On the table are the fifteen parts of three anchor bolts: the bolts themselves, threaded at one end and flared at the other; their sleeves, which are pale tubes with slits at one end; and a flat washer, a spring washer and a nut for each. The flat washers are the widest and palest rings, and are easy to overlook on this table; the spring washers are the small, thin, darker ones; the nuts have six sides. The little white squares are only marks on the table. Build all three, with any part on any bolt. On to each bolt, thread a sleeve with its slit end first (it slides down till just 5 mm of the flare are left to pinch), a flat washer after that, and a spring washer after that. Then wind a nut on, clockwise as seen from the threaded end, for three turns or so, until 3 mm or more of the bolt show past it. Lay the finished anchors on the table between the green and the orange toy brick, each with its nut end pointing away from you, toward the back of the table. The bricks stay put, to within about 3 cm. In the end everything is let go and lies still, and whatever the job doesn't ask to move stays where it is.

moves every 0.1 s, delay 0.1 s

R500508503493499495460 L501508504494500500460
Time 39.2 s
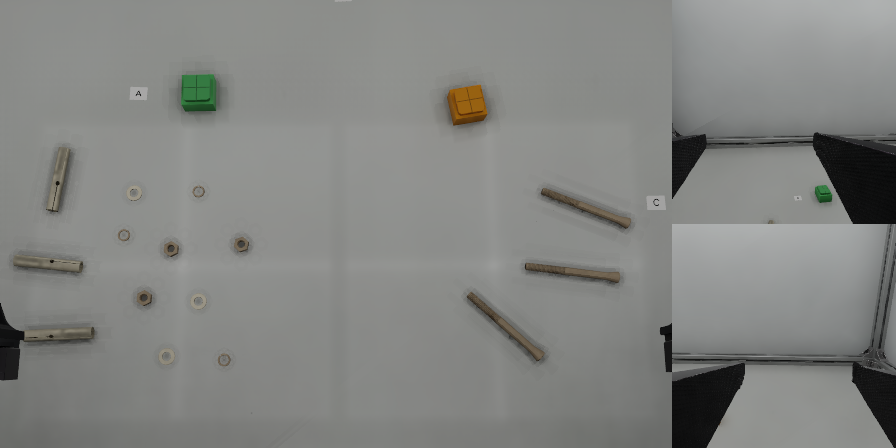C578 R577627277502501600600498498088 L430621276503495600600499497089

R499516507487498490460 L501516508487500500460
R500526511477496483471 L502524512477501501470
R499531512470493478489 L502527514470501501489
R500532512466490478500 L502526514465501501500
R500531511465488479500 L502522513464501501500
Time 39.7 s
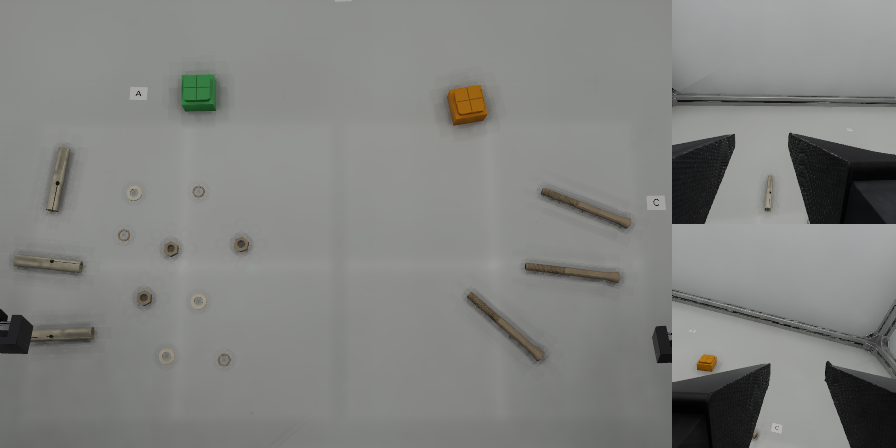C578 R577636280498531595595471511046 L430632281504530595600498497046

R501529511465486481500 L502519513464501502500
R500528510465483483500 L502518513464502502500
R500528510465481486500 L502517513464502502500
R500529510466479488500 L502517513464502502500
R500530509466477491500 L503517514465503501500
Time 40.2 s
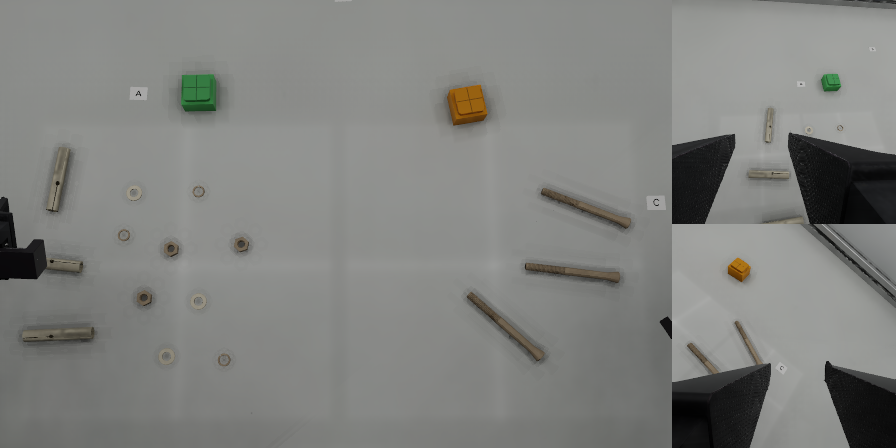C578 R577648283492578562572461557045 L431645285503583556600499496046

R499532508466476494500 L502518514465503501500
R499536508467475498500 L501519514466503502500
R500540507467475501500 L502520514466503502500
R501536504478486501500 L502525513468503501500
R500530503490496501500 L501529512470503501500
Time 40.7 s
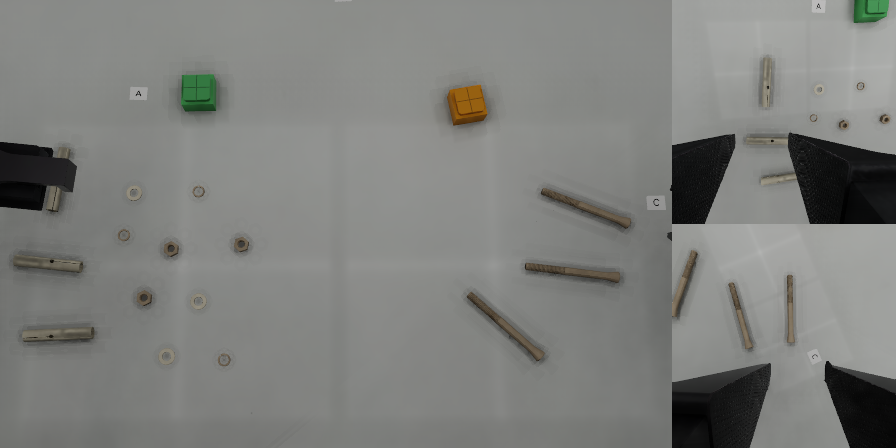C578 R577662287483598511537495593045 L432657289501600496600499492046

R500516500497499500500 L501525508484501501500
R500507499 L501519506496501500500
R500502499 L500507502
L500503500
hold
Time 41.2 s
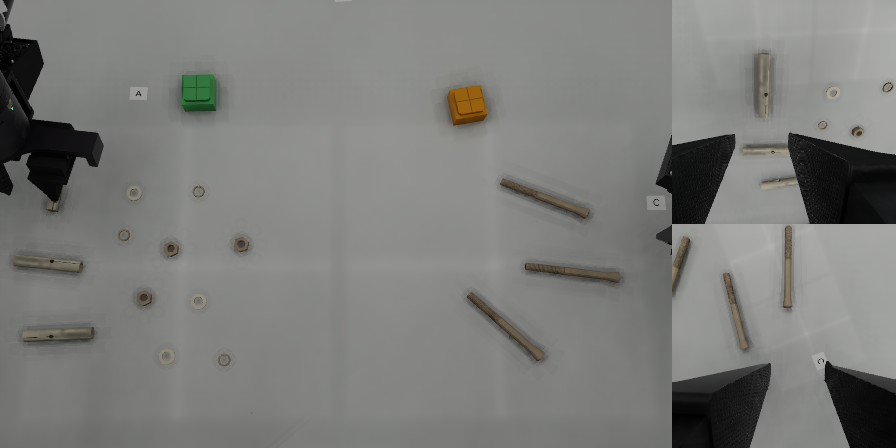C578 R577667287483598506536500593045 L432666292499597476600498491046

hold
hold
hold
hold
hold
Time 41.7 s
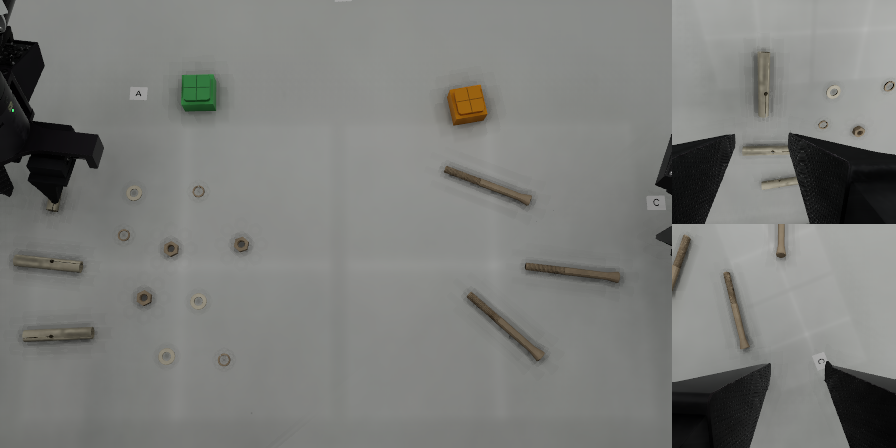C578 R577667287483598506535501594045 L432667292499597475600498490046

hold
R489500502
R478501505
R458501509
R444501512
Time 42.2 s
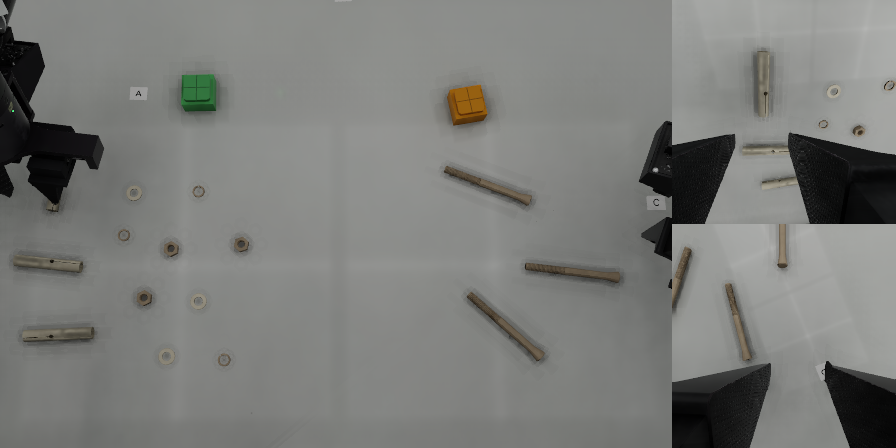C578 R573668288482598505537502593045 L432667292499597475599498490046

R449499512500496501500
R462500509500496500500
R481500504
R492500502
R498499501
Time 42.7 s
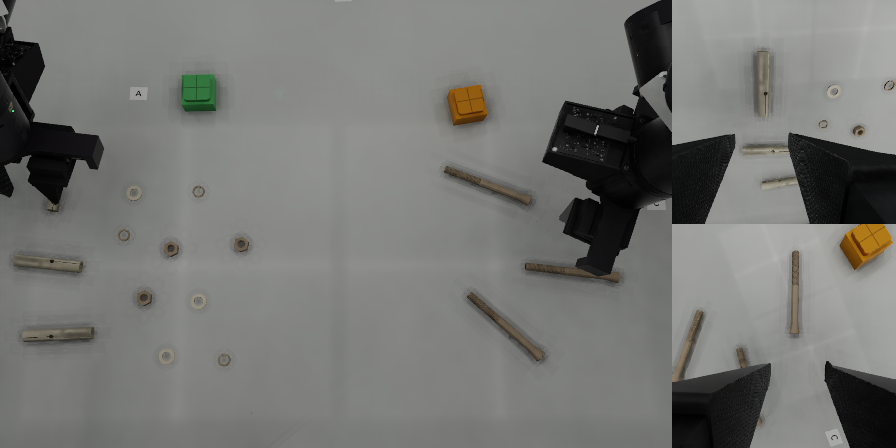C578 R556668292482598505535502594045 L432667292499597475599498490046

hold
hold
hold
hold
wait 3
R495506501501500500483 L500506505500500500482
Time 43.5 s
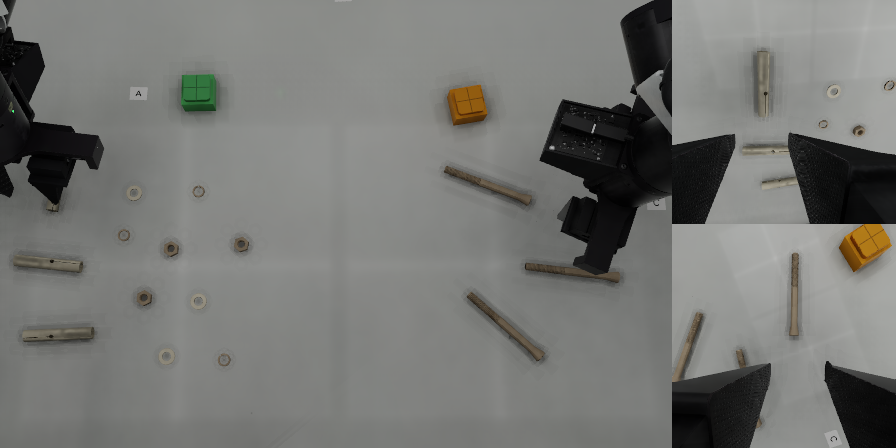C578 R556668292482598505535502594045 L432667292499597475599498490046

R491512502501500500483 L501511510500499500482
R486520502500500501491 L501519515500499500490
R484527499 L501524518
R488527498 L501523514
R493525497 L501519509
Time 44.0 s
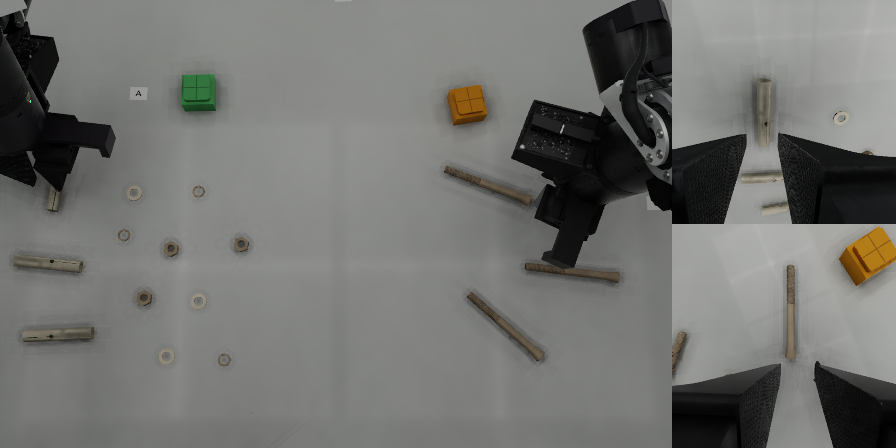C578 R550674294481598507536500593029 L433675297499597475599498490028

R497517497 L501512504
R499512497 L501507502
R500506497 L501503501
R501504498
R501502498500500500471 L500500502501499500472
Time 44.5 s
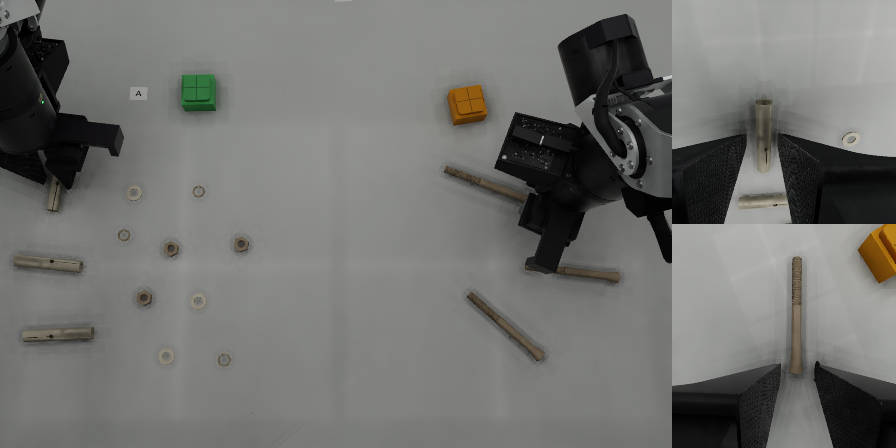C578 R549680294482598506535501593029 L433679298499597475599498490028

R500502498500500500471 L500500502501499500472
R500502498500500500485 L500500501500499501485
R500502498499500500491 L500500501500500501490
R500502498499500500491 L500501499500500500490
R500502498499500500491 L500501499500500500490
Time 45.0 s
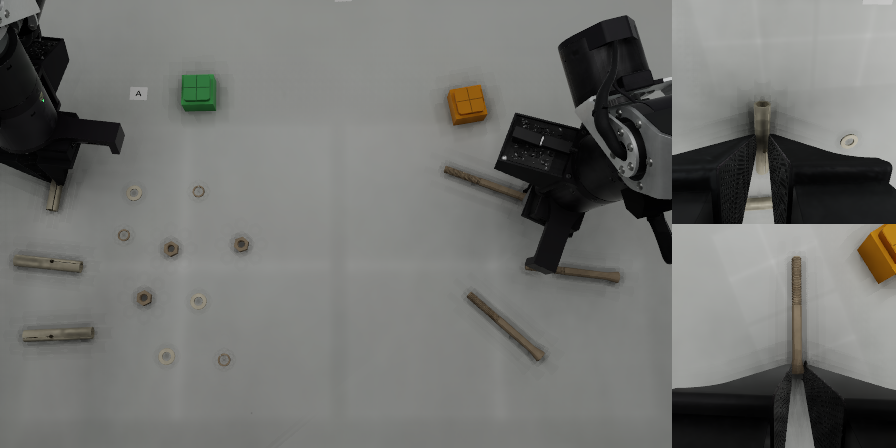C578 R549680294481598507536500593011 L433679299500597476600498491011

R500502498
R500501499
hold
R501501499
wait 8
R500492499 L500490500
R500484499 L500481500
R494465501509504508491 L506460499509503500490
R487448506520508518491 L512442501519505500490
R477442507528509527491 L525436498530508498490
R474446504530509531491 L533442495536509495490
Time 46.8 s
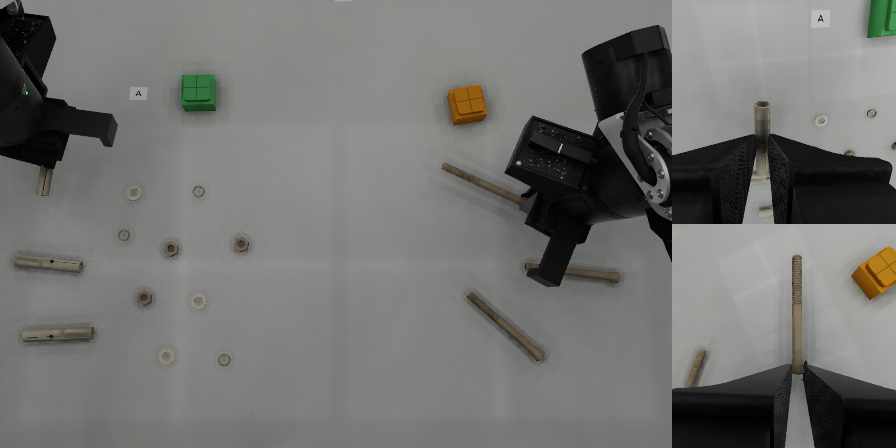C578 R545671292468593516542499591011 L437663300500600495599500486011

R472456500528506532491 L539452488537509491490
R472462498526503532491 L540458487537509488490
R474469497523499529491 L541463487535510484490
R475475495520497526491 L540465487534510481490
R475478495516495523491 L540464488532510477490
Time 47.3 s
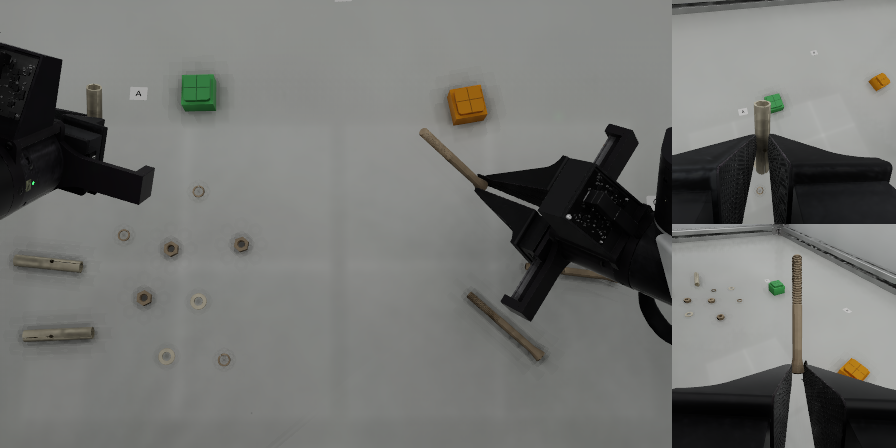C578 R530655292430552549552490585011 L457636299524578558595494469011

R475482493514493521491 L541465488530512475490
R472484493512492518491 L544461489528512473490
R470486492511491516491 L547460488525512471490
R476493493508493510491 L555464487520511475490
R485501495504496505491 L559470487515510480490
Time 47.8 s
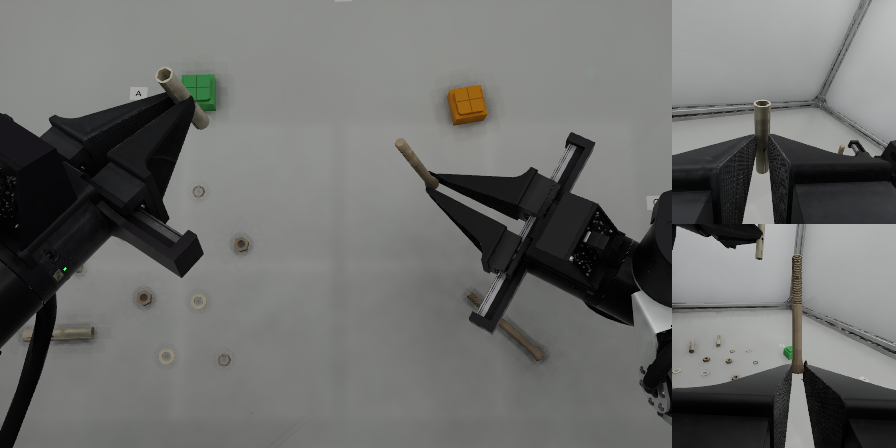C578 R518647290414516548547488588011 L480613294562518577578473443011

R493500498502499502491 L560490489506506490490
R496495500503499501491 L556504492501502498490
R498492501503500501491 L540512494
R498491501503500502491 L524511497
R498491501504500502491 L510511500
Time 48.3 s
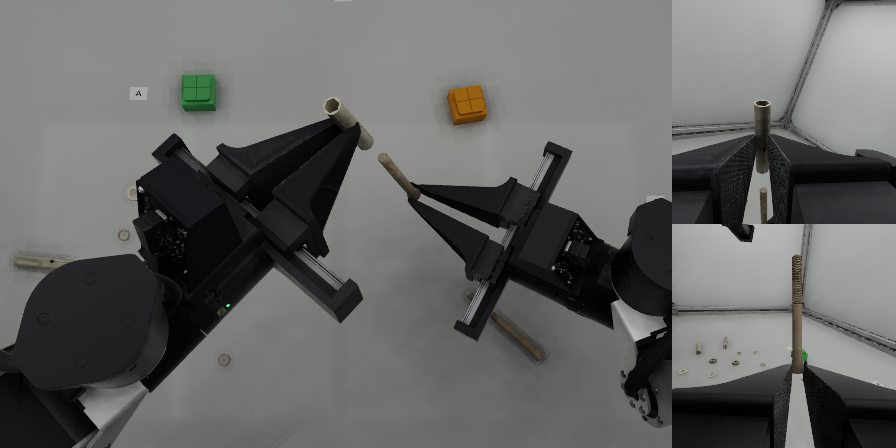C578 R515649288413515546545490589011 L505611289569503572570470435011

R498491501504500501491 L506509499
R499494501 L502506500
R500495501 L500503500
R500496501
R500498501
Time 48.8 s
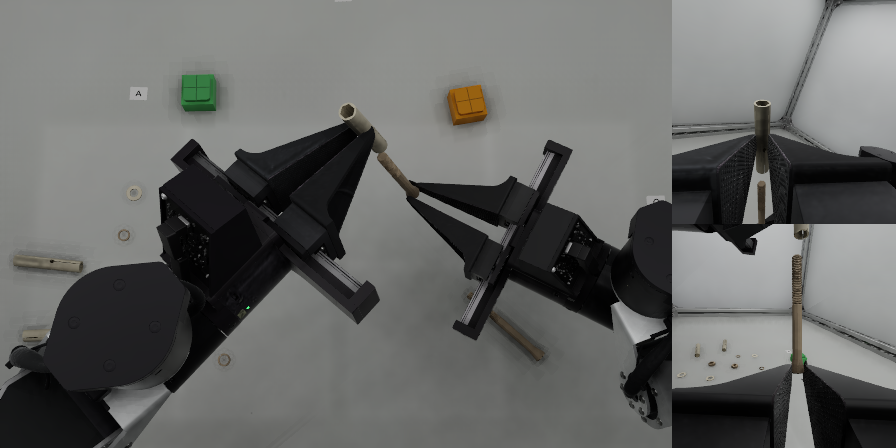C578 R515648288413513547545488588011 L507613289569502573570470435011

hold
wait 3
L500503499
L499506497
L500506497
L501506499
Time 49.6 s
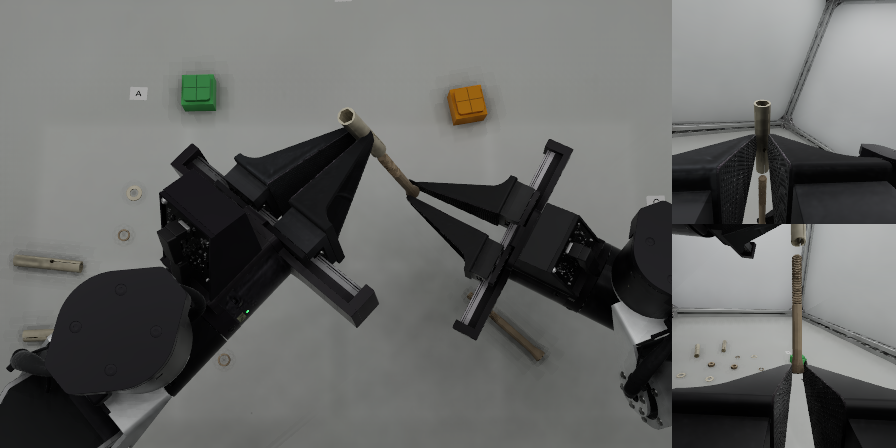C578 R515648289412513547545487588011 L506615289569502573570469435011

L501503500
hold
hold
hold
L500500500
L501501499
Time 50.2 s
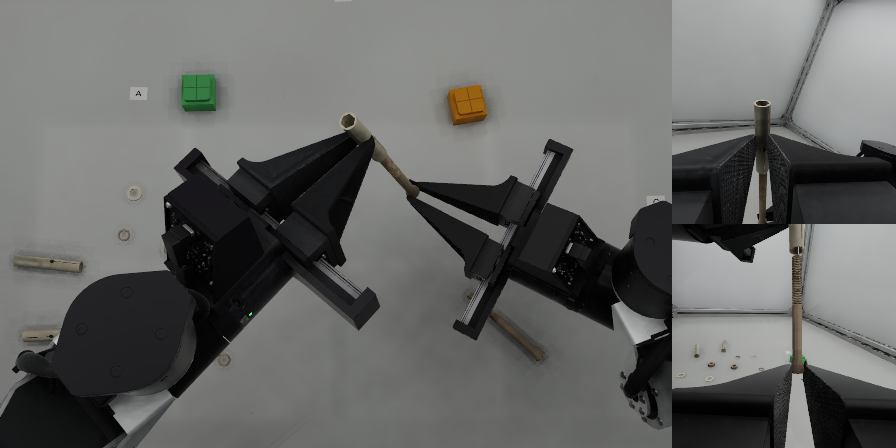C578 R515648289412513547545487588011 L507616289569503573570469435011

L501503499
L501504500
L501504500
L501504499
L501503499
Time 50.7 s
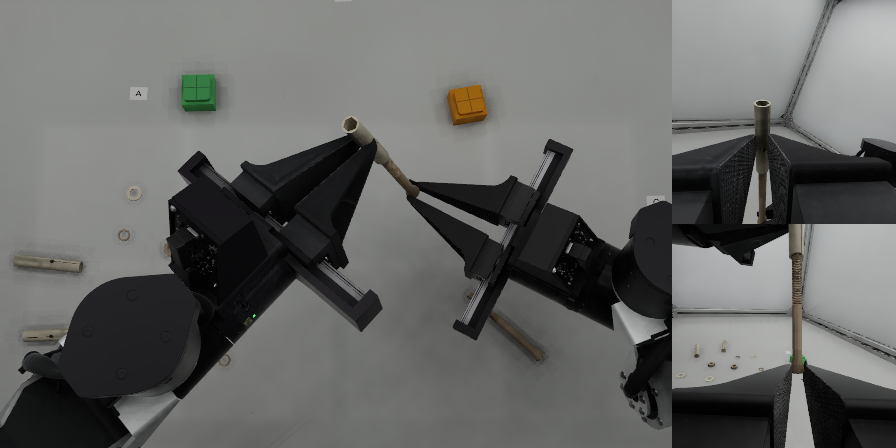C578 R515648289412513547545487588011 L507617288569503573570469435011

L500503499
L500503500
L501503501
L502503501
L502503501
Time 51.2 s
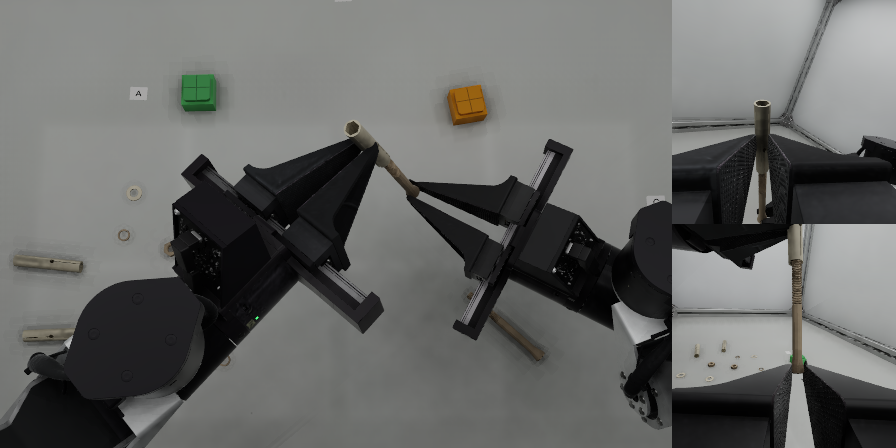C578 R515648289412513547545487588011 L507618288569503573570469435011

L502504501
L502505500
L501503500
hold
hold
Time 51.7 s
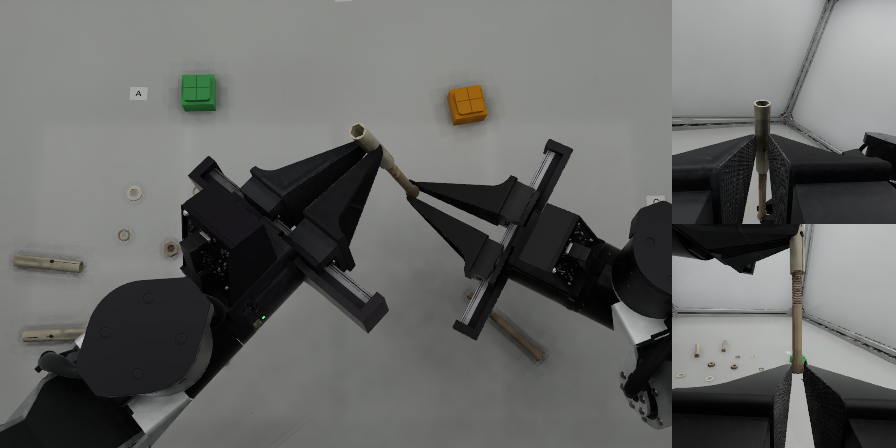C578 R515648289412513547545487588011 L508620288569503573570469435011

hold
L502505500
L504511500
L506519499
L507522499
L507519499
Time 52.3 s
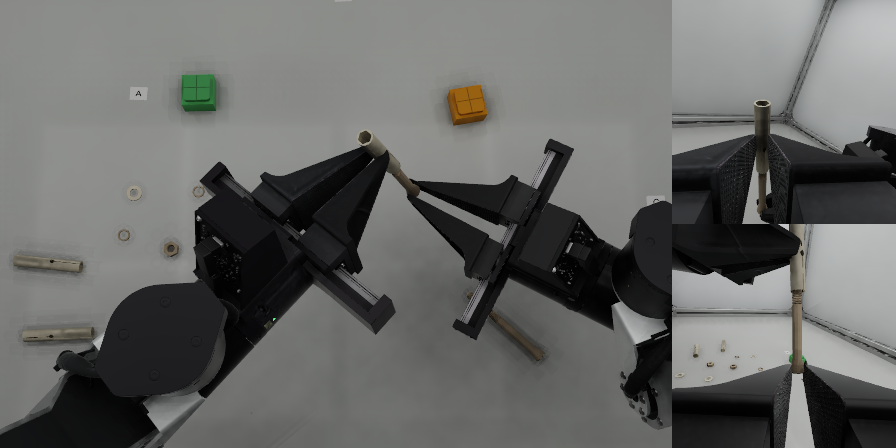C578 R515648289413513547546487588011 L510624289569502573570469435011

L505516499
L503508499
L501503500
L500500500500500500517
L500500500500500500517
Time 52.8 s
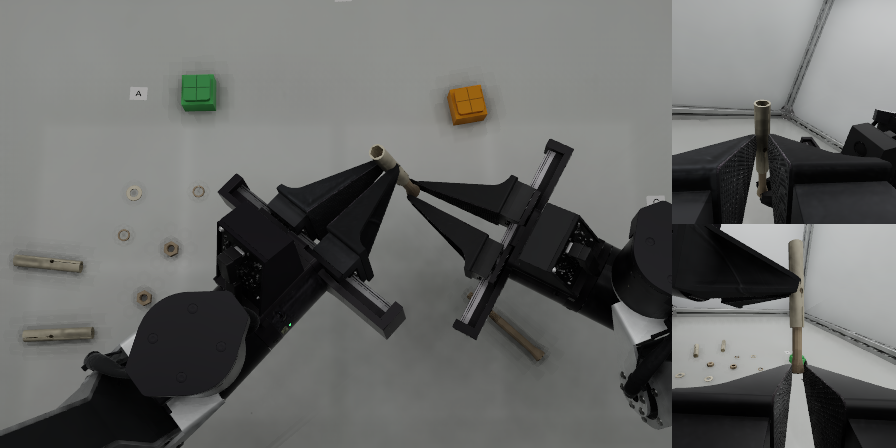C578 R515648289413513547546487588011 L512630288569503573570469435012

L500500500500500500514
hold
hold
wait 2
L493499493
L486499486
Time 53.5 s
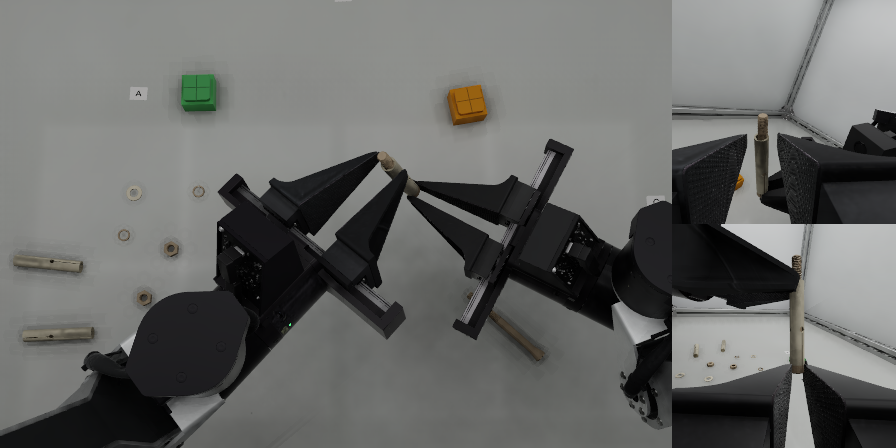C578 R515648289413513547546487588011 L512630288569503573570469435027

L468504485498498507500
L454511487495497514500
L451515496492495521500
L456517503490495525500
L460515508487496527500
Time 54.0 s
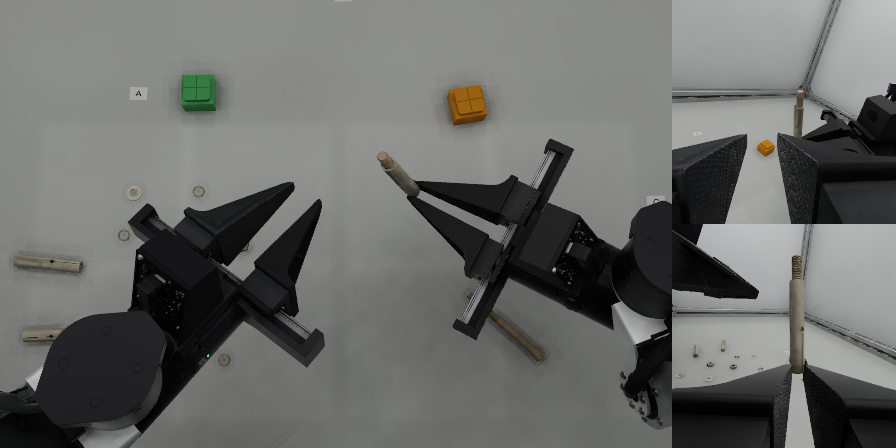C578 R515648289413513547546487588011 L494634283562523575578480441027

L461512511485496527500
L461513512481498529500
L460516512477499531500
L461520514472500529500
L462524514468501527500
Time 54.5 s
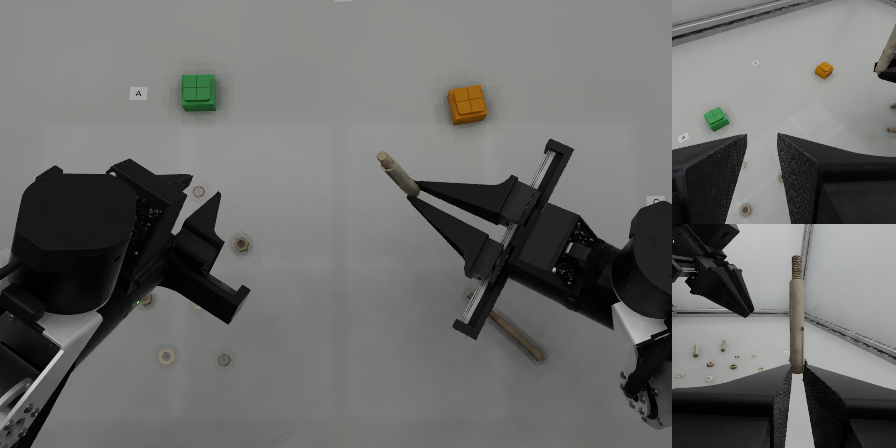C578 R515648289413513547546487588011 L473646288533573559584506446027

L461531514464502523500
L462536513462502518500
L465542513470501511500
L470545513478501506500
L482536507488500503500
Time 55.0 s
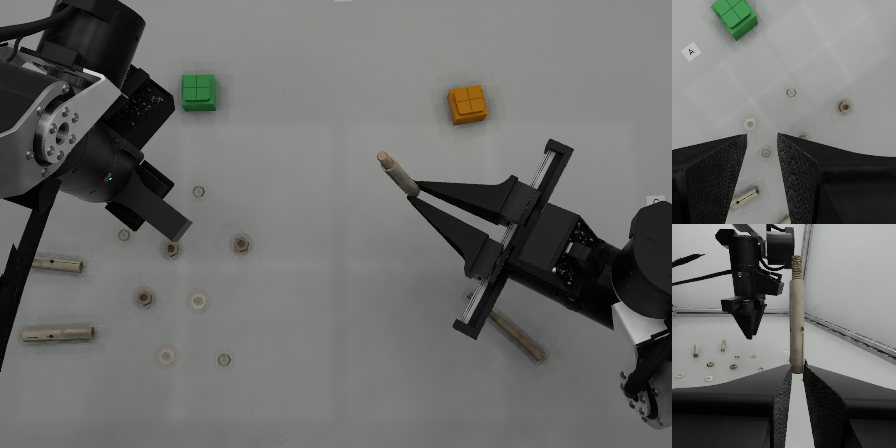C578 R515648289413513547546487588011 L454666293504600507580501440027

L494525504496500500500
L501511501
L501504500
hold
hold
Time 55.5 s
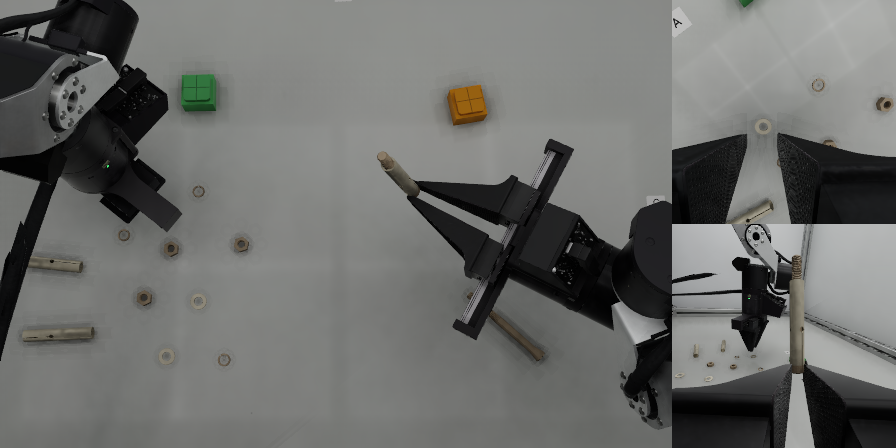C578 R515648289413513547546487588011 L451674294502600500580498440027

L501506500
L502512501
L501515499
L500515498
L501510498
L501507499
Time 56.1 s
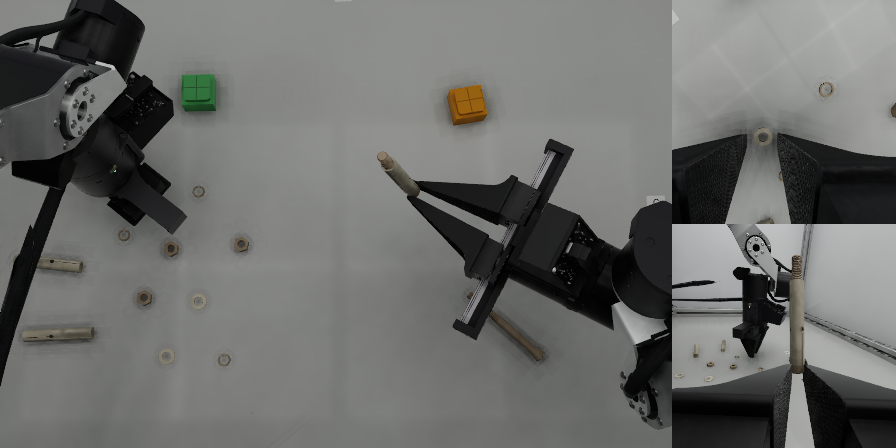C578 R515648289413513547546487588011 L451679295502600500580498440027

L501504499
L501504499
L501504499500500500473
L501504499500500500473
L499504499500500500485
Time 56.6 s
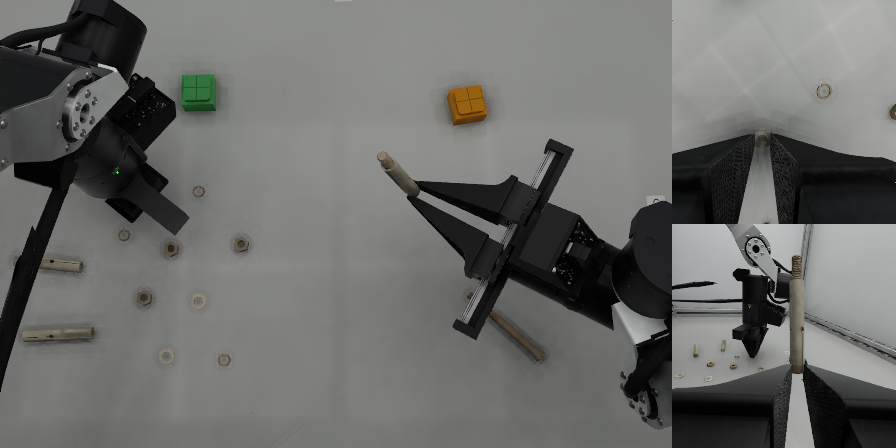C578 R515648289413513547546487588011 L452679295503600501580498440015

L499504499500500500486
L499504499499500500486
L499504499499500500486
L500504499
L500504499
L499504499
L499504499
L499504499
L500504499
L500504499
L499504499
L499504499
L500504499
L500504499
L499504499
L499504499
L500494499
L500485499
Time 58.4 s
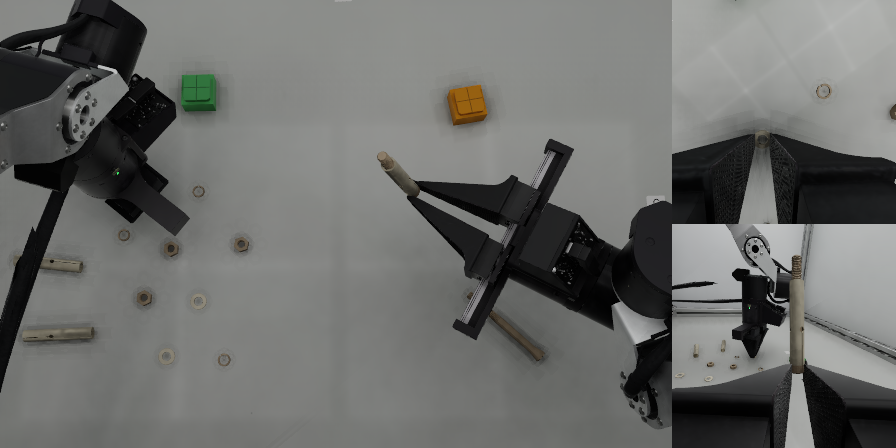C578 R515648289413513547546487588011 L452679295503600501580498440015

L506463498499500499490
L513445501501500497490
L527434502502499492490
L537434500501499489490
L544436498500500488490
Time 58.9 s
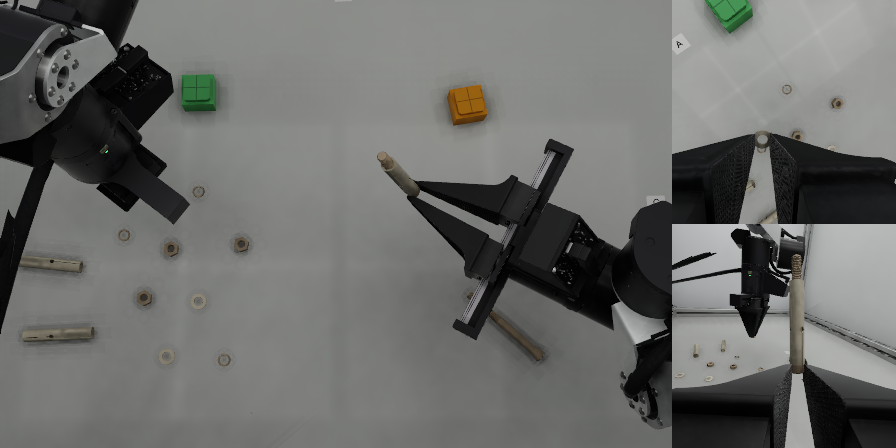C578 R515648289413513547546487588011 L458660293509600498580491441015

L546437498501500487490
L548437498501499486490
L547436497501499486490
L552442497501500488490
L556447496501500490490
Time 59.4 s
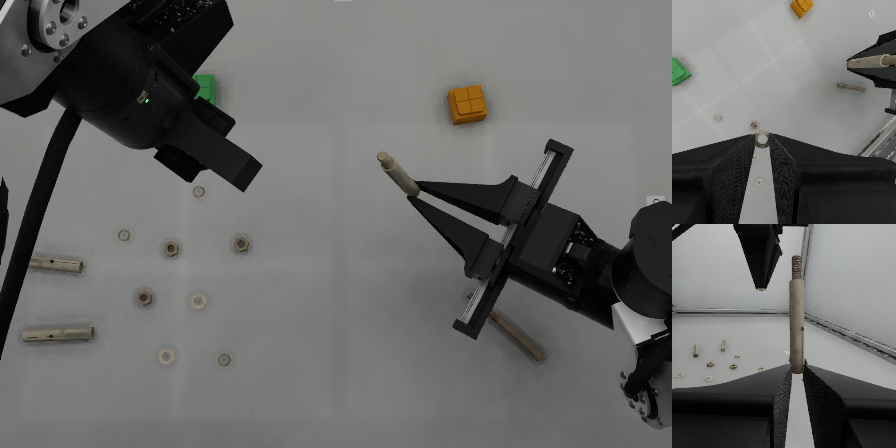C578 R515648289413513547546487588011 L481630290531595497578473443015

L559467495501501494490
L558481494501501497490
L543495495
L527505497
L512507500
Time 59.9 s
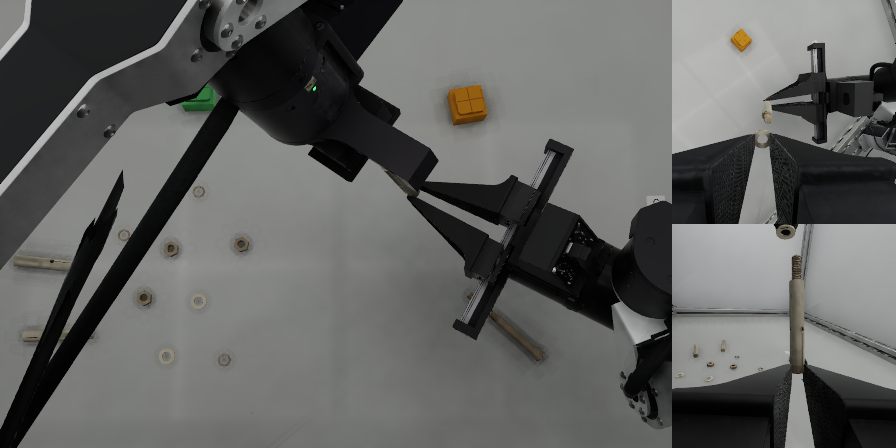C578 R515648289413513547546487588011 L506620287537593496575467442015

L506507500
L502504498
hold
hold
hold
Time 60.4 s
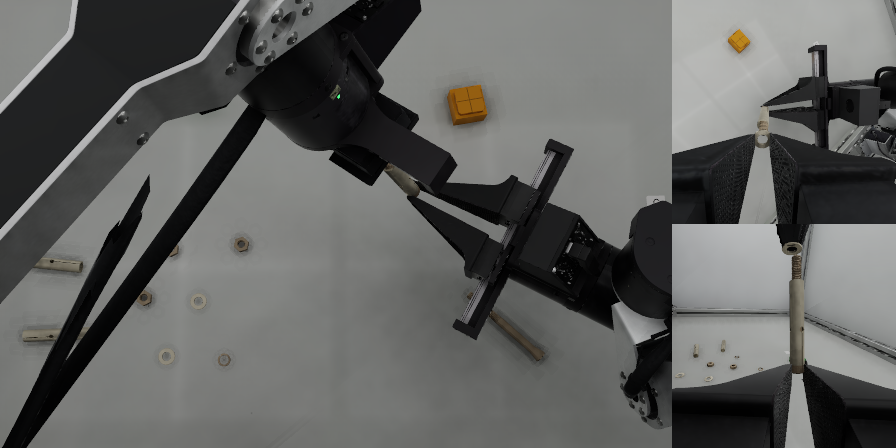C578 R515648289413513547546487588011 L508623287537593496575467442015

hold
L501500501
L502501502
L502501502
L501502501
L501504500
L501505500
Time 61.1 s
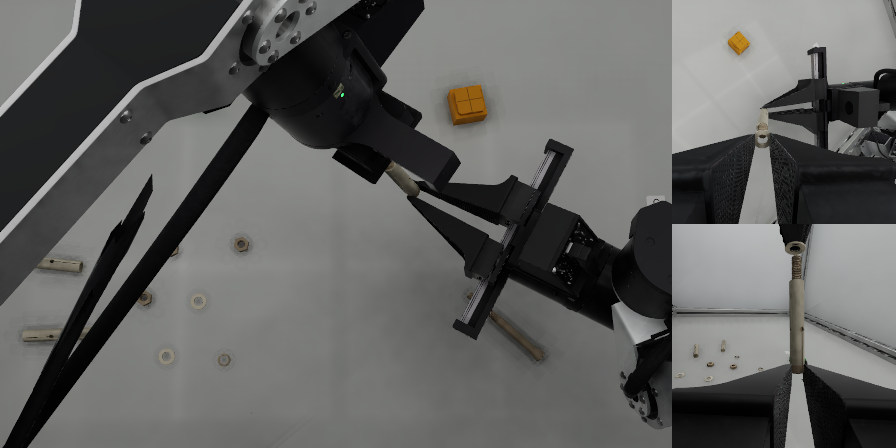C578 R515648289413513547546487588011 L509623288538593497575467442015

L501505499
L502505499
L503505500
L503506500
L501504500
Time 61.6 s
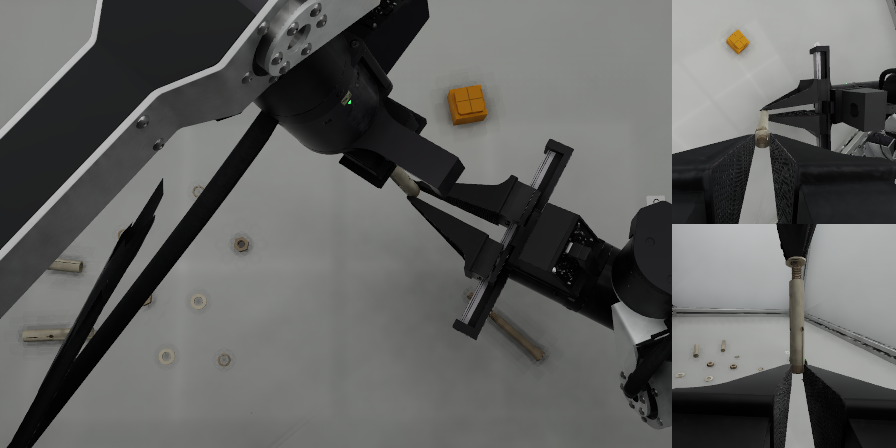C578 R515648289413513547546487588011 L510626288538593497575467442015

hold
hold
hold
hold
L500500500500500500514
L500500500500500500513
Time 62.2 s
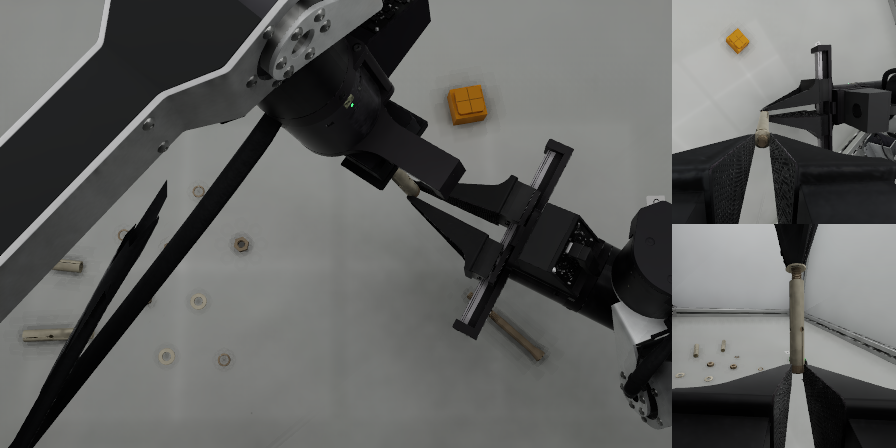C578 R515648289413513547546487588011 L510627288538593497575467442016

L500500500500500500510
hold
hold
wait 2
L495492501
L490484501
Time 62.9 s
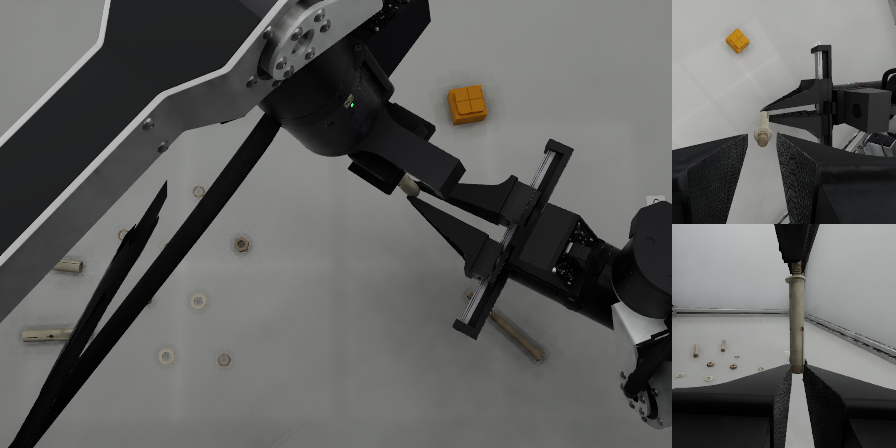C578 R515648289413513547546487588011 L510627287537593496575467442026

L470487504501500502500
L451492508501500503500
L438514509500499508500
L437534508500500513500
L446554504499501516500
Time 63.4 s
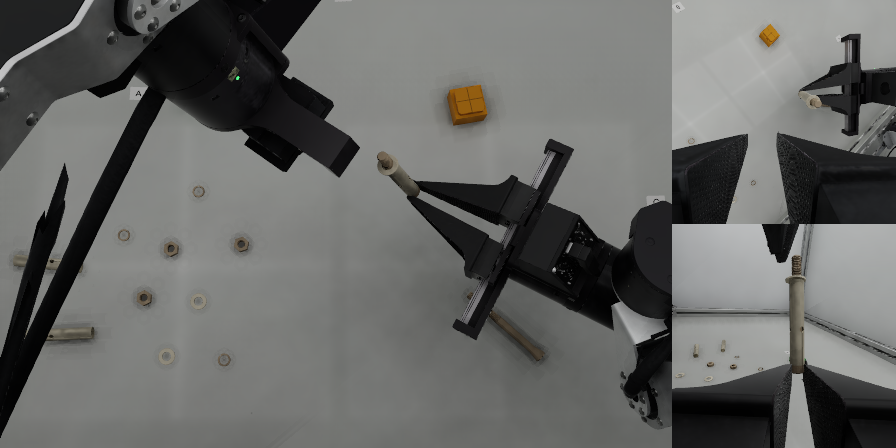C578 R515648289413513547546487588011 L491625291531595500577475441026

L454565502499501516500
L460570501499501515500
L463571500498501514500
L471568499498501510500
L479566497498500506500
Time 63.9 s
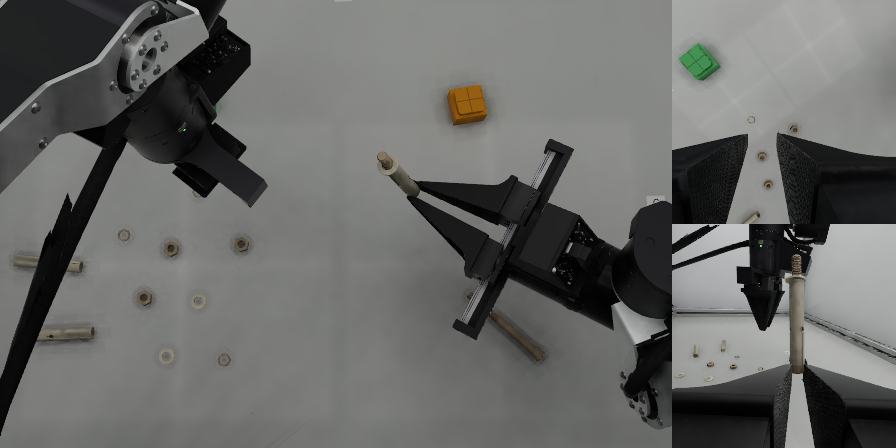C578 R515648289413513547546487588011 L471656295507600502580496440026

L488548496498500503500
L494533496
L498515498
L499504500
hold
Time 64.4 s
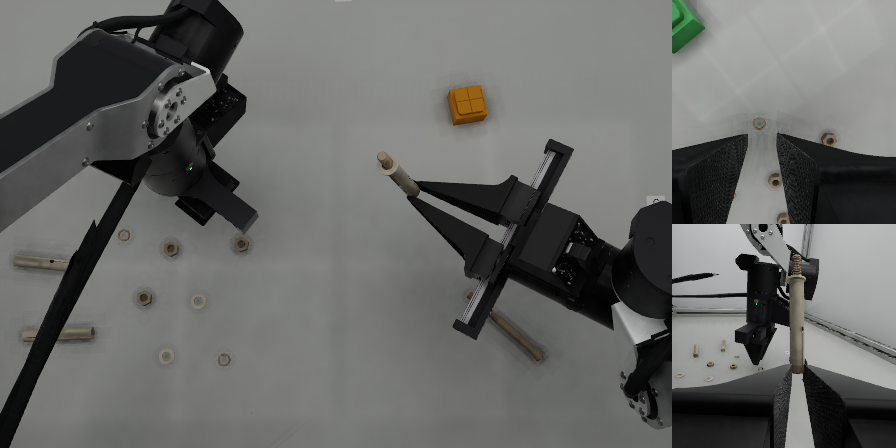C578 R515648289413513547546487588011 L467674294502600499580498440026

hold
hold
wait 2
L499505503
L499511505
L500514504
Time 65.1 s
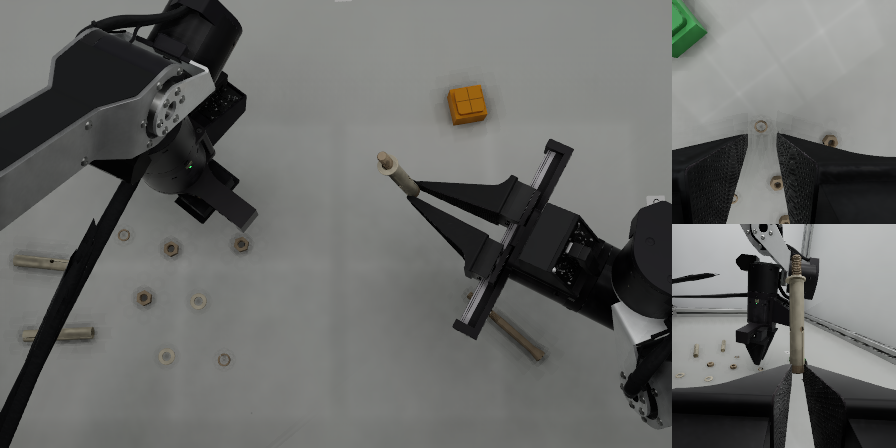C578 R515648289413513547546487588011 L467675295502600500580498440026

L500515501
L500510500
L499507499
L499505498
L499503498
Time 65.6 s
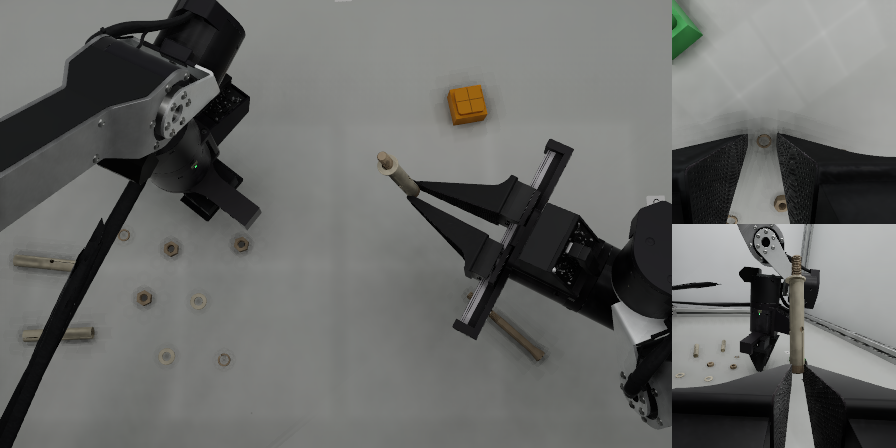C578 R515648289413513547546487588011 L468679296503600501580498440026

L499502498500500500474
L499503498500500500474
L499503498499500500486
L499502498499500500490
L499502498499500500490
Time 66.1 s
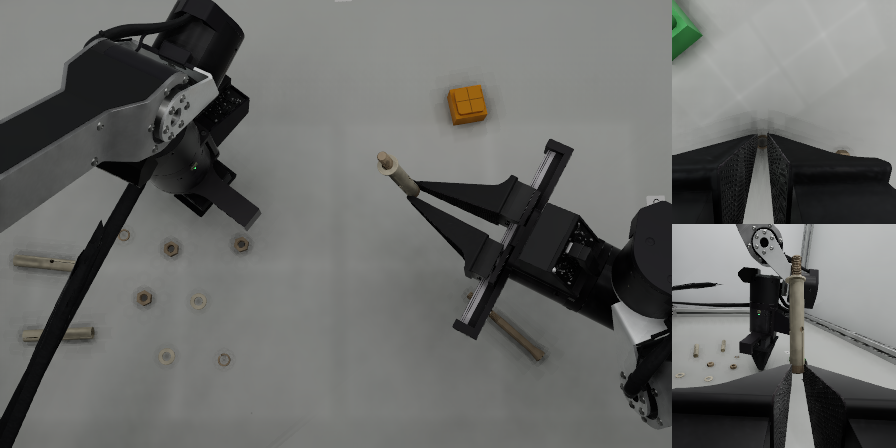C578 R515648289413513547546487588011 L468679296503600501580498440011

L499502499499500500490
L499493498
L499484499
L504463500500500498490
L509446503502500496490
L519432504503500492490
L526429501502499489490
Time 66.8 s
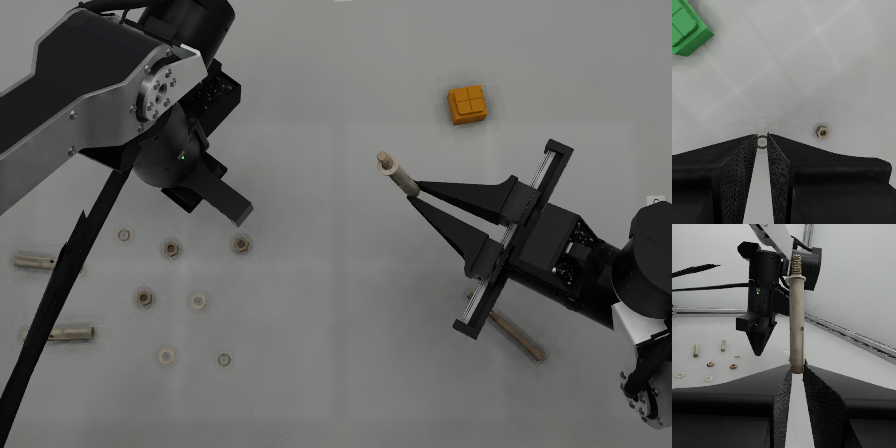C578 R515648289413513547546487588011 L468667294504600497580495440011

L531429500502499486490
L533429499502499485490
L535430498502499485490
L536429498502499486490
L542438496502499489490
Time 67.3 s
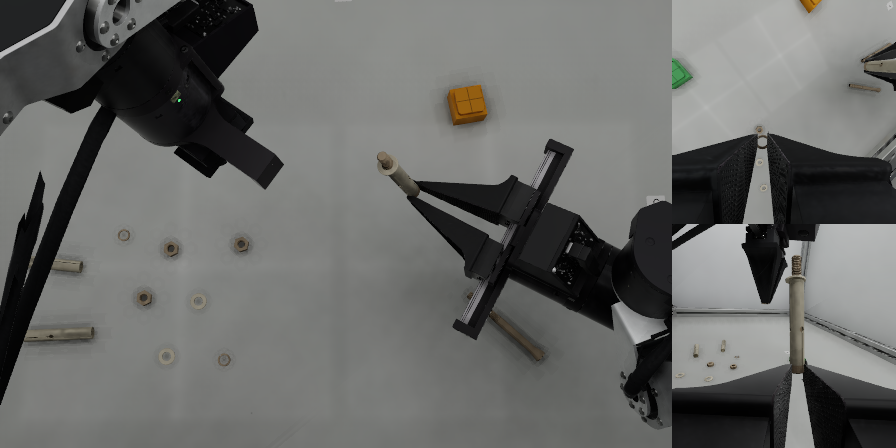C578 R515648289413513547546487588011 L482635292526597496578477442011

L548446495503500490490
L553468492502501494490
L552484492502501497490
L539497494
L524503496
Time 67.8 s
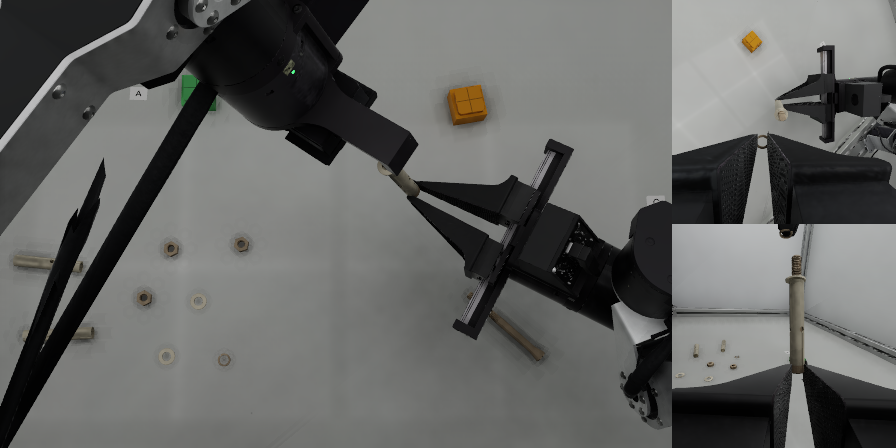C578 R515648289413513547546487588011 L504619288536593497576469442011

L511504499
L506504499
L504501498
L502498498
L502496498
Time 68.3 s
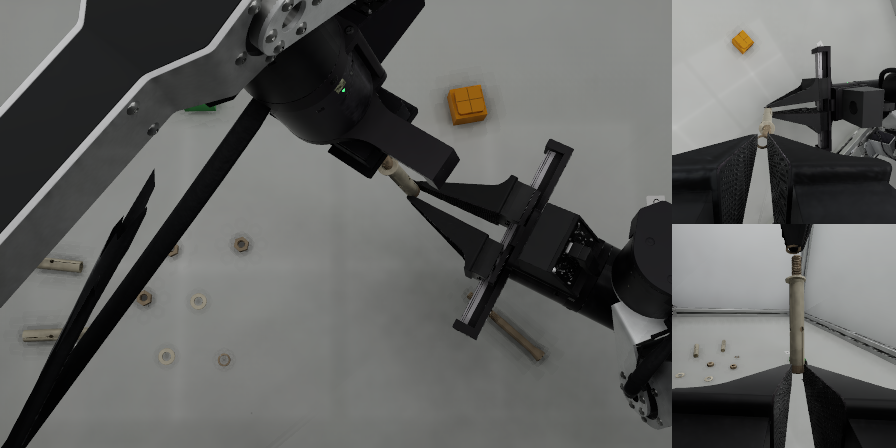C578 R515648289413513547546487588011 L508623288535593497576469442011

L502495499
L502495499
L502495498
L502496498
L501497500
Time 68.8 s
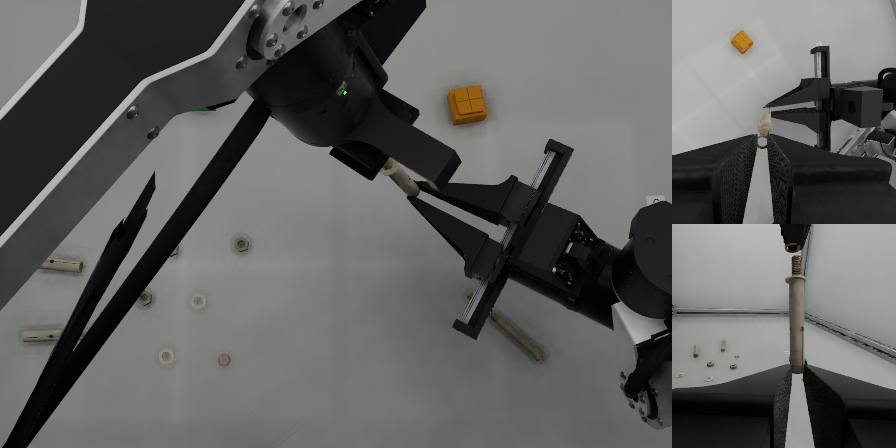C578 R515648289413513547546487588011 L509623288536593497576469442011

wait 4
L500502501
L501504502
L502505502
L502506501
L501507500
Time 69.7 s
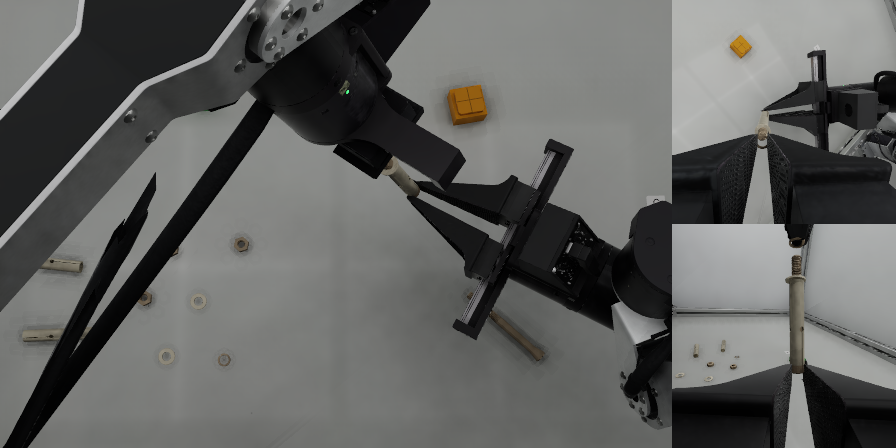C578 R515648289413513547546487588011 L509622288537593498575469442011

L501507499
L501507499
L502506499
L503506499
L503507499
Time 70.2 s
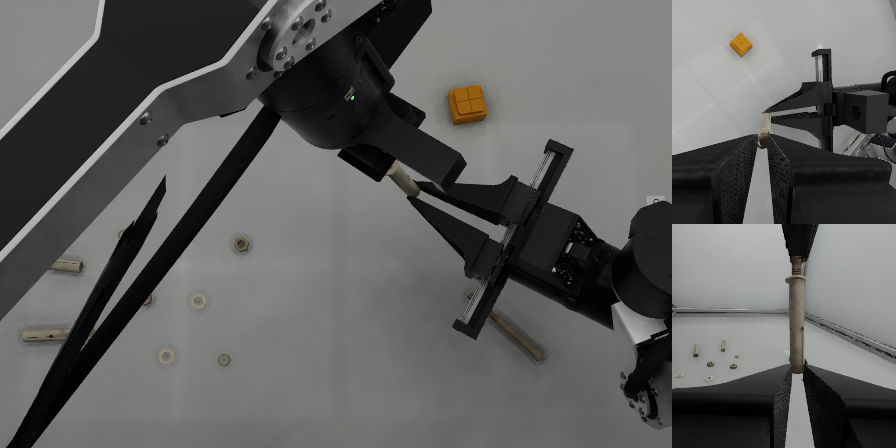C578 R515648289413513547546487588011 L510625289536593498575469442011

L503505499
L502503499
L502503499
L501503499
L501503499
L502503499
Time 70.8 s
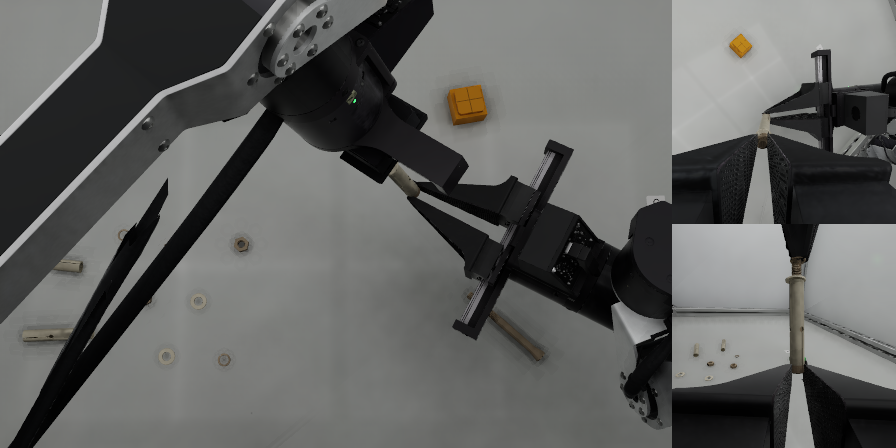C578 R515648289413513547546488588011 L510626288537593499575469442011

L501502499
L501502499
L501502500
hold
hold
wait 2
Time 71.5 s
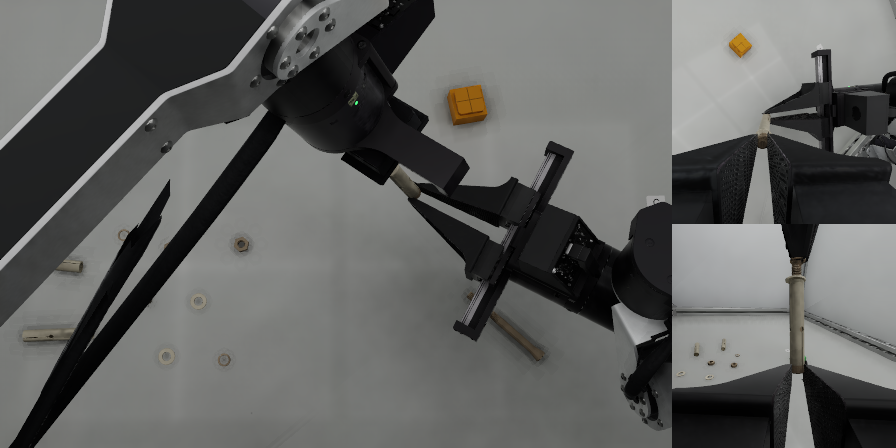C578 R515648288413513547546488588011 L511626288537593498575470442011

hold
L498496500
L498496500
L499498500
L499499500500499500515
L499499500500499500515
L499499500500500500511
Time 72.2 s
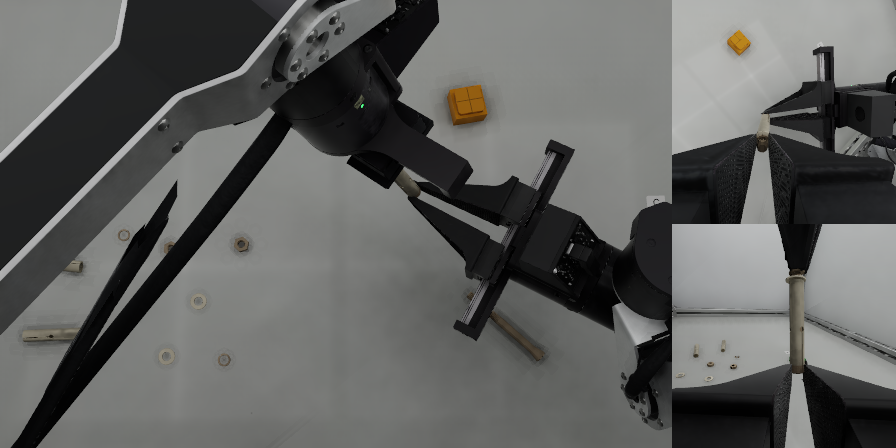C578 R515648289413513547546487588011 L511627288536593498575469442018

hold
hold
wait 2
L495493500
L490485500
L472486495500498501500
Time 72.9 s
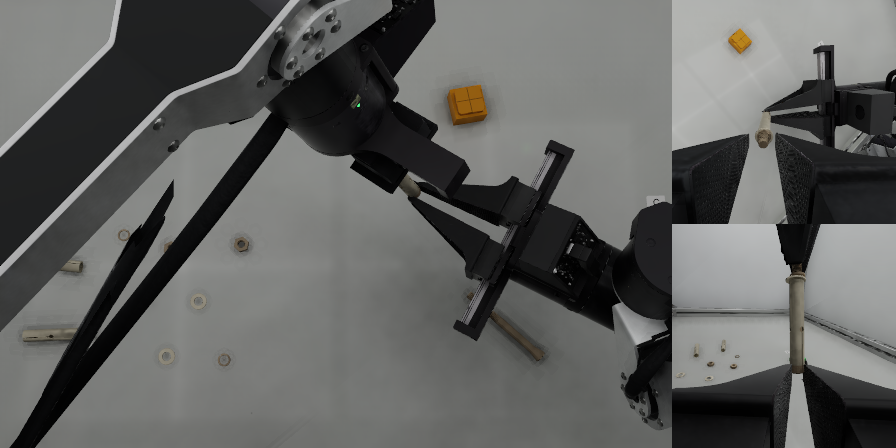C578 R515648289413513547546488588011 L510626288535593497576469442024

L457491491500496503500
L448512487498491507500
L449533486496488511500
L459557485494484515500
L468570487494481517500
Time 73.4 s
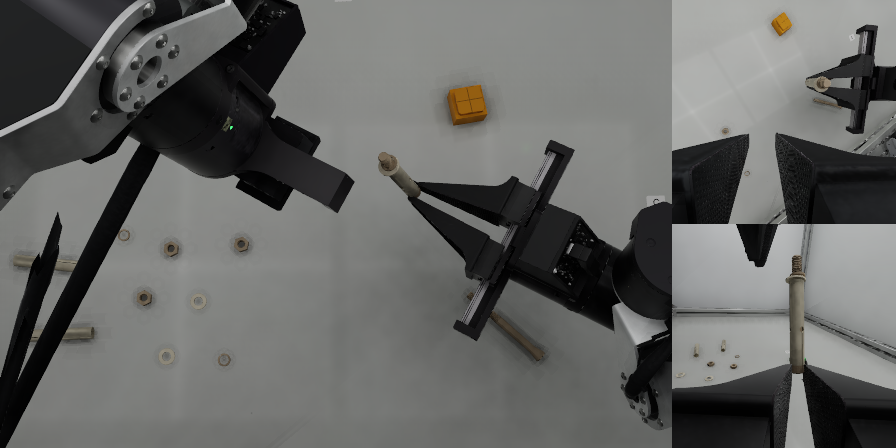C578 R515648289413513547546488588011 L489628285527596503586477454024

L477577488495482516500
L482577488496484515500
L487573489496491511500
L490567491497496506500
L494548494499498503500
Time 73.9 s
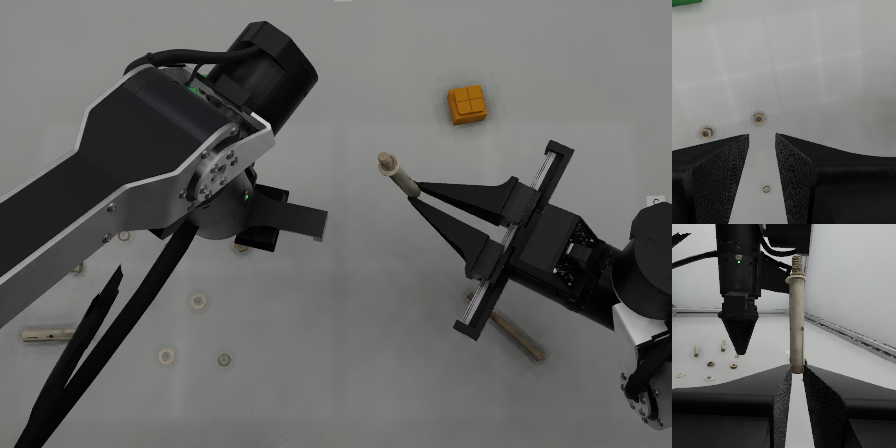C578 R515648289413513547546488588011 L480666283504600502598496480024

L497532495
L499515497
L501504499
hold
hold
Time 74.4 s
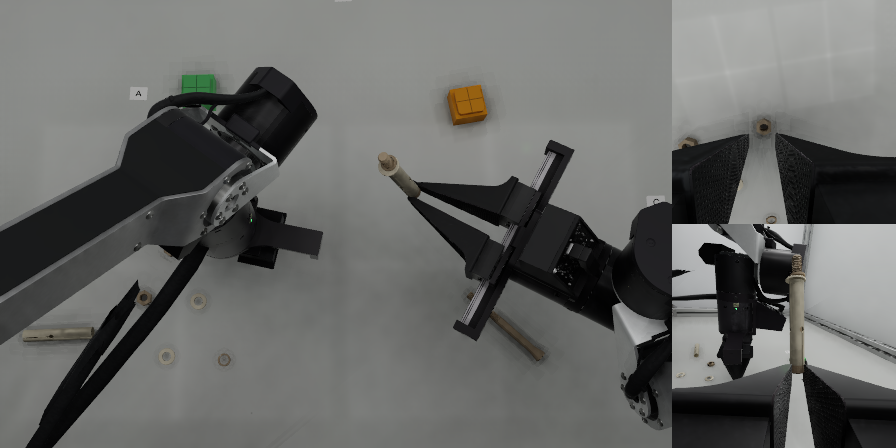C578 R515648289413513547546488588011 L479674282502600501598498481024

L501506501
L501512502
L500515501
L499516499
L499511499
L499507500
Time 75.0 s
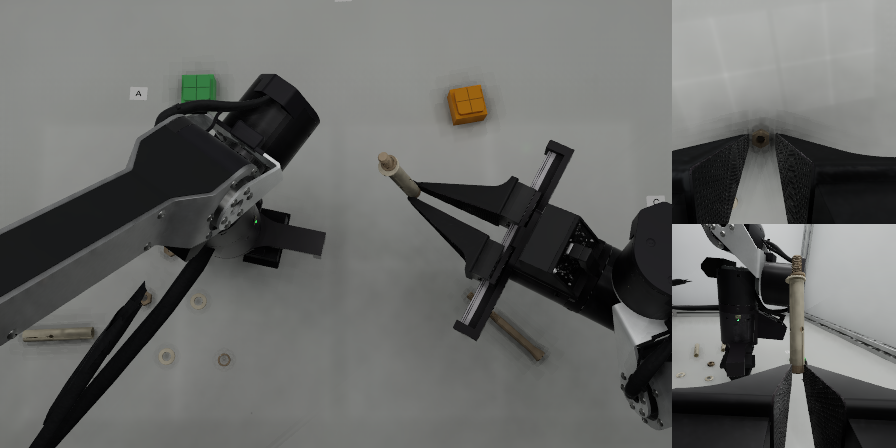C578 R515648289413513547546488588011 L479679282503600502598498481024

L499505500
L500505499
L500504499499500500476
L499504500499500500476
L498505498499501501488
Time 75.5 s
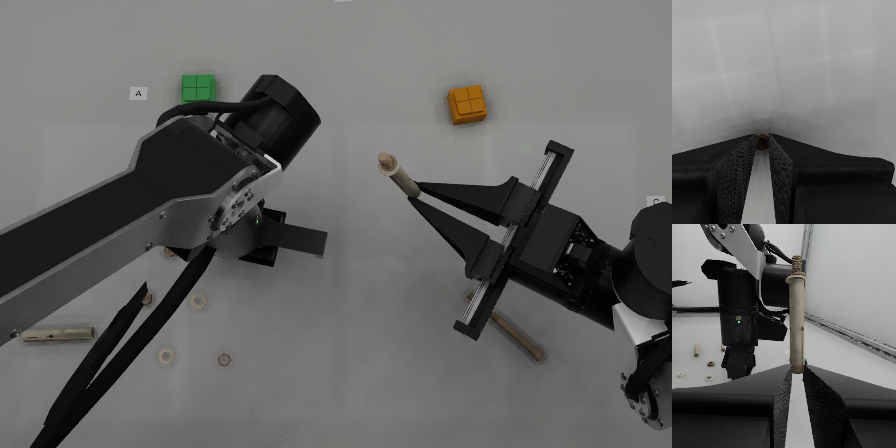C578 R515648289413513547546488588011 L480679283504600502598497481013

L498504498499500501489
L498504498499500501489
L498504498
L498495499
L498487498
L500467499500498499490
L505448503501495496490
L512432508502489491490
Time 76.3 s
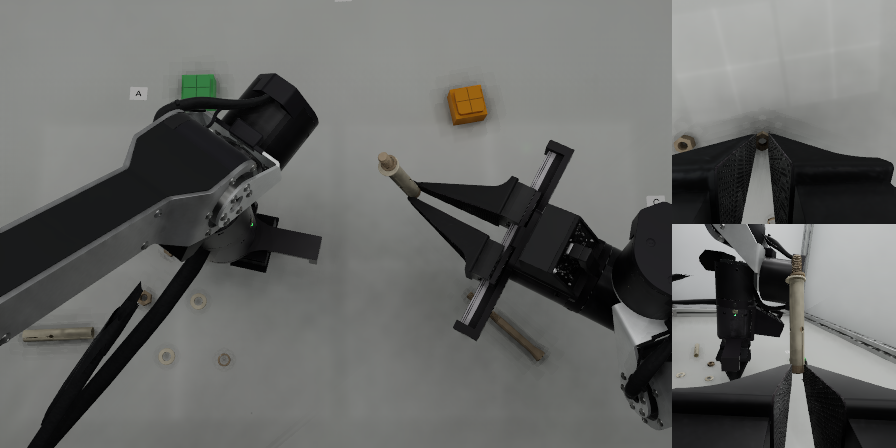C578 R515648289413513547546488588011 L478674281501600499598499482012

L515427508501484488490
L517425507500481485490
L518425507500480484490
L520425508498481485490
L522426508497483486490
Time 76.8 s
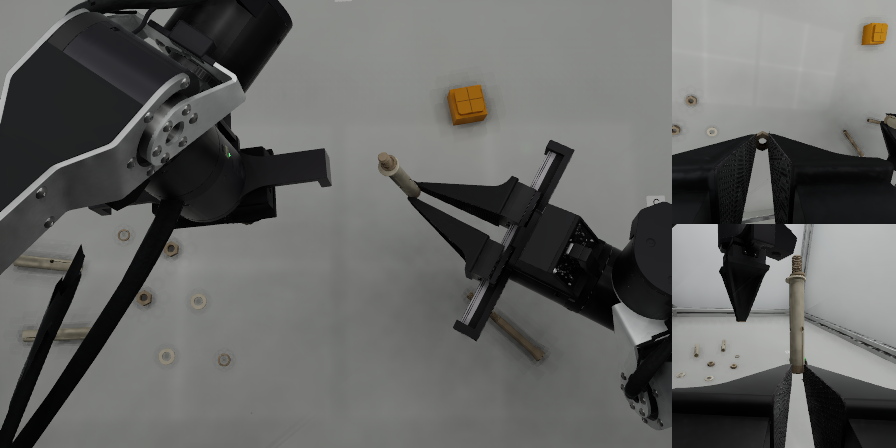C578 R515648289413513547546488588011 L485641283520598499597480514012

L529436511498487488490
L535448512499491491490
L543469512500496494490
L549483510502500496490
L538495507502501497490
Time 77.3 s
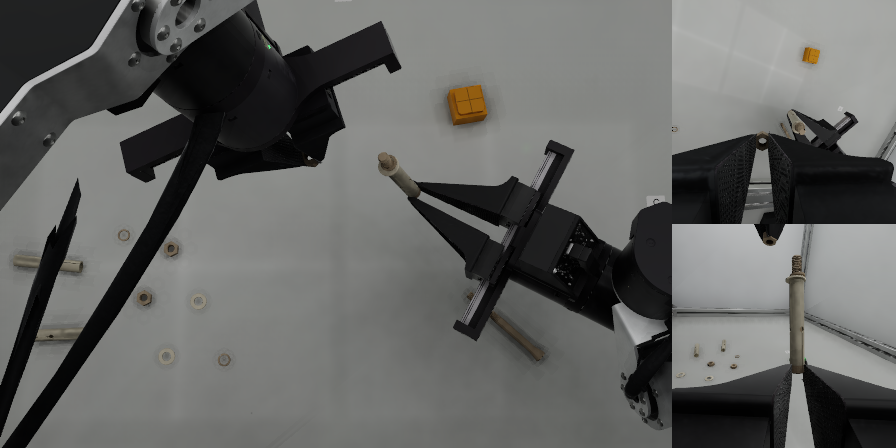C578 R515648289413513547546488588011 L500620288533594499589469533012

L524500504
L511501501
L506500500
L503498498
L502497498
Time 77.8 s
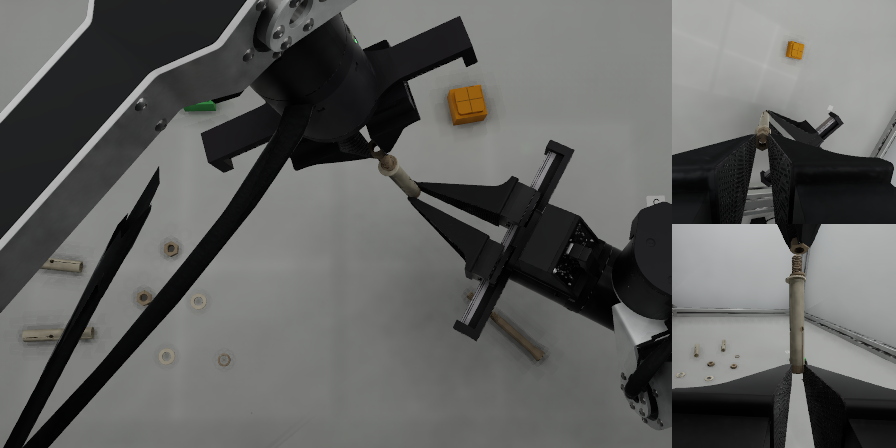C578 R515648289413513547546488588011 L509623290534594499589468532012

L501494498
L501493498
L501493498
L501493498
L501495499
L501498499
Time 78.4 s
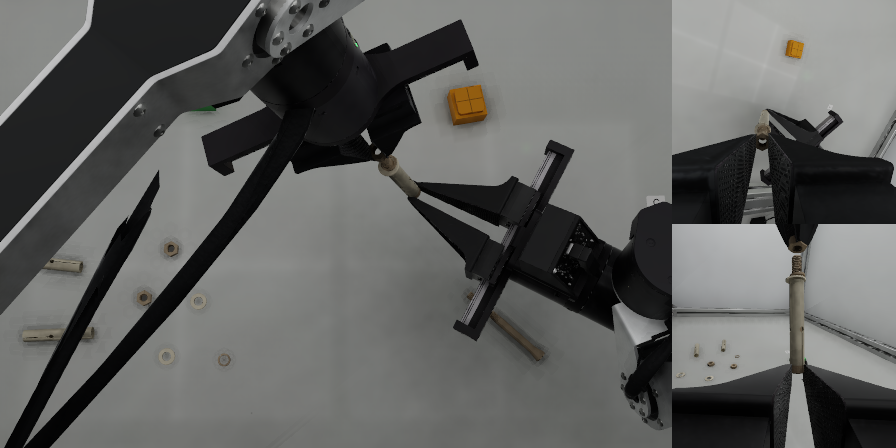C578 R515648289413513547546488588011 L509623290535594499589467532012

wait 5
L500501500
L500503500
L500505500
L501506499
L501506499
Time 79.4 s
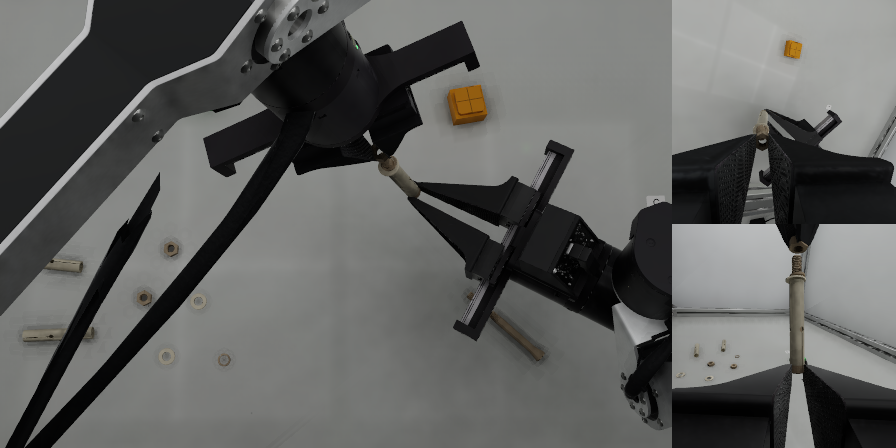C578 R515648289413513547546488588011 L510623290535594500589467532012

L501505499
L501505500
L501505500
L501504499507521500490
L501503499515542500490
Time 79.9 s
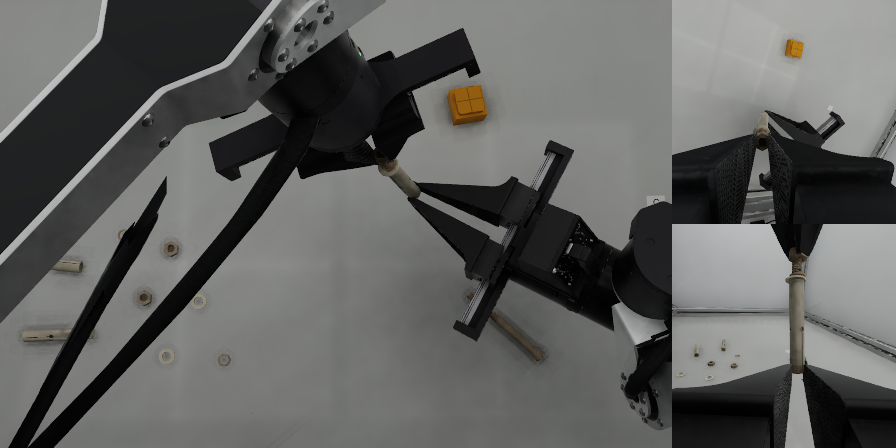C578 R515648288413513547546488588011 L510625289535594499592465519012

L501502500518548499490
L501502500517548499490
L501502500517549499490
L500501500517549499490
L500501499517548499490
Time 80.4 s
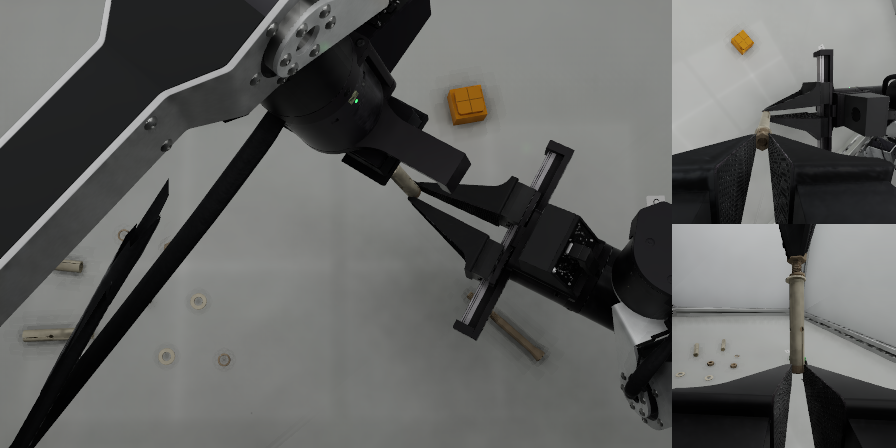C578 R515648289413513547546488588011 L510626288536593498572471437012

L500501500517548499490
L500501500517549500490
L500501500517548499490
L501501500517548499490
L500502500517548499490
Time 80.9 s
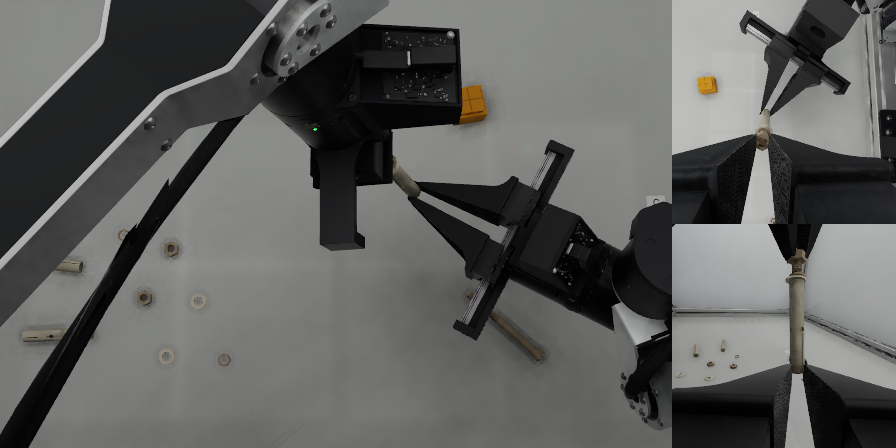C578 R515648289413513547546487588011 L508626287535594496491499400012

L500501500517549499490
L501501500517549499490
L500501500517548499490
L500501500517548499490
L500501500510527500490
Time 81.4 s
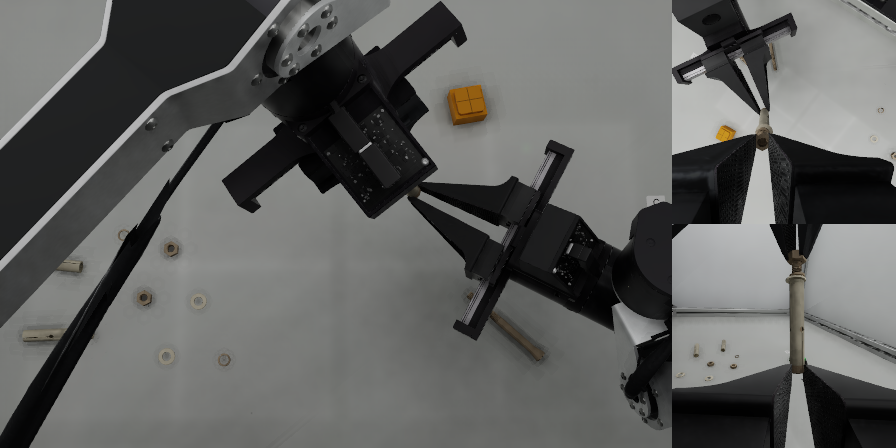C578 R515648289413513547546487588011 L507627288532595495417526450012

L500501500502506500490
hold
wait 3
L501501501500501500514
L501501500500501500511
L500501500500501500508
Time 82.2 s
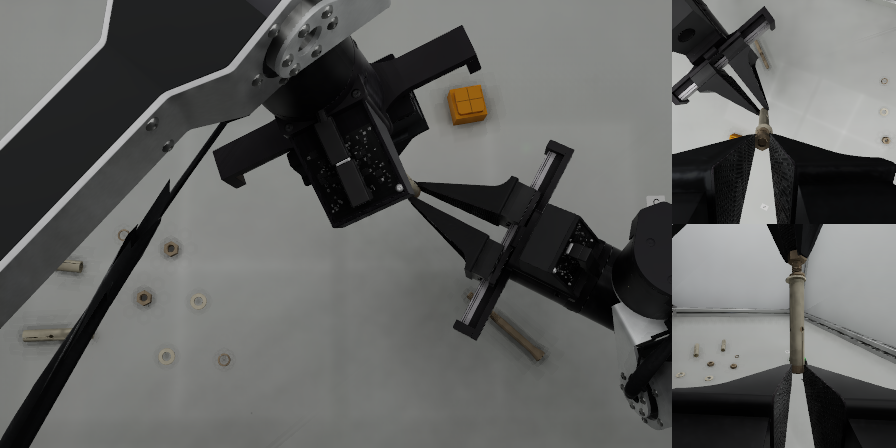C578 R515648289413513547546488588011 L507627288532595496411528464018

hold
hold
hold
L500500500492478501500
L500500500484455501500
L500500500482449501500
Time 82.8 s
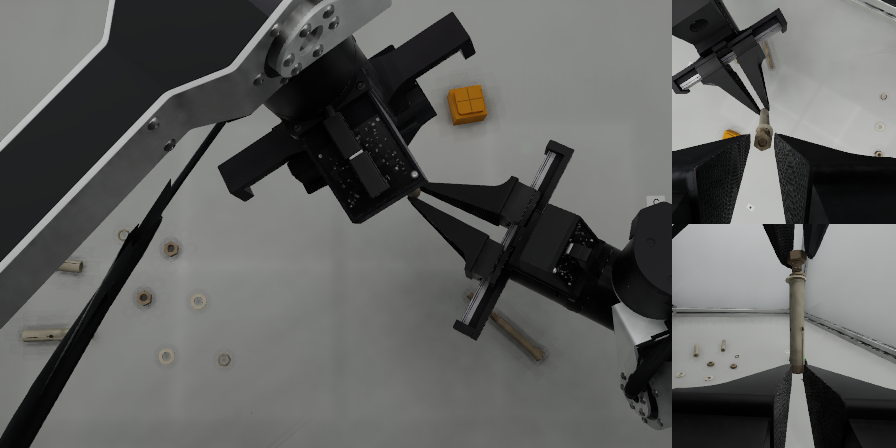C578 R515648289413513547546488588011 L507627288532595495421524443022

L499500500482449501500
L499500500482449501500
L499500500482449502500
L499501500481449502500
L500500500482449501500
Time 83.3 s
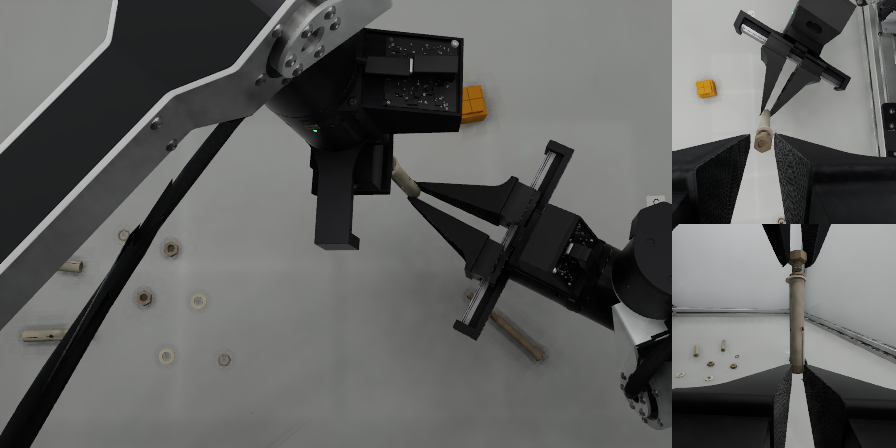C578 R515648289413513547546488588011 L509626287535594496504494400022

L499499500482449501500
L499500500482449501500
L499500500481449502500
L499500500481448502500
L499499500482448501500
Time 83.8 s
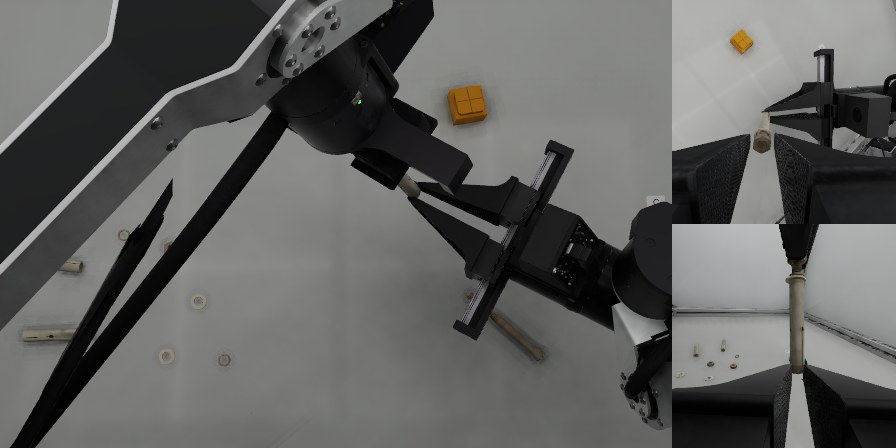C578 R515648289413513547546488588011 L511626288536593498582467454022

L499500500482449501500
L499501500482449501500
L499500500482449501500
L499500500482449501500
L499499500482449501500
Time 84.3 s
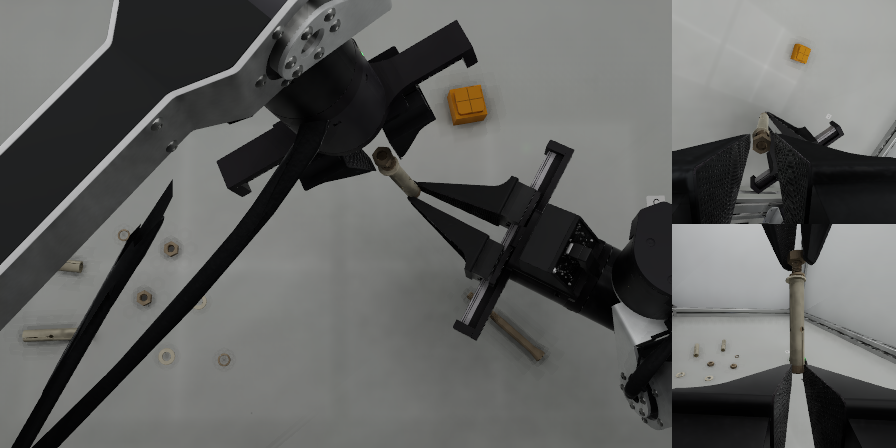C578 R515648289413513547546488588011 L510626290534594500580471552022

L499499500482449501500
L499499500482449501500
L499499500490471501478
L500499500497493501478
L500499500500499500488
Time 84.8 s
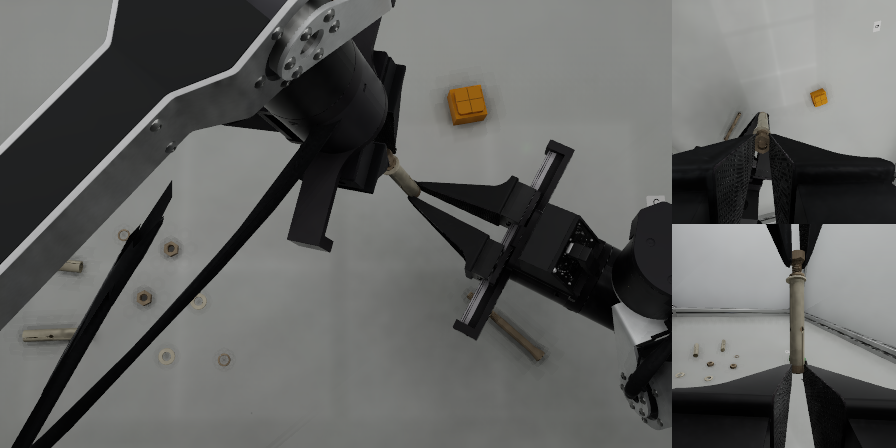C578 R515648289413513547546488588011 L509627291532595500523492597013

L500499500500499500488
L500500499500499500488
L500500500508522499490
L500501500516544499490
L500501500518551499490
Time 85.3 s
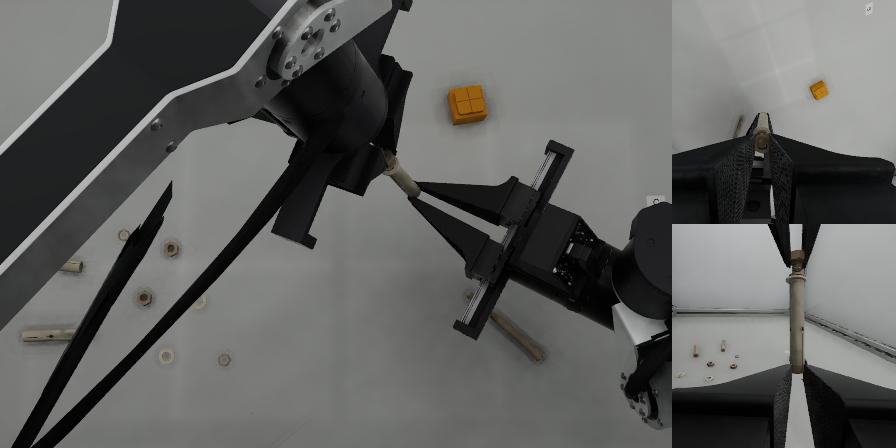C578 R515648289413513547546488588011 L509627291533594500544484588013

L501501500518551499490
L500501500518551499490
L500501500518551499490
L500500500518550499490
L500500500518550499490
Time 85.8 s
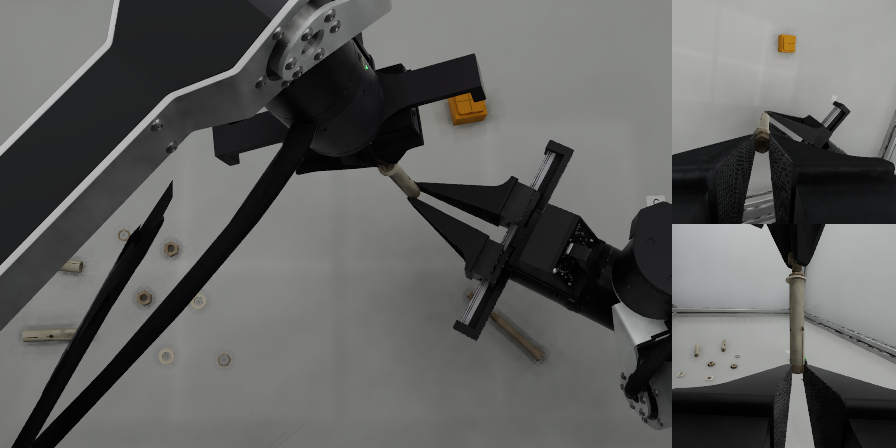C578 R515648289413513547545488588011 L511626289535594499593465496013

L500500499518551499490
L500500499518551499490
L500500500518551499490
L500500500518551499490
L500500500518551499490
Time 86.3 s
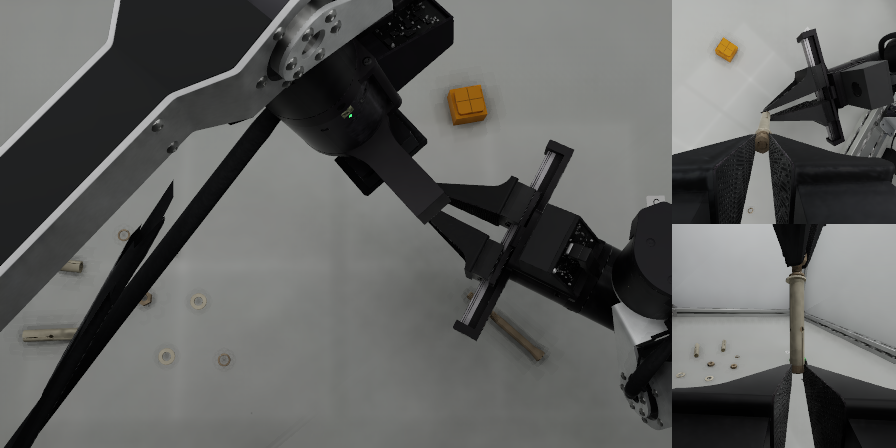C578 R515648289413513547546487588011 L510627287536593497552477418013

L499500500518551499490
L500500500518551499490
L500500500518551499490
L500500500518551499490
L500501500518551499490
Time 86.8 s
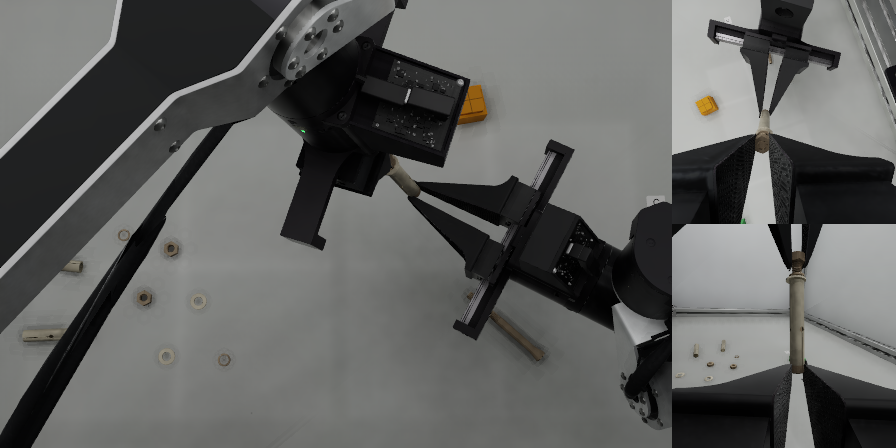C578 R515648289413513547546487588011 L508627287534594495459510409013

L500500500518551499490
L500500500518551499490
L500500500510528499514
L500500500502506499511
L500500500500500500508
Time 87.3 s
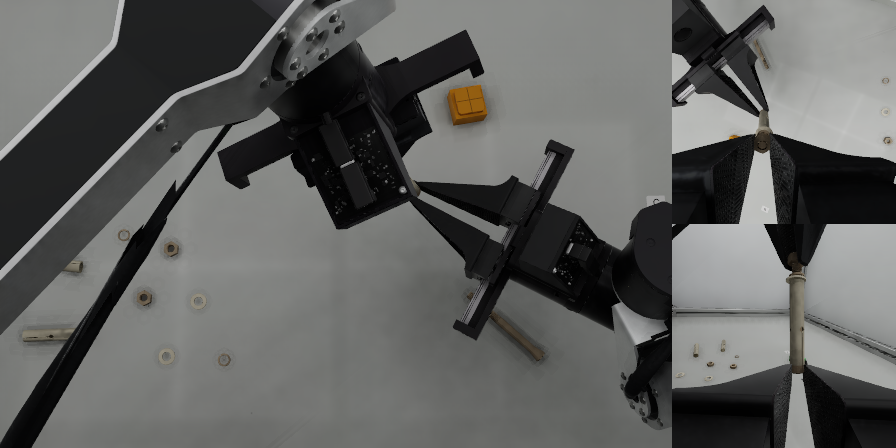C578 R515648289413513547546487588011 L507628288532595495411528465019

hold
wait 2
L499501500492478501500
L499501500484456501500
L499500500482449501500
L499500500482449501500
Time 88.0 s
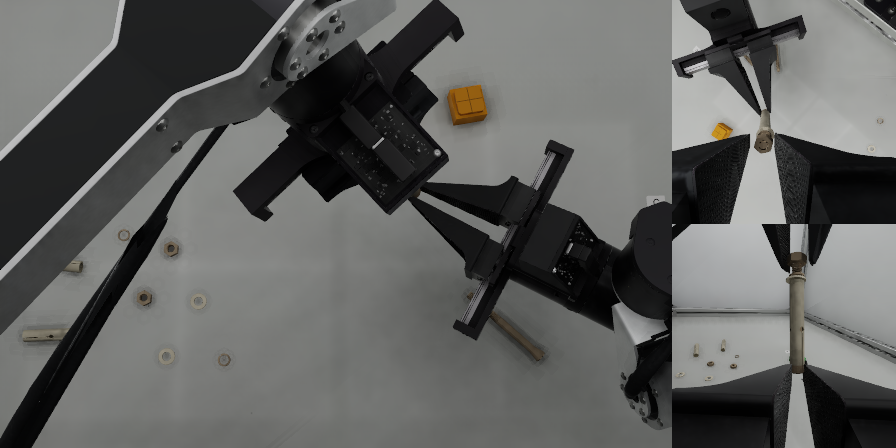C578 R515648289413513547546488588011 L508628287533594495434519428023

L500500500482449501500
L500500501482449501500
L500500501482449501500
L499500501482449501500
L499500501482449501500
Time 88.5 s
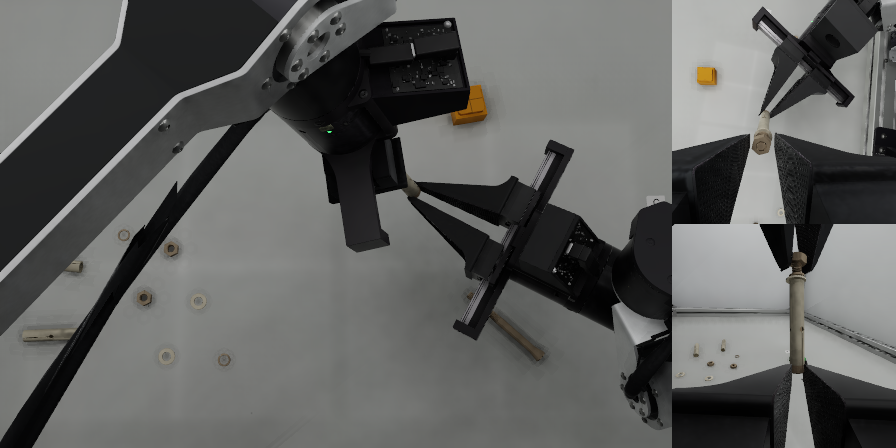C578 R515648289413513547546488588011 L510628287535594496524487404023

L499500501482449501500
L500499501482450501500
L500499500482449501500
L500500500482449501500
L499500500482449501500
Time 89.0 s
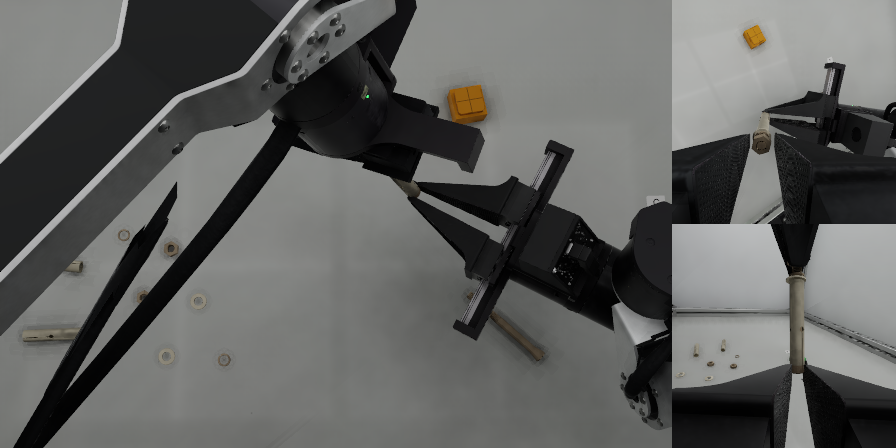C578 R515648289413513547546488588011 L511627288535594498590465473023

L499499501482449501500
L500499501482449501500
L500500500482449501500
L499500500482449501500
L499499501482449501500
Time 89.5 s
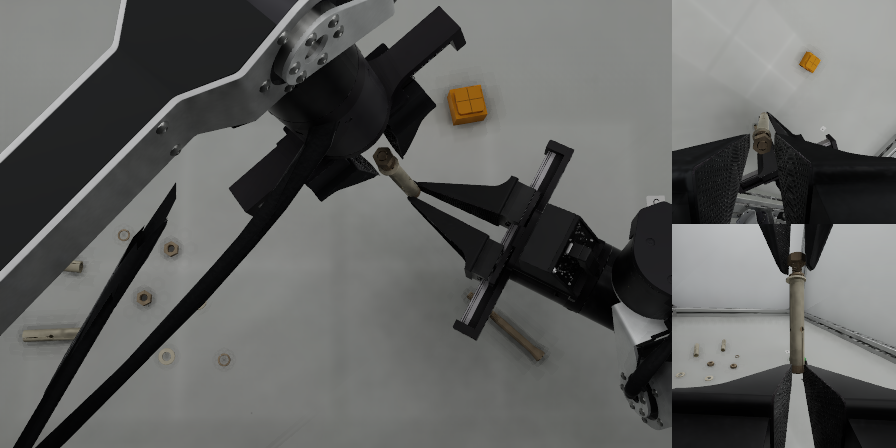C578 R515648289413513547546488588011 L510628290533594500561478576023

L500500501482450501500
L500500501490472501477
L499500500498493500477
L500499500500499500488
L500500501500499500488
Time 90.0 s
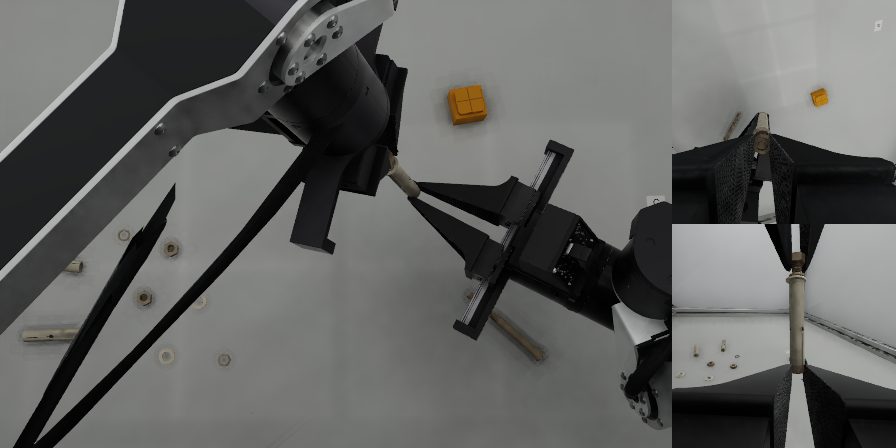C578 R515648289413513547546488588011 L509628291532595500523492597013

L500500501500500500488
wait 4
L500499500508522500490
L500500500516544499490
L500500500518551499490
L500501500518551499490
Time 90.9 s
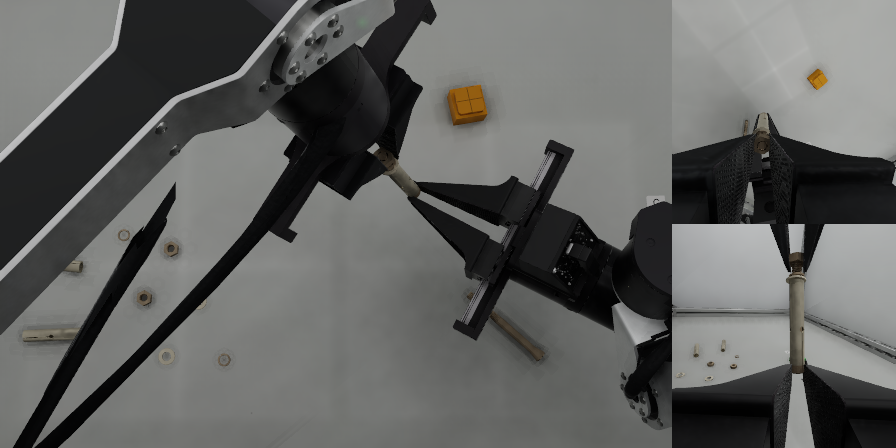C578 R515648289413513547546487588011 L510627290533594500560478577013

L500500500518551499490
L499501500518551499490
L500501500518551499490
L500501500518551499490
L500501499518551499490
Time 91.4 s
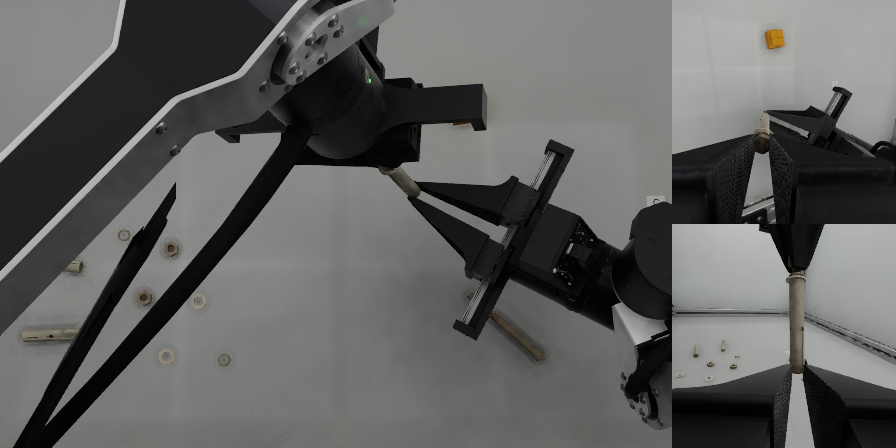C578 R515648289413513547546487588011 L511627289535594499592465485013

L500501499518550499490
L500501500518550499490
L500500500518551499490
L500500500518551499490
L500501500518551499490
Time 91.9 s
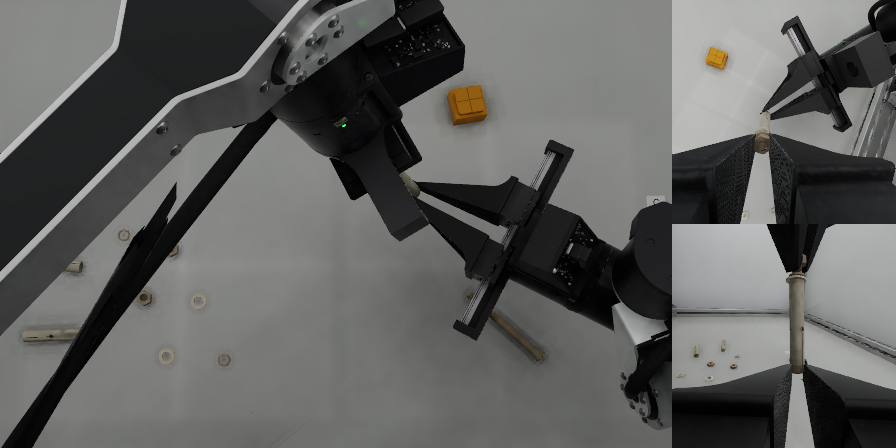C578 R515648289413513547546487588011 L510628287535594496535483408013

L500501500518551499490
L500500500518551499490
L500500500518551499490
L500500500518551499490
L500500500518551499490
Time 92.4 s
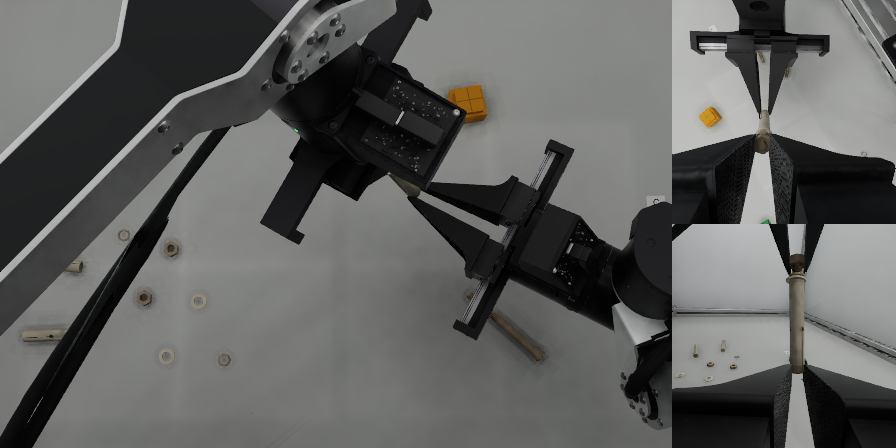C578 R515648289413513547546487588011 L508628287533594495435519426013

L500500500518551499490
L500500500510528499514
L500500500502506500511
L499501500500500500507
hold
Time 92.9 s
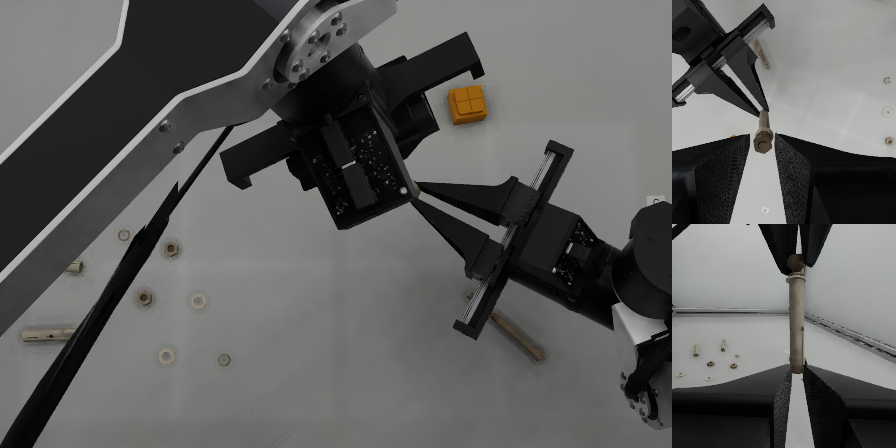C578 R515648289413513547546488588011 L508628288532595495411528465023

hold
hold
L500500500492478501500
L500500500484456501500
L500500500482450501500
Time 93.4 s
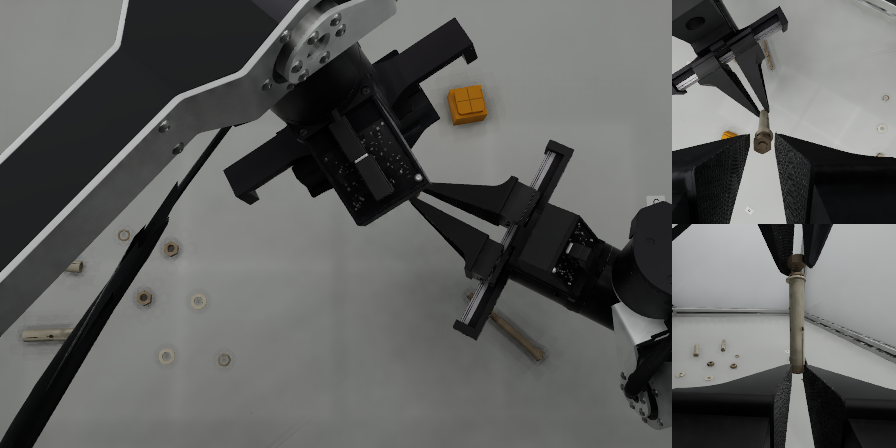C578 R515648289413513547546488588011 L508628288532595495421524443023

L500500500482449501500
L500500500482449501500
L499500500482449501500
L499499500482450501500
L499499500482450501500
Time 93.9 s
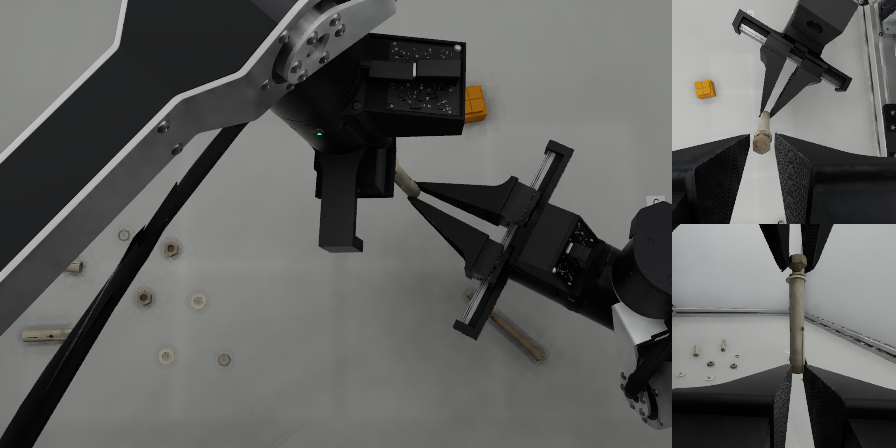C578 R515648289413513547546488588011 L510628287535594496504494400023

L500500500481449501500
L500500500481449501500
L499500500482449502500
L499500500482449502500
L499500499482450501500
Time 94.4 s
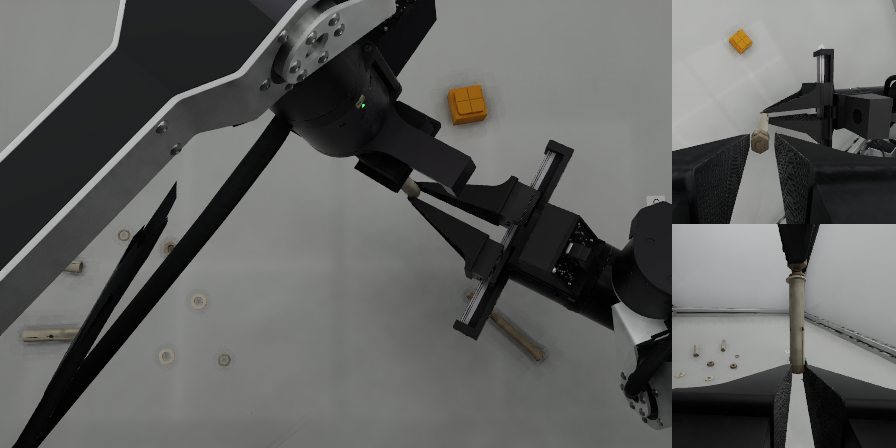C578 R515648289413513547546488588011 L511627288536593498582467454023

L499500500481449501500
L499499500481449501500
L499499500482449502500
L499500500482449502500
L499500499482449501500
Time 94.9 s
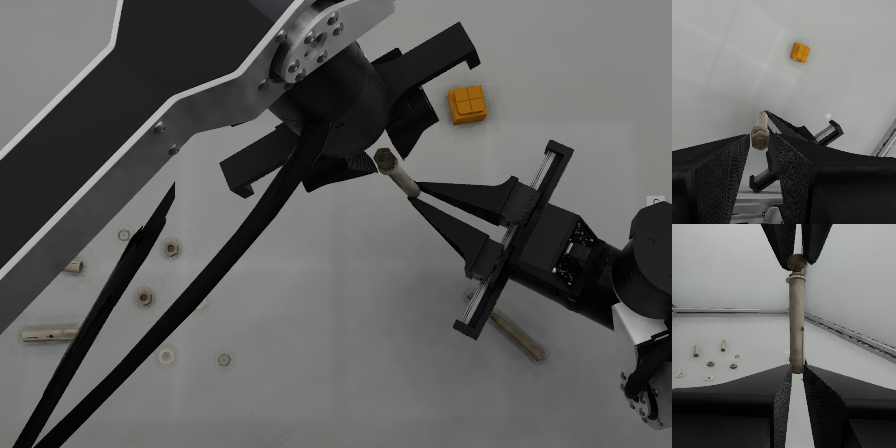C578 R515648289413513547546488588011 L511626290535594500580470552023

L499500500482450501500
L499500500481450501500
L499500500489471501477
L499500500498493501477
L499500500500500500487
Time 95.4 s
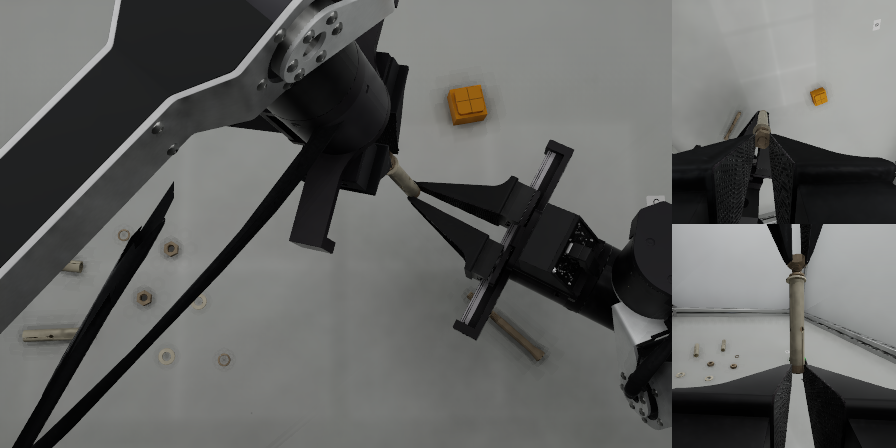C578 R515648289413513547546488588011 L509627291533595500523492597014

L500500500500500500487
L500501499499500500487
L500501499507522500490
L499501500516544499490
L499500500518551499490
L500500500518551499490
L500500500518551499490
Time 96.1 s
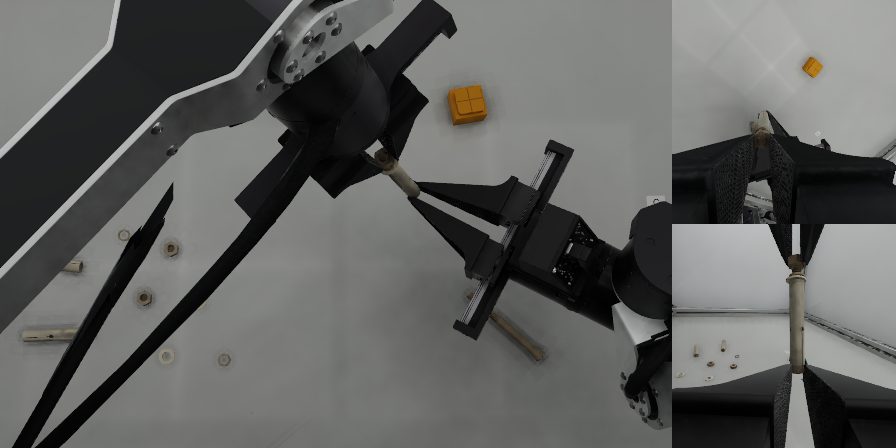C578 R515648289413513547546488588011 L510626290534594500574473562014

L500500500518551499490
L500500500518551499490
L501500500518551498490
L501499500518551498490
L500500501518551499490
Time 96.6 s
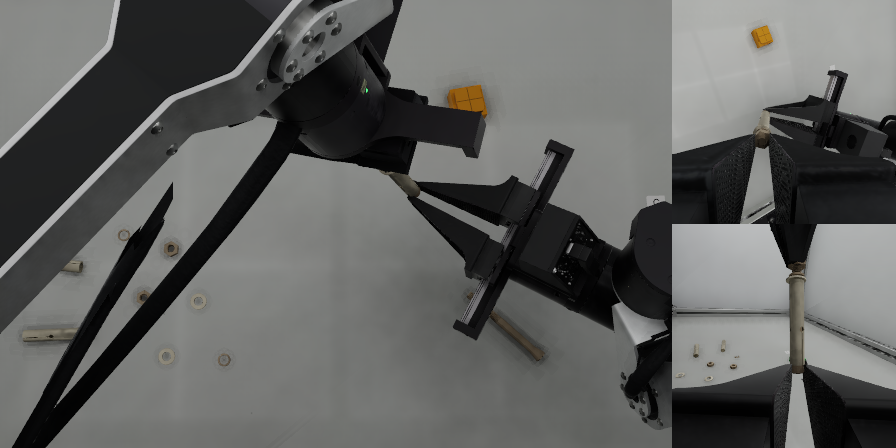C578 R515648289413513547546487588011 L510626288535594498587466465014

L501500501518551499490
L501499500518551498490
L501499500518551498490
L501500500518551498490
L501500500518551498490
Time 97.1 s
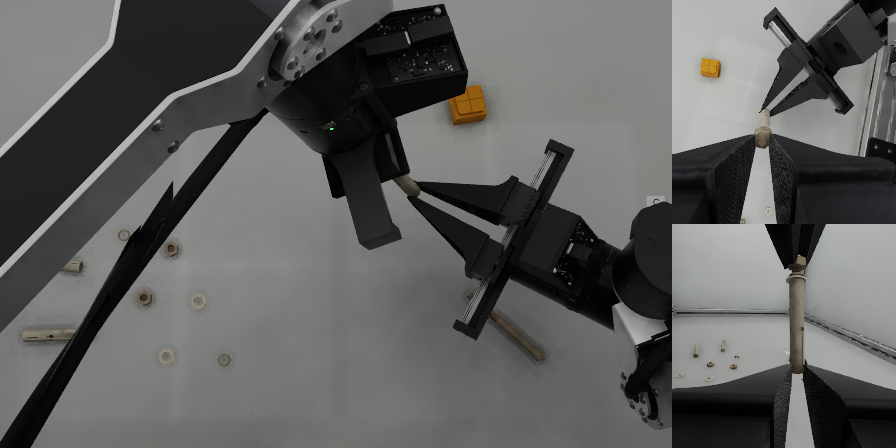C578 R515648289413513547546487588011 L509627287534594496506493400014

L501500500518551498490
L501500500518551498490
L501500500518551498490
L501500500518551499490
L501500500518551499490
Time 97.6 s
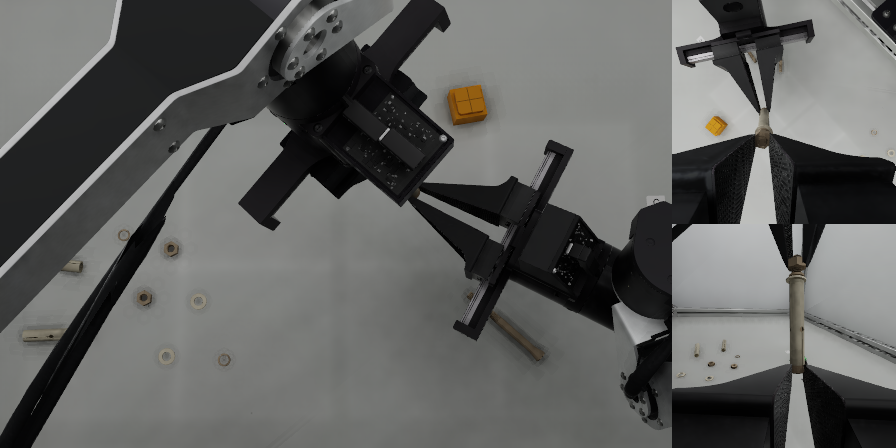C578 R515648288413513547545488588011 L507628288532595495428521434014

L501500500510528499514
L501500499502506500510
L500500500500501500507
hold
hold
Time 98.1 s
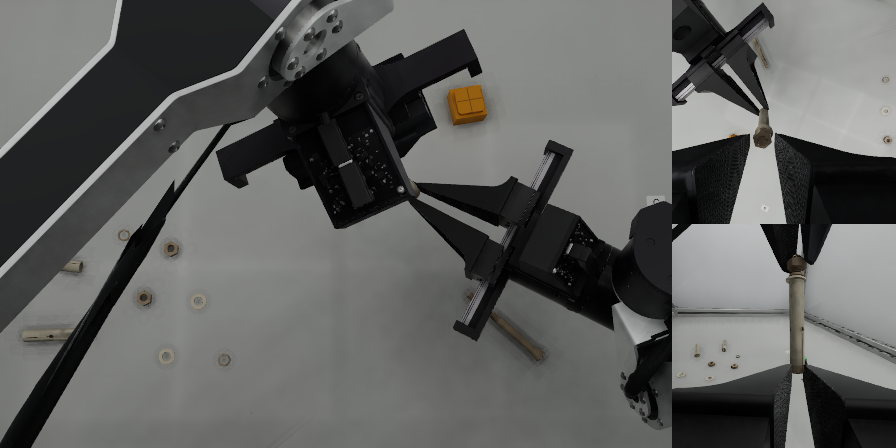C578 R515648288413513547545488588011 L507628288531595496411528465023

hold
hold
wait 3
L500500499492477500500
L500500499484455501500
L500501500481449501500
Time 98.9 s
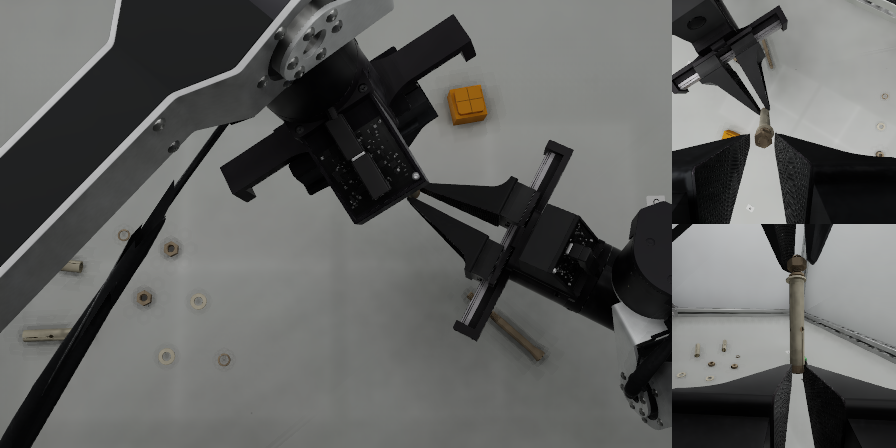C578 R515648288413513547545488588011 L507628288532595495421524443023

L500500500482449501500
L500500500482449501500
L500501500482449501500
L500501500481449501500
L500500500481449501500
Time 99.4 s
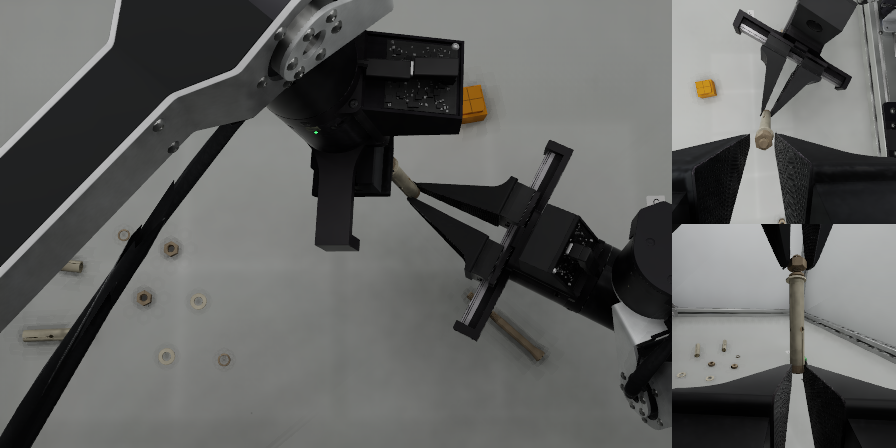C578 R515648288413513547545488588011 L509627287535594496504494400023

L501500500482449501500
L500500500482449501500
L500500500482449501500
L500501500481449501500
L500501500481449501500
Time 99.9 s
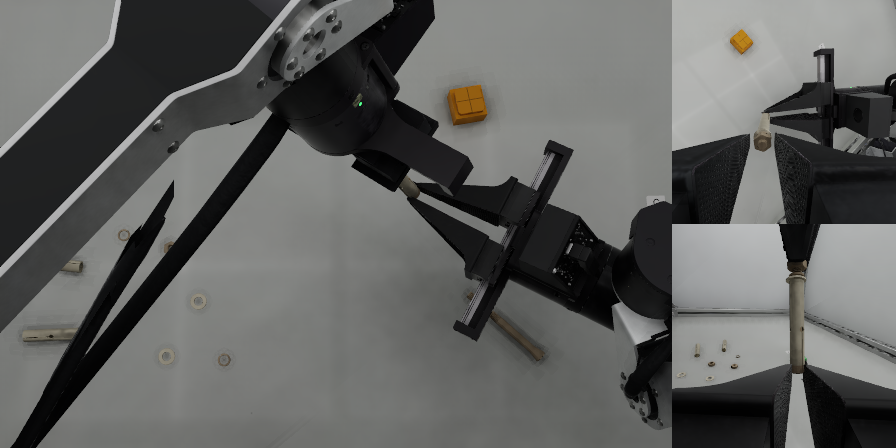C578 R515648288413513547545488588011 L511626288536593498586466462023

L500500499482449501500
L500500499482448501500
L500501500481448501500
L500500501482449501500
L500500500482449501500
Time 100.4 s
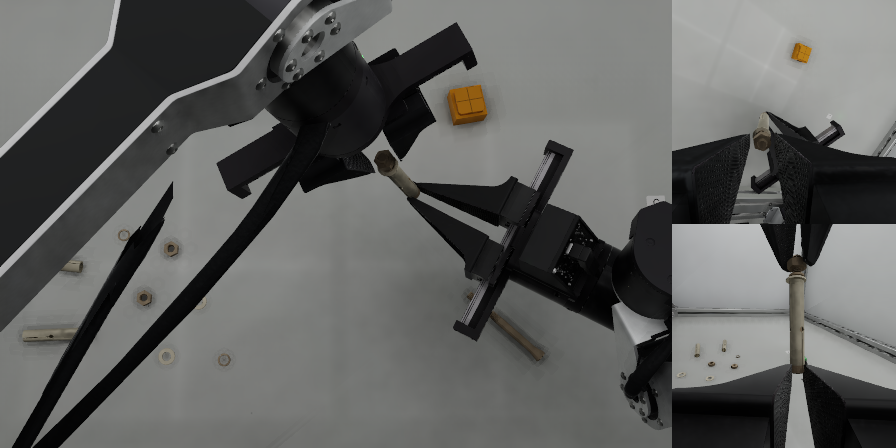C578 R515648288413513547545488588011 L510627290534594500580471552023

L500500500482449501500
L500501500482449501500
L501500500490471501477
L501500500497493500477
L500500500500500500487
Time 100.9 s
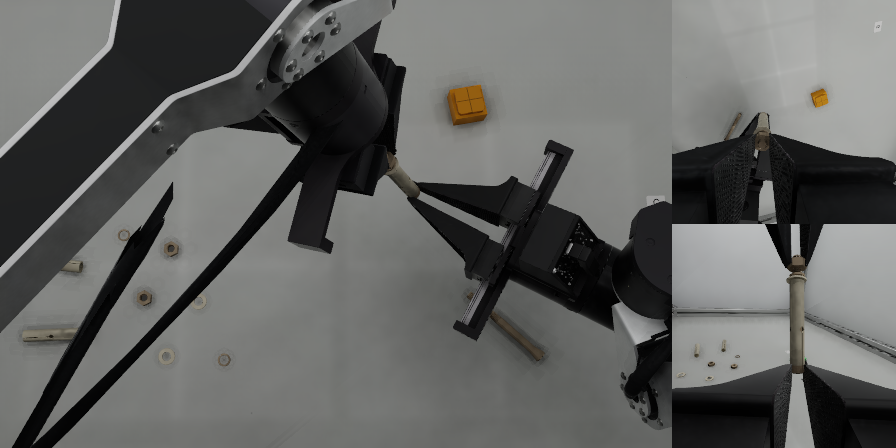C578 R515648289413513547545488588011 L509627291532595500523492597014

L500499500500500500487
L500500500500499500487
L501500501509523499490
L500501500517547499490
L501501500519555499490
L500500500519555499490
L500500500519555499490
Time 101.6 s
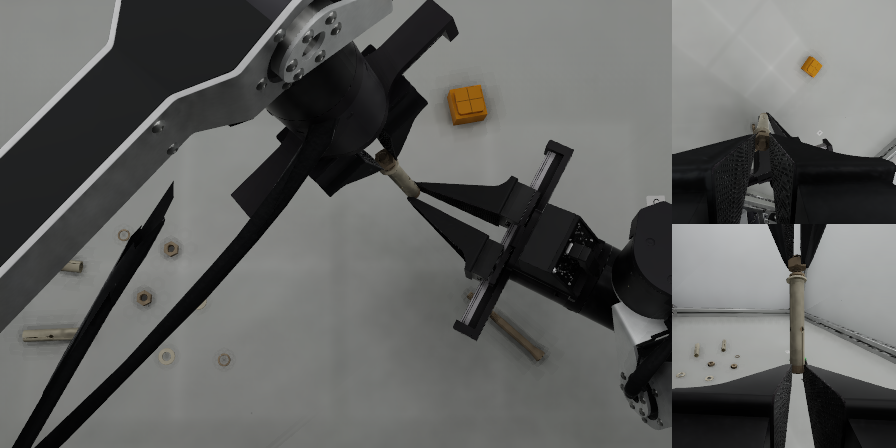C578 R515648289413513547545488588011 L510627290534594500582470549014

L500500500519555498490
L500500500520555498490
L500500500519554499490
L500501500519554499490
L500500500519555499490
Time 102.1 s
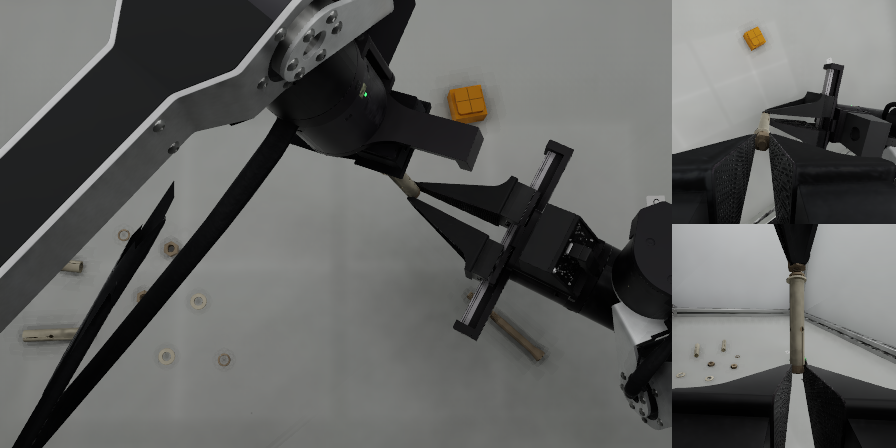C578 R515648289413513547545488588011 L511627288536593498582468453014

L500500500520555499490
L500500500520555499490
L499501500519555499490
L499501500519555499490
L500500500511530499490
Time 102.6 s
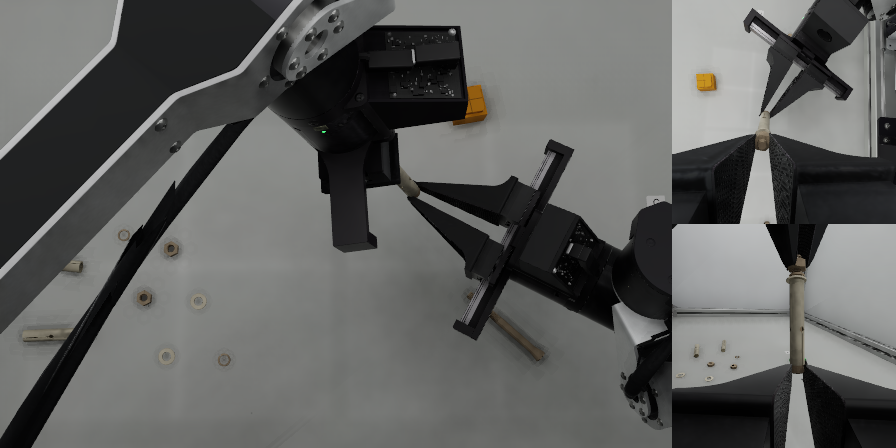C578 R515648289413513547545487588011 L509627287535594495495497400014

L500500500503506500490
hold
hold
L499501501500500500514
L499501501500500500513
L500500500500500500510
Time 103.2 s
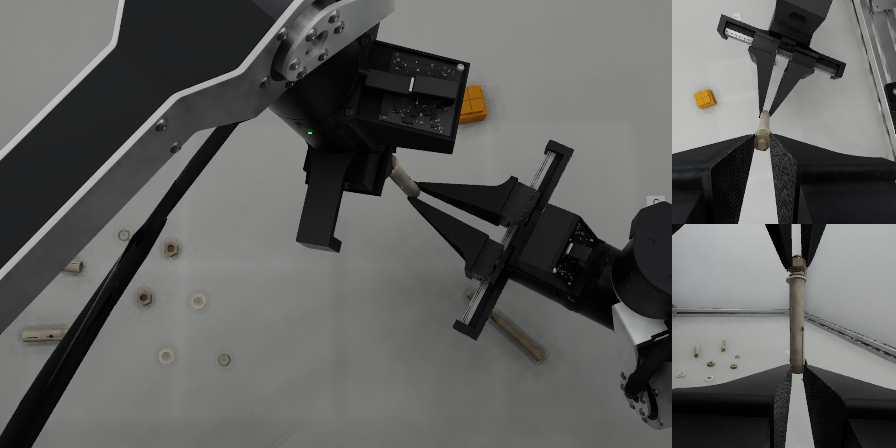C578 R515648289413513547545488588011 L509627287534594495479502402020

hold
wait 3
L496493500
L491486500
L474486498499497500500
L460490496499495500500
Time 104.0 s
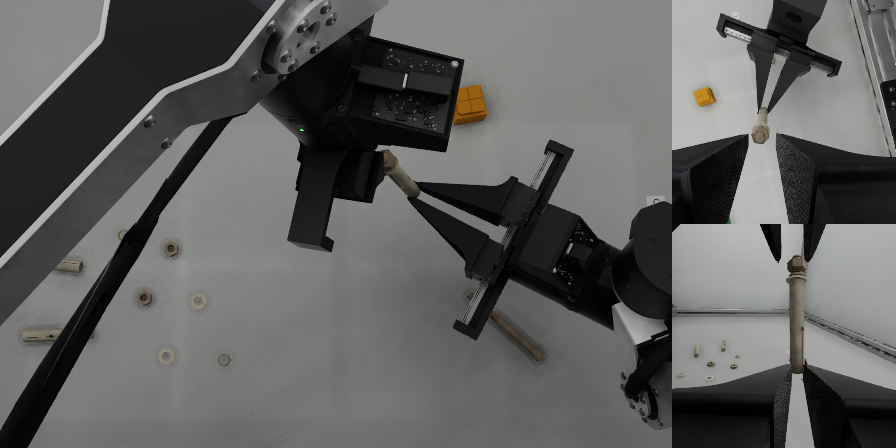C578 R515648289413513547545488588011 L505624287534594496480502402025

L453501493493480501500
L456511491487467502500
L462517490486462503500
L466519491486462503500
L470518492487463502500
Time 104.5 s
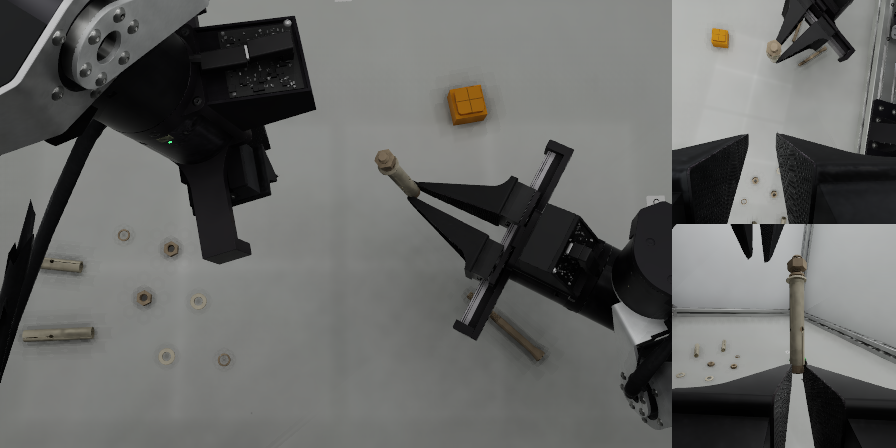C578 R515648289413513547545488588011 L487625284534594498527488405025

L472516494487463502500
R492501505492502500491 L474516494488463502500
R485503511485504499491 L475517495488462502500
R476501517477507497491 L476517495488462502500
R471499520470510496491 L477517495488462502500
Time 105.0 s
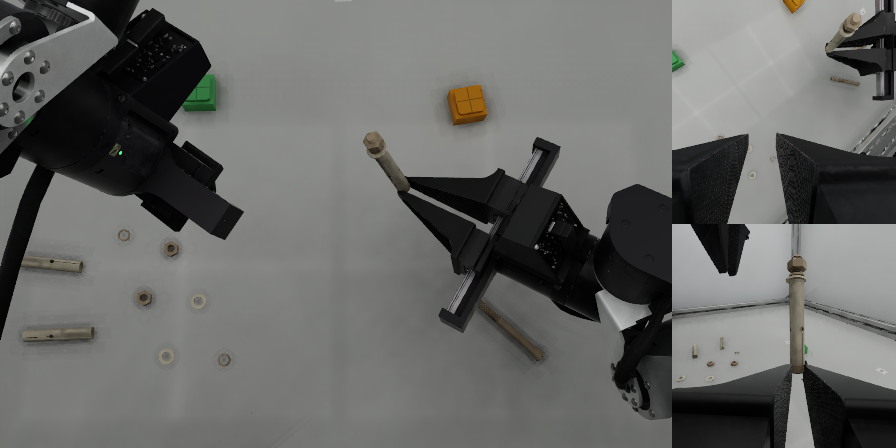C578 R513652291416524549550502586011 L475632283532595500582473449025

R469499518468512494491 L477517494488462502500
R470499517468514492491 L477516494488463502500
R472503516468516489491 L477516495488463501500
R473506516469517486491 L478516495489462501500
R474512514472518482491 L477517495489462501500
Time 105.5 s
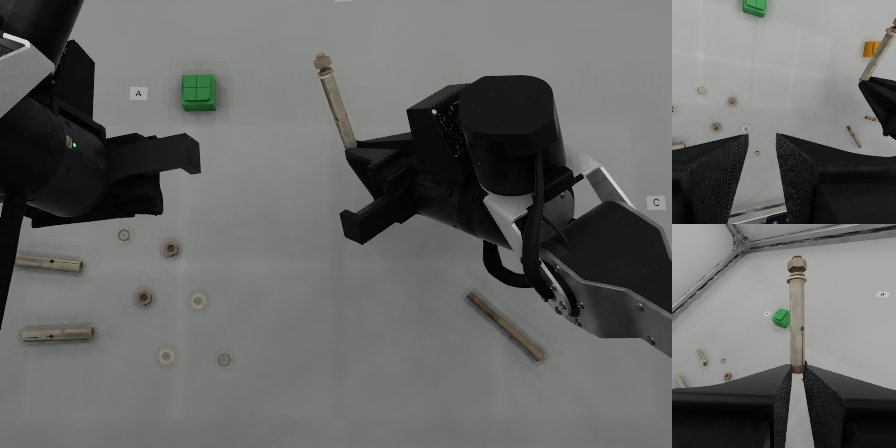C578 R502656299437564544575538554011 L465640283528596501594472519025

R476517513475518480491 L477517494488462501500
R477519511480516479491 L476518494488461501500
R479522511483515478491 L476518494489462501500
R480524510487514479491 L473519494489462501500
R481526510490512480491 L472520493489462501500
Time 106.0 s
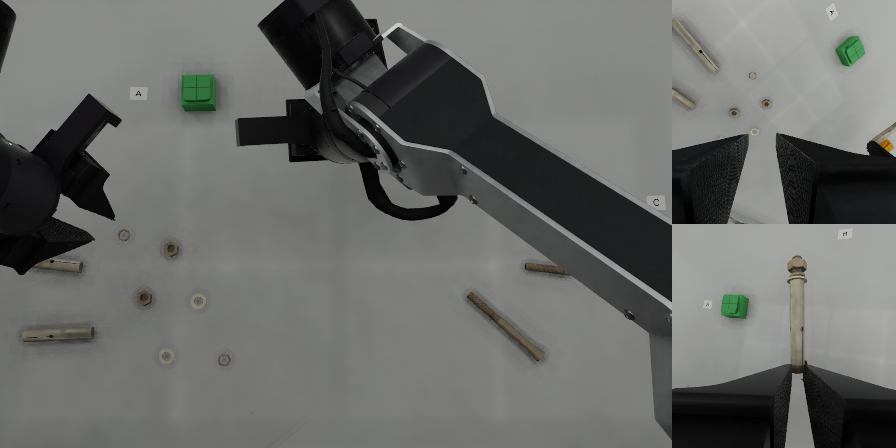C578 R495662305477593528597520512011 L452648282526597501558484580025

R481533510493508485491 L468526492489463500500
R481538510496504490491 L466532492489464500500
R488537506498502494491 L471540492493478500500
R494532502499501497491 L479546492497494500500
R498521500 L490538493
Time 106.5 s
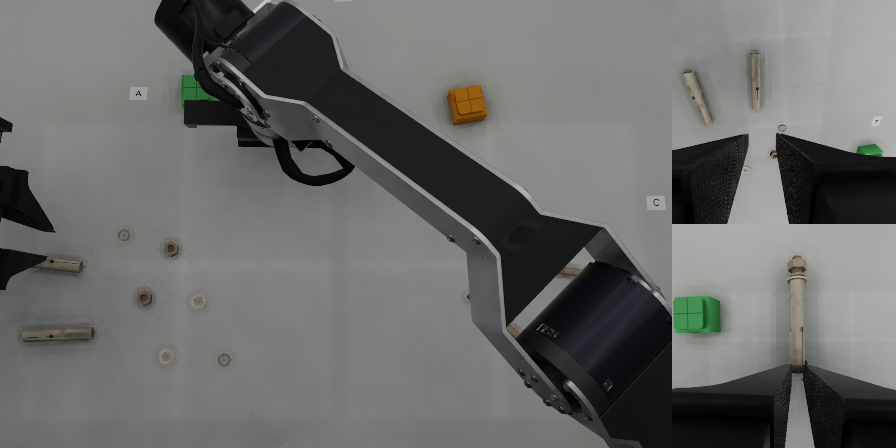C578 R489676309498598521600502501011 L436662281524597502509496599025

R498512500 L497528495
R498505500 L500514497
R499503499 L500505498
R499502499
hold
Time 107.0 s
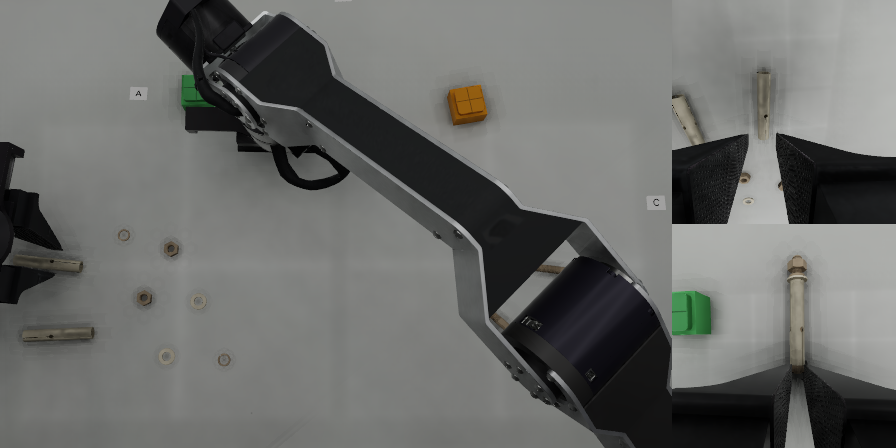C578 R488679309498598521600502500011 L435672279524597500508498600025

hold
hold
hold
R500500500500500500516
R500500500500500500516
R500500500500500500512
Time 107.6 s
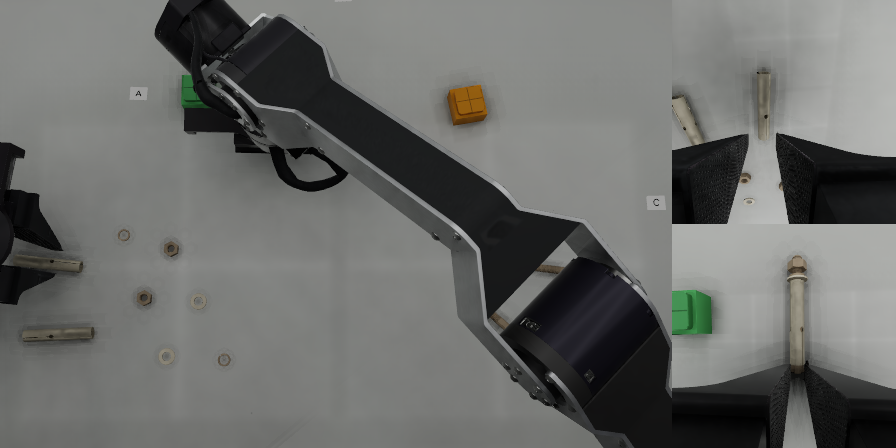C578 R488679309498598522600502500018 L435672279524597500509498600025

hold
hold
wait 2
R501492500
R501483499
R512474495
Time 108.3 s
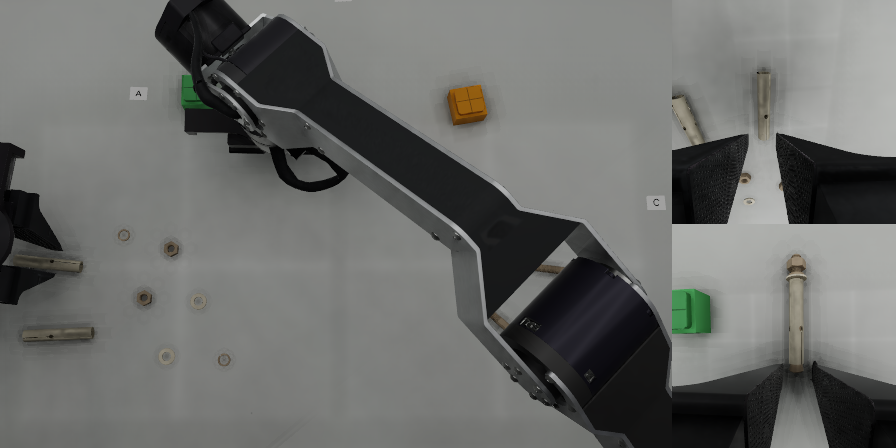C578 R488679309499598521600501500025 L435672279524597500509498600025

R521466493501499501500
R541470486499489499500
R556479481497480498500
R568486477495473497500
R570490476494468498500
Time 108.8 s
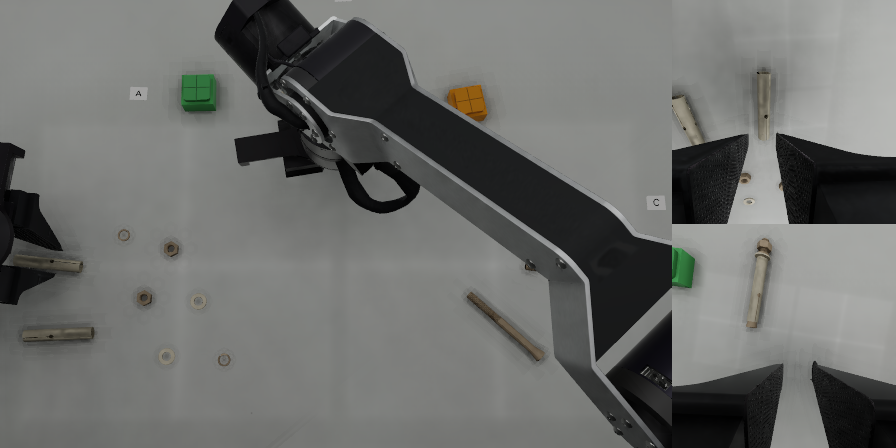C578 R504670301498599517597497524025 L435672279524597500509498600025

R568491476495466500500
R566492478496465501500
R564492478497466503500
R562493479498467504500
R563494479501469505500
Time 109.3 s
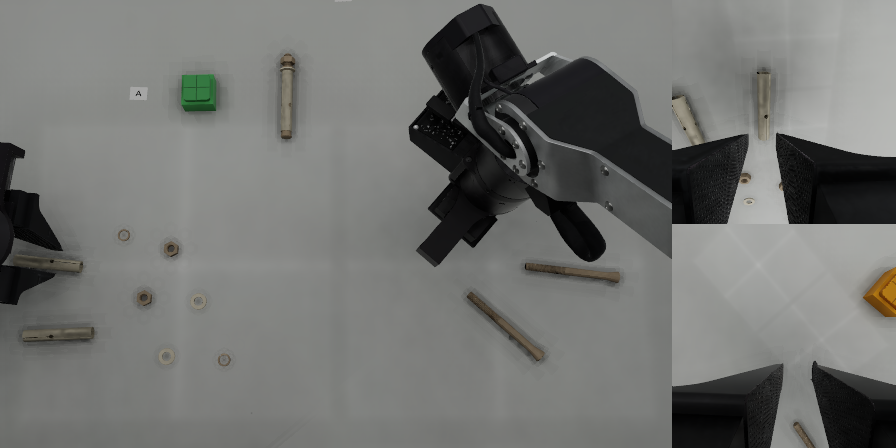C578 R535669289491600504558502581025 L435672279524597500509498600025

R562494479502471506500
R564495477503476506500
R565497477504480505500
R556502480503491503500
R545506485
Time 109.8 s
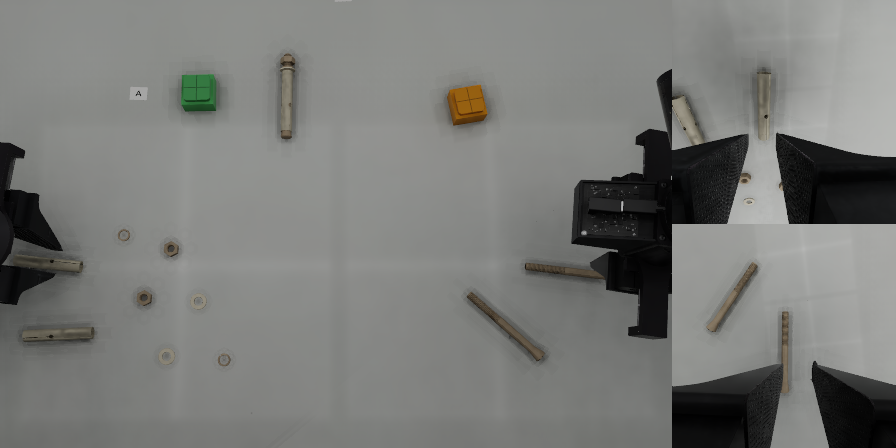C578 R563668278483598500510502600025 L434672279524597500509498600025

R525511492
R511515497
R503510499
R501505497
hold
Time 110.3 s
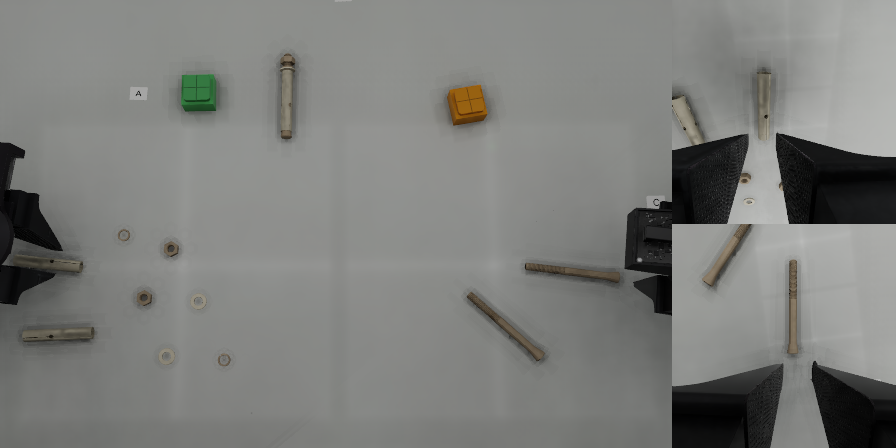C578 R572673275482598501511501599025 L434672279524597500509498600025

hold
hold
hold
hold
hold
hold
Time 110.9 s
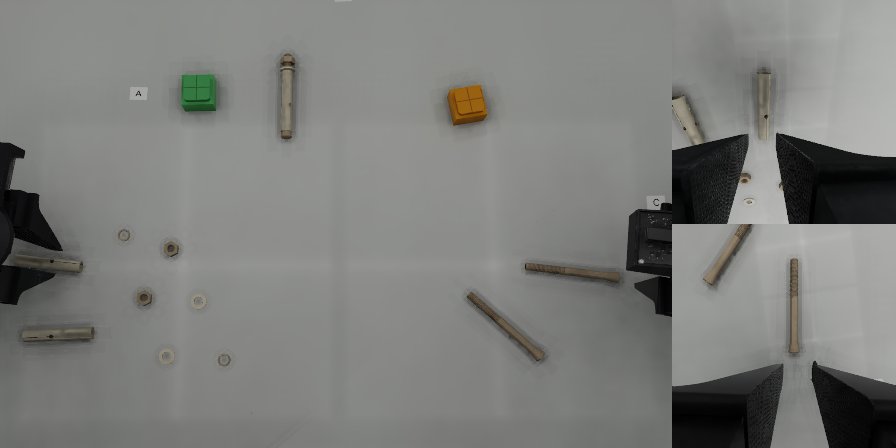C578 R572673275482598501512501599025 L434672279524597500509498600025

hold
R495506499500499500500 L495506501
R491512498 L491511501
R491517497 L491516500
R493519496 L494518499
R496515497 L497514499
R497510497 L499509499
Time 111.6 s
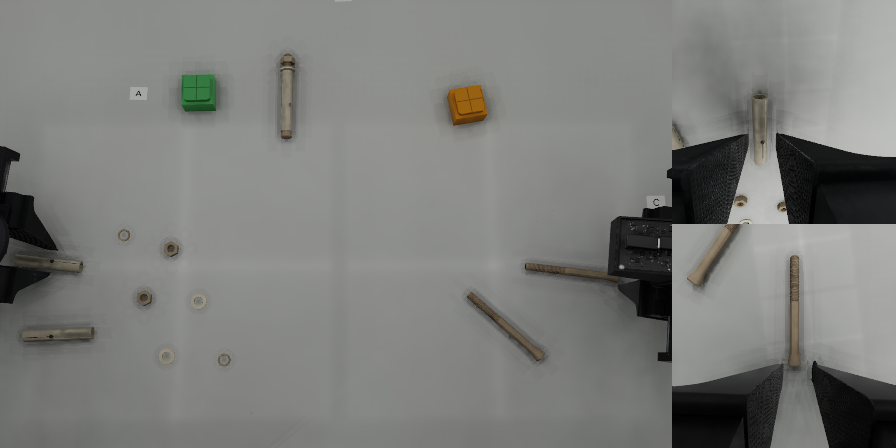C578 R570679275481598502511500599025 L431678280524597501509497600025

R498505498 L500504500
R498502499
R498502499499499500475 L500501499499500500475
R498502499499499500475 L500501499499500500475
R499502497499499500488 L500501500500500500487
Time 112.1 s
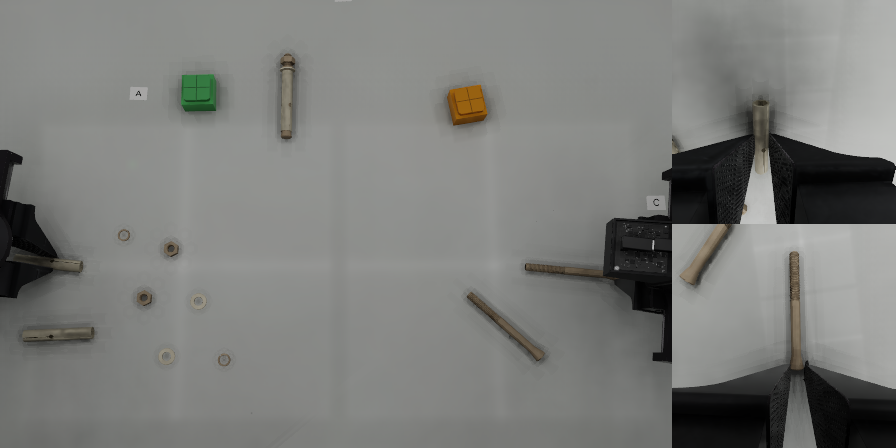C578 R570680276481598503511499599012 L431679280524597501509497600012

R499502497498499500491 L500500500500500500490
R499502497498499500491 L500501500500500500490
R499502497499499500491 L500501500500500500490
R499502497
R499502497
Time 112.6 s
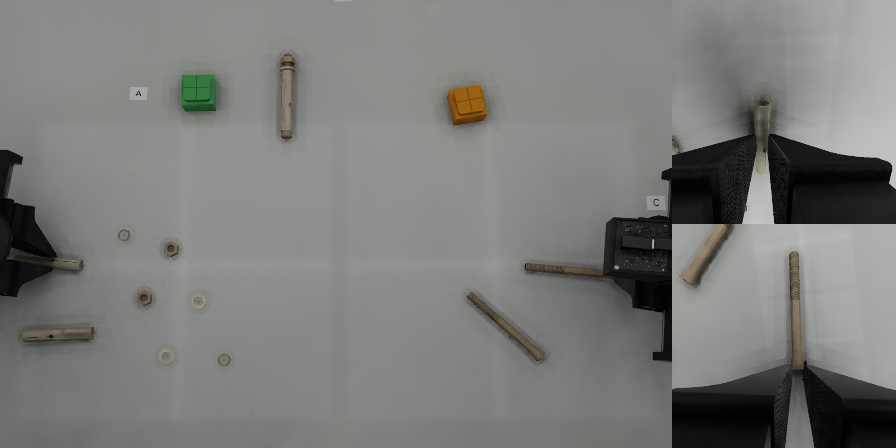C578 R570680276481598502511500599010 L431679280524597501509497600011

R499502497
R499502497
R499502497
R499502497
R499502497
R499502497
R499502497
R499502497
R499502497
R499502497
R499502497
R499493497 L500491500
R499484497 L500483500
R492466502505504503491 L505463501507507502490
R485451511514508507491 L508447505515515504490
R469448518524512515491 L519442507523523506490
R458451519530516522491 L526446506527527507490
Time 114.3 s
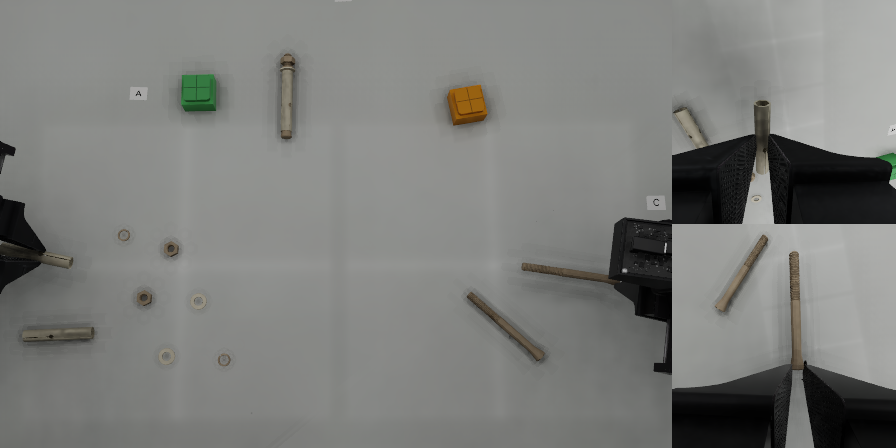C578 R565669274474596509520496598010 L434665281521597509523486596011

R453462516529514528491 L532453505528529507490
R452470513527510531491 L532461504528529508490
R457477510521505530491 L532465504529528507490
R460482506517501529491 L532467503530527507490
R465485507512498526491 L531468504531526506490
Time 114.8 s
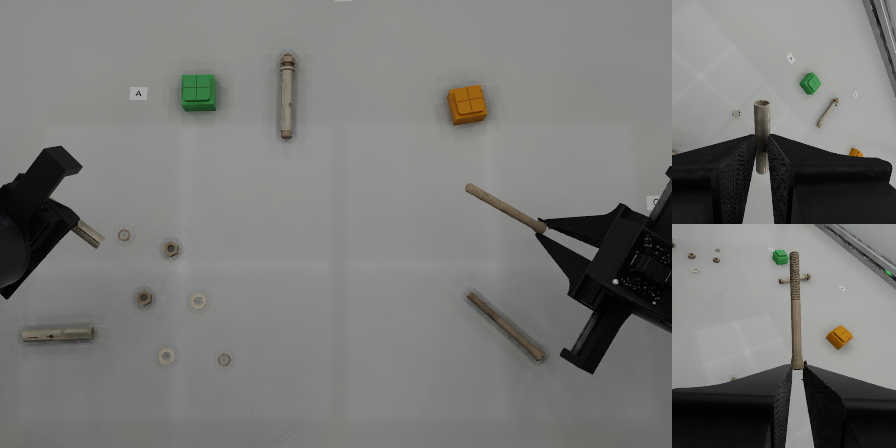C578 R542655283440561551549477584011 L450644284523586546568452556011

R467489505509496523491 L531468503531526505490
R469493505506494521491 L531469503532524505490
R468494504504492520491 L531468503533524504490
R466496506502492518491 L533467502534523502490
R462497507502491516491 L534466502534521501490
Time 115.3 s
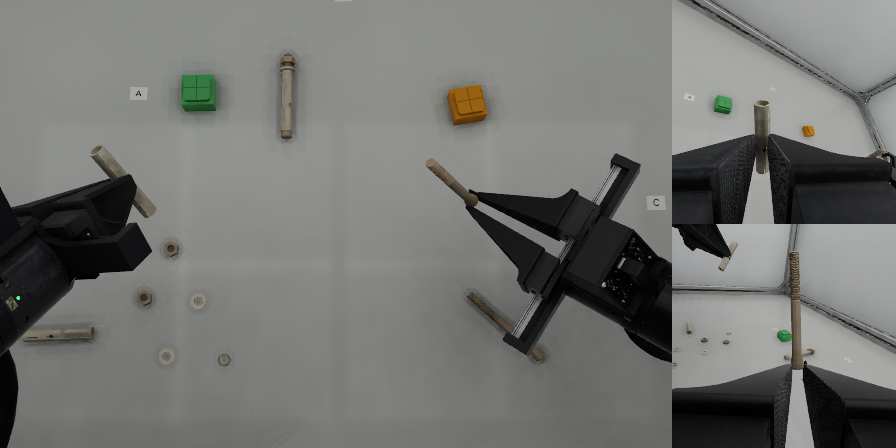C578 R526647287418524552550485585011 L466627286543553573584447489011

R471503504500493510491 L539465502535519499490
R482508504500497504491 L542463503535518497490
R492505502 L550469503528514497490
R496499503 L555477504520510497490
R499496503 L556491504510506498490
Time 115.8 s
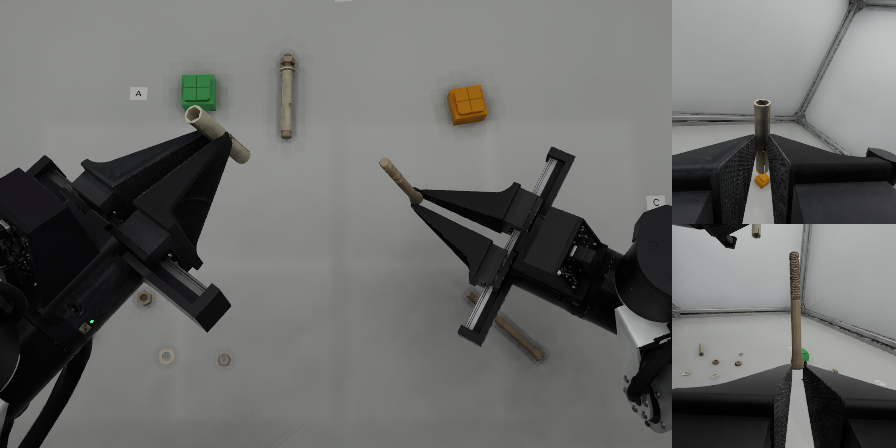C578 R516650287412514546545491589011 L490610287567506574571468438011

R500494504 L552501506504502499490
R500494504 L537507502
R500494503 L522508500
R500496503 L509505499
R500497502 L505505498
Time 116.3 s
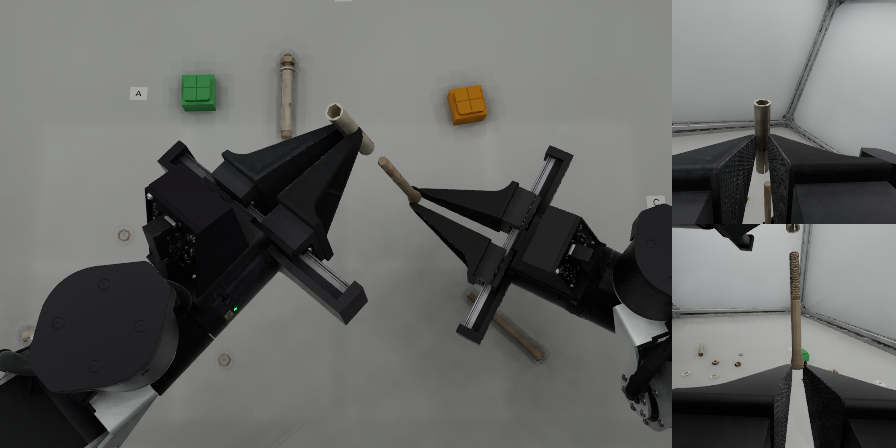C578 R516649288412514546545491589011 L505613289568503573570469436011

R500497501 L503503498
L502500499
L501497499
L501497499
L500497499
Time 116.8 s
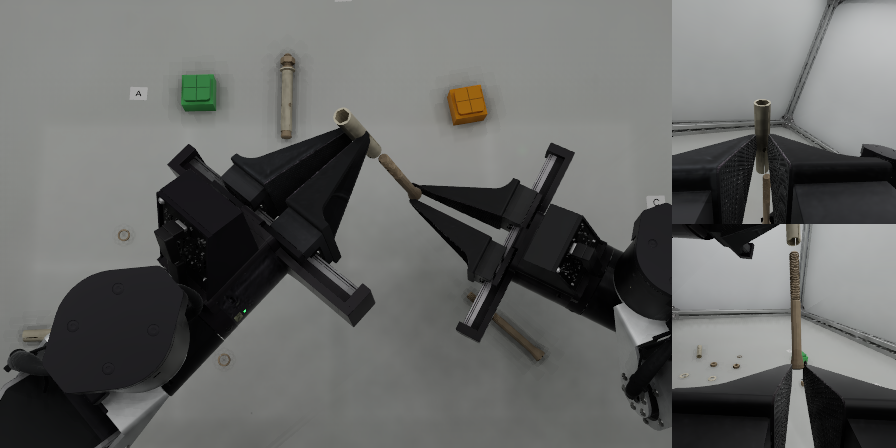C578 R516648288412513546545490589011 L506615289569503573570469435011

L500497499
L501498499
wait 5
L501500499
L503501499
L503502499
L502503500
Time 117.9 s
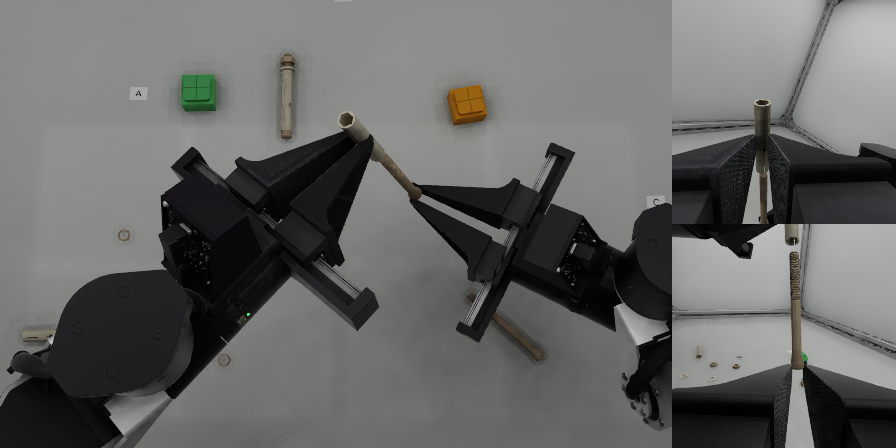C578 R516648288412513546545490589011 L507615288569503573570469435011

L501502500
hold
hold
hold
L500502500
L500504500
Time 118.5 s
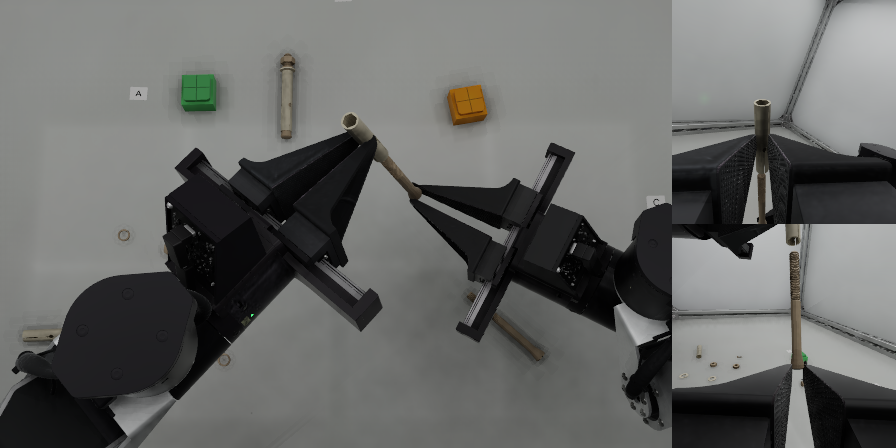C578 R516648288412513546545490589011 L507615288569502573570469435011

L501505500
L501507500
L501506500
L501505499
L501504499
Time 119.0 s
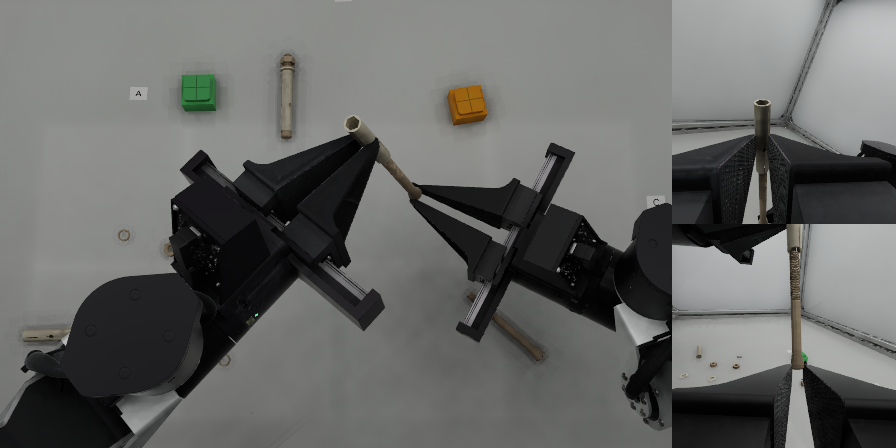C578 R516648288412513546545490589011 L507617289569502573570469435011

L500503498
L500503500
L501503501
L502503501
L502503501
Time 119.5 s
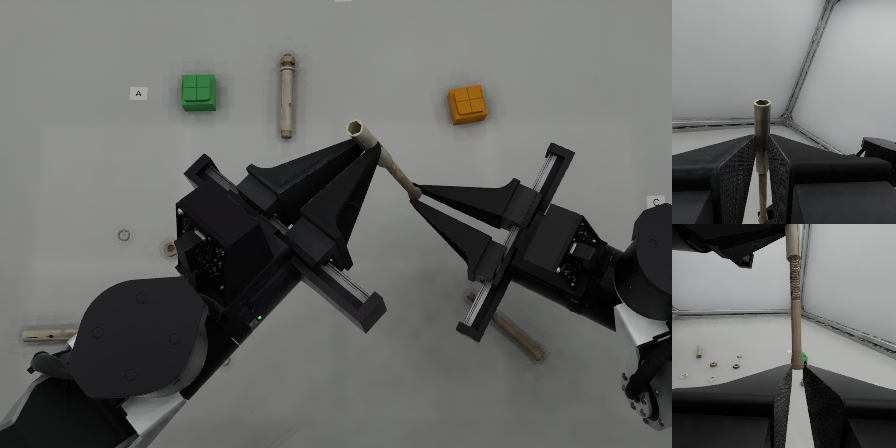C578 R516648288412513546545490589011 L508618288569503573570469435011

L502504500
L501505500
L500503499
L500501500
hold
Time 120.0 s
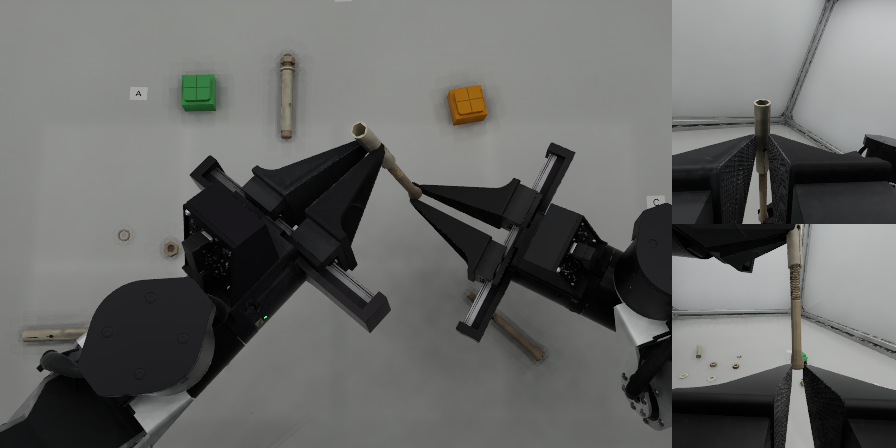C578 R516648288412513547546490588011 L509620289569503573570469435011

hold
L502507499
L505513499
L507520499
L507522499
L506519499
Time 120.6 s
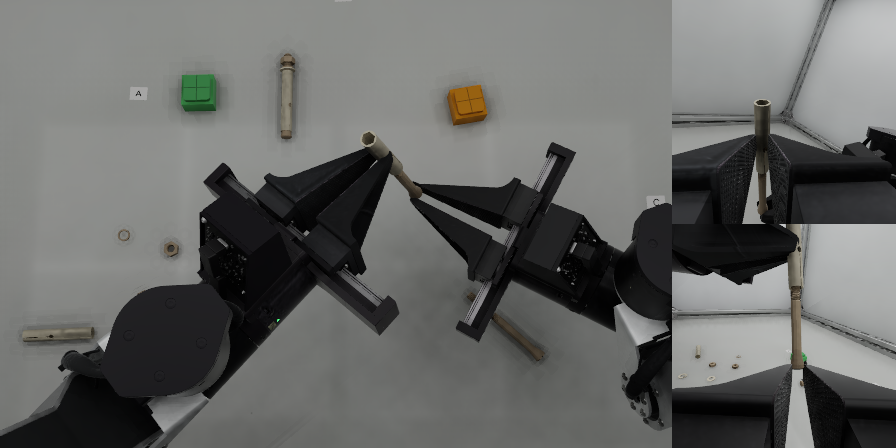C578 R516648288413513547546490588011 L511626288568502573570470435011

L506517499
L503508499
L501503499
L500500500500500499517
L500499500500500499517
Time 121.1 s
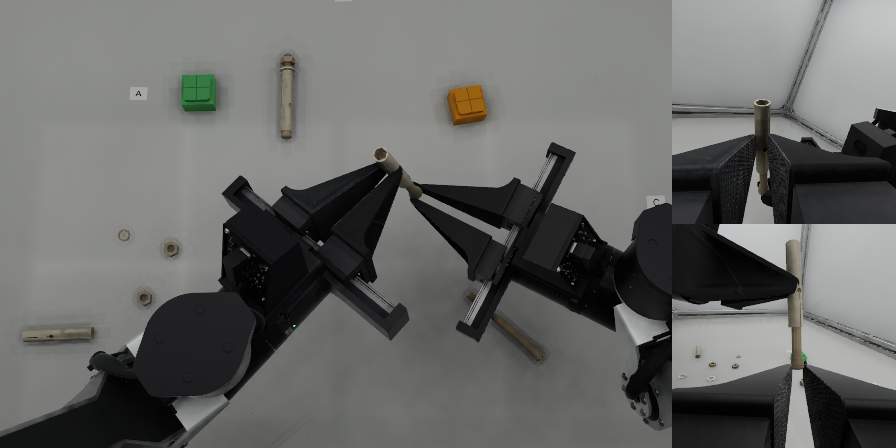C578 R516649288413513547546490588011 L513630288569503573570470435012

L500500500499500500514
hold
hold
hold
hold
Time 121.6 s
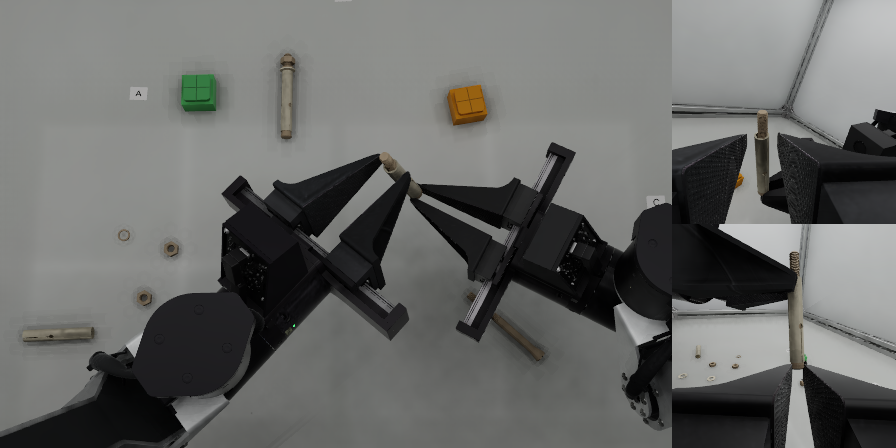C578 R516649288413513547546490588011 L513630288569503573570469435028

L493499493
L487499486
L475504479497500506500
L467511476493499513500
L465513480490499519500
L468515485489500522500
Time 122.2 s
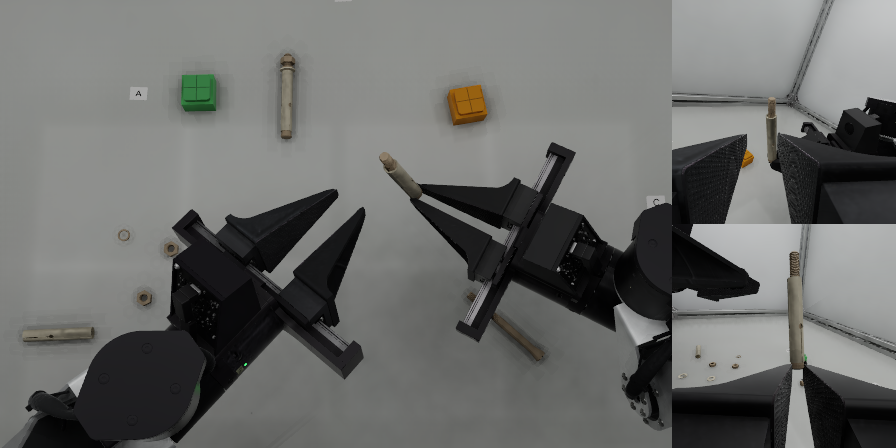C578 R516649288413513547546490588011 L501633279566519572574475438028

L469514489487500523500
L471514491485500523500
L471515493482501525500
L470518493479501528500
L471523493474502529500
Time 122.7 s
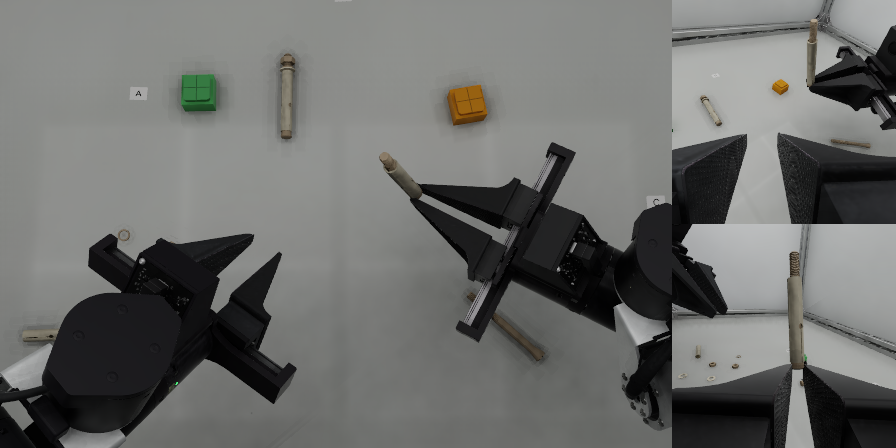C578 R516649288413513547546490588011 L486642274550561561581491442028

L472527493471503529500
L473533494468503527500
L474537494467503525500
L476543495472502519500
L479547495477501514500
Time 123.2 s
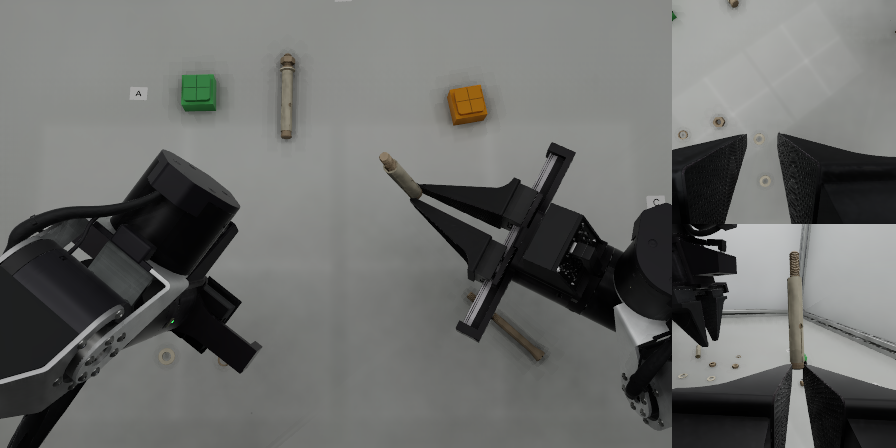C578 R516649288413513547546490588011 L472660270512598516580500440028

L487538496487500507500
L495527498495500502500
L500512500
L500505500
L499502499
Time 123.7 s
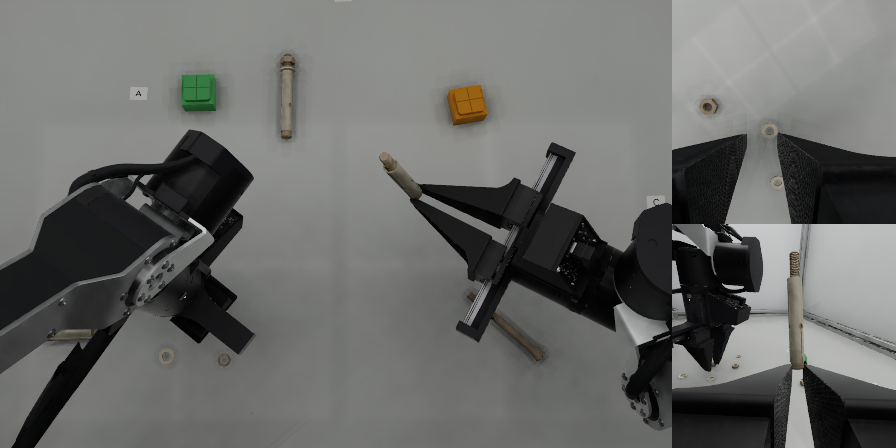C578 R516649288413513547546490588011 L468674269503600501580499440028

hold
hold
L502506497
L504512495
L503515495
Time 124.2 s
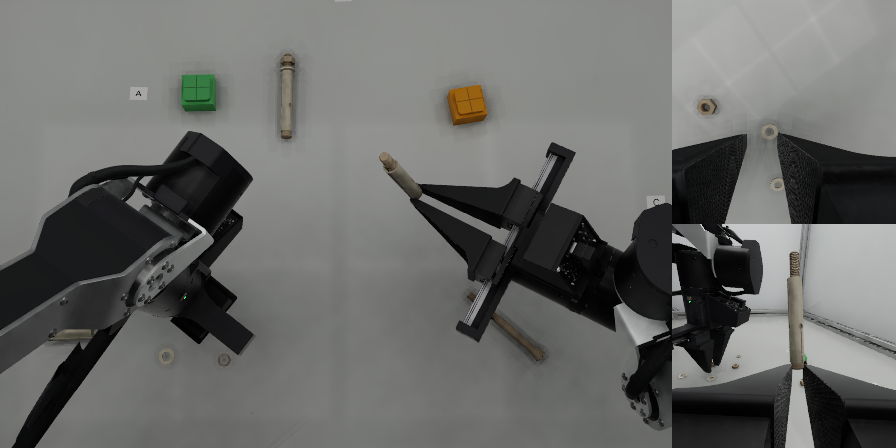C578 R516649288413513547546490588011 L468676269503600501580498440028

L502515496
L501511498
L500507498
L501505499
L501505499
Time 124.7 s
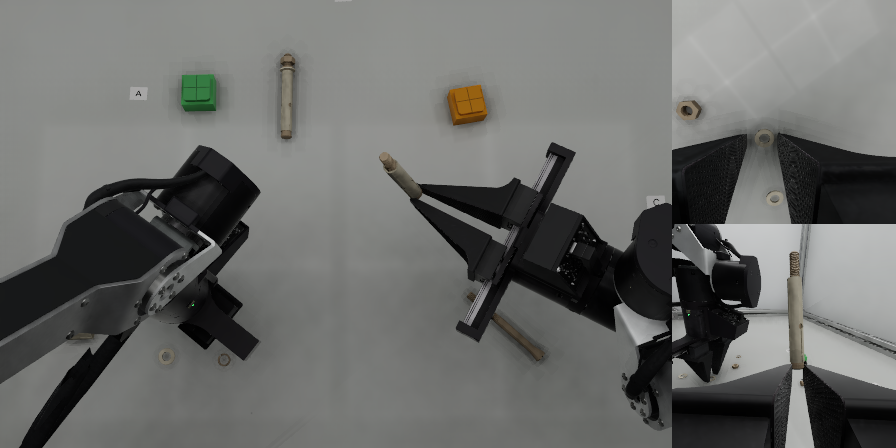C578 R516649288413513547546490588011 L468679268503600501580498440028

L501505499499500500472
L501504499499500500472
L498504500500500502485
L498504500500500502486
L498504500500500501486
L497504500500500501486
L498495500
L498486500
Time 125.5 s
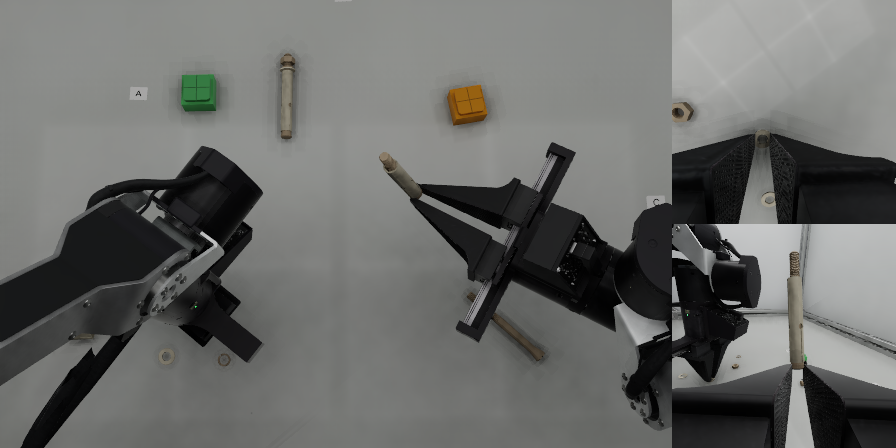C578 R516649288413513547546490588011 L469679267504600500579496439015

L502465502500499500490
L508447507501499497490
L518436513501499491490
L525433516500499488490
L529432520500499486490
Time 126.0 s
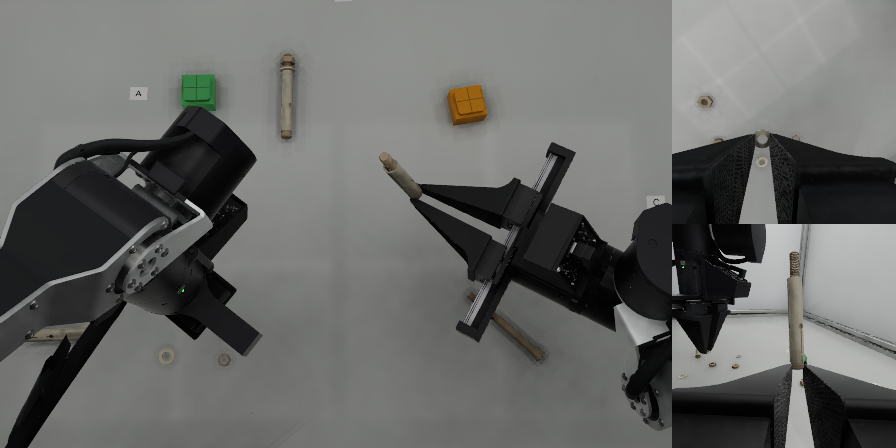C578 R516649288413513547546490588011 L472660268509600497580491440015

L531431521501499485490
L532432522501499485490
L534433522500499486490
L538443525500499489490
L542451527501498491490
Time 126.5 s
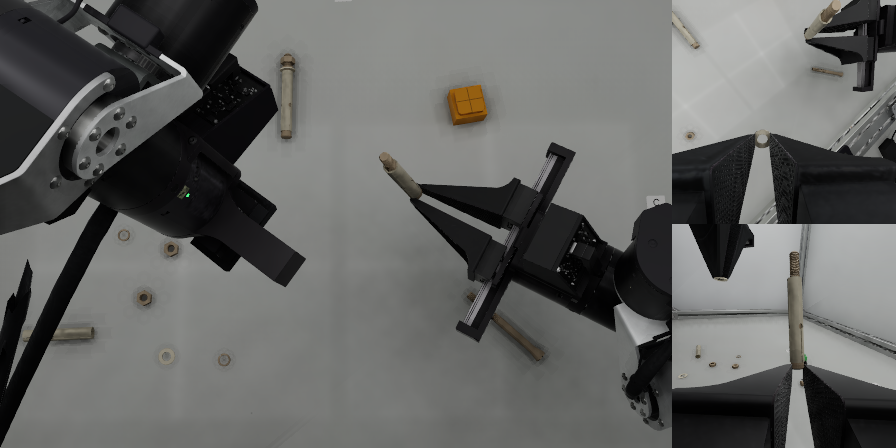C578 R516649288413513547546490588011 L487628277532595494576471442015

L545470528502499494490
L547485528502500497490
L536498519
L524504511
L512505504
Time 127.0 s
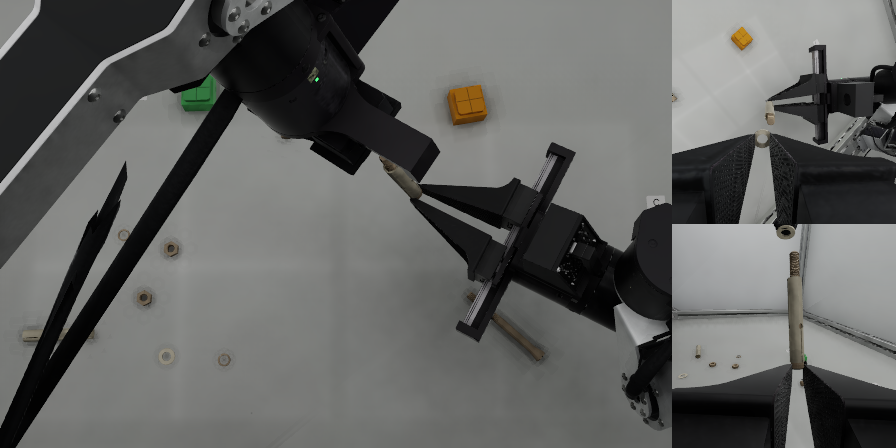C578 R516649288413513547546490588011 L506621288537593494575466443015

L506505502
L503504500
L501502499
hold
hold
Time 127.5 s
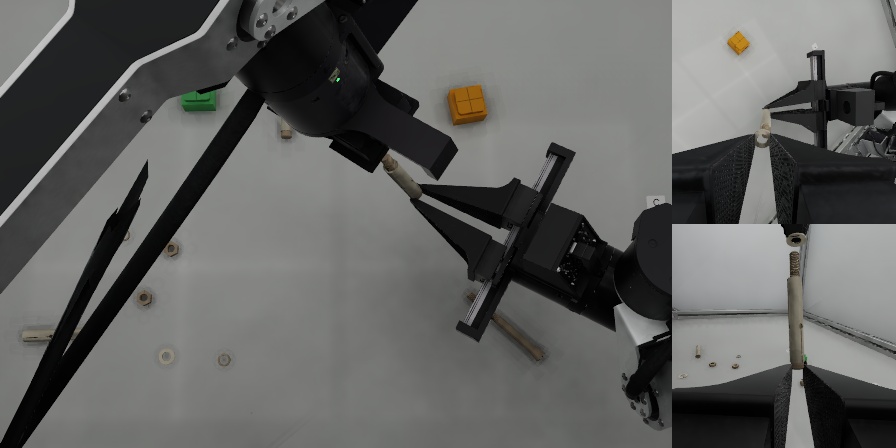C578 R516649288413513547546490588011 L509622289538592495575466443015

L502502498
L502504496
L502506496
L502506498
L502506499
L502505499
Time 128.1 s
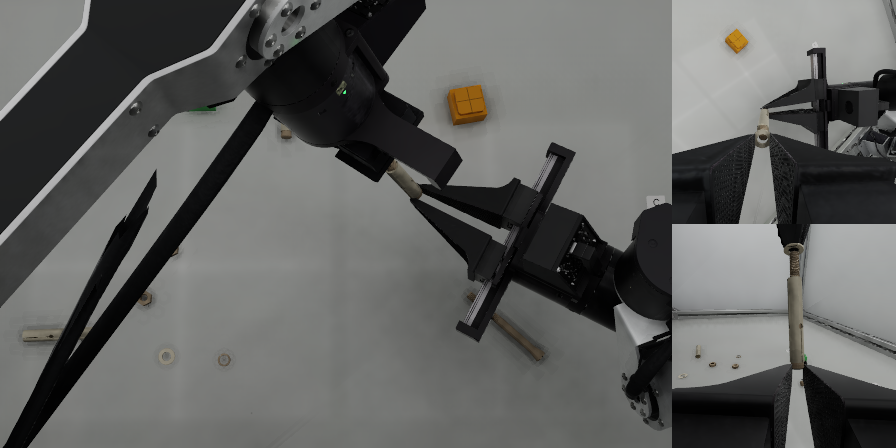C578 R516649288413513547546490588011 L510624288538592495575466443015

L502505499
L502504500
L502505499
L503506499
L502504499
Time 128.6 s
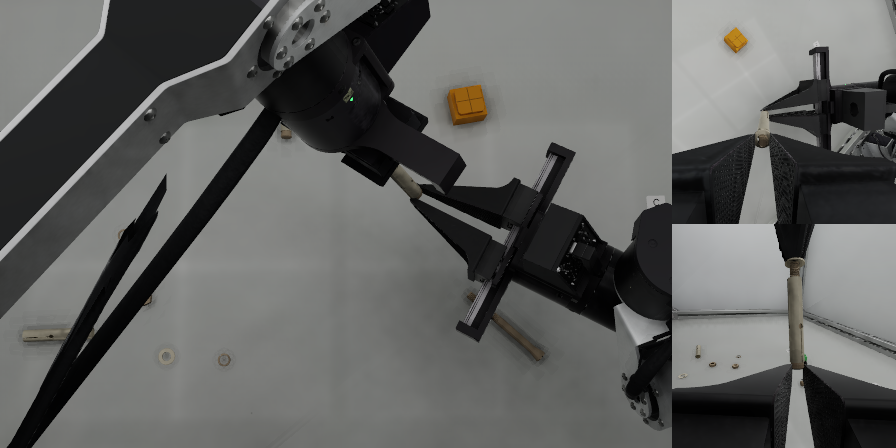C578 R516649288413513547546490588011 L511627288538592495575466443015

hold
hold
hold
L500500500500500500514
L500500500500500500513
L500500500500500500510
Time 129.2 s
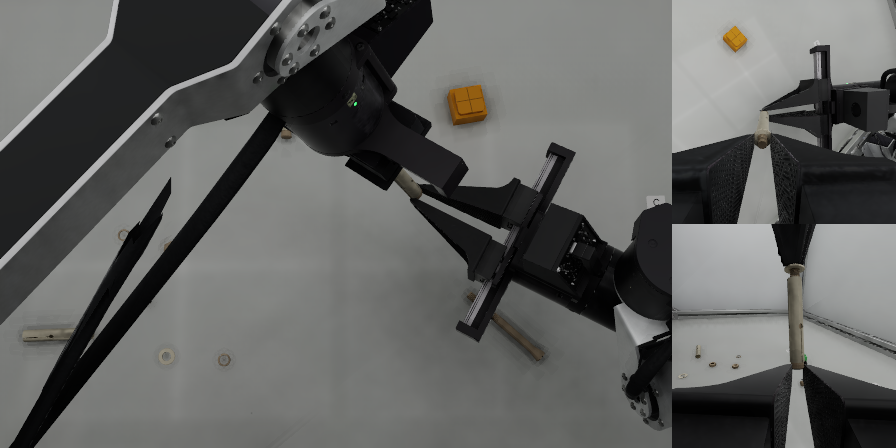C578 R516649288413513547546490588011 L511627287538592495575466443021

hold
hold
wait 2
L495492500
L490485500
L472486499501500501500
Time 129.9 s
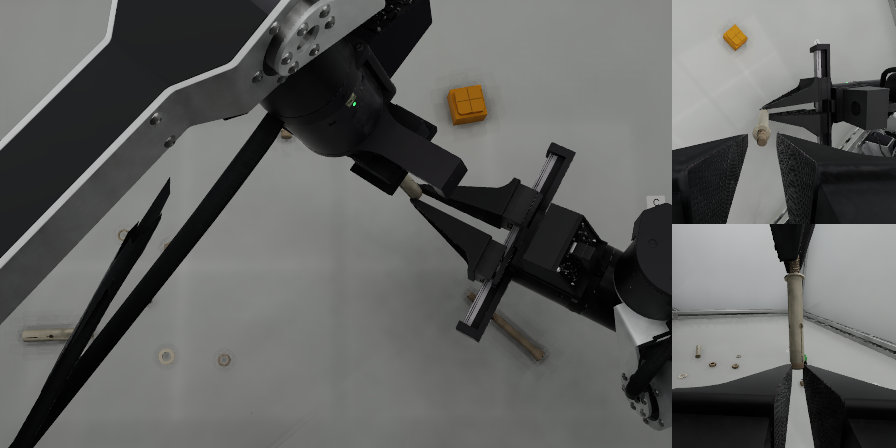C578 R516649288413513547546490588011 L510627287538593494575466443026

L454491499
L438509496500500506500
L433526494500500510500
L436541492499501513500
L439548490499501515500
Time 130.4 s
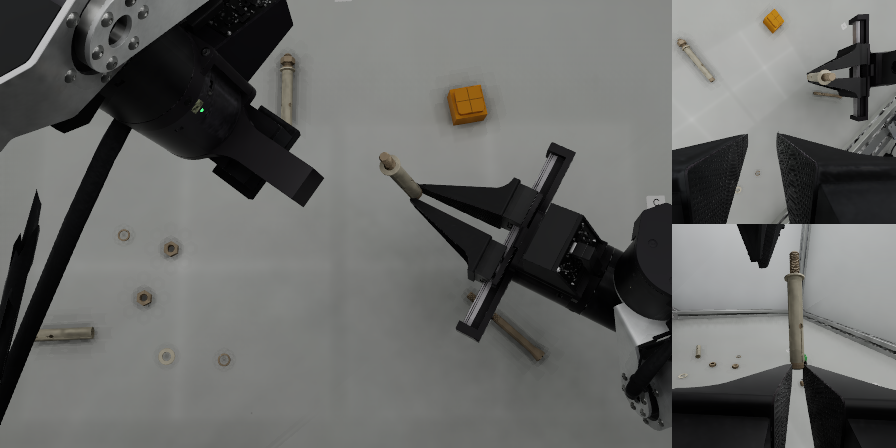C578 R516649288413513547546490588011 L486627287530595499576475441026

L443552490499501515500
L445554490499500514500
L446555490500500512500
L448557489499501511500
L460557490498500507500
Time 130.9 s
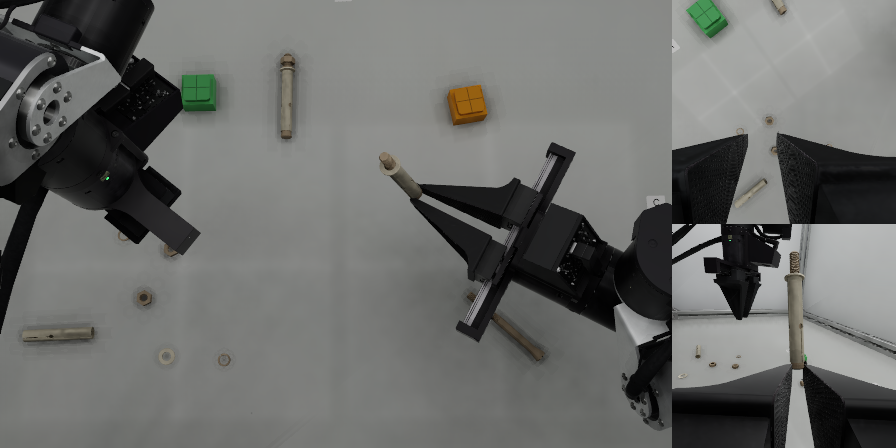C578 R516649288413513547546490588011 L459653285507600501579495439026

L472557491498500503500
L486544493
L493531493
L498514498
L499504500
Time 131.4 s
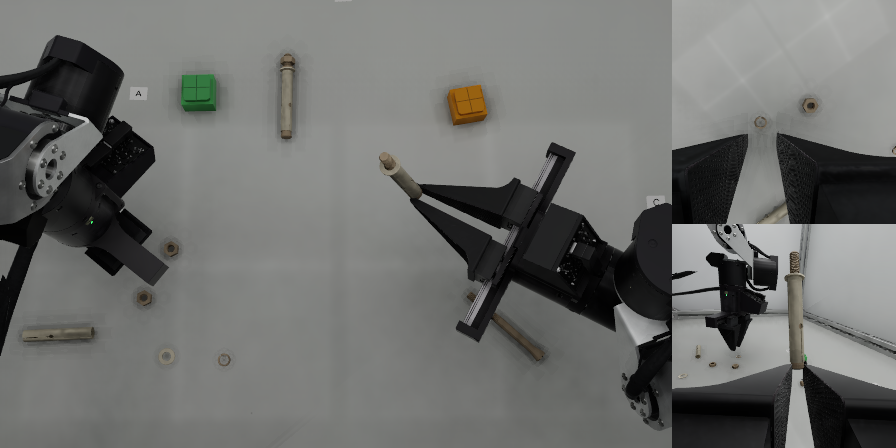C578 R516649288413513547546490588011 L449674283502600499580498440026

hold
hold
L500506503
L501511505
L501514503
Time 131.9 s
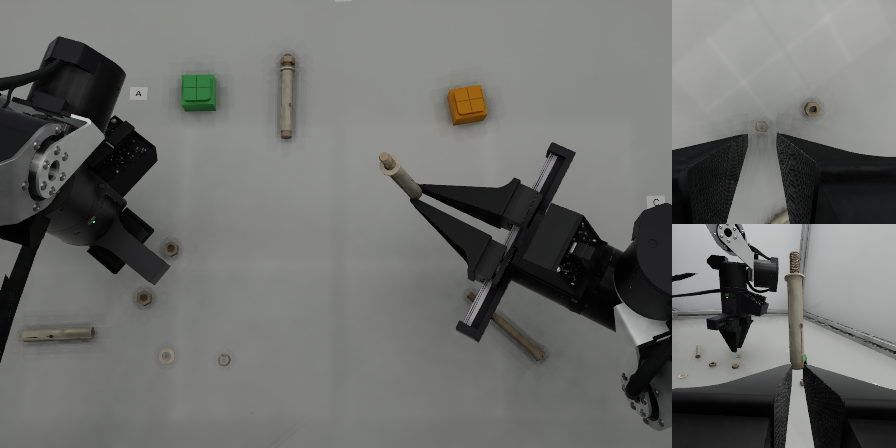C578 R516649288413513547546490588011 L449675284503600500579498439026

L500514500
L500510500
L500507499
L500504499
L499503499
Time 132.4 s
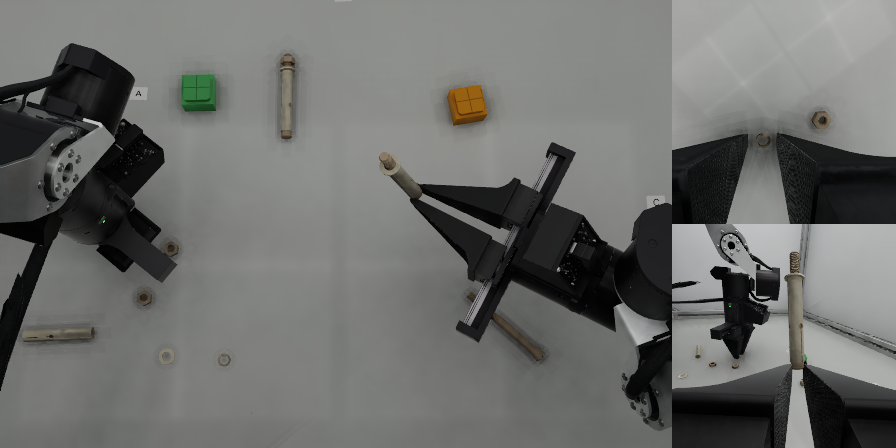C578 R516649288413513547546490588011 L450679284503600500579498439026

L499503499500500500474
L500503499500500500474
L499503499499500500486
L498503499499500501490
L499503499499500501490
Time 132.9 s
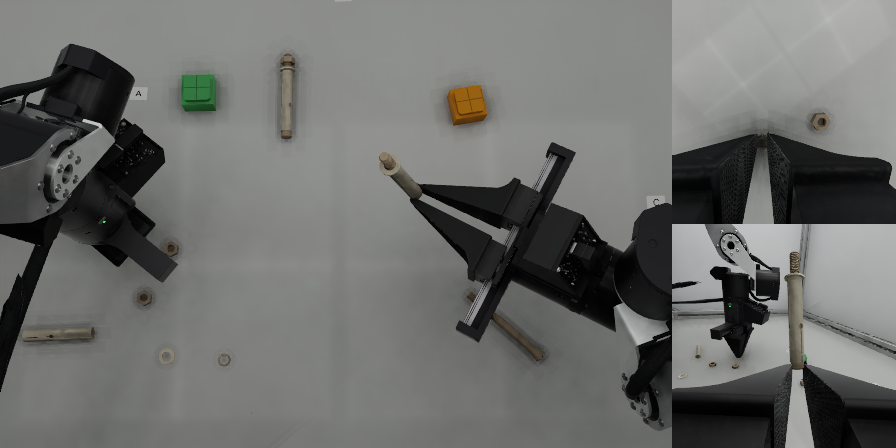C578 R516649288413513547546490588011 L450679285503600501579498439011

L499502499499500501490
L499493499
L499483499
L507461500500499498490
L515443504501499496490
L530434507502499491490
L541434507501499488490
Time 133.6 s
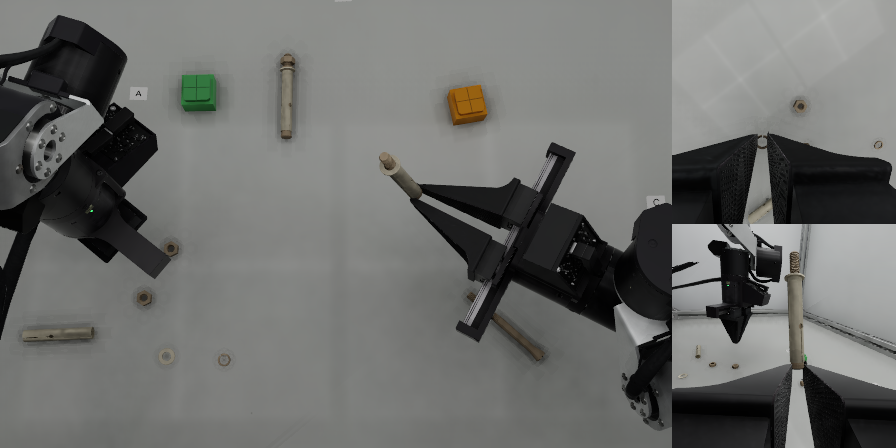C578 R516649288413513547546490588011 L452665283505600497580495440011

L548435507500499486490
L550436508500499486490
L551437508500499486490
L552437507501499485490
L556442507501499487490
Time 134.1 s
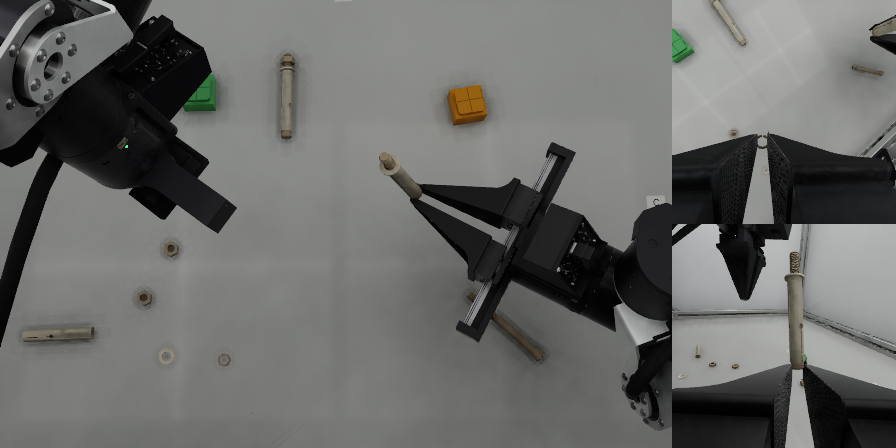C578 R516649288413513547546490588011 L475636285527596496578476442011

L559446507501500489490
L562464507501501493490
L561478507501500497490
L546493503
L530501502
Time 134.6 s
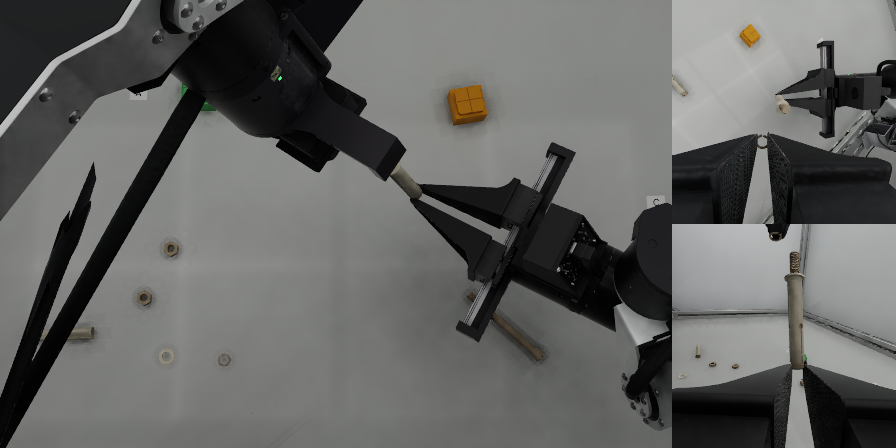C578 R516649288413513547546490588011 L503620288537593494575467443011

L513503501
L506503500
L503502498
L501500497
L500497498
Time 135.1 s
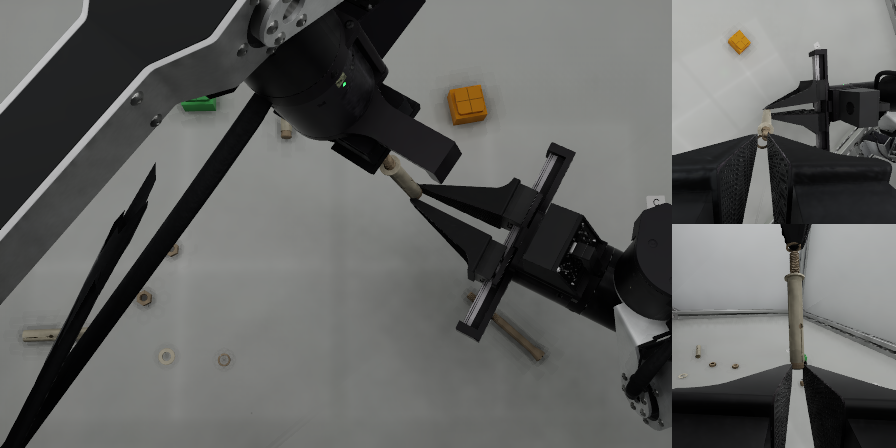C578 R516649288413513547546490588011 L509623288537593495575467443011

L500496498
L500496498
L501496498
L500497498
hold
hold
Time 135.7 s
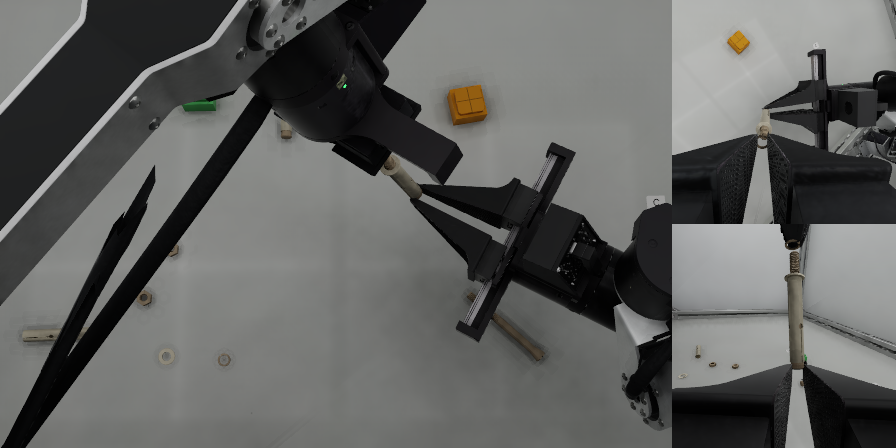C578 R516649288413513547546490588011 L509623288538593495575467443011

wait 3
L501502500
L502503501
L502505500
L502505500
L502506499
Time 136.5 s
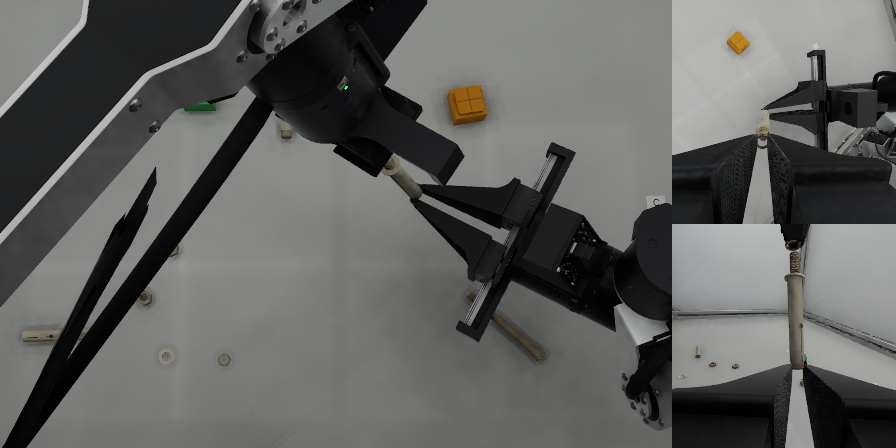C578 R516649288413513547546490588011 L509624288538593495575467443011

L502506500
L502505500
L502506500
L503506499
L503507499
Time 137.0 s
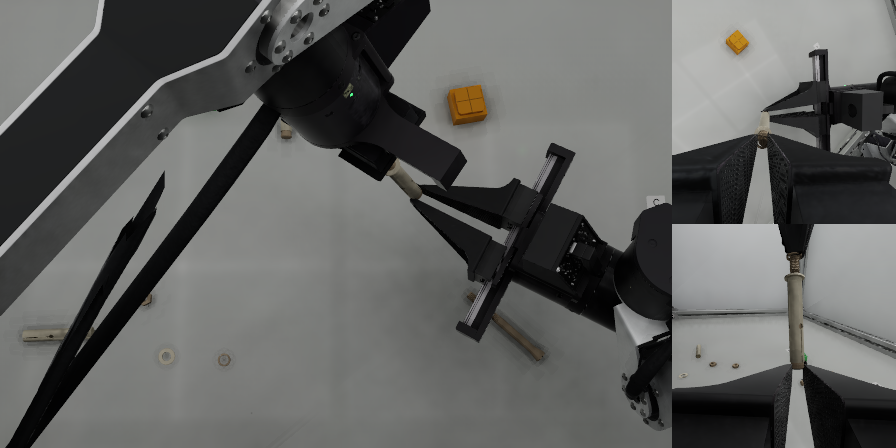C578 R516649288413513547546491588011 L510625288538592496575466443011

L502504500
L501502500
hold
hold
L500501500500501500515
L500501500500501500515
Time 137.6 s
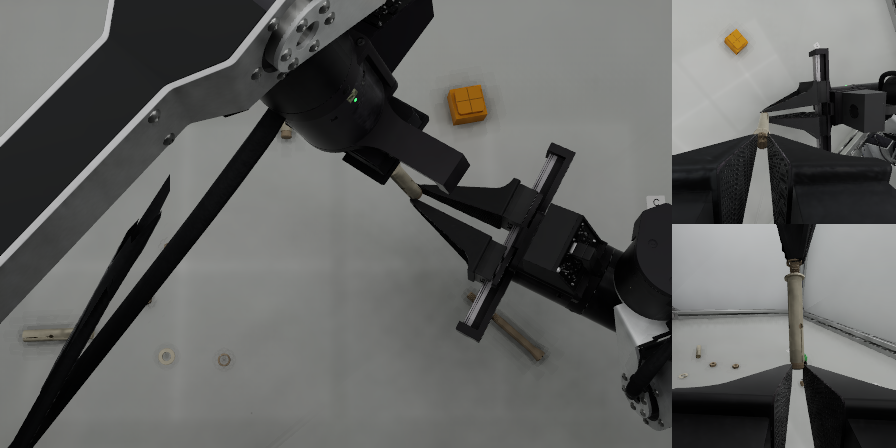C578 R516649288413513547546490588011 L511626288538592496575466443012

L500501500500500500511
hold
hold
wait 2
L496493500
L492486500
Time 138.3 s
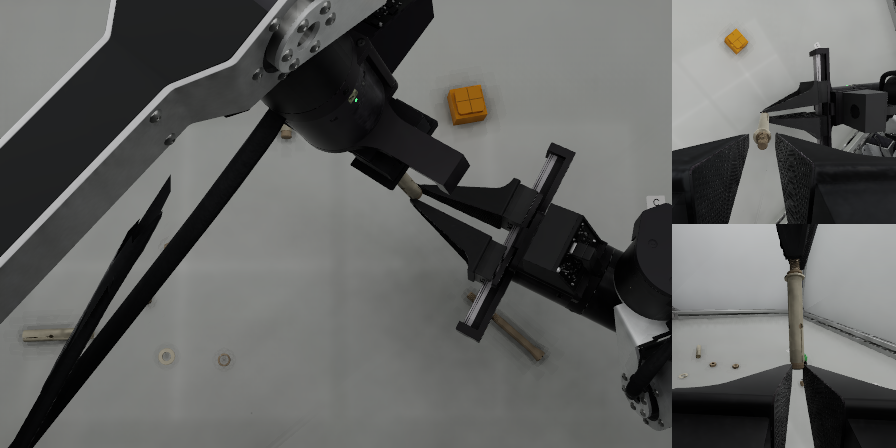C578 R516649288413513547546490588011 L511627288538592495575467443024

L475487498501501501500
L460490497
L445505494503504505500
L439522490505508509500
L442540488505511513500
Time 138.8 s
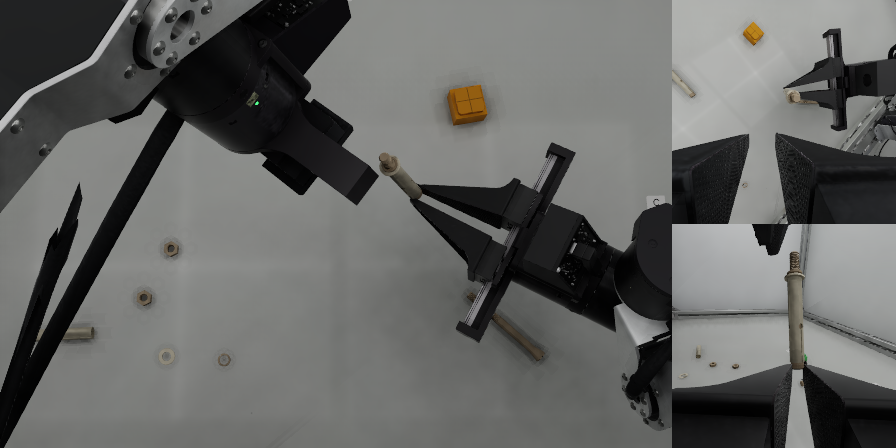C578 R516649288413513547546490588011 L495624286535594499572473436024

L446551488504513515500
L452558487501514516500
L454559487500513516500
L458560488499512513500
L461560489498511511500
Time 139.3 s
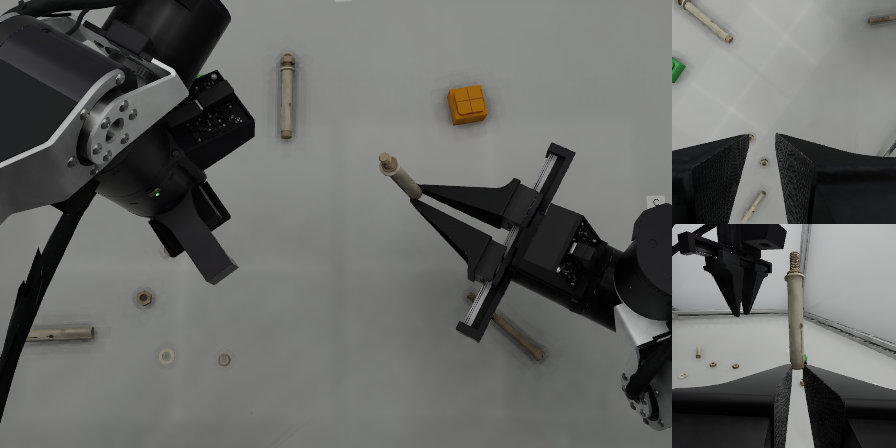C578 R516649288413513547546490588011 L471648282511599501557494418024

L470558491498506507500
L480554492498502503500
L489540494
L494527496
L497513499
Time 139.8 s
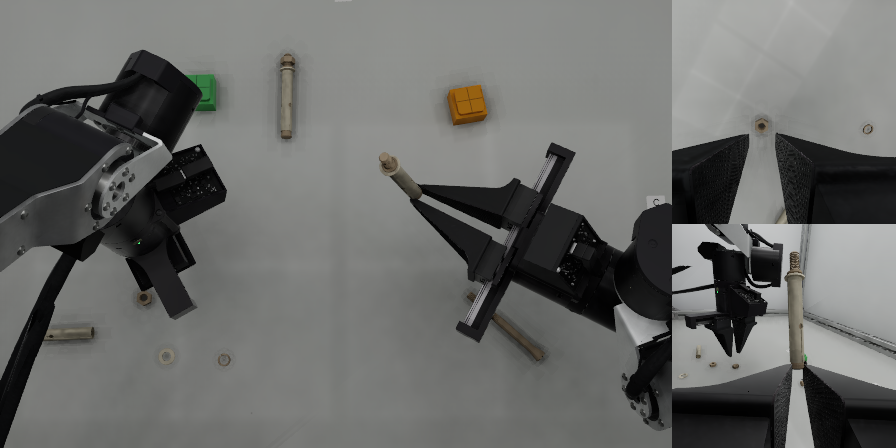C578 R516649288413513547546490588011 L461672279503600498551497414024

L498504500
hold
L498500501
L498500501
hold
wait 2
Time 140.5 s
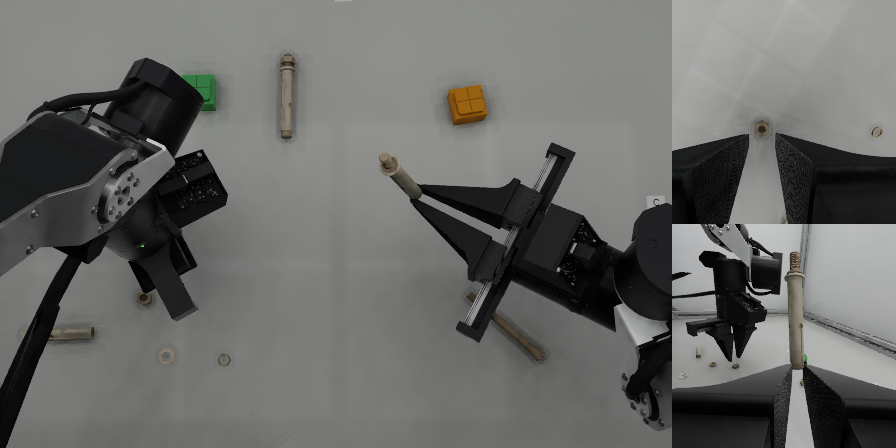C578 R516649288413513547546490588011 L460674280503600498551497414024

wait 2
L501506500
L502512500
L502513500
L501514498499499501500
L500510499
L501507499
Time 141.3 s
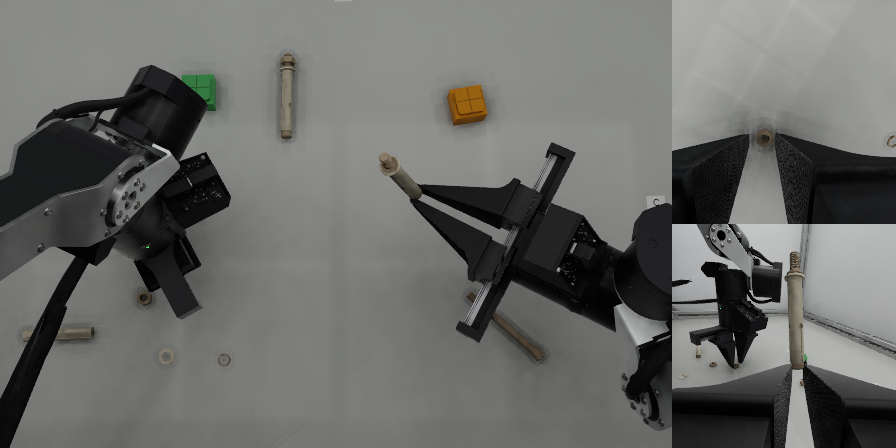C578 R516649288413513547546490588011 L461679280503600499551498414024

L501503499
L501503499
L501503499500500500476
L501503499500500500476
L500503499500500501488
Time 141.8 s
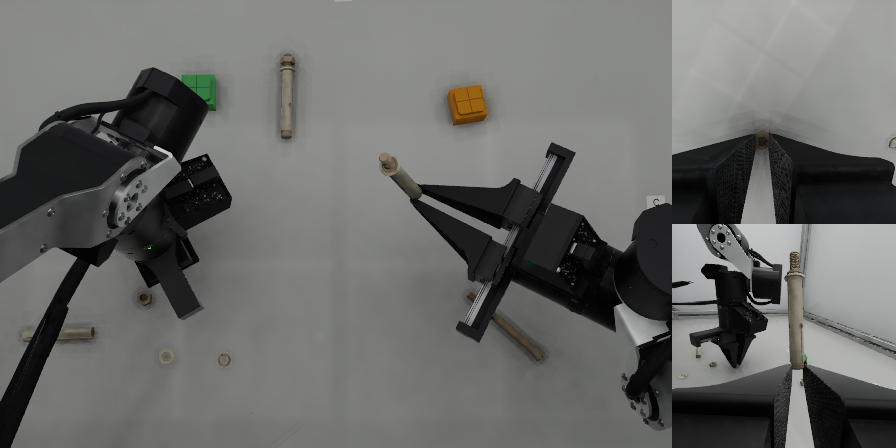C578 R516649288413513547546490588011 L461679280503600499551498414013

L500503499500500501488
L500503499500499501488
L500495499
L500486499
L504466500500495498490
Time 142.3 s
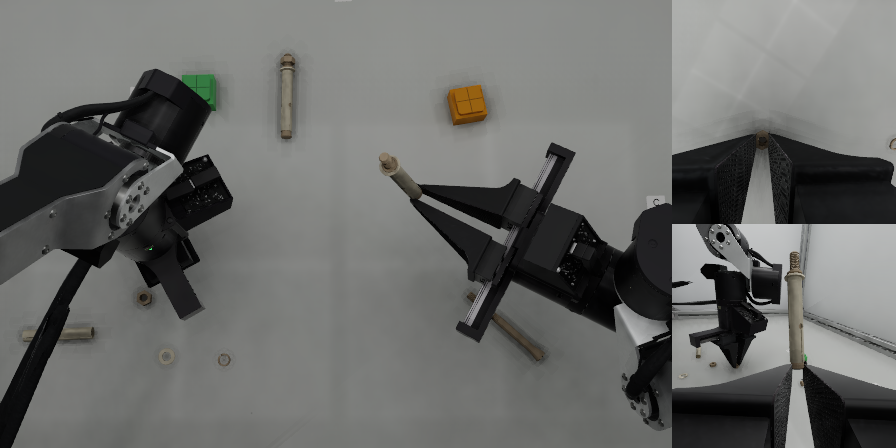C578 R516649288413513547546490588011 L460679280502600499551498414012

L510449503501489496490
L520439507501477492490
L526438507500467490490
L529442507498464489490
L530447507497464488490
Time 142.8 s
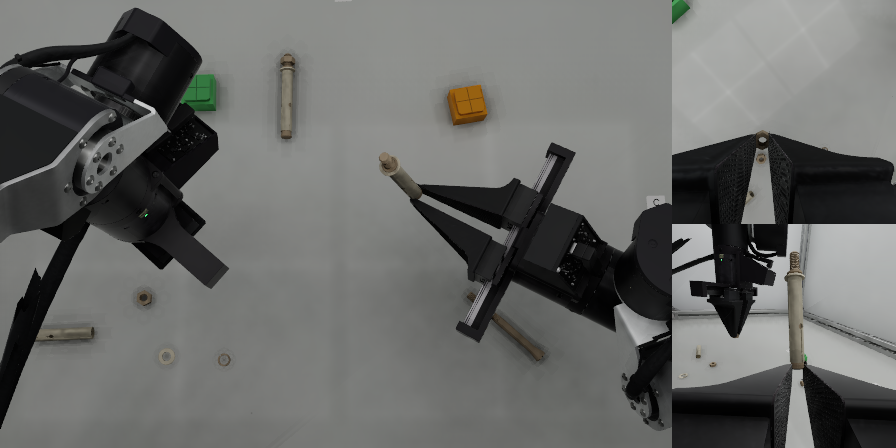C578 R516649288413513547546490588011 L467656281511599499580491441012

L529450507494464489490
L529451506492465489490
L532448507491465489490
L535447507489465489490
L543451509490473491490
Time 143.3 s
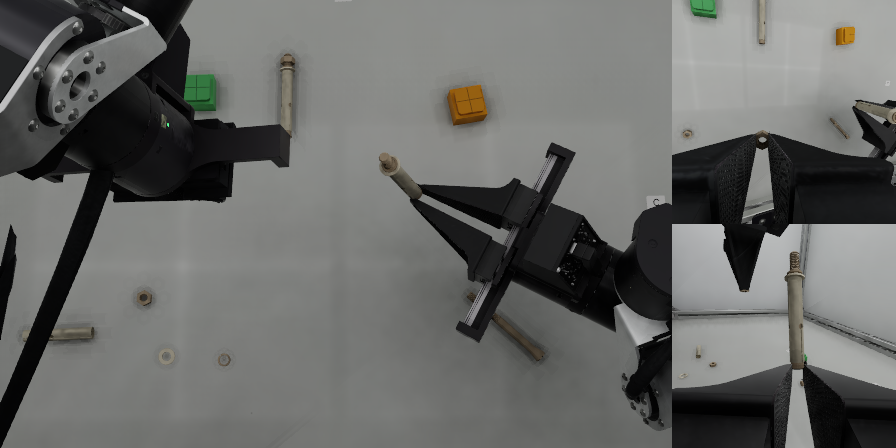C578 R516649288413513547546490588011 L482632285529596499595471508012

L549455510492480493490
L552472510497490496490
L551486511501498497490
L537497506
L523504503
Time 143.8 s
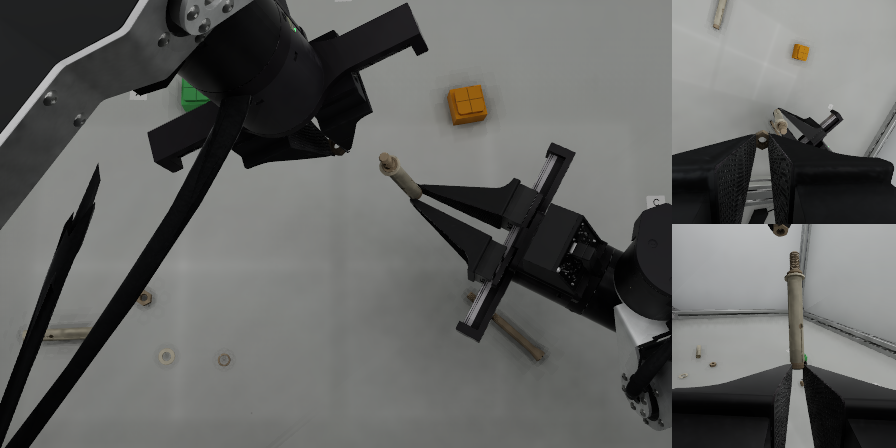C578 R516649288413513547546490588011 L504620290537593498588466533012

L510506500
L506505500
L503503498
L501500497
L500498498
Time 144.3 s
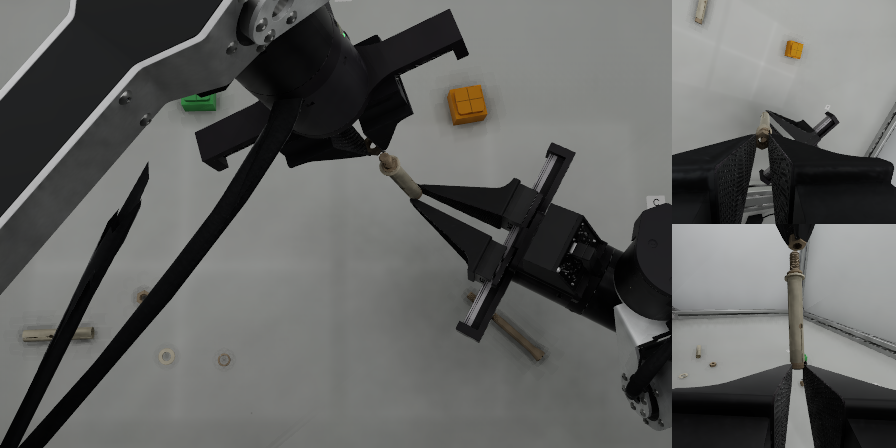C578 R516649288413513547546490588011 L508623291537593498588466533012

L501498498
L501498498
L500498498
L500498499
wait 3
L502501497
L504501496
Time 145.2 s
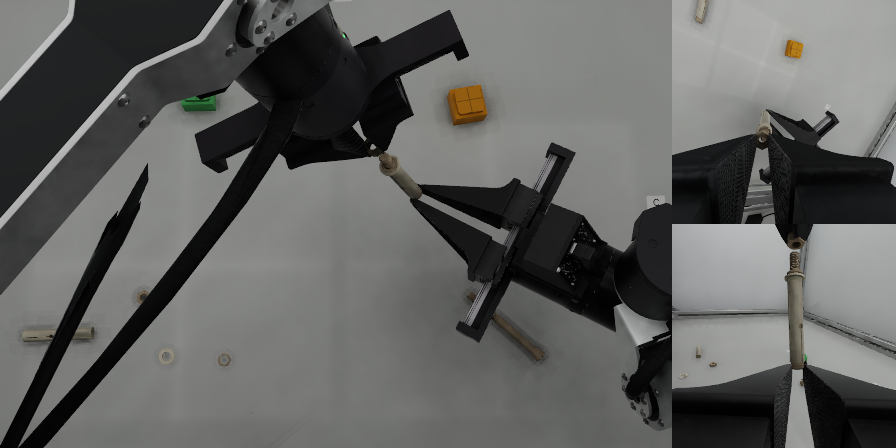C578 R516649288413513547546490588011 L509623290537593498588466534012

L503501497
L502501499
hold
hold
hold
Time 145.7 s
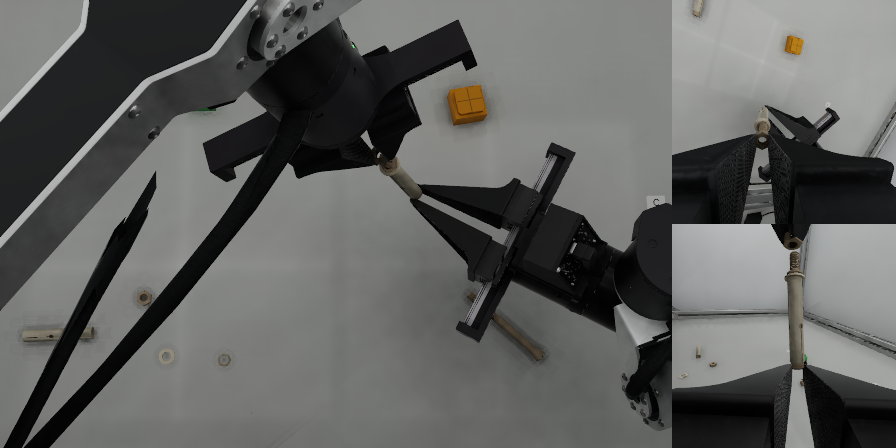C578 R516649288413513547546490588011 L510623289537593497588466534012

hold
L500502501
L499503502
L500504501
L500504501
L500504501
L501505500
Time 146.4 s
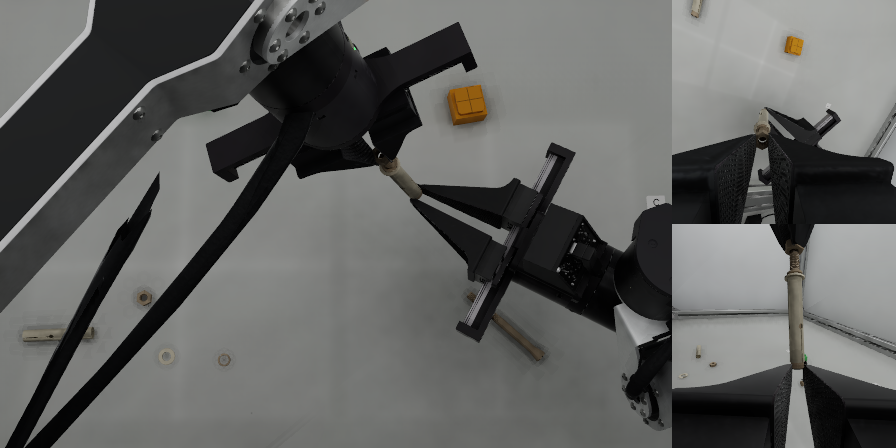C578 R516649288413513547546490588011 L510624289537593498588466534012

L501505500
L501505500
L500503500508521500490
L500502500516542499490
L500502500518548498490
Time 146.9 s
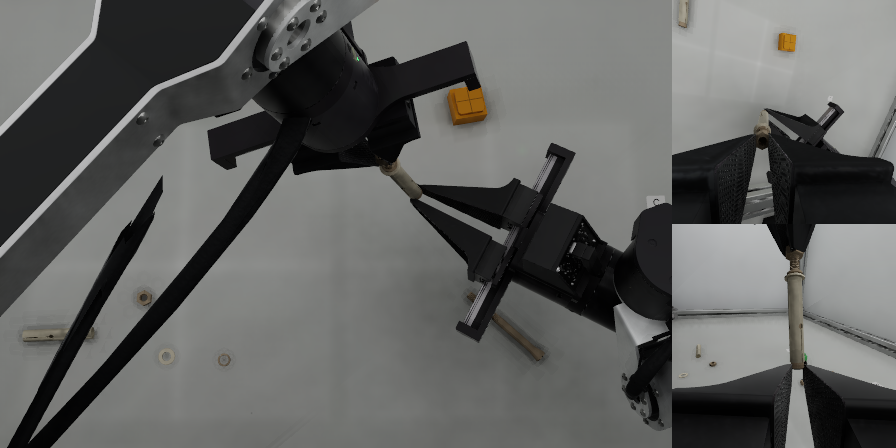C578 R516649288413513547546491588011 L510625289538593498592463511012

L500502500518548498490
L500502500518548498490
L500502500517548498490
L500502500517548498490
L499501501518548498490
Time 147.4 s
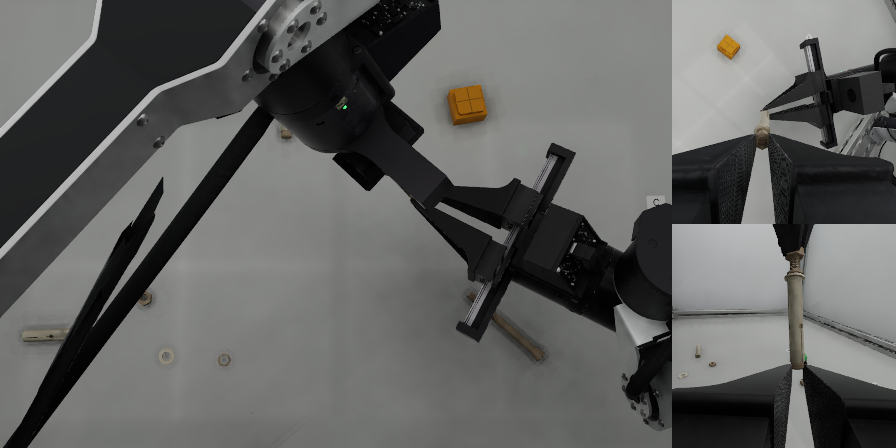C578 R516649288413513547546490588011 L510626287538592496559472424012

L499502501518548498490
L500502501518548498490
L500501501518547498490
L500501501517548498490
L500501501518548498490
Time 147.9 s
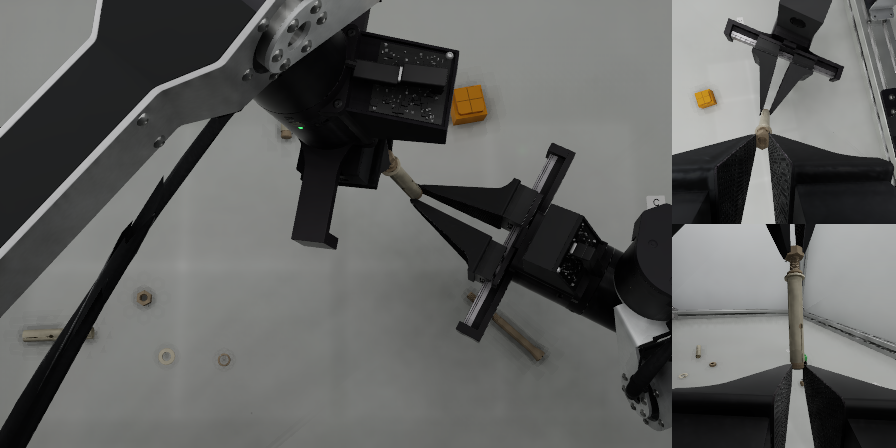C578 R516649288413513547546490588011 L508626287536593494473504404012

L500502501518548498490
L500501500518548498490
L500501501518547498490
L500501501510527499490
L500501500502507500490
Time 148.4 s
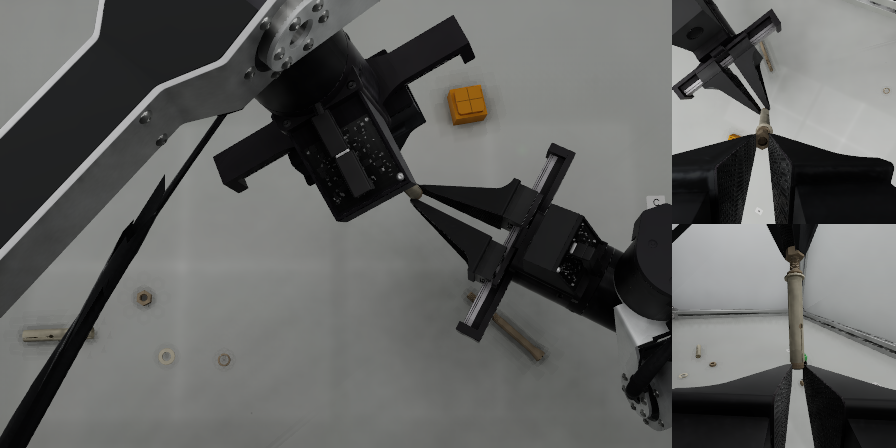C578 R516649288413513547546490588011 L507627288534594494412530463012

hold
hold
L500501500500500500514
L500501500500500500511
L500501500499500500508
hold
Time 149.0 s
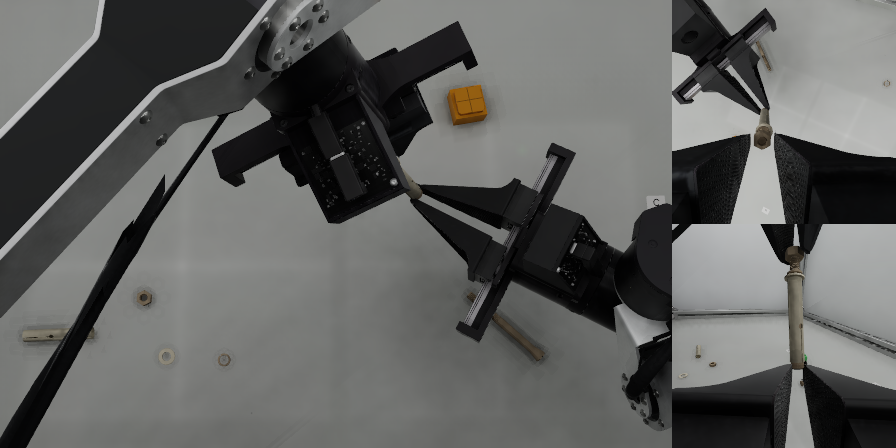C578 R516649288413513547546490588011 L507627288534594494412530463022

hold
hold
L500499500492478501500
L500499499484456502500
L500499499481449502500
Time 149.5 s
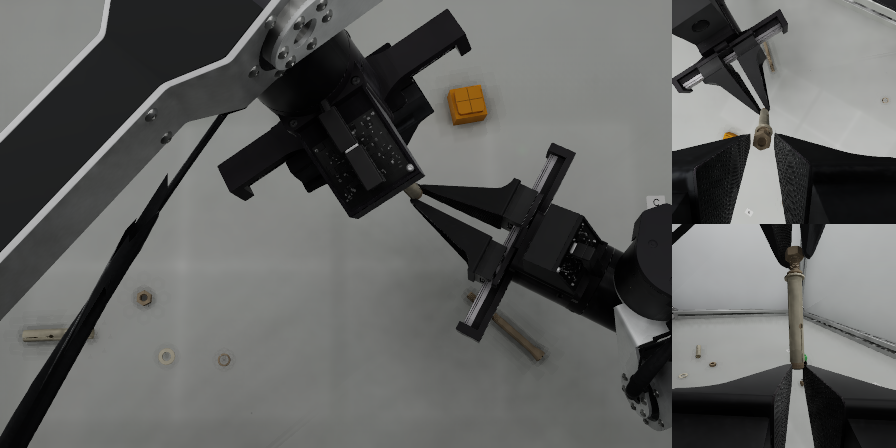C578 R516649288413513547546490588011 L507627288534594493422524442022

L500500500481450502500
L500501500480450502500
L500500500480449502500
L500500500481449502500
L500500500481450502500
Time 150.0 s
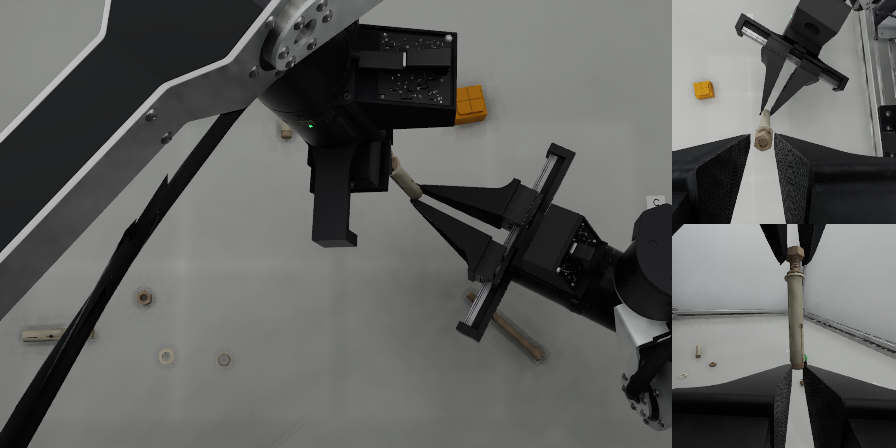C578 R516649288413513547546490588011 L509627287537593494505491400022

L500500500481449502500
L500500500481449502500
L500500500481449502500
L500500501481449502500
L500499501481450502500
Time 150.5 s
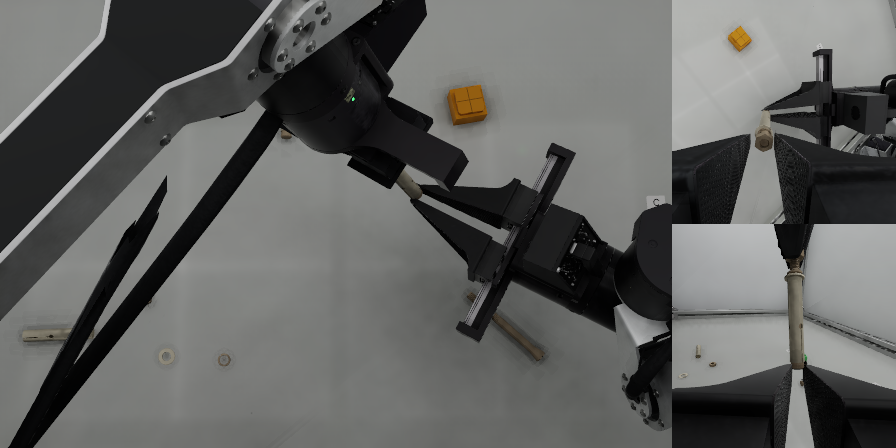C578 R516649288413513547546490588011 L510627288538593496582465455022

L500500501481450502500
L501500500481449502500
L500500500481449502500
L500500500480449502500
L500500500481449502500
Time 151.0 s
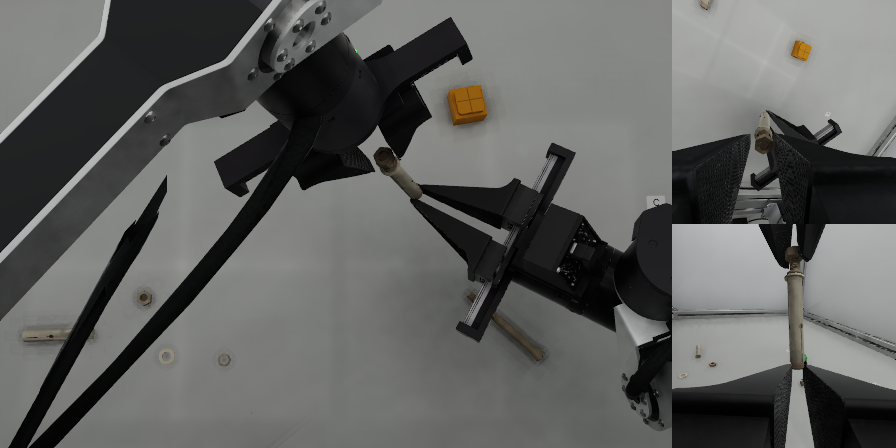C578 R516649288413513547546490588011 L510627290536593498579470553022

L500500501481450502500
L501500500481450502500
L501499500489471501478
L501499500497493500478
L501499500500500500488
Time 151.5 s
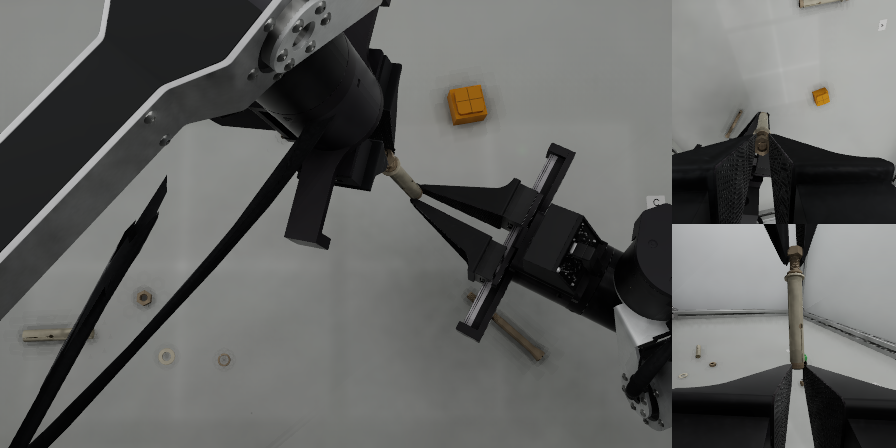C578 R516649288413513547546490588011 L509627291534594498522494597013

L500499500500500500488
L500499500500500500488
L501500500508521499490
L501501500517543498490
L501501500519551497490
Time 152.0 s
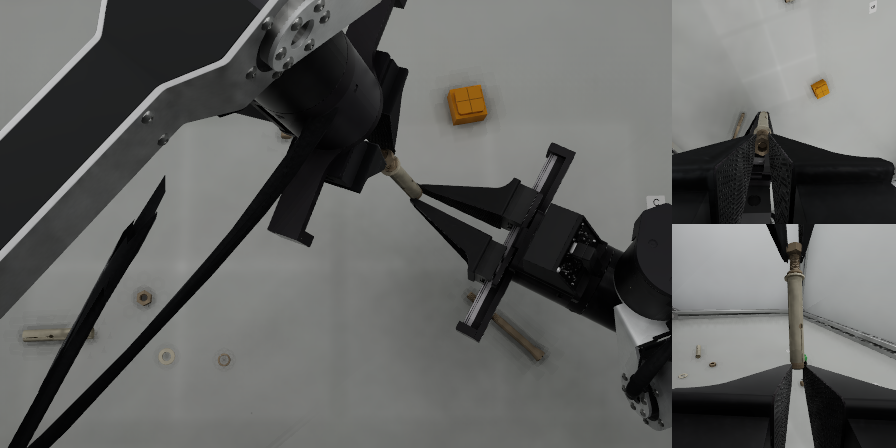C578 R516649288413513547546490588011 L509626291535594498543486589013

L501501500519551497490
L501501500519550498490
L501501500519550498490
L500501500519551498490
L500501500519551498490
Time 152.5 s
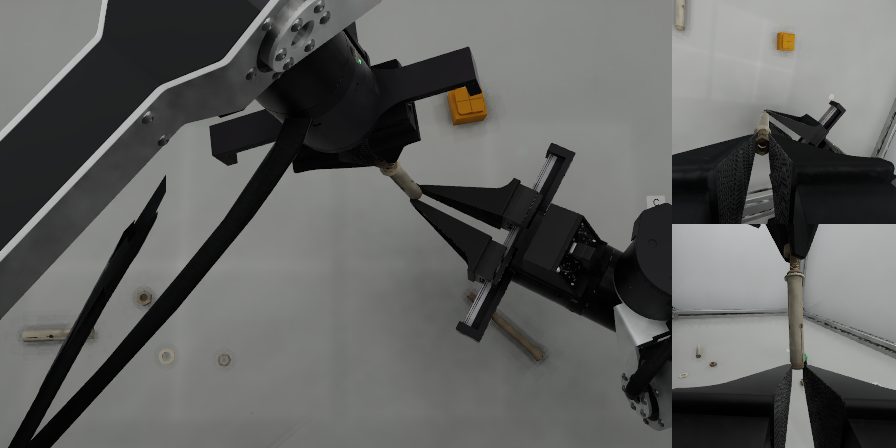C578 R516649288413513547546491588011 L510626289537593498593463507013

L500502500519550498490
L500502500519550498490
L500501499519550498490
L500501499519550498490
L500502500519551498490
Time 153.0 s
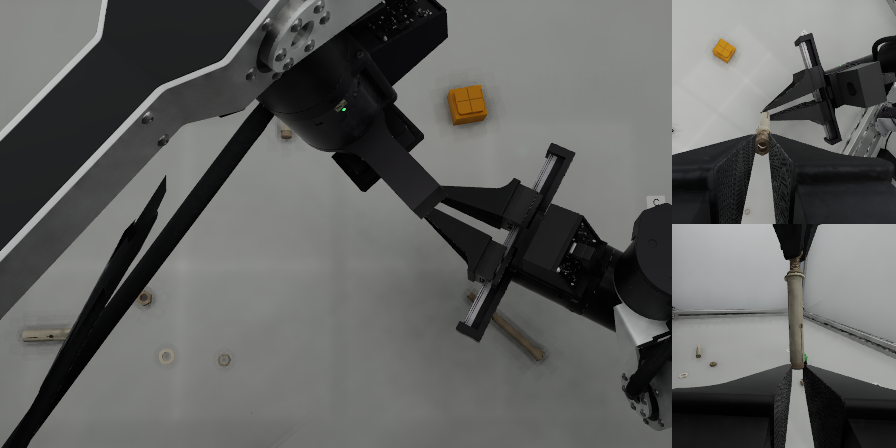C578 R516649288413513547546490588011 L510626287538592495552474418013

L500502500519551498490
L500502500519550498490
L500502500519550499490
L500502500519550499490
L500502500519550499490
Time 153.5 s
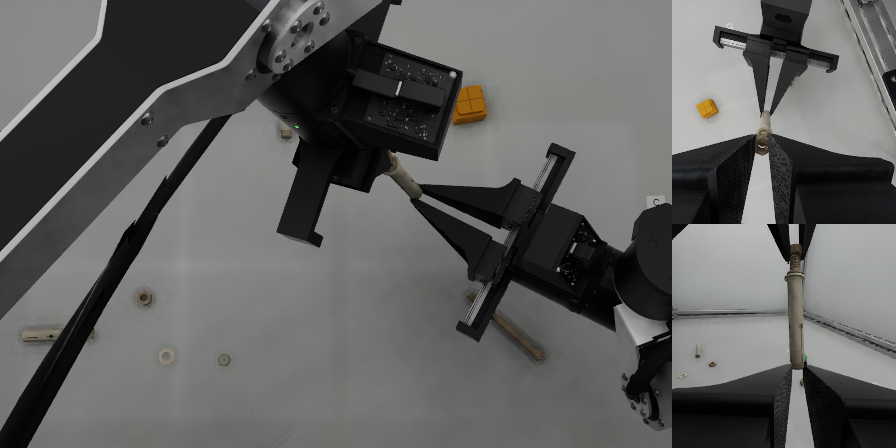C578 R516649288413513547546490588011 L508627287537593494460509409013

L500503500519550499490
L500503500519550498490
L499503500510529499514
L500502500502507500511
L500502501500500501508
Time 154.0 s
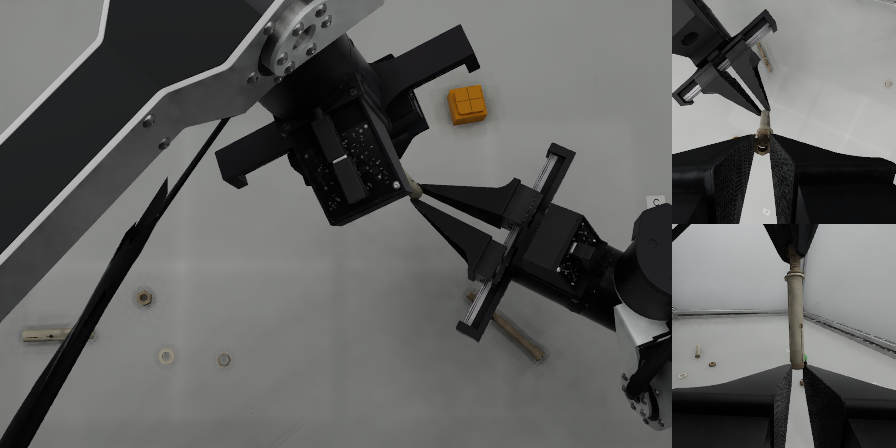C578 R516648288413513547546490588011 L507627288534594494412530464018

hold
hold
hold
L499501500491478501500
L499500500483456502500
L499500500481449502500
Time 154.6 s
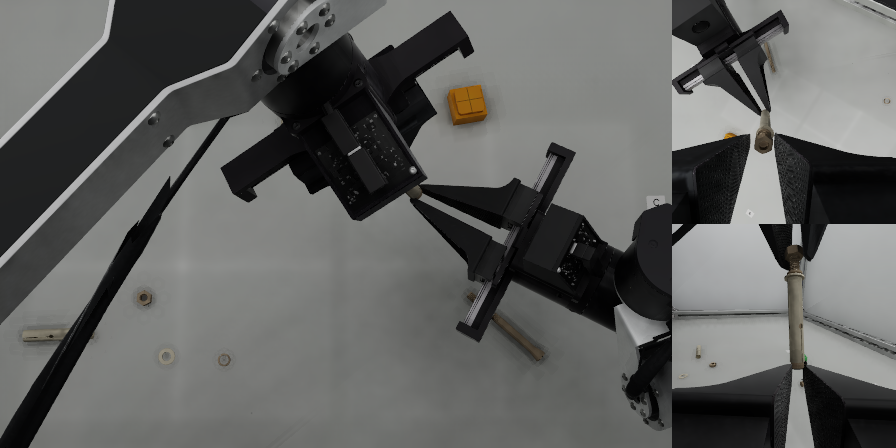C578 R516648288413513547546490588011 L508628288535594494422525442023

L500500499481450502500
L500500500481450502500
L500500500481450502500
L499499500481450502500
L499499501481449502500
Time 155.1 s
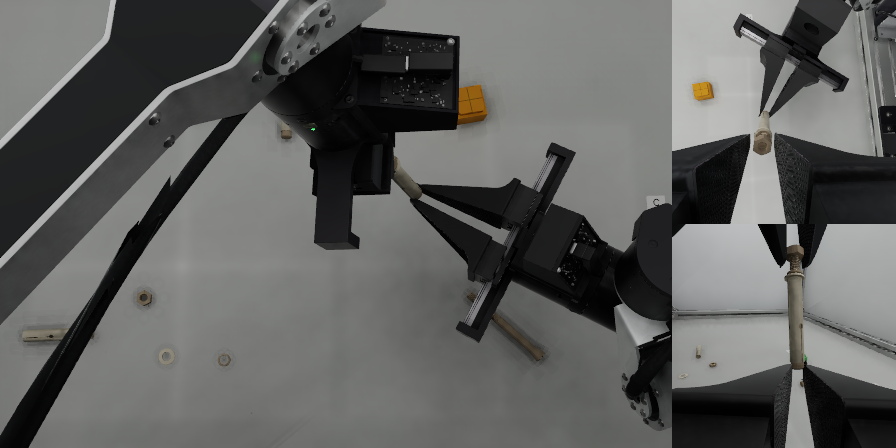C578 R516648288413513547546490588011 L509627287537593494504491400023

L499499501480449502500
L500500500481450502500
L499499500481450502500
L499499500481450502500
L500500500480449502500
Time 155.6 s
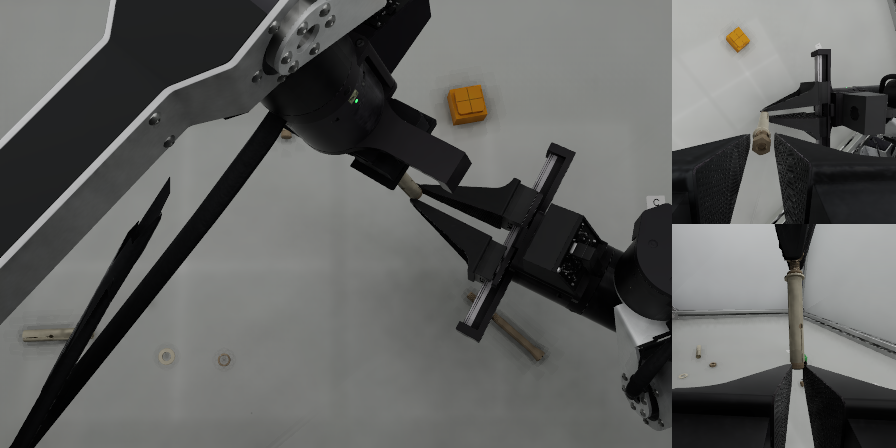C578 R516648288413513547546490588011 L511627288538593496586464464023

L500499501481449502500
L499499501481450502500
L499499500481449502500
L499499500480449502500
L499499500481449502500
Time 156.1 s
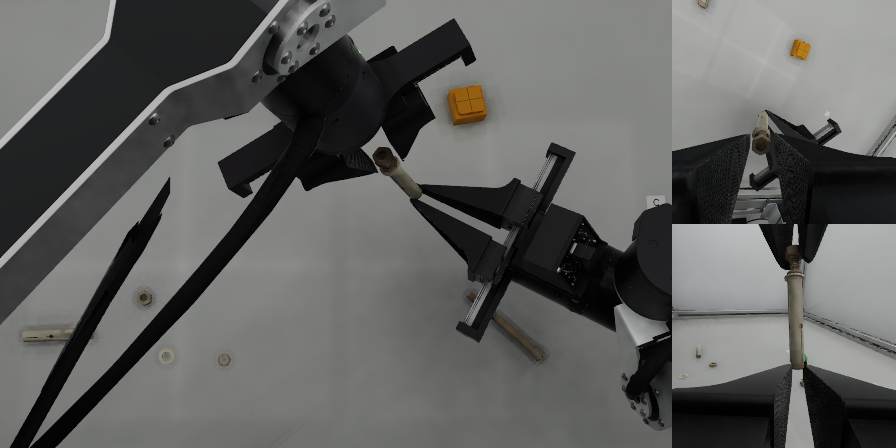C578 R516648288413513547546490588011 L511627290536593498574473562023

L499499500481450502500
L500498500481450502500
L500498500489472501477
L500499500497494500477
L500499500500499500488
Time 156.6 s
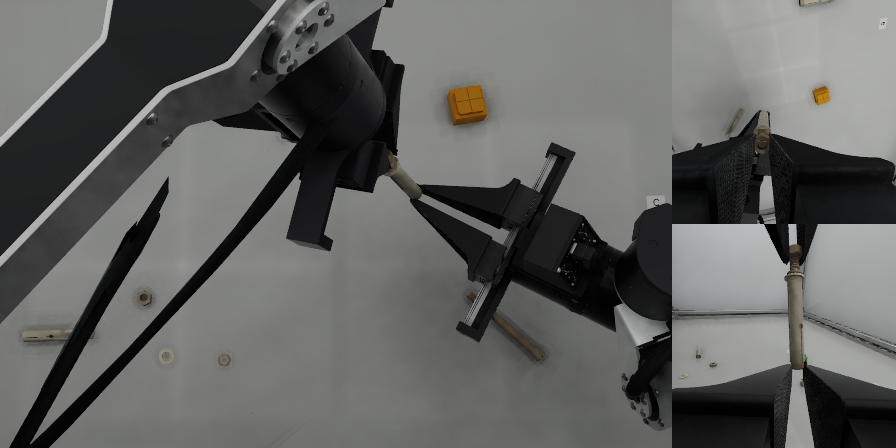C578 R516648288412513547546490588011 L509627291534594498522494597013

L499499501500499500488
L500499500500500500488
hold
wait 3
L500501500508522499490
L501503500517544498490
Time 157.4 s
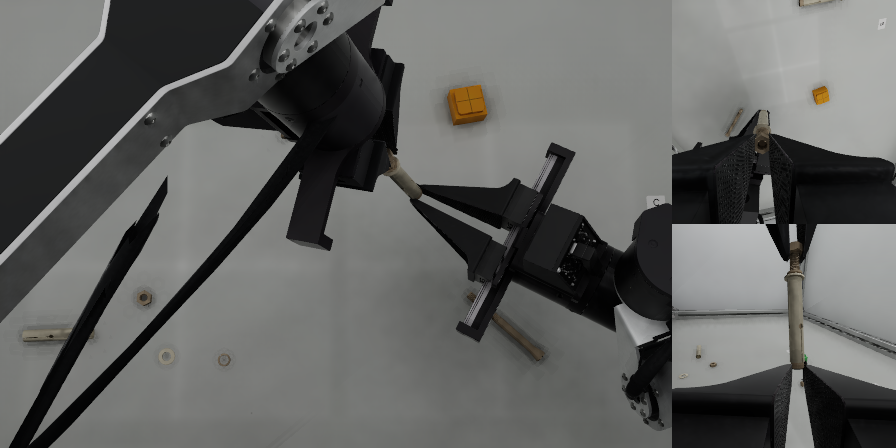C578 R516648288412513547546490588011 L509626291535594498529491595013

L501504500519550498490
L501505500519550498490
L501503501519550497490
L501502500519551497490
L501502500519551498490
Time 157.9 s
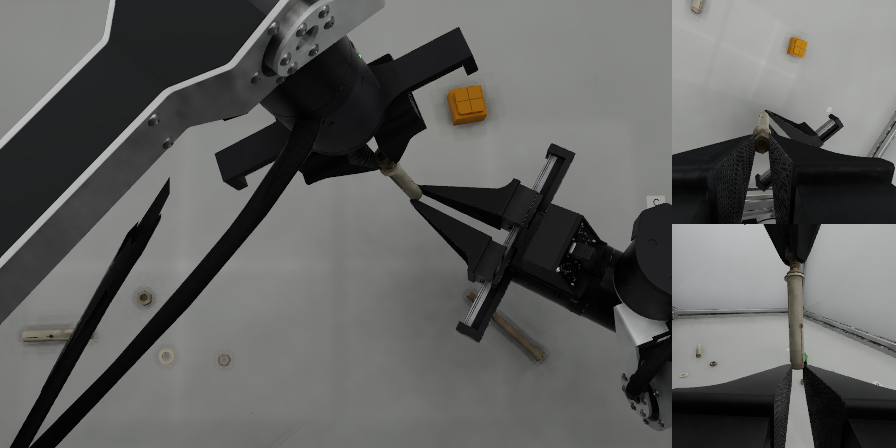C578 R516649288413514547546491588011 L511627289537593498590465527013

L501501500519550498490
L500501500519550498490
L500502500519551498490
L501501500519551497490
L501501501519550497490
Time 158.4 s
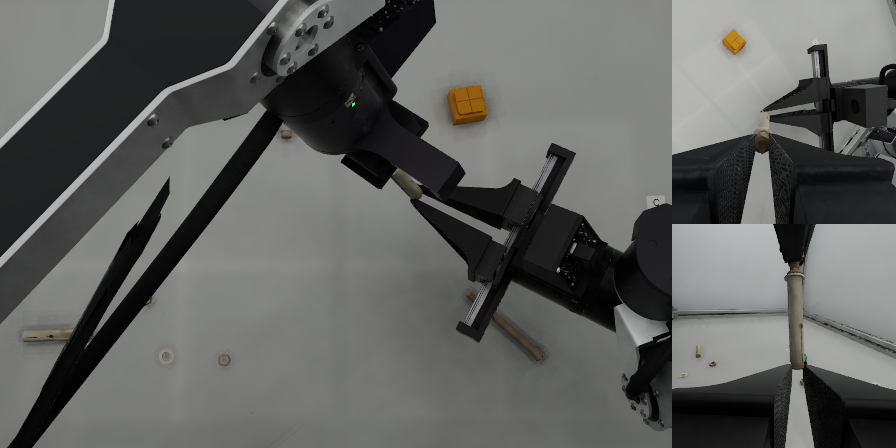C578 R516649288413513547546490588011 L510627287538592495566470432013

L500502501519550498490
L500502500519551498490
L501502500519550498490
L501502500519550498490
L500502500519551498490
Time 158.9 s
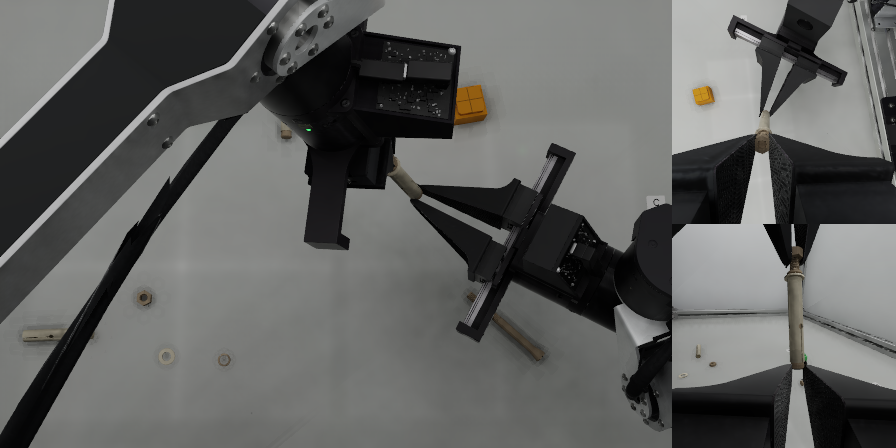C578 R516649288413513547546490588011 L509627287536593493479501402013

L501502500519551498490
L501502501519550498490
L501502500519550498490
L500502500511529499514
L500502500503507500512
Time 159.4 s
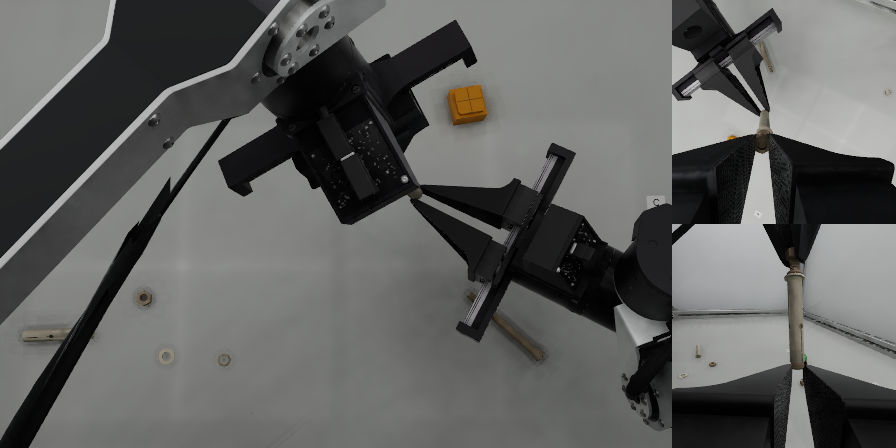C578 R516649288413513547546490588011 L508628288534594494413529460014

L501501500500501500509
hold
hold
hold
L500501500492478501500
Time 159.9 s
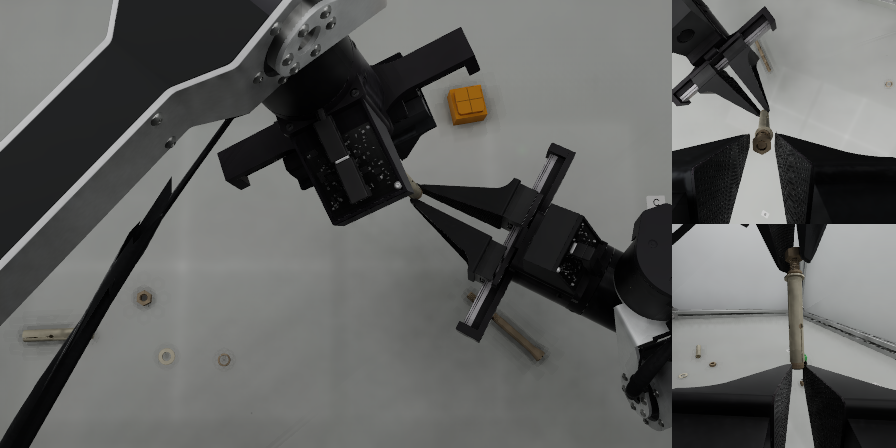C578 R516649288413513547546490588011 L508628288534594493412529464023

L500501500483456502500
L500500500481449502500
L500499500481449502500
L500499501481450502500
L500499501481450502500
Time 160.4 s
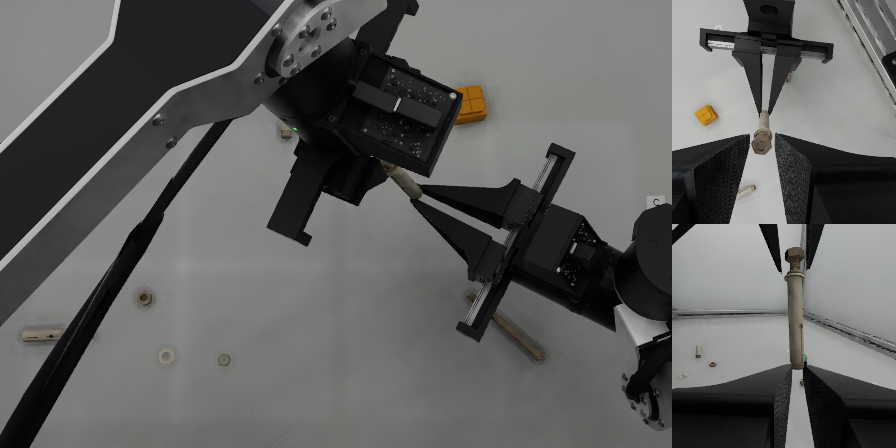C578 R516649288413513547546490588011 L509628287536593493467506406023

L500499501481449502500
L500499500481449502500
L500499500481449502500
L499499500481449502500
L499499501481450503500
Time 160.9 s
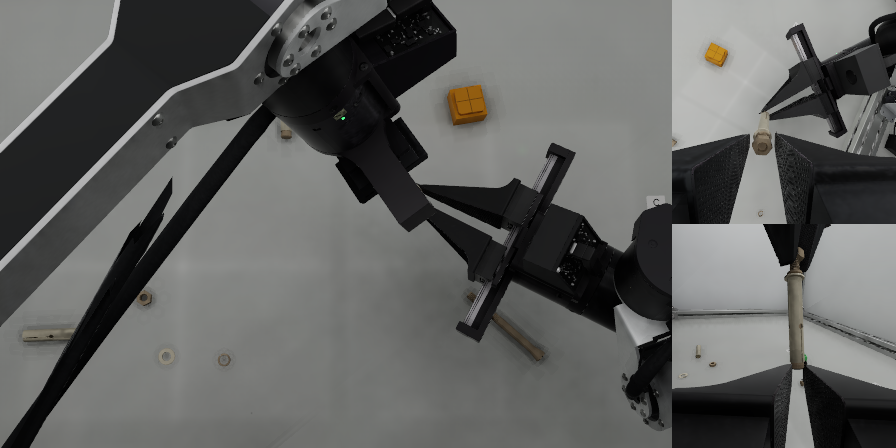C578 R516649288413513547546490588011 L511628287538592495558472423023

L499499501481450502500
L500499501481449502500
L500499500481449502500
L500499500481449502500
L499499500481449502500
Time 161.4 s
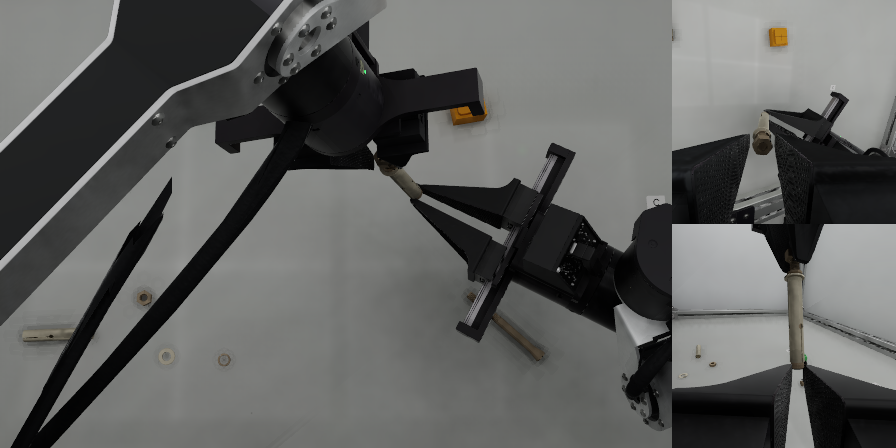C578 R516649288413513547546490588011 L511627289537593497592464515023

L499499500481449502500
L499499501481449502500
L500499501481449502500
L500499501481450502500
L500499500489472501477
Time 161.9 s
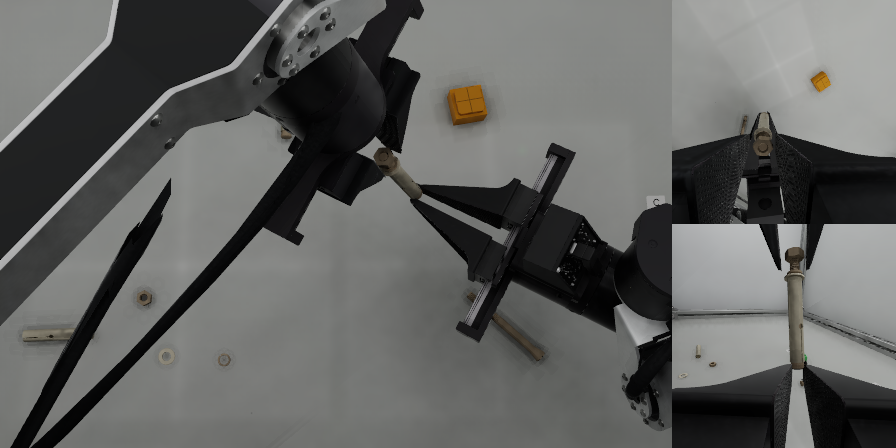C578 R516649288413513547546490588011 L510628291534594498528492596023

L500498500498493500477
L499499500500499500487
L499500501500499500488
L500499501500499500488
hold
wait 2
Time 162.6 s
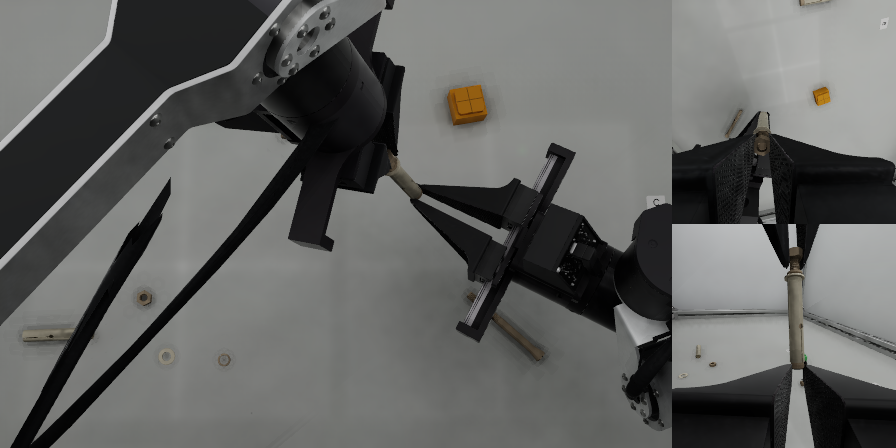C578 R516649288413513547546490588011 L509628291534594498522494597013

hold
L500500500508522499490
L500501500516544498490
L501501500519551498490
L500501500519551498490
L500500499519551498490
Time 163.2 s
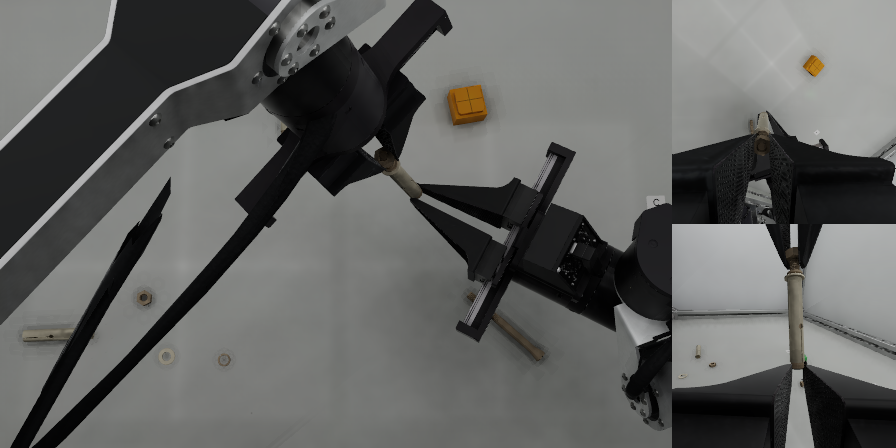C578 R516648288413513547546490588011 L511627290536593498572473563013

L500500499519551497490
L500500499519551498490
L500501500519551498490
L500501500519551498490
L500501499519551498490
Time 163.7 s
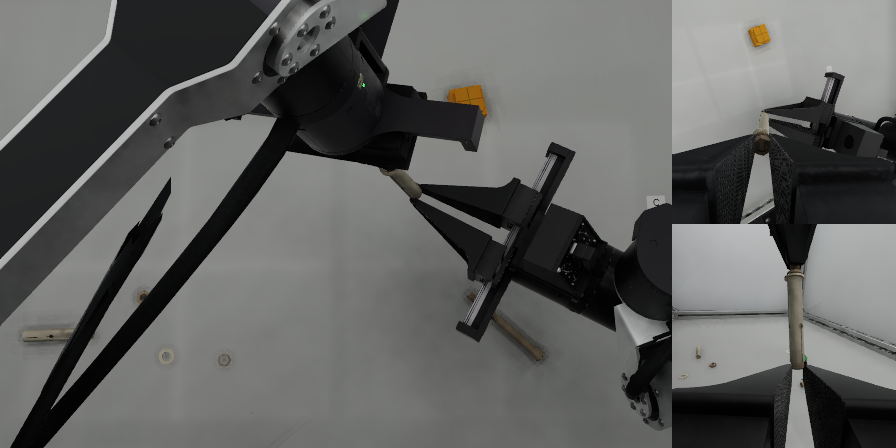C578 R516648288412513547546490588011 L511627288538592496587463466013

L500501499519551498490
L500501500519551498490
L500501500519551498490
L500500500519550498490
L500500500519550498490
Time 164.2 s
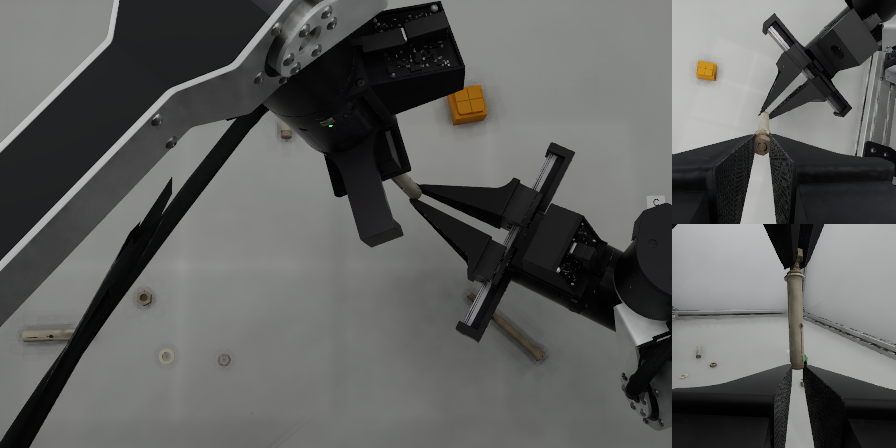C578 R516648288412513547546490588011 L510627287537593494516487402013

L500501500519551498490
L500500501520551497490
L500500501519551497490
L500501500519551498490
L500501500519551498490
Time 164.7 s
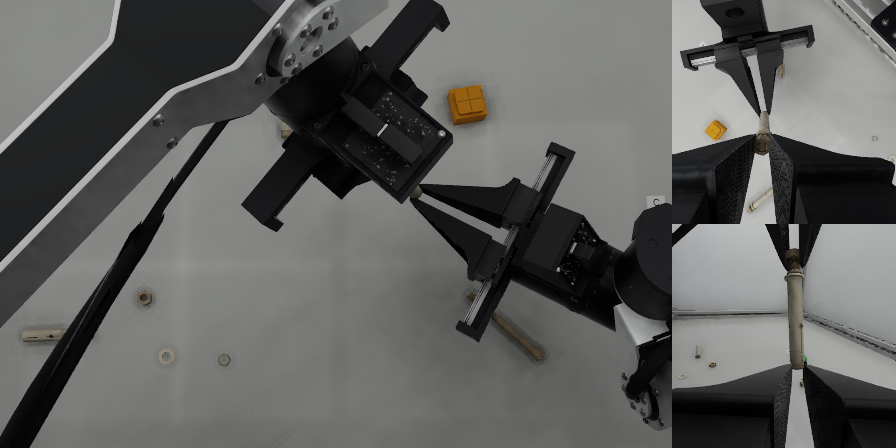C578 R516648288413513547546490588011 L508628287535594493429521433013

L500500500511529499514
L500500500503507499511
L500500500500500500508
hold
hold
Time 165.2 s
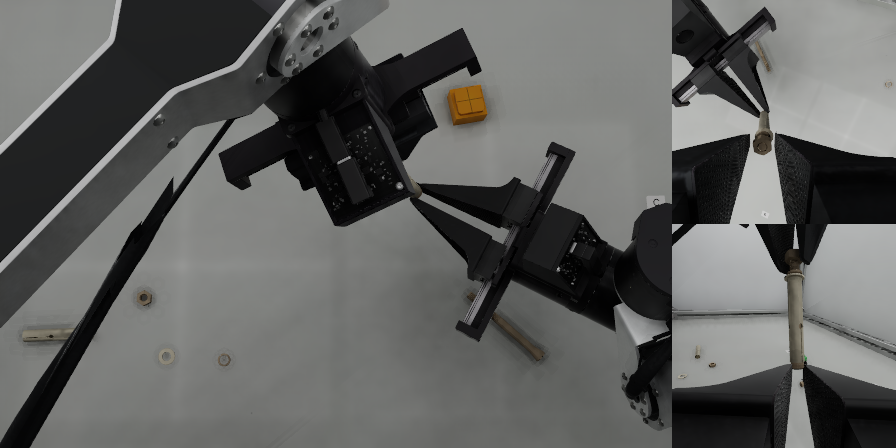C578 R516648288413513547546490588011 L508628288534594493412529464023

hold
L500500500492479501500
L500500500483456502500
L500500500481450502500
L500500500481450502500
L500500500481449502500
L500500500481449502500
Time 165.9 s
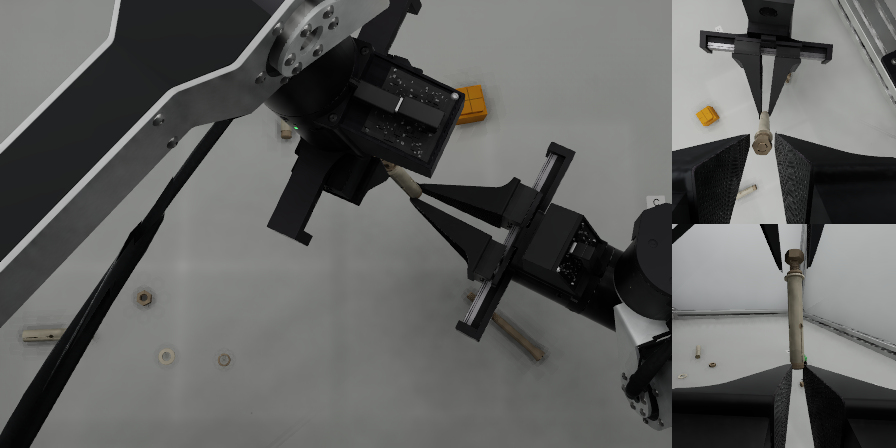C578 R516648288413513547546490588011 L509628287536593493467506406023

L500500500481450502500
L500500501481450502500
L500500501481450502500
L500500501481450502500
L499499501481449502500
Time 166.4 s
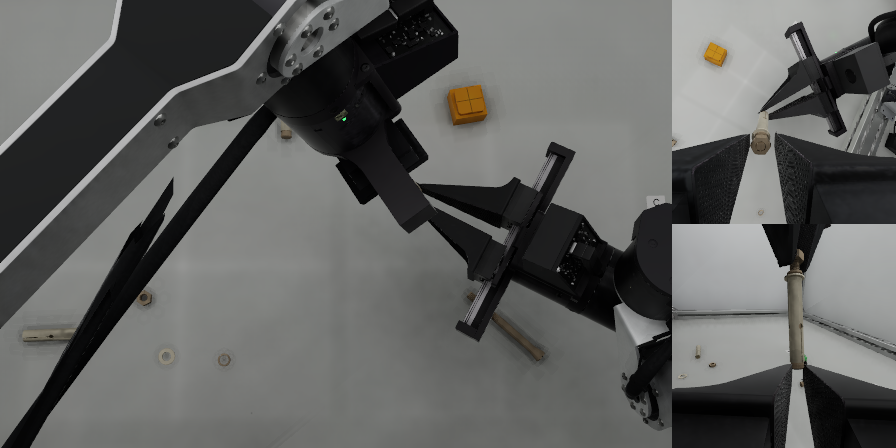C578 R516648288413513547546490588011 L511627287537593495557472423023

L499499500481449502500
L499500501481450502500
L499499501481450502500
L499500501481449502500
L500500500481449502500
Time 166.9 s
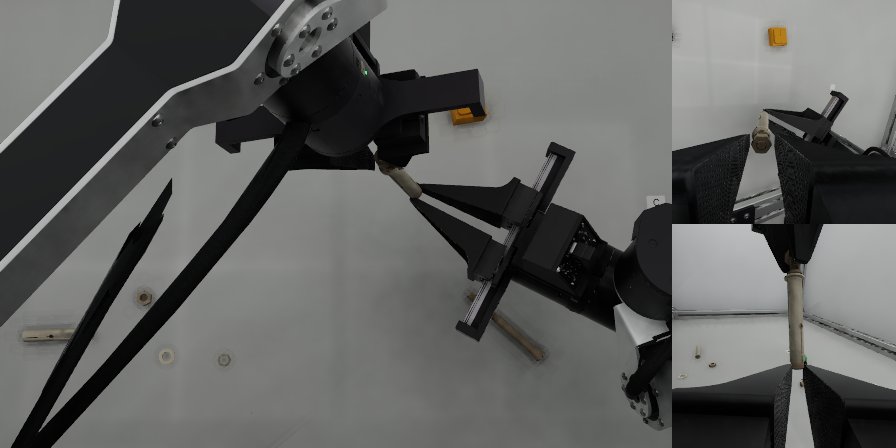C578 R516648288413513547546490588011 L511627289537593497592464514023

L500499500481450502500
L500499501481450502500
L500499501481449502500
L500499500481450502500
L499500500489472501477
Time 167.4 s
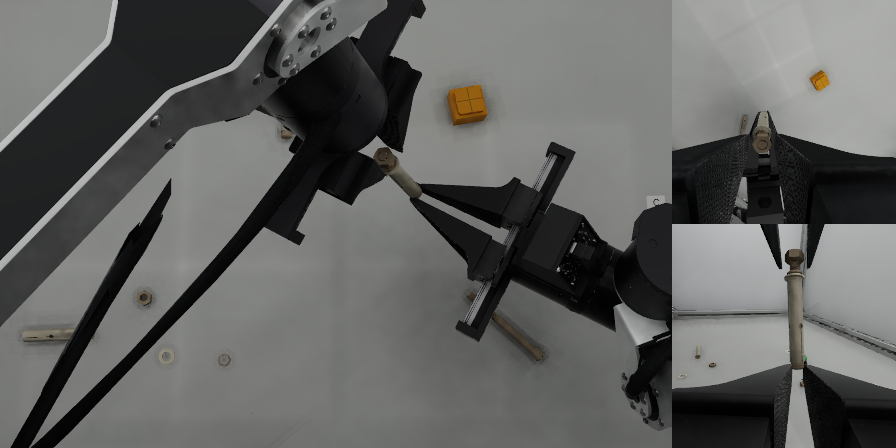C578 R516648288413513547546490588011 L510627291535594498537488592023

L500500500497493500477
L500500500500500500487
L500500500500500500487
L500500500500500500487
L500500500508522499490
L500500500516544498490
L500500500519550498490
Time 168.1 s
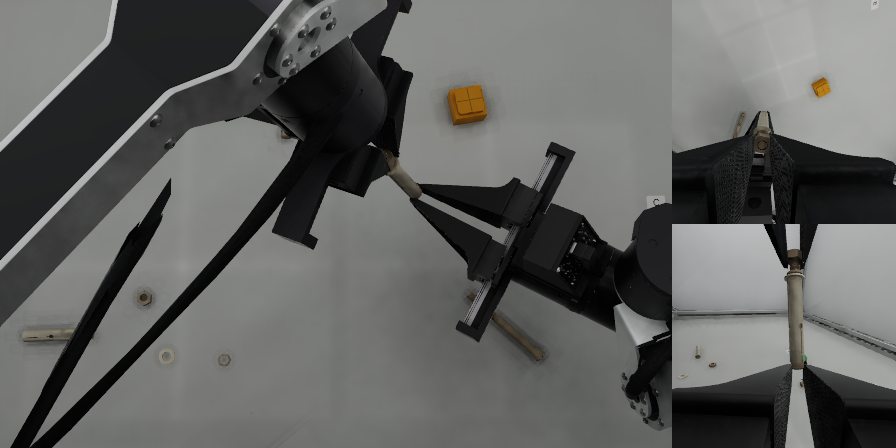C578 R516648288413513547546490588011 L510627290535594498544485589014

L499499500519550498490
L499500500519551498490
L500500500519551498490
L500500500519551498490
L500499500519550497490
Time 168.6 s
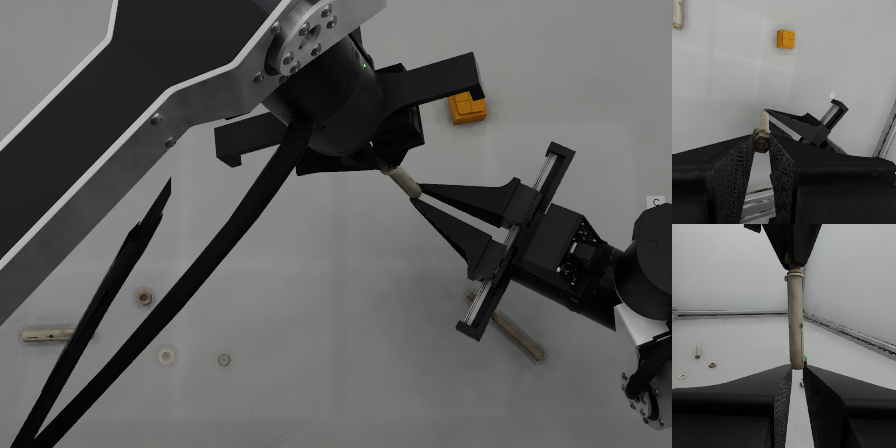C578 R516648288413513547546490588011 L511627289537593497593463507014

L500499500519550497490
L499500501520550498490
L499500501520551498490
L500500500519551498490
L500500500519550498490
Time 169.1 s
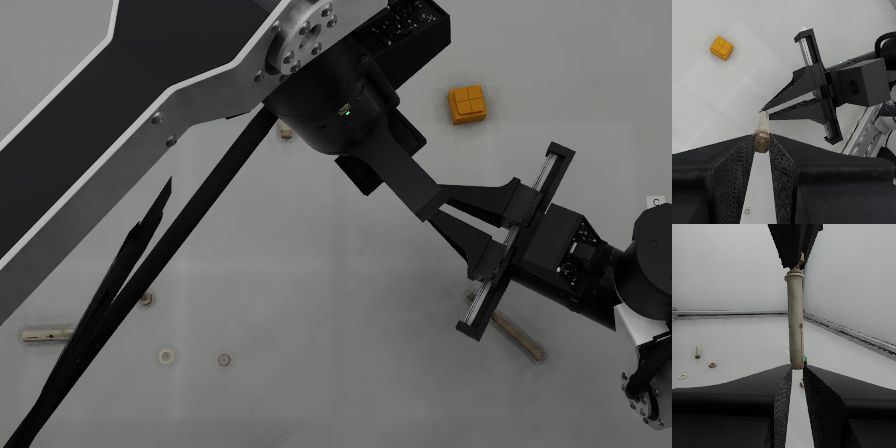C578 R516648288412513547546490588011 L510627287537593494551474418014

L500500500519550497490
L500500501519551497490
L500500501519551498490
L500499501520550498490
L500498500520550497490
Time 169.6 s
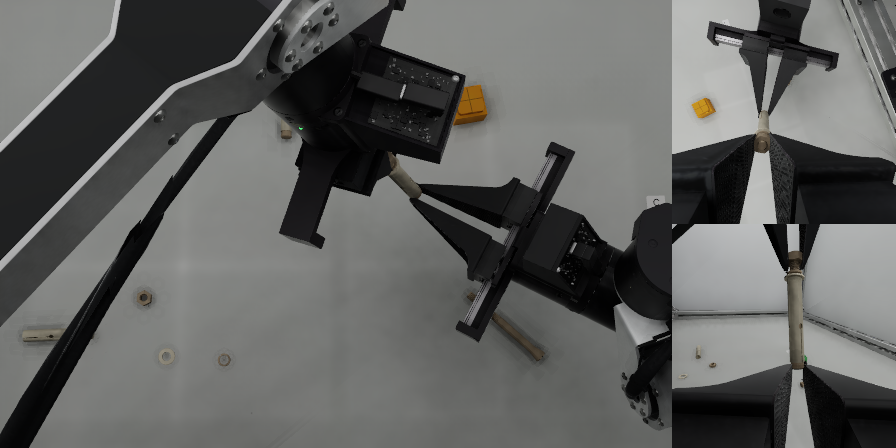C578 R516648288412513547546490588011 L508628287535593492460508409014

L500500500519551498490
L500499500519551498490
L500500500511528499514
L500499500503506499510
L500499500501500500507
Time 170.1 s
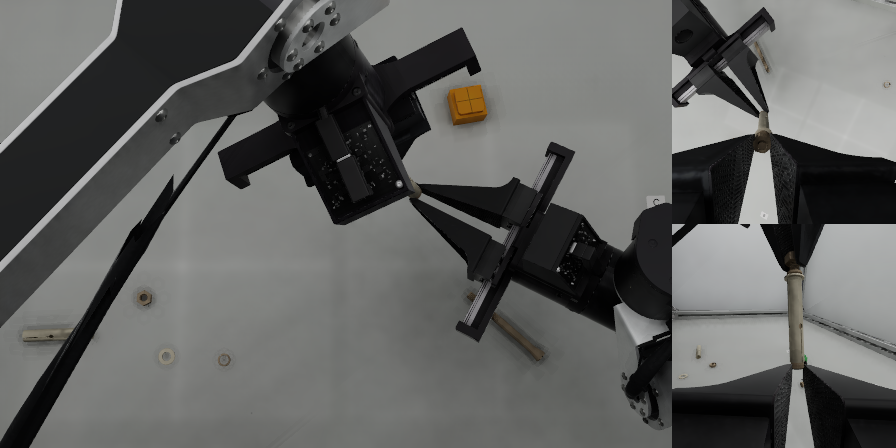C578 R516648288412513547546490588011 L507628288533594493411529464023

hold
hold
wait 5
L500500500491478501500
L500500500483456502500
L500501500481450502500
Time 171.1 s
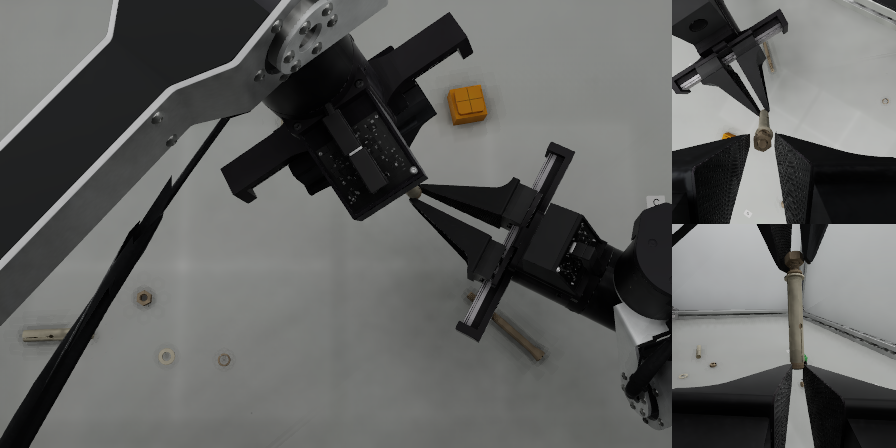C578 R516648288412513547546490588011 L508628288534594493422524442023

L500500500481450502500
L500501500480450502500
L500501500480450502500
L500500499481450502500
L499500500481450502500
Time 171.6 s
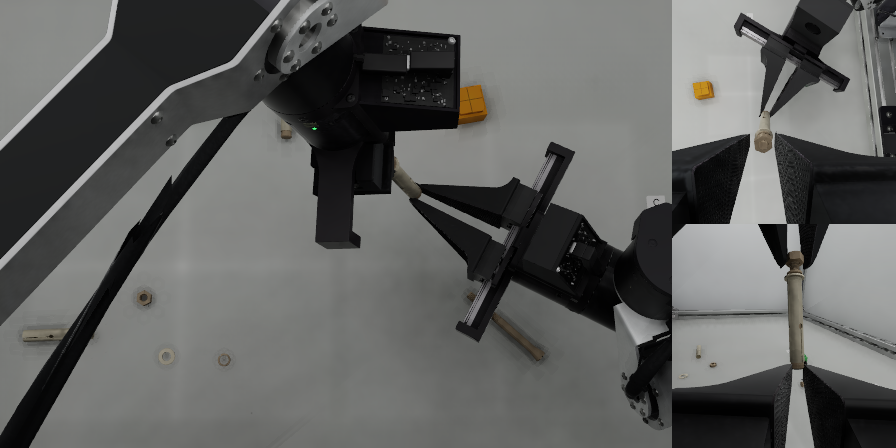C578 R516648288412513547546490588011 L509627287536593494505491401023

L500501500481450502500
L500500500481450502500
L500500500481450502500
L500500499480450502500
L500500499481450502500
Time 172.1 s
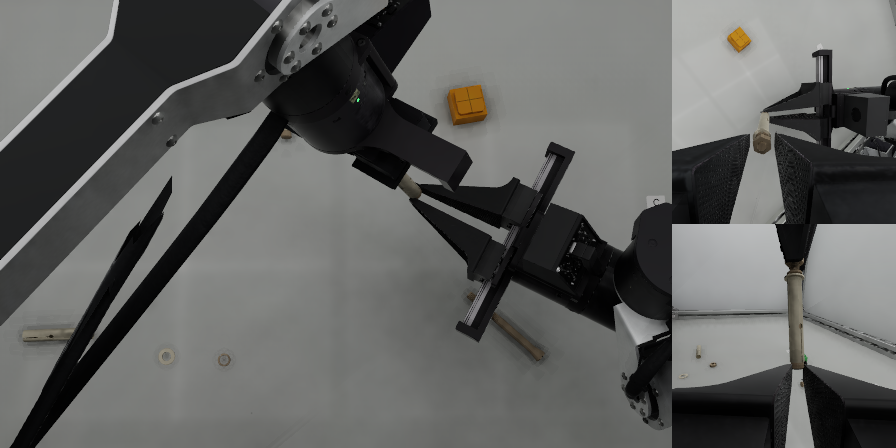C578 R516648288412513547546490588011 L511627288537593496582465455023

L500500500481450502500
L499500499481450502500
L500500500481450502500
L500500500481450502500
L500500500480450502500
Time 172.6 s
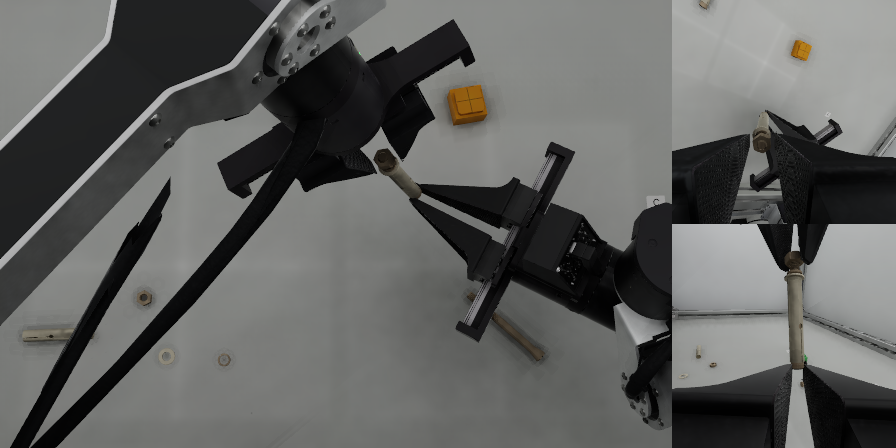C578 R516648288412513547546490588011 L511627290536593498579470553023

L500500500480450502500
L500500499481450502500
L499500499489472501477
L500500499497494500477
L500500500500500500487
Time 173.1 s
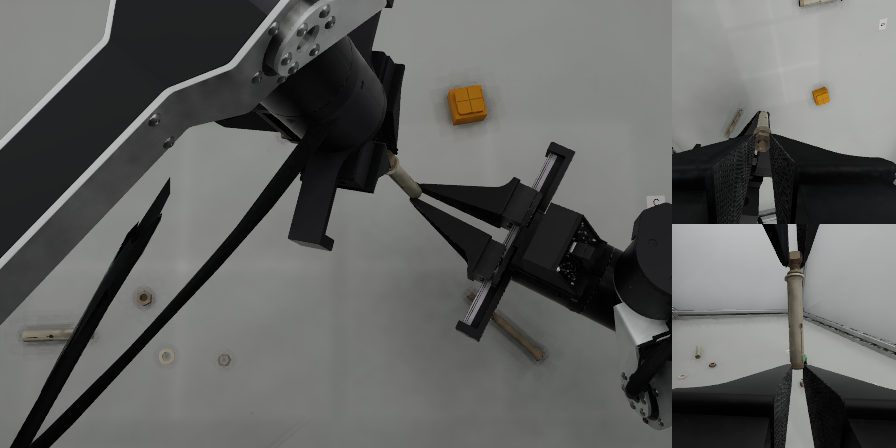C578 R516648288413513547546490588011 L509627291534594498522494597014

L500500500500500500487
L500500499499500500487
L500500499508522499490
L500501500516544498490
L500501500519551498490
L500501500519551498490
L500500500519551498490
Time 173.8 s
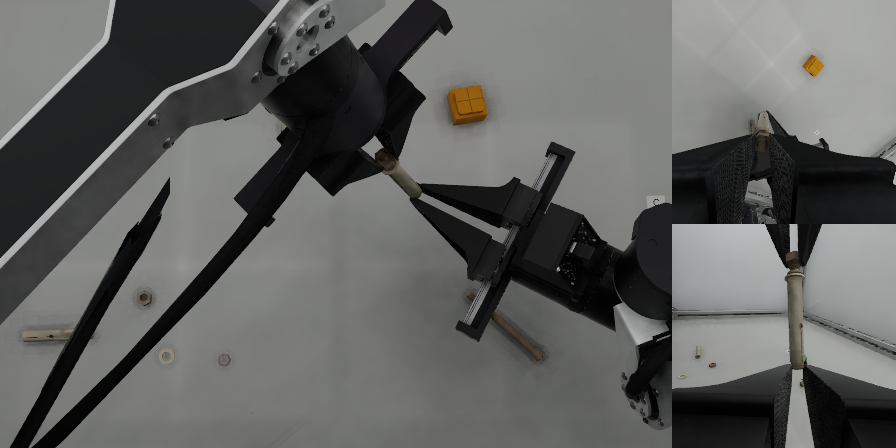C578 R516648288413513547546490588011 L510627290536593498573473563014

L500500500519550498490
L500500500519550498490
L500500499519551498490
L500501499519551498490
L500501500519551498490
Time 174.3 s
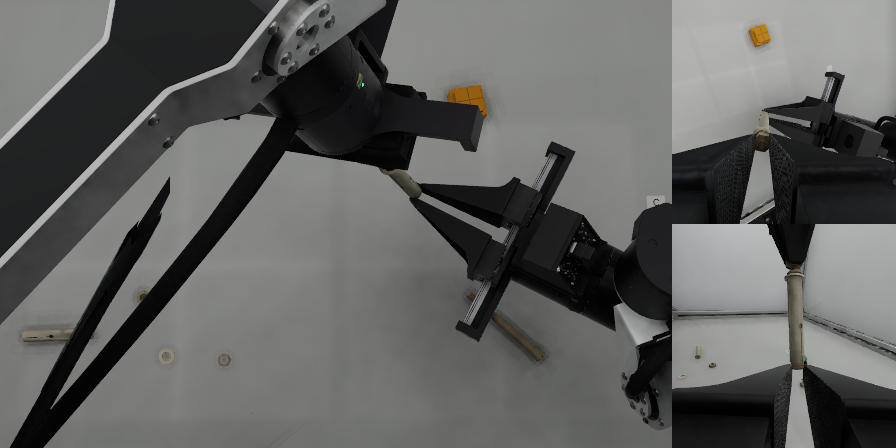C578 R516648288413513547546490588011 L511627288538593496587463466014

L500501500519551498490
L500500500518550498490
L500500499518550498490
L500500500519551498490
L500500500519551498490
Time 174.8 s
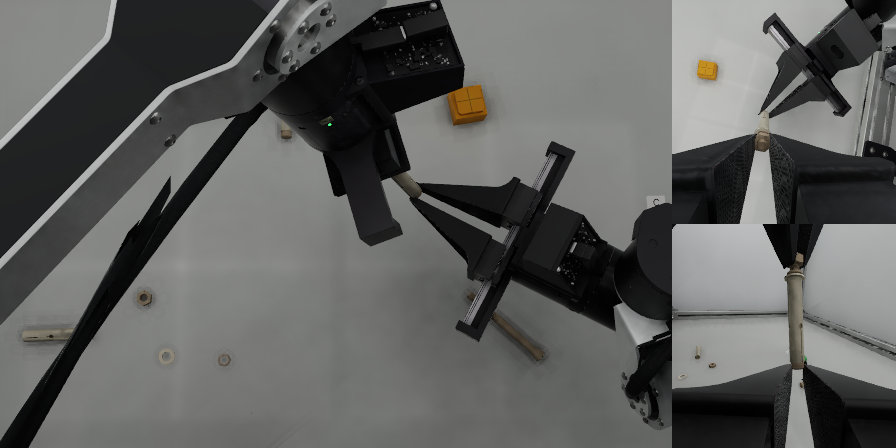C578 R516648288412512547546490588011 L510627287537593494516487402014

L500500500519551497490
L500499500519551497490
L500500500519550498490
L500500500519550498490
L500501500519551498490
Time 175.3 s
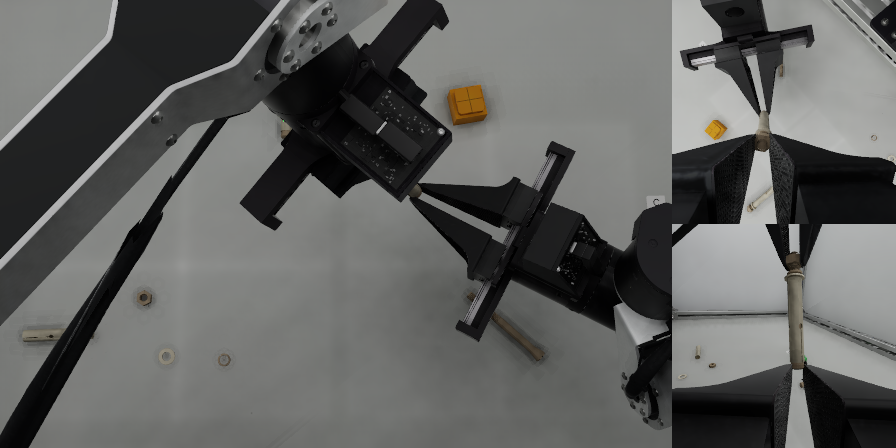C578 R516648288413513547546490588011 L508628287534594493429521432014

L500500500511529499514
L500500500502506500510
L499500500500500500507
hold
hold
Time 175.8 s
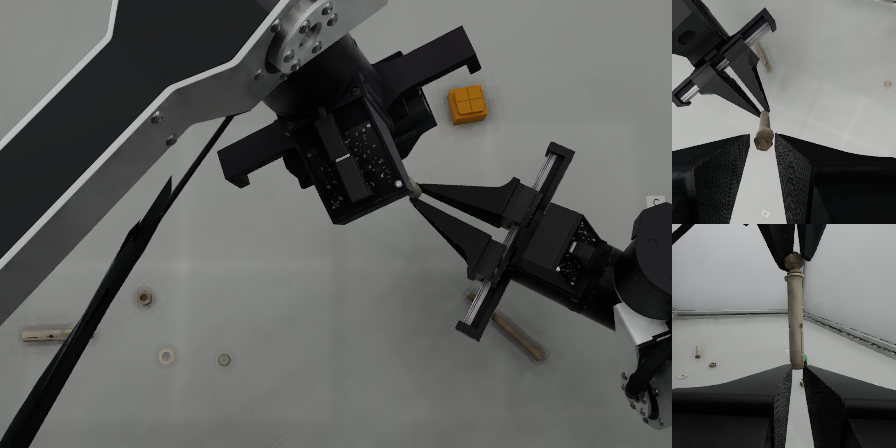C578 R516648288413513547546490588011 L508628288534594493412529464023

hold
L500501500492479501500
L500501500484458502500
L500500500482452502500
L500500500482452502500
L500500500482452502500
L500500500482452502500
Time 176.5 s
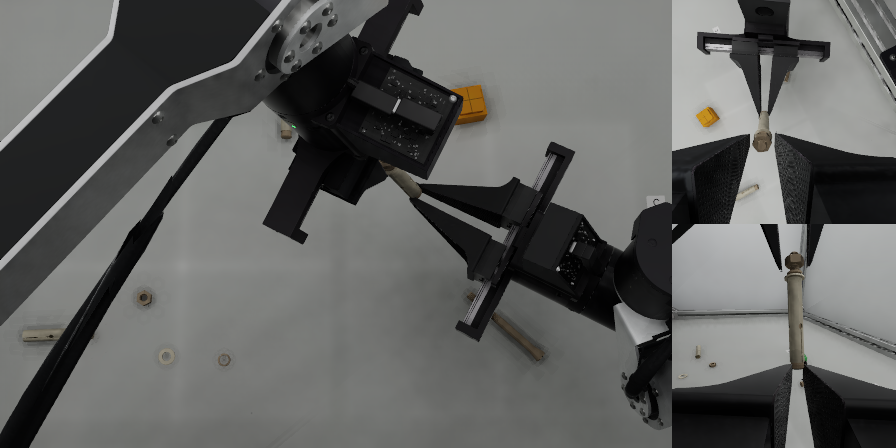C578 R516648288413513547546490588011 L509628287536593493464507407023

L500500500482452502500
L500500500482452502500
L500500500482452502500
L500500501482452502500
L500499501482452502500
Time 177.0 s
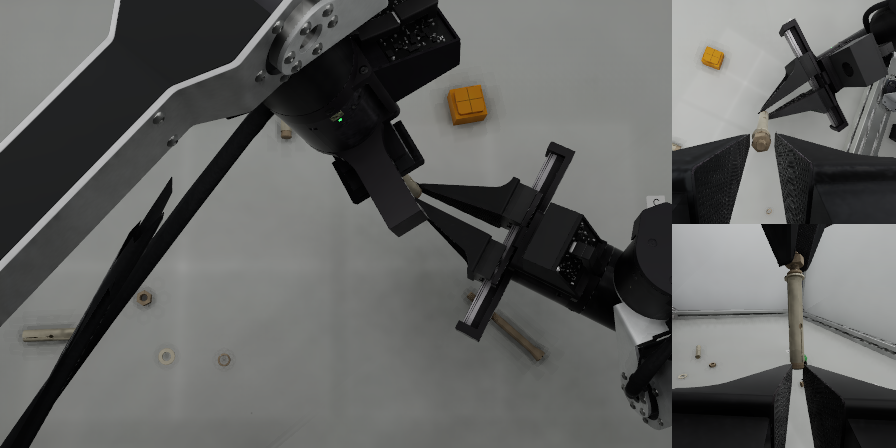C578 R516648288413513547546490588011 L510627287537593494551474418023

L500499500482452502500
L499500500482452502500
L499500500482452502500
L500500500482452502500
L500500500482452502500
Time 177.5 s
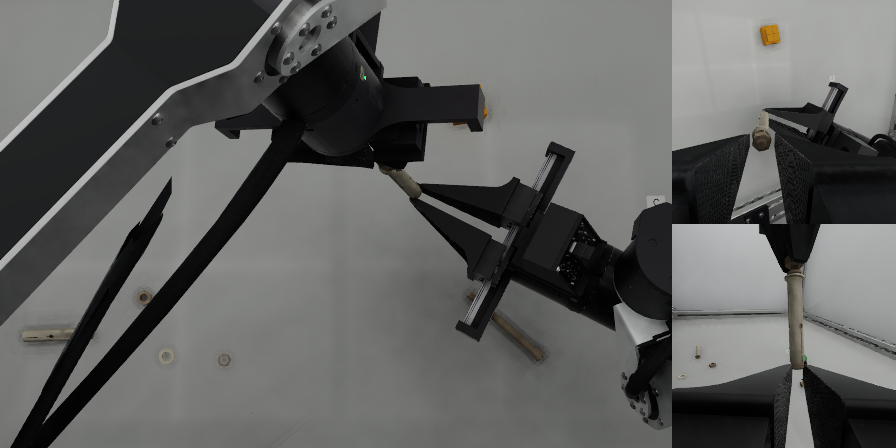C578 R516648288413513547546490588011 L511627289537593497593463502023

L500500500490473501477
L500499500498494500477
L500499500500500500487
L500499501500500500487
L499500500500500500487
L500499500509523499490
L500500500517546498490
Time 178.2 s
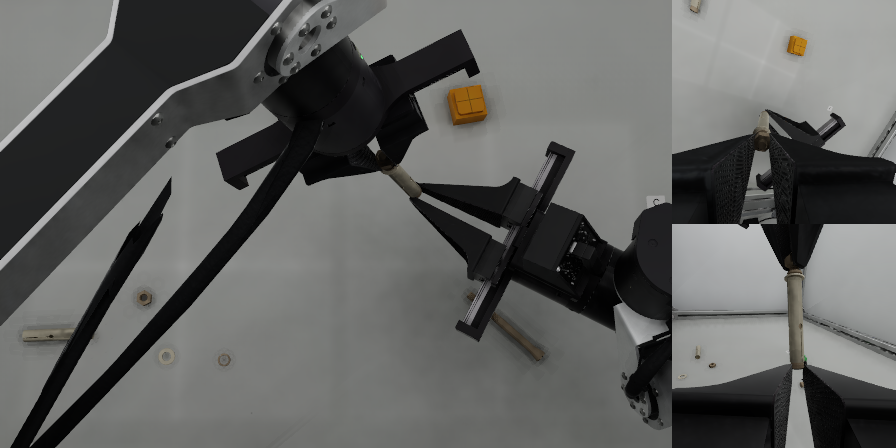C578 R516648288413513547546490588010 L511627289537593497589466529014

L500500500520552498490
L500500500520552497490
L500500500520552498490
L500500500520552498490
L500500500520553498490
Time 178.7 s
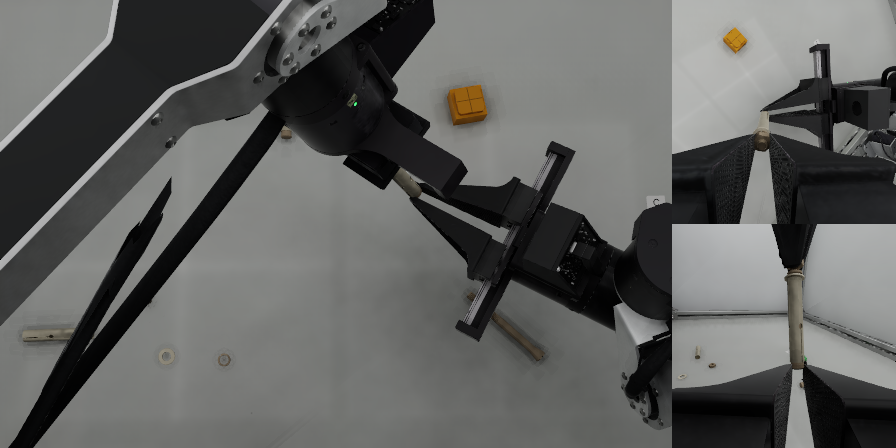C578 R516648288413512547546490588010 L511627287538593495568469433014

L500500500519553498490
L500500500519552498490
L500499501520552497490
L500500501511530498490
L500501500502507500490
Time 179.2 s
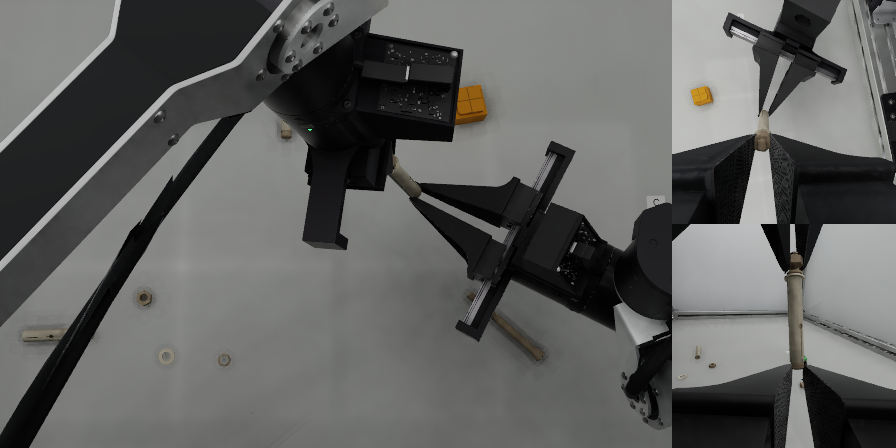C578 R516648288412512547546490588010 L509628287536593493483499401014

hold
hold
L500499500500500499514
L500499500500500499513
L500500500500500500510
hold
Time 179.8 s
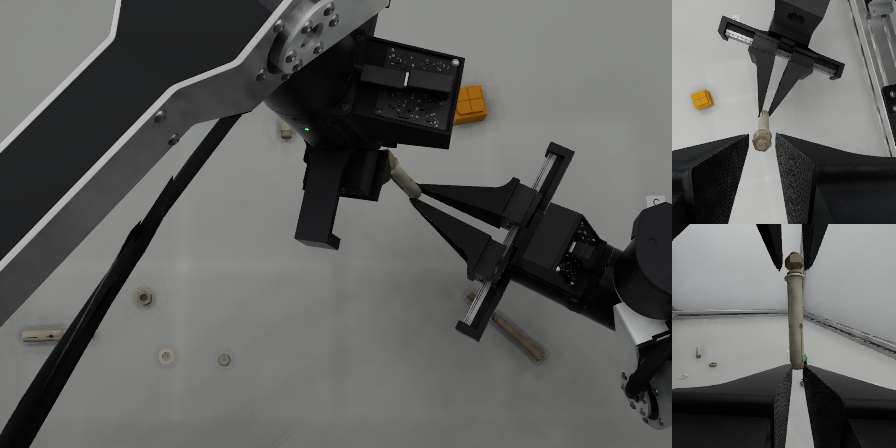C578 R516648288413513547546490588010 L509628287536593493480500402025

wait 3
L495492500
L490485499
L471487494
L456492487501499501500
L440507480501495507500
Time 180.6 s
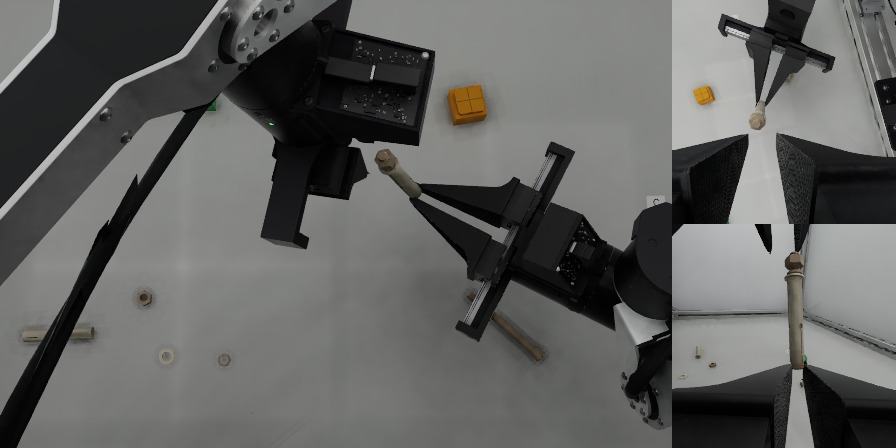C578 R516648288412513547546490588010 L502623286536593494480501402025

L435523476502493513500
L434535473501492518500
L435540473500491520500
L436542473499491521500
L436542473498491521500
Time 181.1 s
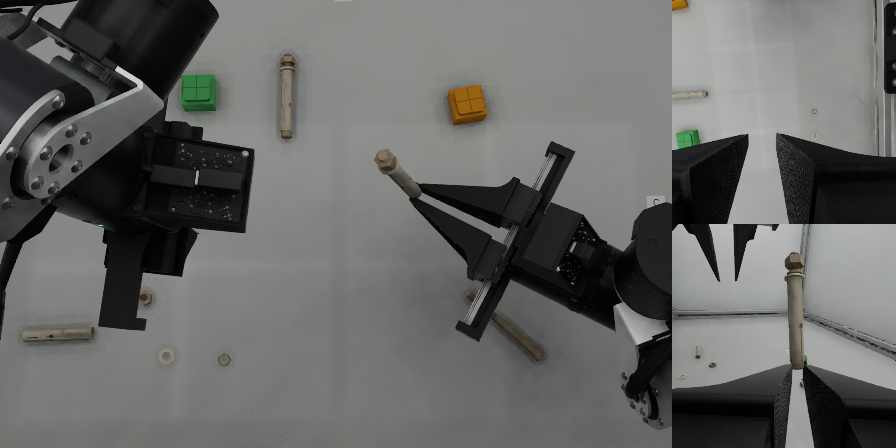C578 R516648288412513547546490588010 L468636275509600503493503400025

R494502507492502499491 L437542473497491521500
R488504514484505498491 L438541473496492520500
R482503519475509497491 L439543473495494517500
R479502521470512496491 L440544474495495515500
R478503519468514493491 L454547479497497509500
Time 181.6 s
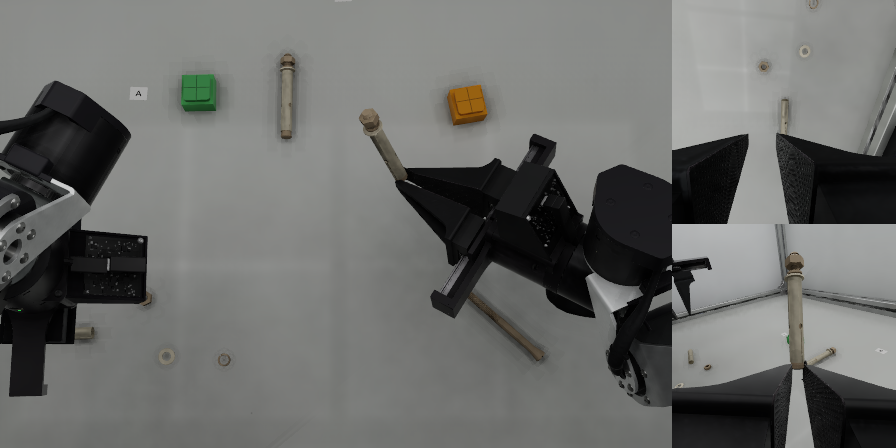C578 R513654293419531550556515582011 L441653266480598499504500400025

R479503518467516490491 L469550483498499503500
R480506516468518487491 L484540489
R481509515470519485491 L493529492
R482515513472519481491 L498515497
R484520512473520478491 L499505499
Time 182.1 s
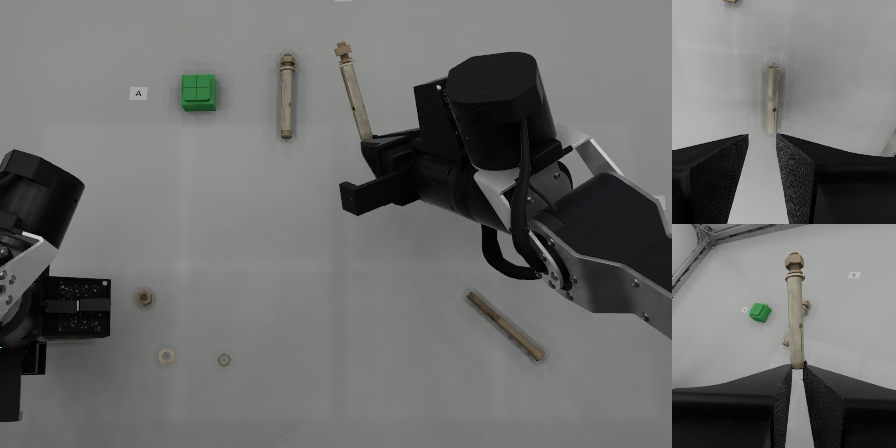C578 R507659301448574543584537539011 L430671261476597497506499400025

R484523511478519476491
R484526510483517475491
R484533509488512478491
R485539509491509482491
R490538505494505489491
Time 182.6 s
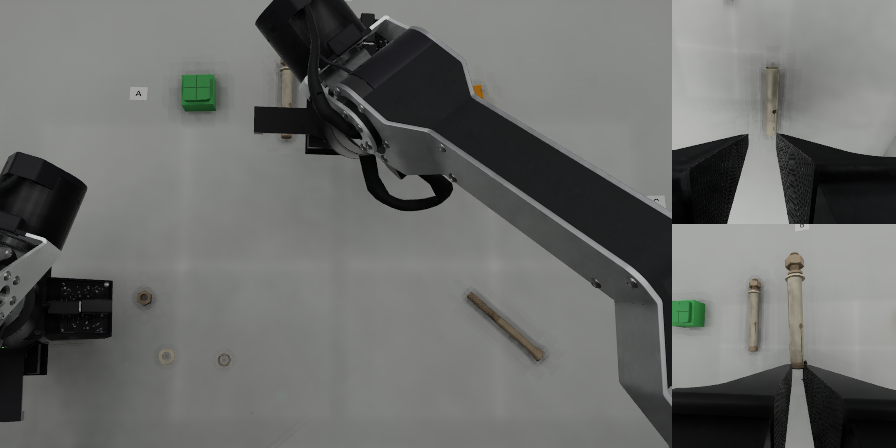C578 R501668307491596527600509501011 L430672261476597497506498400025

R495534502497501495491
R499523499
R500513500
R500506499
R500503499
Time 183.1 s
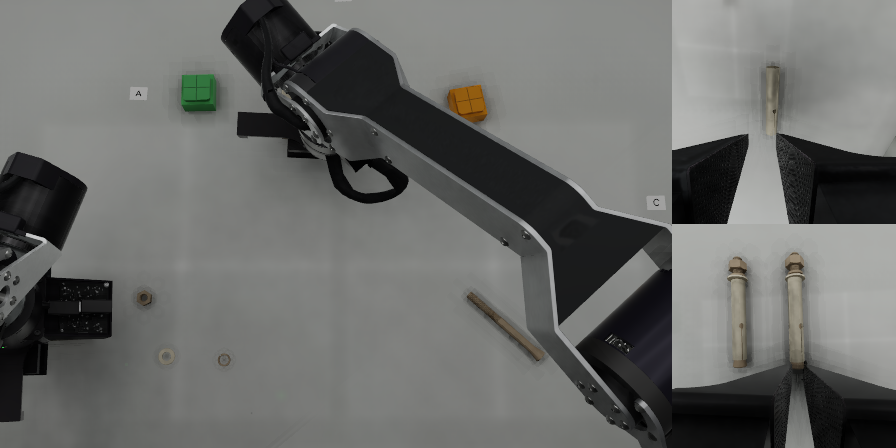C578 R499679308498597524600503498011 L430672261475597497506498400025

R501502498
R501502498
R500501499
hold
hold
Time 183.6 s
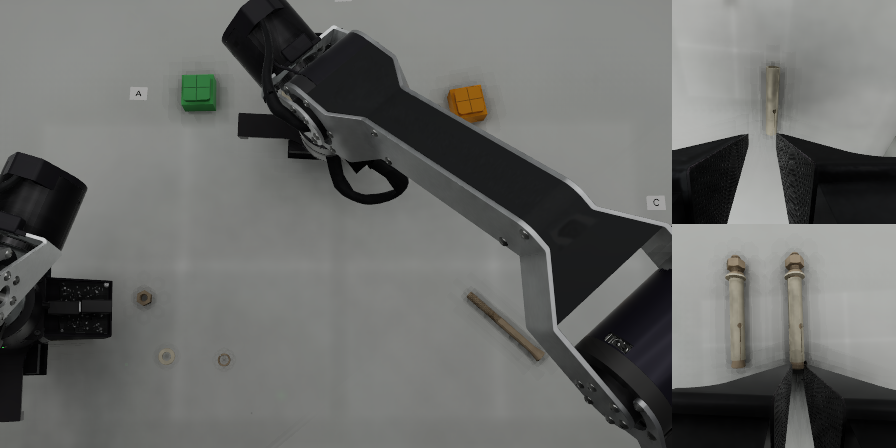C578 R499680308498597524600502498011 L430672261475597497506498400025

R500501498
hold
hold
hold
R500500500500499500517
R501501500500500500517
R500500500500500500512
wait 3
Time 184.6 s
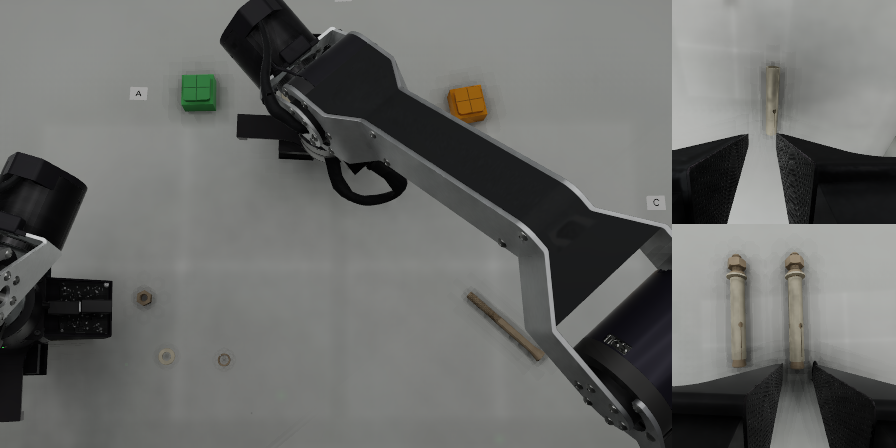C578 R499680308498597524600502498025 L430672261475597497506498400025

hold
R501491500
R501481499
R511472489500498500500
R518465482501496501500
R534472466499488500500
R546481454498480500500
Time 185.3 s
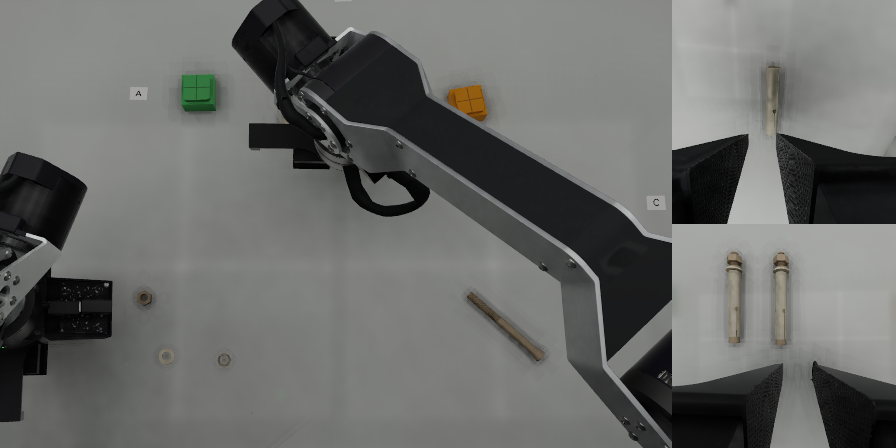C578 R504672302499597522600500504025 L430672261475597497506498400025

R553489447498475500500
R556490447498472500500
R556491447499471501500
R555492448500472502500
R554493449501475502500
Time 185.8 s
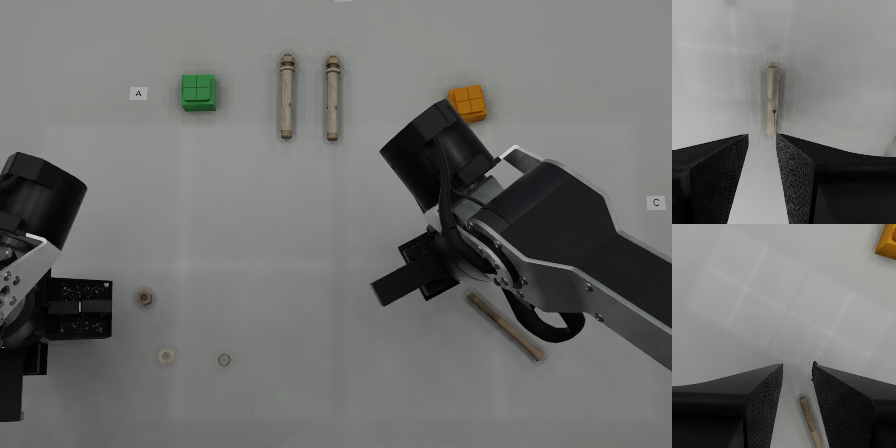C578 R529669276491599514584500554025 L430672261475597497506498400025

R553494449501478502500
R544499458502488502500
R536504466502496502500
R520510482502499502500
R509515493
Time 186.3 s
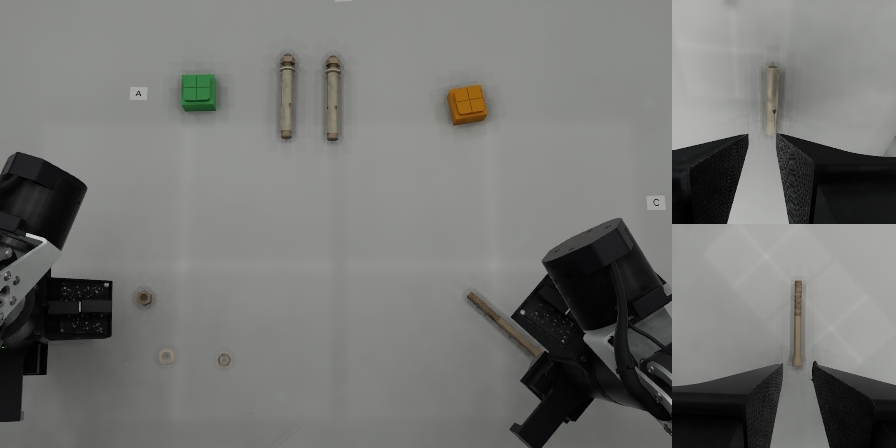C578 R549670255487599511566501575025 L430672261475597497506498400025

R503511500
R502505499
hold
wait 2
R499507502 L507505498500499500500
R498514503500499501500 L513510496
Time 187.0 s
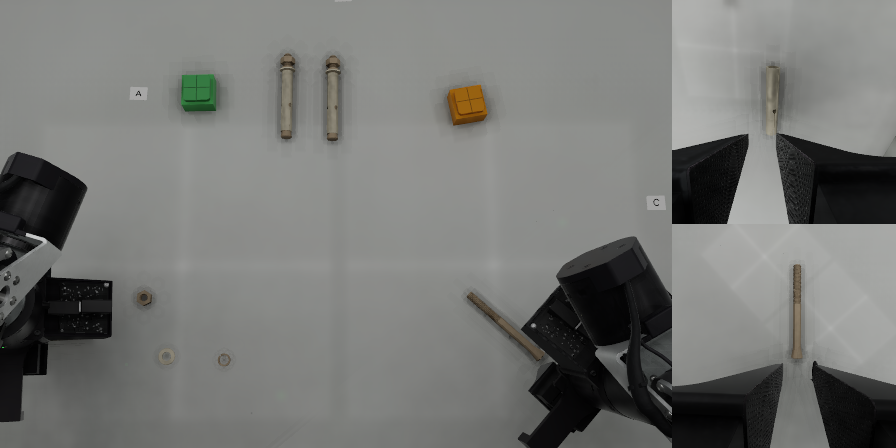C578 R550673255486598512566500575025 L430672261475597497506499400025

R499518500 L513516494
R500519498 L509520495499499500500
R501514498 L505516496
R501510498 L502510497
R501505499 L501504498
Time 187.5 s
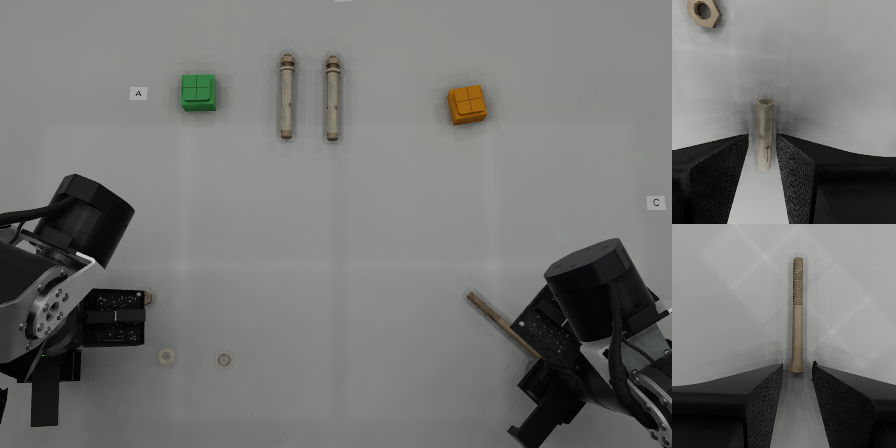C578 R550680255485598512565501576025 L434679259474597497507498400025

R501503499
R500502499499500500475 L501501500500499499475
R500503499499500500475 L501501500500499499475
R501503497499500500488 L501501500500499499487
R501503496498500499491 L501501500500499499490
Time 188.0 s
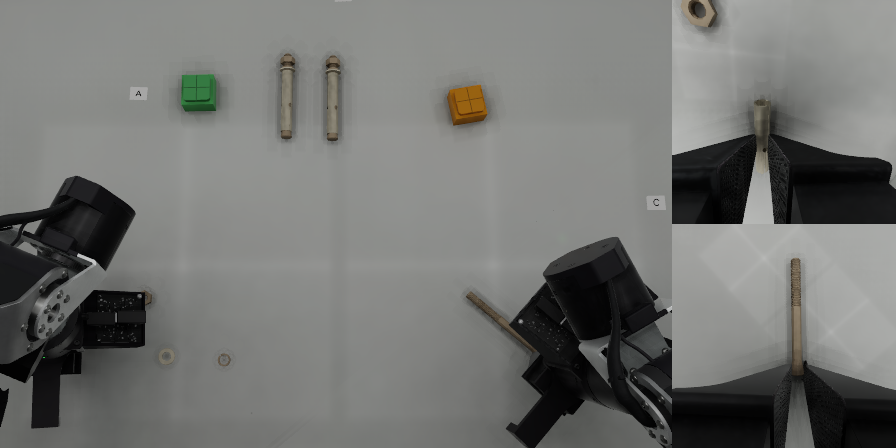C578 R549680256485598513566500575011 L434679259475597496507498400011

R501503496498500499491 L501501500500499499490
R501503497498500500491 L501501500500500499490
R501502497
R501503496
R501503497
R501503497
R501503496
R501503496
R501503496
R501502497
R501503496
R501503496
R501503497
R501503496
R501503496
R501494496 L501491500
R501486496 L502482500
R495468504504500506491 L505462502509495496490
R487453514511501515491 L510446507519490492490
R477449527520501526491 L521442512526487485490
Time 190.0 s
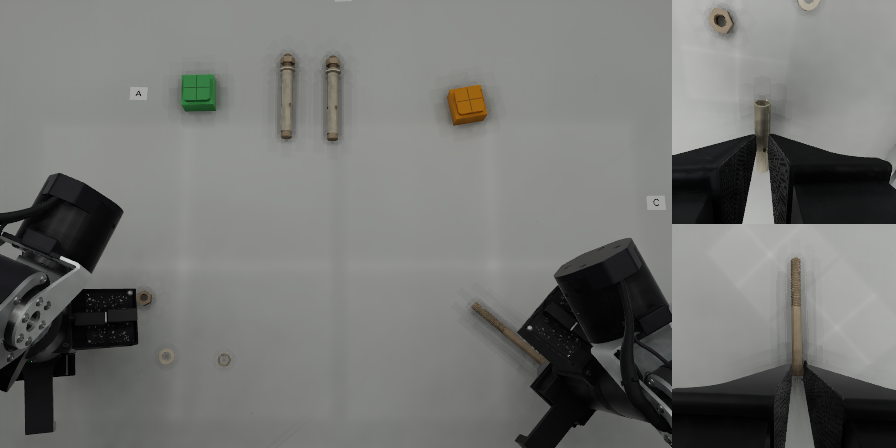C578 R549674254481598511565504576011 L436670260479598503513505401011

R471452534525501532491 L528446514529484480490
R471461536527500533491 L532453515529484476490
R474472531525498530491 L533458515528486473490
R478482525521497524491 L533463515525487470490
R481488522518496520491 L532466513521489468490
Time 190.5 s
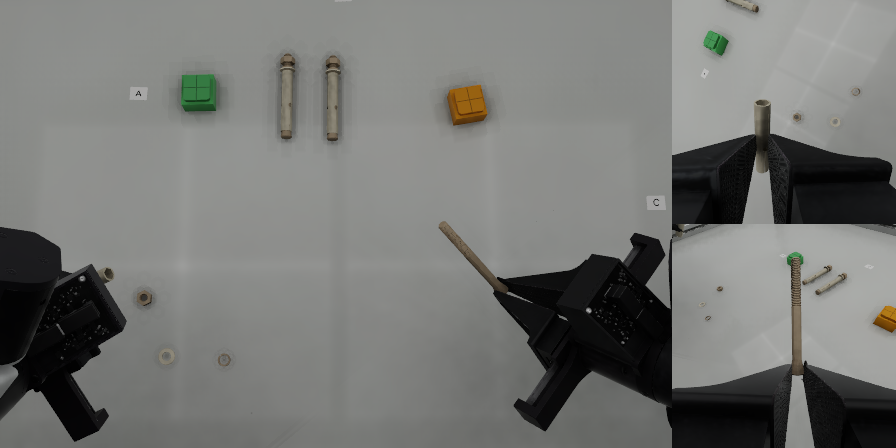C578 R533655270435563543559506580011 L452646268512587548551536422011

R483493518515495516491 L531467513518491465490
R484497517513495514491 L531467513516492463490
R483498517512494512491 L531467513513495462490
R482499517512494511491 L532467513511498462490
R479499519511494510491 L534465515509499462490
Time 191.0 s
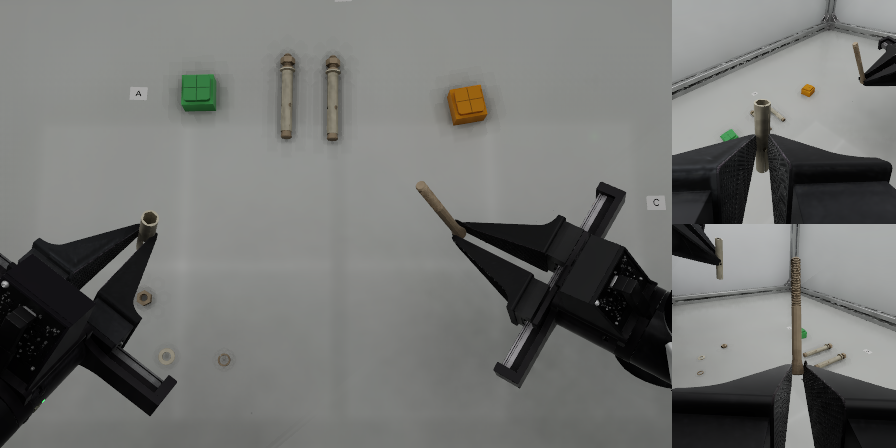C578 R523647281417527550550495586011 L470627276550547573579509439011

R476500521510494508491 L538463516507501461490
R481505517506496505491 L547469518504504468490
R487509510502497502491 L552474521503505475490
R493508503 L554490521501503487490
R496503501 L551500521501500497490
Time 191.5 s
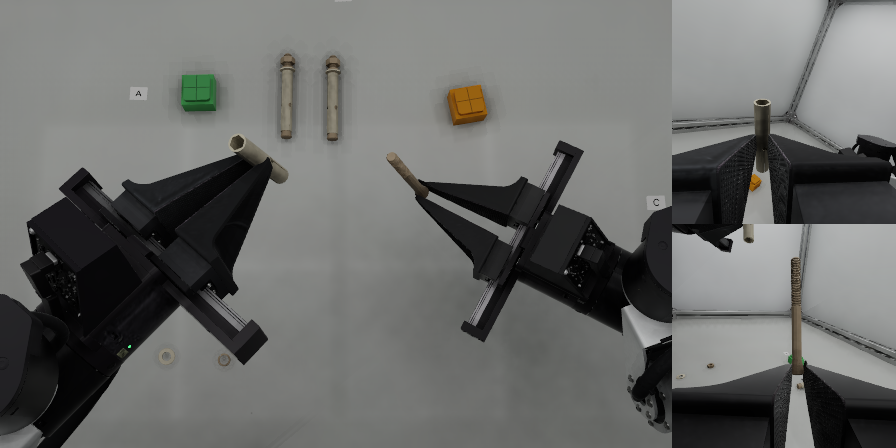C578 R516647288413512547546488588011 L493610284569505572570470435011

R498499500 L536509513
R498498500 L521510507
R498498501 L509509503
R498498501 L505509502
R498499500 L501506501
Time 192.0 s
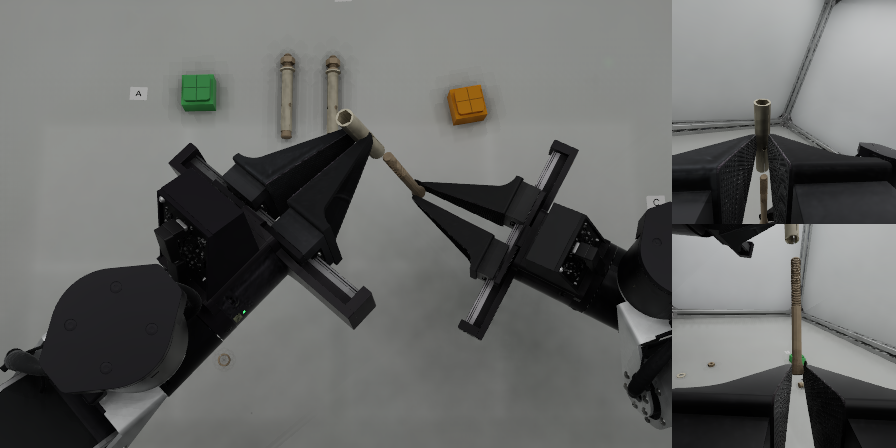C578 R516648289413512547546488588011 L507614289569503572569469435011

L499503501
hold
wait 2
L500502500
L500504500
L502506499
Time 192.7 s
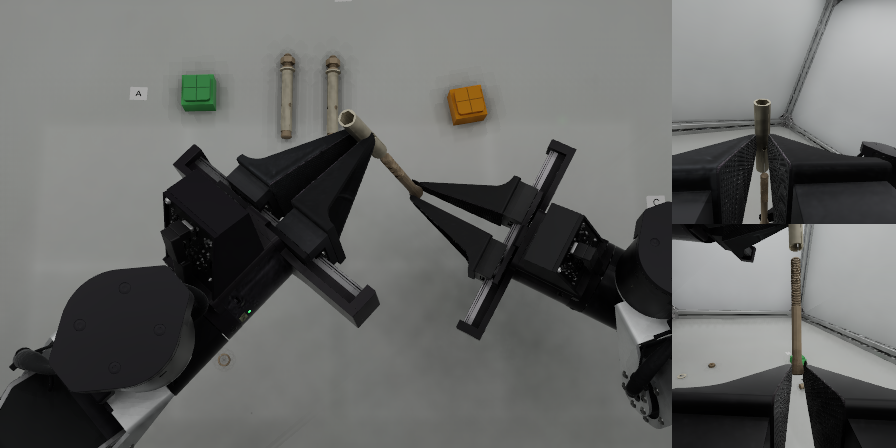C578 R516648289412512546545488588011 L507615289569503572570470435011

L502507500
L502507499
L501505499
L501504499
L500503499
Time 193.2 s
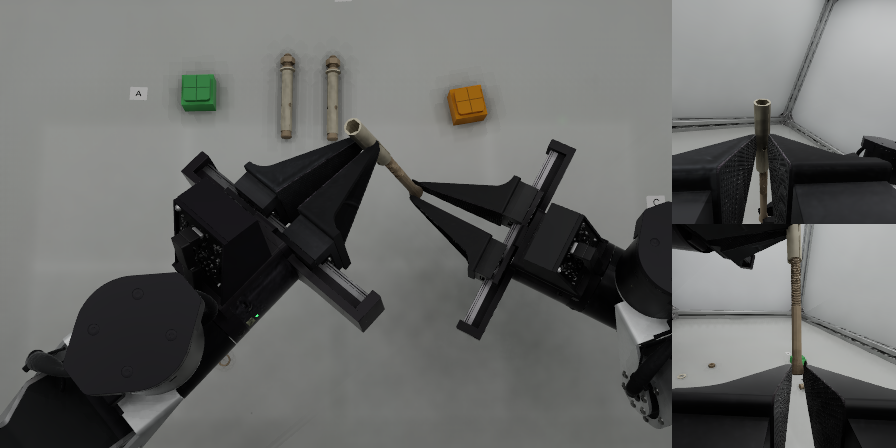C578 R516648289412512546545488588011 L508618288569503572570470435011

L500503500
L501502501
L502503502
L502504502
L502506501
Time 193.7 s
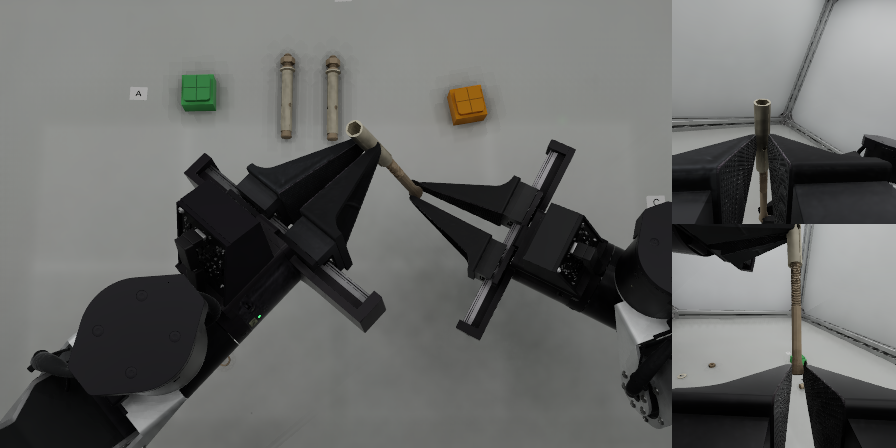C578 R515648288412512546545488588011 L508619288569503572570469435011

L501506500
L500504500
hold
hold
hold
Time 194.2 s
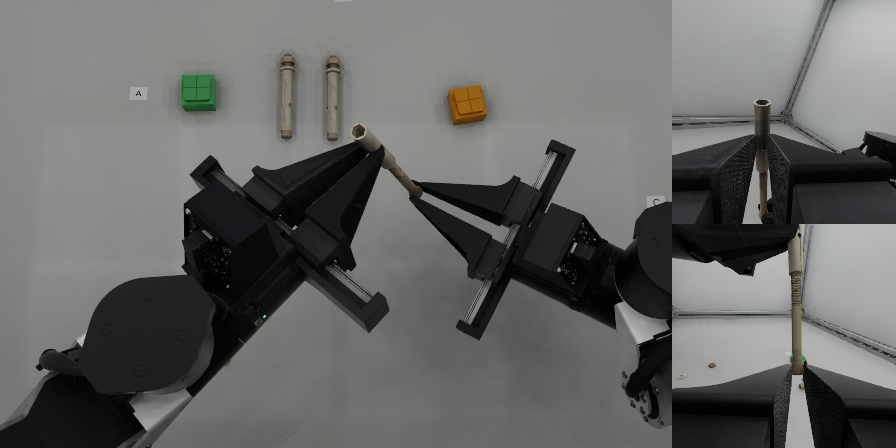C578 R515648289412512546545488588011 L509620288569503572570469435011

L502506500
L504512500
L507519500
L508522499
L506520499
L505516499
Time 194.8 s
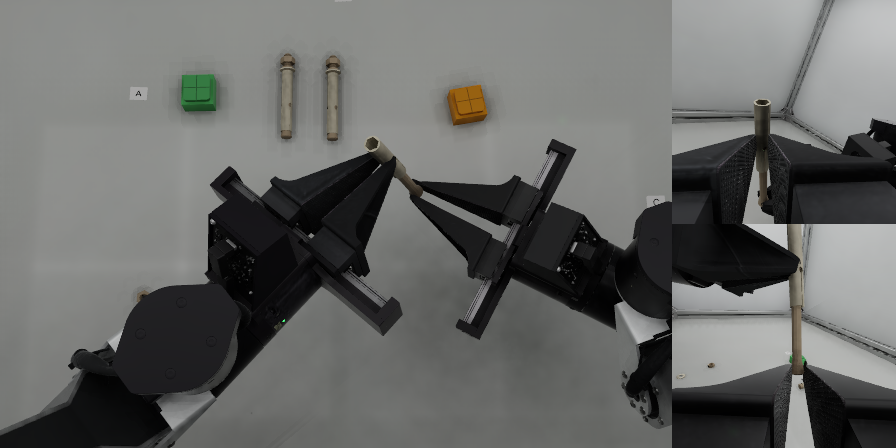C578 R516648289412512547545488588011 L511627288569503572570470435011

L502508500
L501503500
L500500501500500500517
L499500501500500499517
L499499501500500499514
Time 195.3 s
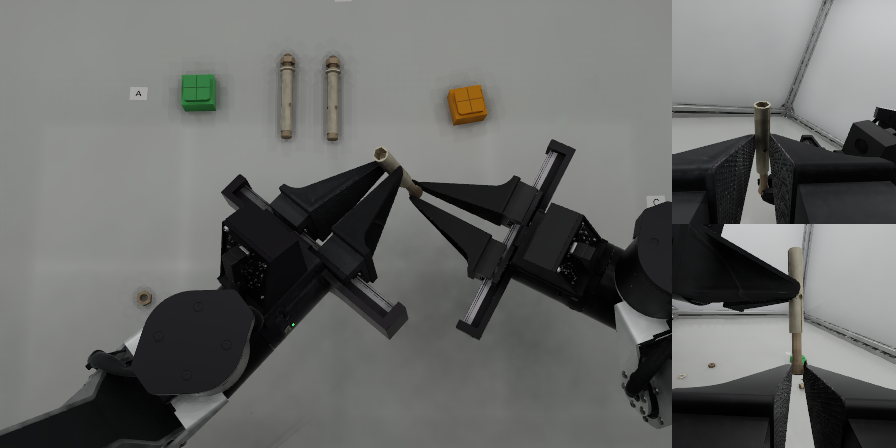C578 R515648289412512546545488588011 L512630288569504572570469435019

hold
hold
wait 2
L494499494
L489499487
L477503478497500505500
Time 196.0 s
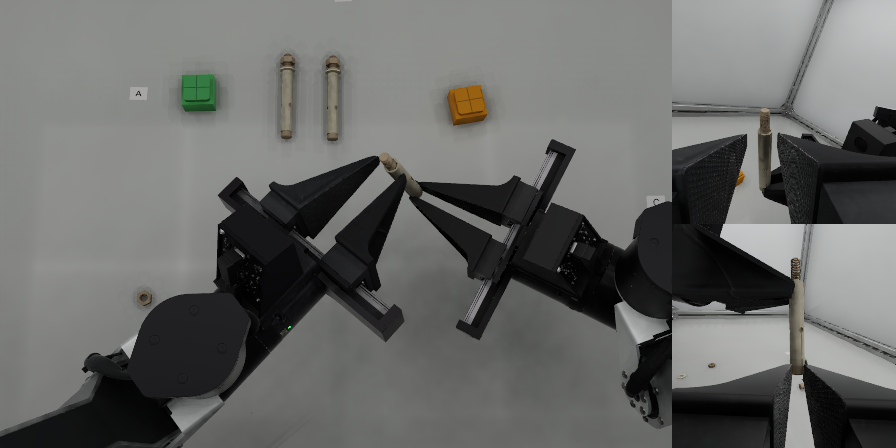C578 R515648289412512546545488588011 L511631287569504572570469435028

L469506472495500509500
L467509472492500514500
L469513476490500518500
L472511480489500519500
L474510483489500519500
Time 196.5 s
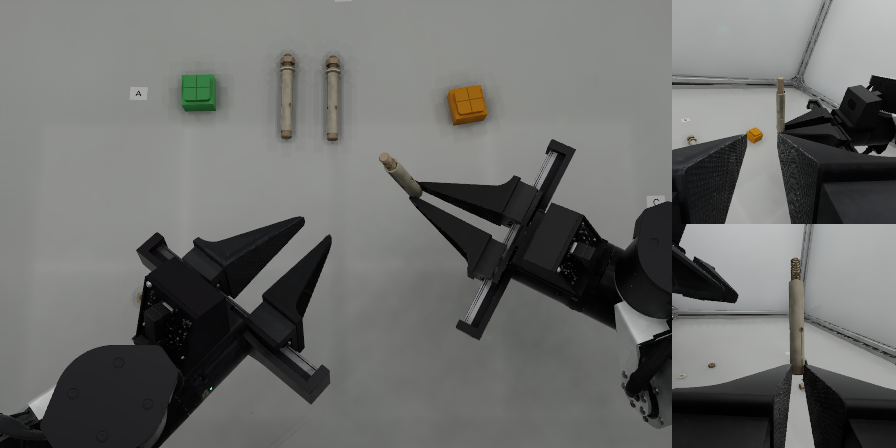C578 R515648289412512546545488588011 L497635276565527570576476439028

L474510484487501521500
L473510485485501522500
L471513483481502524500
L469516481478502526500
L468521482475503527500
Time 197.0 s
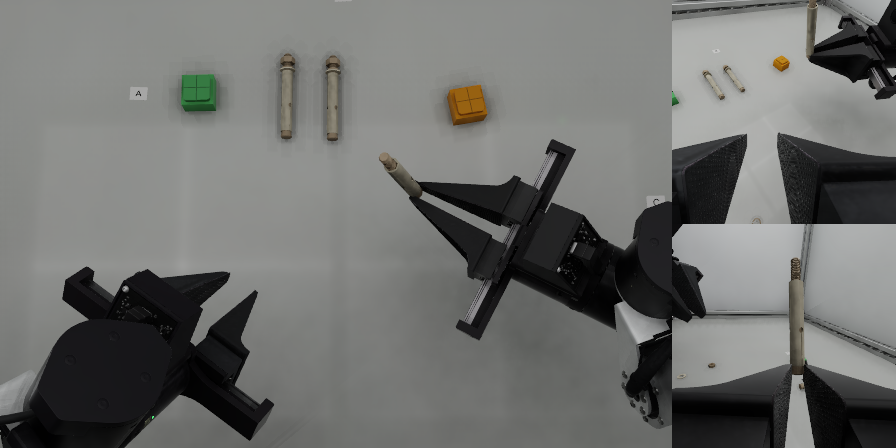C578 R515648289412512546545488588011 L482644266546570555581491443028

L469526482472504527500
L468535481470503526500
L468540480469503524500
L472544483476502517500
L477545486484501511500
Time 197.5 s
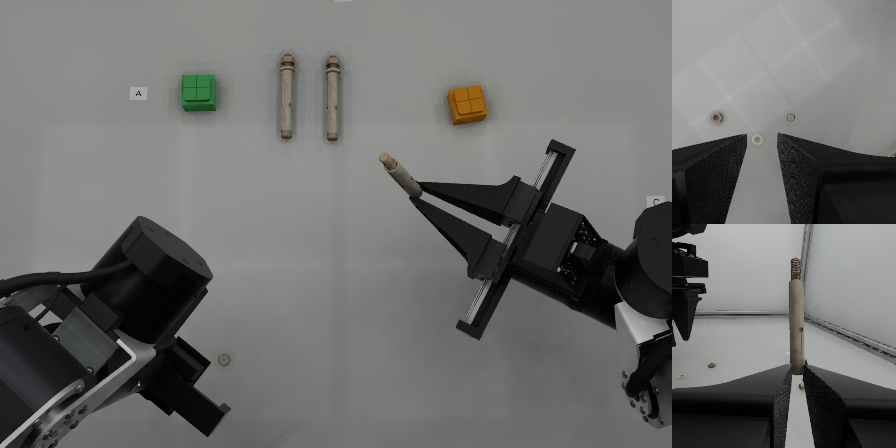C578 R515648289412512546545488588011 L464664256506600507580499440028

L486535491492501505500
L495525495497500501500
L499513498
L500505499
hold
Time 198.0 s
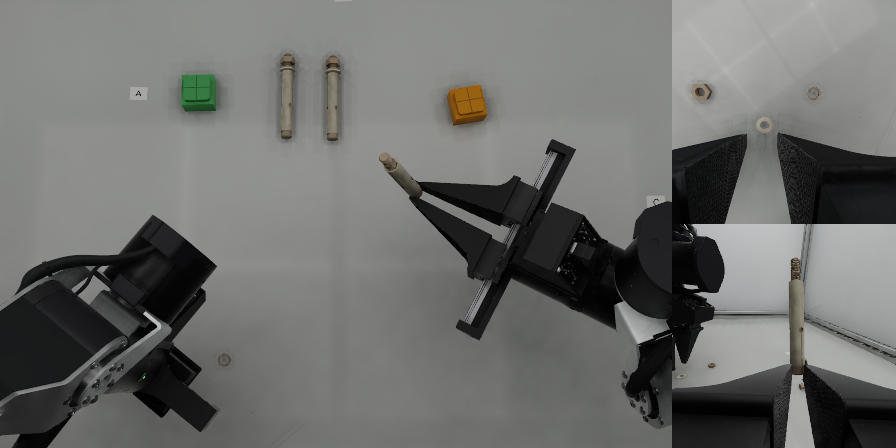C578 R515648289412512546545488588011 L461674254502600500580498440028

hold
hold
L502506501
L503512502
L501514500
L500513499
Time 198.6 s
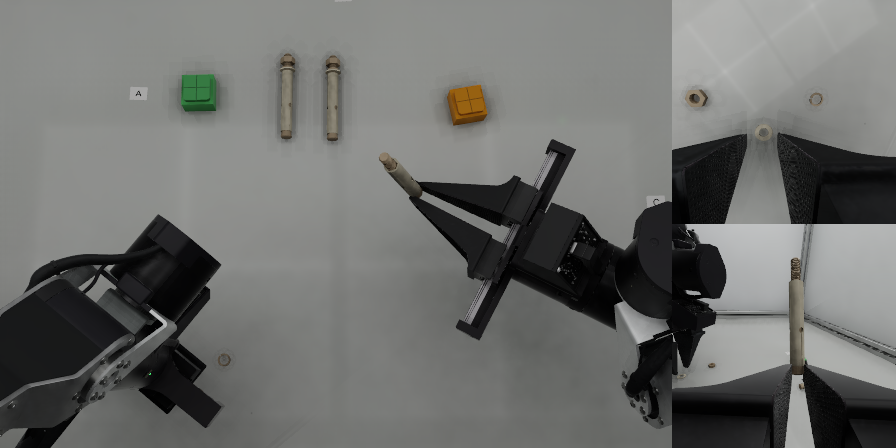C578 R515648289412512546545488588011 L461677255503600501580498440028

L500509499
L500507499
L500504499
L500504499
L500504499500501500472
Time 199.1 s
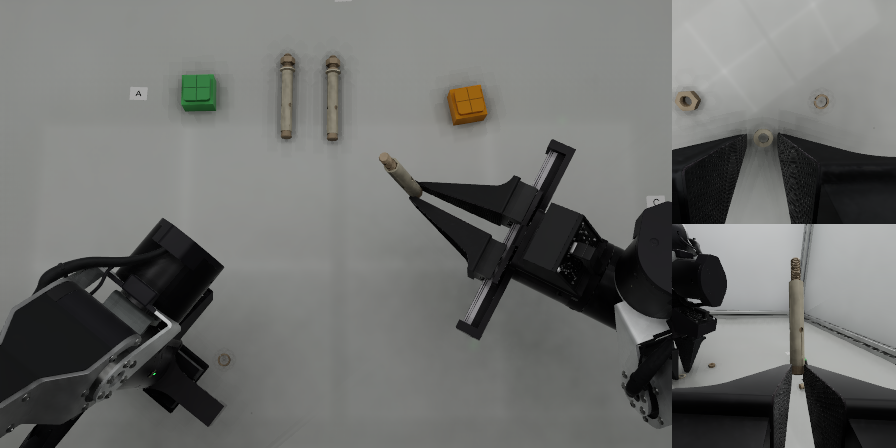C578 R515648289412512546545488588011 L461679255503600501580498440028

L500504499500501500472
L497504501501500502485
L497504501501500502486
L497504501501501502486
L497504501501501502486
L497494501
L497484501
L504462504500500499490
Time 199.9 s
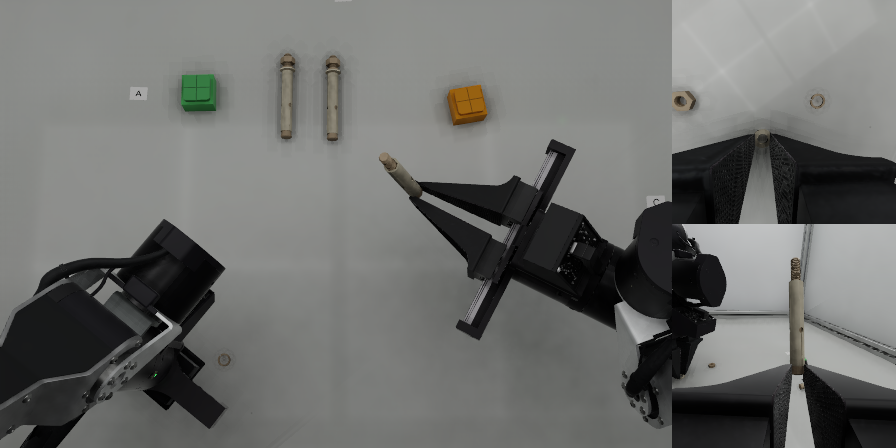C578 R515648289412512546545488588011 L461678254503600499580497440015

L513444512501500496490
L526435522501499491490
L534434527501499488490
L539435532501499486490
L541437533501500486490
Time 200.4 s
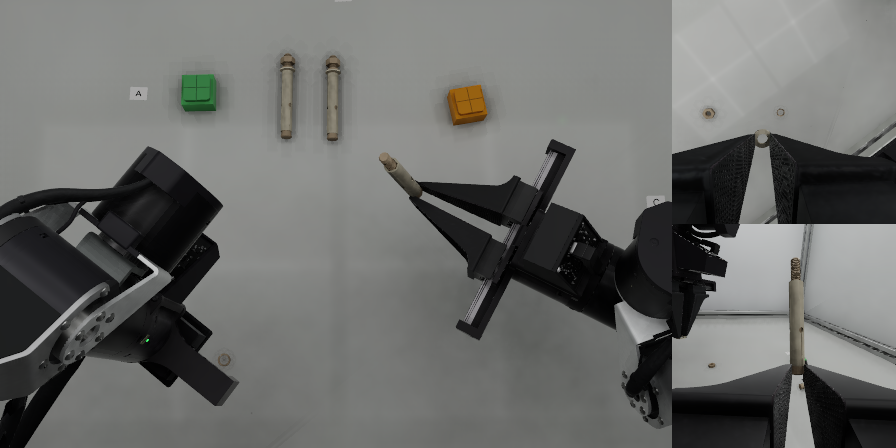C578 R515648289412512546545488588011 L471652260514599497580487441015

L542438534501500486490
L542437533501499486490
L543443536501499488490
L545449538501499490490
L547467539502500494490
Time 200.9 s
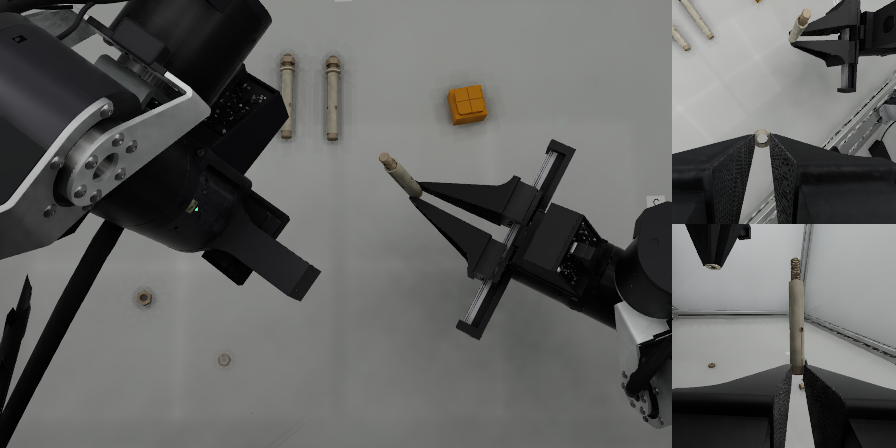C578 R515648289412512546545488588011 L491625275534594495576469443015

L547481538503500497490
L537495527
L526503517
L514504507
L508505502
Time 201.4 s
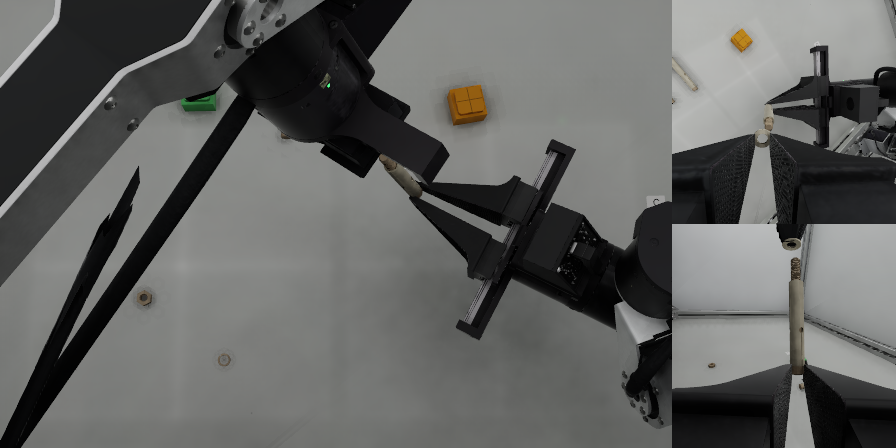C578 R515648289412512546545488588011 L508622288537593495575467443015

L503503500
L501502499
hold
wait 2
L501501498
L501502496
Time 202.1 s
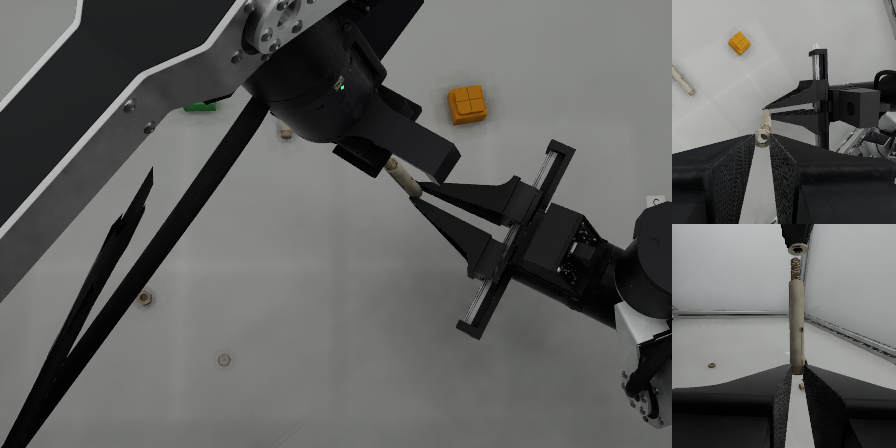C578 R515648289412512546545488588011 L509623288538593496575467443015

L501504497
L501505498
L501505499
L501505499
L502504499
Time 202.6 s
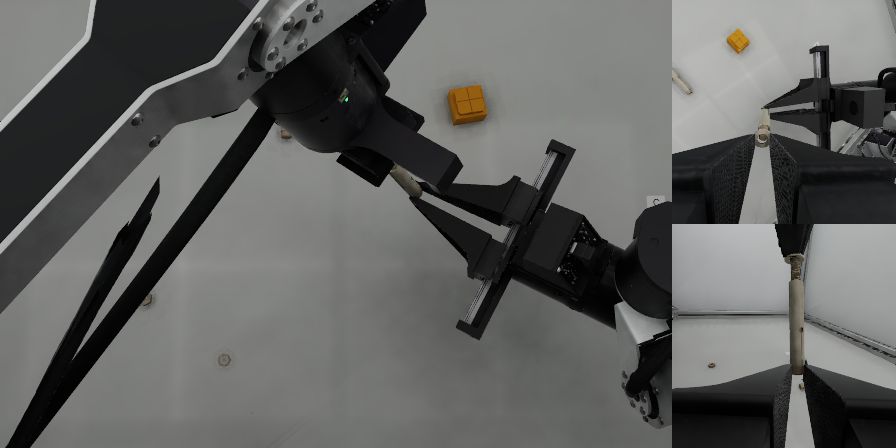C578 R515648289412512546545488588011 L510625287538593496575467443015

L502505499
L503505499
L502505500
L501503500
hold
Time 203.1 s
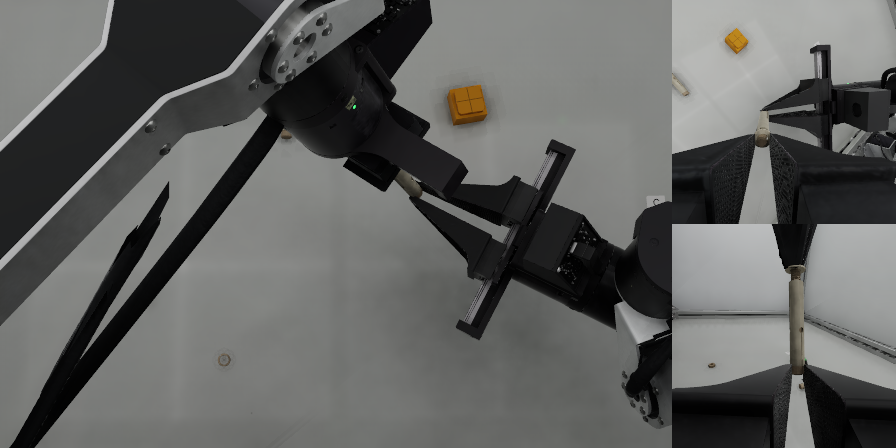C578 R515648289412512546545488588011 L511627287538592496575467443015

hold
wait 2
L501500500500500500514
L501501500500500500513
L500500500500500500510
hold
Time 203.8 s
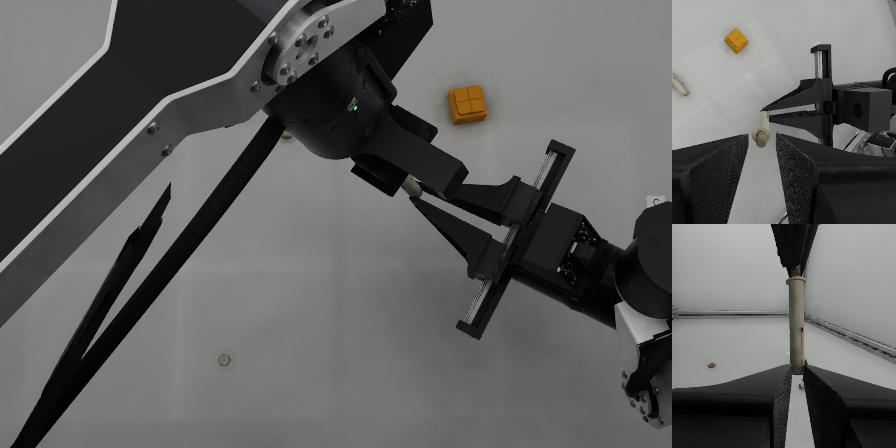C578 R515648289412512546545488588011 L511627287538592497575467443026

hold
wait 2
L496493499
L493486498
L481487488
L471489479501500500500
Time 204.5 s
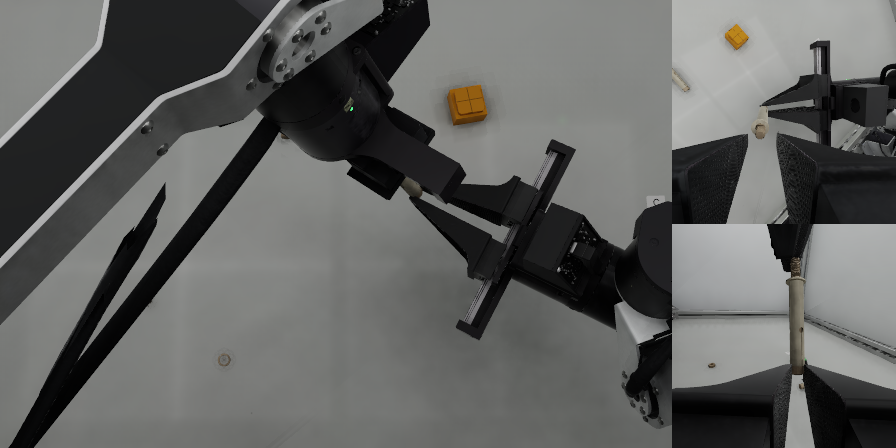C578 R515648289412512546545488588011 L509625286537593496575467443026

L460505466500501505500
L457523459500502510500
L458541457499502514500
L463552458499502515500
L466558461499502515500
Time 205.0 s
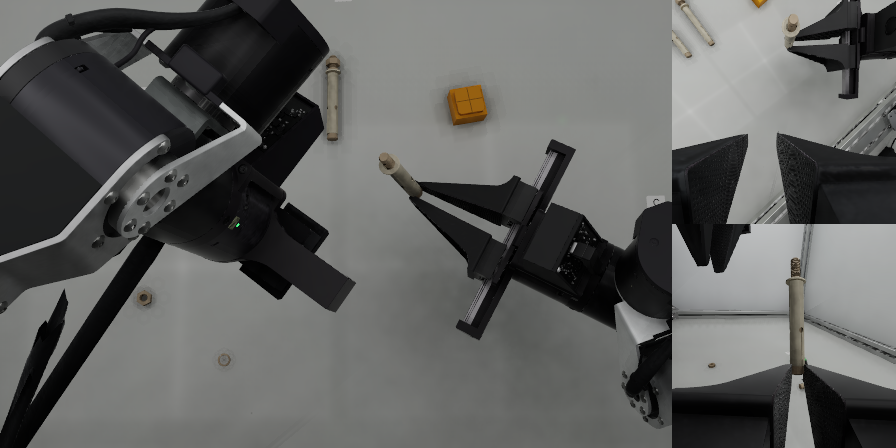C578 R515648289412512546545488588011 L491631271526596500578479441026

L467560463499502515500
L470561466499501514500
L472562468499501512500
L479559476499501508500
L484555482499501504500
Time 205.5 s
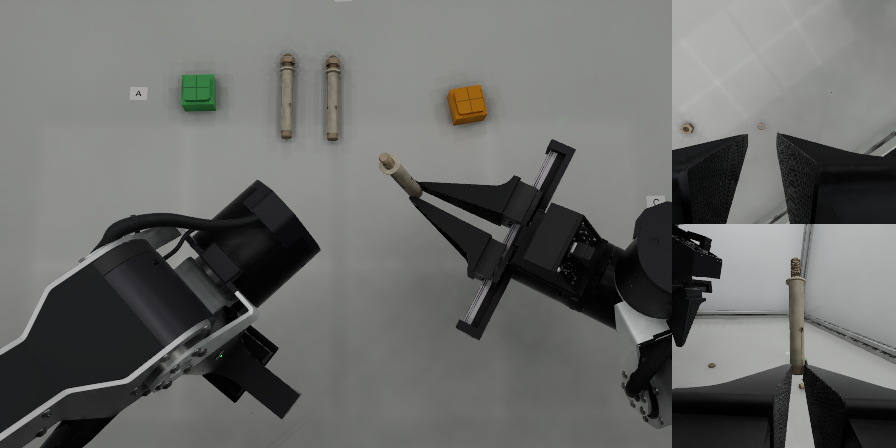C578 R515648289412512546545488588011 L478659256505600501580496440026

L491541491
L494529494
L498514498
L500504499
hold
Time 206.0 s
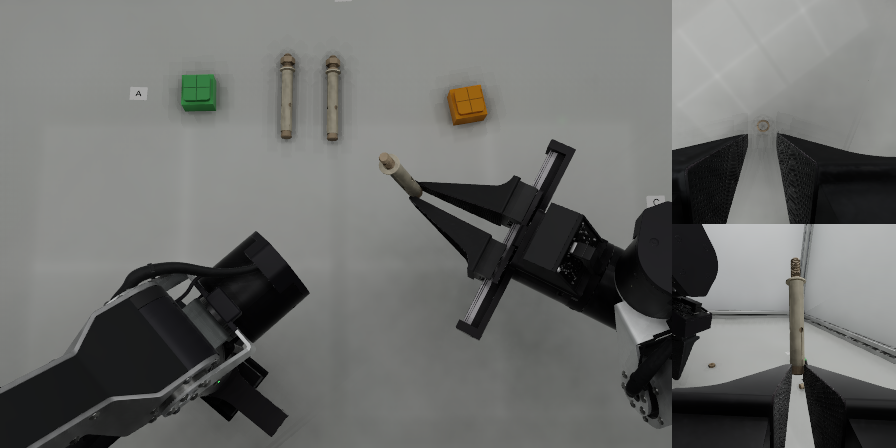C578 R515648289412512546545488588011 L475674253503600500580498439026

hold
L500506501
L501512502
L500515501
L499515500
L499510500
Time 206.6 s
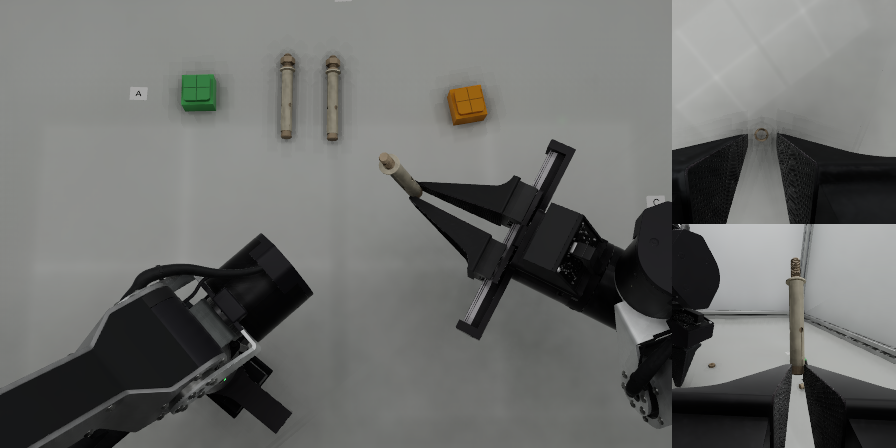C578 R515648289412512546545488588011 L475678254503600501579498439026

L499507500
L499504500
L499504500
L499504500499500500474
L499504500499500500474
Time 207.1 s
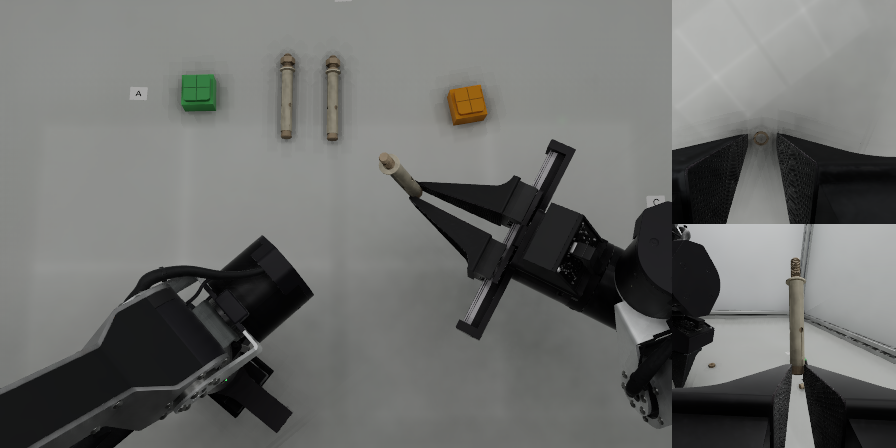C578 R515648289412512546545488588011 L476679254504600500579497439020

L497504500500500502486
L496504500500500502490
L496504500500500502490
L496504500500500502490
L496494500
L496485500
L502463503499500499490
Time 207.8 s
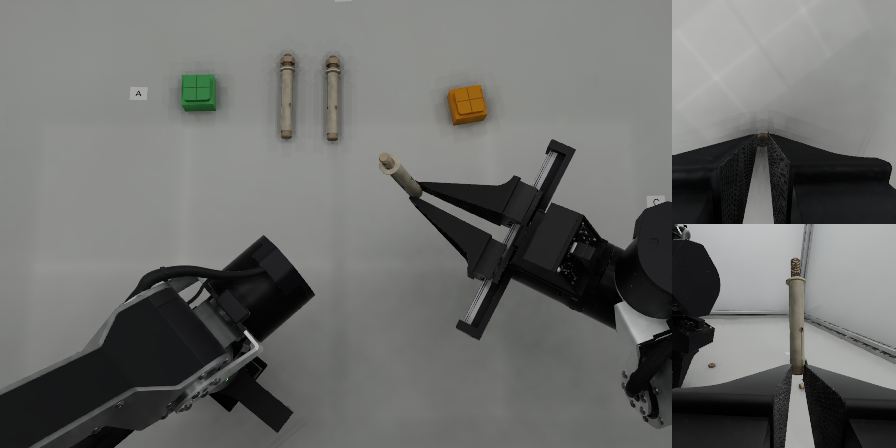C578 R515648289412512546545488588011 L475679253502600500579498439011

L510446509500499495490
L520435519501499489490
L524432523500500487490
L528430528500499485490
L530431530500499483490
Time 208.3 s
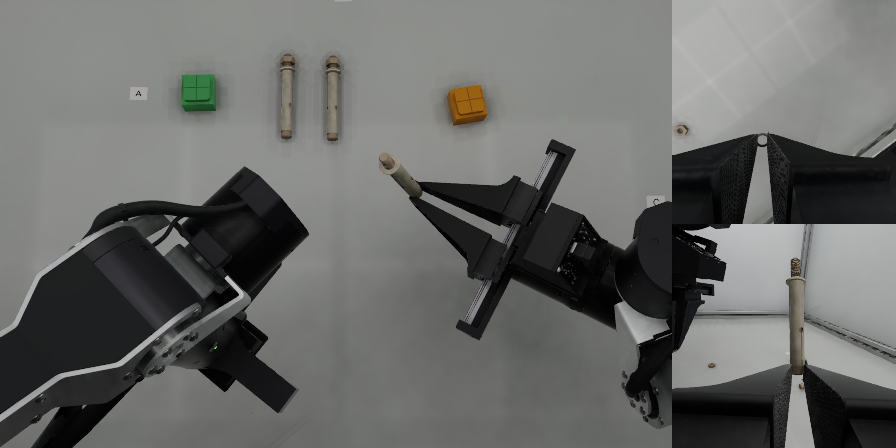C578 R515648289412512546545488588011 L480654259512599497580489440011

L531431532500499483490
L531433532500498485490
L534442536501499488490
L536449539502500489490
L536468541501500493490
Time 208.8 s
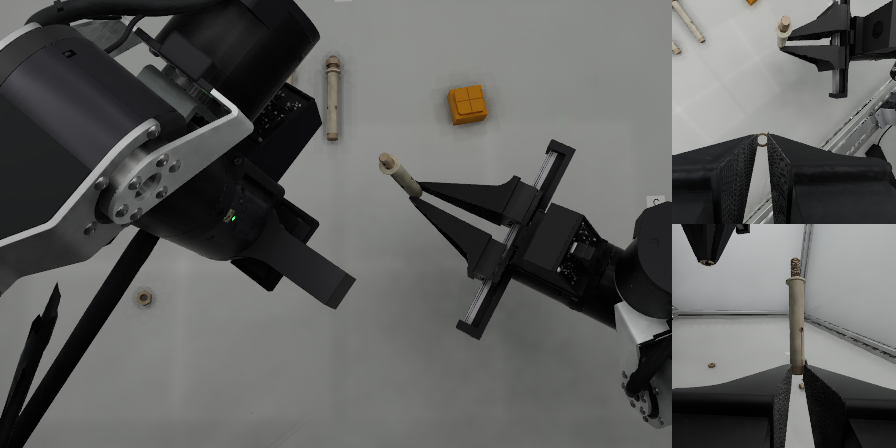C578 R515648289412512546545488588011 L497623275535594496576469443011

L536482542502500496490
L528496530
L520501517
L511502505
L507502500
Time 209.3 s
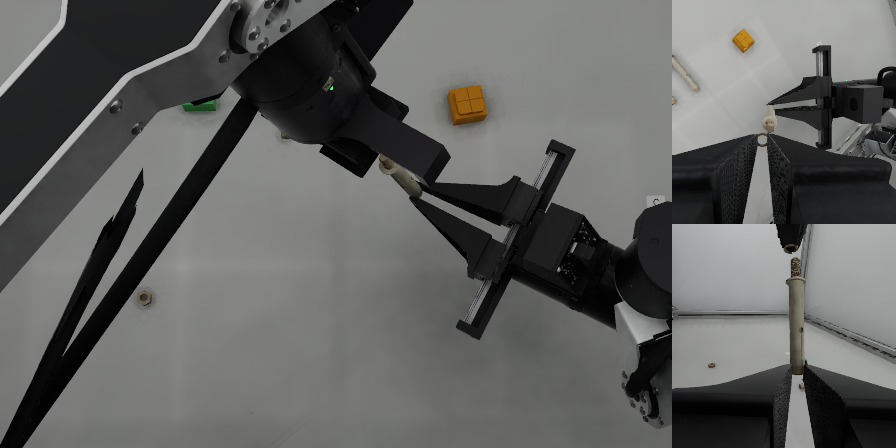C578 R515648289412512546545488588011 L508623288537593496576468443011

L503501498
L501499498
L501497498
L501497498
L501497498
L502496498
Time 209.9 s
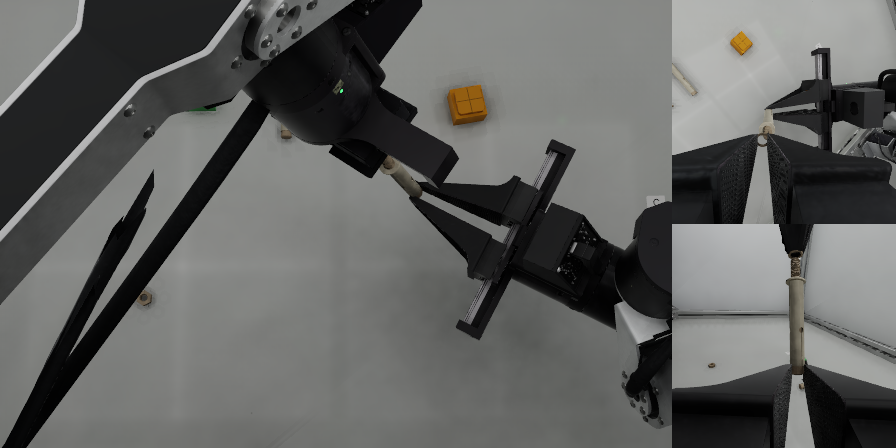C578 R515648289412512546545488588011 L509624288537593497575468443011

L501497499
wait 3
L501500500
L502502499
L502503499
L502504499
L501505500
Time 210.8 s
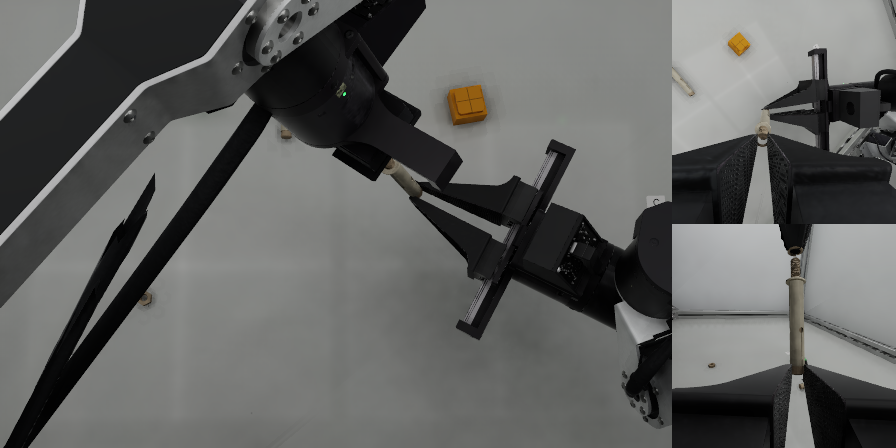C578 R515648289412512546545488588011 L509624288538592497575467443011

L501506500
L502506499
L503506499
L503506499
L503506500
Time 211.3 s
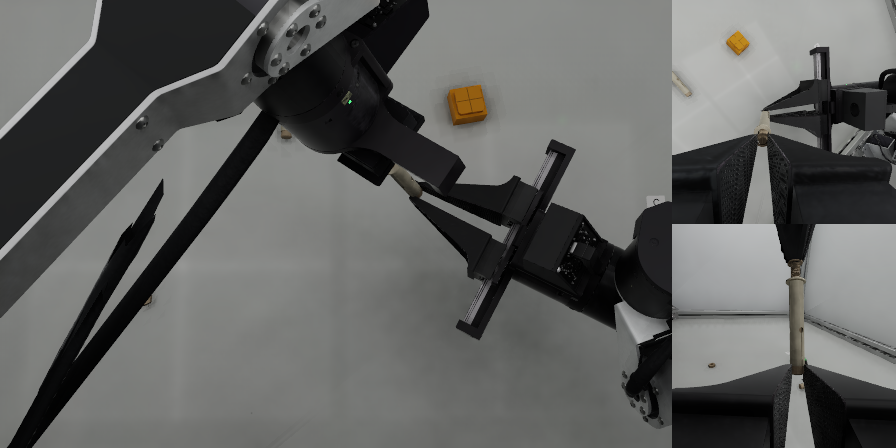C578 R515648289412512546545488588011 L510626288538592497575467443011

L501505500
L501503500
L500502500
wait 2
L500501501500500501515
L500501501500500501515
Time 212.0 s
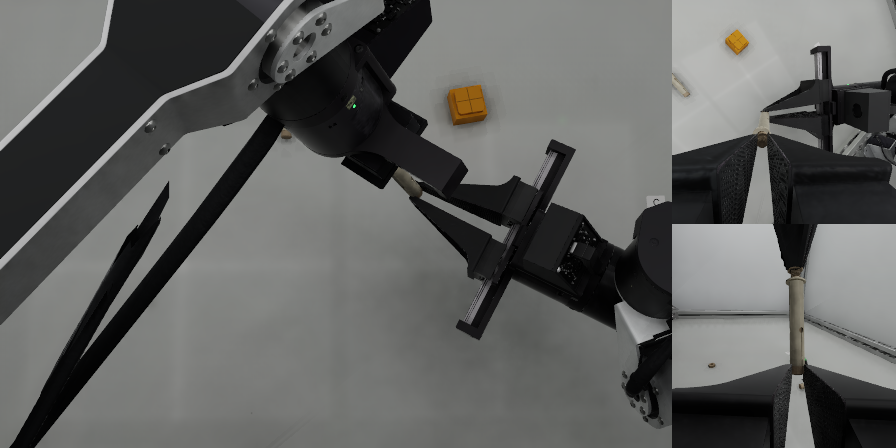C578 R515648289412512546545488588011 L511627288538592497575467443012

L500500500500500500511
hold
hold
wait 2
L496493500
L491485499
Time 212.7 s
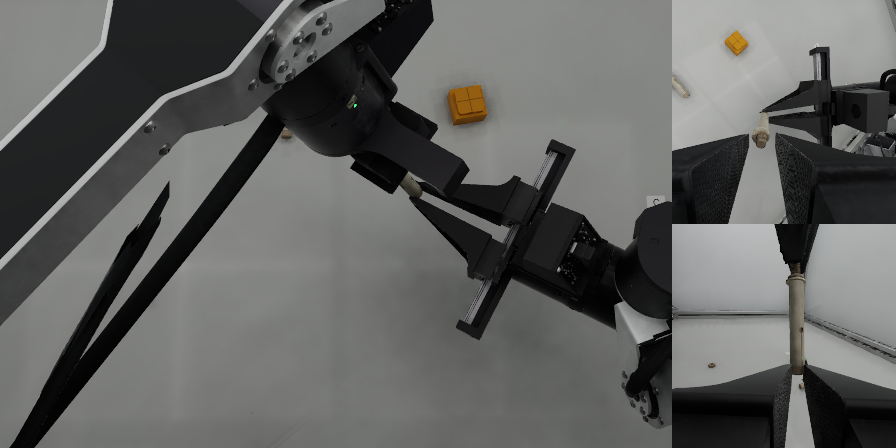C578 R515648289412512546545488588011 L511627287538592497575467443024

L474487494501501501500
L457491490502502501500
L443508483504507505500
L438526478505511510500
L440542475504514513500
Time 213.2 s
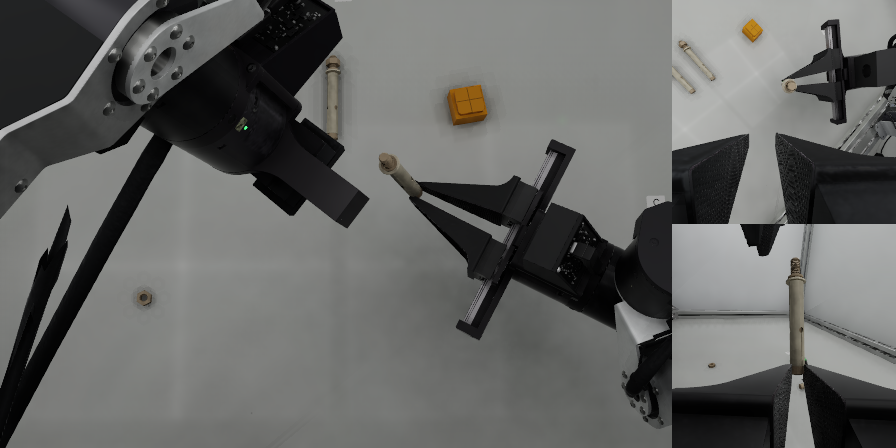C578 R515648289412512546545488588011 L493623283534594500571474435024

L444551476504517515500
L447556476502518516500
L449557476500518515500
L451558477499516513500
L452558478498514511500
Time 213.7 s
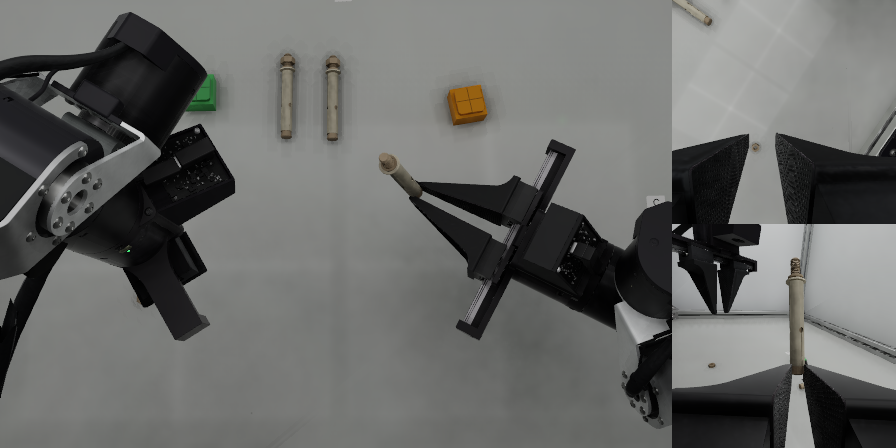C578 R515648289412512546545488588011 L465650273509600501548496413024

L463558481497508507500
L474557485498502504500
L487544491
L493531493
L497515498
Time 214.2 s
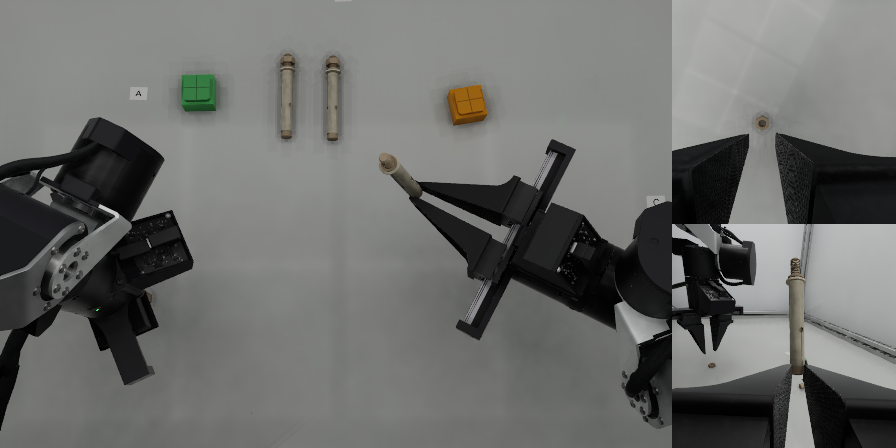C578 R515648289412512546545488588011 L454673267502600498543498410024

L498505500
hold
hold
hold
L500506502500496500500
L502512503500492500500
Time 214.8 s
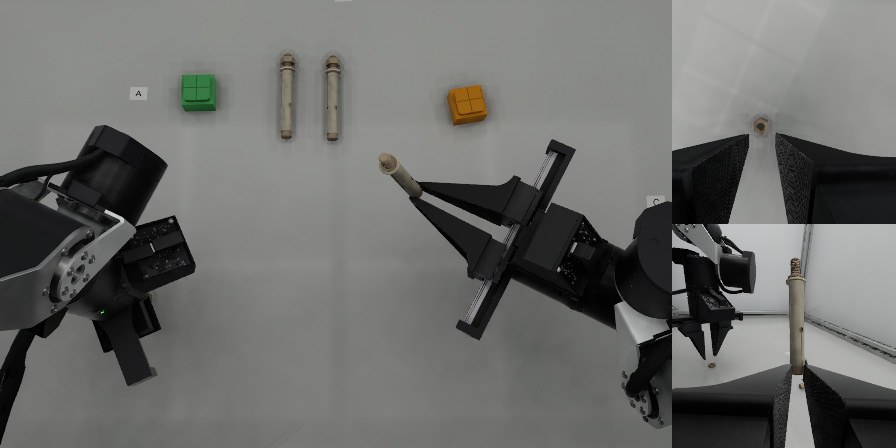C578 R515648289412512546545488588011 L454674267502600499543498410024

L502515501500492500500
L501514499500495500500
L500510499
L500507499
L500504499
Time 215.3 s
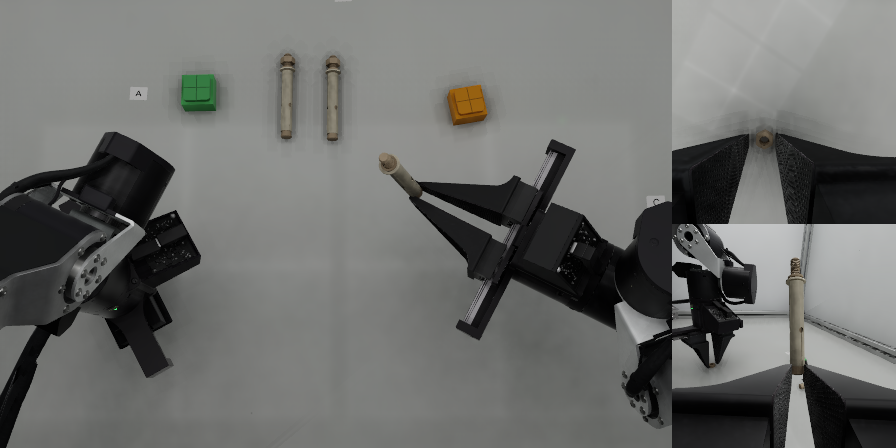C578 R515648289412512546545488588011 L455679268503600500551498414024

L500503499
L500503499499500500476
L500503499499500500476
L499503500500500501488
L499503500500500501488
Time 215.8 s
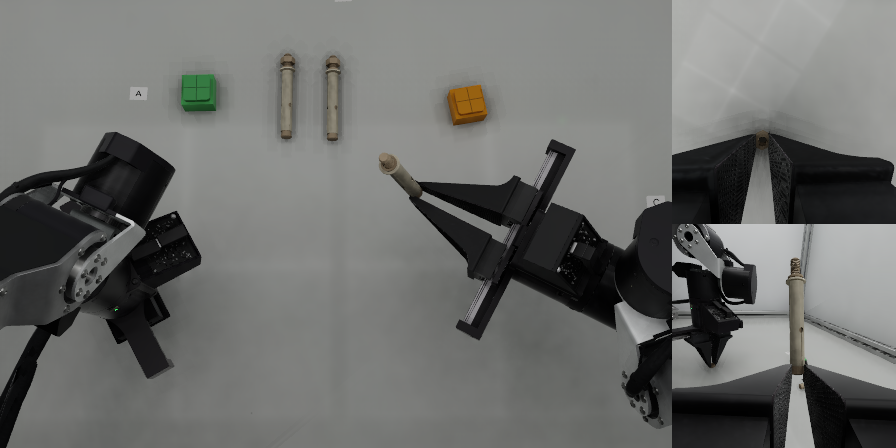C578 R515648289412512546545488588011 L455679268503600499551498414013

L499503500500500501488
L499503500
L499494500
L499485500
L505465502500495499490
L512449507501490496490
L524440512502478493490
L532439514501467490490
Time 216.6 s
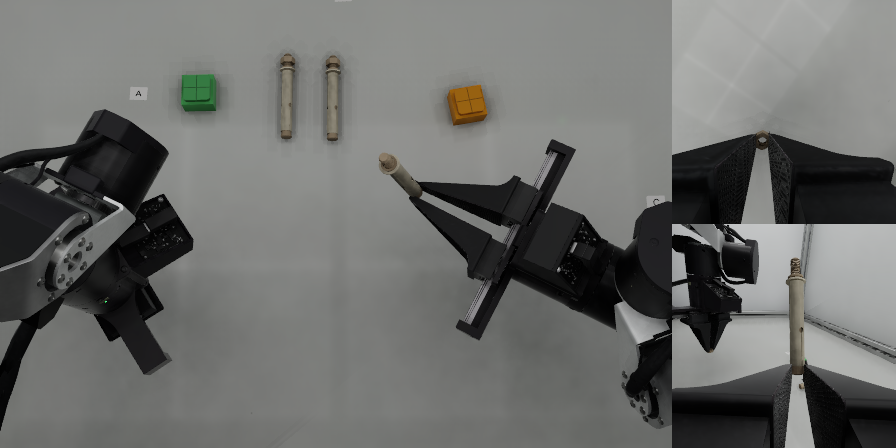C578 R515648289412512546545488588011 L457667268504600498562496421013

L536443516499465488490
L536447516498464488490
L536450515495464489490
L536452514493464488490
L538450516491464488490
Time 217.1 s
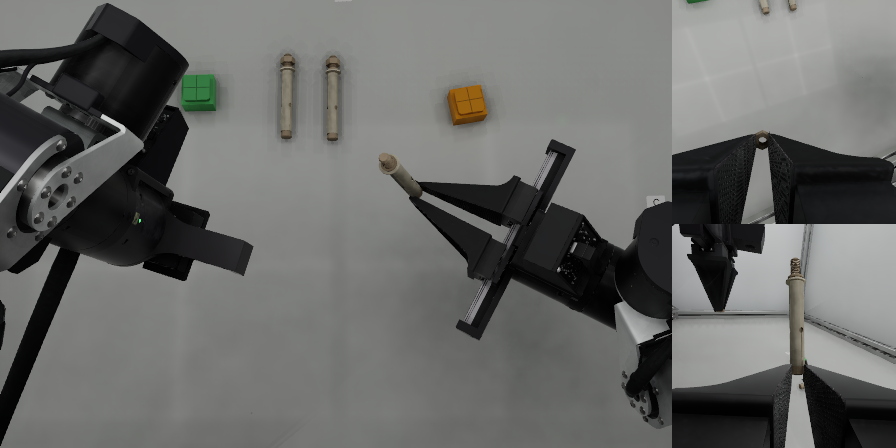C578 R515648289412512546545488588011 L475639277524597501596476485013

L540447516489465489490
L546451519490473491490
L551456521492479492490
L553471522497490495490
L552484521501499497490
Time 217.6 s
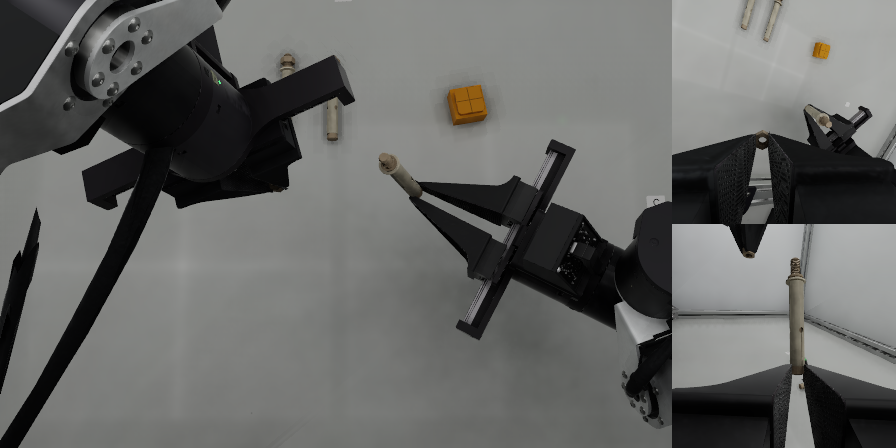C578 R515648289412512546545488588011 L494622285535594498589467533013

L538496514
L524502508
L511504502
L506504500
L503502498
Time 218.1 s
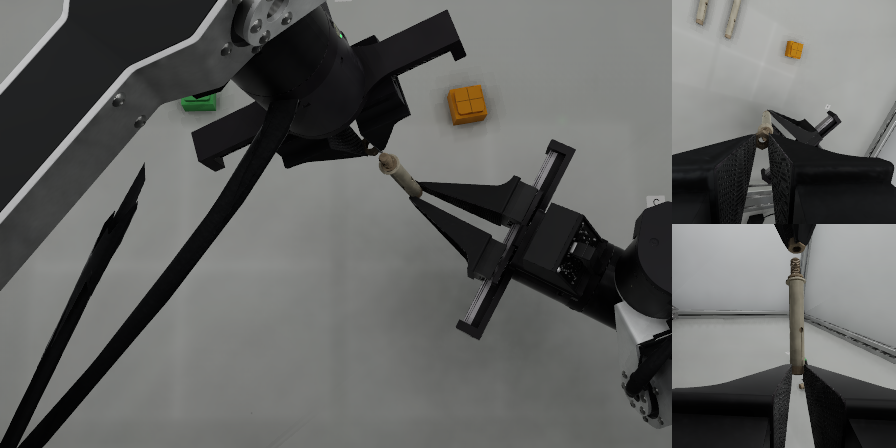C578 R515648289412512546545488588011 L508623291537593498588466533013

L501500498
L501498498
L501498498
L501498498
L501498499
L500498499
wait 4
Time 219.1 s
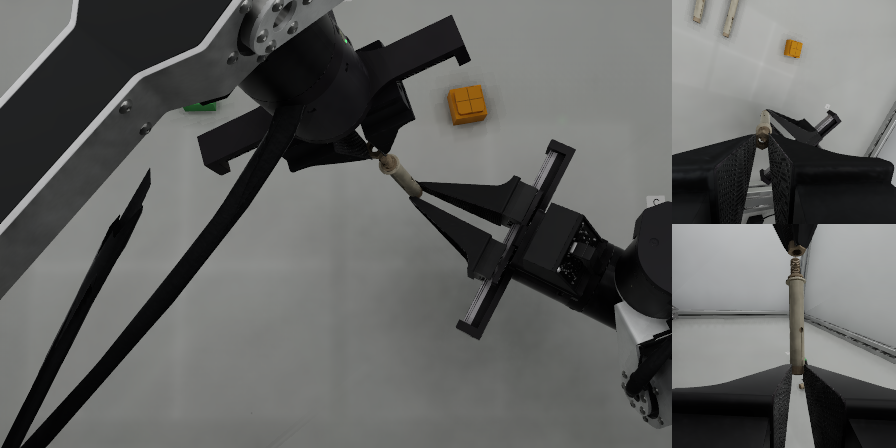C578 R515648289412512546545488588011 L509623290537593498588465533013

hold
L501501498
L503502497
L503503498
L502505500
L501506501
L501506500
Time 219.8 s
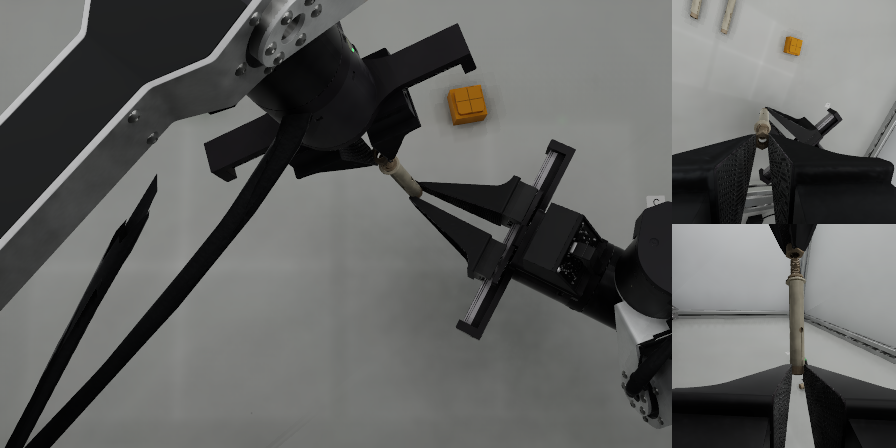C578 R515648289412512546545488588011 L510624289537593498588465533013

L501505500
L501504500
L501503500508521500490
L500503500516541499490
L500502500519548498490
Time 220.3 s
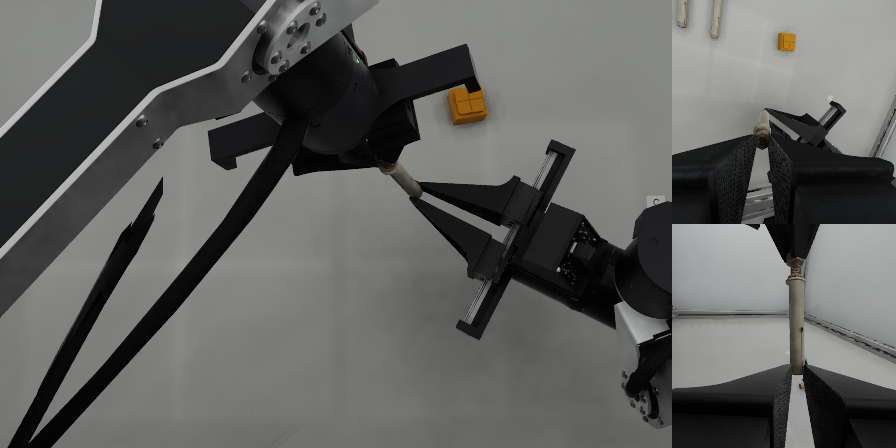C578 R516648289412512546545488588011 L510625289538593498593462501013

L500502500518548498490
L500503500518548499490
L499502501518548499490
L500501501518548498490
L500501500518548498490
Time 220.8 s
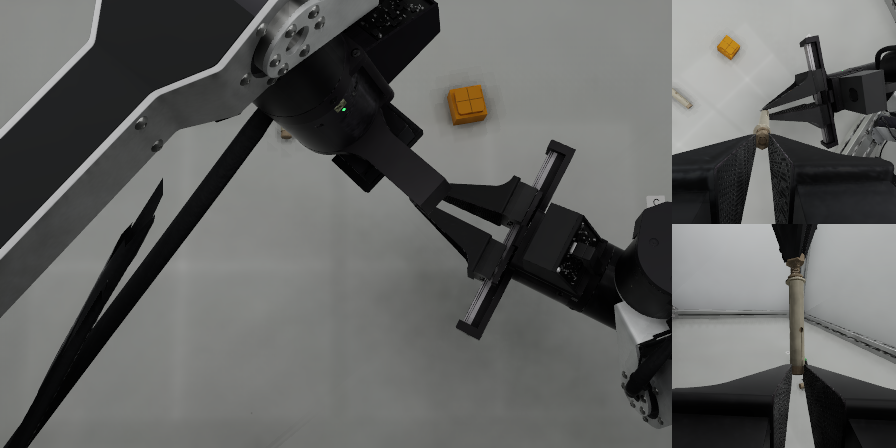C578 R516648289412512546545488588011 L510626287538592496558473424013

L499501501518547498490
L499501501518547498490
L500501501518548499490
L500501501518548499490
L500501501518548498490
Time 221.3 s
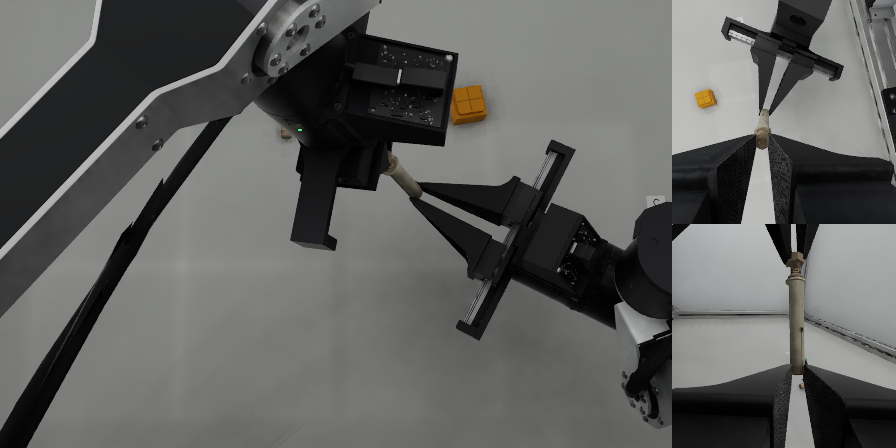C578 R515648288412512546545488588011 L508626287536593494473504404013

L500501501518548498490
L500501501518547498490
L500501501518547498490
L500501501510527499490
L500501500503507500490
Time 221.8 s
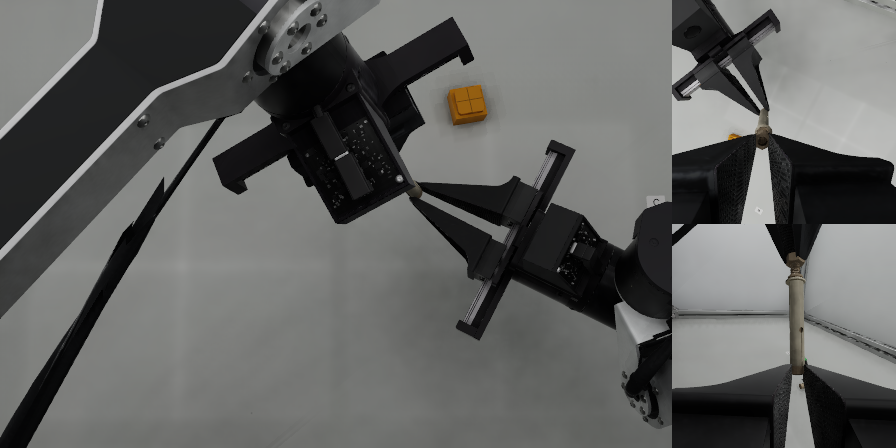C578 R515648288412512546545488588011 L507627288534594494413530461013

hold
hold
hold
hold
L500501500500500500516
L500500500500500500516
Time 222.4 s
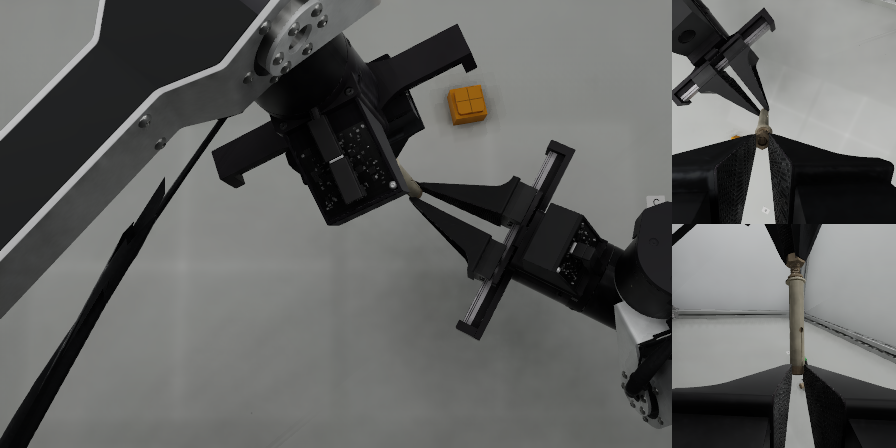C578 R515648288412512546545489589011 L507627288534594495412530464013

L500500500500500500512
hold
hold
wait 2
L500500500491478501500
L500500500483456502500
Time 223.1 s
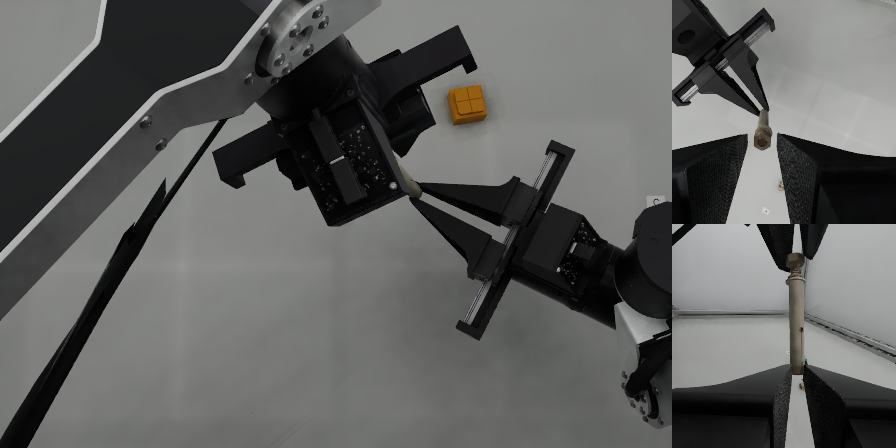C578 R515648288412512546545489589011 L507627288534594494414529458027

L500500500481449502500
L500500499480449502500
L500500499480449502500
L500500500481450502500
L499501500480450502500
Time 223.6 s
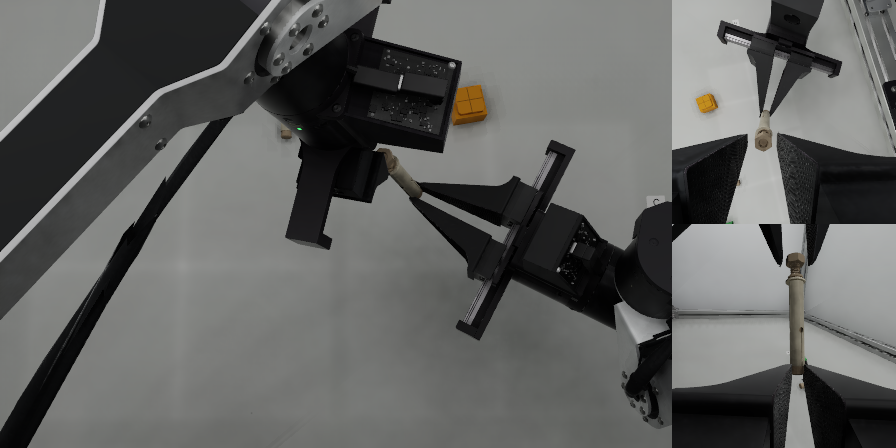C578 R515648288412512546545489588011 L509626287537593494486500401027

L499501500480449502500
L499501500480449502500
L499500500480449502500
L499500500481449502500
L499500500481449502500
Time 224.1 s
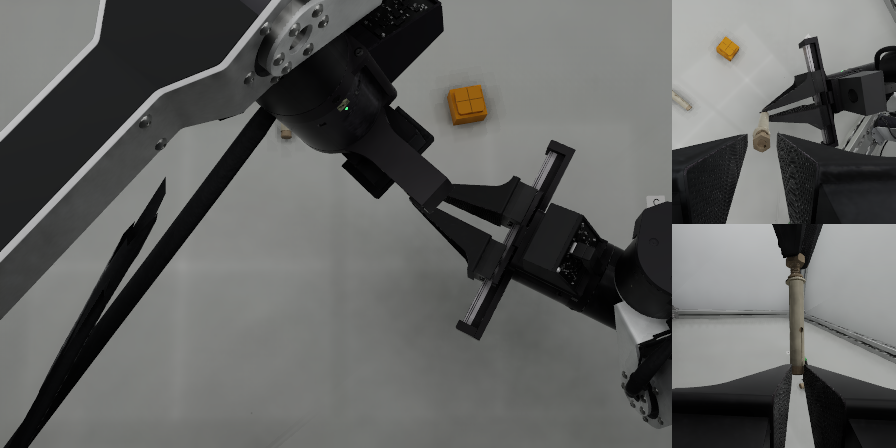C578 R515648288412512546545489588011 L510626288538592497571468437027

L499501500480449502500
L500501500480450502500
L500500500480449502500
L499500500481449502500
L499500500481450502500
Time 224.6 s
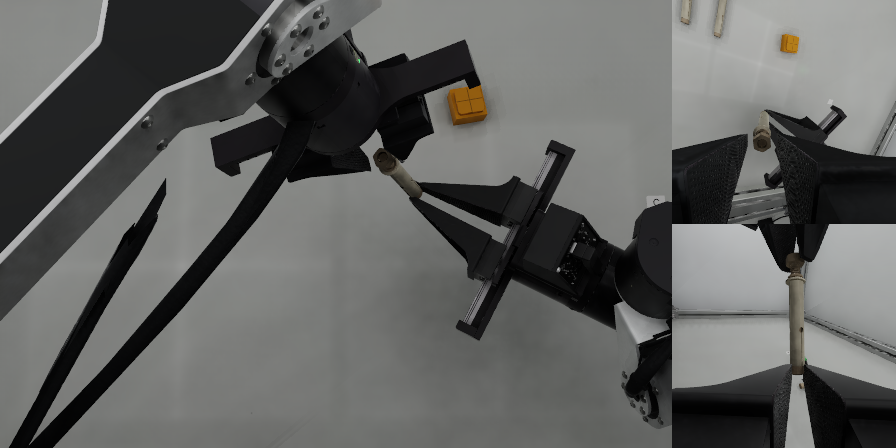C578 R515648288412512546545489588011 L510626290537593499584467544027

L500500500480449502500
L500500500480449502500
L500499500481449502500
L499499500489471501473
L500500499498494500473
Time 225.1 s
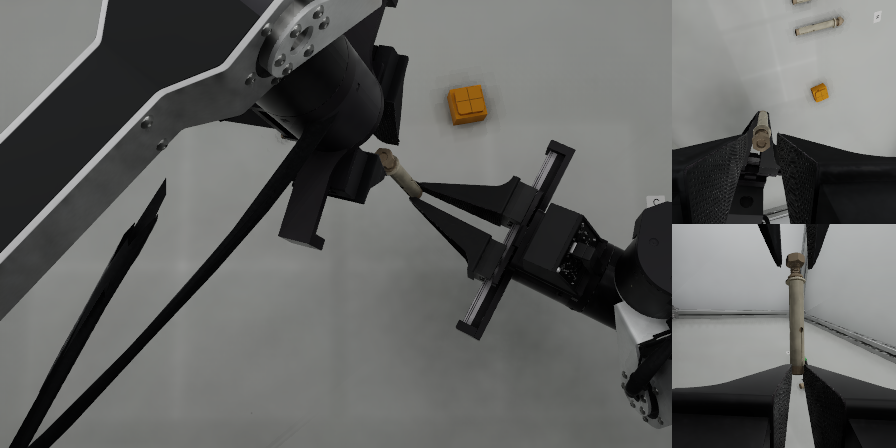C578 R515648288412512546545489588011 L509627291535594499524492597021

L500500499500500500486
L500501500500500500488
L500501500500500500488
L500500500500500500488
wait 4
L500501500508522499490
L500501500517544499490
L500501500519550499490
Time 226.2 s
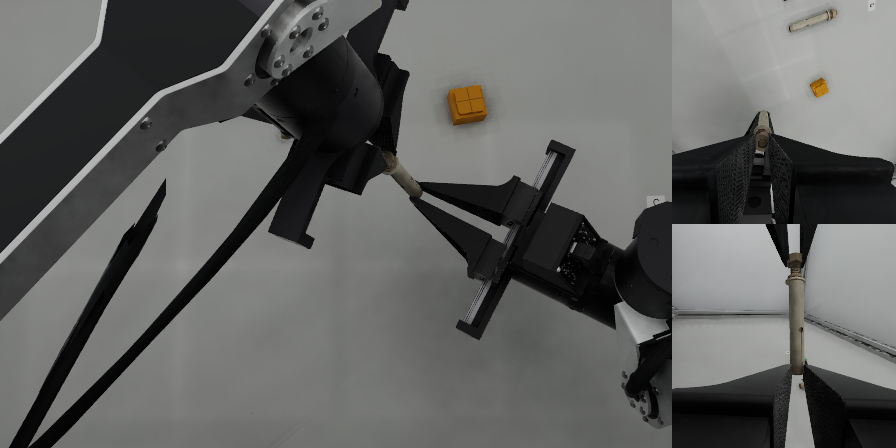C578 R516648289412512546545489588011 L510627291535594499543484589013

L500501500519550498490
L500501500519550498490
L500501500519550498490
L500501500519550498490
L500501500519550498490
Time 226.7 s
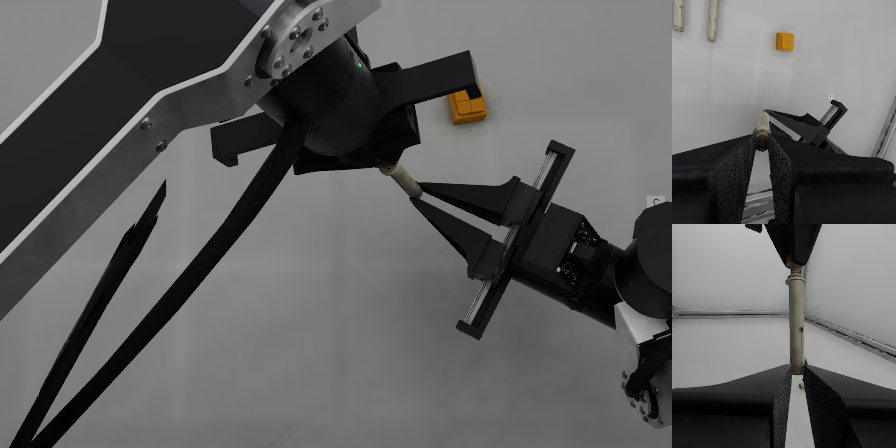C578 R515648288412512546545489588011 L511626289538593498592462506013

L500501500519550498490
L500501500519550498490
L500500500519550498490
L500500500519550498490
L500500500520550498490
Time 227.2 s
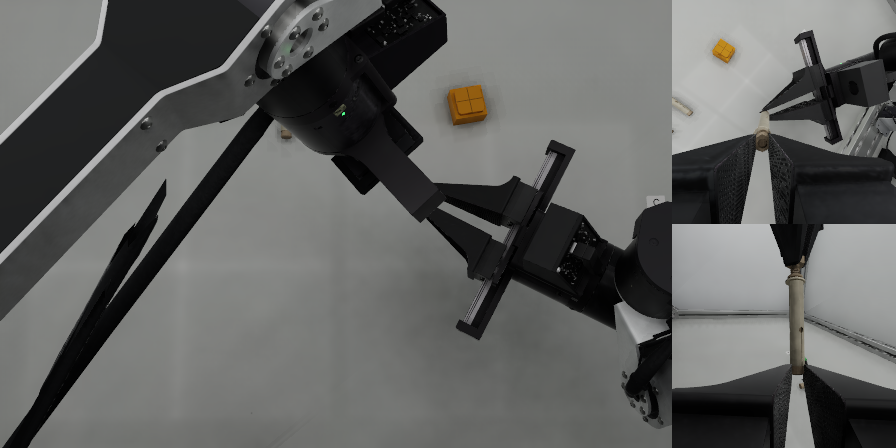C578 R515648288412512546545489588011 L510626287538592495543478413013

L500501500519550498490
L500501500519550498490
L500500500520550498490
L500500501519550499490
L500501500519550499490
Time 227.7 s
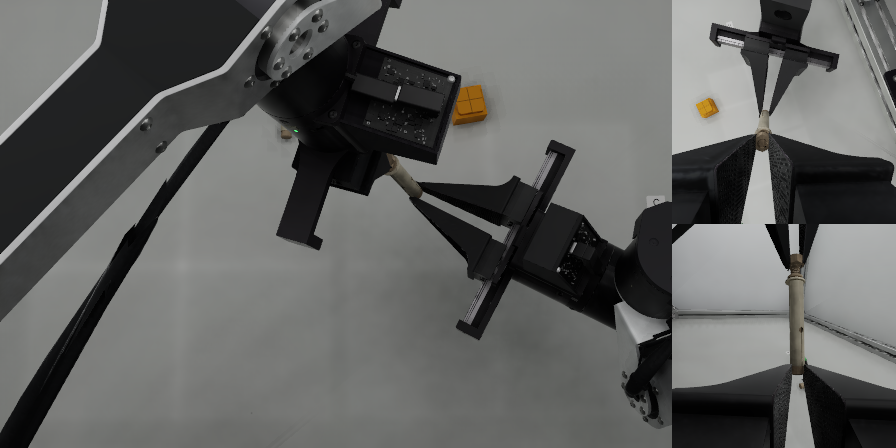C578 R516648289412512546545489588011 L508627287536593494460510409013

L500501500519550498490
L500501500519551498490
L500501500511529499514
L500500500503506500513
L500500500500500500510
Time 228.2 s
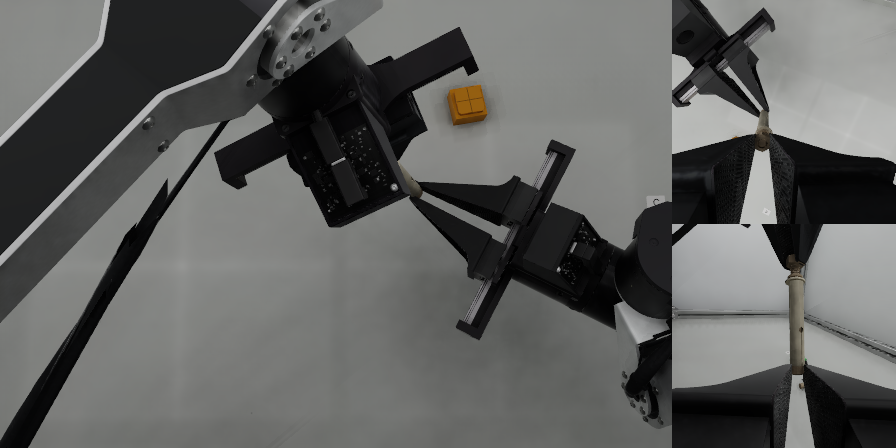C578 R516648289412512547545489588011 L507628288534594494412530464019

hold
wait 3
L500500501492477501500
L500500500483455502500
L500499500481450502500
L500499500481450502500
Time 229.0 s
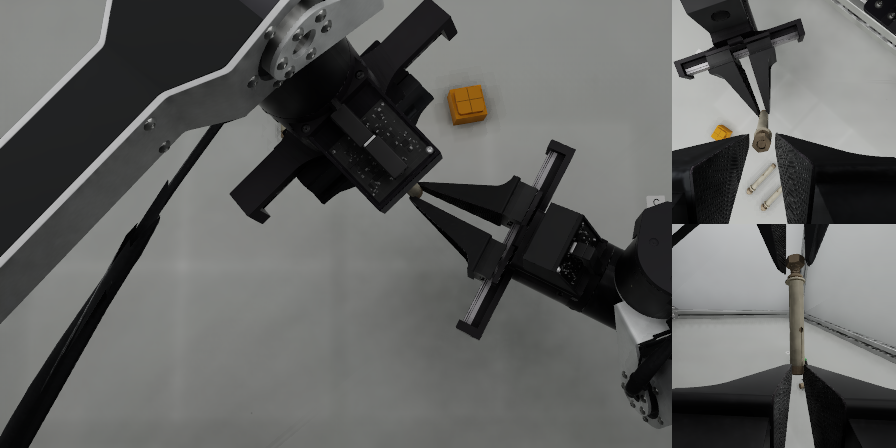C578 R516648289412512547545489588011 L508628287535593494435520427024

L500499501481450502500
L499500500481450502500
L499500500481450502500
L499500500480449502500
L499500500480449502500
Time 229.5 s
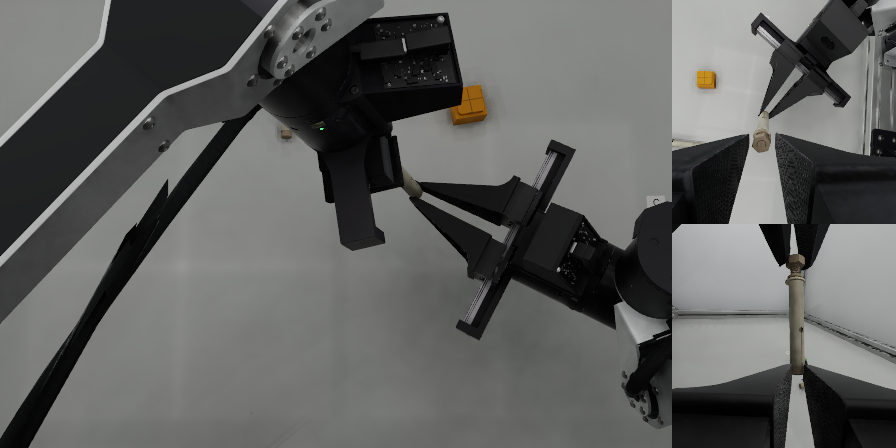C578 R516648289412512546545489588011 L510627287538592495523485404024

L499500500481450502500
L499500500481450502500
L499500500480449502500
L499500500480449502500
L499500500481450502500
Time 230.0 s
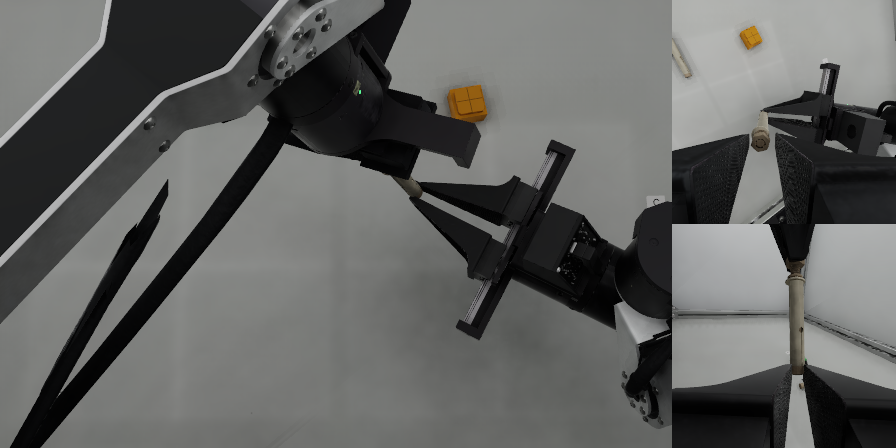C578 R516648289412512546545489588011 L511626288538592498591462484024

L499500500481450502500
L499500500480450502500
L499499500480450502500
L499499500481449502500
L499499500481449502500
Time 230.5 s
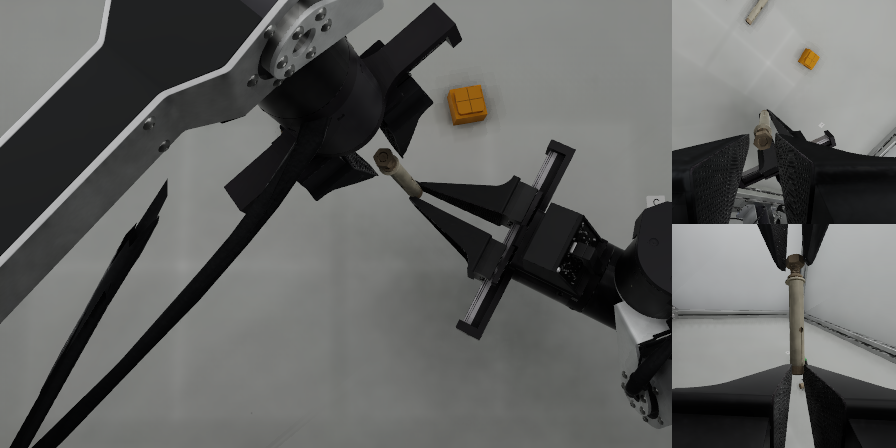C578 R516648289412512546545489588011 L510626290536593499568475569024

L499500500481450502500
L500500501489472501476
L500500501498493500476
L499500500500499500488
L499500500500500500488
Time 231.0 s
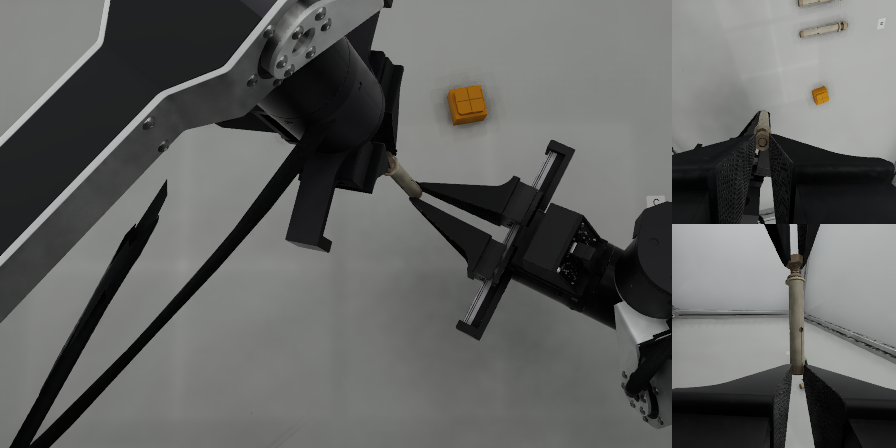C578 R515648288412512546545488589011 L509627291535594499522493597013

L500500500500500500488
L500500500508522499490
L500500500517544498490
L500500500519550498490
L500500500519550498490
L500500500519550498490
L500500500520550498490
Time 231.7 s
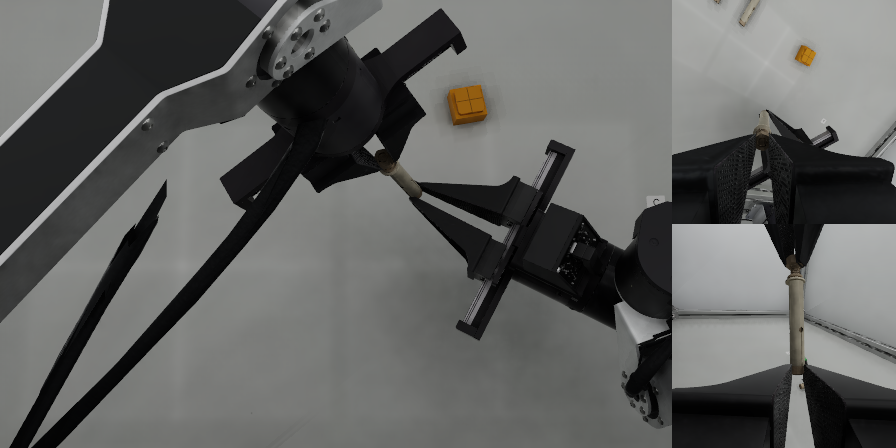C578 R515648288412512546545488589011 L510626290537593499583468546013

L500500500520551498490
L500500500519551499490
L500500500519550499490
L500499500519550498490
L500499501519551498490
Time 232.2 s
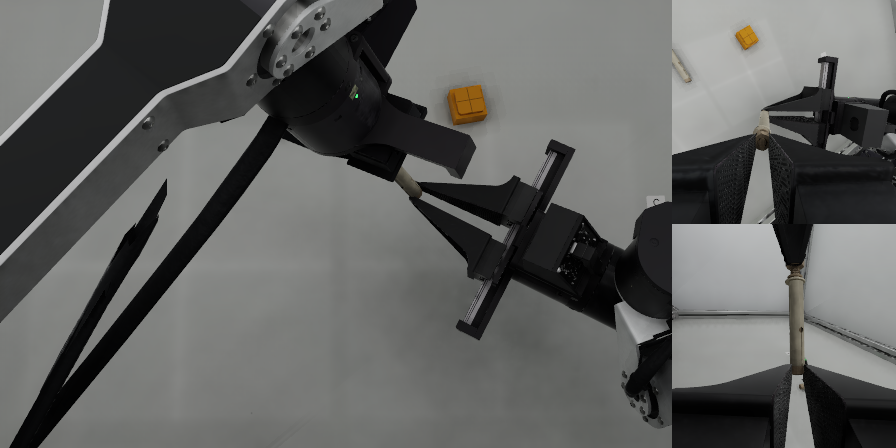C578 R515648288412512546545488589011 L510626288538592496578466448013

L500500501520551498490
L500499500520550498490
L500500500519550498490
L500500500519551498490
L500500500519551498490
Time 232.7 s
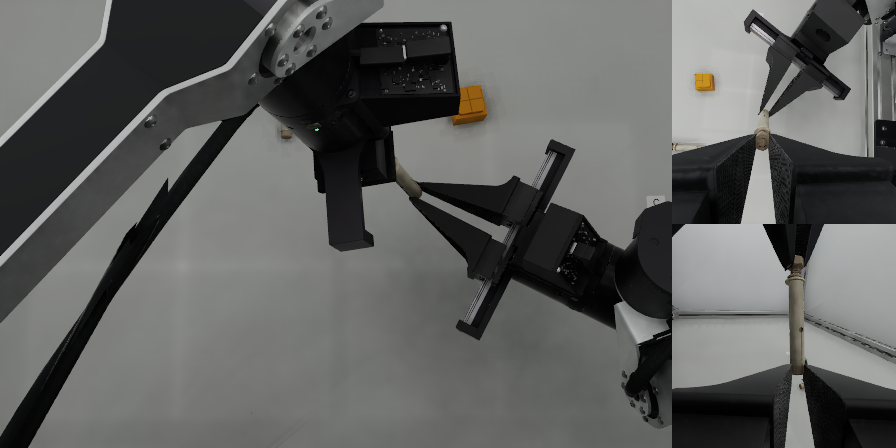C578 R515648288412512546545488589011 L509627287536593494497495400013

L500500500519550498490
L500500500519550498490
L500500500520551498490
L500500501520551498490
L500500500511528499514
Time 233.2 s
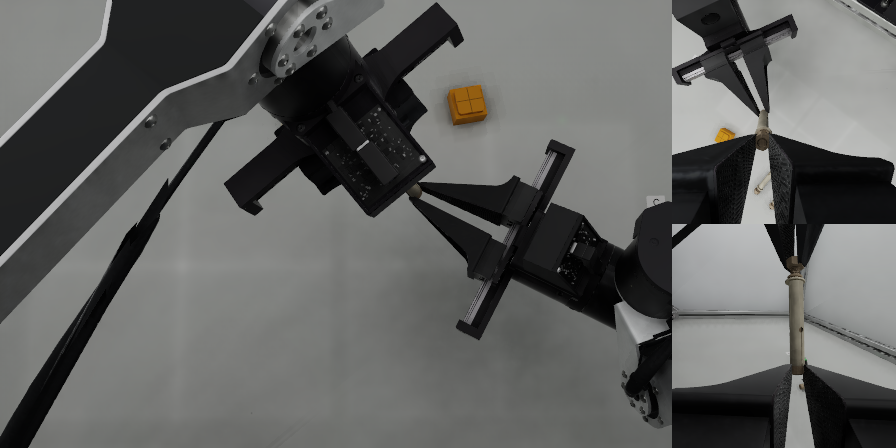C578 R515648288412512546545488589011 L507628288534594494418527449013

L500500500502506500513
L500500500500500500509
hold
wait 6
L500500500492478501500
L500500500483456501500
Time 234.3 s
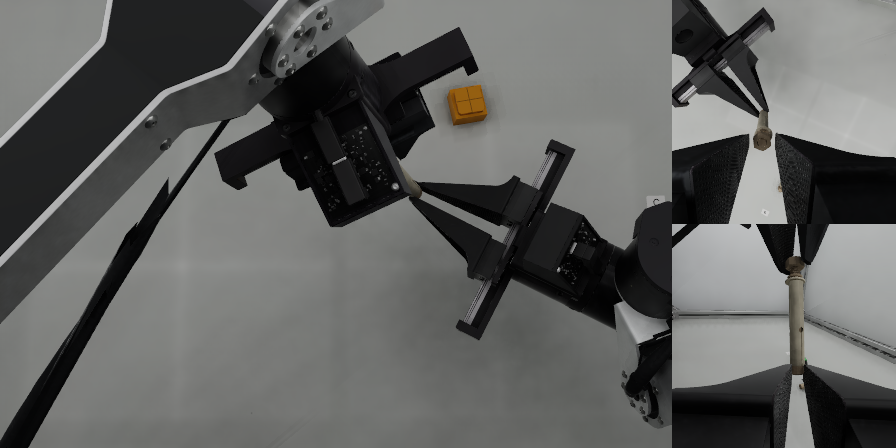C578 R515648288412512546545488589011 L507628288534594494414528457024

L500500501481450502500
L500500500481450502500
L500500500481450502500
L500500500481450502500
L500500500481450502500
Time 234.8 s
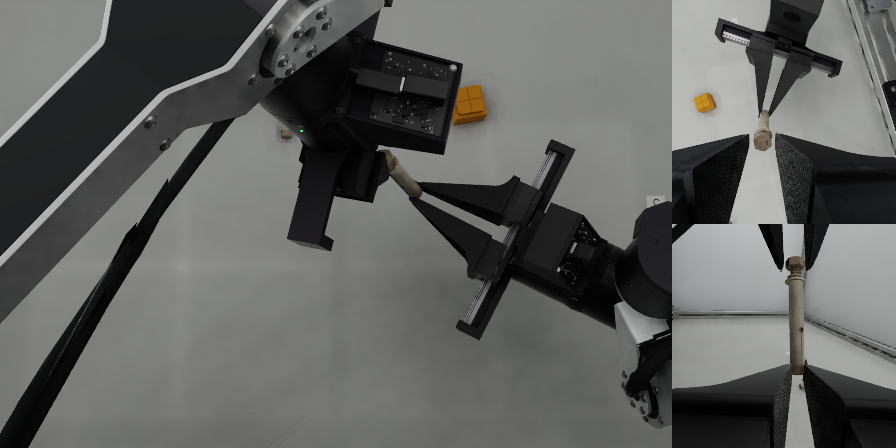C578 R515648288412512546545488589011 L509627287537593494486499401024

L500500500481450502500
L499500500481450502500
L499500500481450502500
L499500500481450502500
L500500500481450502500
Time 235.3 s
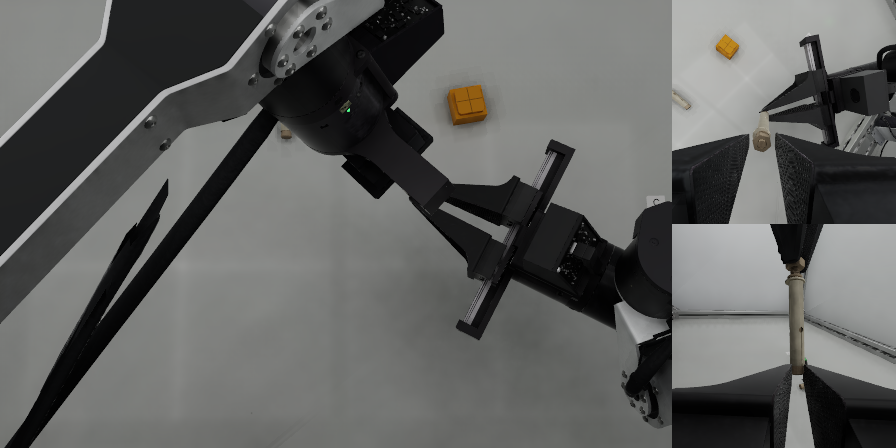C578 R515648288412512546545488589011 L511626288538592496571468438024

L500500500481450502500
L499500500481450502500
L499500500481450502500
L499500500481449502500
L500500500481450502500
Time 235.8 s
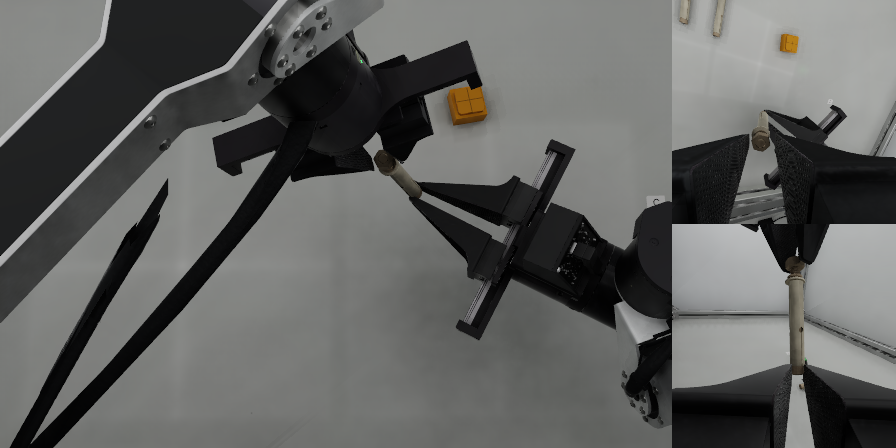C578 R515648288412512546545488589011 L511626290537593499587466535024

L500500500481450502500
L500500500481450501500
L499500500481450502500
L499500500489472501476
L500500500497494500476
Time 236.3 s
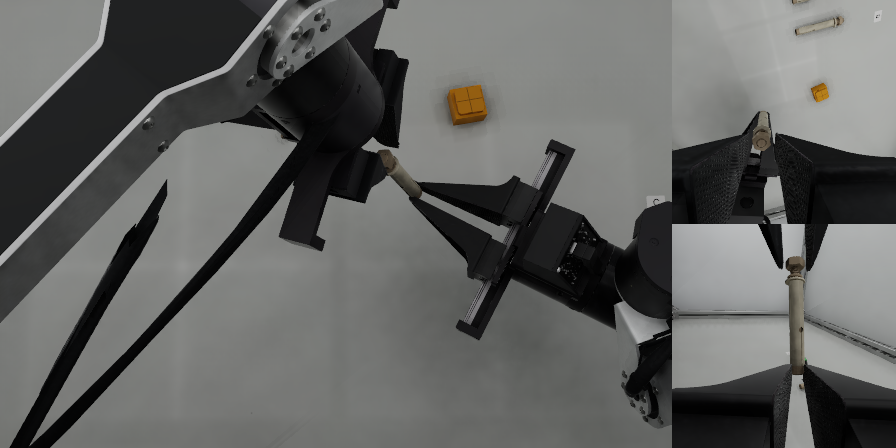C578 R515648289412512546545488589011 L509627291535594499525492597019

L500500500500500500488
L500500500500500500488
L500500500500500500488
L500501500508522499490
L500500500517544498490
L500500500519550498490
L500500500519550498490
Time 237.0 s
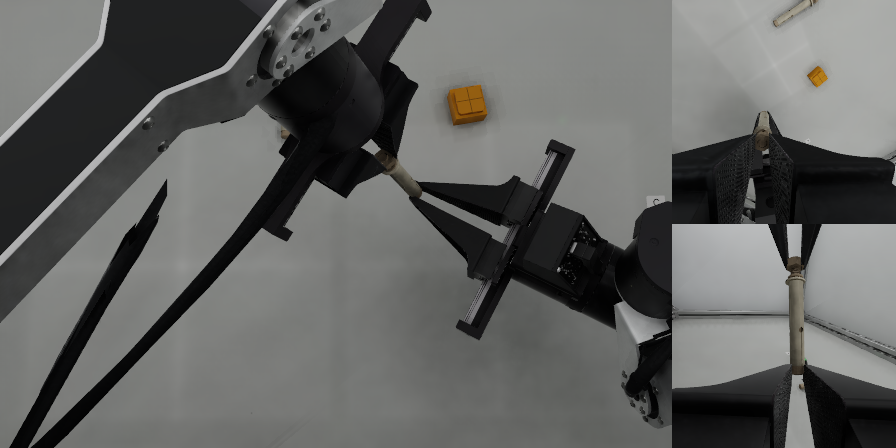C578 R515648289412512546545488588011 L510627290536593499559478578013

L500500500520551498490
L500500500520551498490
L500501500519550499490
L500501500519550498490
L500500500519550498490
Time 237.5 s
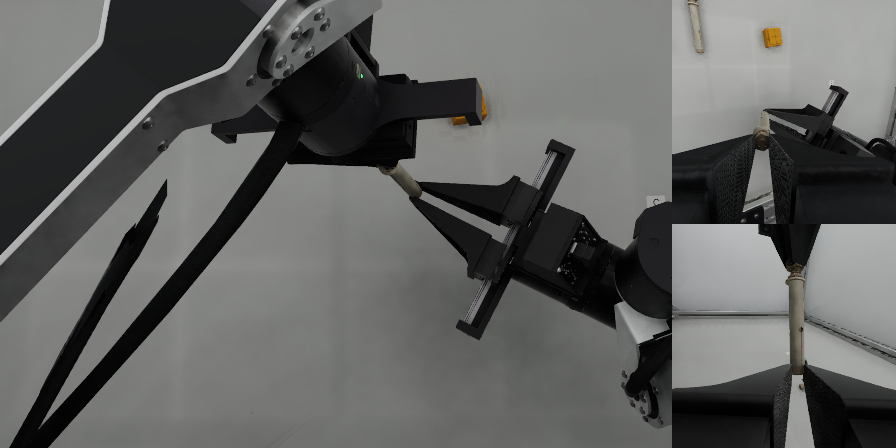C578 R515648289412512546545488589011 L511626289538593498591462486013

L500500500519550498490
L500500500520550498490
L500500500520551498490
L500500500519551499490
L500500500519551499490
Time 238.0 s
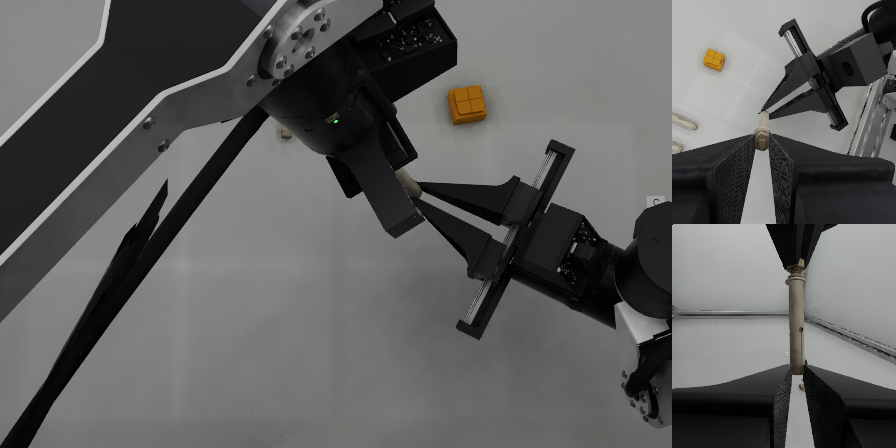C578 R515648288412512546545488589011 L510627287538592495534481408013

L500499500519550498490
L500500500520550498490
L500500500520550498490
L500500500520551498490
L500500501520551498490
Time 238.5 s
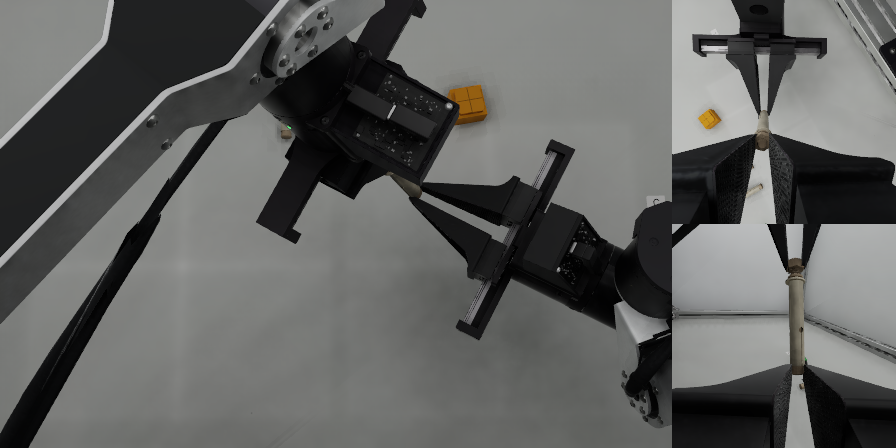C578 R515648288412512546545488589011 L508628287535593493443515419013

L500500501519550498490
L500500500511528499514
L500500500503506500512
L500500500500500500509
hold
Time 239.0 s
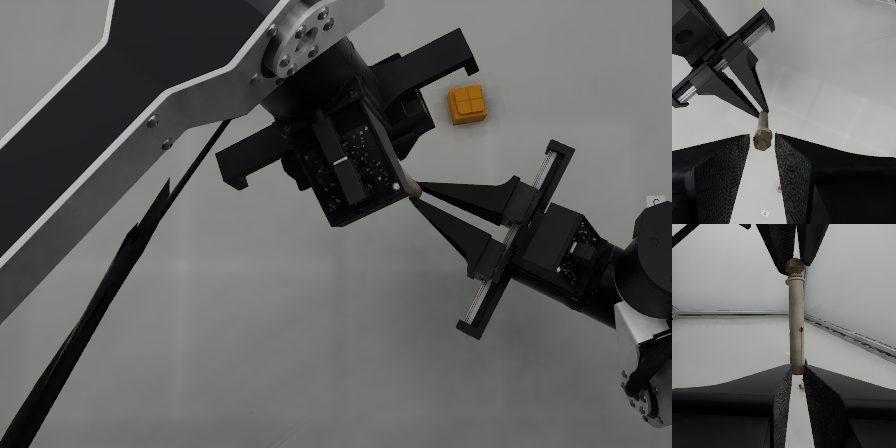C578 R515648289412512546545488589011 L507628288534594494412530464024

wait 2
L500500500492478501500
L500500500483456502500
L500499500481450502500
L500500501481450502500
L500500500481450502500
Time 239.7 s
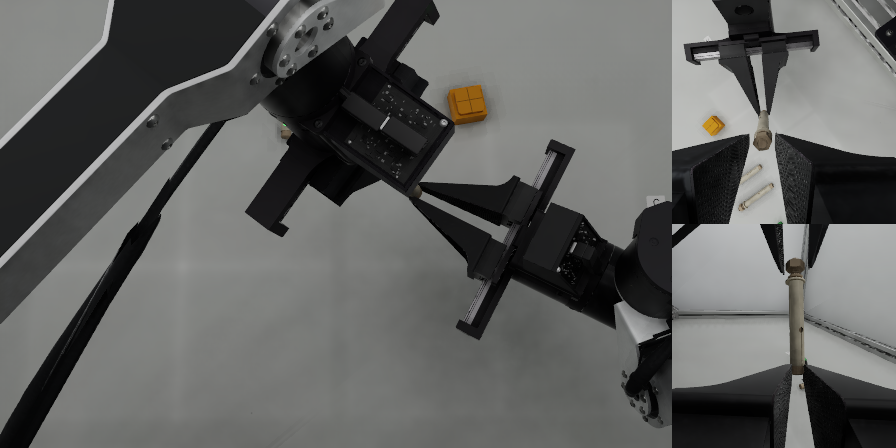C578 R515648289412512546545488589011 L508628287536593493450513414024

L500500500481450502500
L499500500481450502500
L499500500481450502500
L500500500481450502500
L500500500481449502500
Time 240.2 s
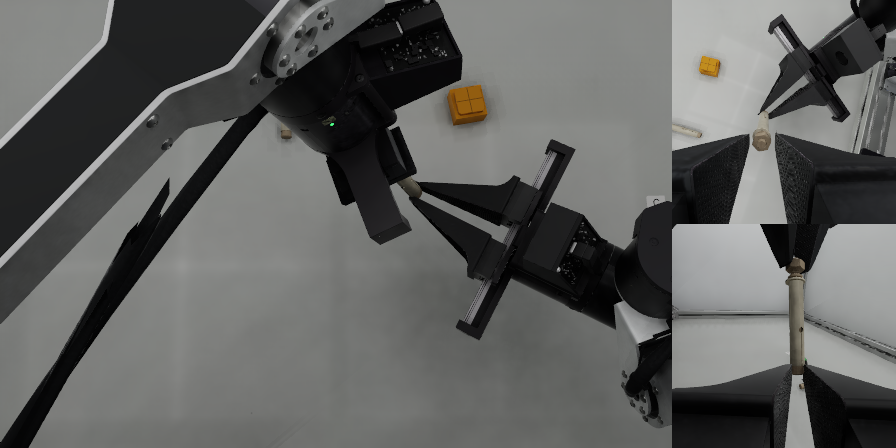C578 R515648289412512546545488589011 L510627287538592495541478412024

L499500500481449502500
L499500500481450502500
L500500501481450502500
L500500501481450502500
L500500500481450502500
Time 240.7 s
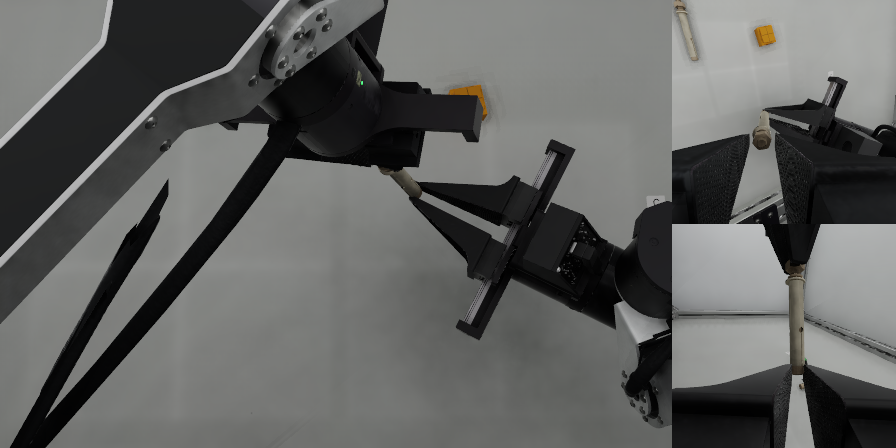C578 R515648289412512546545488589011 L511627289538593498592462494024

L500500500481450501500
L500500500481449502500
L500500500481449502500
L500500500481450502500
L500500500481450502500
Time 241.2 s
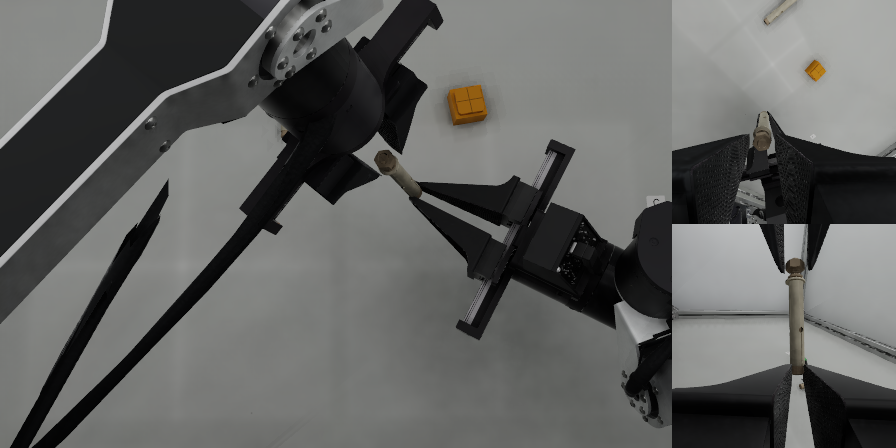C578 R515648289412512546545488589011 L510627290535594499545484588024

L500500500489472501476
L500500500498494500476
L500499500500500500487
L500500500500500500487
L500500500500500500487
L500500500509524499490
L500500500518548498490
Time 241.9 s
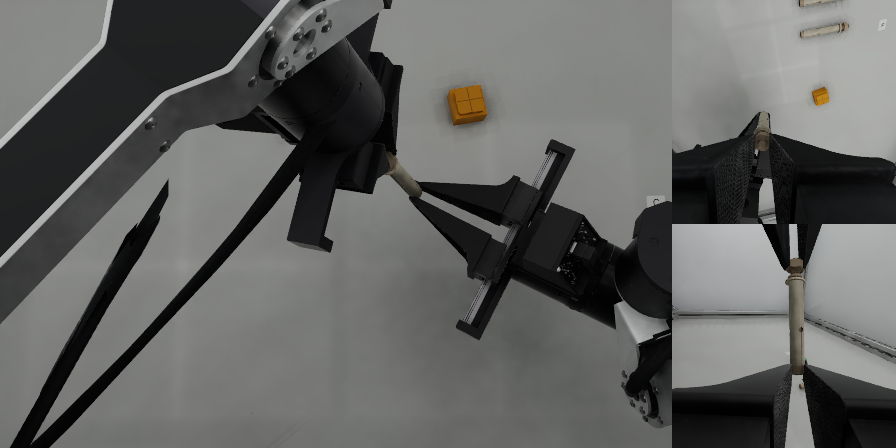C578 R515648289412512546545488588011 L509627291535594499529490595013

L500500500521554498490
L500500500521554498490
L500500500521554498490
L500500500521554498490
L500500500521554498490
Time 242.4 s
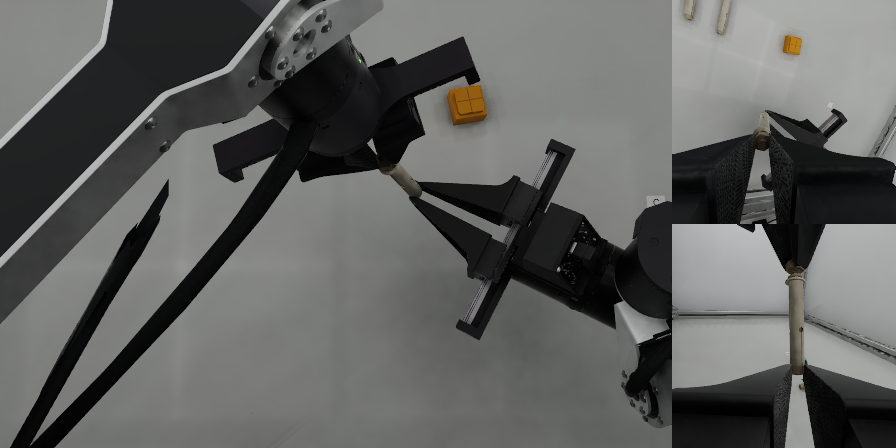C578 R515648289412512546545488588011 L511627289537593498591464519013

L500500500521554498490
L500500500521554498490
L500500500521554498490
L500500500521554498490
L500500500521555499490
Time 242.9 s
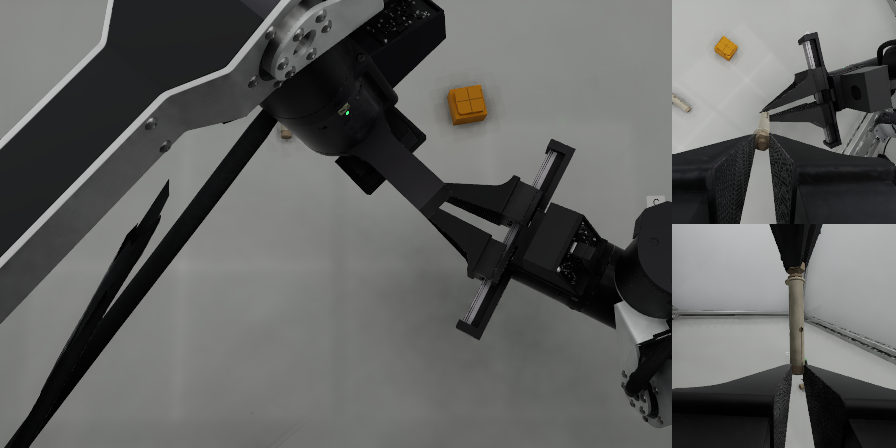C578 R515648289412512546545488588011 L510627287538592496555474421014

L500500500521555499490
L500500500520554498490
L499499500512530499490
L499499500503507500490
hold
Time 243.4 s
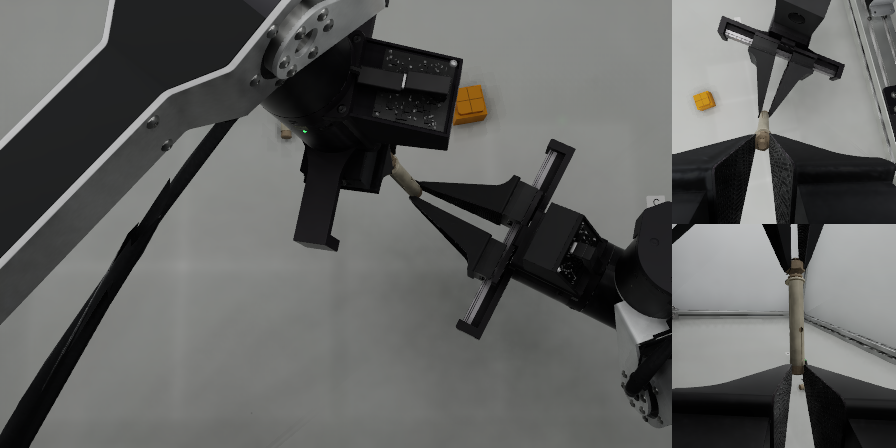C578 R515647289412512546545488588011 L509627287537593494480501402014

hold
L500500500500500500514
L500500500500500500512
L500500500500500500509
hold
hold
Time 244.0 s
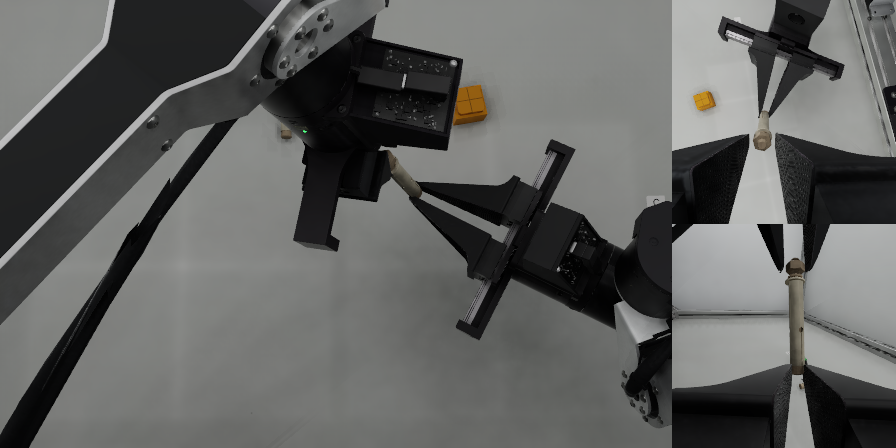C578 R515648289412512546545488589011 L509627287537593494480501402024

hold
L500500500491478501500
L500500500483455502500
L500499500480448502500
L500500500480449501500
L500500500480449501500
L500500500480448502500
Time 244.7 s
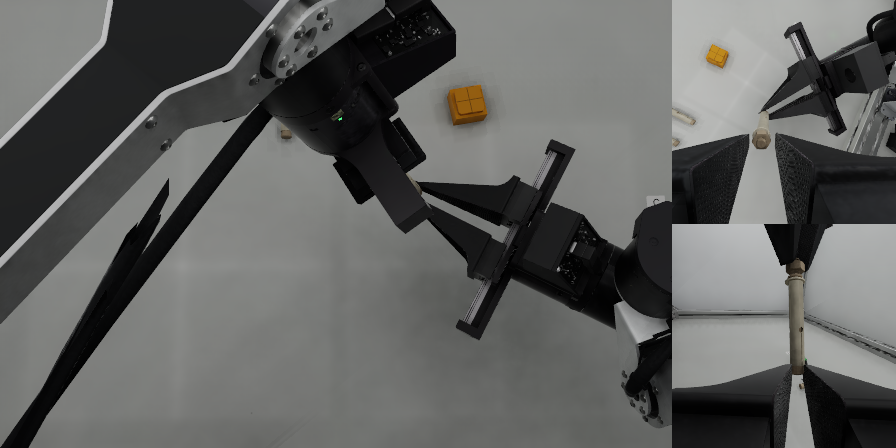C578 R515648289412512546545488589011 L510627287538593495557473422024

L500500500480448502500
L500499500481448502500
L500499500481448501500
L500499500480449501500
L500499500489471501476
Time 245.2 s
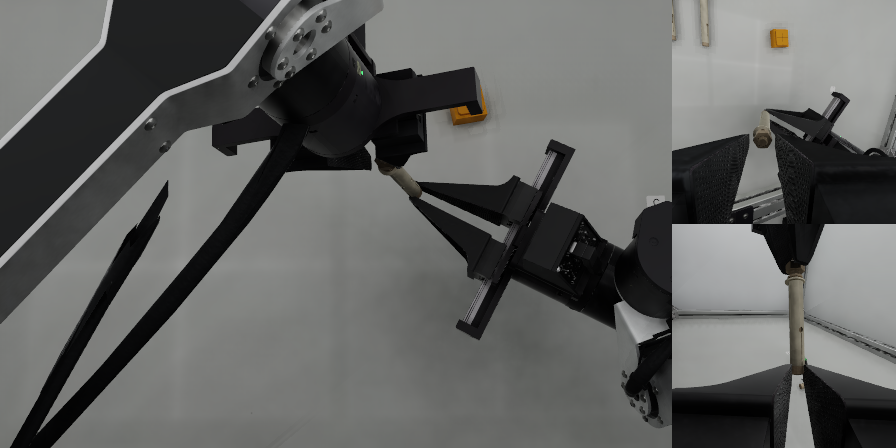C578 R515648289412512546545488589011 L511627289537593498592464516024

L501500501497493500476
L501499500500499500487
L501499500500499500487
L500499500500499499487
L500499501508522499490
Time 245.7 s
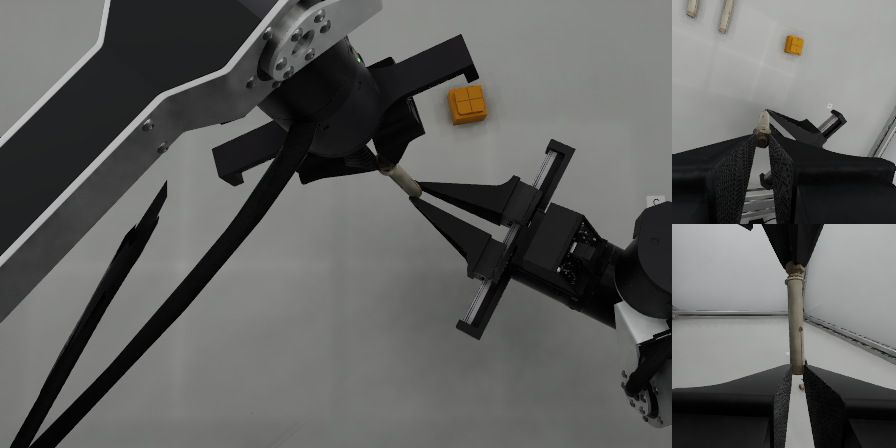C578 R515648289412512546545488589011 L511626289537593499588465532014

L501500500517545498490
L501500500520551498490
L500500500520551498490
L501500500520552497490
L501500500520552498490
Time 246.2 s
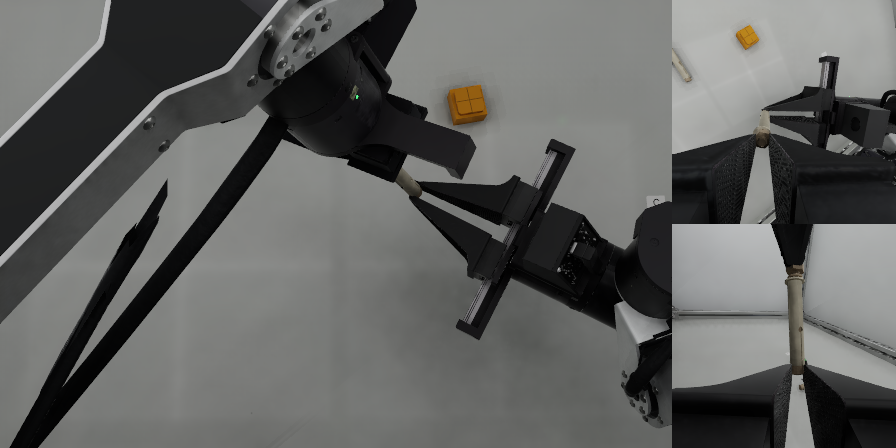C578 R515648289412512546545488589011 L510627287538593496573468439013

L501501500520551498490
L501500500519551498490
L501500501519552498490
L500500500520552498490
L501499500511529498490
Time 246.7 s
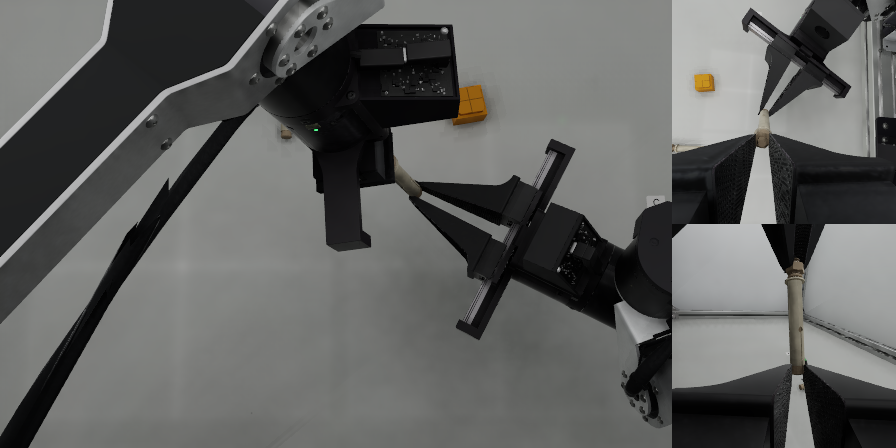C578 R515648289412512546545488589011 L509627287536593494495495400013

L501500500502506499490
hold
hold
L501500500500500499514
L501500500500500499513
L501500500500500500510
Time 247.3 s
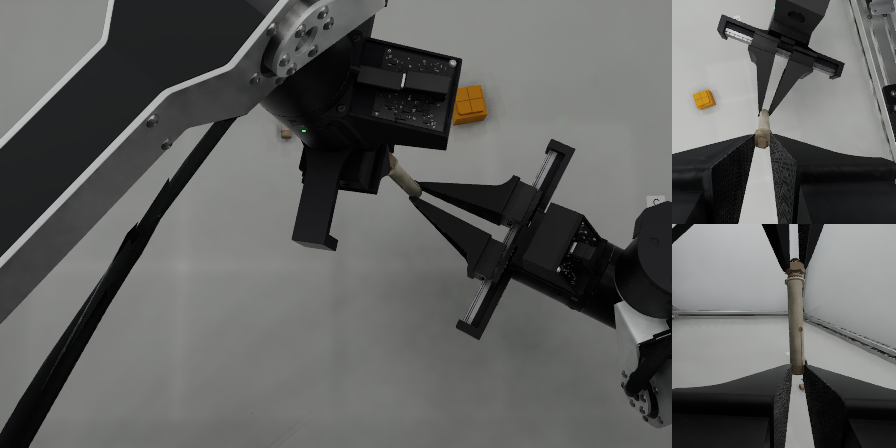C578 R515648289412512546545488589011 L509627287536593494480501402020

hold
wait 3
L495493499
L491486499
L476485497499494501500
L462487494499488502500
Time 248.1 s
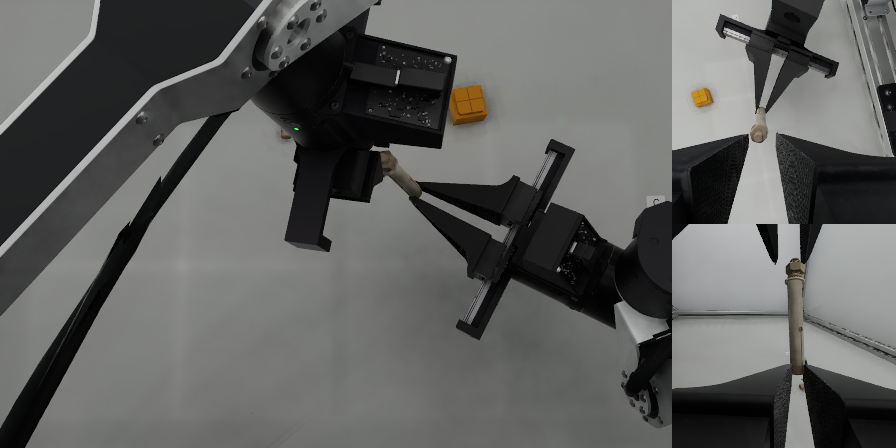C578 R515648289412512546545488589011 L506625286536593493481500402025

L457495491496475505500
L460505490494465508500
L465508491494463507500
L468509491494463507500
L470509493496462506500
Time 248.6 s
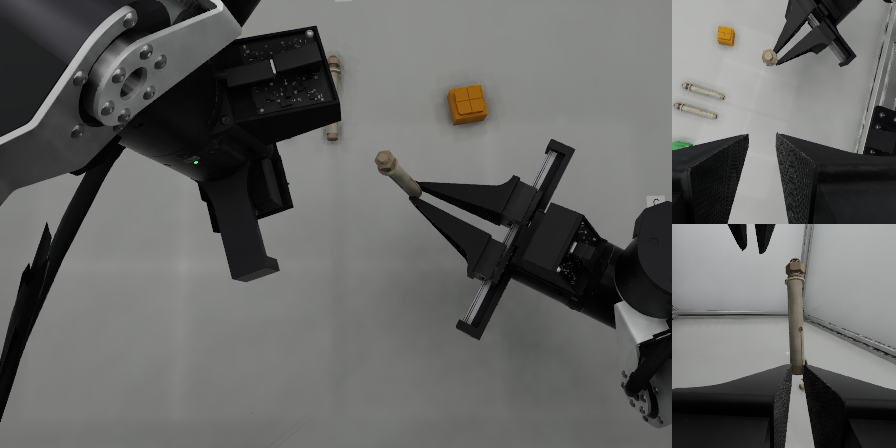C578 R515648289412512546545488589011 L489622283528596504535493406025

L472507493497462505500
R498502508492503499491 L472507493498462505500
R496504516484506498491 L472507494499461505500
R493503522476510497491 L473506493500462503500
R490502524471513496491 L473506493501462503500
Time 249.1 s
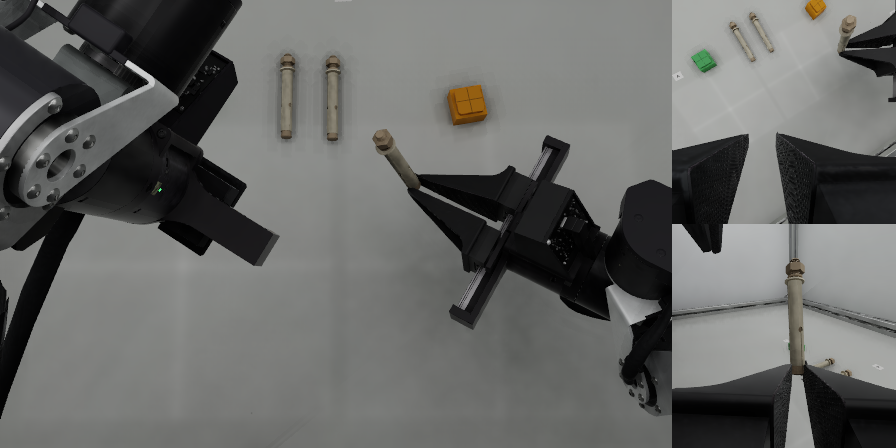C578 R516652292416524549551504586011 L476625281513598515588495453025

R490503521469515493491 L471506493502462503500
R490504519470516492491 L470507493503462502500
R490506517471518489491 L466507492504462502500
R490510516471519486491 L464508491505463502500
R490513514472519483491 L470507492504473501500
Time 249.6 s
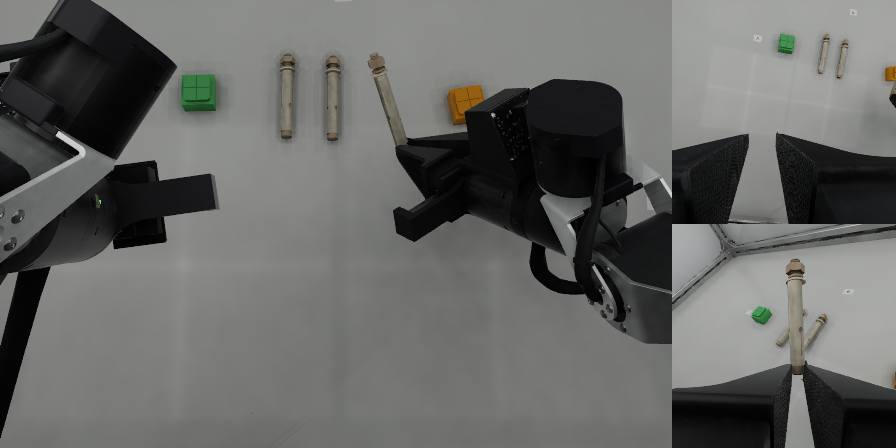C578 R514658300440564548578535551011 L461628279496597524597498522025

R491518512473520480491 L477506493502483501500
R491522512477520477491 L488504497501492501500
R491525512479519475491 L495502499
R490533511484515478491
R490539511489511481491
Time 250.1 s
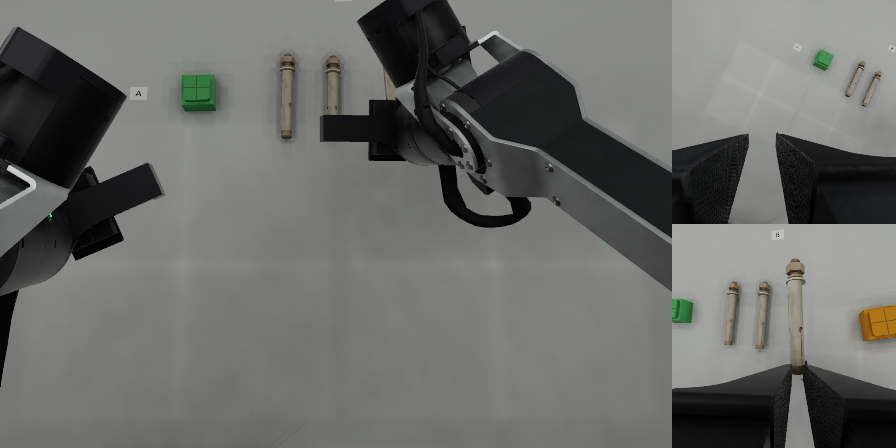C578 R513666306485594529599515504011 L454629277490596525591498543025

R493537505494505489491
R495531501497500496491
R499519500
R500512500
R500506500
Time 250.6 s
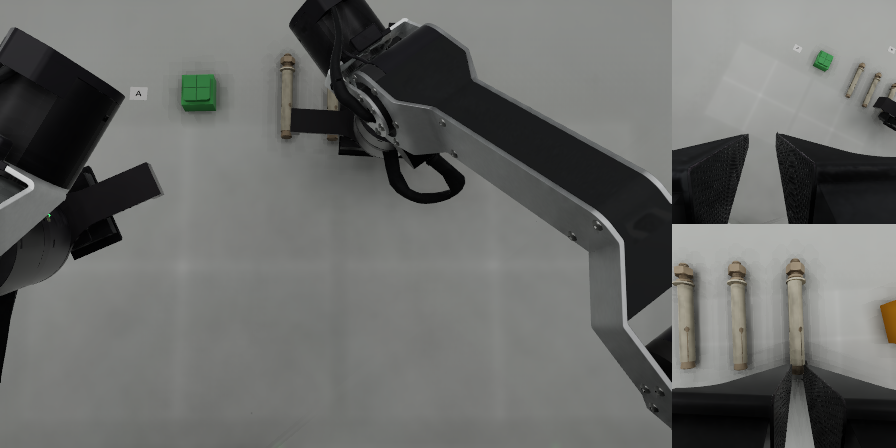C578 R511678308499597522600502497011 L453629277490596525590498543025

R500503500
hold
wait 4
R500501499500500500516
R500501499500500500517
R500501499500500500512
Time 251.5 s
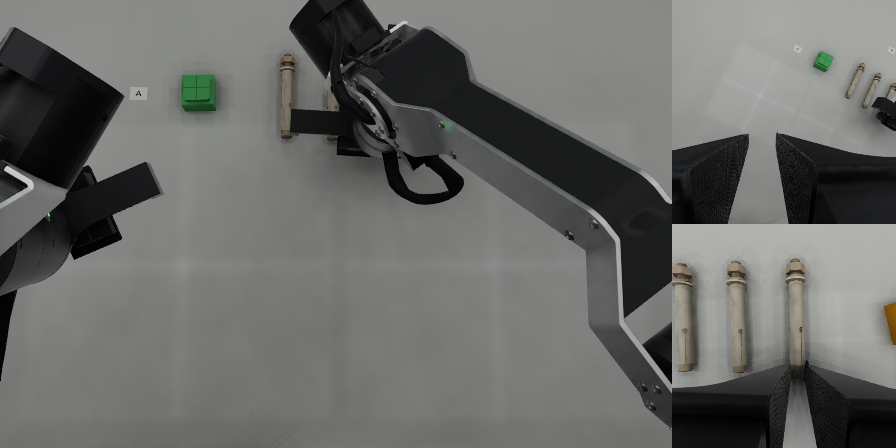C578 R511679308498597523600502497024 L453629277490596525590498543025

hold
hold
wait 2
R500490500
R500481500
R508465492
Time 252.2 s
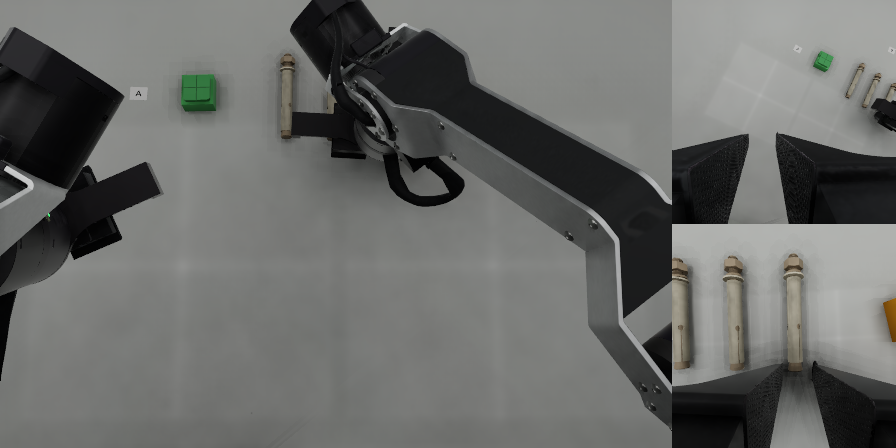C578 R511679307499598521600501497025 L453629277490596525590498543025

R514451486
R527448473506495502500
R538454463510489502500
R545459455512486502500
R546460454514485503500
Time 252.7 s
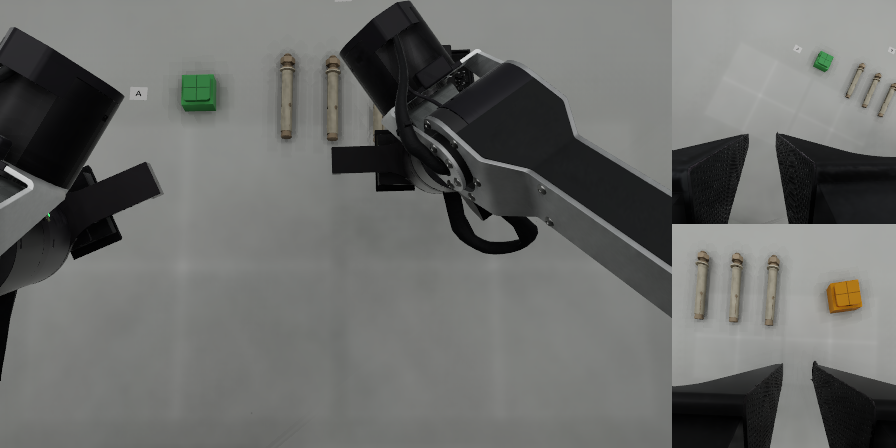C578 R522662295496596528600501509025 L453629277490596525590498543025

R544463458513488503500
R541466462512490503500
R530474473509494503500
R520481482506498503500
R510490492503500502500
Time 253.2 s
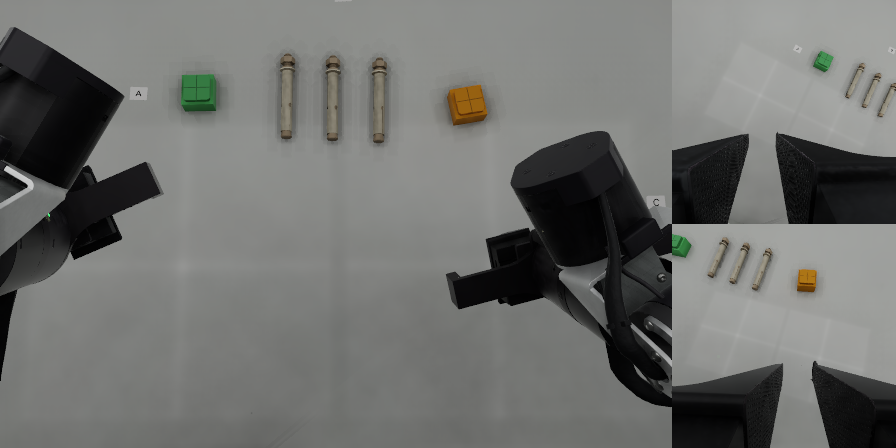C578 R539649278488590542596500528025 L453629277490596525590498543025

R505495497
R502498500
R502499500
hold
hold
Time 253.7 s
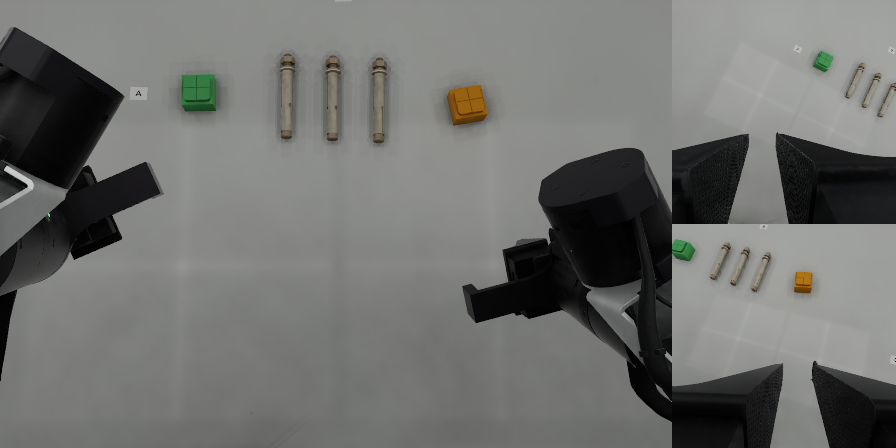C578 R541647277487589543596501528025 L453629277490596525590498543025

hold
hold
hold
hold
hold
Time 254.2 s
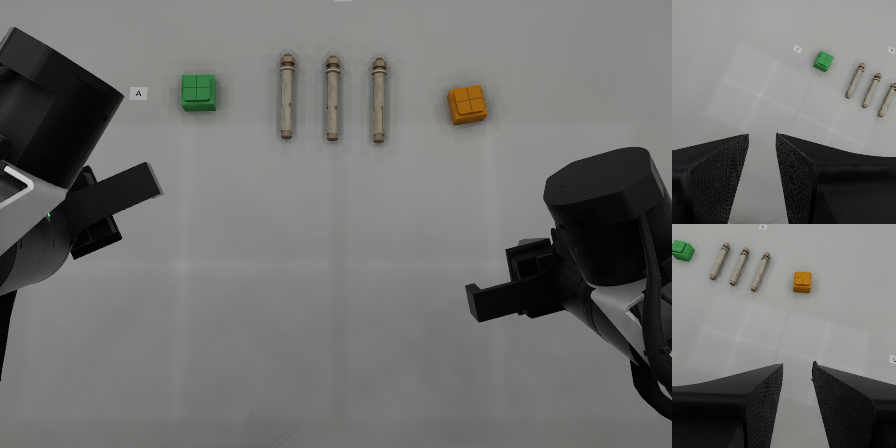C578 R541647277487589543596501528025 L453629277490596525590498543025

hold
hold
hold
hold
hold
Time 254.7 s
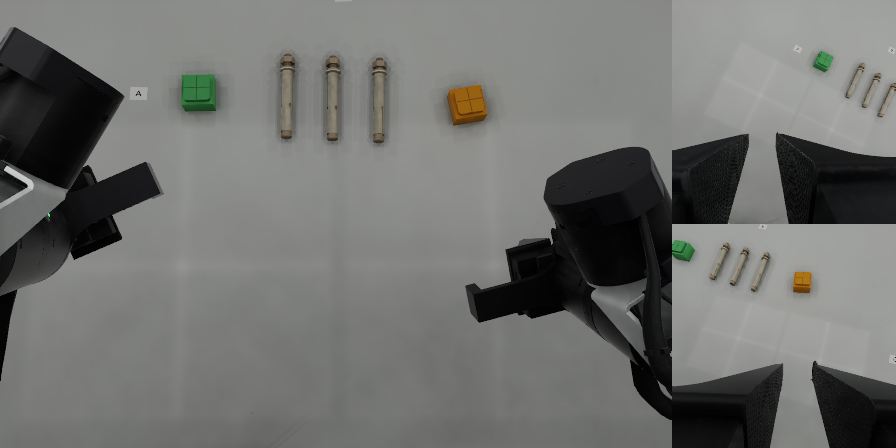C578 R541647277487589543596501528025 L453629277490596525590498543025

hold
hold
hold
hold
hold
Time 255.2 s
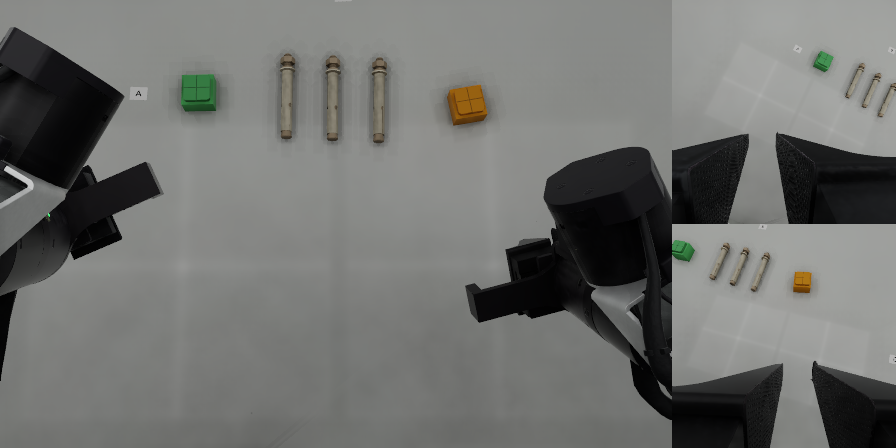C578 R541647277487589543596501528025 L453629277490596525590498543025

done
